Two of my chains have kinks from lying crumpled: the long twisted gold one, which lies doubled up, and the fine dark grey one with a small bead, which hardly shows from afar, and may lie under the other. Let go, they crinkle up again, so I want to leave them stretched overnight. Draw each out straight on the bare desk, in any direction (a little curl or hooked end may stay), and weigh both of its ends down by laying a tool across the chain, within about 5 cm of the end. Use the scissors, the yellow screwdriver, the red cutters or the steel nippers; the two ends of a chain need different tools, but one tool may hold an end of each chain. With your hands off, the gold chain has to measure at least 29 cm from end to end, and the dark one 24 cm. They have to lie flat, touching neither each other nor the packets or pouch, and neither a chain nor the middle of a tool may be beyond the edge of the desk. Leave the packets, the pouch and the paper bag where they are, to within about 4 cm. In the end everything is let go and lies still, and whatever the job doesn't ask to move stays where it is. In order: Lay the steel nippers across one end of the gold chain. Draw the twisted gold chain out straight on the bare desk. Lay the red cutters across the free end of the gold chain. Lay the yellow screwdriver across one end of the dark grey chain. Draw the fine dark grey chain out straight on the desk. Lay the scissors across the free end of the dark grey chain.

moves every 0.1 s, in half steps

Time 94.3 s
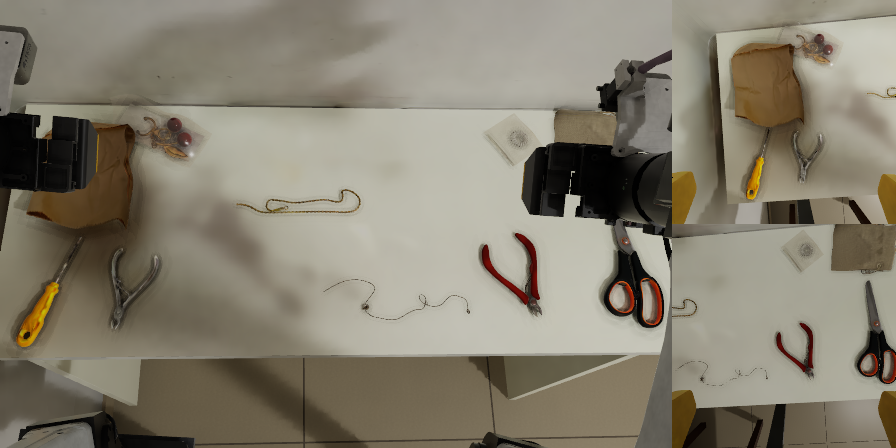C568 R567644319501589545600501497094 L432643324502589546600501494094

R476518498498504500500 L509500507498496498494
R454538496496508502500 L517500515498492494494
R461528495498508502500 L515498515498492494500
R461522491502516502491 L515490517500490494490
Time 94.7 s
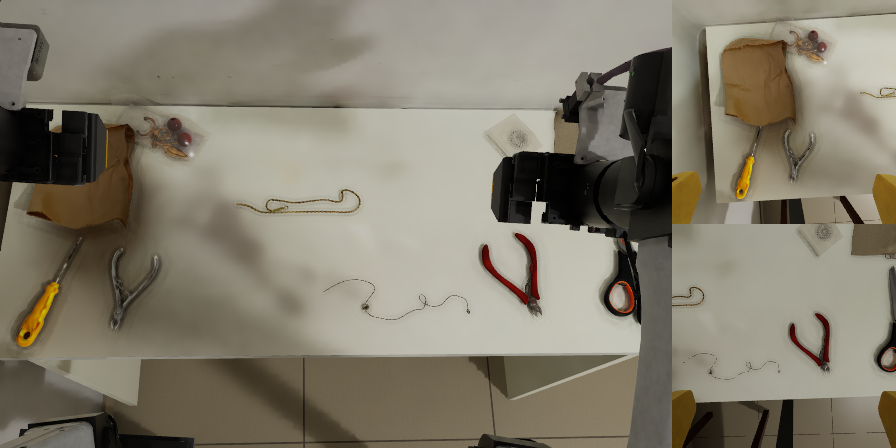C568 R561650318499592540600502498094 L434645326504590544600498496089

R455524491504518500491 L520482519502488494490
R441538489500520502495 L526480524504488494495
R461528491502520502500 L518480519504488496500
R461528493502522502493 L518482521504486494489
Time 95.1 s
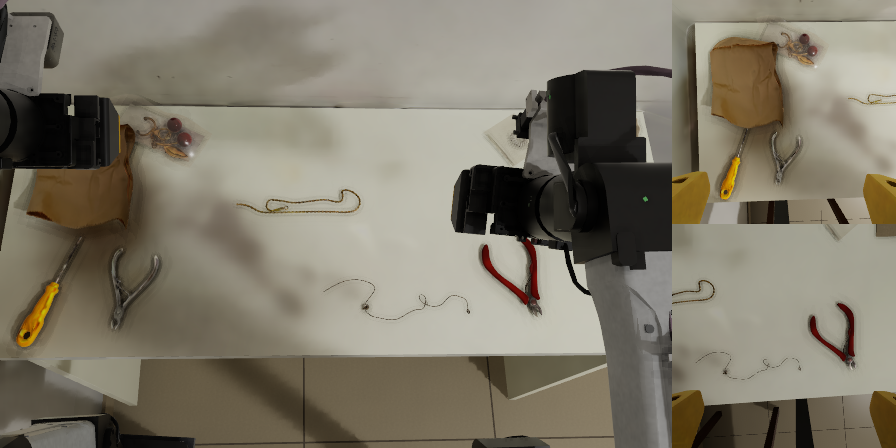C568 R551657317500593538600503493084 L439645329506591542600494501076

R455530493502522502493 L520480525504484494489
R443538492502522502500 L526480528501484492495
R461526495502520502500 L518482521502486494500
R461526495504522502494 L518482521504486494489
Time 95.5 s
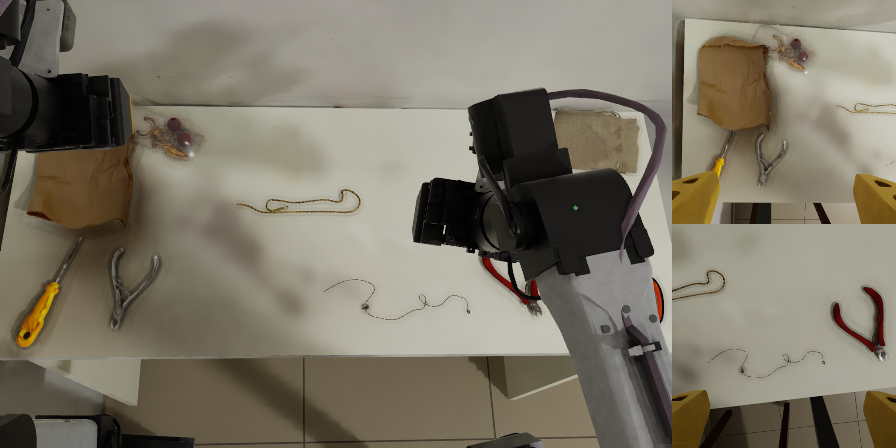C568 R542664316501594535599504487078 L442645332507591540599490507066

R456532497504522504494 L520480523503486492489
R443544494500522504500 L526480528503484490495
R460532497500520502500 L520484523503486492500
R458534499500522502493 L522484520503486492490
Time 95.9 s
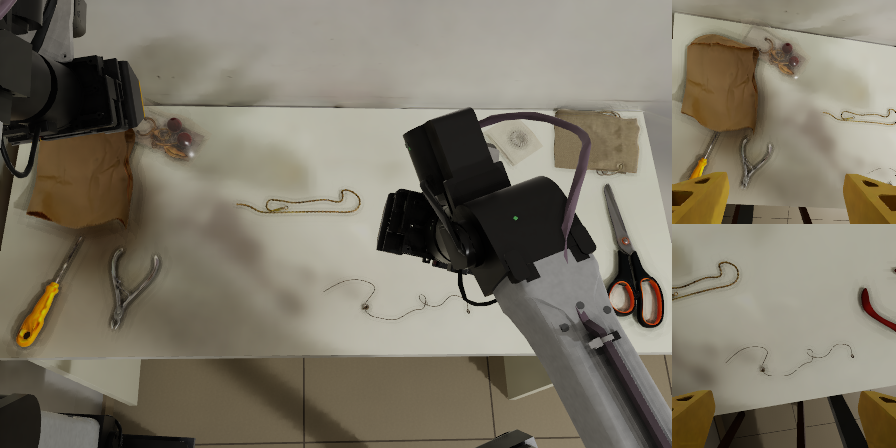C568 R533671314501594534598505482072 L446645335508592539598485514056

R452540502500522502493 L524480522503486492490
R440550499498522502500 L528480528503486492495
R458538499500520502500 L520484523504488494500
R456536499500520502494 L520486523503486492489
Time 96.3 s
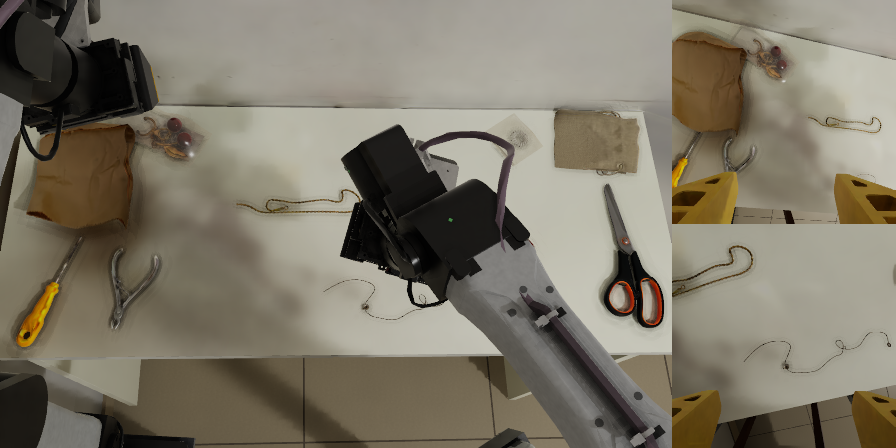C568 R524678313502595531597506475066 L450644339510592539596481520046

R448534502502520502494 L522482524503486492489
R434544501500520502500 L528482528505486490495
R454534500500518500500 L522484522503488492500
R452532500500520502493 L522484522505486492489
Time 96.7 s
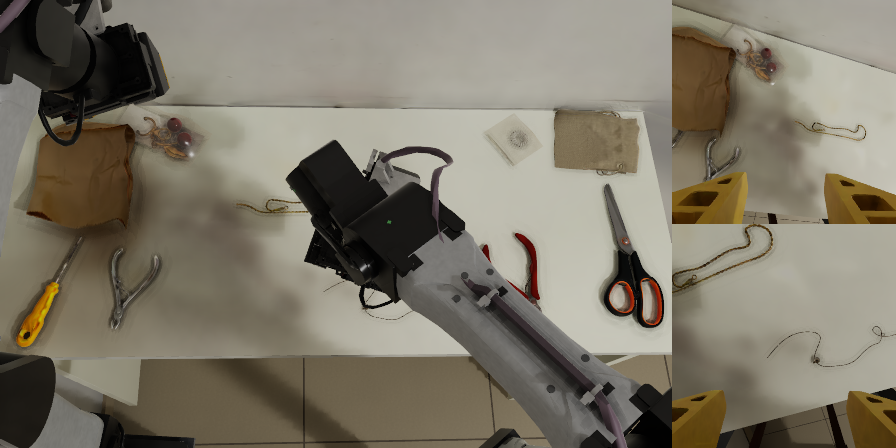C568 R514684312503596529595507469060 L454644342511592539594478526036

R442530503500520502493 L526480526505486492489
R428536504500520502500 L530482530505486490495
R442518509502518504500 L522484524505488492500
R435506515507520508493 L522486522505488492489
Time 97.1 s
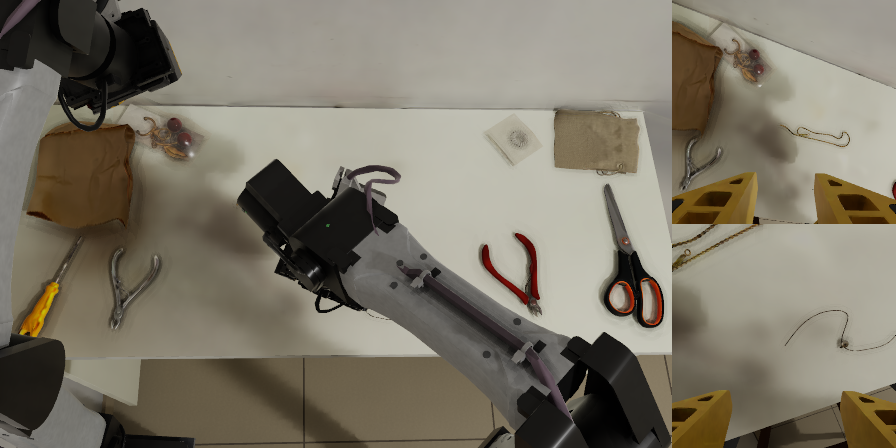C568 R506692310506597524593503464055 L457644345513591539591474531028

R423502518509520507493 L526482526507486489489
R409512515507520508500 L531480532507486489495
R431508515506516506500 L524482528507488491500
R431504515505518508494 L514484521508492493500
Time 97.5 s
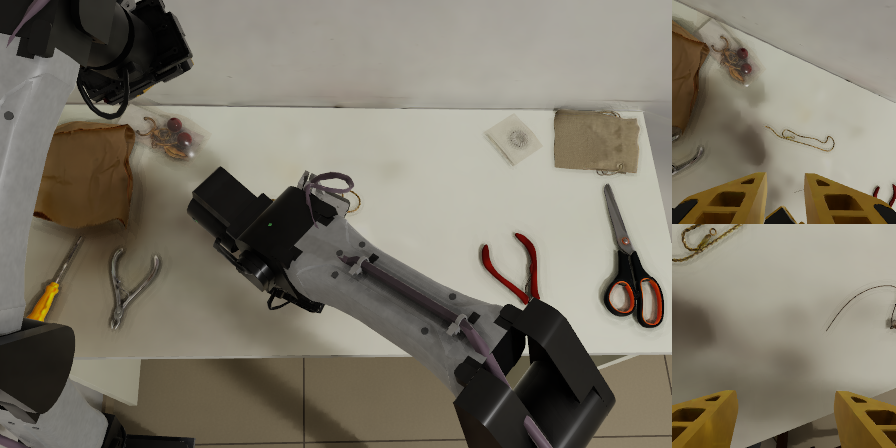C568 R495696311506597522590504457047 L461644347514591539588470537018

R421502516505518508494 L507482513508496495500
R407508513502518506500 L505480512508498497500
R430508505502514504500 L505480512508500497500
R430508505500516506493 L503482512508500499500
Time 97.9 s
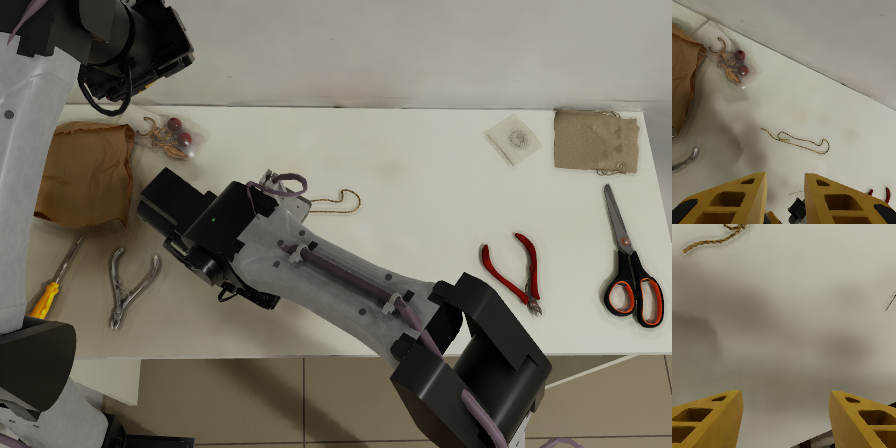C568 R483699312506597522587505451042 L462643348514590541587469538018

R422504506500516506493 L503488508
R406508507498518506500 L502494506
R428508502498514506500 L502496504
R426508502498514506494
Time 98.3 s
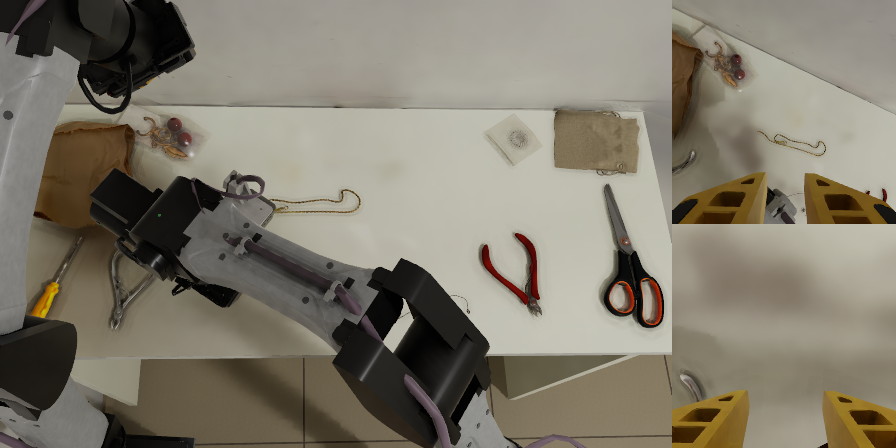C568 R471701313507598519584505446035 L462642349515589542587468538018

R420506502498516506494
R408510501499516508500
R428512498498514506500
R438508497498512506493
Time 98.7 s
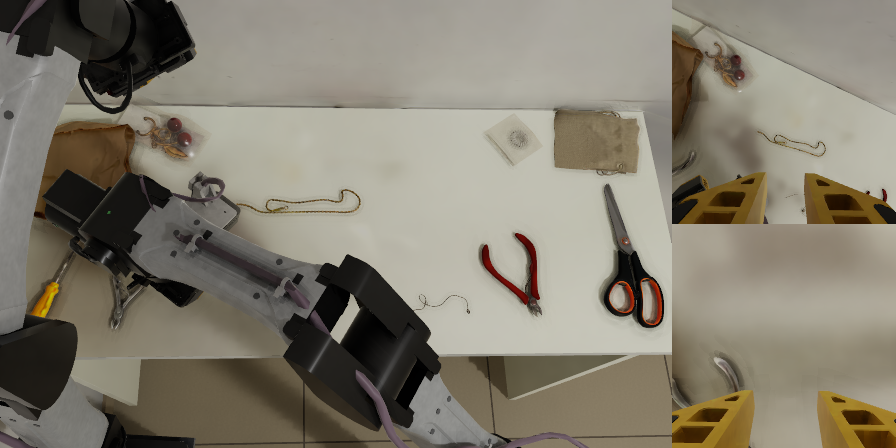C568 R460704313507598517580505440030 L462642349515589542587468538018

R442504501498512506493
R444504500498510506500
R452508498498508504500
R459506495498506504500
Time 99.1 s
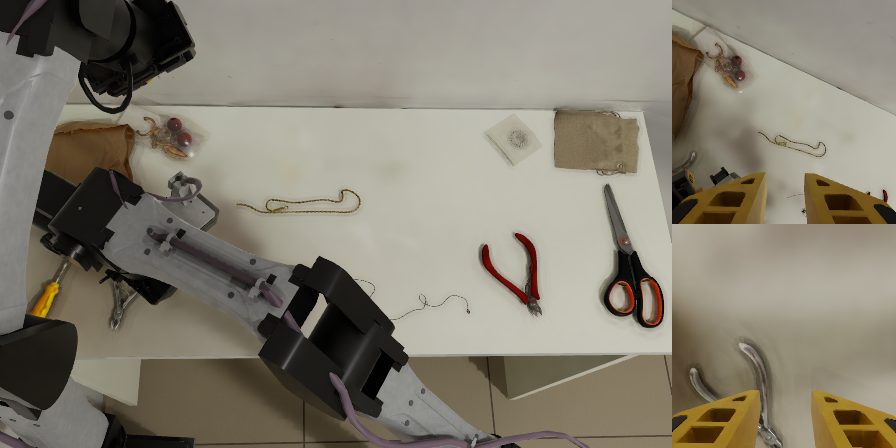C568 R453705313507599515577505437025 L462642349514589542587468538018

R464504497500506504500
R468502497500506504500
R470502496500504504500
R472504496
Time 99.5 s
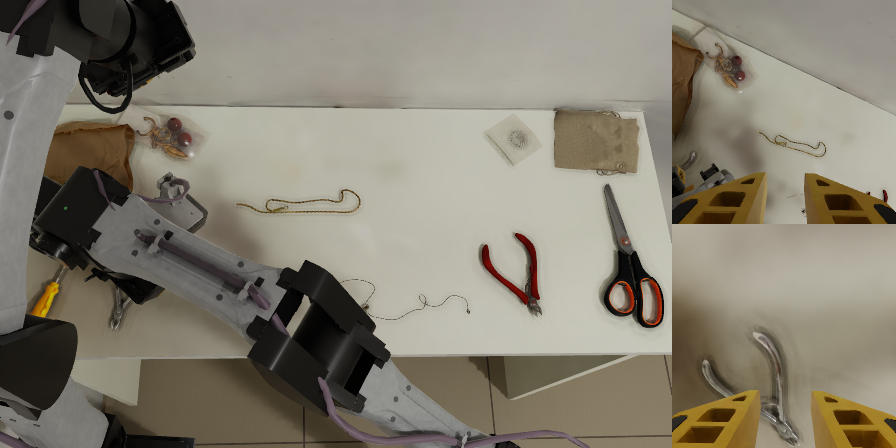C568 R449705314506599515576505435025 L462642349514589543587468538018

R472504496500504504500
R478504496
R484504495
R488502495
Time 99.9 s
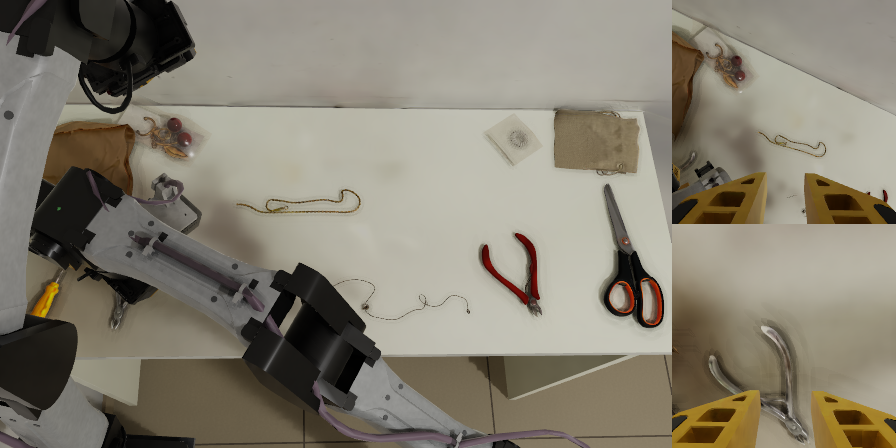C568 R447706314505599515575506434025 L462642349514589543587468538018

R490500495
R490500495
R492500495
R492502495
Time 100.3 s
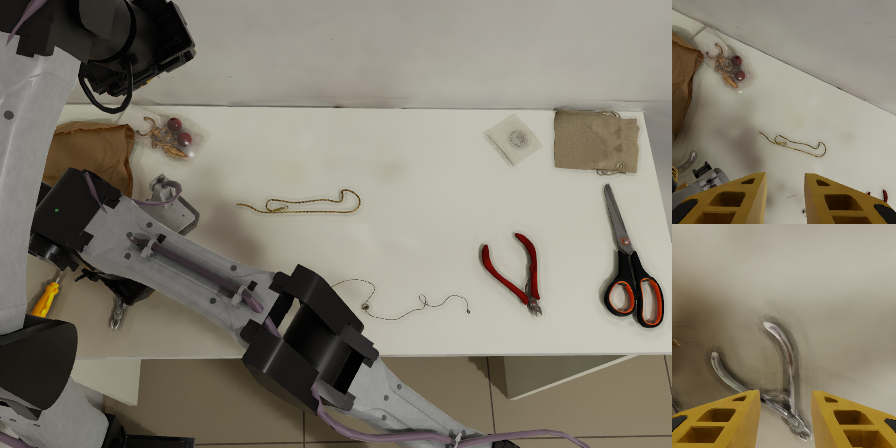C568 R447706313505599515575506434025 L462642349514589543587468538018

R496502498
hold
hold
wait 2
R498518498498500496500
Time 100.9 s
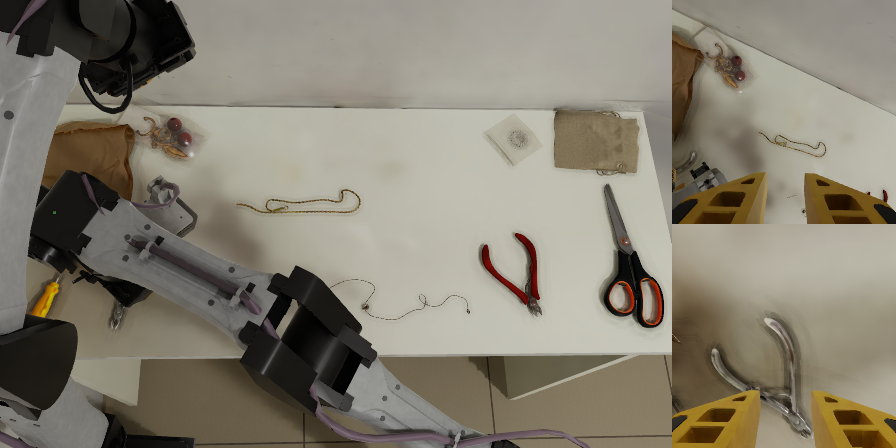C568 R446706313505599515575506434025 L462642349514589543587468538018

R496536494494500494500
R496538494494500494500
R497538490494500494500
R495526492496500496500
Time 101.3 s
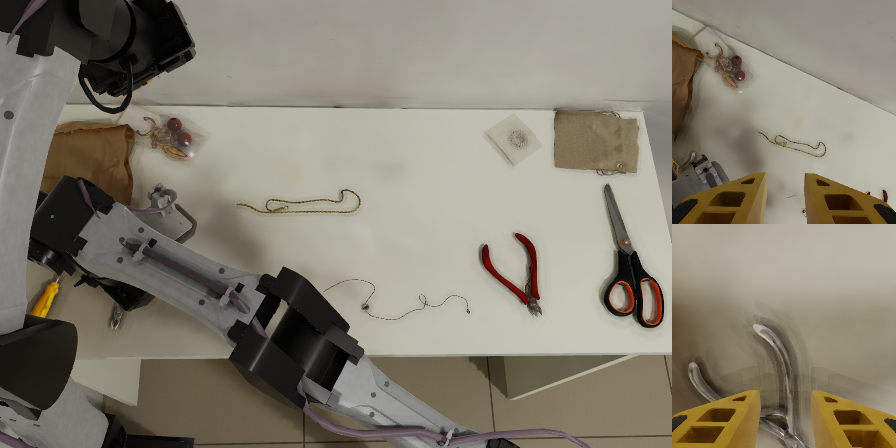C568 R446713312509599512575501434025 L462642349514589543587468538018

R493522492
R494522494498500496500
R496520494
R498520496
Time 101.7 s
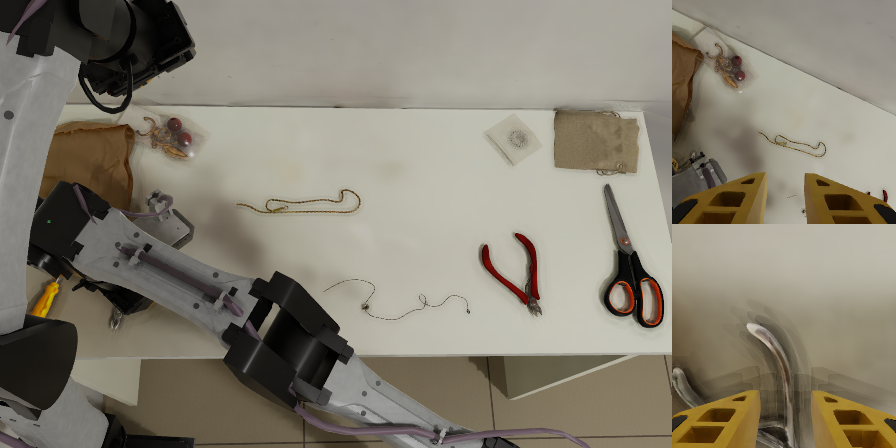C568 R445716312511599510575499434025 L462642349514589543587468538018

R498516496
R502518496
R502520496
R504514496
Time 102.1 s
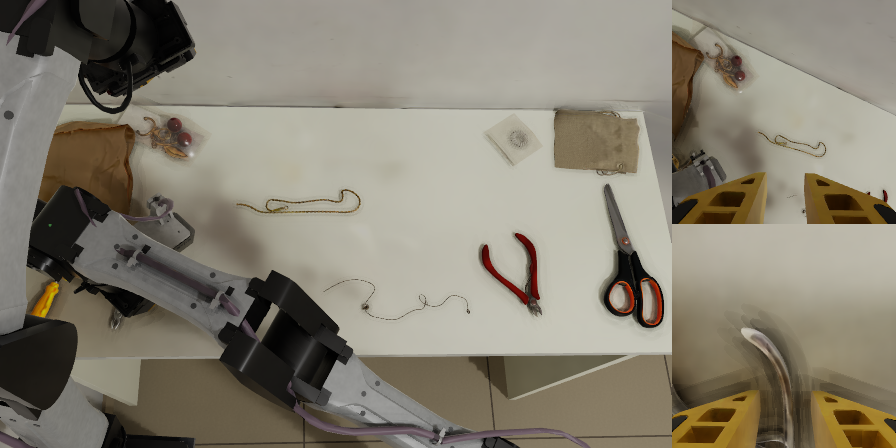C568 R445718312511599510575499433025 L462642349514589543587468538018

R504508496
R504506496
R504508496
R504508496
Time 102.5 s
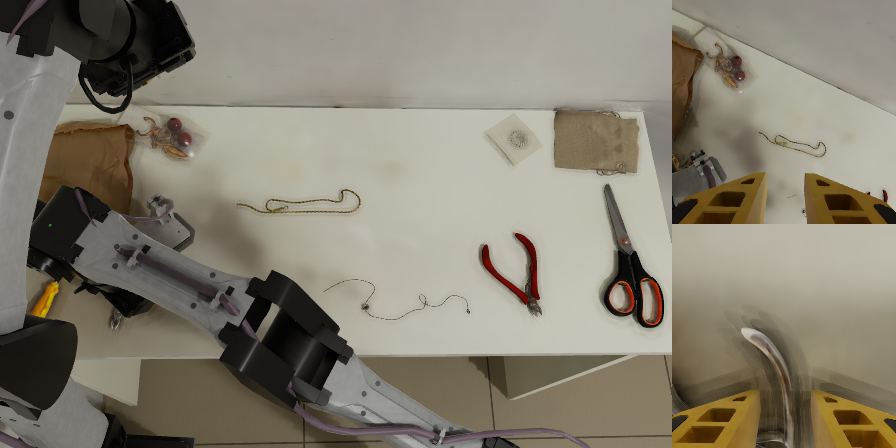C568 R445718312511599510575499433025 L462642349514589543587468538018

R504508496
R504506496
R504506496
R504508496498500498476
R504506496498500498476
R504506496498500498494
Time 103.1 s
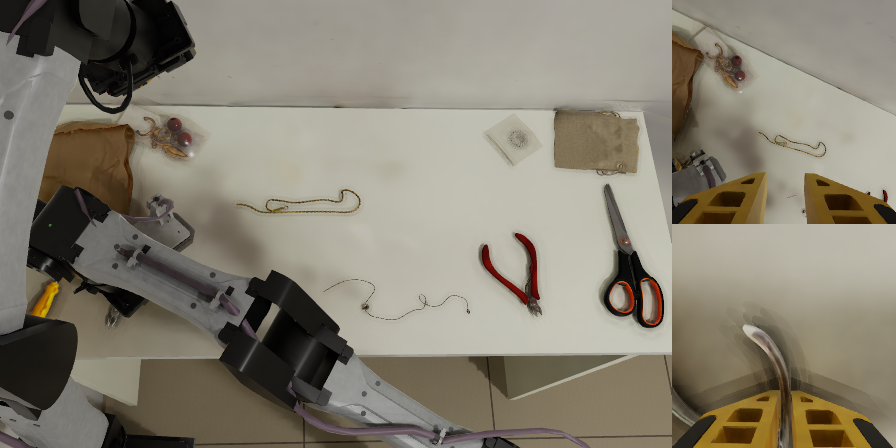C568 R445718312510599510575499433004 L462642349514589543587468538018

R504506496
R504506496
R504506496
R506480496
R508454495
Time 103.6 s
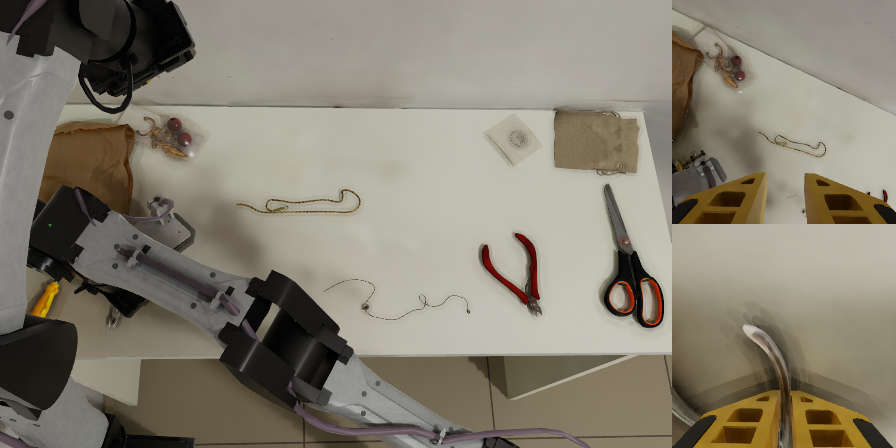C568 R446717311513599509575496433004 L462642349514589543587468538018

R530446496500496502497
R542450503505492510497
R574440498502490506497
R582424500504486506497
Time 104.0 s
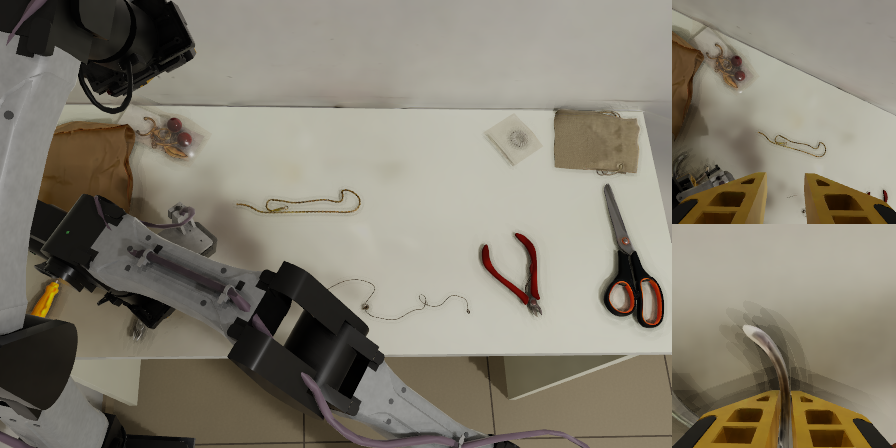C568 R455716307515599507576493435004 L462642349514589543587468538018

R577426512507486509497
R579434514507484508497
R553446514507486508497
R553450516507486508497
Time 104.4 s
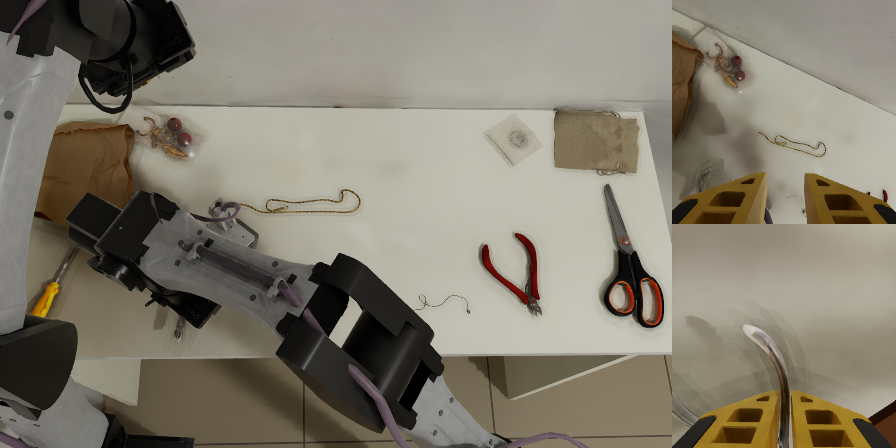C568 R468711306513599507579494439004 L462642349514589543587468538018

R561452515507486508497
R579450516507486508497
R554450520507488509497
R554452520507486508497
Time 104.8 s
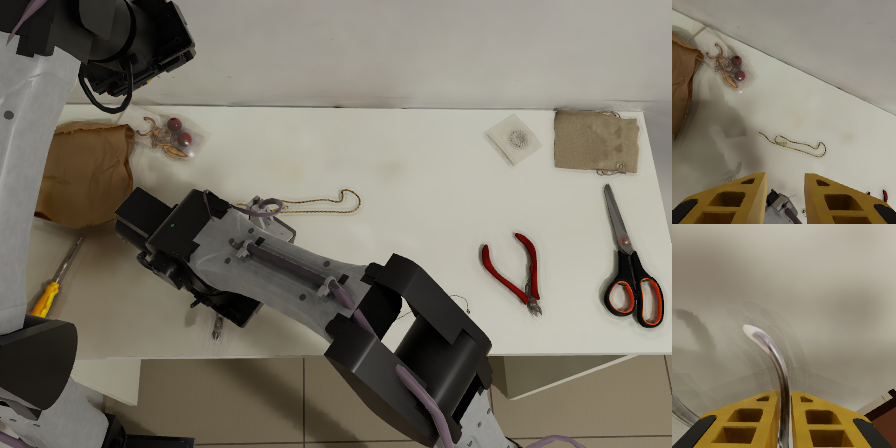C568 R479709306513599507581494442004 L462642349514589543587468538018

R560460519507484508497
R578462520506484506497
R554460522509486507497
R552462522509484507497 L504518498494494498500
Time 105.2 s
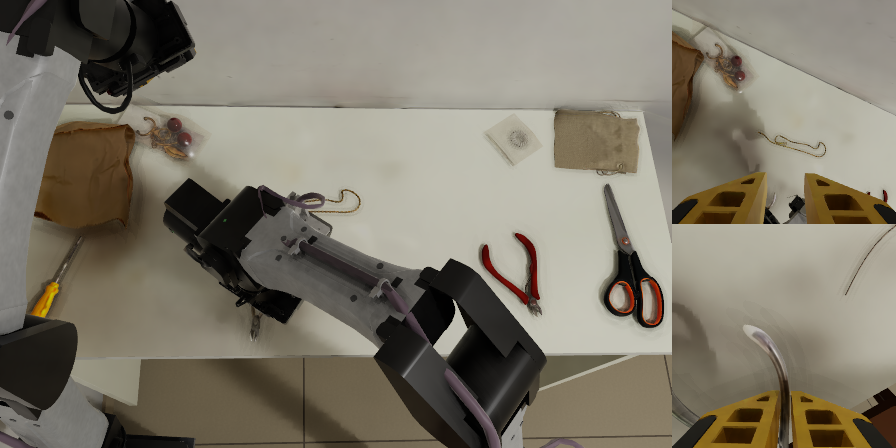C568 R490707307512599508584494446004 L462642349514589543587468538018

R562468523509484507497 L508538497490488499500
R580468524506482506497 L512556495484484499500
R556468524506486506497 L505552490484486501500
R552468522508484505497 L505560488482482501500
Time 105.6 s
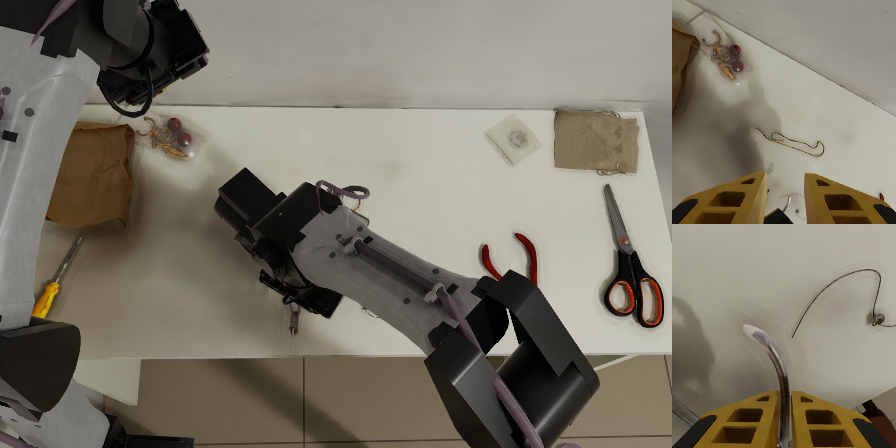C568 R502706308511599508586495450004 L465647349513591540584469544018

R562474521508482505497 L507574487478478502500
R580472522506482506497 L511590483472474502500
R556470522506484506497 L505570488478478502500
R552472520508482505497 L503574490478476500500
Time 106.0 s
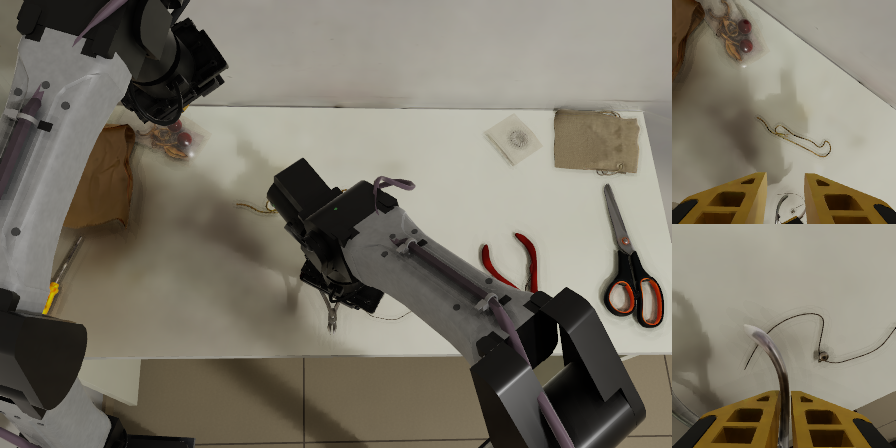C568 R513706309510599508589495454004 L467657348510594532579473555018

R562476519506482506497 L505578488478476500500
R580476520506482506497 L509592483474474498500
R556474522508482505497 L507574485478480500500
R554476520508480505497 L507576483476478498500
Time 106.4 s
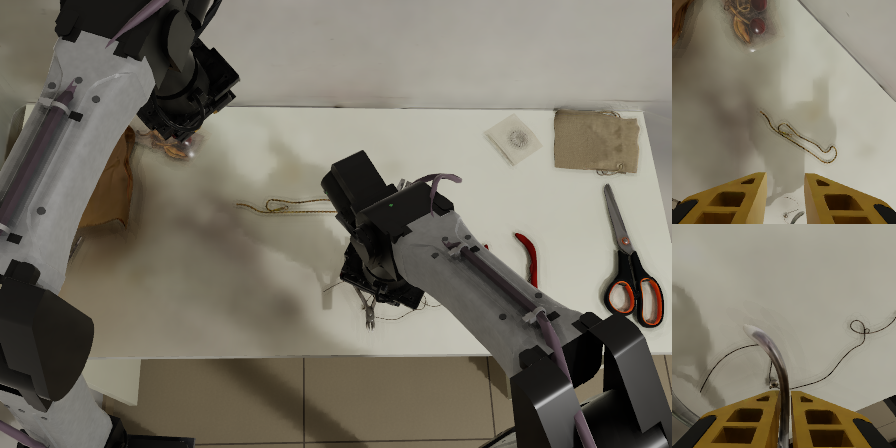C568 R525705310509599508591496458004 L469667348508597524573478565018

R562478521508480505497 L511578483476476496500
R580478520506480504497 L514592479471472494500
R554476518508482503497 L512576479476480496500
R554476518508480503497 L512574477475478494500
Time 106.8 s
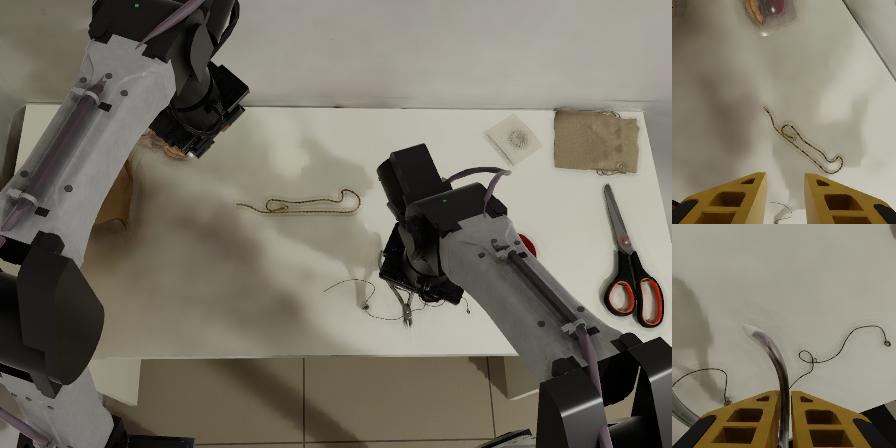C568 R536705311507599508592496462004 L470677347507598516564483575018

R564478519508480503497 L514576479477478492500
R580478522508480503497 L518590476473474490500
R556478520508480503497 L514574473475480492500
R556478518508478503497 L516572471475480490500
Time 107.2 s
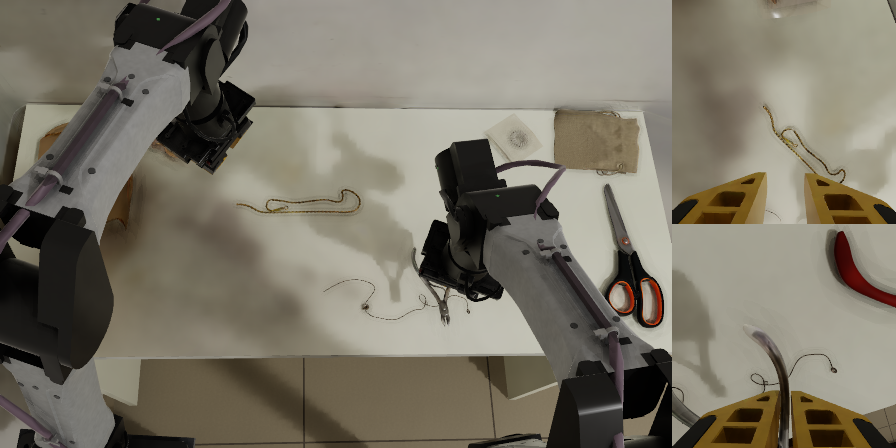C568 R547704313506600508594497466004 L472688347509599509555487582018

R564478519508478503497 L518574475475478488500
R582476520510478501497 L520588472471474486500
R558478520510478501497 L514574471473480490500
R558476522510476501497 L510566469475480490500
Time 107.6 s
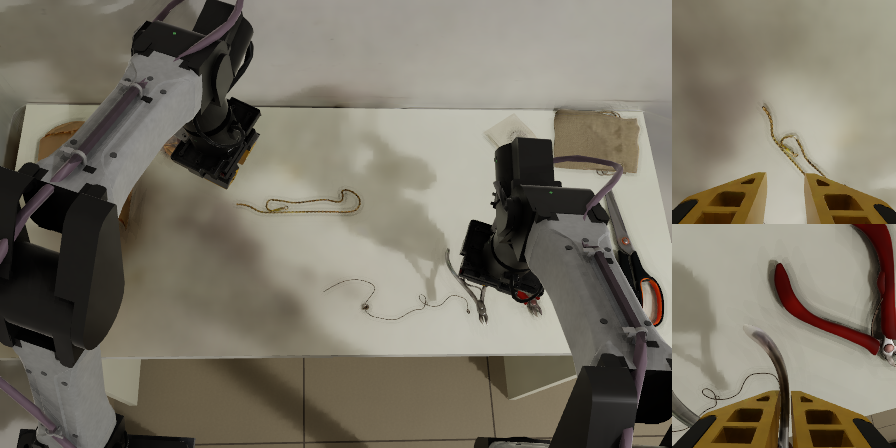C568 R559704313505600508596498471004 L475698346513599502546492588018

R566476523510478501497 L508560475479480488500
R576474526510480499497 L506566475479480488500
R560474529512480499497 L504558472479484492500
R551474534512480499497 L498548472479486492500
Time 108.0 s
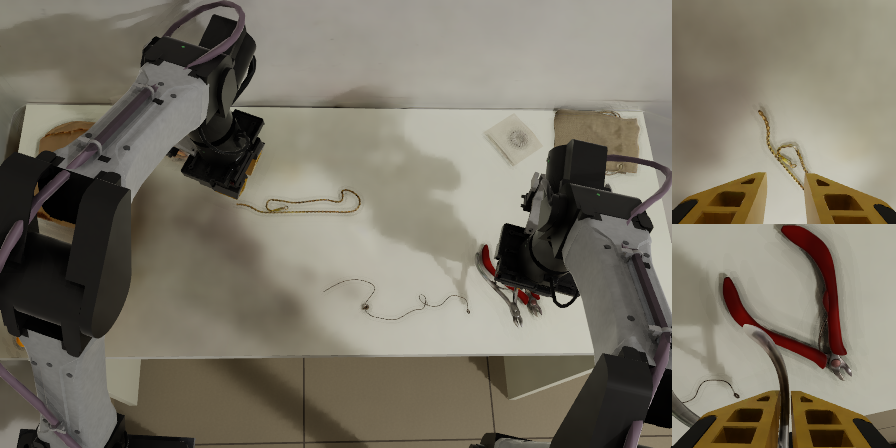C568 R569704313504600508597498476004 L477705345518598498540495592018

R549474532512482499497 L496538476483488493500
R549474534510484499497 L494536478485490493500
R543474533510486499497 L490536479486490495500
R537474531510488499497 L490532479486490495500
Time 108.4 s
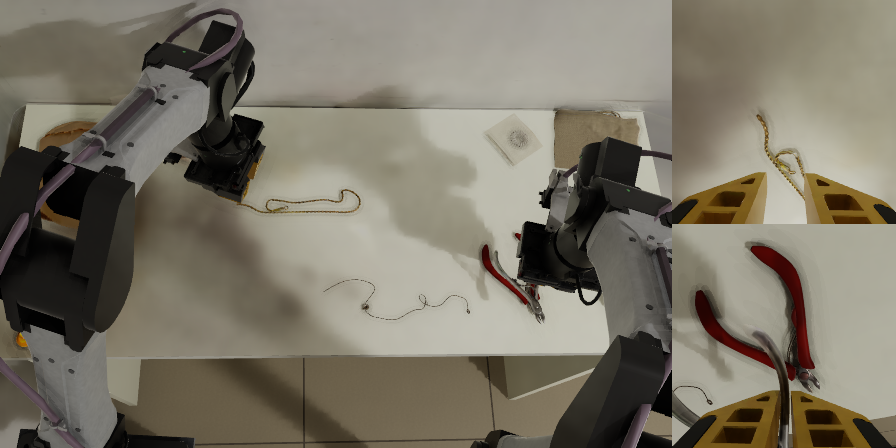C568 R575704314503600508598499480004 L478708345520598497536496593018

R530476528510488499497 L490530479486492495500
R528476526510490499497 L490528479486492495500
R526476526510492499497 L490528479488492497500
R528476526510492499497 L490528479488492497500
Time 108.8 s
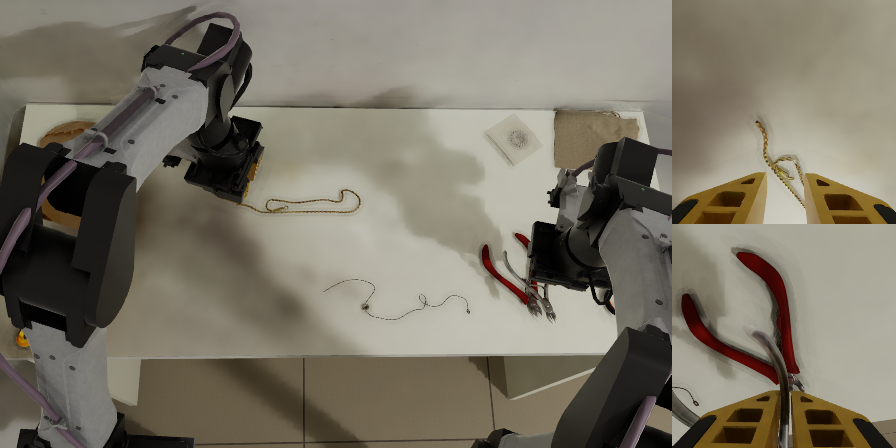C568 R578704315502600508598499482004 L477709345521598496535496594018

R528476526510492499497 L490528477486494497500
R524476526510494499497 L490526477488494497500
R518476525510494499497 L490522479488494497500
R514476525510496499497 L490520479488496497500
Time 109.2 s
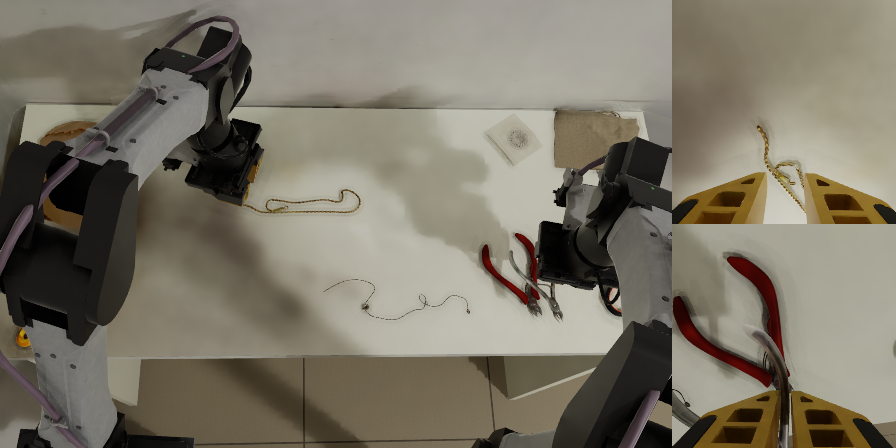C568 R580704315502600509599500484004 L477710345522597495533497594018

R512476523510496499497 L490518481490496497500
R512476523510498499497 L490518481490496499500
R514476523510498499497 L493514483492498499500
R509480517508498499497 L497508488494498498500
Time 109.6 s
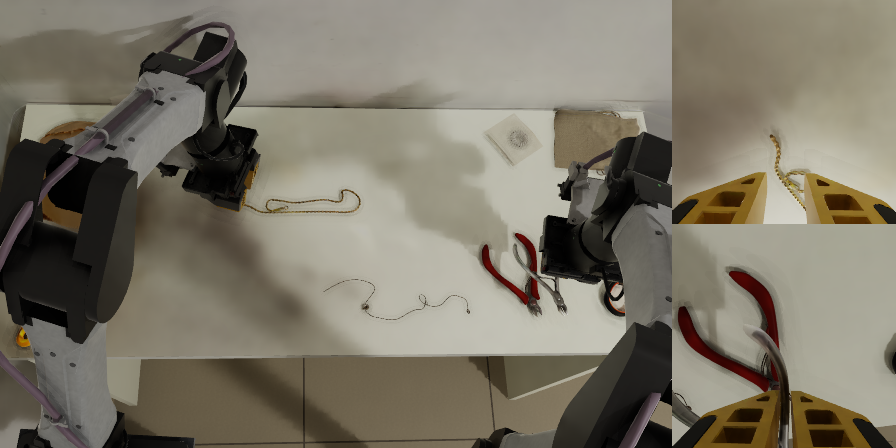C568 R581702317502599512599500485004 L476712343523597492532500595018

R505488510 L499504492
R500494504 L500502496
hold
hold
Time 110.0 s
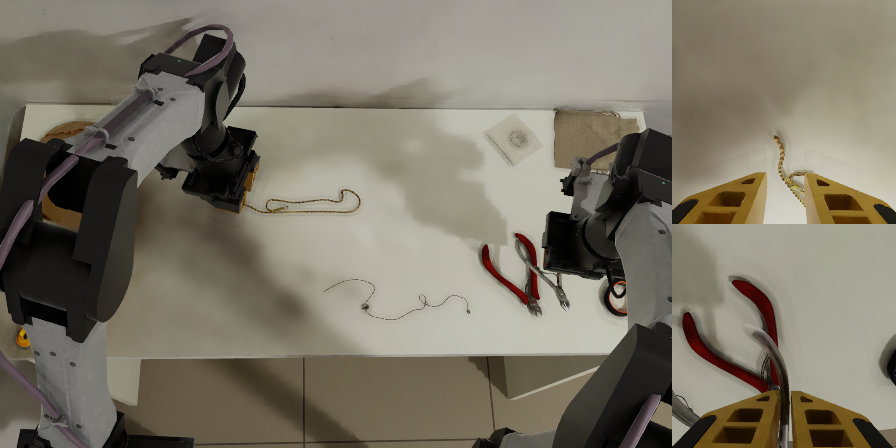C568 R581701318502599513599500486004 L476713343524597491532501595018

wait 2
L496506496
L491512493500496500500
L489516489
L492512495502494500500
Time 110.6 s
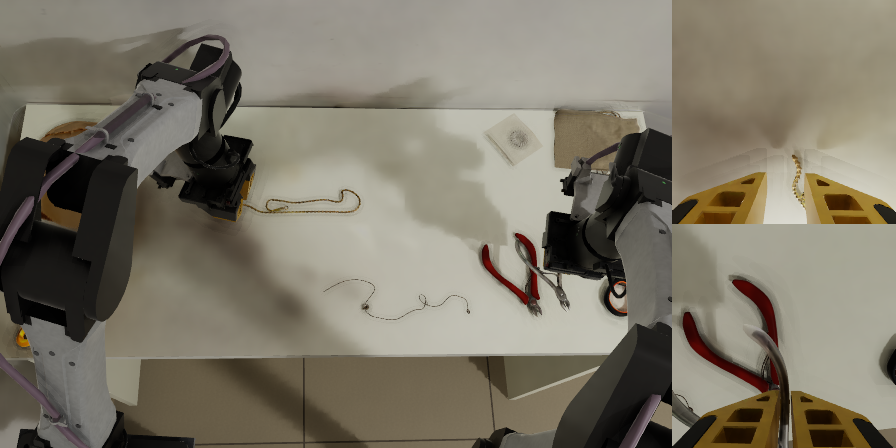C568 R581701318502599513599500486004 L475716340523597489530503595018

L496502500504496500500
L500498502
L500498506506498500500
L501500508506500500500
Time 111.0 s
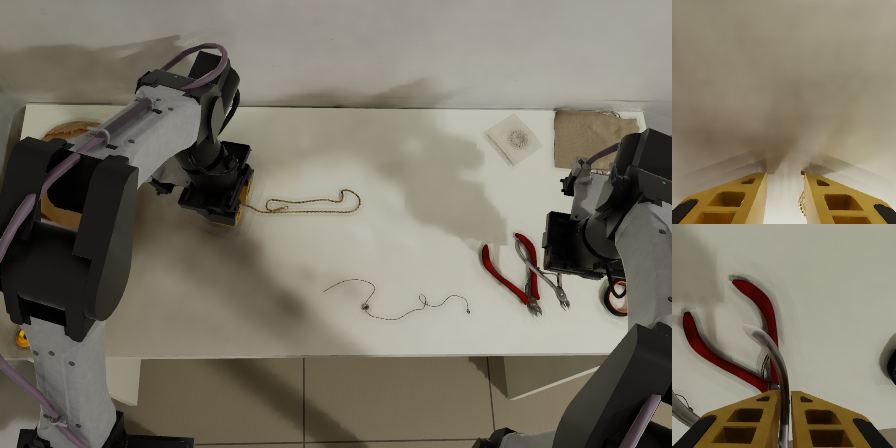C568 R581701318502599513599500486004 L474718340523597489529504596018

L501500508
L500504506
L500506504
L500504504
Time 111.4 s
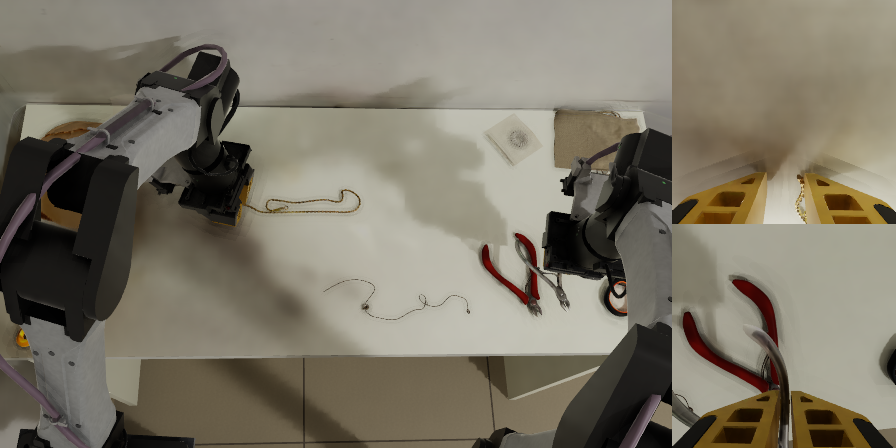C568 R581701318502599513599500486004 L475718340524597490529503596018

L500504504
L500504502
L500504502
L498504502
L498504502
L498504502
L498504502
L500504500
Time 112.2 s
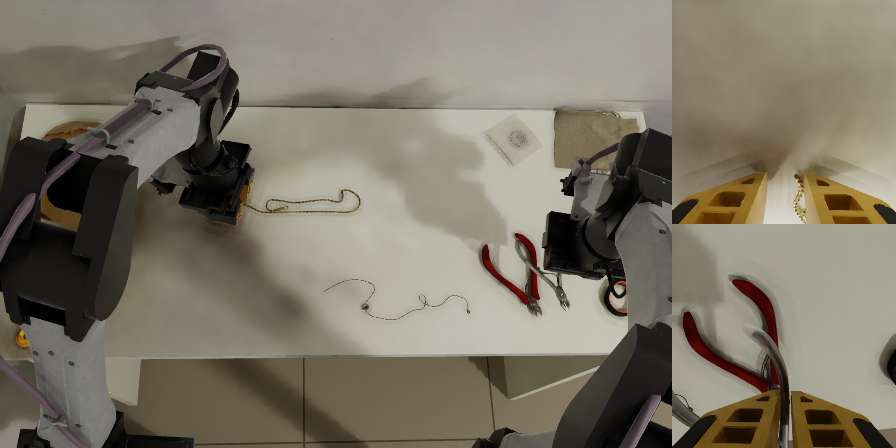C568 R581701318502599513599500486004 L475718340524597491528502596018

hold
L500504500502500502482
L498504500502500502482
L498504494
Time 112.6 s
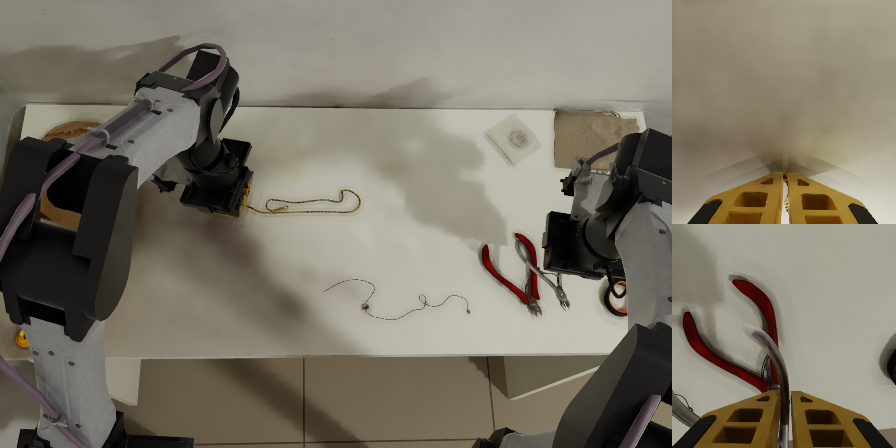C568 R581701318502599513599500486004 L475718341525597492528500596001

L497504492
L497504492
L497504492
L497504492
L497504492
L498504494
L497504492
L497504492
L498504494
L498504494
L497504492
L500478494500502502509
L502452494
L522412496507506508500
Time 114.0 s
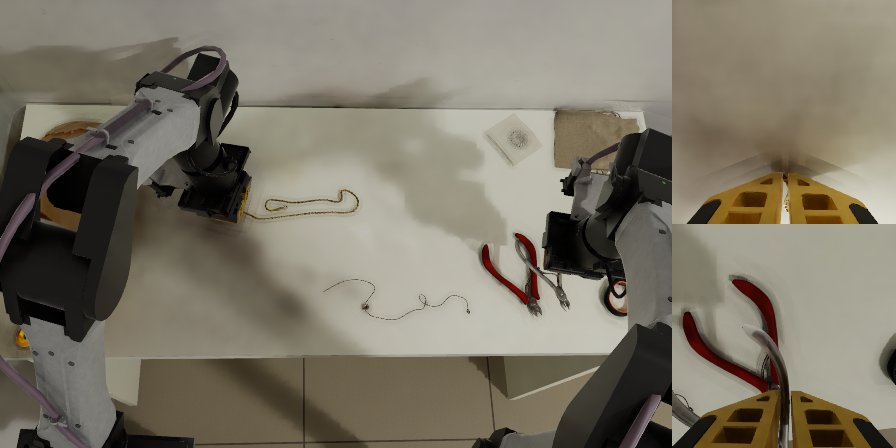C568 R581701318502599513599500486004 L474718338523596486528507596002

L545374516521508508500
L569342537537512507500
L555370540534508501500
L551376532532506503500
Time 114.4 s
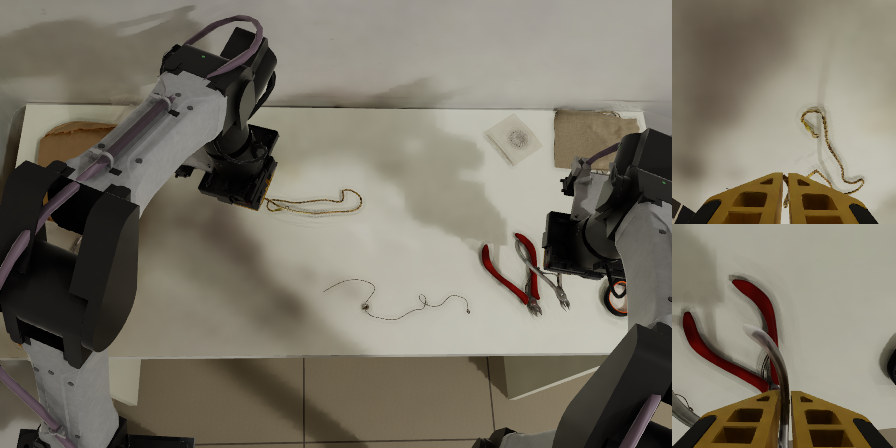C568 R581701318502599513599500486004 L483702338519598492534501594002

L558380522530506502500
L578362524538510499500
L598354522543512491500
L604354520547510484500
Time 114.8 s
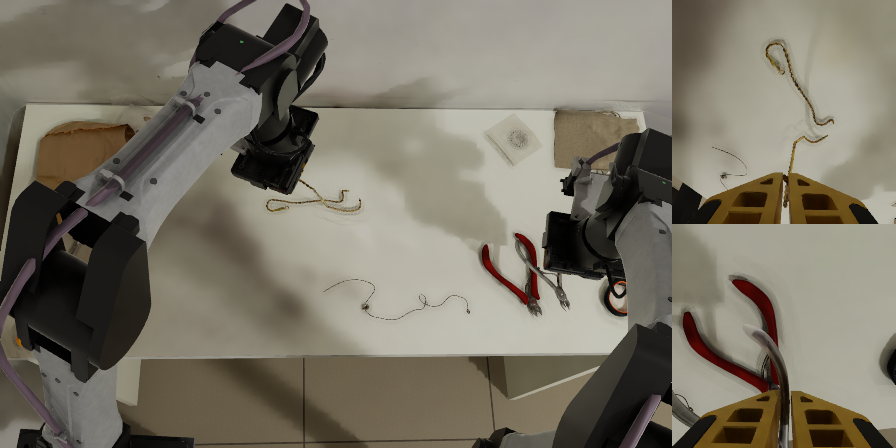C568 R581701318502599513599500486004 L496688340519598503540489591002

L606362516548508478500
L607368512548508474500
L611366513548508468500
L613362511547510466500
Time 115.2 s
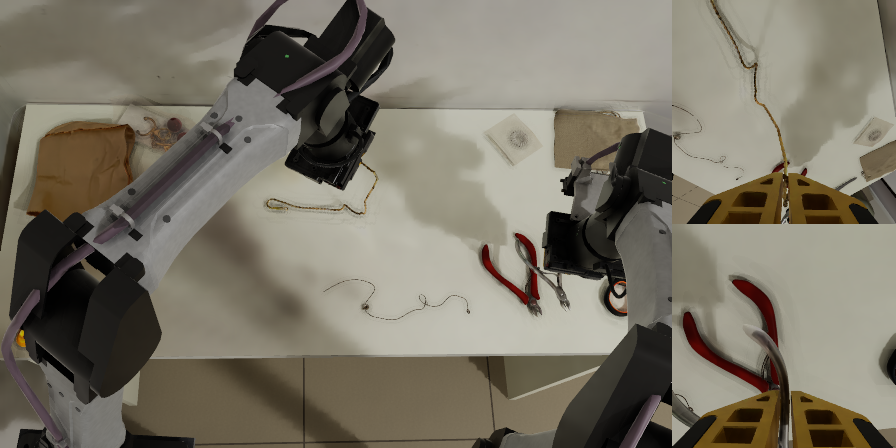C568 R581701318502599513599500486004 L514675340530593520543468584002

L613360509547510464500
L613356507545510464500
L611354505543510462500
L613358507543510461500
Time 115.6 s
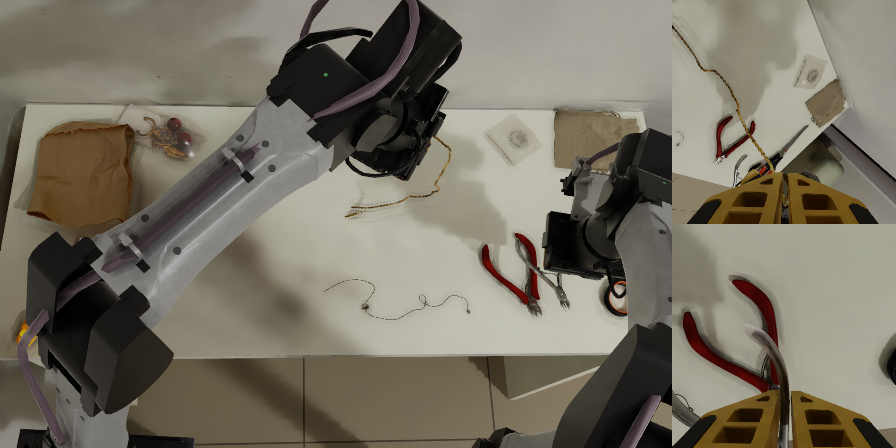C568 R581701318502599513599500486004 L533659341549580535541444572002

L613372505541510463500
L613386503537510465500
L574422502524506478500
L536448503515502489500
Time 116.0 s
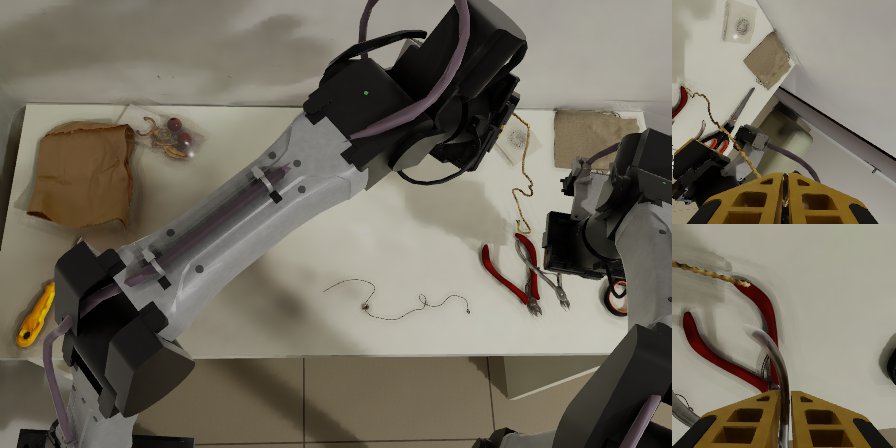C568 R581701318502599513599500486004 L549648341562566542535428560002

L512458505509498493500
L506456506509498493500
L504458506509498493500
L504460504509498493500
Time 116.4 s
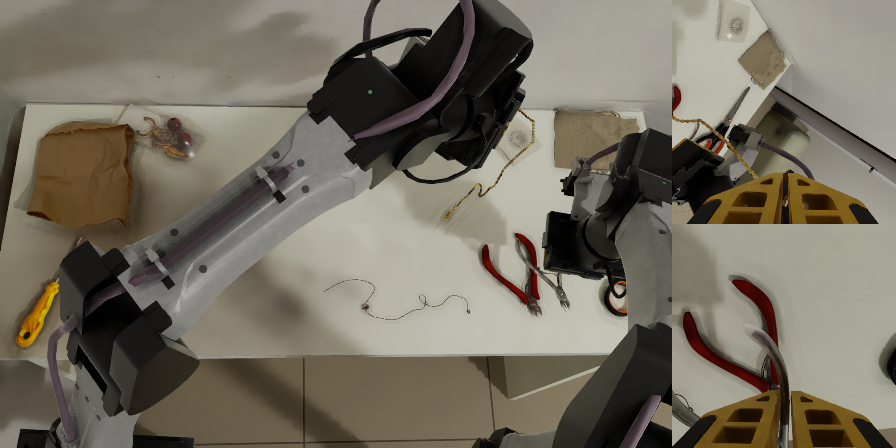C568 R581701318502599513599500486004 L549646342562565544534427559002

L502468504508500495500
L502478502506500496500
L502486500
L502494498
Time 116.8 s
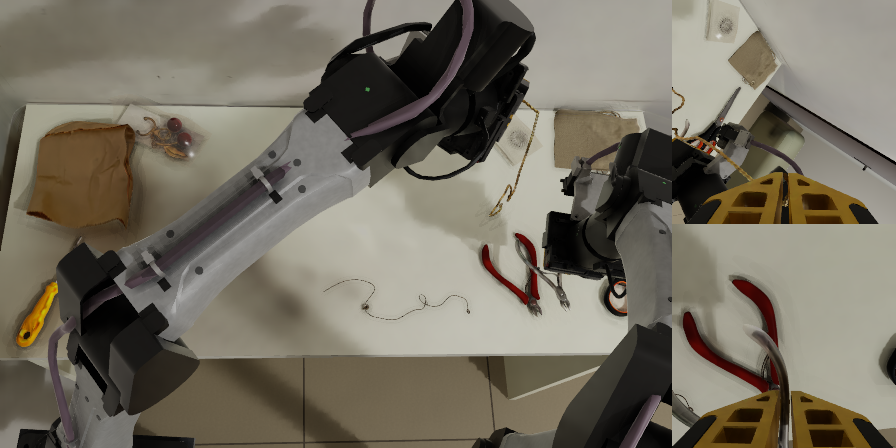C568 R581701318502599513599500486004 L549643342563563546532425558002

L500494498
L500496498
L500496498
L500498496
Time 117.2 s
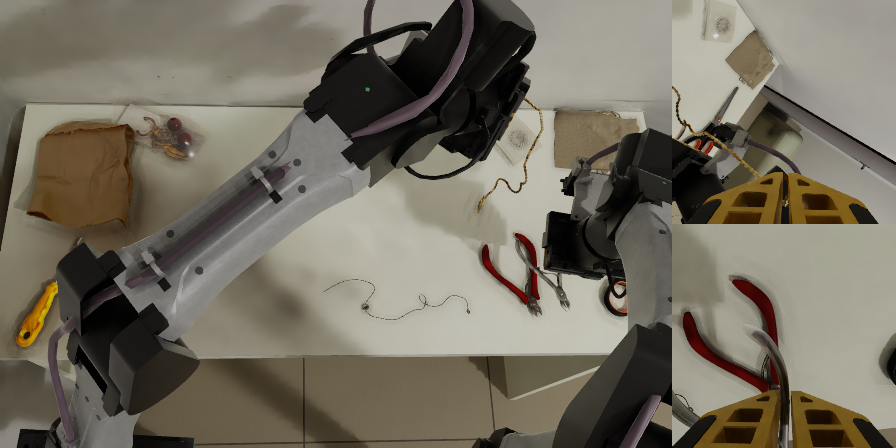C568 R581701318502599513599500486004 L550643343563562546532425558002

L500498496
L500498496
L498500496
hold
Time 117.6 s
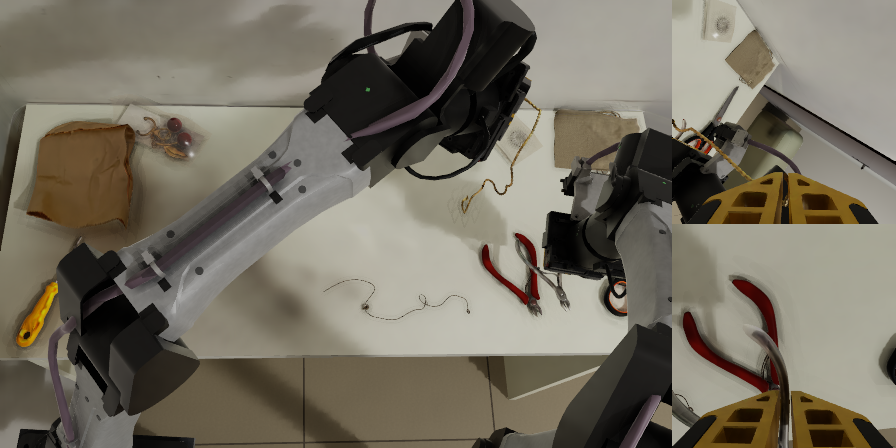C568 R581701318502599513599500486004 L550643343564562546532425557002

hold
L498500496
L498498496
L498496498
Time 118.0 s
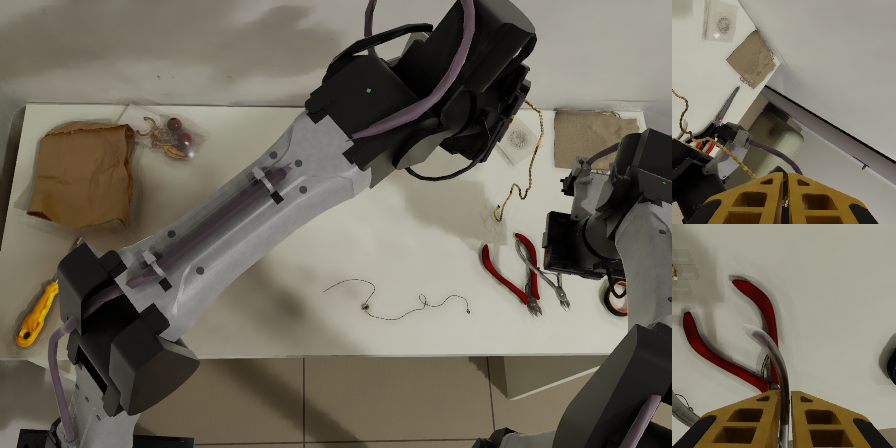C568 R581701318502599513599500486004 L550643342563562546532425558002

L498496498
L498494498
L498496498
hold
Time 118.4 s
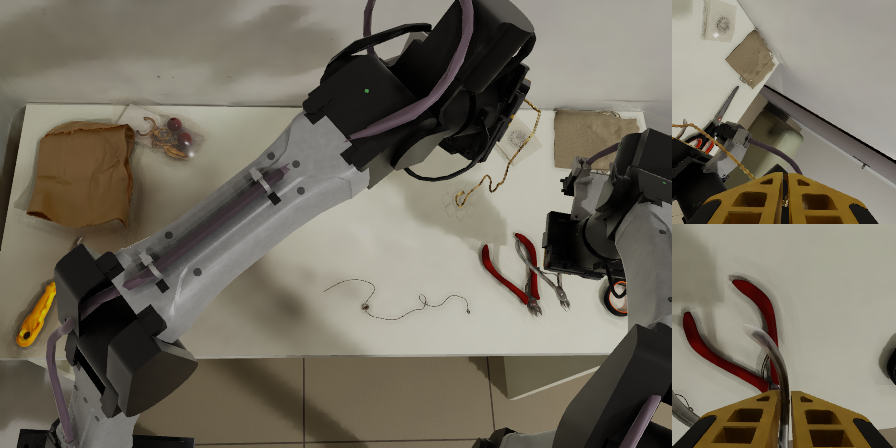C568 R581701318502599513599500486004 L550643342564562546532424557002

hold
hold
hold
hold
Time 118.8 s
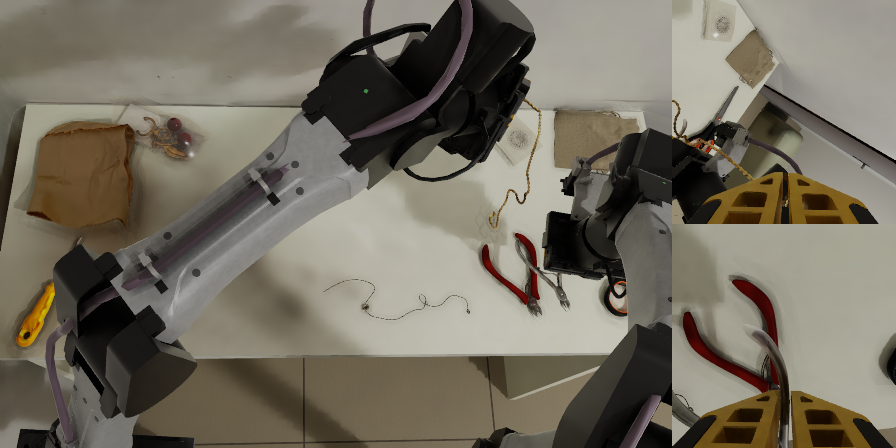C568 R581701318502599513599500486004 L550643342564562546532424557002

hold
hold
hold
hold
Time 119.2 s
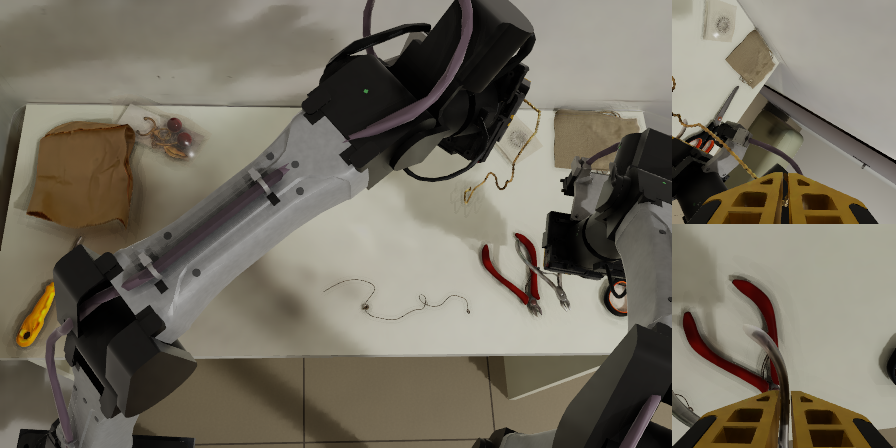C568 R581701318502599513599500486004 L550643342564562546532424557002

hold
hold
hold
hold
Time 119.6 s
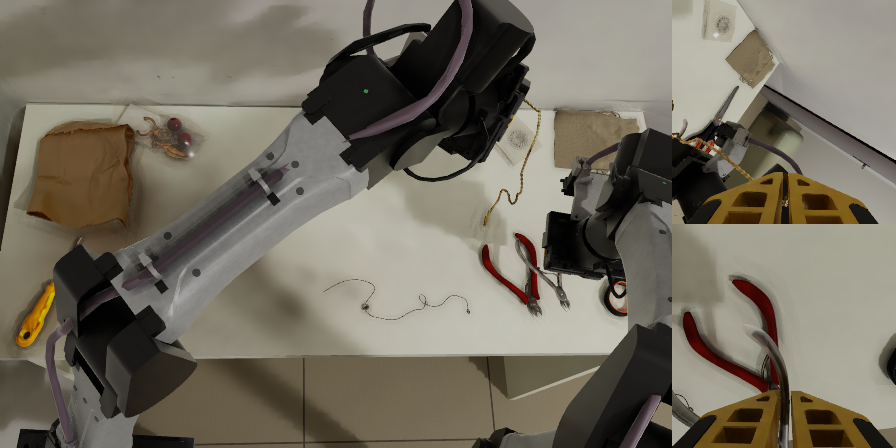C568 R581701318502599513599500486004 L550643342564562546532424557002

hold
hold
hold
hold
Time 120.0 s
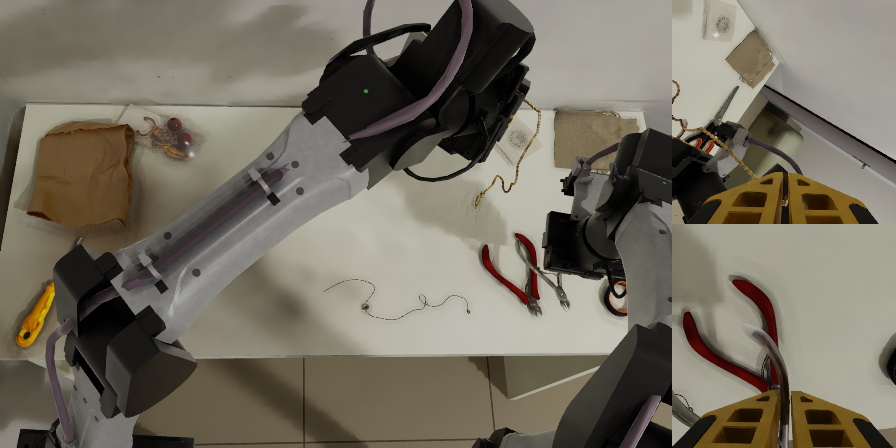C568 R581701318502599513599500486004 L550643342564562546532424557002

hold
hold
hold
hold
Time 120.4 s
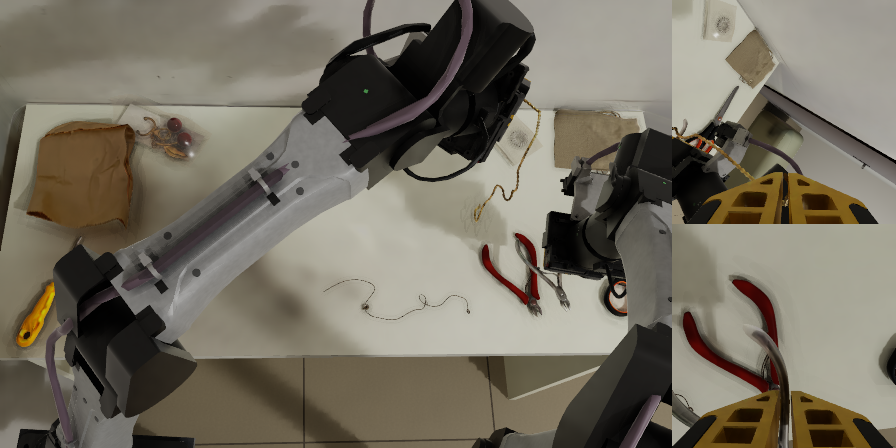C568 R581701318502599513599500486004 L550643342564562546532424557002

hold
hold
hold
hold
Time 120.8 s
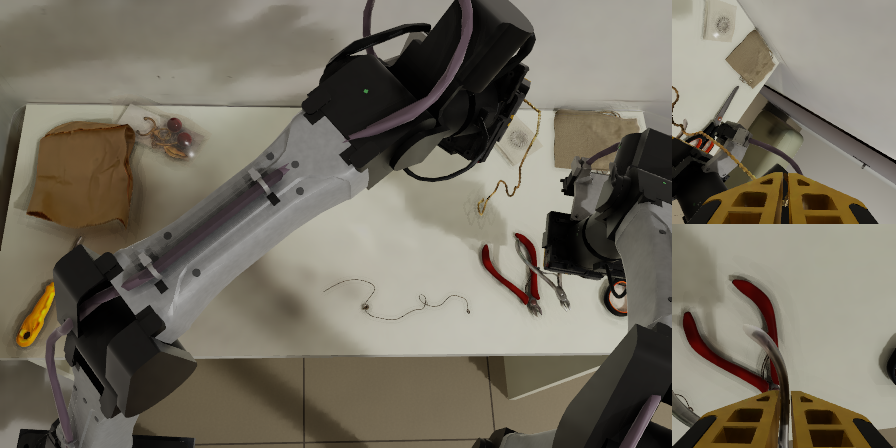C568 R581701318502599513599500486004 L550643342564562546532424557002

hold
hold
hold
hold
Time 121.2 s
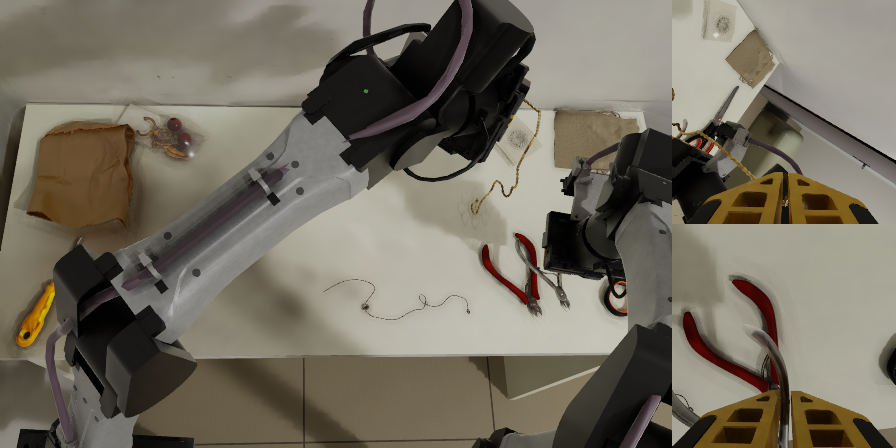C568 R581701318502599513599500486004 L550643342564562546532424557002

hold
hold
hold
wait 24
L490518501496500506500
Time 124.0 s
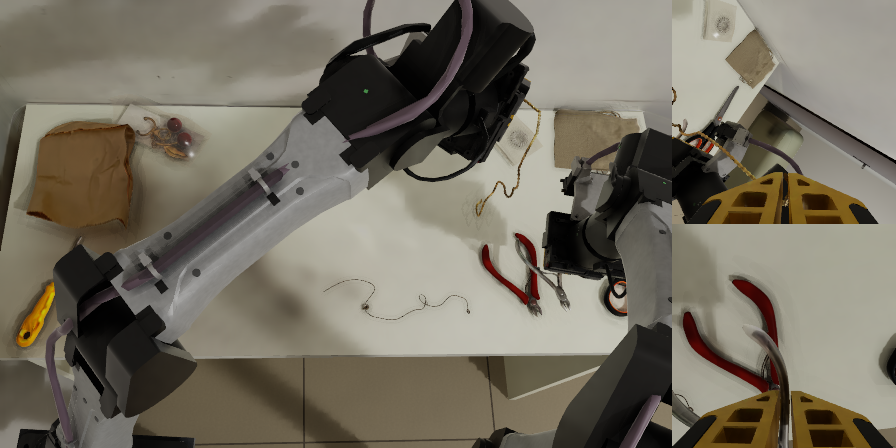C568 R581701318502599513599500486004 L549643342564562546532425557002

L480534502491498513500
L462548503485496517500
L450554508483494519500
L433558517479490520500
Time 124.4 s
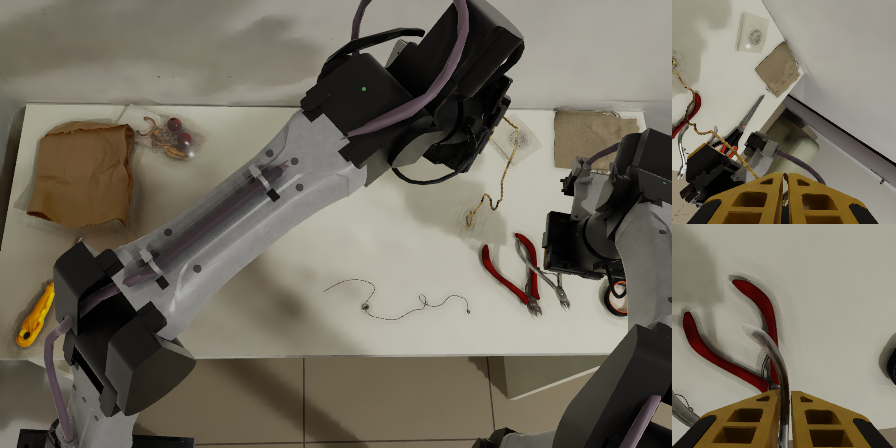C568 R581701318502599513599500486004 L546649341558570542537431562002

L423552522479488518500
L443534517485490511500
L443528513485492511500
L436528507483494513500
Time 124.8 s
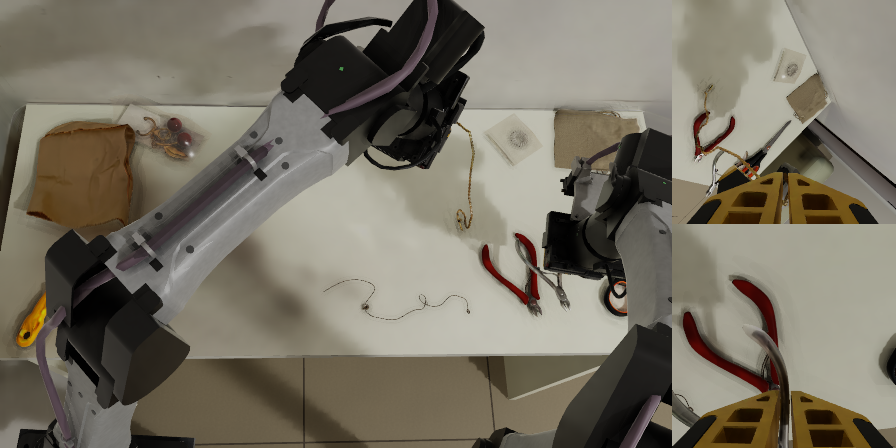C568 R581701318502599513599500486004 L535657344548579538539442571002

L442524509487496511500
L439528511485494509500
L432534505481494512500
L444524502485496509500
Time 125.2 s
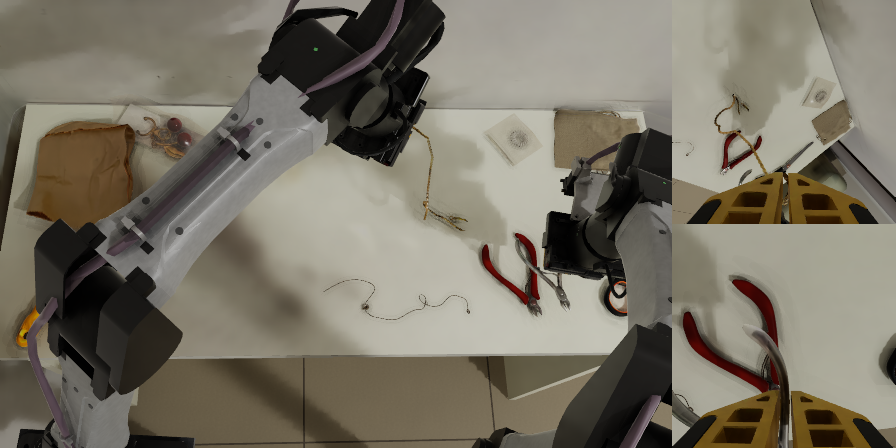C568 R581701318502599513599500486004 L524664345539587530540454579002

L444526504485494509500
L440534501481492510500
L450528500483492507500
L446532502481490508500
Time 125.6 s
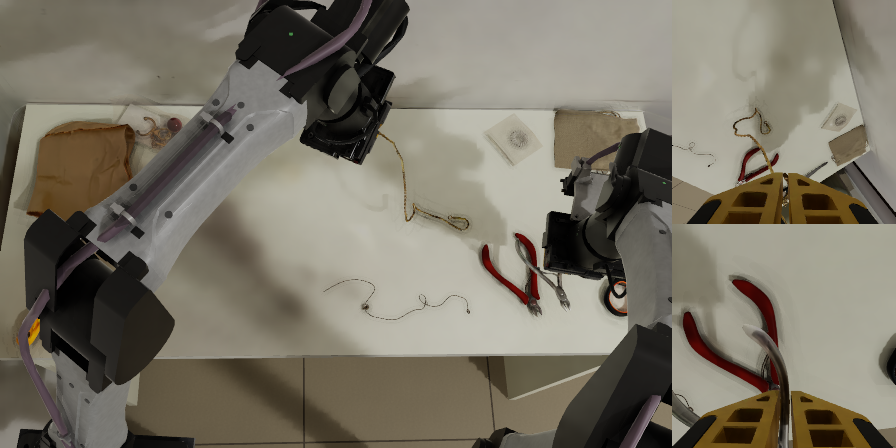C568 R581701318502599513599500486004 L515668345533591524539464585002

L442540499477488510500
R489496511500516500497 L434560503475486514500
R477494520498530500497 L435570509473484516500
R480492522500530500497 L452560508479488514500
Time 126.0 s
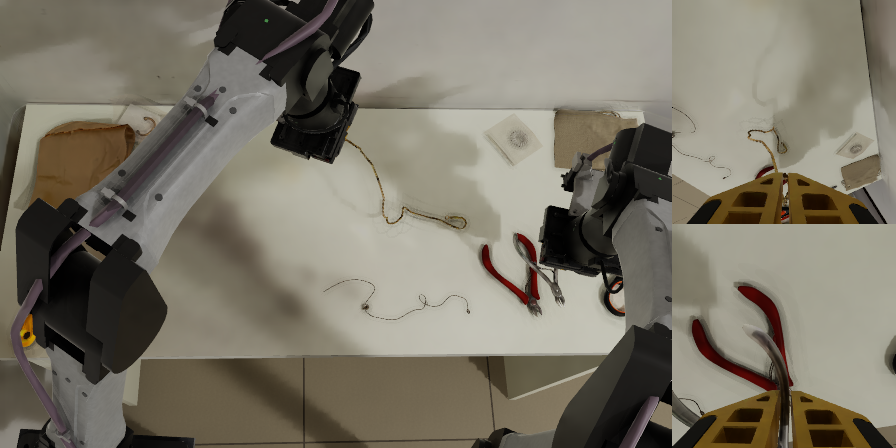C568 R580699320502599514598501479004 L506674346526595516534476591002

R476494524498538500497 L455568514479488514500
R474498524496544498497 L451576516481486514500
R478502522496538498497 L457568513483488511500
R478506522494542500497 L455574518483486511500
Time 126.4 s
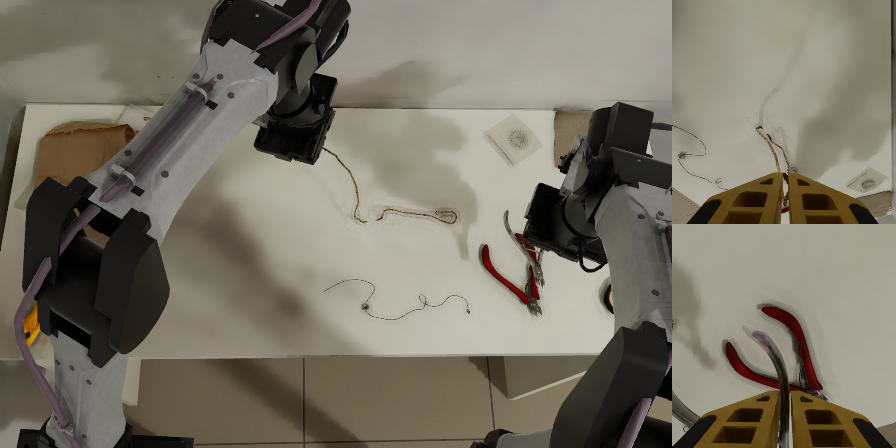C568 R575697324505599515593501462004 L499683347521597509530485594002

R476506522494548500497 L456576522485486511500
R480506522494540498497 L463566519487488509500
R476506524494544498497 L463572515487488509500
R474504526494550498497 L467578511488488505500
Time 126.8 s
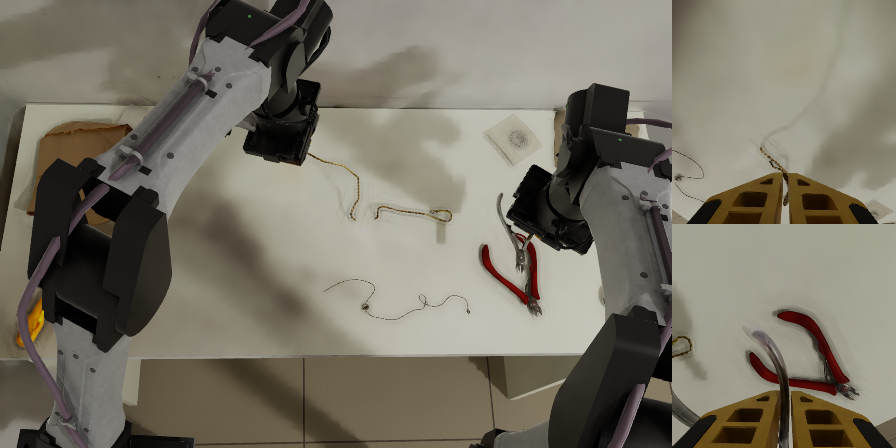C568 R572695327507599513585501447004 L495690349518598505527491596002

R466504533496556498497 L464586505488488503500
R467502535496560498497 L462592499484486503500
R480508524496546498497 L474568496486490501500
R484508521496542498497 L480562496488490499500
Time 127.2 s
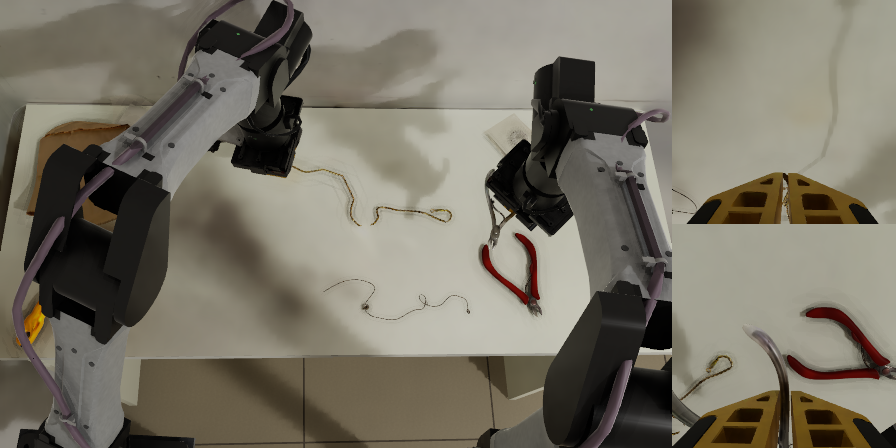C568 R566693332509599511568502427004 L490702350516599502522494597002

R483508517494540496497 L484556495490490499500
R480508522494538496497 L481558493488490499500
R485512515496528496497 L484546495490490499500
R491514511496524496497 L486544497490490499500
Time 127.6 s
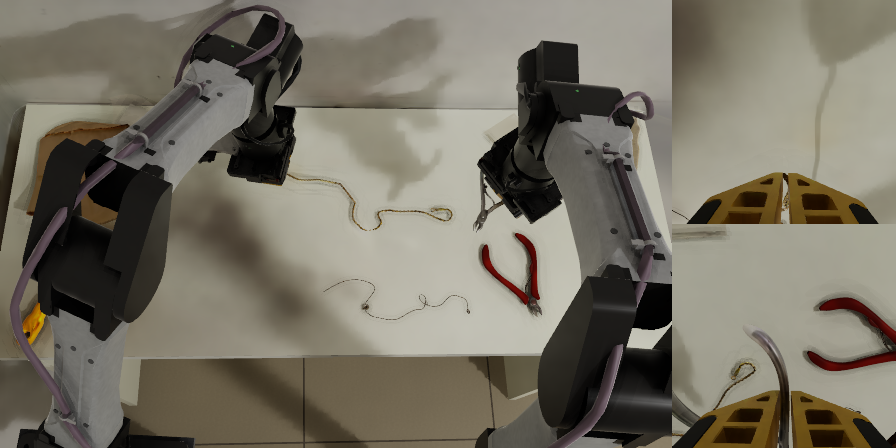C568 R563692335510599510555503417004 L488708350517598500520496598002

R491514509494522496497 L486540497490490499500
R489514513494520496497 L488542497490492499500
R489514511494518494497 L486540495490492499500
R491514511496516494497 L488540495492492499500
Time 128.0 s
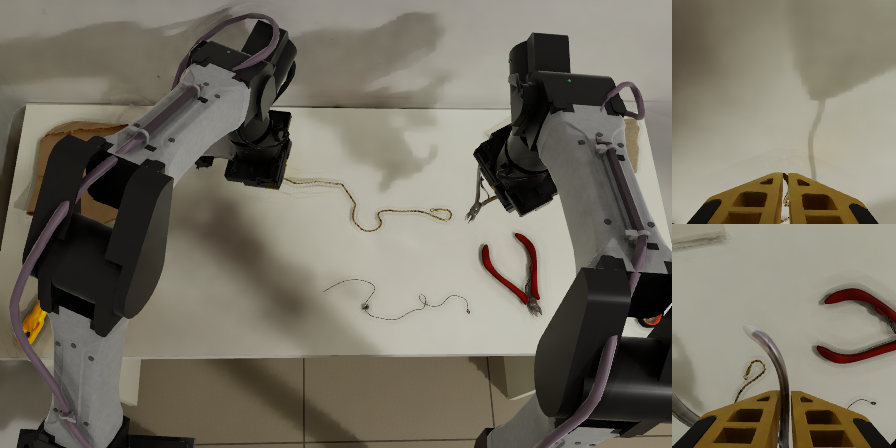C568 R562692337510599508547503412004 L487711349519598499519497598002

R491514509496516494497 L488538495492492499500
R493514509494516496497 L488536495492492501500
R494516506494512496497 L488532497492492501500
R496518506494508496497 L490528497492492501500
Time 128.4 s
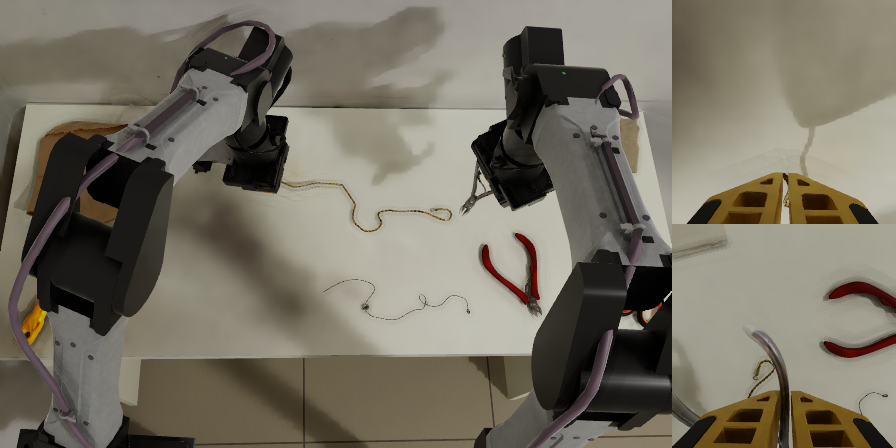C568 R561691338511599508541503409004 L486713349519598499518498598002

R496518502494504494497 L492524499492494501500
R496518502494502494497 L492522499492494501500
R498518500494500494497 L492522499492494501500
R500518500494500494497 L492520499494494500500
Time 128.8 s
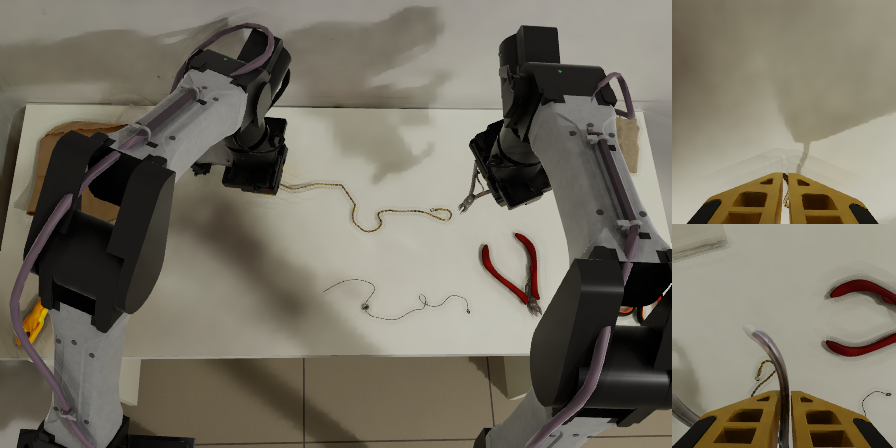C568 R561692338512599507540502408004 L486715349519598497517500599002

R500514500494500496497 L494514500496494500500
R500508500 L498506500
hold
hold
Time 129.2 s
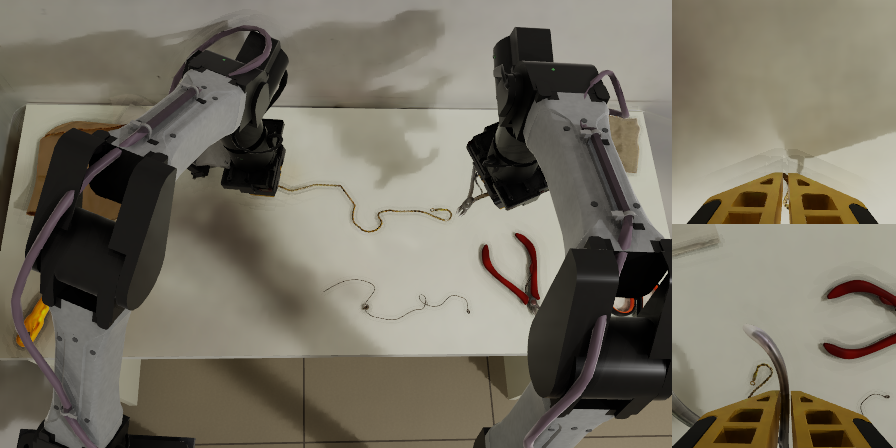C568 R561693338513599505540499408004 L485716349519598496515501599002

hold
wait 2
R495522508
R491544517
R486568525500502500497
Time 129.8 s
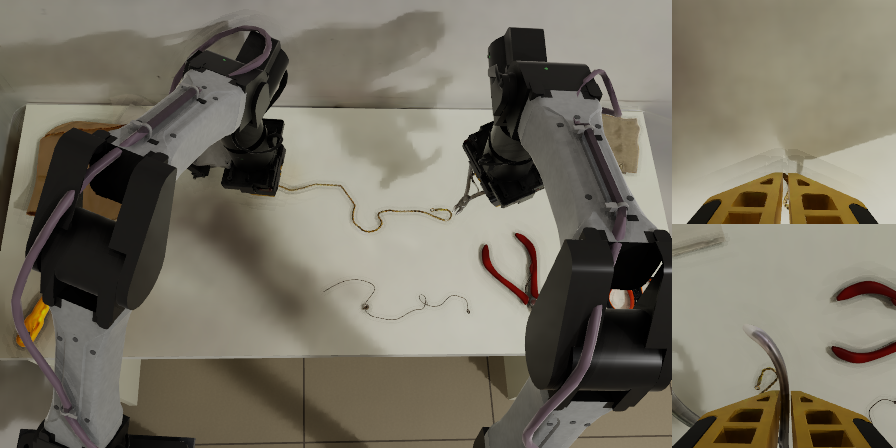C568 R560696341513599506540500408004 L485716349519598496515501599002

R486578523
R487580511494504500497
R492564499492504501497
R494554498494504500497
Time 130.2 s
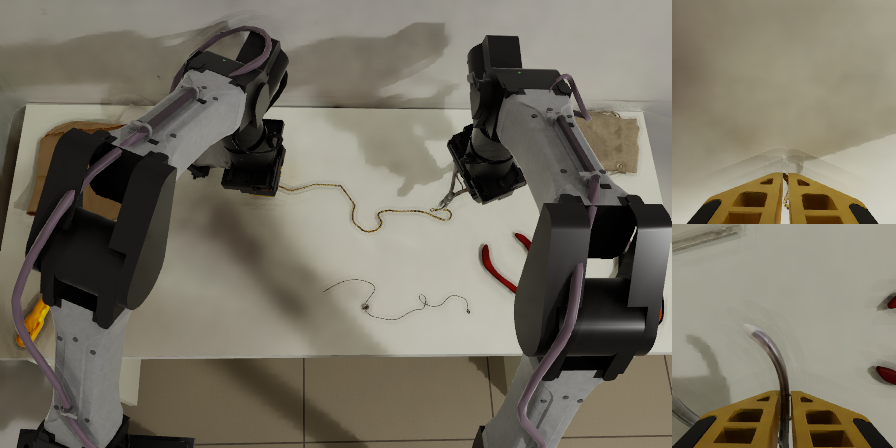C568 R558706346513599505539500408004 L485716349519598496515501599002

R496546498
R496546498
R495544492
R497540490
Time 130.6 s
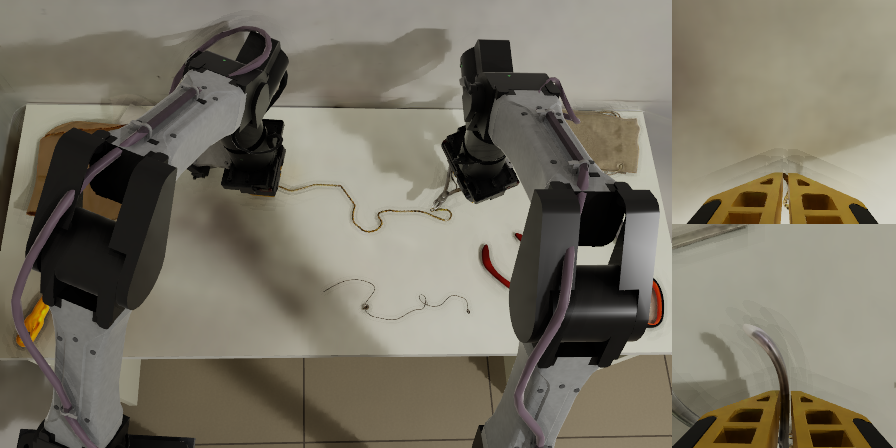C568 R557711348513599506538500408004 L485716349519598496515501599002

R497532488
R499530488
R499532488
R501534486
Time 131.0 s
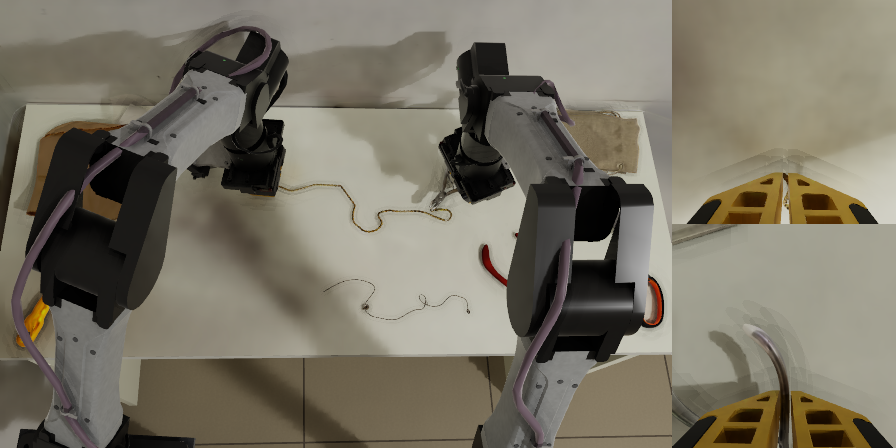C568 R556713349513599506538501408004 L485716349519598496515501599002

R501534482
R501528482
R501522484
R501520484
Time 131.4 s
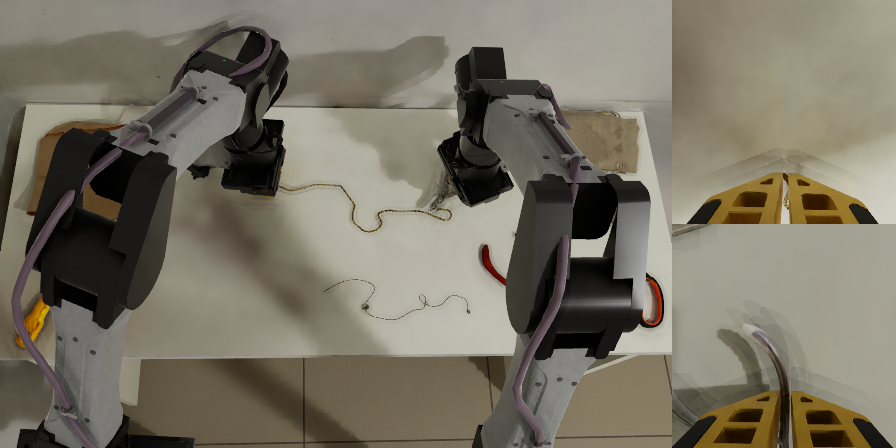C568 R556715348513599505538500408004 L485716349519598496515501599002

R501518484
R501518484
R501518484
R501514488
R500508494
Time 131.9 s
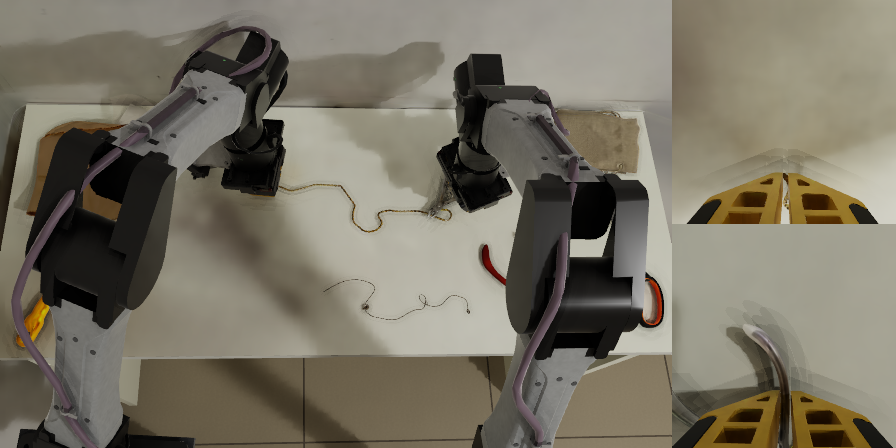C568 R557717347513599504538499408004 L485716349519598496515501599002

R500504498
hold
hold
R500500500500502500527
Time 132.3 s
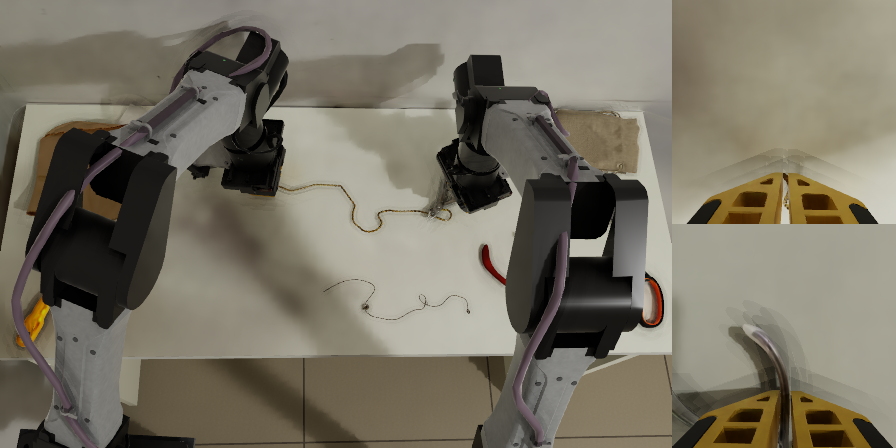C568 R557717347513599504538499407009 L485716349519598496515501599002

R500500498500500500527
R500500500500500500517
hold
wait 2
R501474508
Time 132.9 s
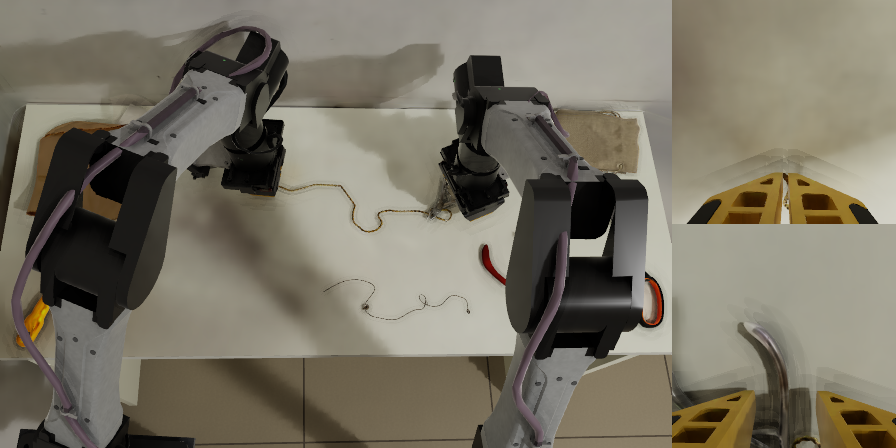C568 R557717346513599503538498407030 L485716349519598496515501599002

R501448514
R509432509502486504500
R519428507505472508500
R525442490501458512500 L492500501
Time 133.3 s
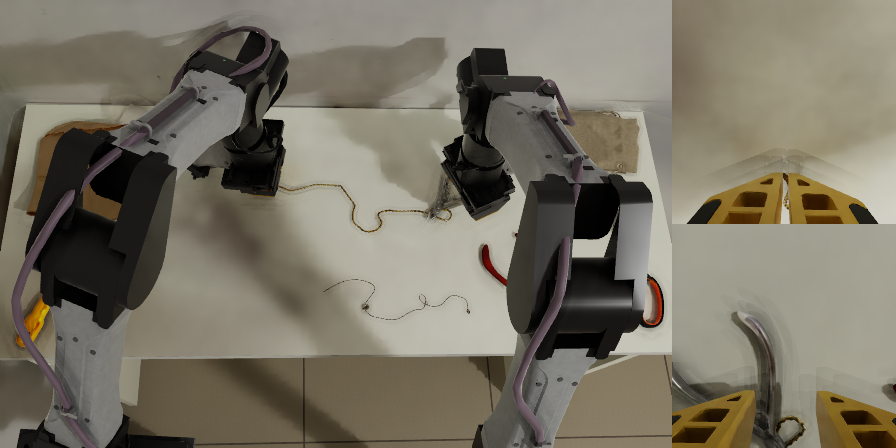C568 R558713344512599499544494410030 L485716349519598496515501599002

R531444490505450516500 L486502499
R531452486503444518500 L480502498500500502500
R526464472499440518500 L478498500
R523472466495438518500 L478494502
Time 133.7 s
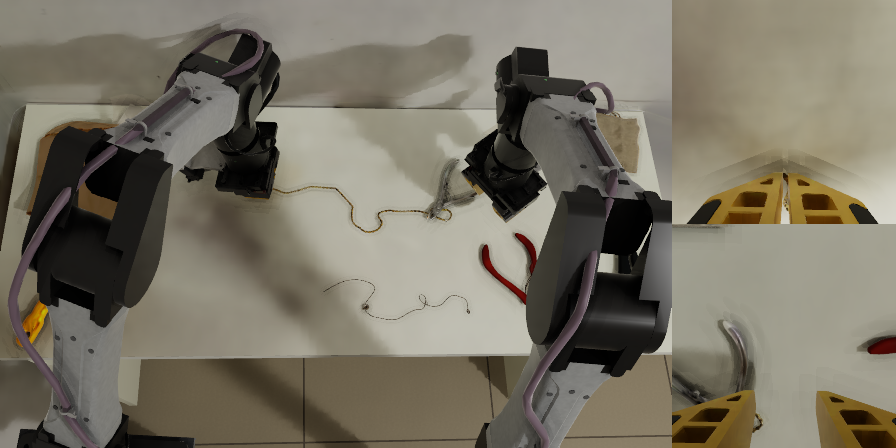C568 R564710342506600499564495423030 L483717348520598495514502599002

R523474466493438519500 L474494500502500504500
R524470468495438518500 L468494499502500506500
R524470470497438518500 L466492501505500508500
R524470470497438516500 L464490501505500508500
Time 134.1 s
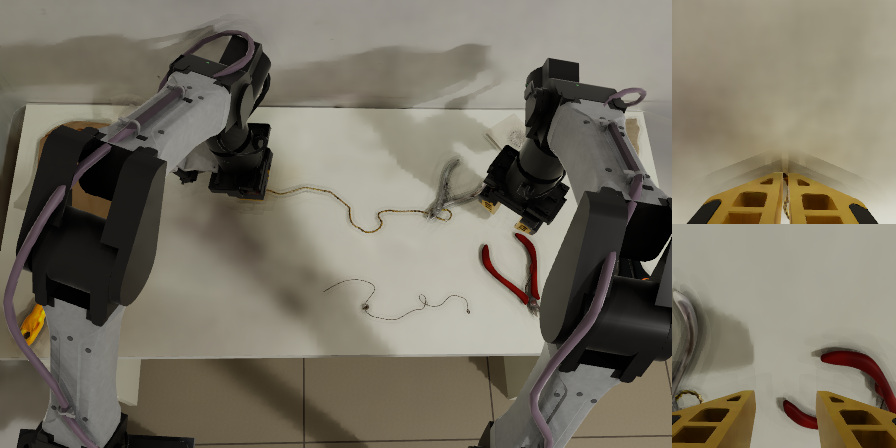C568 R569710336500600491582495443030 L481718348521598494513503599002

R524470470495438514500 L460492501505500508500
R524470470495438514500 L458492501505500510500
R526470474497438512500 L458492501507500509500
R528472476497440512500 L458492501507500509500
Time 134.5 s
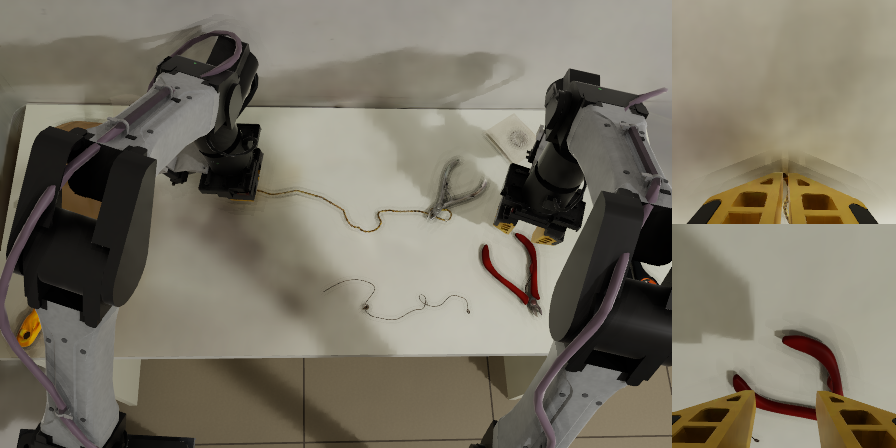C568 R573709329498599483595497469030 L478718347521598495513503599001

R530472476495440510500 L458492499505500512500
R532474477495442508500 L458494499505500512500
R531474484496448504500 L460494501505500512500
R529476490498456504500 L460494501505500512500
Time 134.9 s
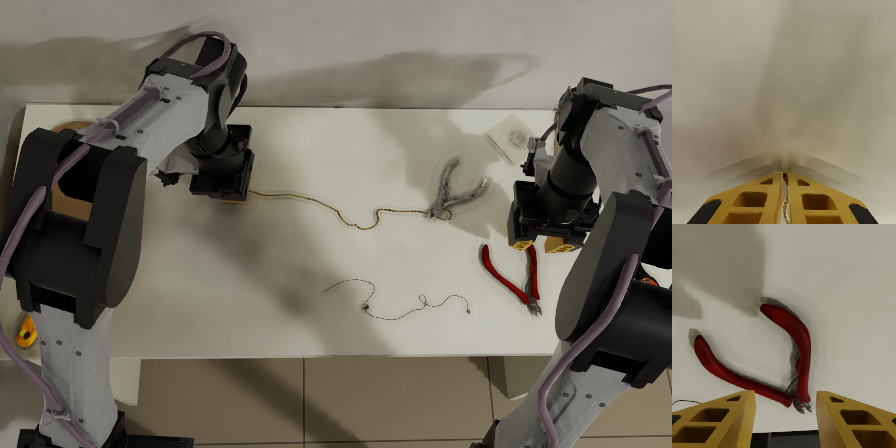C568 R576708324499597476600499494030 L475718347521598495512503599001

R522478496502468502500 L466494501505500512500
R516478503504480502500 L464494501505500514500
R510480505504490502500 L460494501505500514500
R508480505506494502500 L460494501505500514500
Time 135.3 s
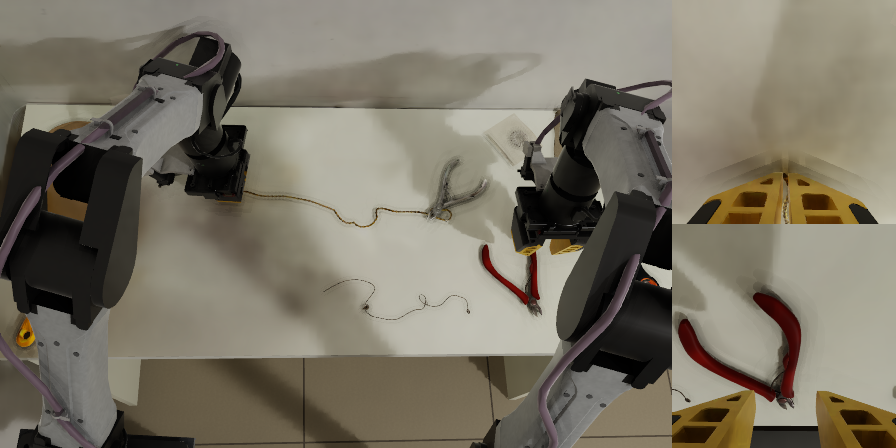C568 R578708324501597475600500504030 L474718347521598495512503599001

R506480506506496502500 L458494501505500514500
R506480506506498502500 L456496501505500514500
R506480506506498502500 L458496501505500514500
R505480508506500502500 L462496503505500514500
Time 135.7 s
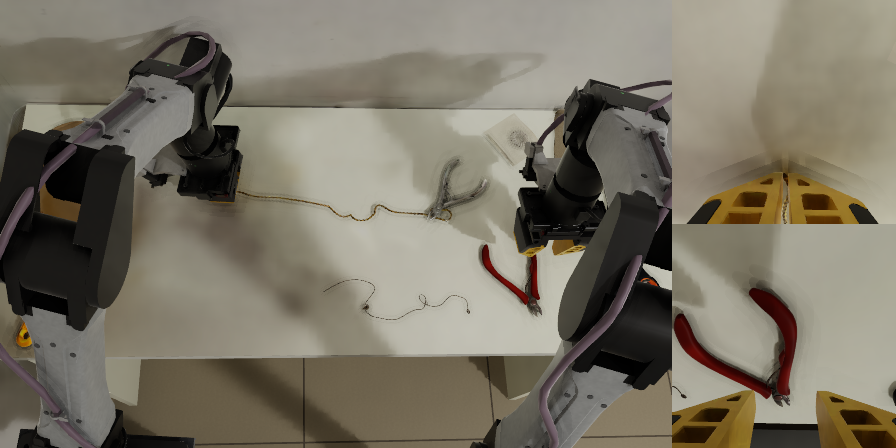C568 R578708323501597475600500505030 L471718347521598495512502599001

R501484508506500502500 L466496503505500514500
R498488506 L470496502505500514500
R498496502 L470494502503498514500
R498500502 L470496502503498514500
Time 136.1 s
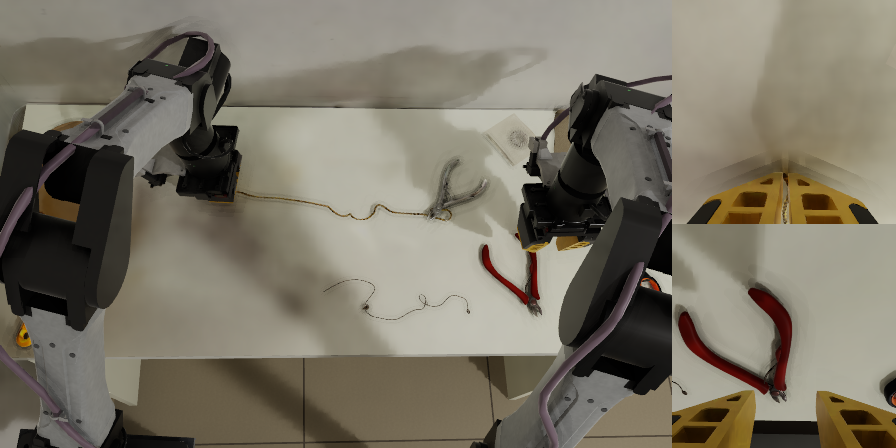C568 R579706324502597477600500506030 L471718347521598495512502599001

L470496502505498514500
L472496502503500514500
L478496502503500512500
L490496503502500506500
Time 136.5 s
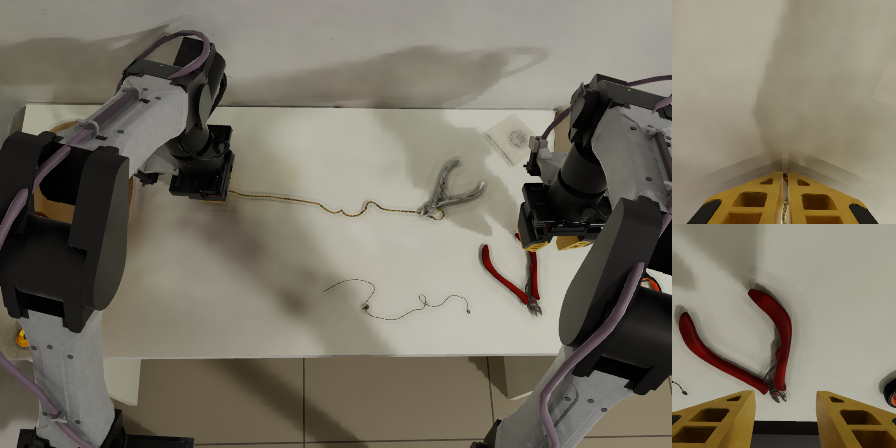C568 R579706324501597477600500506030 L468718347516599497512501599002

L496496504
L500496500
L502496500
L504496500
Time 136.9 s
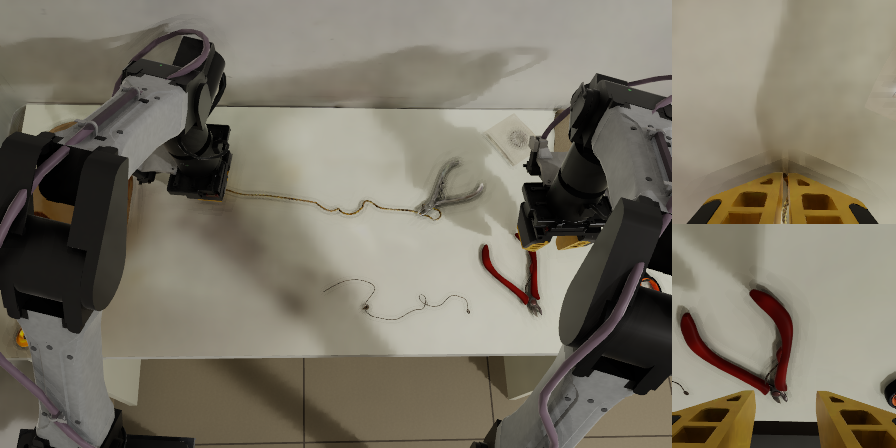C568 R579706324501597478600500505030 L467718347514599497511501599002

L506496500
L506496500
L506496500
L506496500
L506496500
L506498500
L506498502
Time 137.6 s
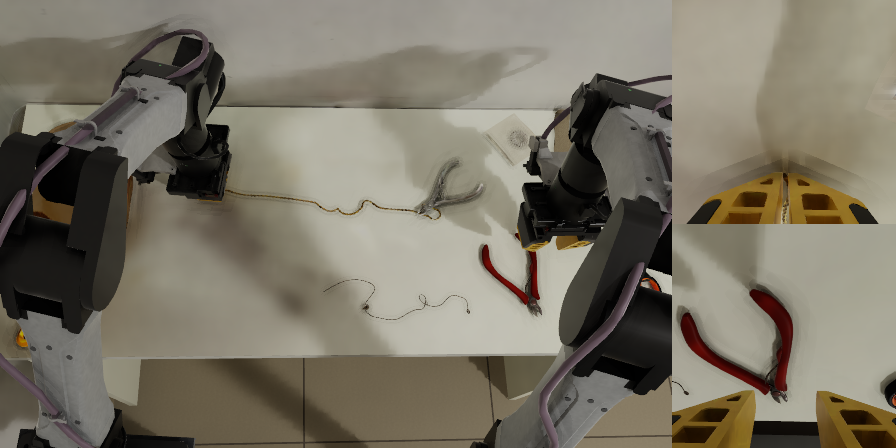C568 R579706324501597478600500505030 L467718347514599497511501599002

L506498500
L506498500
L506498500
L506498500
L506498500
R500520498 L504498500
R500536496 L504498502
R497536492 L504498500
R497544484494502500500
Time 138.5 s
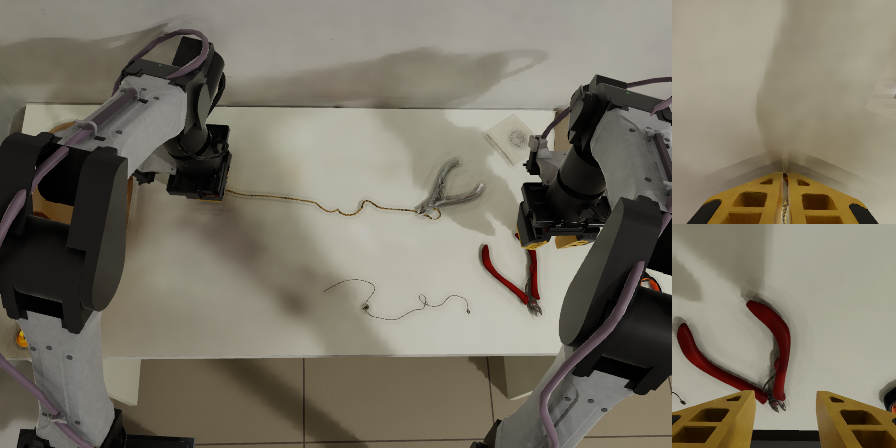C568 R579707326502598480600499505030 L467718347514599497511501599002

R497548484492502501500
R497550482492502501500
R496550480490502501500
R496544480492502501500
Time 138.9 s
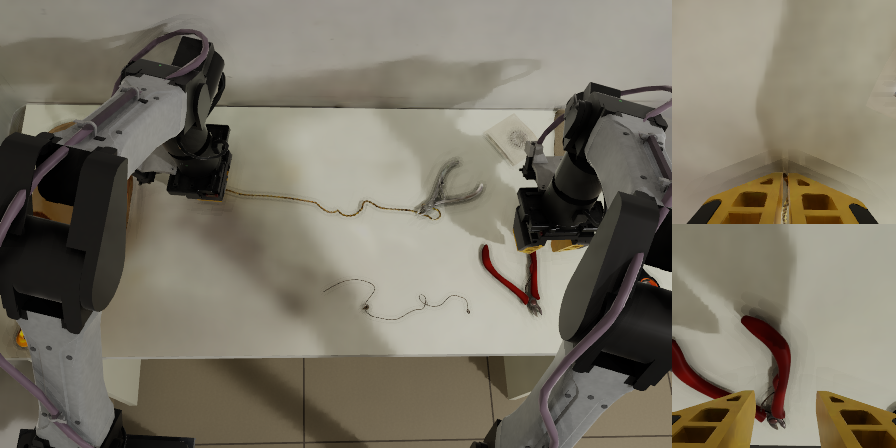C568 R579711326502598480600499505030 L467718347514599497511501599002

R496540480492502501500
R496538480492502501500
R497540482492502501500
R497540482492502501500
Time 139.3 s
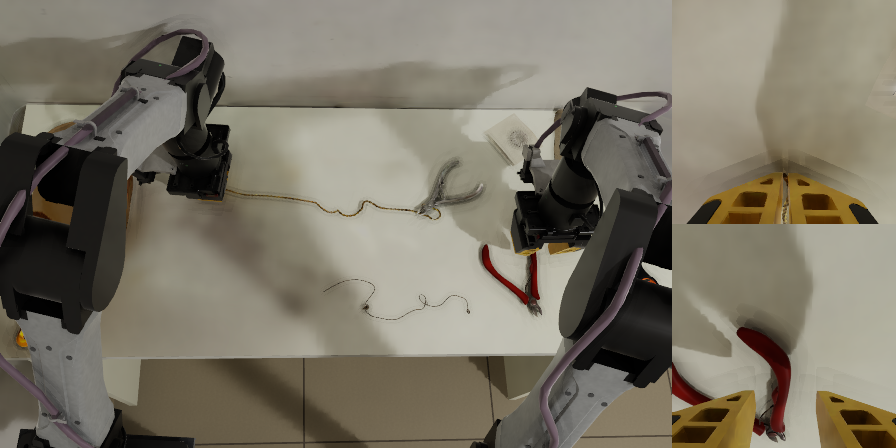C568 R579714326502598480600499505030 L467718347514599497511501599002

R496536480492502501500
R496530480492502501500
R496526480492502501500
R497524482492502501500
R497524482492502501500
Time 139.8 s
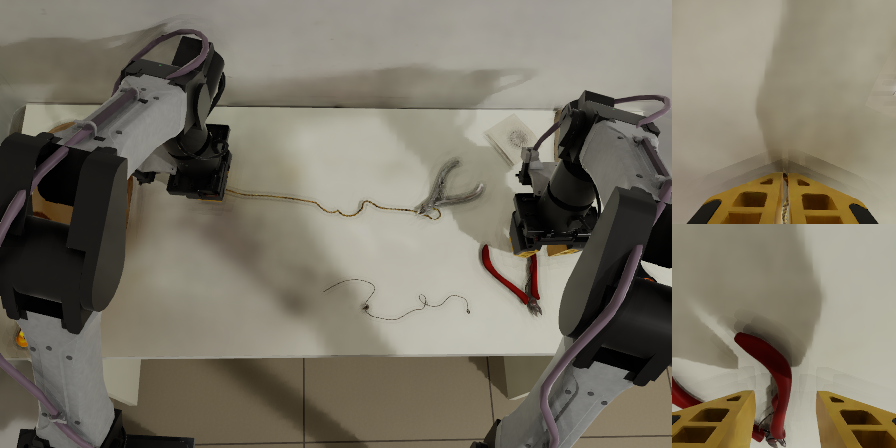C568 R579715325502598480600499505030 L467718347514599497511501599002

R497524482492502501500
R497520486494502500500
R499510492
R500504498
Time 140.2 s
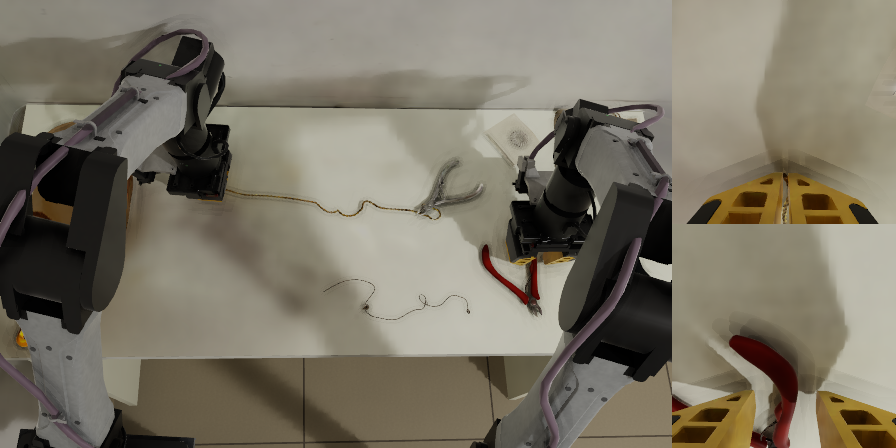C568 R578718323501597477600500504030 L467718347514599497511501599002

hold
hold
R500502498498500500470
R500500498498500500470
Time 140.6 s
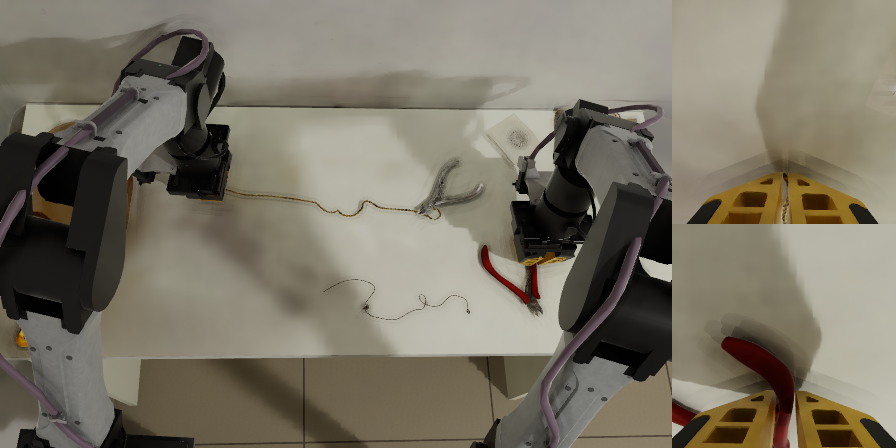C568 R579718323501597477600500504009 L467718347514599497511501599002

R500500500500500502492
R500500500500498502493
R500500500500498500493
R498500500500498500493
R502476506
R505454514
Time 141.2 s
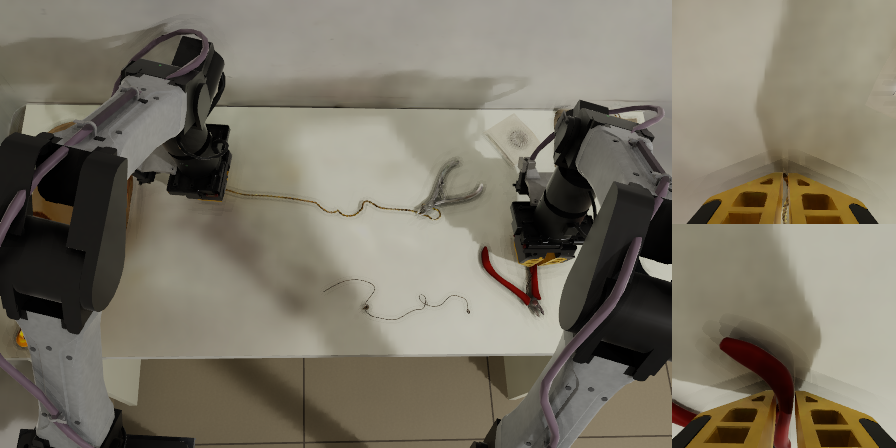C568 R579717322501597475600500504008 L467718347514599497511501599002

R480436522502510500493
R456426532508522497493
R430440530510532497493
R412450533512538497493
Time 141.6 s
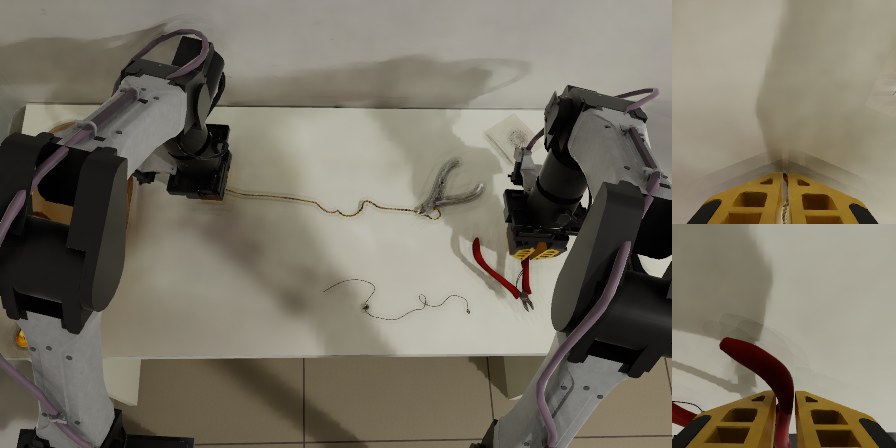C568 R574712323499596471600500497008 L467718347514599497511501599002

R422454532514538497493
R422452532514540497493
R418450531516544497493
R424450530516538499493
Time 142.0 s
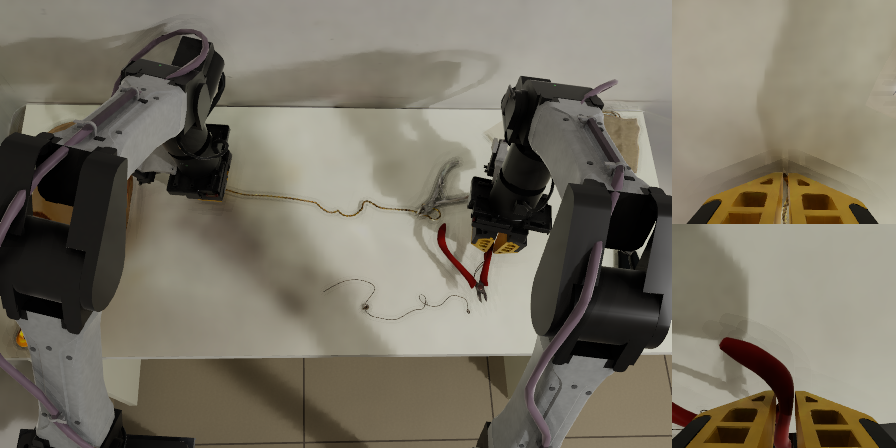C568 R560710325496596472598498478008 L467718347514599497511501599002

R420450528514540499493
R416452531514544499493
R422454528514540499493
R418454527512542501493
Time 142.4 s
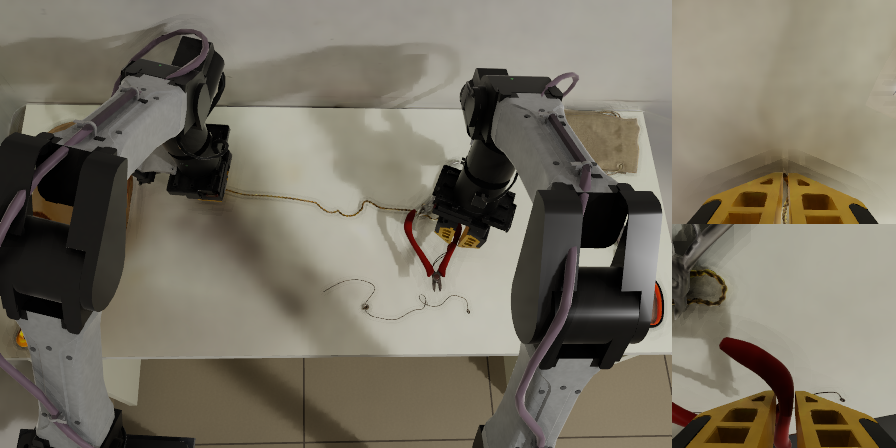C568 R548709327493596474592496461008 L467718347514599497511501599002

R414454529512544501493
R422456530514540501493
R416460529512540501493
R412462529512542501493
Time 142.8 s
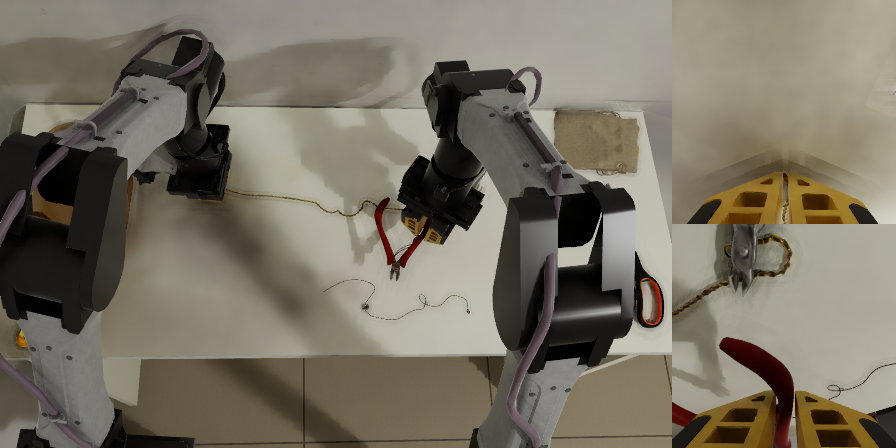C568 R536707328490596476583495445008 L467718347514599497511501599002

R420462530512538501493
R414468529510540503493
R412472531510544503493
R418476529508540503493
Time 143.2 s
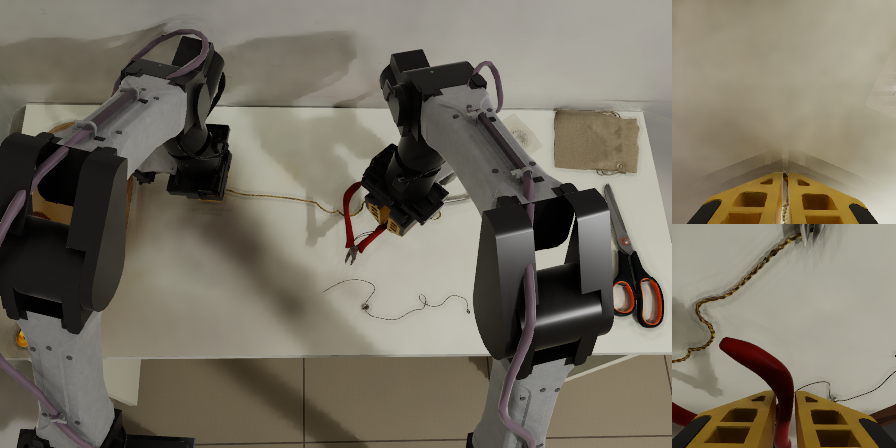C568 R526705331487597480574496433008 L467718347514599497511501599002

R414480525506540502493
R412484525504542502493
R418486525504538502493
R416484525504540504493
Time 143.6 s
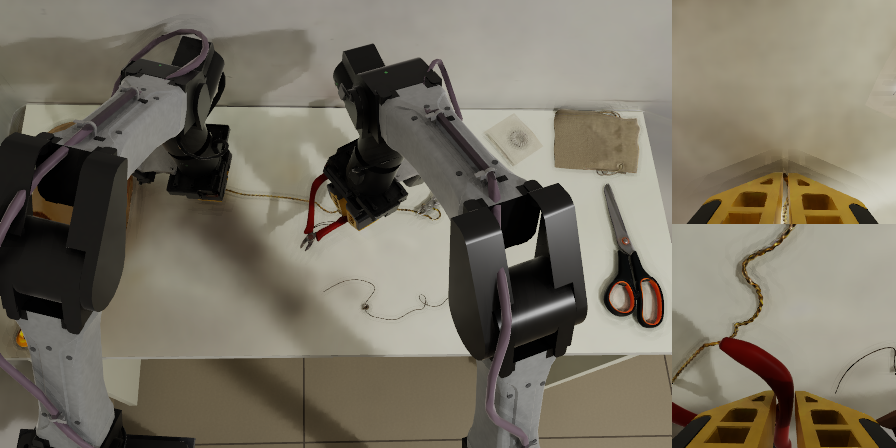C568 R512705333484597484559496419008 L467718347514599497511501599002

R418484525504540504493
R418482525504538504493
R441482517504528502493
R449482518504524502493
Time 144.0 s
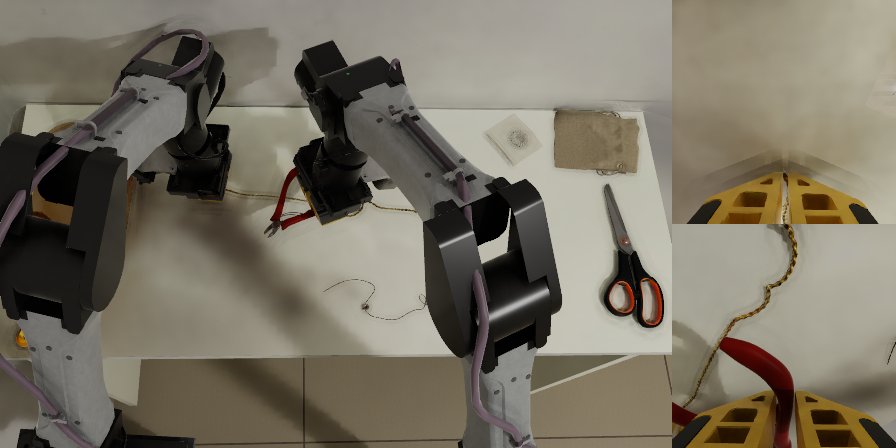C568 R502705335483598486545496411008 L467718347514599497511501599002

R453482518506522504493
R451482518506520504493
R455482514504516504493
R461484515506514504493
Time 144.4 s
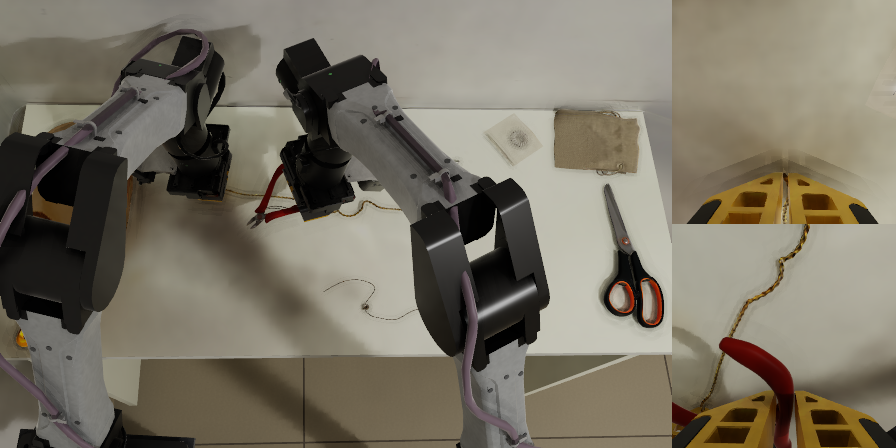C568 R498705336482598488537496407008 L467718347514599497511501599002

R465484515506512504493
R465482515506510504493
R465482515506508504493
R465482513506508504493
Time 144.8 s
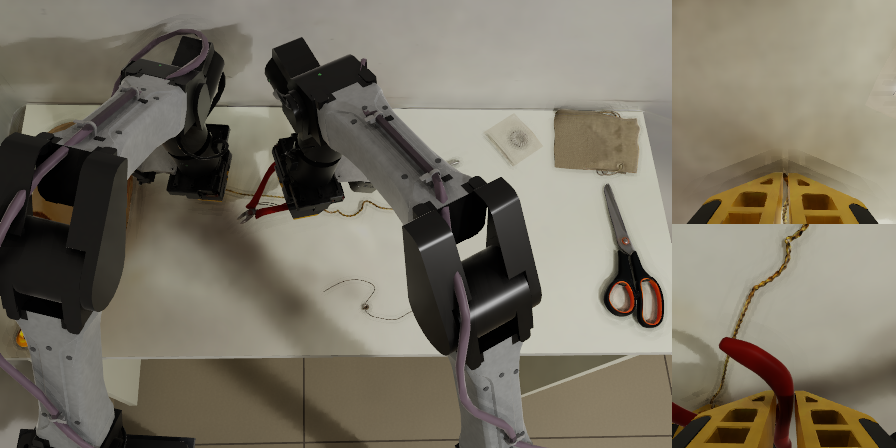C568 R495705336481598489532496405008 L467718347514599497511501599002

R471482512506506504493
R477482512506504504493
R481482512506502504493
R483484511506500504493
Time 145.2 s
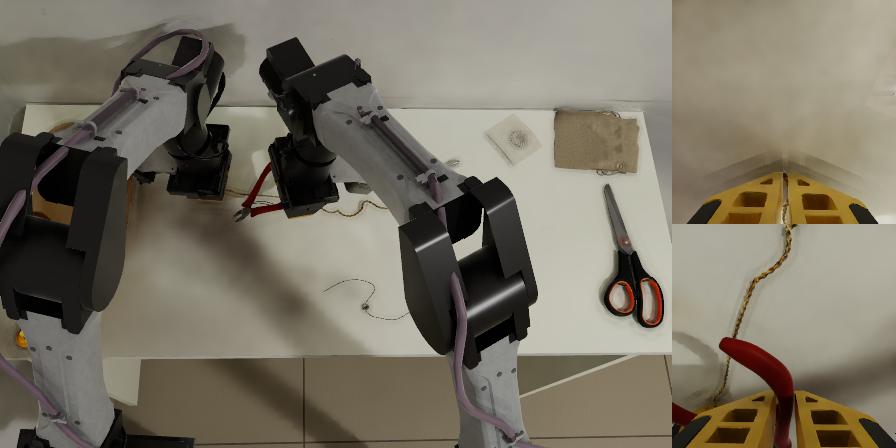C568 R493705336481598490530496405008 L467718347514599497511501599002

R483484511506500504493
R487486507
R490492505
R496496502
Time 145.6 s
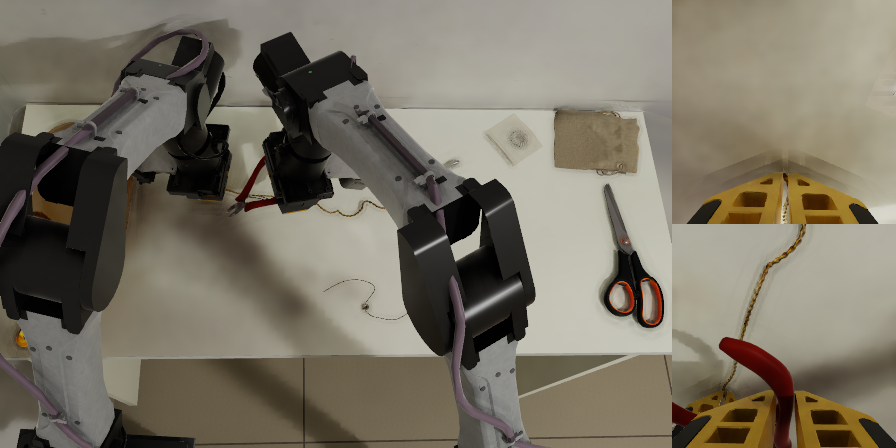C568 R491703338480598492530498405008 L467718347514599497511501599002

hold
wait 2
R488520499500502500493
R480538500500504500493
R483542491
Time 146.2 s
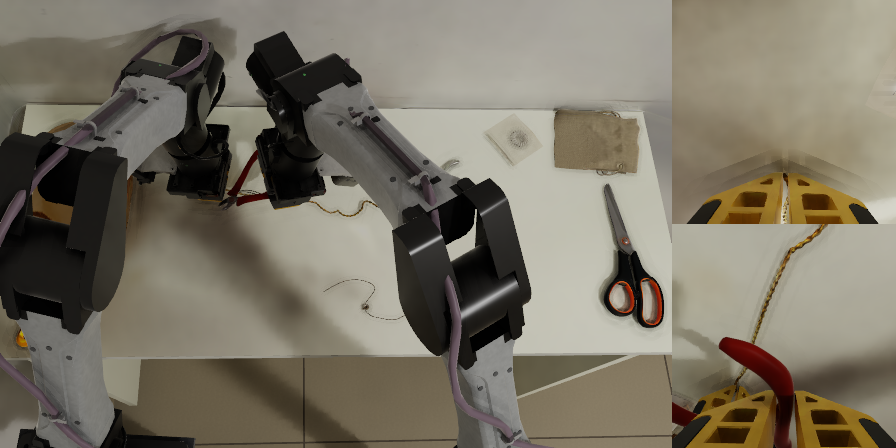C568 R488704340478597496529502404008 L467718347514599497511501599002

R493550483494504494493
R499550482494506494493
R497552482494506494493
R497548482492504495493
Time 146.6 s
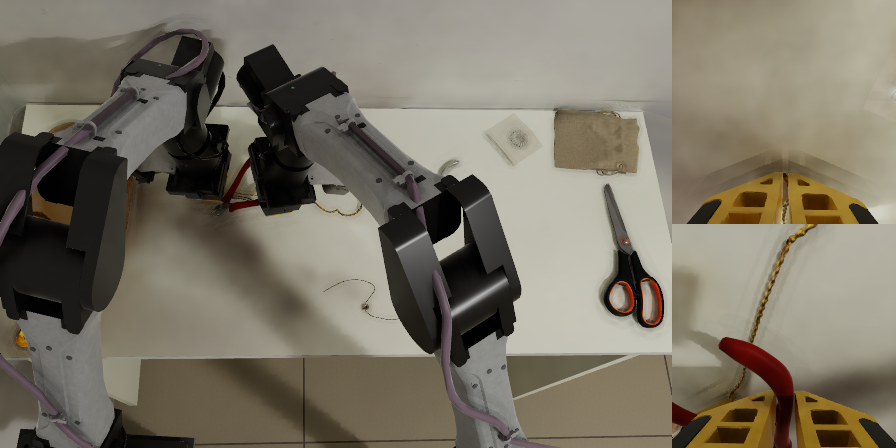C568 R486709339478597496527502404008 L467718347514599498511501599002

R499542482492504495493
R501536484494504494493
R505532486496504496493
R507534485496502496493
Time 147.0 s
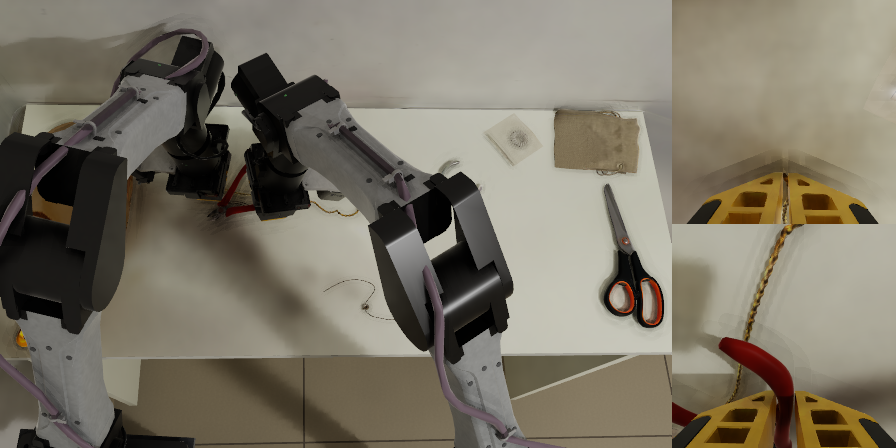C568 R484713339478597495526501403008 L467718347514599498511501599002

R509534485494502496493
R511534485494500494493
R511530483494500494493
R513526483494500494493
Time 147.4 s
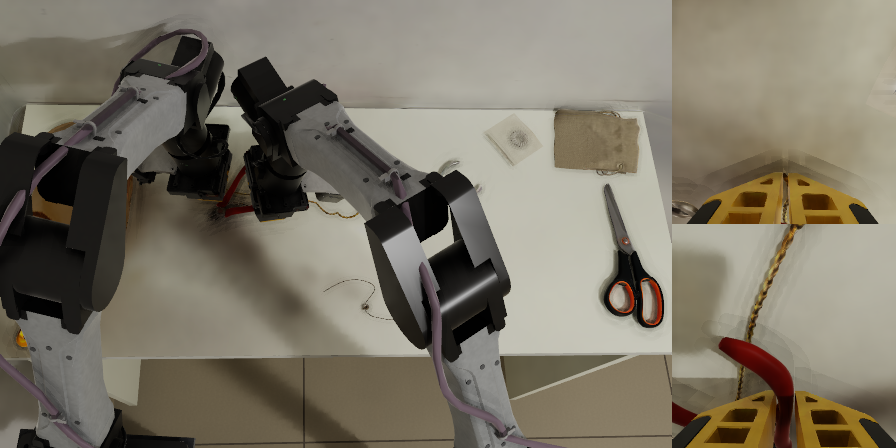C568 R484715339477597496526502403008 L467718347515599497511501599002

R513522483494500494493
R513522483494500494493
R513522483494500494493
R511522483494500494493
R509516485496500496493
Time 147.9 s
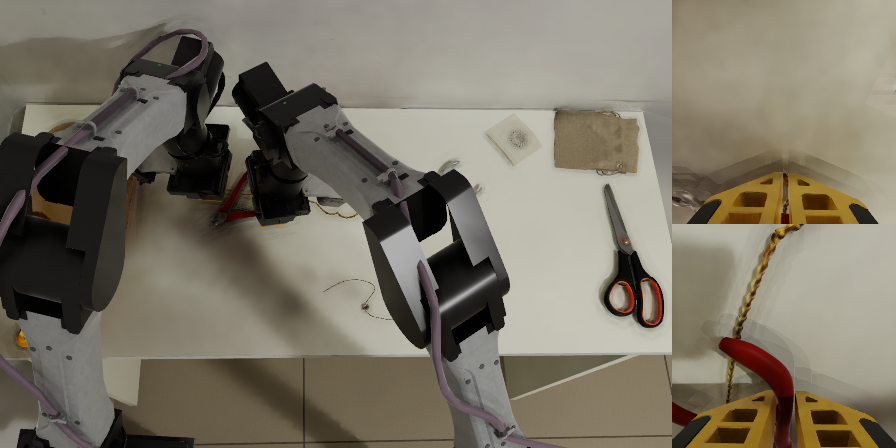C568 R485716338478597494526500403008 L467718347515599497511501599002

R505510492
R504504496
R504502496
R504502496
R504502496
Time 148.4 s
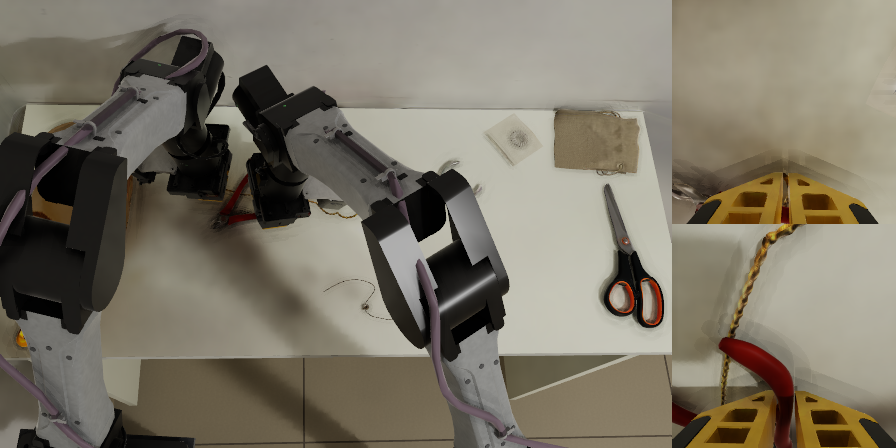C568 R485717338478597494526500403008 L467718347515599497511501599002

R504500496
R504500496
R504500496
R504500498
R504500498500500498518
R502500498500500498518
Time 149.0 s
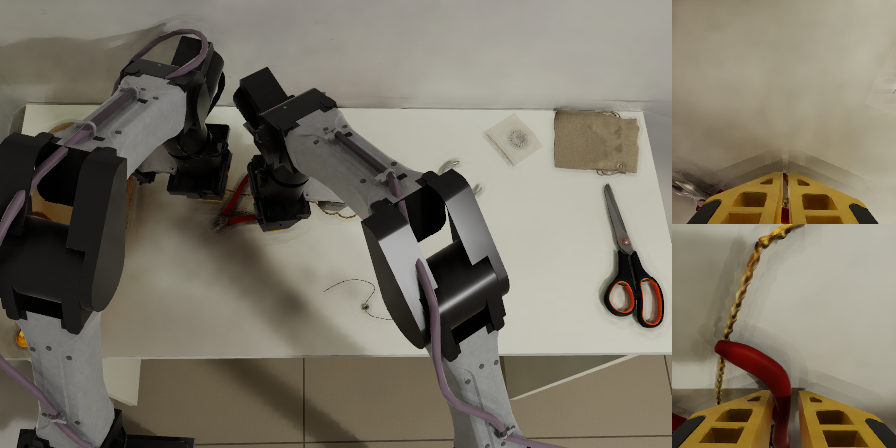C568 R485718337479598493526498403018 L467718347515599497511501599002

R500496502500500500513
R499494508
R497494510
R497494510
R497494510 L500500500500500502514
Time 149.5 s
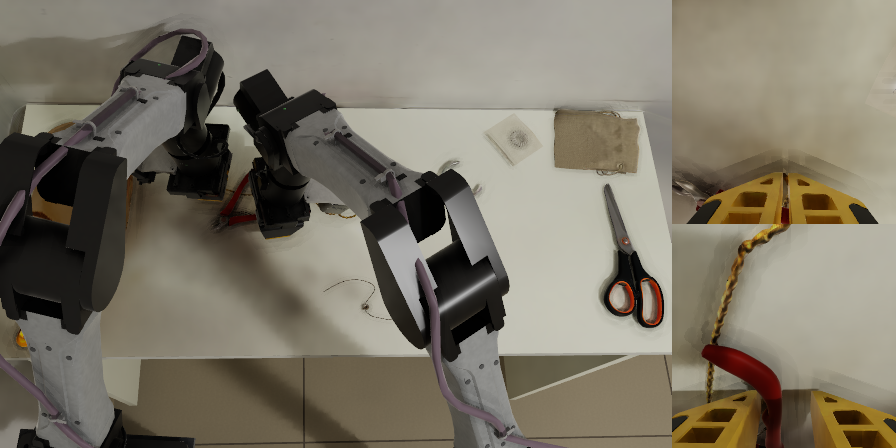C568 R486718336479598492526498403025 L467718347515599497511501599005

R497494510 L500500500500500502510
R497494510
R497494510
R497494510
R497494510
R497494510
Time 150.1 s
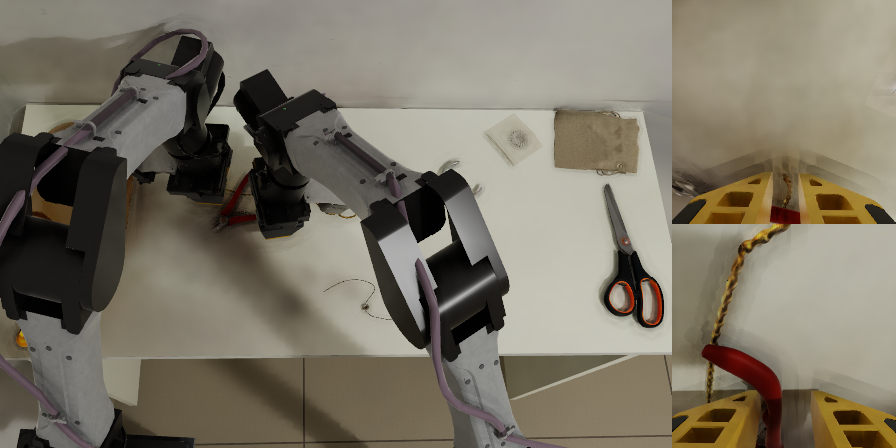C568 R485718336479598492526498403025 L467718347515599498511501599012

R493470515 L501474508
R489450519 L505448516
R523440512504490498500 L494432504502514502500
R558444503506480494500 L483430489502526504500
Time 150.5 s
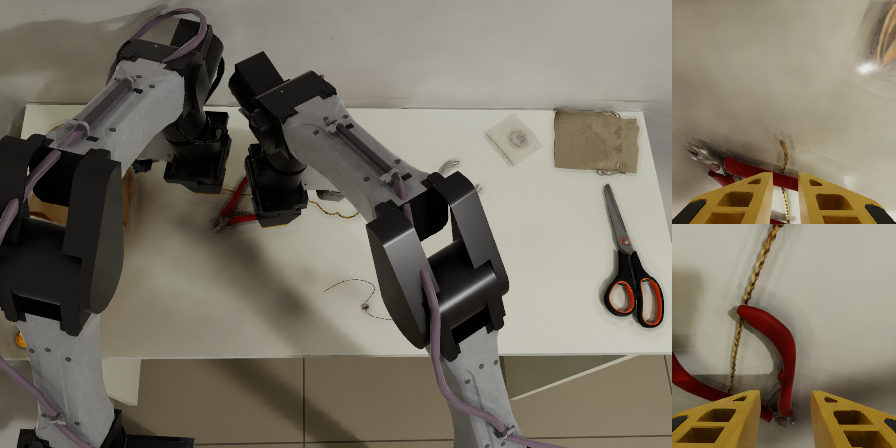C568 R486712337481598491527497404025 L467710347513599495513503599012

R584458495505470490505 L474452476502536506500
R594456501511466493505 L472472478504540506500
R596462494513462493500 L468488474502542506500
R597470486511460491500 L463500463497542508505
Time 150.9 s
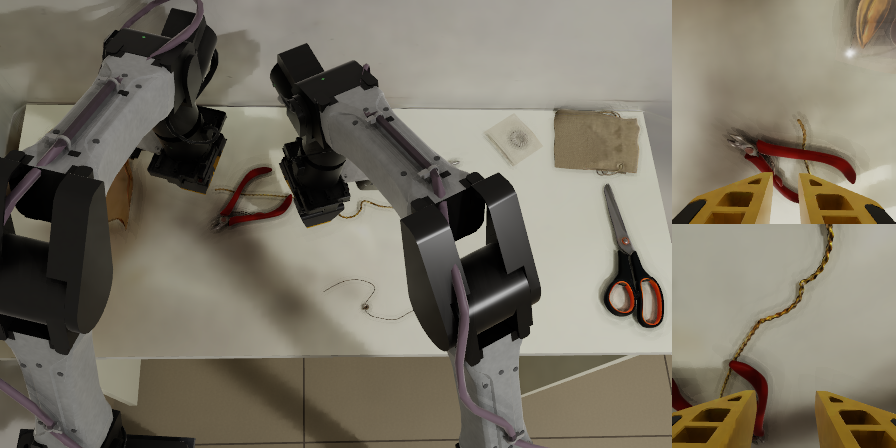C568 R500708337487599491540497408029 L464703345510599497530500595013

R595472484511460491500 L458506455495542510505
R597474486511460491500 L458508453495540510500
R597472486511460491505 L458506453495540510500
R597474486511460491505 L456506453495540510500
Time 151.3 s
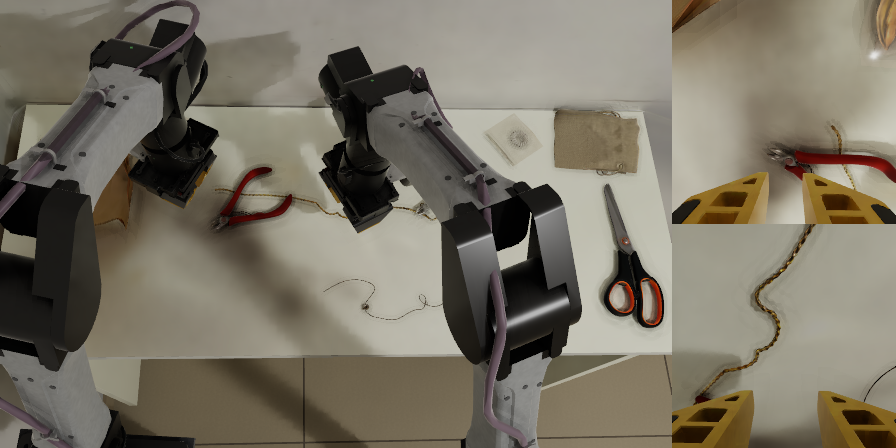C568 R515707336493599492554497416033 L460702340505600495547502588016

R595476486511458491500 L456506453495542510500
R595478486511458491500 L456508453495542510500
R595478486513458491500 L458508453497542510500
R593480489515458491500 L458508453497542510500
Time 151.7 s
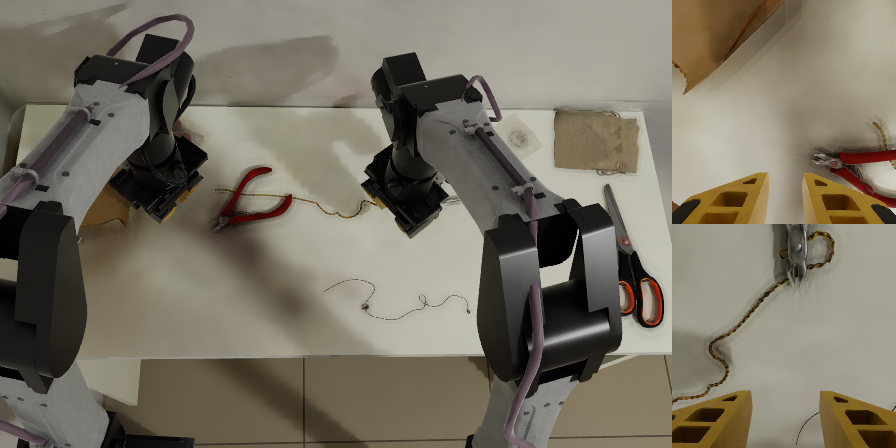C568 R530705334498600495567497426034 L455702333500600495563504578016

R593480489515458491506 L458506455497542510506
R593482489513458491506 L459506459497542510506
R593482487513458491500 L459508461499542510500
R593484487513458491500 L459510461499542510500
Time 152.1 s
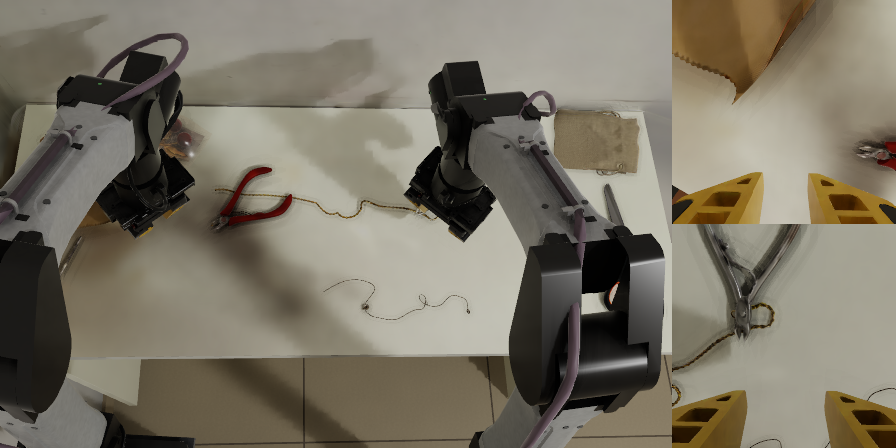C568 R545704333502600501578499437039 L450700328495600497576506565022

R591484485513456491500 L457510461499542510500
R591486485513456491500 L457512461499542508500
R589488483513456493505 L457512461499542508500
R589490483511456493505 L457514461499542508500
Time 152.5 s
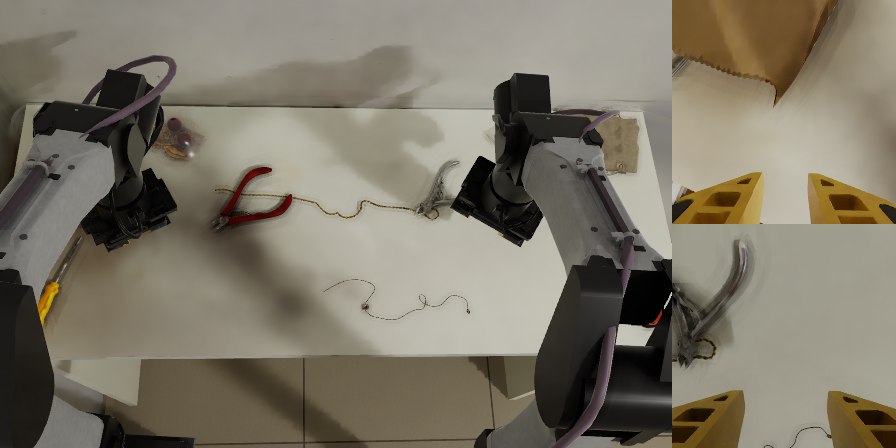C568 R561703331505600508587500450043 L444700323491600501586507550022

R587490483511456493500 L459514463499542510500
R585492483513456493500 L459514463499542510506
R581492484514456495500 L457516465499542510506
R577492482514454497500 L457516465499542508500
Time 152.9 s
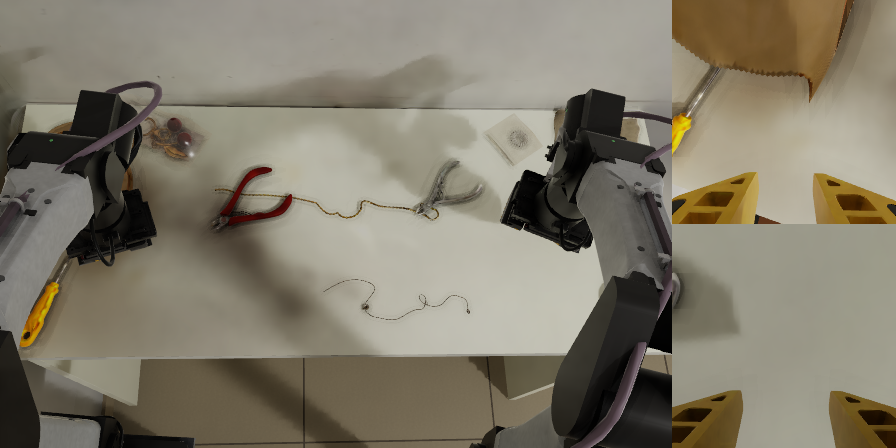C568 R577703330507599514593498464044 L439700319488599506594509534027

R575494484514454499506 L457520465499544508500
R571494486514454501506 L457520463499544508500
R567494489514452501500 L459520463497544508500
R567496491516452501500 L459522465497544508505
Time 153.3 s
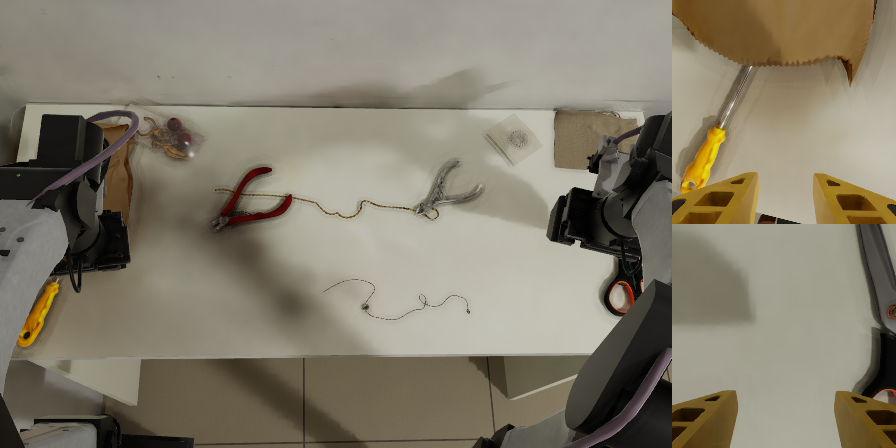C568 R592703327506598520598498479049 L432700315487598513598511517028

R568498495516452503500 L459524467498546506505
R568500497516452503500 L459524467496546506500
R567500505518454505505 L465524467496546504500
R561496511518456503505 L474524470496544502500
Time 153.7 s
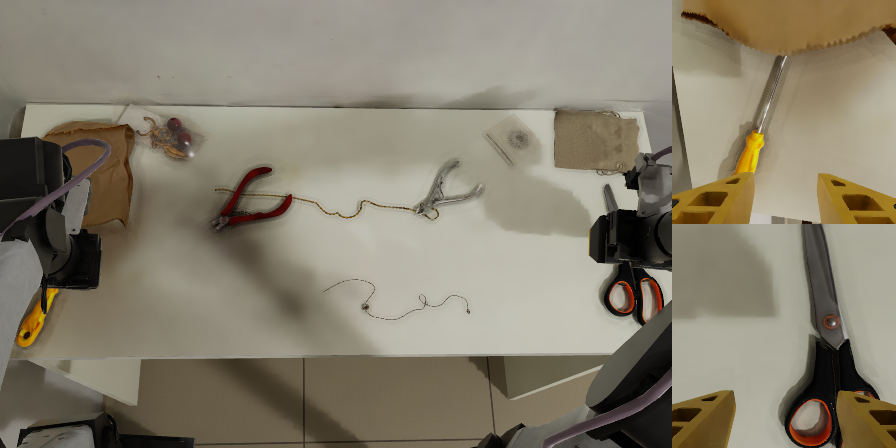C568 R605704324502597525600499496052 L425701312484597518599516500031

R551492514518462503500 L480526473496538500500
R539492513516466503500 L488524477496534498500
R529494510514472503500 L492524481496530496500
R513494509512478505500 L492524481498528494500
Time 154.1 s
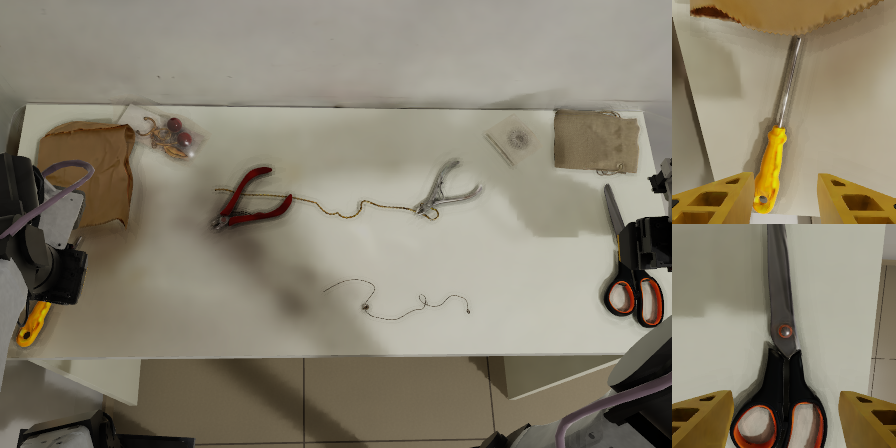C568 R614704325499596530600499508053 L420701309485597521598518488031

R501494508510484505500 L492524481498528494500
R493494509508488505500 L496524480498526494500
R493494509506492506500 L499524482498526494500
R495494508506494506500 L499524482500524494500
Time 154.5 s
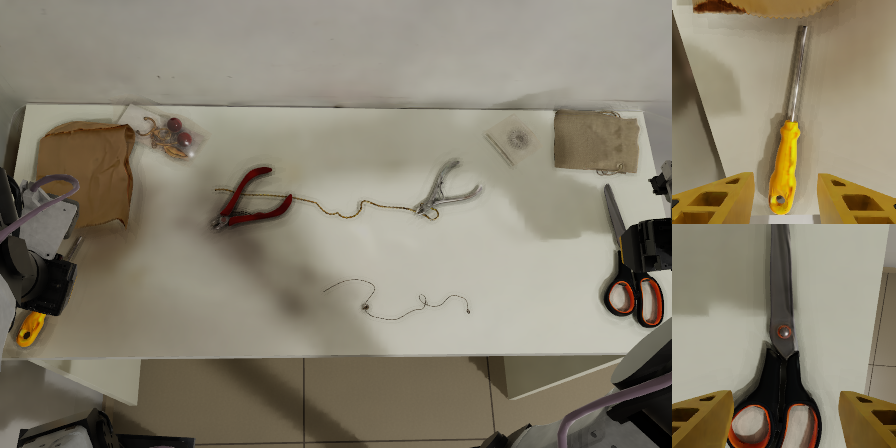C568 R614704325497595531599499512053 L418702308486596523596519479031

R495494508506496504500 L497524482500524494500
R496496506506496504500 L499524484498524494500
R496498504 L505522490497520492500
L511522491497514492500
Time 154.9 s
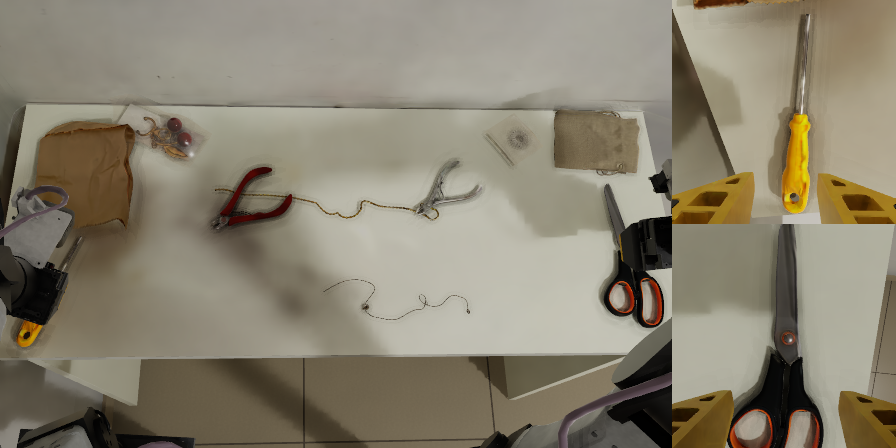C568 R613703326495594533599501514053 L415702306487596525594520472031

L513522493497510492500
L513522491497506492500
L513520491497506492500
L511520491497506492500
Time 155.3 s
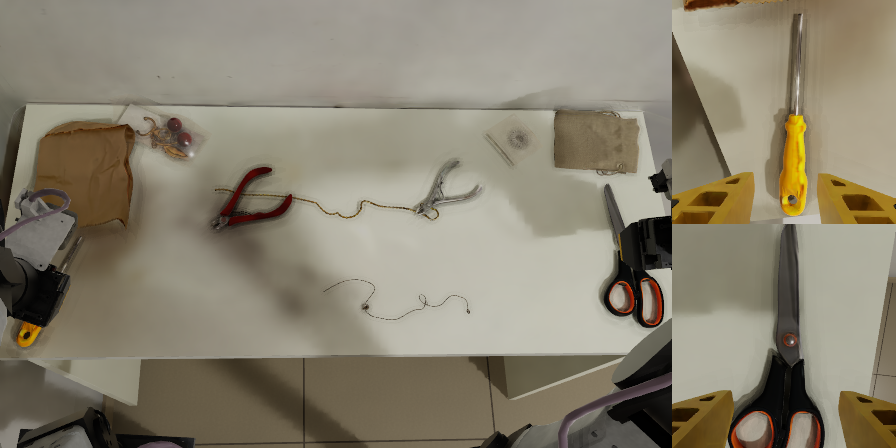C568 R613703326494594533599501514053 L416703306489596525594518470031

L509516493498504494500
L506510498
L504506498
L502504498
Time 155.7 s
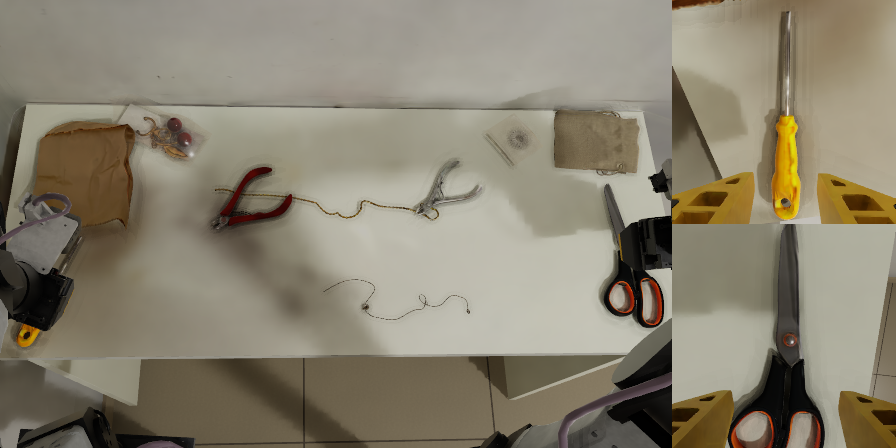C568 R613703326494594533599501514053 L417704306491596525593517469032

L500504498
L500504498
hold
hold
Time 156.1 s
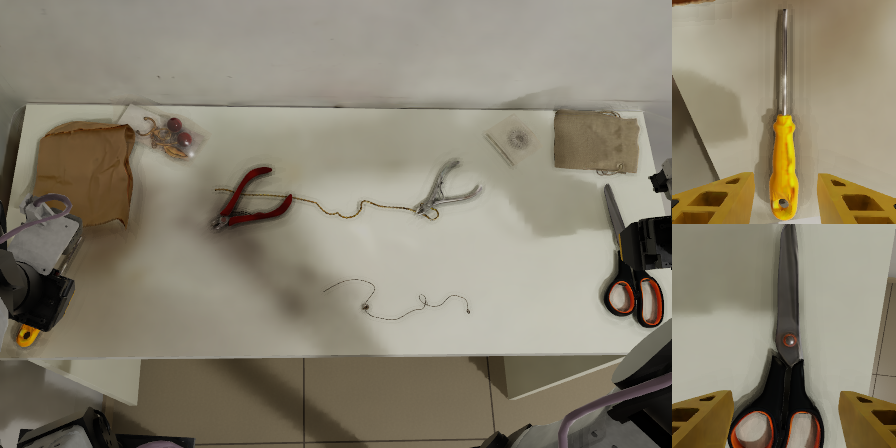C568 R613703326494594533599501514053 L417705305492597524594516468032

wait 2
R500520496 L492520499
R500540496 L486538497
R493542491 L491534493
R487552483492502507500 L497530490
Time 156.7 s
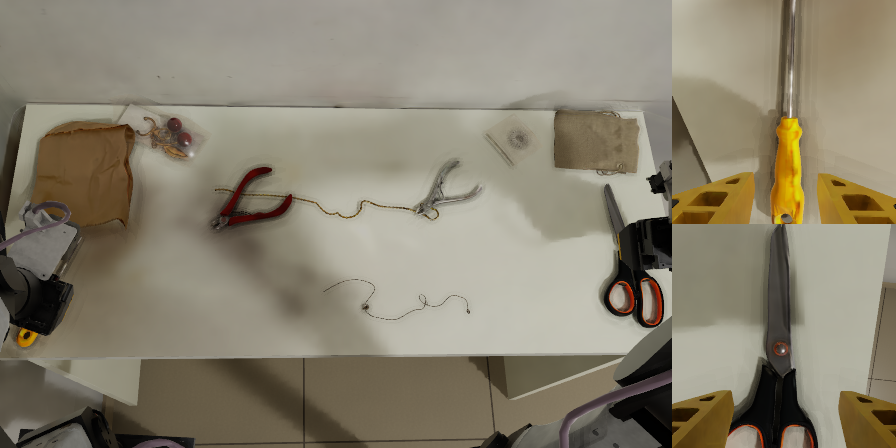C568 R614706327496593536599498514053 L415710305491597524594516470032

R491550485494502504500 L496522498
R491550485494502504500 L496524496
R489548483492502505500 L498522496498504498500
R489542485492502505500 L498518496
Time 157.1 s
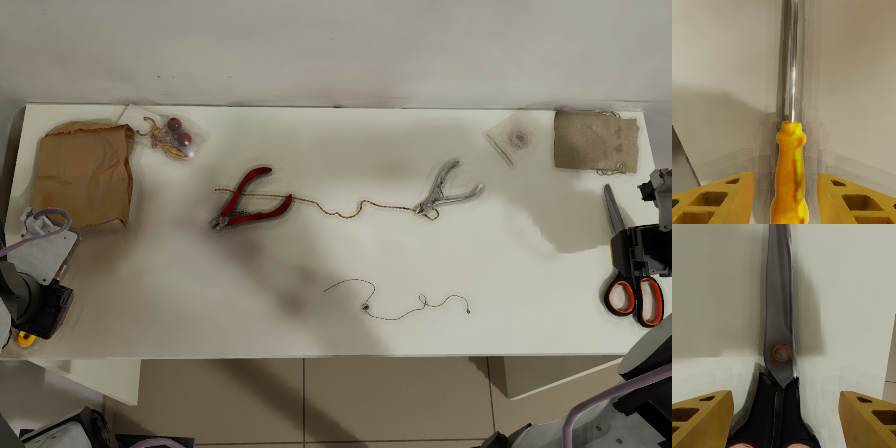C568 R614711327496593536599498514053 L414713305491597524594516470032

R491534485494502504500 L500512498
R491532485494502504500 L500512500
R491532485494502504500 L502514500
R491532487494502504500 L502516498
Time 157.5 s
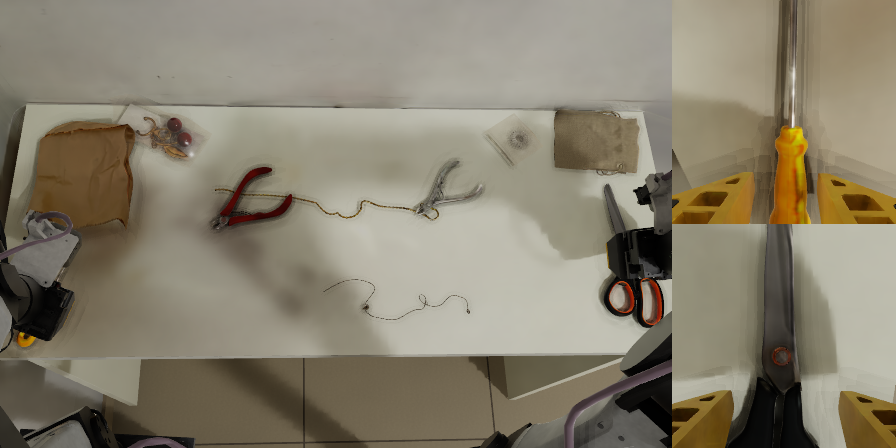C568 R614714327497593536599498514053 L414716305491597524594516469032

R491534487494502504500 L502516498
R491528487494502504500 L502510500
R491522485494502504500 L502506500
R491518485494502504500
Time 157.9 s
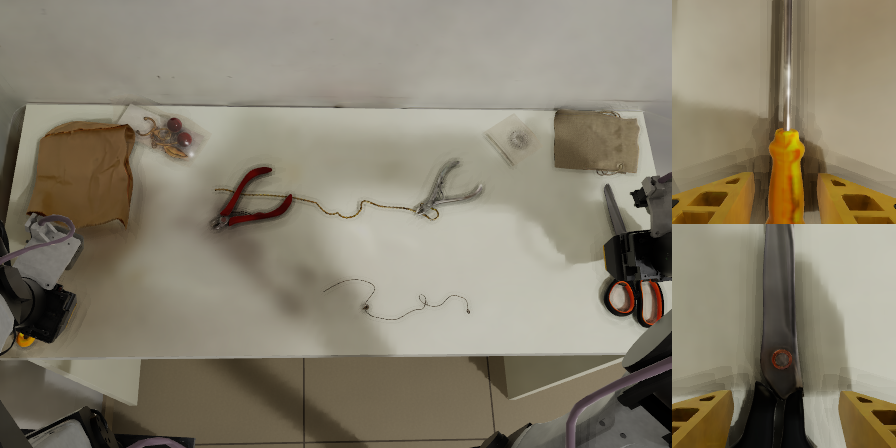C568 R614716327496593535599499514053 L414717305491597524594516468032

R491516487494502504500
R493516487494502504500
R493516487494502504500
R493514489494502504500
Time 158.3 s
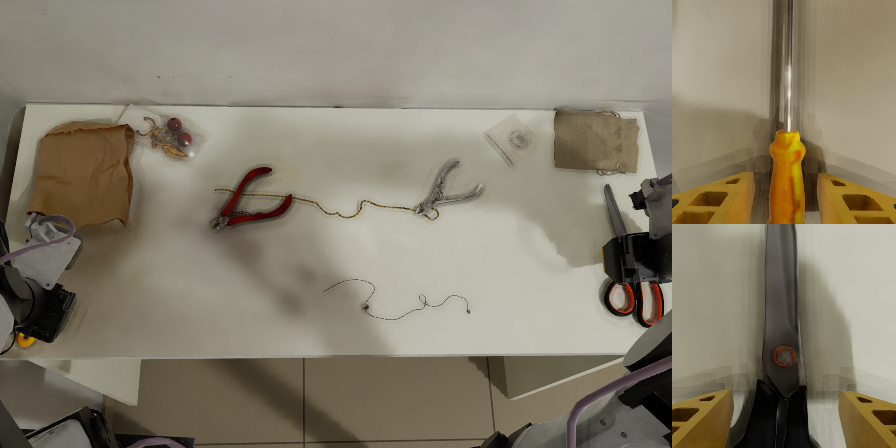C568 R613717326495594534599500514053 L414717305491597524593516468032

R495510492
R498504494
R498502494
R498502496
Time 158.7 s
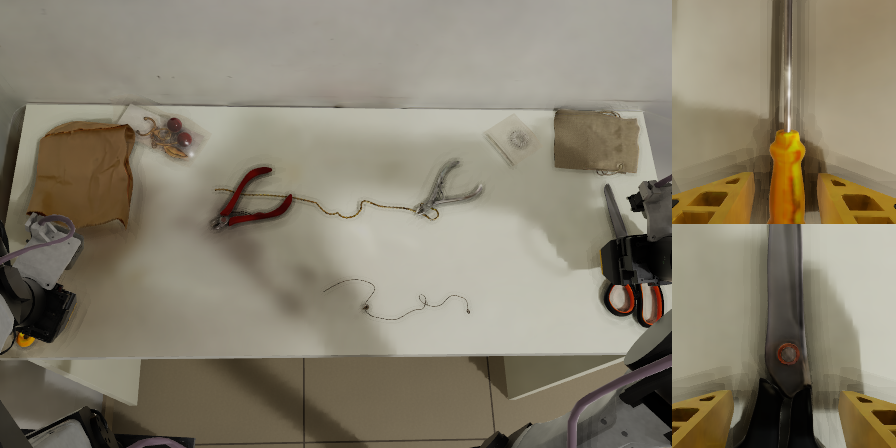C568 R613718325495594534599500514053 L414717305491597524593516468032

hold
hold
hold
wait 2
L502500500500500500468
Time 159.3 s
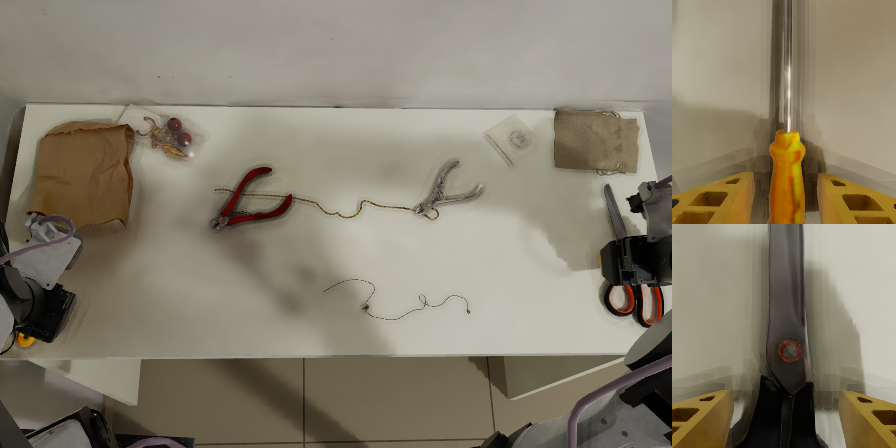C568 R613718325495594533599501514053 L414717305491597524593516468032

L502500500500500500468
L500498500500500500485
L500498500500500500485
L500498500502500500485
L510476499
L520452498
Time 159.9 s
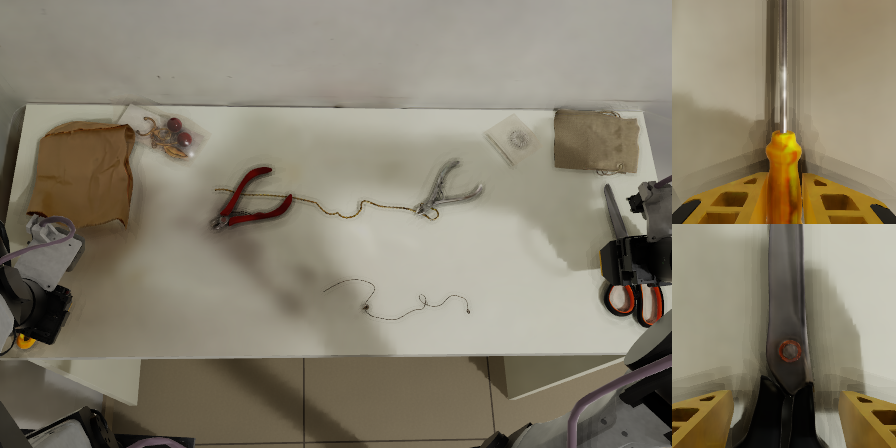C568 R613718325495594533599501514053 L415717303493597522593514467016

L542440503504504500490
L554434518510504503490
L562434523512502505490
L540448521510496505490
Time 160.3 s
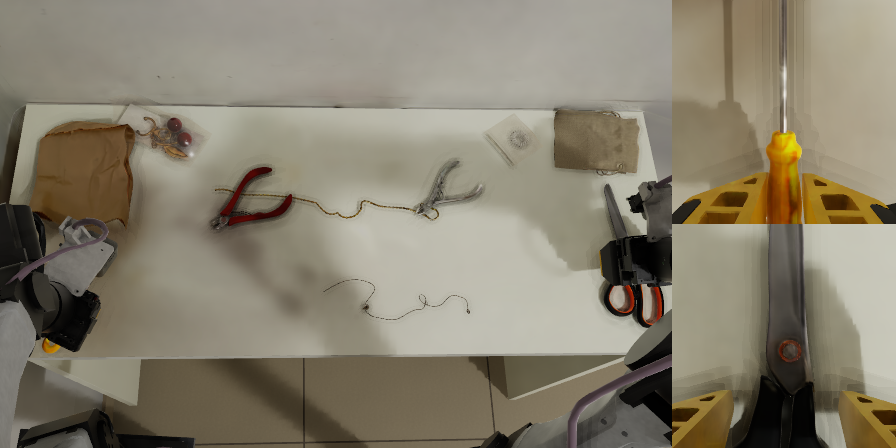C568 R613718325495594533599501514053 L427711301498598522591511460016

L540458523510492505490
L550464522508494505490
L566464521508496505490
L544466521508490505490
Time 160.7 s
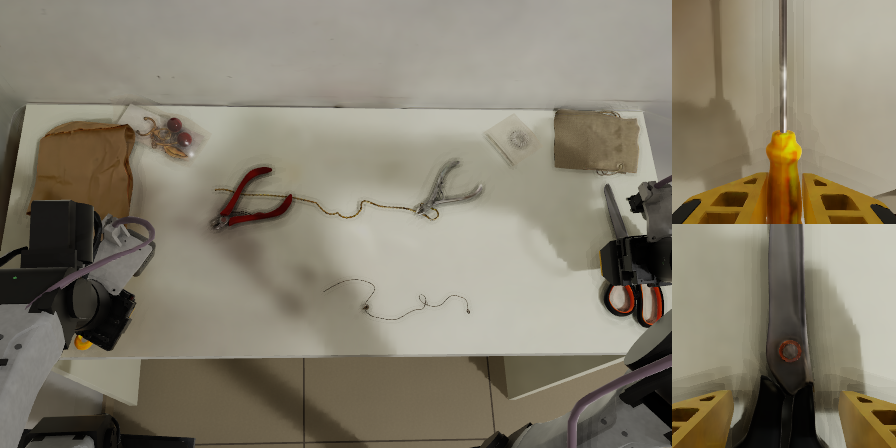C568 R613718325495594533599501514053 L438709302499598522589511455016

L544468523510488503490
L554472524510490503490
L570474527510494503490
L548476524508490503490
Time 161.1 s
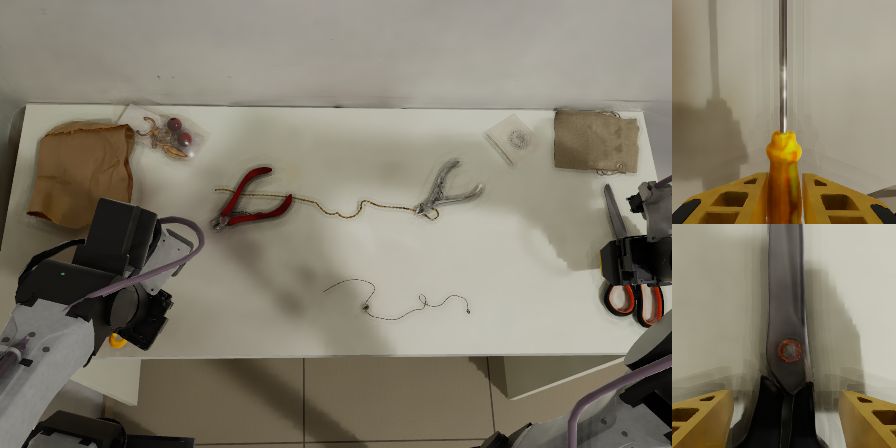C568 R613718325495594533599501514053 L449708302500598522587511453016

L550476526510488503490
L560474529512492503490
L577474530512494501490
L555474532512490501490
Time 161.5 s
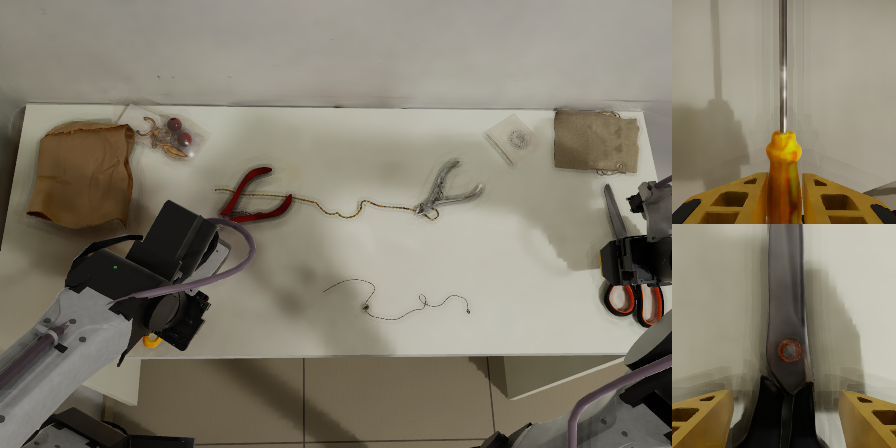C568 R613718325495594533599501514053 L460708302500598521586511450016

L559474533512490499490
L569474533514494499490
L585476533514496499490
L563476531514494499490
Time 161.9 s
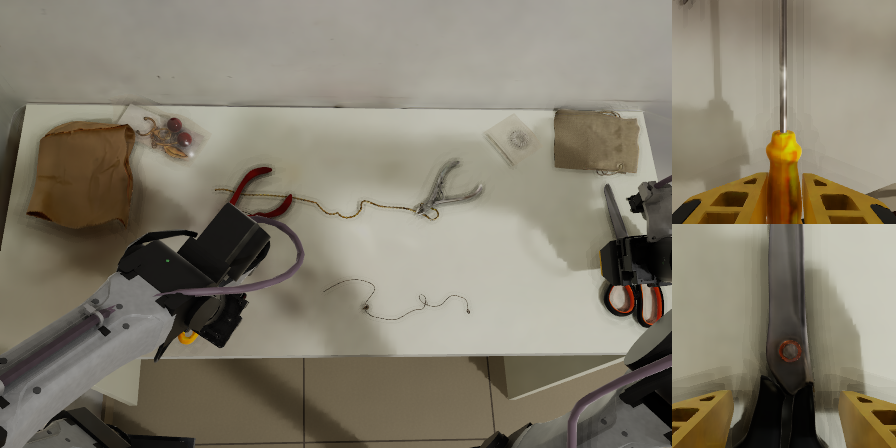C568 R613718325495594533599501514053 L471708303500598521585511448016

L563476531514494499490
L573476532514496499490
L589476533512498497490
L569476531512496497490
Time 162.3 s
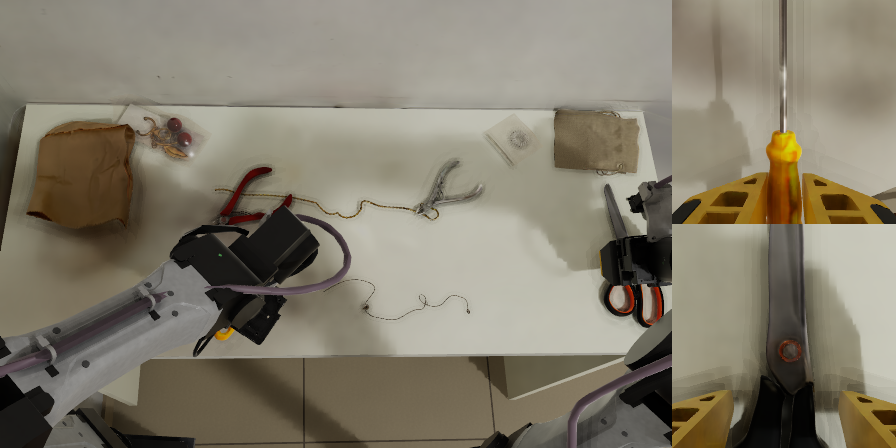C568 R613718325495594533599501514053 L480708304501598521584511447016

L568476529514496497490
L578476528514498497490
L593478529512500497490
L570478529512498497490
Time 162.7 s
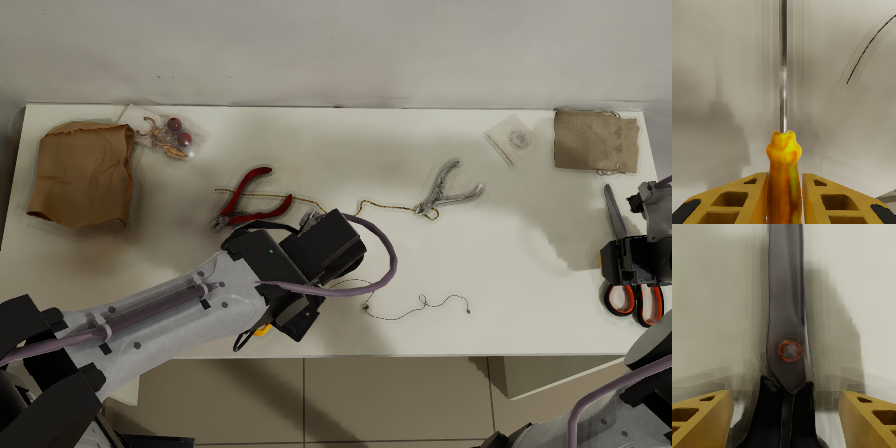C568 R613718325495594533599501514053 L493708306502598522582510444016

L570478527512498497490
L578478526512498497490
L594478525512500497490
L568480521510498497490
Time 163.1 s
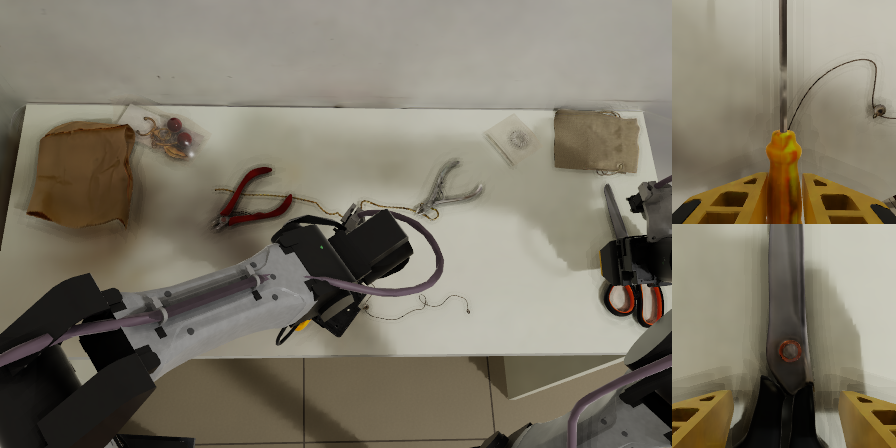C568 R613718325495594533599501514053 L504707307505597523581510443016

L566480521510498499490
L574480522510500499490
L592480523510502497490
L568482517510500499490
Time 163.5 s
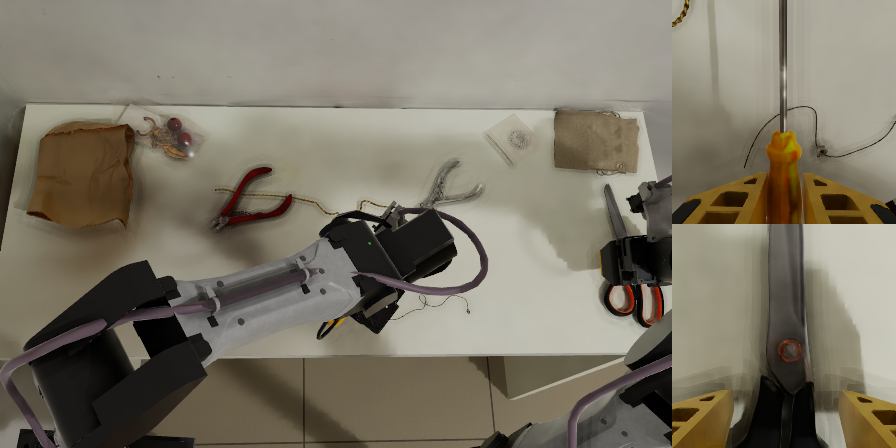C568 R613718325495594533599501514053 L517707309506597523580509440016

L568482517510500499490
L576482518510502499490
L590482521510502497490
L570484517510502499490
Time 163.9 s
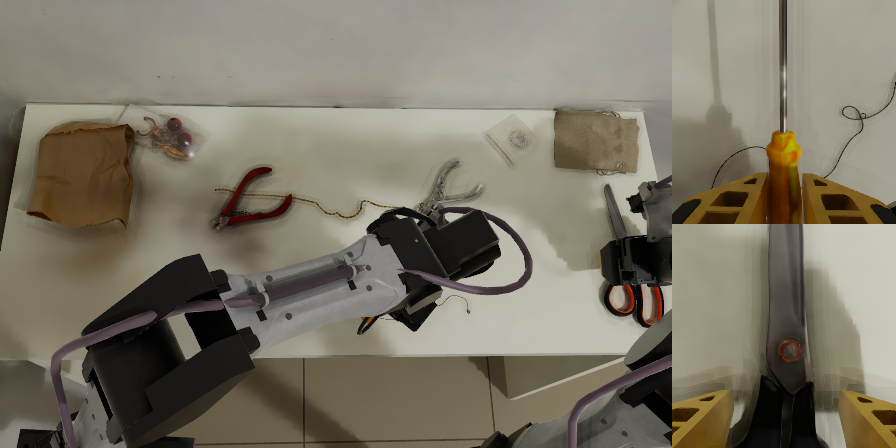C568 R613718325495594533599501514053 L529707310508597523578509438016

L559484515510500499490
L551482516508500499490
L551482516510500497490
L545484514510500497490
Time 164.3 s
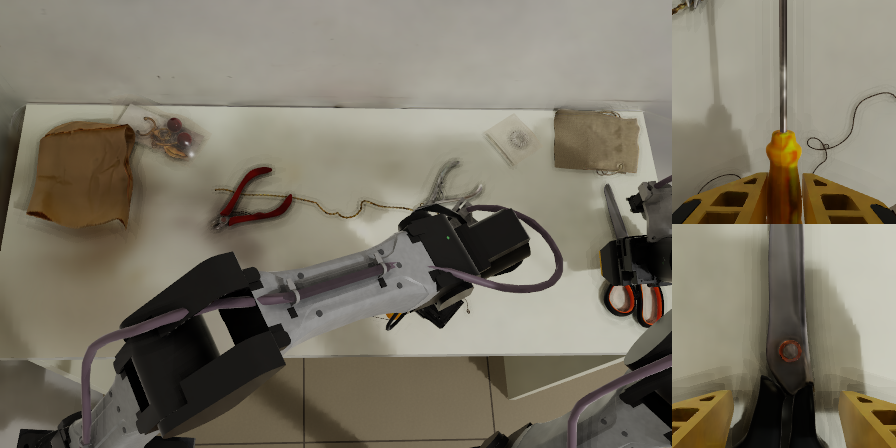C568 R613718325495594533599501514053 L536707311509597523577508437016

L537486511508498499490
L533486509508498501490
L529486510508498499490
L529484510508498499490
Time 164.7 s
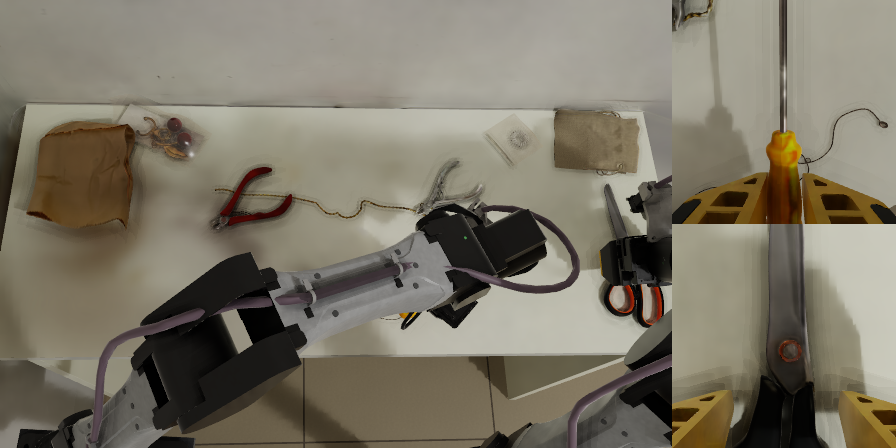C568 R613718325495594533599501514054 L540707311509597523576508436016

L527484510508498499490
L529486512508498499490
L523488508508498499490
L517488509508498499490
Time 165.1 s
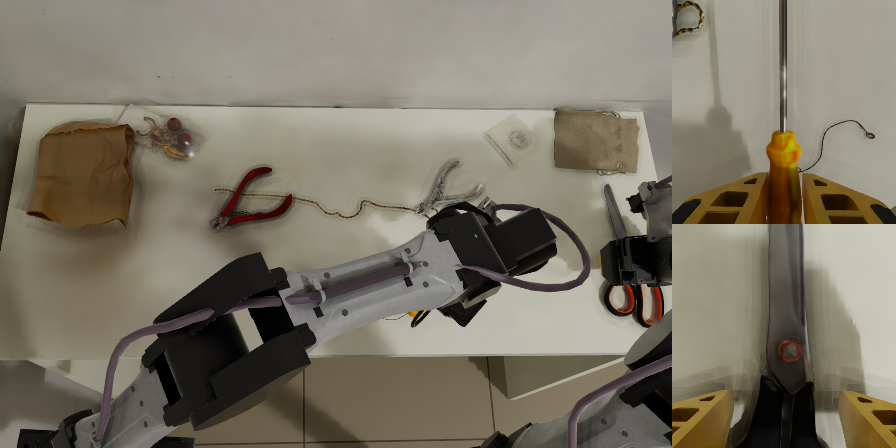C568 R613718325495594533599501514054 L543707311510597523576508435016

L513486507508498499490
L511486509508498499490
L511486509508498499490
L511486509508498499490
L509488507508498499490
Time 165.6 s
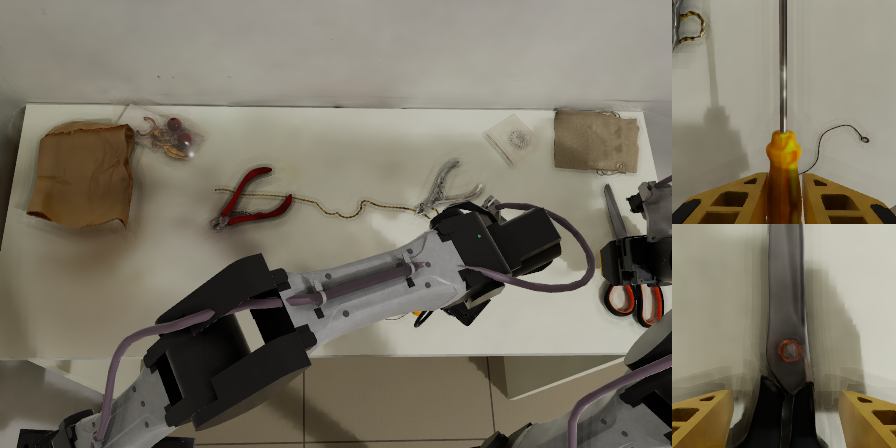C568 R613718325495594533599501514054 L544706312510596525576509435016

L504494504
hold
hold
hold
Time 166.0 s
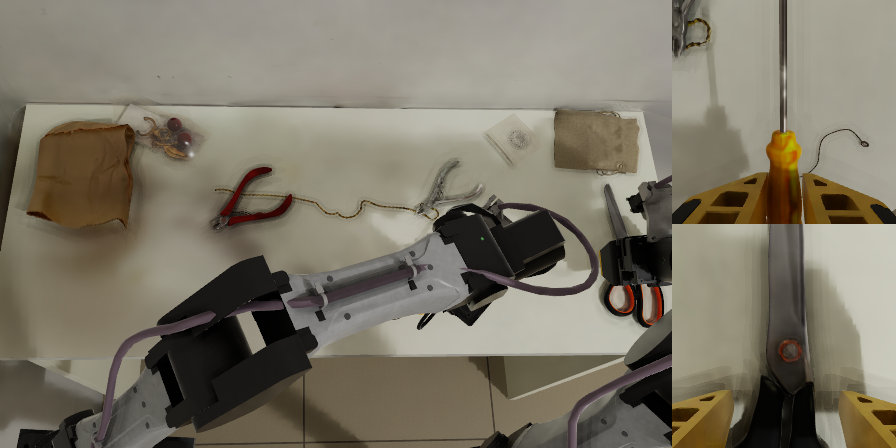C568 R613718325495594533599501514054 L544705312510596527576510436016

hold
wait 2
L522514500498500504490
L540528501499498508490
L538530499499498508490
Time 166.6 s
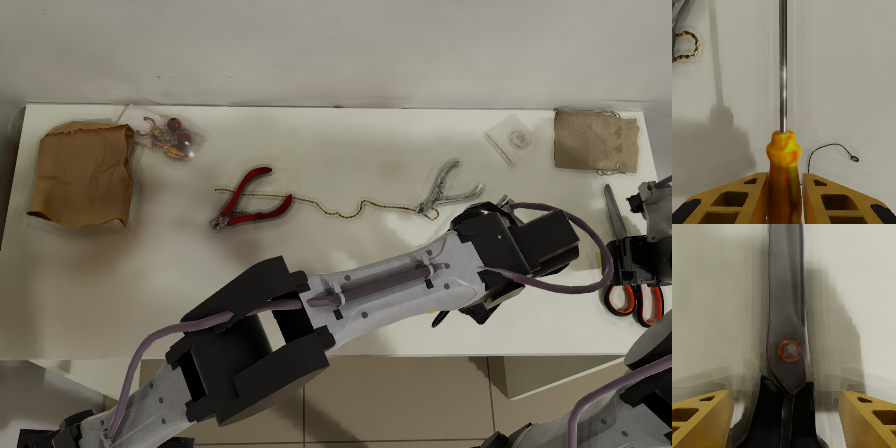C568 R613718325495594533599501514054 L548708313507596527576512436016

L532532495499498508490
L530522502500498506490
L533518505
L524518502500498504490
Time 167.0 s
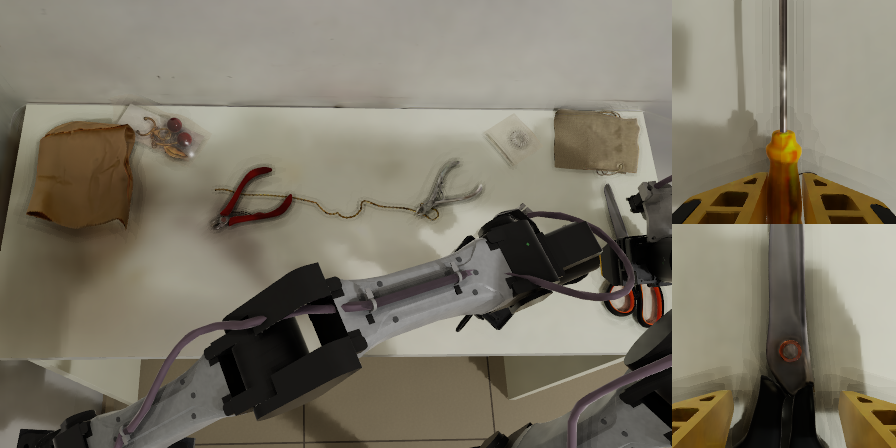C568 R613718325495594533599501514054 L554712312503597526576515436016

L518516501
L516514501500498504490
L510514501
L504516500
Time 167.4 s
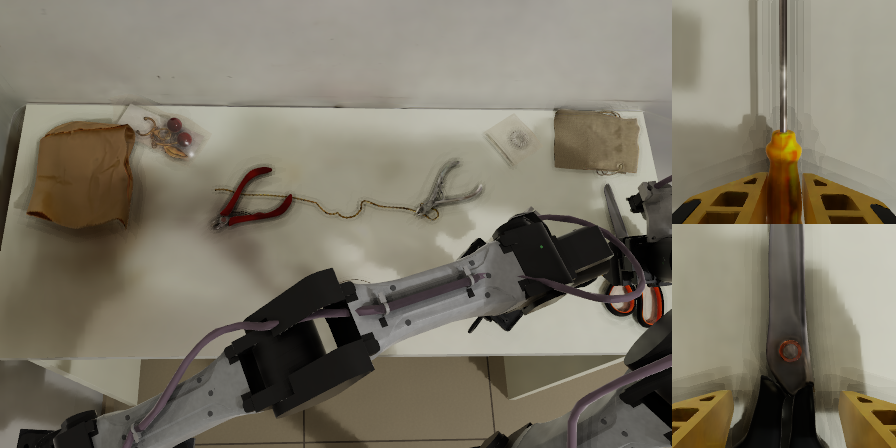C568 R613718325495594533599501514054 L556714312501597526576516437016

L500518500
L500520500
L498520500
L496520498
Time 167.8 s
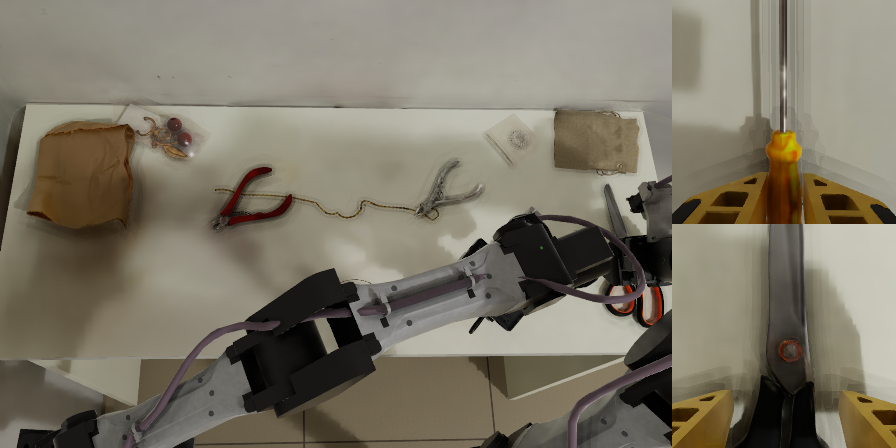C568 R613718325495594533599501514054 L557715313502596526576516437016

L494518496
L492518497
L492518497
L492518497
L492514497
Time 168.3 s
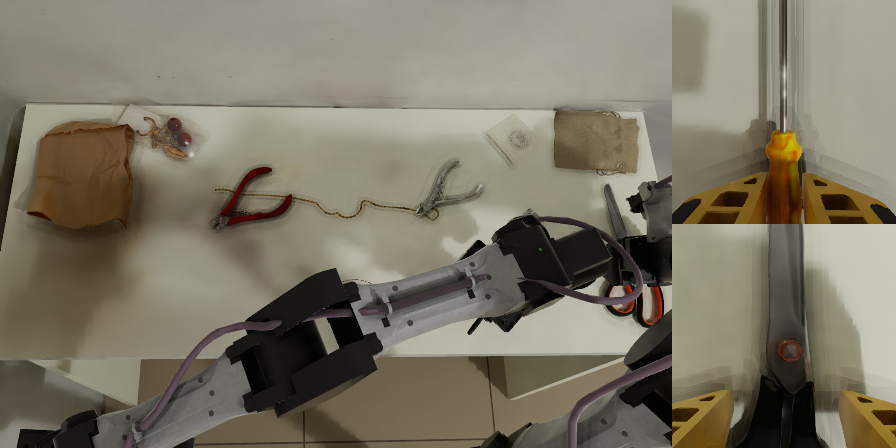C568 R613718325495594533599501514054 L556716313501596526576516437016

L496508498
L498506498
L498504498
L498504500
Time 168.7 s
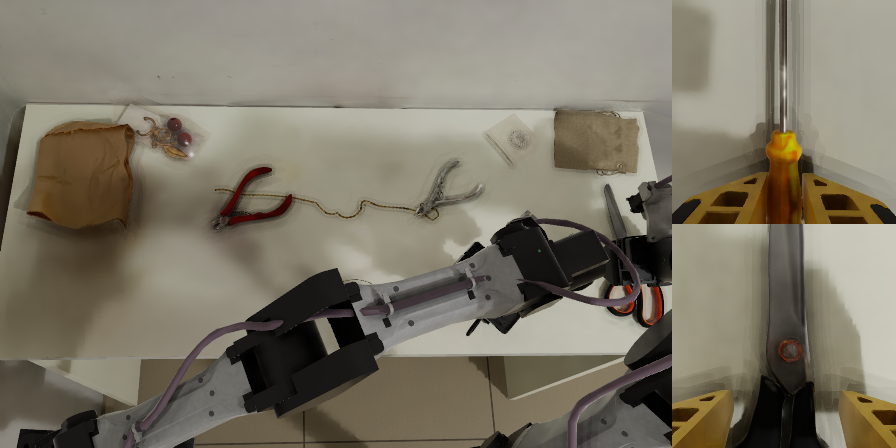C568 R613718325495594533599501514054 L556717312500597526576517437016

hold
hold
L500500500500500502522
L500500500500500502522
L502498500500500500517
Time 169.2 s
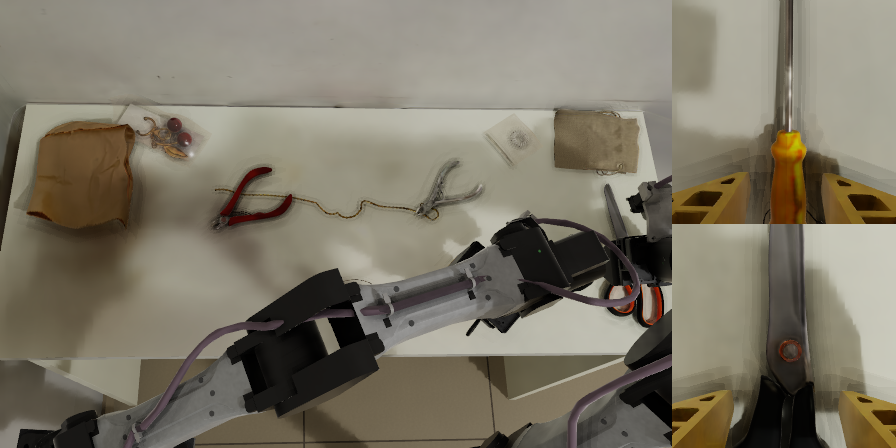C568 R613718325495594533599501514054 L556717313499596527576518437036

hold
L504500498
L504500498
L508476499
L514452503
L490442503501508488500
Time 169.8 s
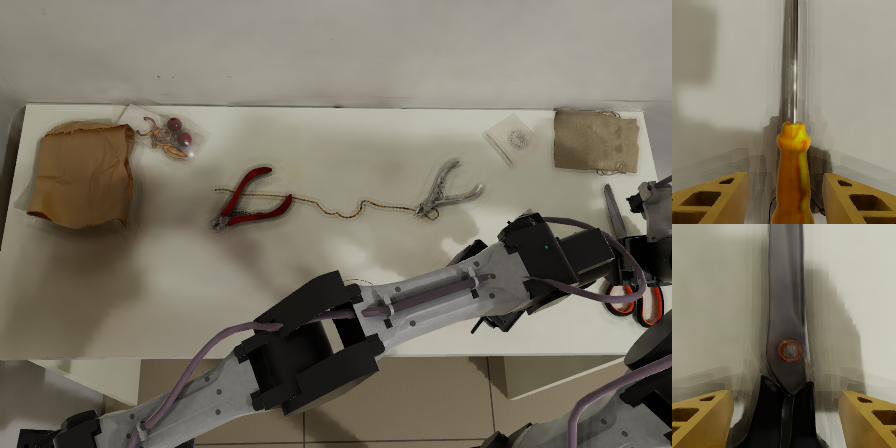C568 R613718325495594533599501514054 L556716313497596526575519437037

L466438503504514478500
L441436495503516482500
L434422499502520480495
L426434508504522478495
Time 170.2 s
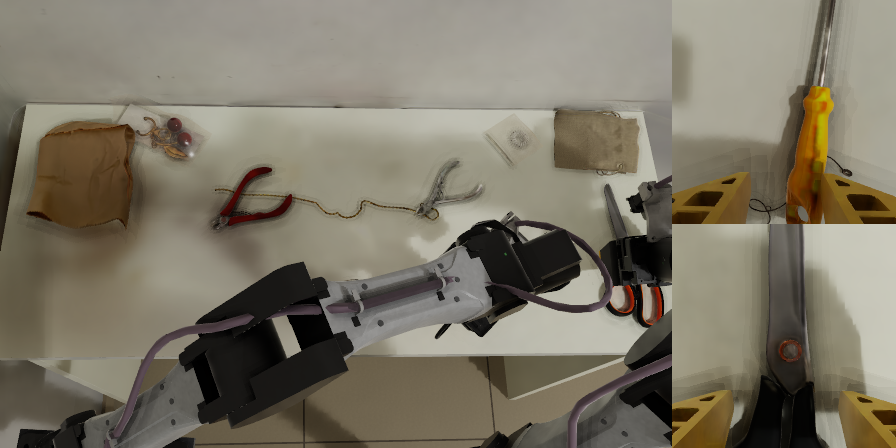C568 R613718325495594533599501514054 L548712311508596528572513432034

L412452505502526480500
L408458501503528482495
L409458497502530480500
L413458495502530480500
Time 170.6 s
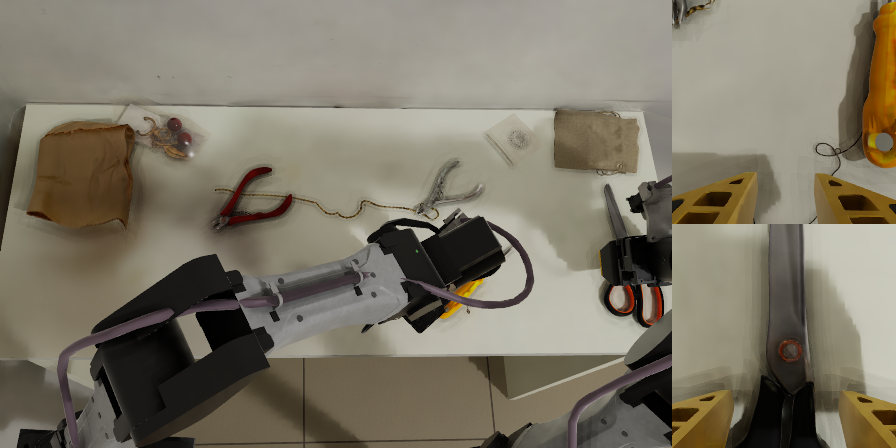C568 R613718325495594533599501514054 L532710312519594527566508425028

L415458495502530478500
L417462494502532478500
L421466494500532480500
L447470492501526484500
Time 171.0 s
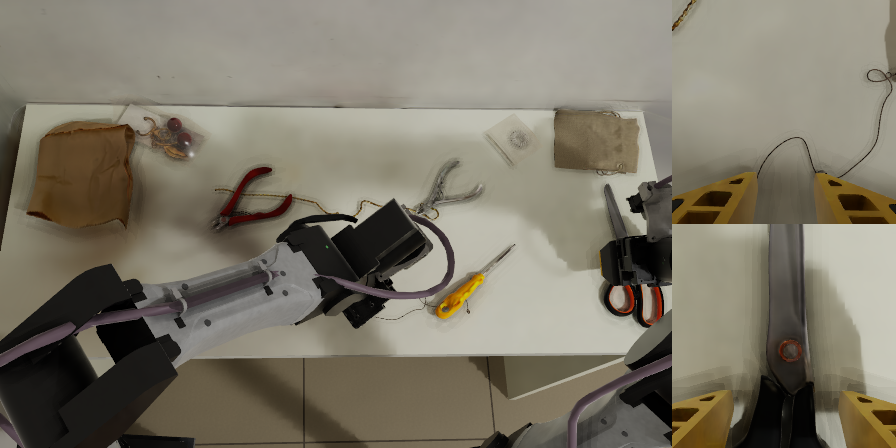C568 R613718325495594533599501514054 L518708312529592525559503419028

L463480491503524484494
L469488490505522482494
L463494493503518484500
L469490494503516486500
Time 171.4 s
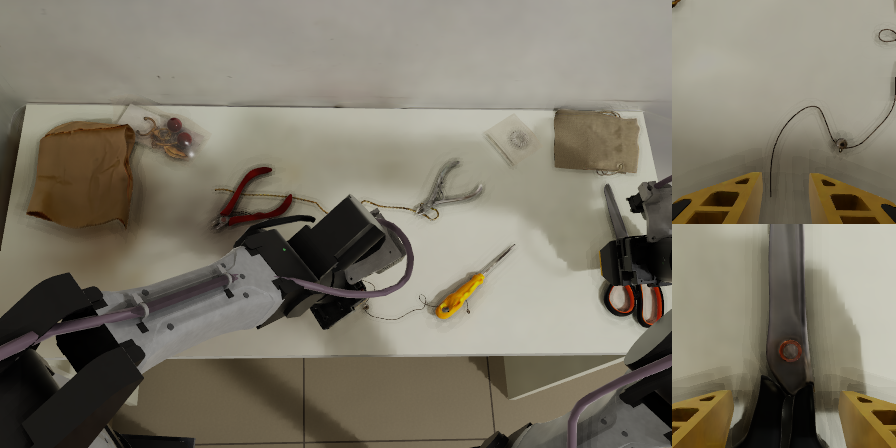C568 R613718325495594533599501514054 L511709311535591523553500415023

L480488496505514488500
L486488495505512488500
L488490497505510488500
L486490497505510490500
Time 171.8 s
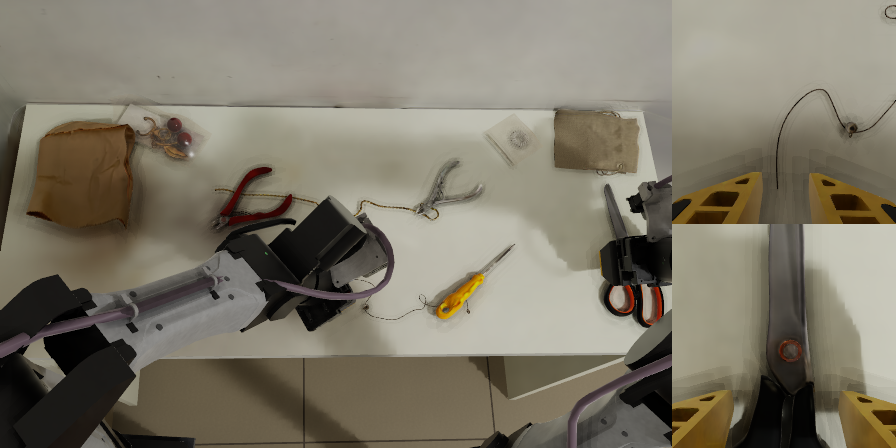C568 R613718325495594533599501514054 L509712311538590522550500414023

L486490497505510490500
L488488499505508490500
L492486499505508490500
L496482498505506490500
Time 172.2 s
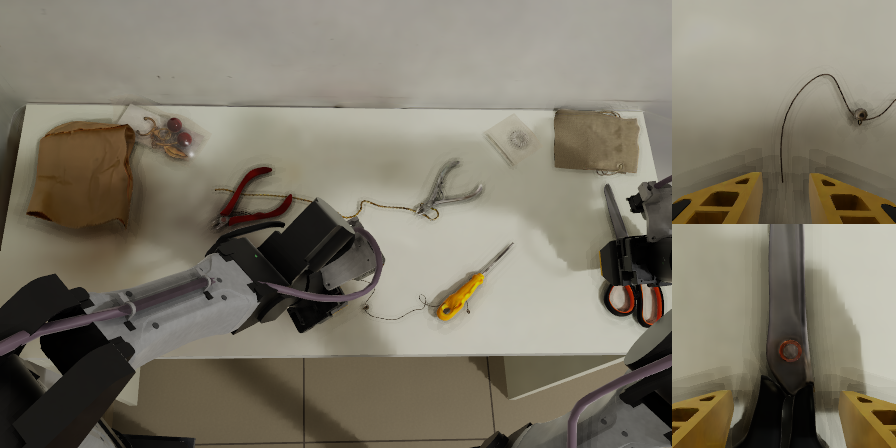C568 R613718325495594533599501514054 L507713311539590521549499413023

L498478498505506490500
L498476500505504490500
L500476502505504490500
L500476502505504492500
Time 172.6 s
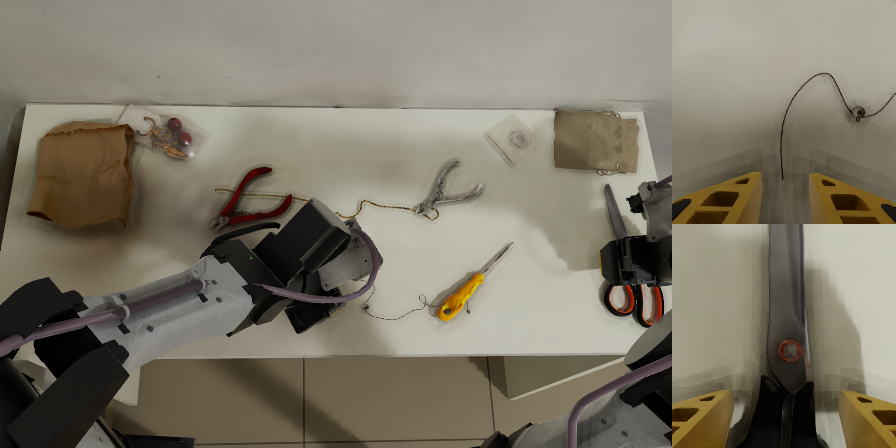C568 R613718325495594533599501514054 L507712311541589522548499412023

L500482500504504494500
L500490498
hold
hold
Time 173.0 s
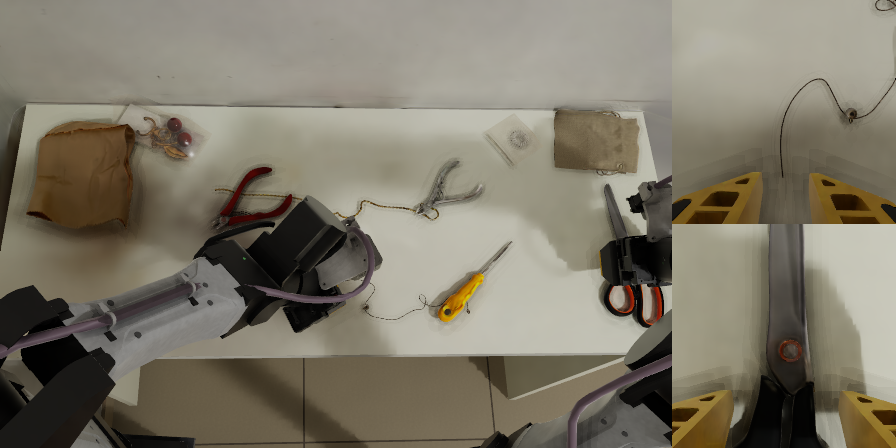C568 R613718325495594533599501514054 L507711310543587522546499411023

hold
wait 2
L500512504
L502522506
L500524504
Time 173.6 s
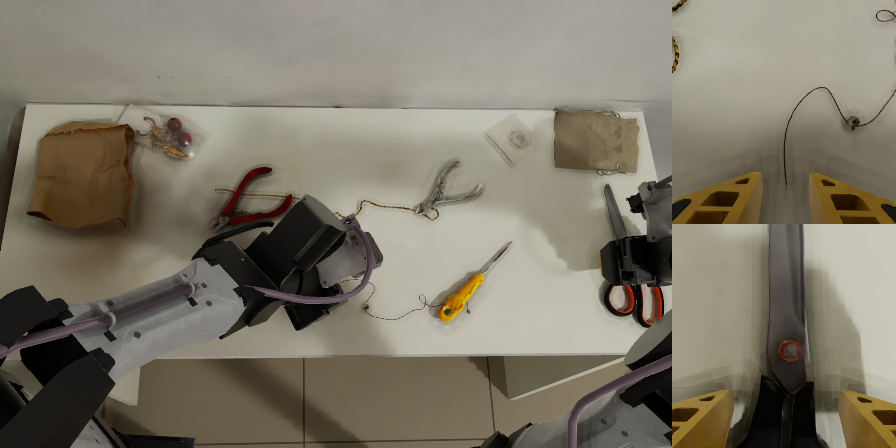C568 R613718325495594533599501514054 L508710311545586524547500411023

L498534500496498504500
L496538498494498504500
L496538498494496504500
L494538496494498506500
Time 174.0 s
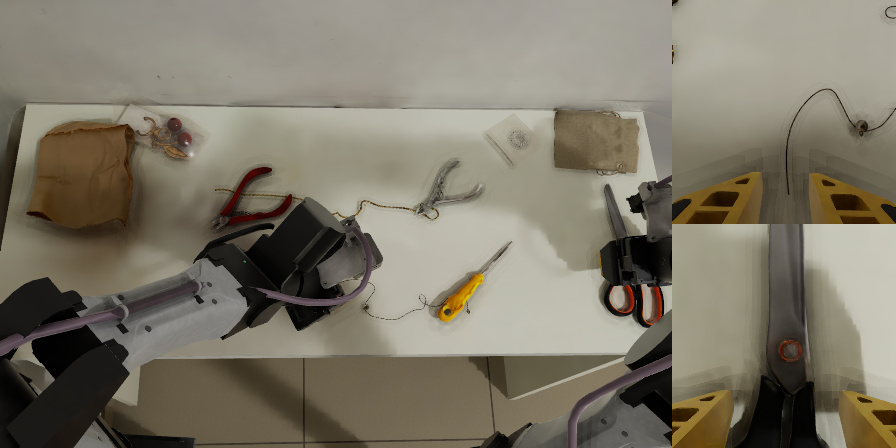C568 R613718325495594533599501514054 L508713312546586524547500412023

L494536496494498506500
L494538494494498506500
L496538496494498504500
L494532494494498504500
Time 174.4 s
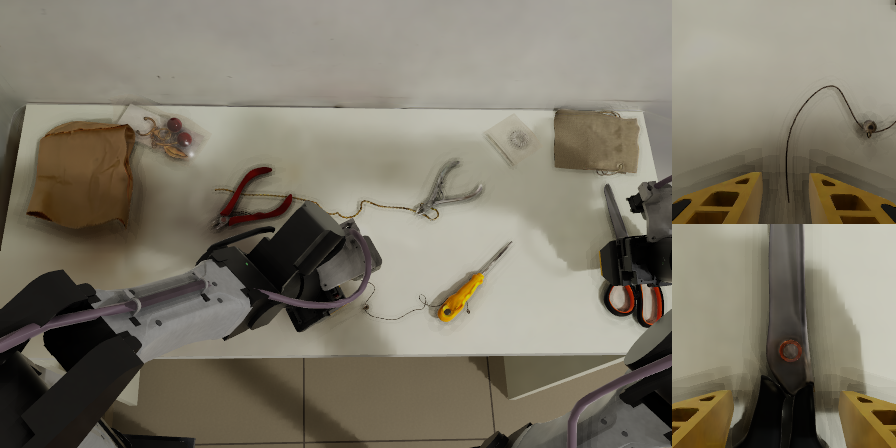C568 R613718325495594533599501514054 L508716312546586524547500412023

L494526494494498504500
L496520496494498504500
L496518498496498504500
L496518496496498504500
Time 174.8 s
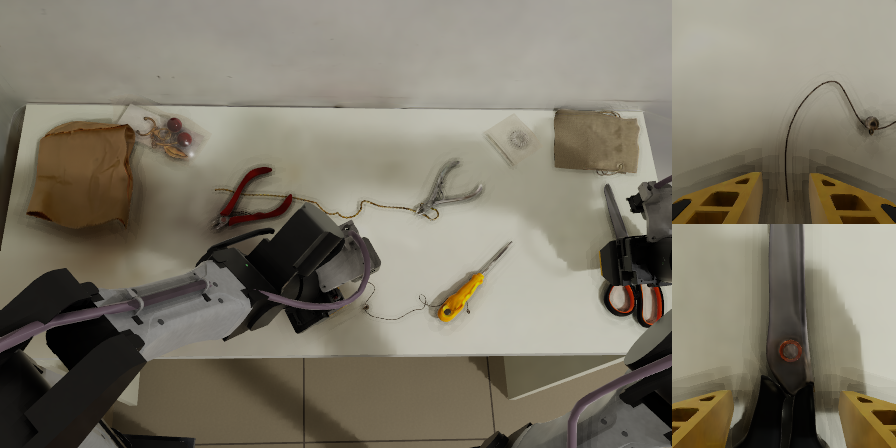C568 R613718325495594533599501514054 L508716312545586524547500412023

L496520496494498504500
L496516498496498504500
L498510498
L500506500
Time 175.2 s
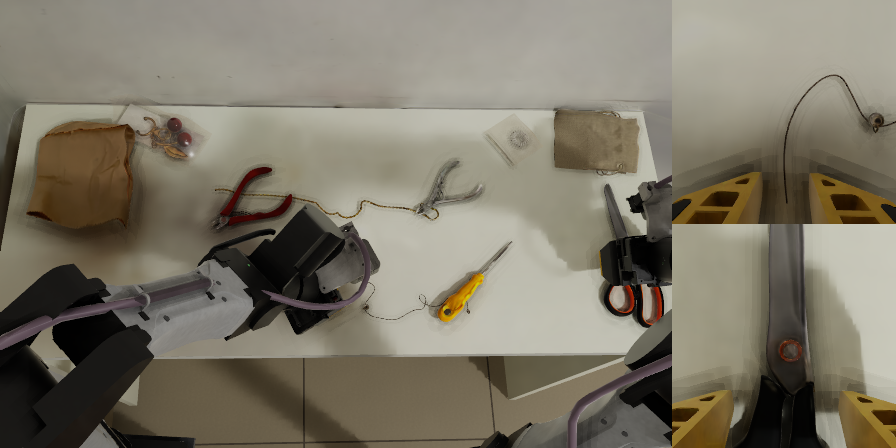C568 R613718325495594533599501514054 L507718312544587523547499412023

L500506500
L498506500
L498508500
L498508500498498502477
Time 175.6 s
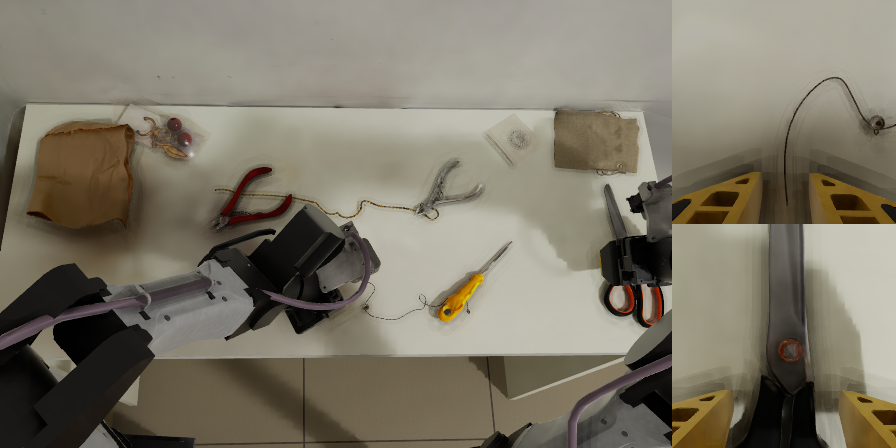C568 R613718325495594533599501514054 L508718312545586523547499412023

L498508498498498502477
L496508496498500504494
L496506496
L496506496
L496506496
L496506496
L496506496
L496506496
L496506496
L496506496
L496506496
L498506496
L498506496
L496494496498500502509
L496484498
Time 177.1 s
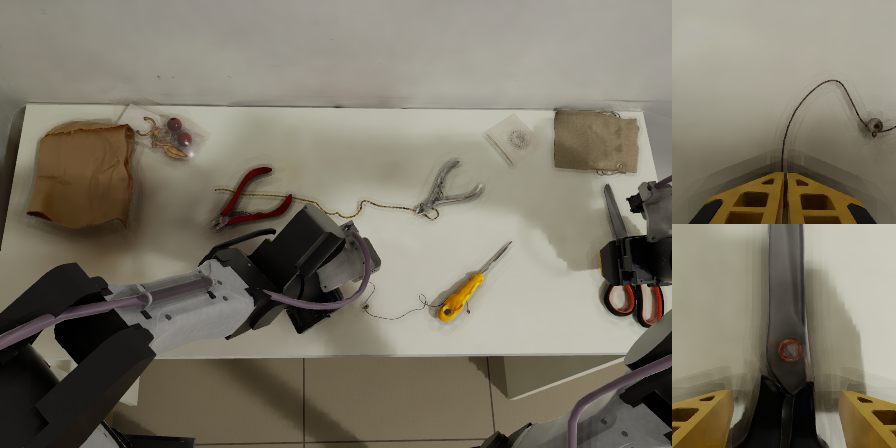C568 R613718325495594533599501514054 L508718312545586523548499412000

L496472502500504500500
L497464508502510498500
L494466523506524494500
L495468537511538487500
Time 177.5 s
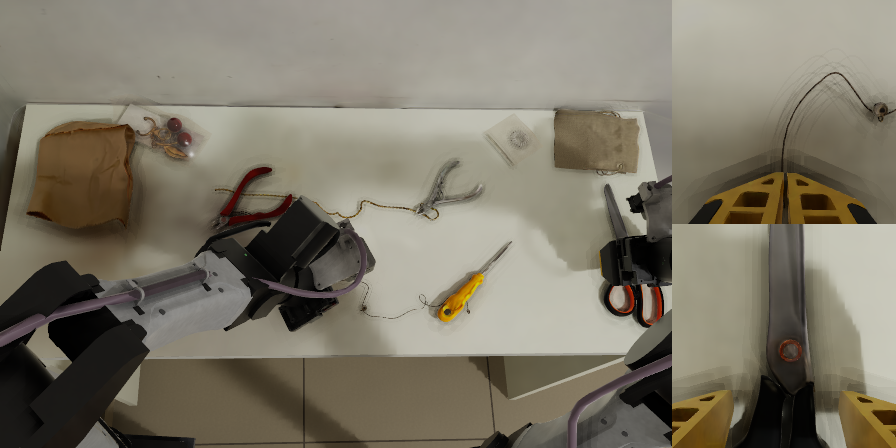C568 R613718325495594533599501514054 L505718311543589518545497411000

L495470542513550483500
L503472542513558481500
L509472537510564479500
L507474538512564477500
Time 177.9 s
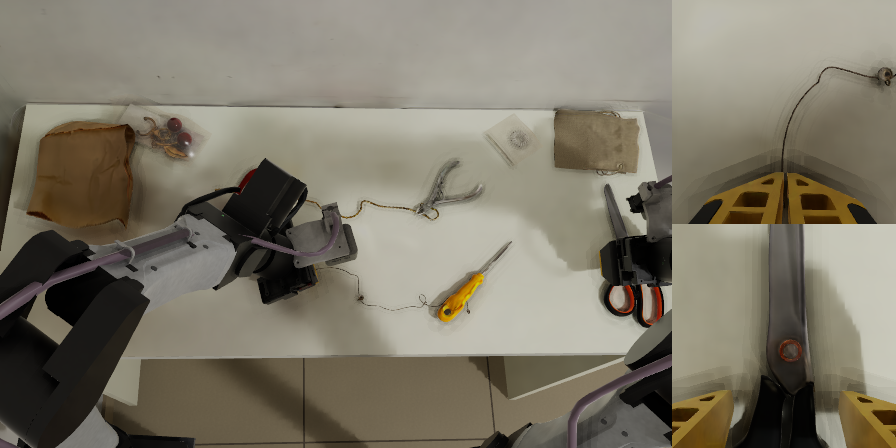C568 R613718325495594533599501514054 L501718318550586507523494403000

L505476536512562477500
L503478532512560477500
L500480530512556477500
L498482530514552479500
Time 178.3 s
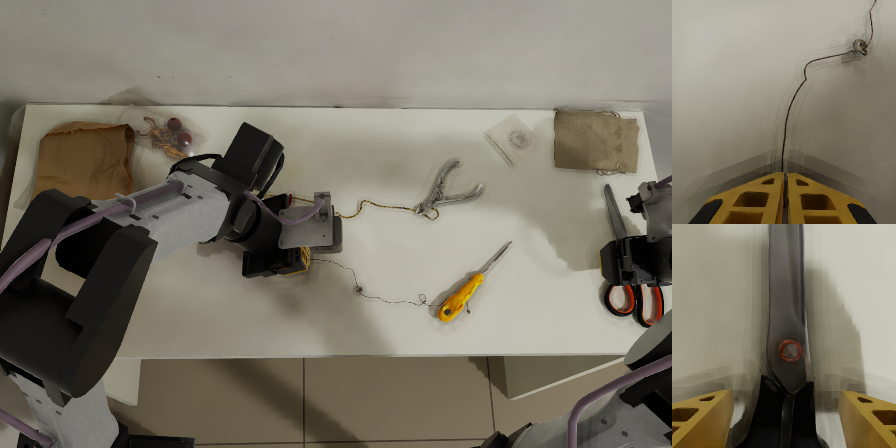C568 R613718325495594533599501514054 L499718322557582491498491400000

L502484524515538483500
L502486524515534485500
L498488522513530487500
L494490525511528487500
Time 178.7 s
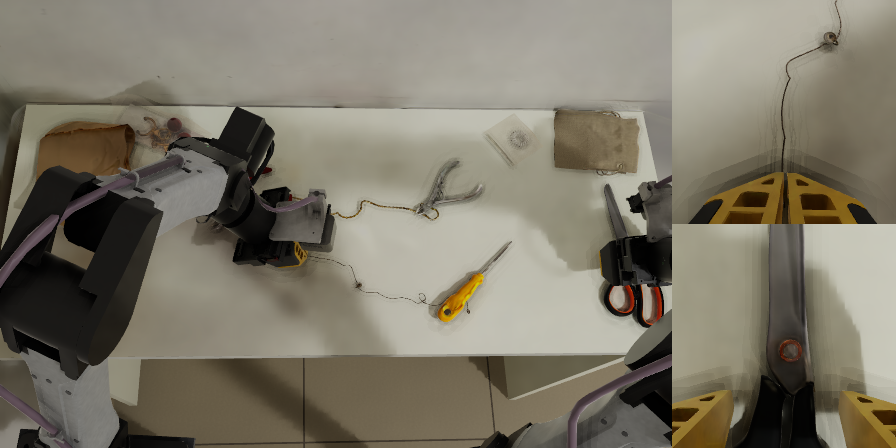C568 R613718325495594533599501514054 L498717323559578482482492402000

L492492527513526487500
L490494527513526489500
L488496527511528489500
L490496525511522493500
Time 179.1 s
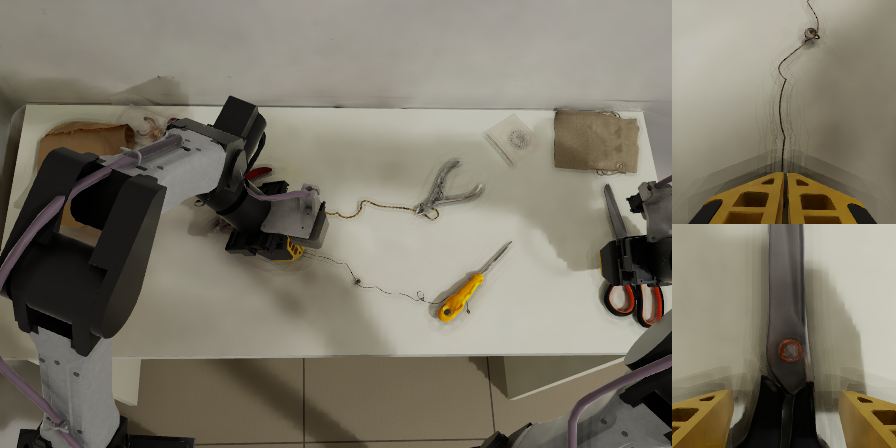C568 R613718325495594533599501514054 L497717324561575475471492405000

L494496525514514495500
L494496521514508497500
L494496521512504499500
L494496521510502499500
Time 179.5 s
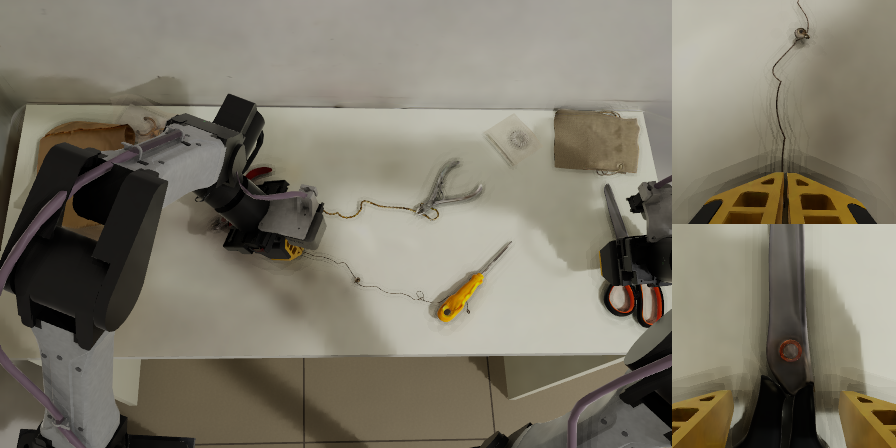C568 R613718325495594533599501514054 L496717324561574473466494406000

L494496521510502499500
L495496518508500501500
L497496512506500502500
L501496508
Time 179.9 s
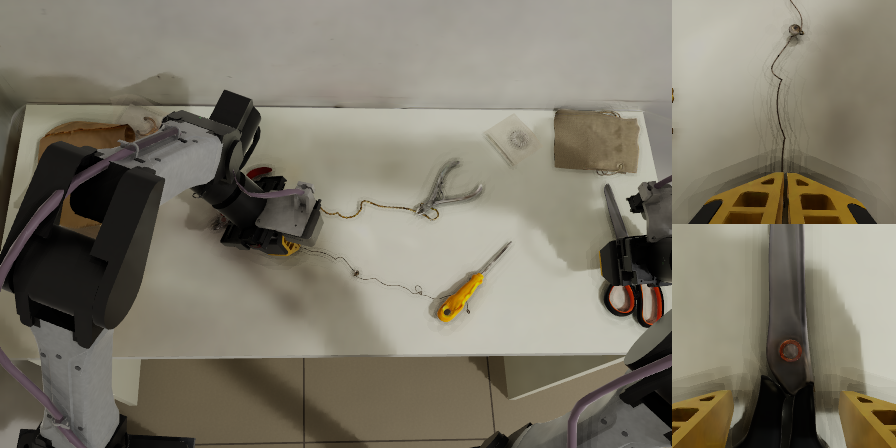C568 R613718325495594533599501514054 L495717326561575475466496406000

L502496506
L502496504
L502496502
L502496502
L502496502
L502496502
L502496502
L502496500
L502496500
L502498500
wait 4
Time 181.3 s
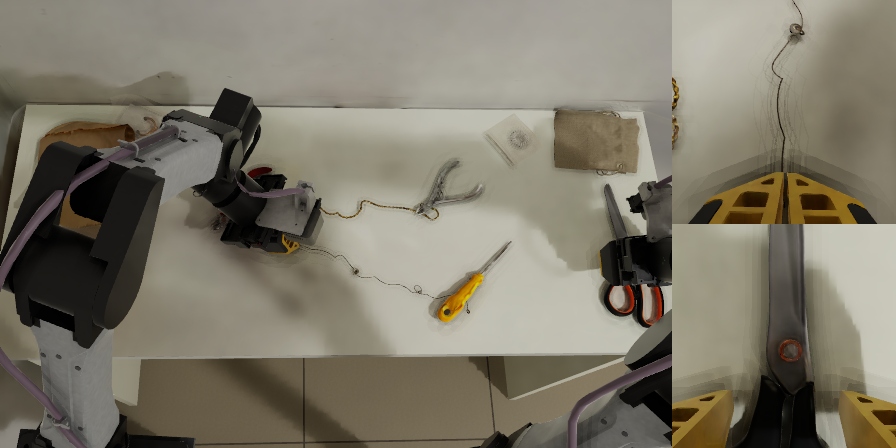C568 R613718325495594533599501514054 L495717327561576475466497406001

hold
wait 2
R500500500500500500460
R500500500500500500460
R500500500500500500469
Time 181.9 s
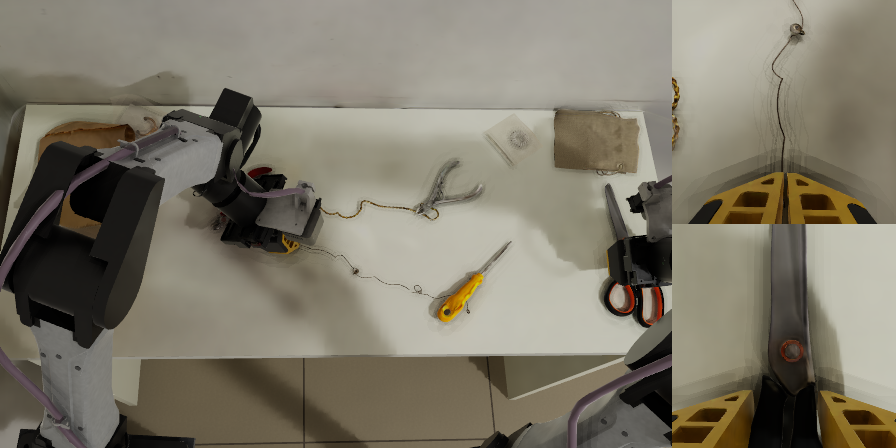C568 R613718325495594533599501514032 L495717327561576476466497406001

R500500500500500500469
R500500500500500500469
hold
R504474506
R509450509
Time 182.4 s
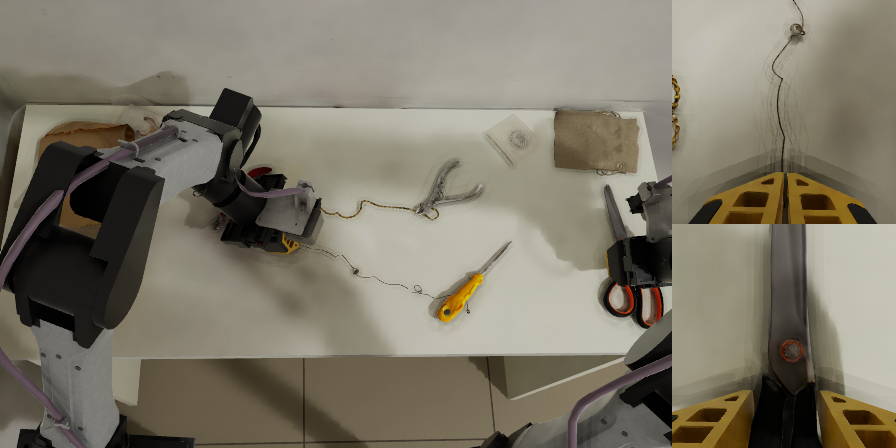C568 R612717324493595531599503514032 L495717327561576476466497406001

R489436513504498496490
R469430516507496491490
R455432512509496491490
R434448505508494493490
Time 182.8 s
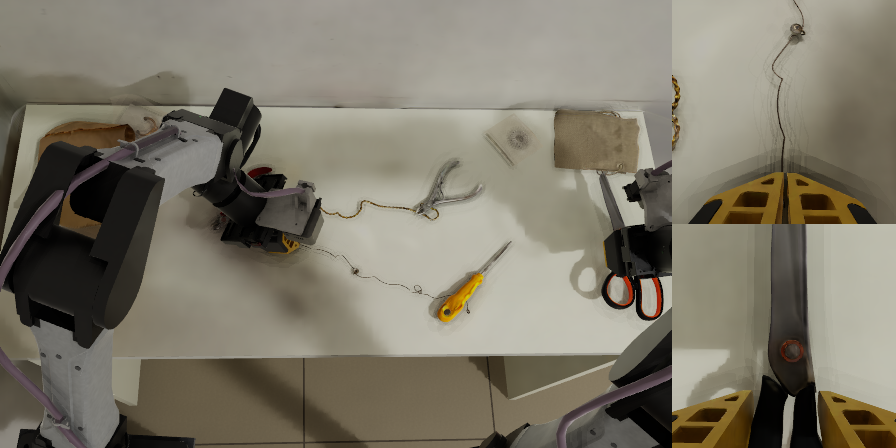C568 R607710326493594532599501516032 L495717327561576476466497406001

R421470494502496498490
R413480491500496498490
R441482495
R446478496504500496490
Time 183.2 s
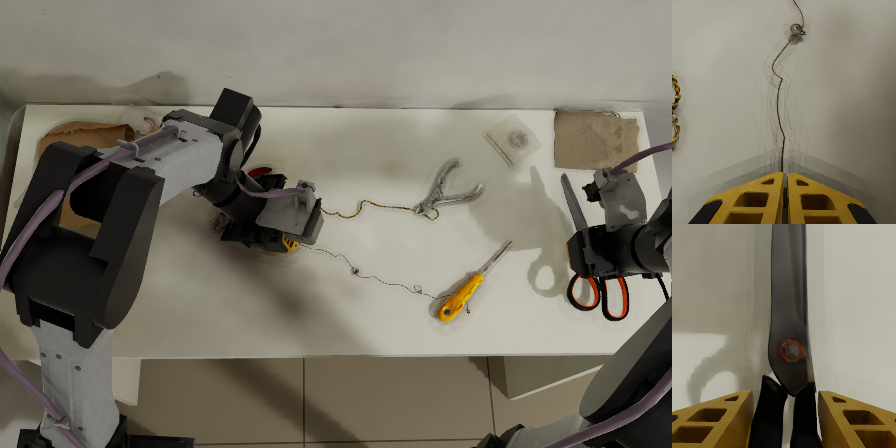C568 R594708324491595531598503521032 L495717327561576476466497406001

R440480497504498496490
R421478496506496496490
R446480500506498496490
R448480498506500496490
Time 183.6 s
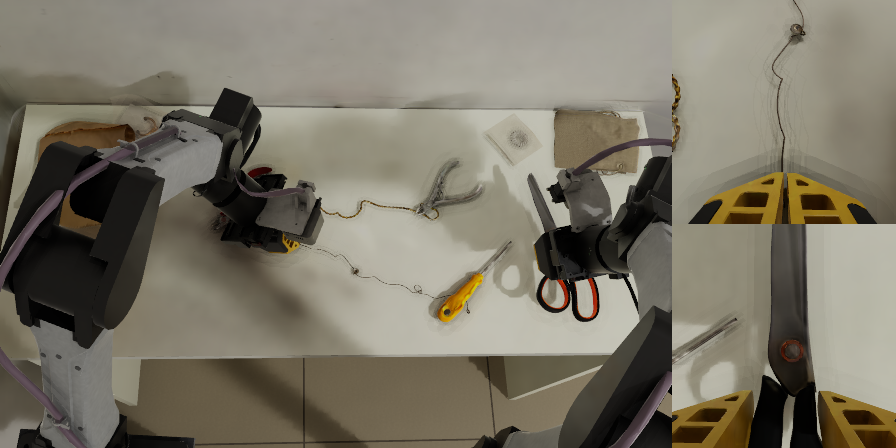C568 R583707323489595530597503525032 L495717327561576476466497406001

R440482497504500496490
R421482494504498496490
R446482498506500496490
R448484496506502496490
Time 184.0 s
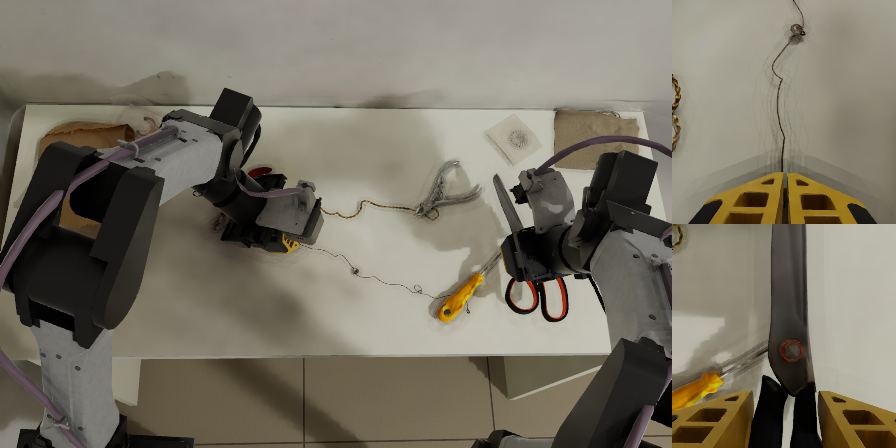C568 R572706323488595530596503529032 L495717327561576476466497406001

R439486493504502496490
R423484490504498498490
R449486494506502498490
R451490490506504498490
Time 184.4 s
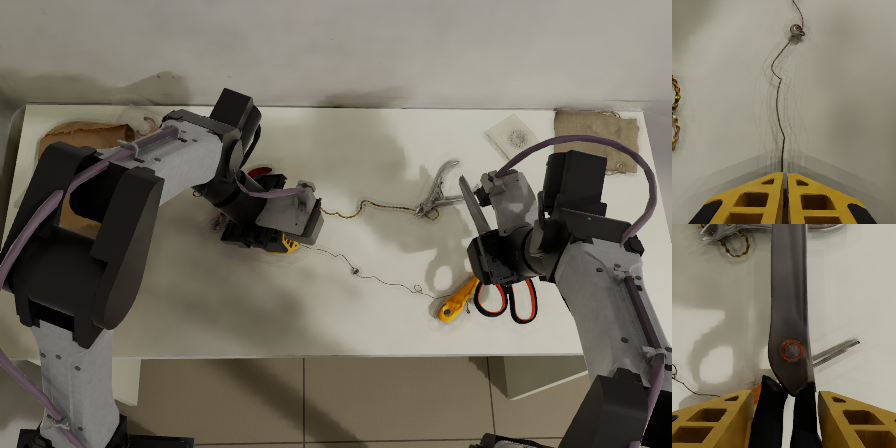C568 R560705321488595530595502533032 L495717327561576476466497406001

R441492485504502498490
R424490482506500498490
R449488490506502498490
R453492486506504498490
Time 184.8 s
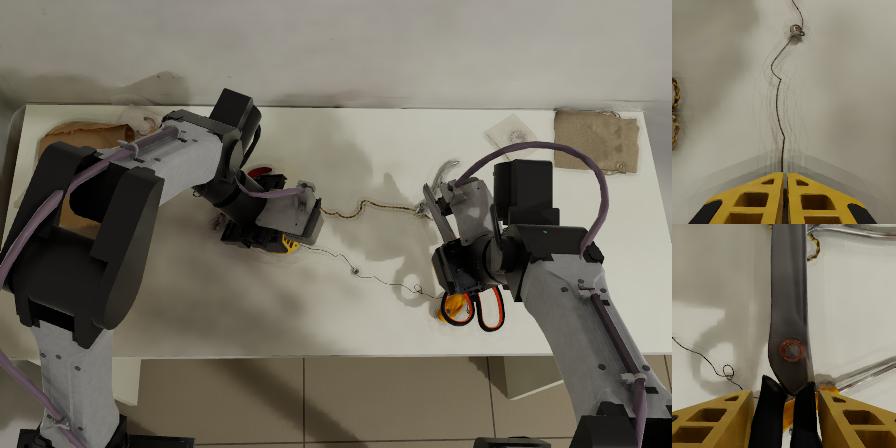C568 R548705318486595529593502537032 L495717327561576476466497406001

R446496480506504498490
R430496473506500498490
R453494484506504498490
R457496483506506498490
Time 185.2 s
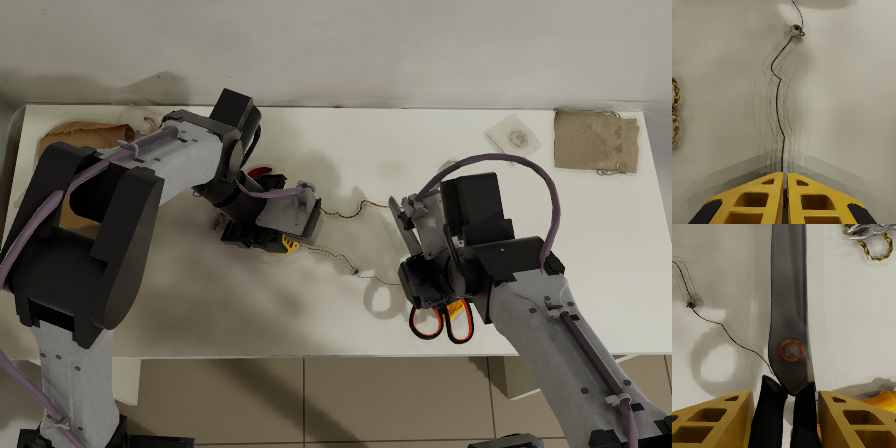C568 R537705314486595528592502540032 L495717327561576476466497406001

R450498478506504498490
R438498473506502500490
R456496481508504499490
R465496487508506499490
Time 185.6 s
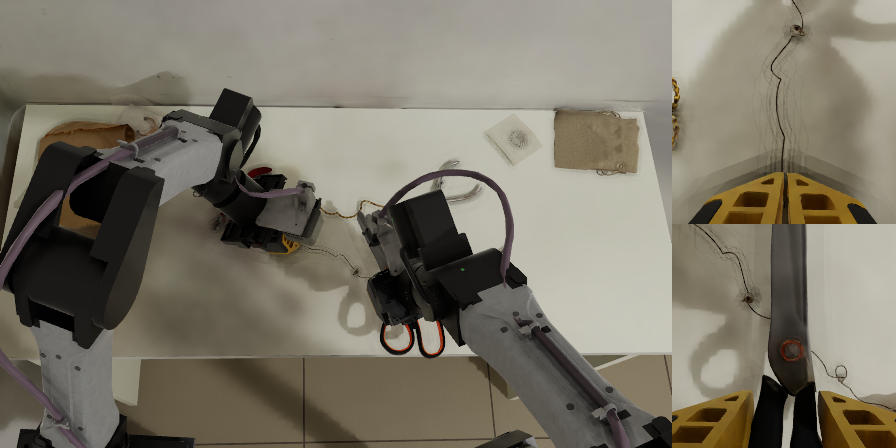C568 R528706309485595527590502543032 L495717327561576476466497406001

R469494488508506499490
R469494488508504499490
R475496492508506499490
R482496495508506499490
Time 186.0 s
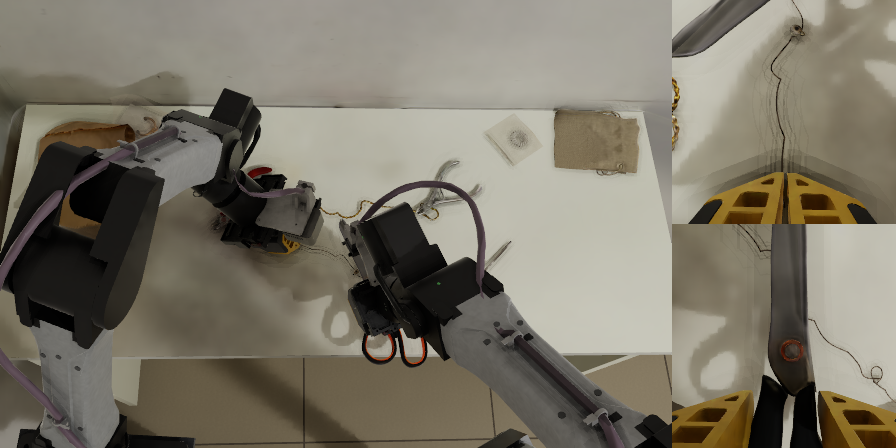C568 R522707306485595527590501544032 L495717327561576476466497406001

R486496497508506499490
R488496497506504500490
R488496497506504500490
R488496497506504500490
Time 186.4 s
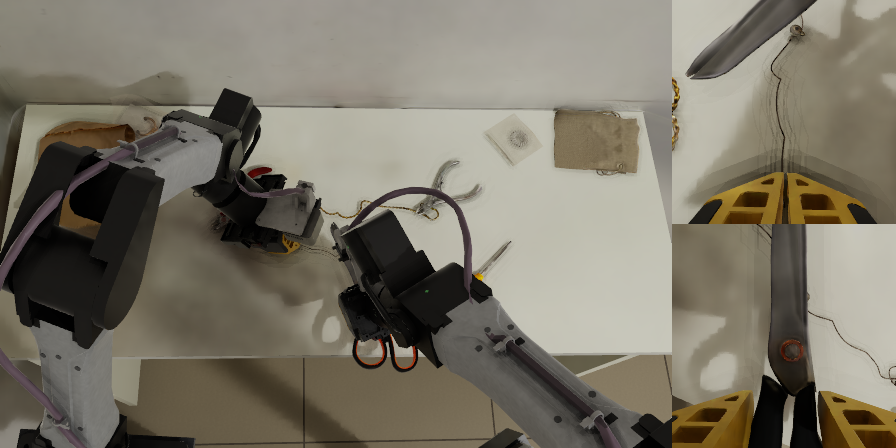C568 R519707304485595527590501544032 L495717327561576476466497406001

R488498499506502500490
R492498503506502500490
R498498504506504498490
R500498504506504498490
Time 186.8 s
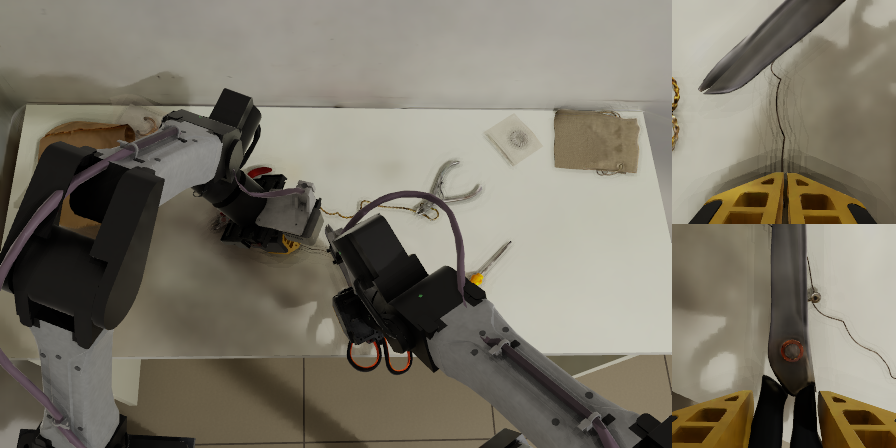C568 R518706304485595528590502544032 L495717327561576476466497406001

R502498506506504498490
R502498506506502498490
R502498506
R502498504
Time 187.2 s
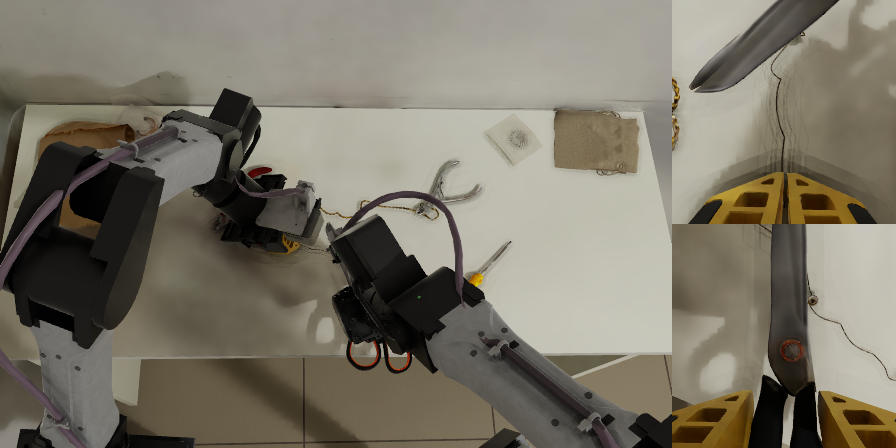C568 R518706304486595529590500544032 L495717327561576476466497406001

hold
hold
hold
hold
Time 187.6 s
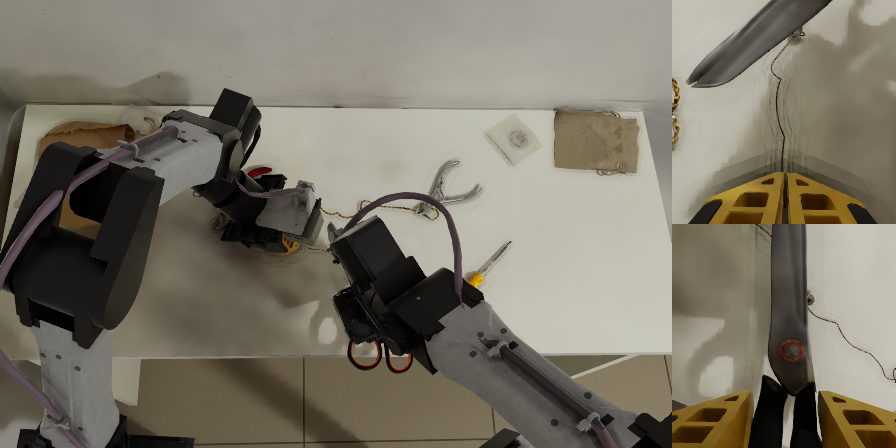C568 R518707304487594530590499543032 L495717327561576476466497406001

hold
R482514497
R470528496
R475530494
R485538491494504496490
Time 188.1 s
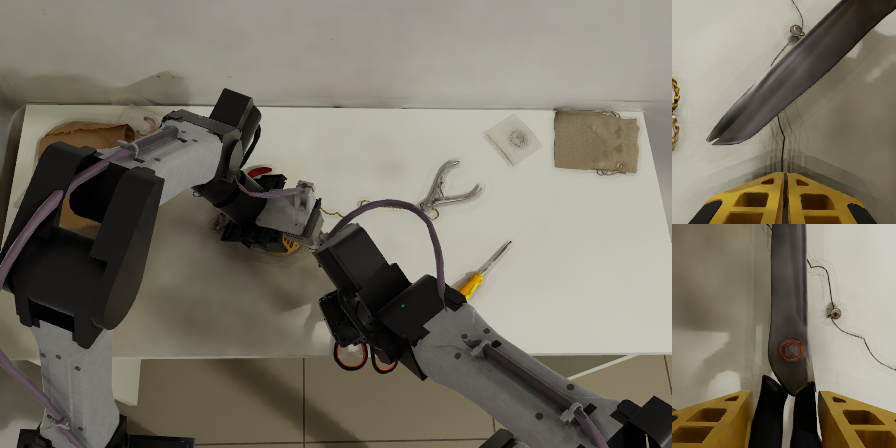C568 R513709304484593532589500545032 L495717327561576476466497406001

R485534493494504496490
R486534495496504496490
R490532495496504496490
R494528494496502496490
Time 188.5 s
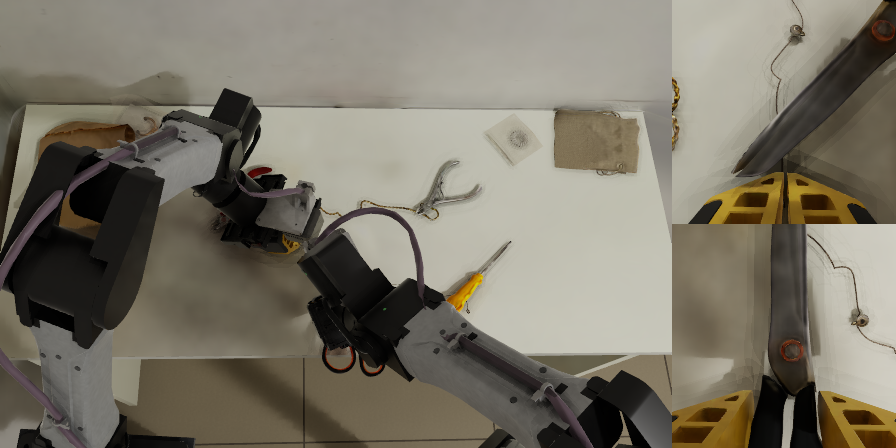C568 R510712304484593532590500544032 L495717327561576476466497406001

R498522494496502496490
R500522496
R502524498
R504528496496500496490
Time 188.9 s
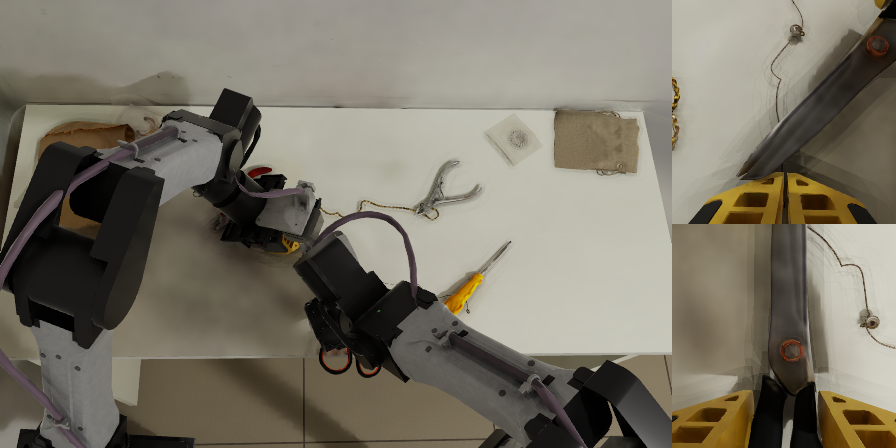C568 R510715304485593532590500543032 L495717327561576476466497406001

R504528494496500496490
R502522494496500496490
R504516494494500496490
R504512496
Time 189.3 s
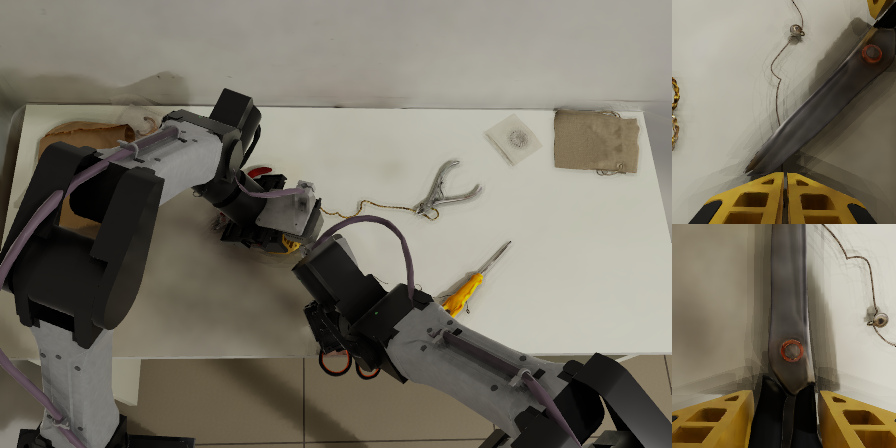C568 R509717304485594532590500543032 L495717327561576476466497406001

R502510498
R502510496
R502510498
R502508498
R502506498
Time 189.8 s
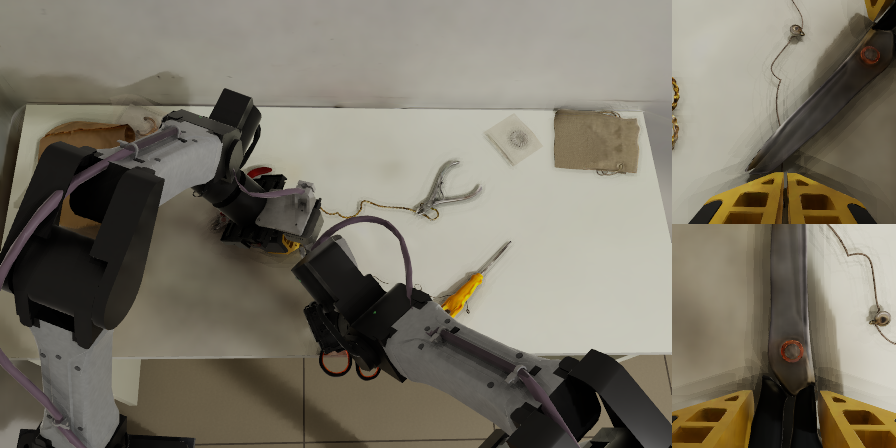C568 R510717304486594531590499543032 L495717327561576476466497406001

R502504498
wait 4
R500502498498498500523
R500502498498498500523
R500502498498498500519
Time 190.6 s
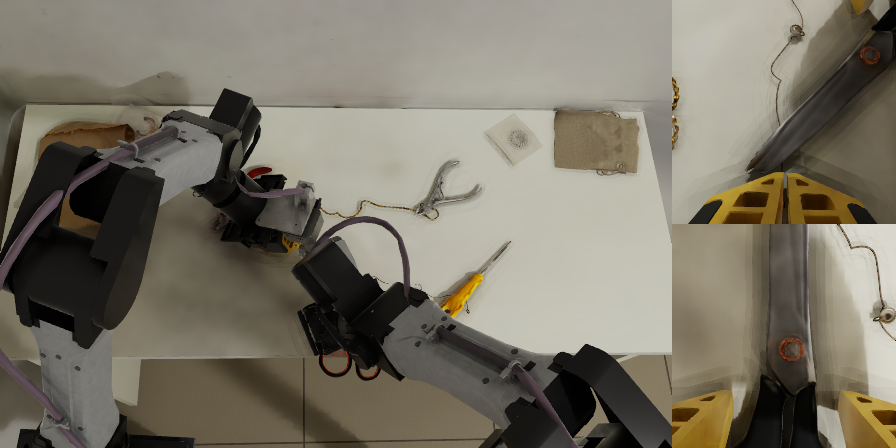C568 R510718303487594530590499543053 L495717327561576476466497406001

R498496500
R498496500
R498496500
R498496502 L500498500500500500514
R498496502 L500498500500500500510
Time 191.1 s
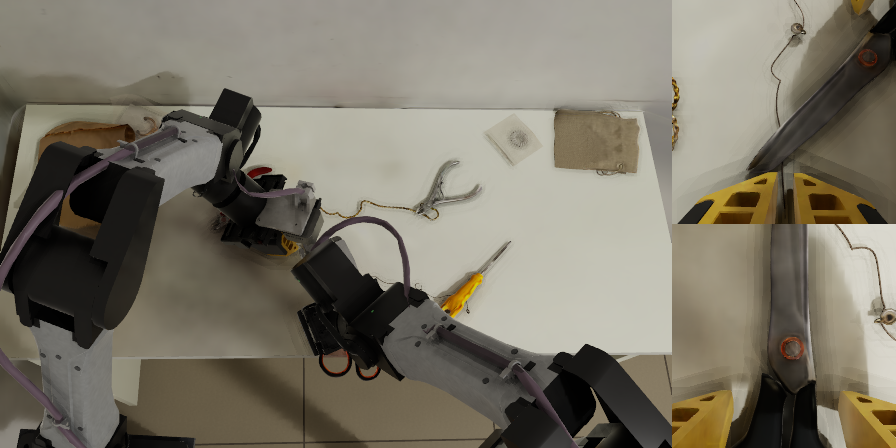C568 R510718303487594530590499543053 L495717327561576476466497406010

hold
R498496502
hold
hold
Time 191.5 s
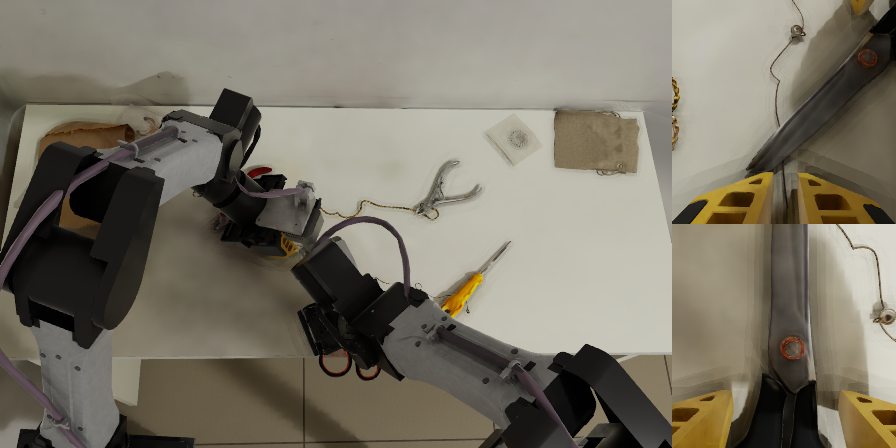C568 R510718303486594530590499543053 L495717327561575475466497406011

hold
R498470506 L494480504
R497444510 L487460509
R512408525504506502500 L473426520
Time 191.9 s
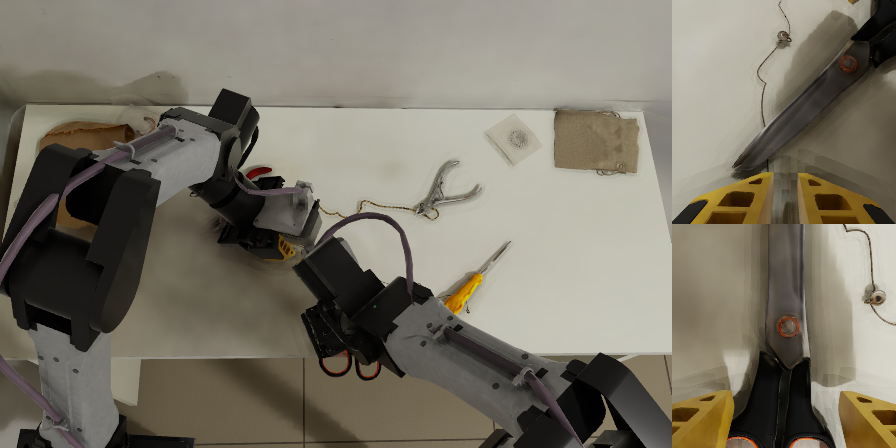C568 R512714302489596526590499543053 L494714325560575472466492406011

R529384536504512504500 L465402535512502499500
R553380540502520504500 L455388538518502505504
R566386543500522502500 L449390534521504510500
R572392543498524502500 L440396531522506518507
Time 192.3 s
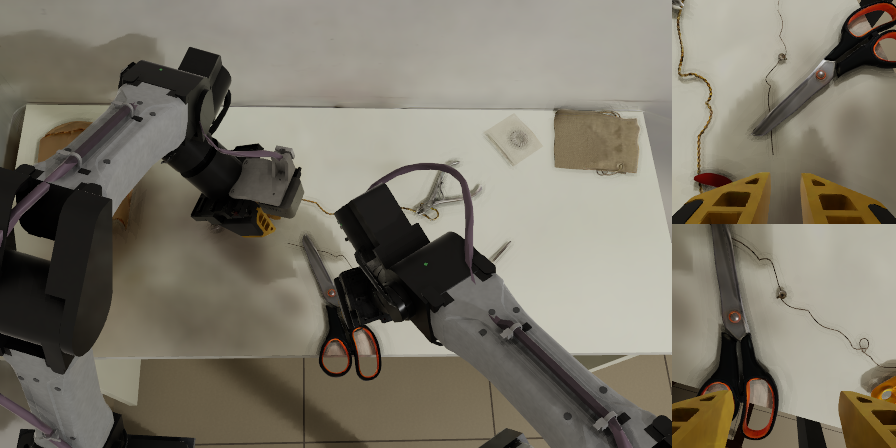C568 R521698306493597524594499533053 L488698327559576474468493406014

R574396542496522500500 L434402529522506522505
R545428533500512502500 L452442528520506519500
R514464525506502504500 L470476524515506513500
R497492508 L483502515509504509500
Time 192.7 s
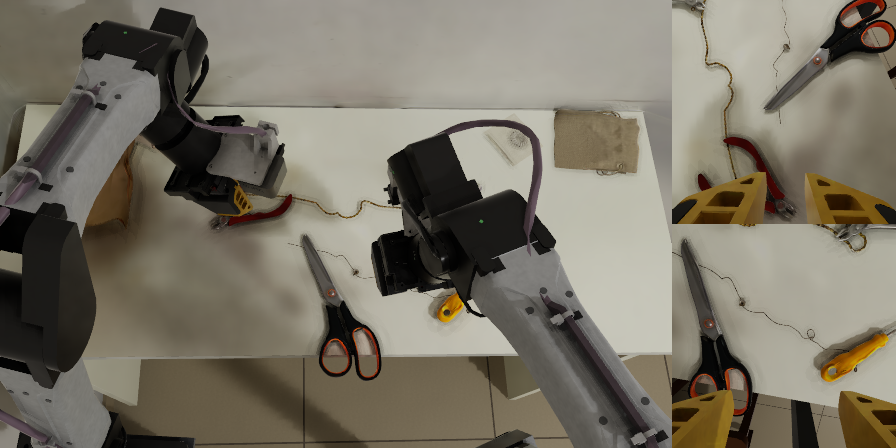C568 R531685310496597523597499523053 L482685329554582479467498406019

R498496504 L487506511505504508500
R498496504 L489506511505502508500
R498496504 L489506511504502506500
R498496506 L491504511
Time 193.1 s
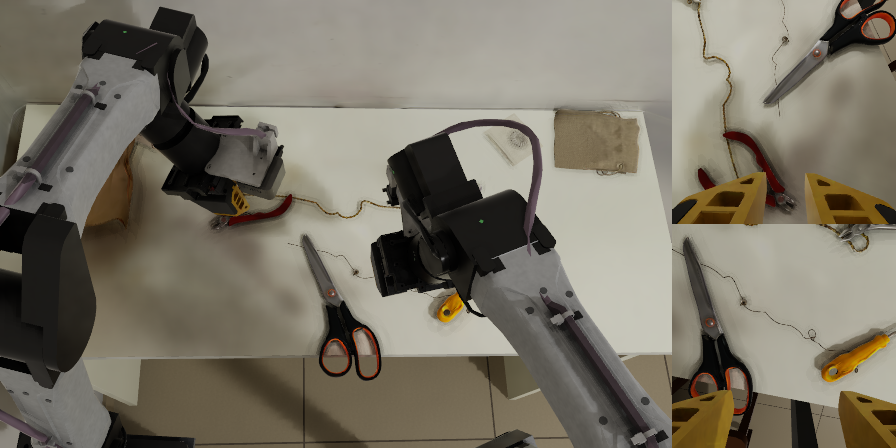C568 R531685310495597522597499524053 L481685330552583480466498406019

R498496504 L495504508
R498496504 L496504504
R498496504 L498506502
R498498504 L500506502
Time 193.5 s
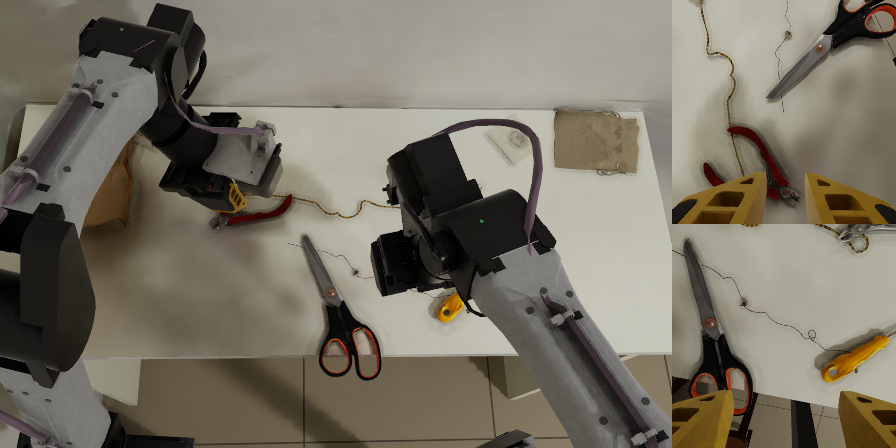C568 R531685311495597523597499524053 L480685331551584481465499406019

R500498504 L500506500
L502506500
L502504500
hold
hold
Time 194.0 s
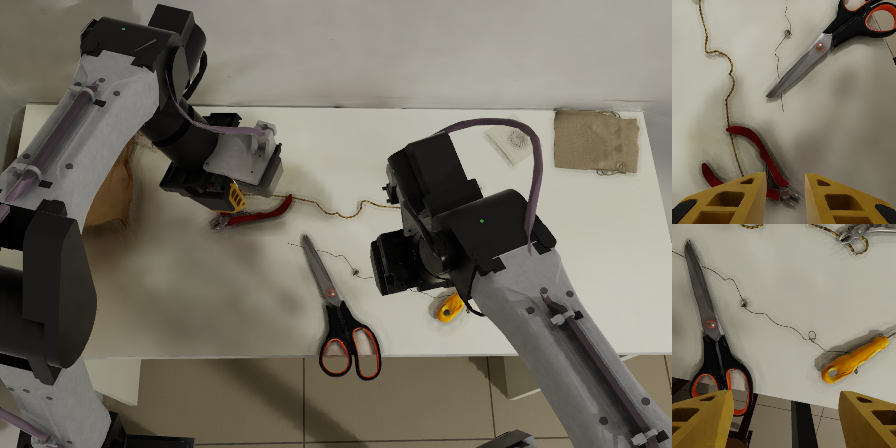C568 R530685311495597523597499524053 L480685331551584480465499406019

hold
hold
hold
hold
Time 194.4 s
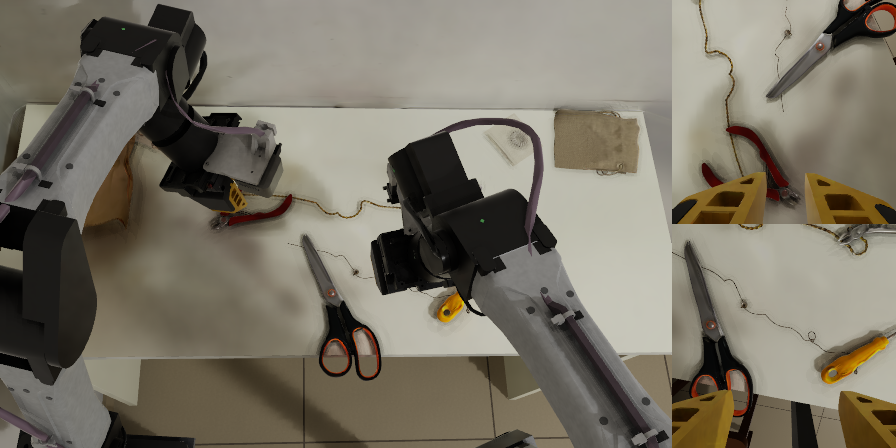C568 R531685311495597523597499524053 L480685331551584480465499406019

hold
hold
hold
hold
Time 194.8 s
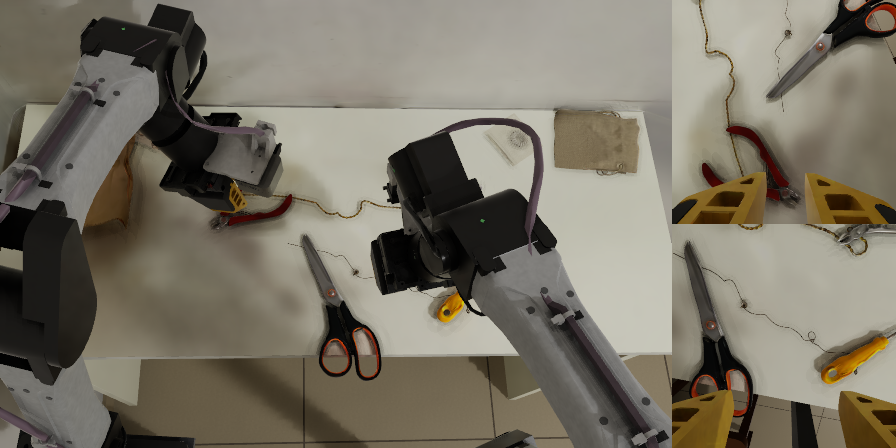C568 R531685311495597523597499524053 L480685331551584480465499406019

hold
hold
hold
hold
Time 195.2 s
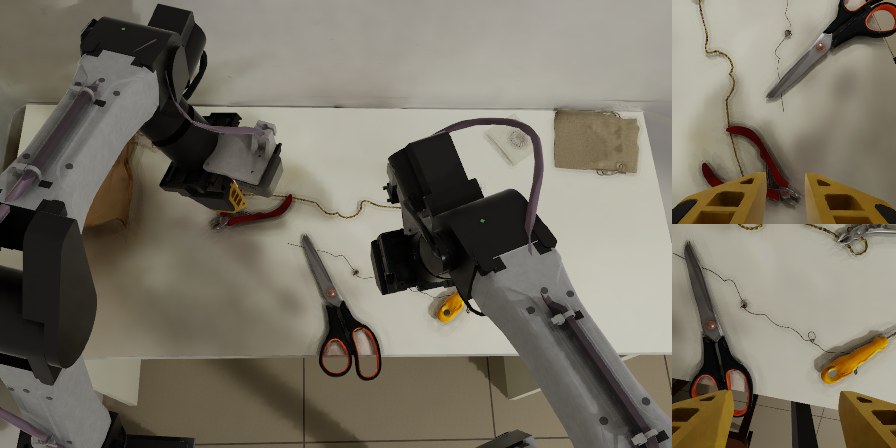C568 R531685311495597523597499524053 L480685331551584480465499406019

done
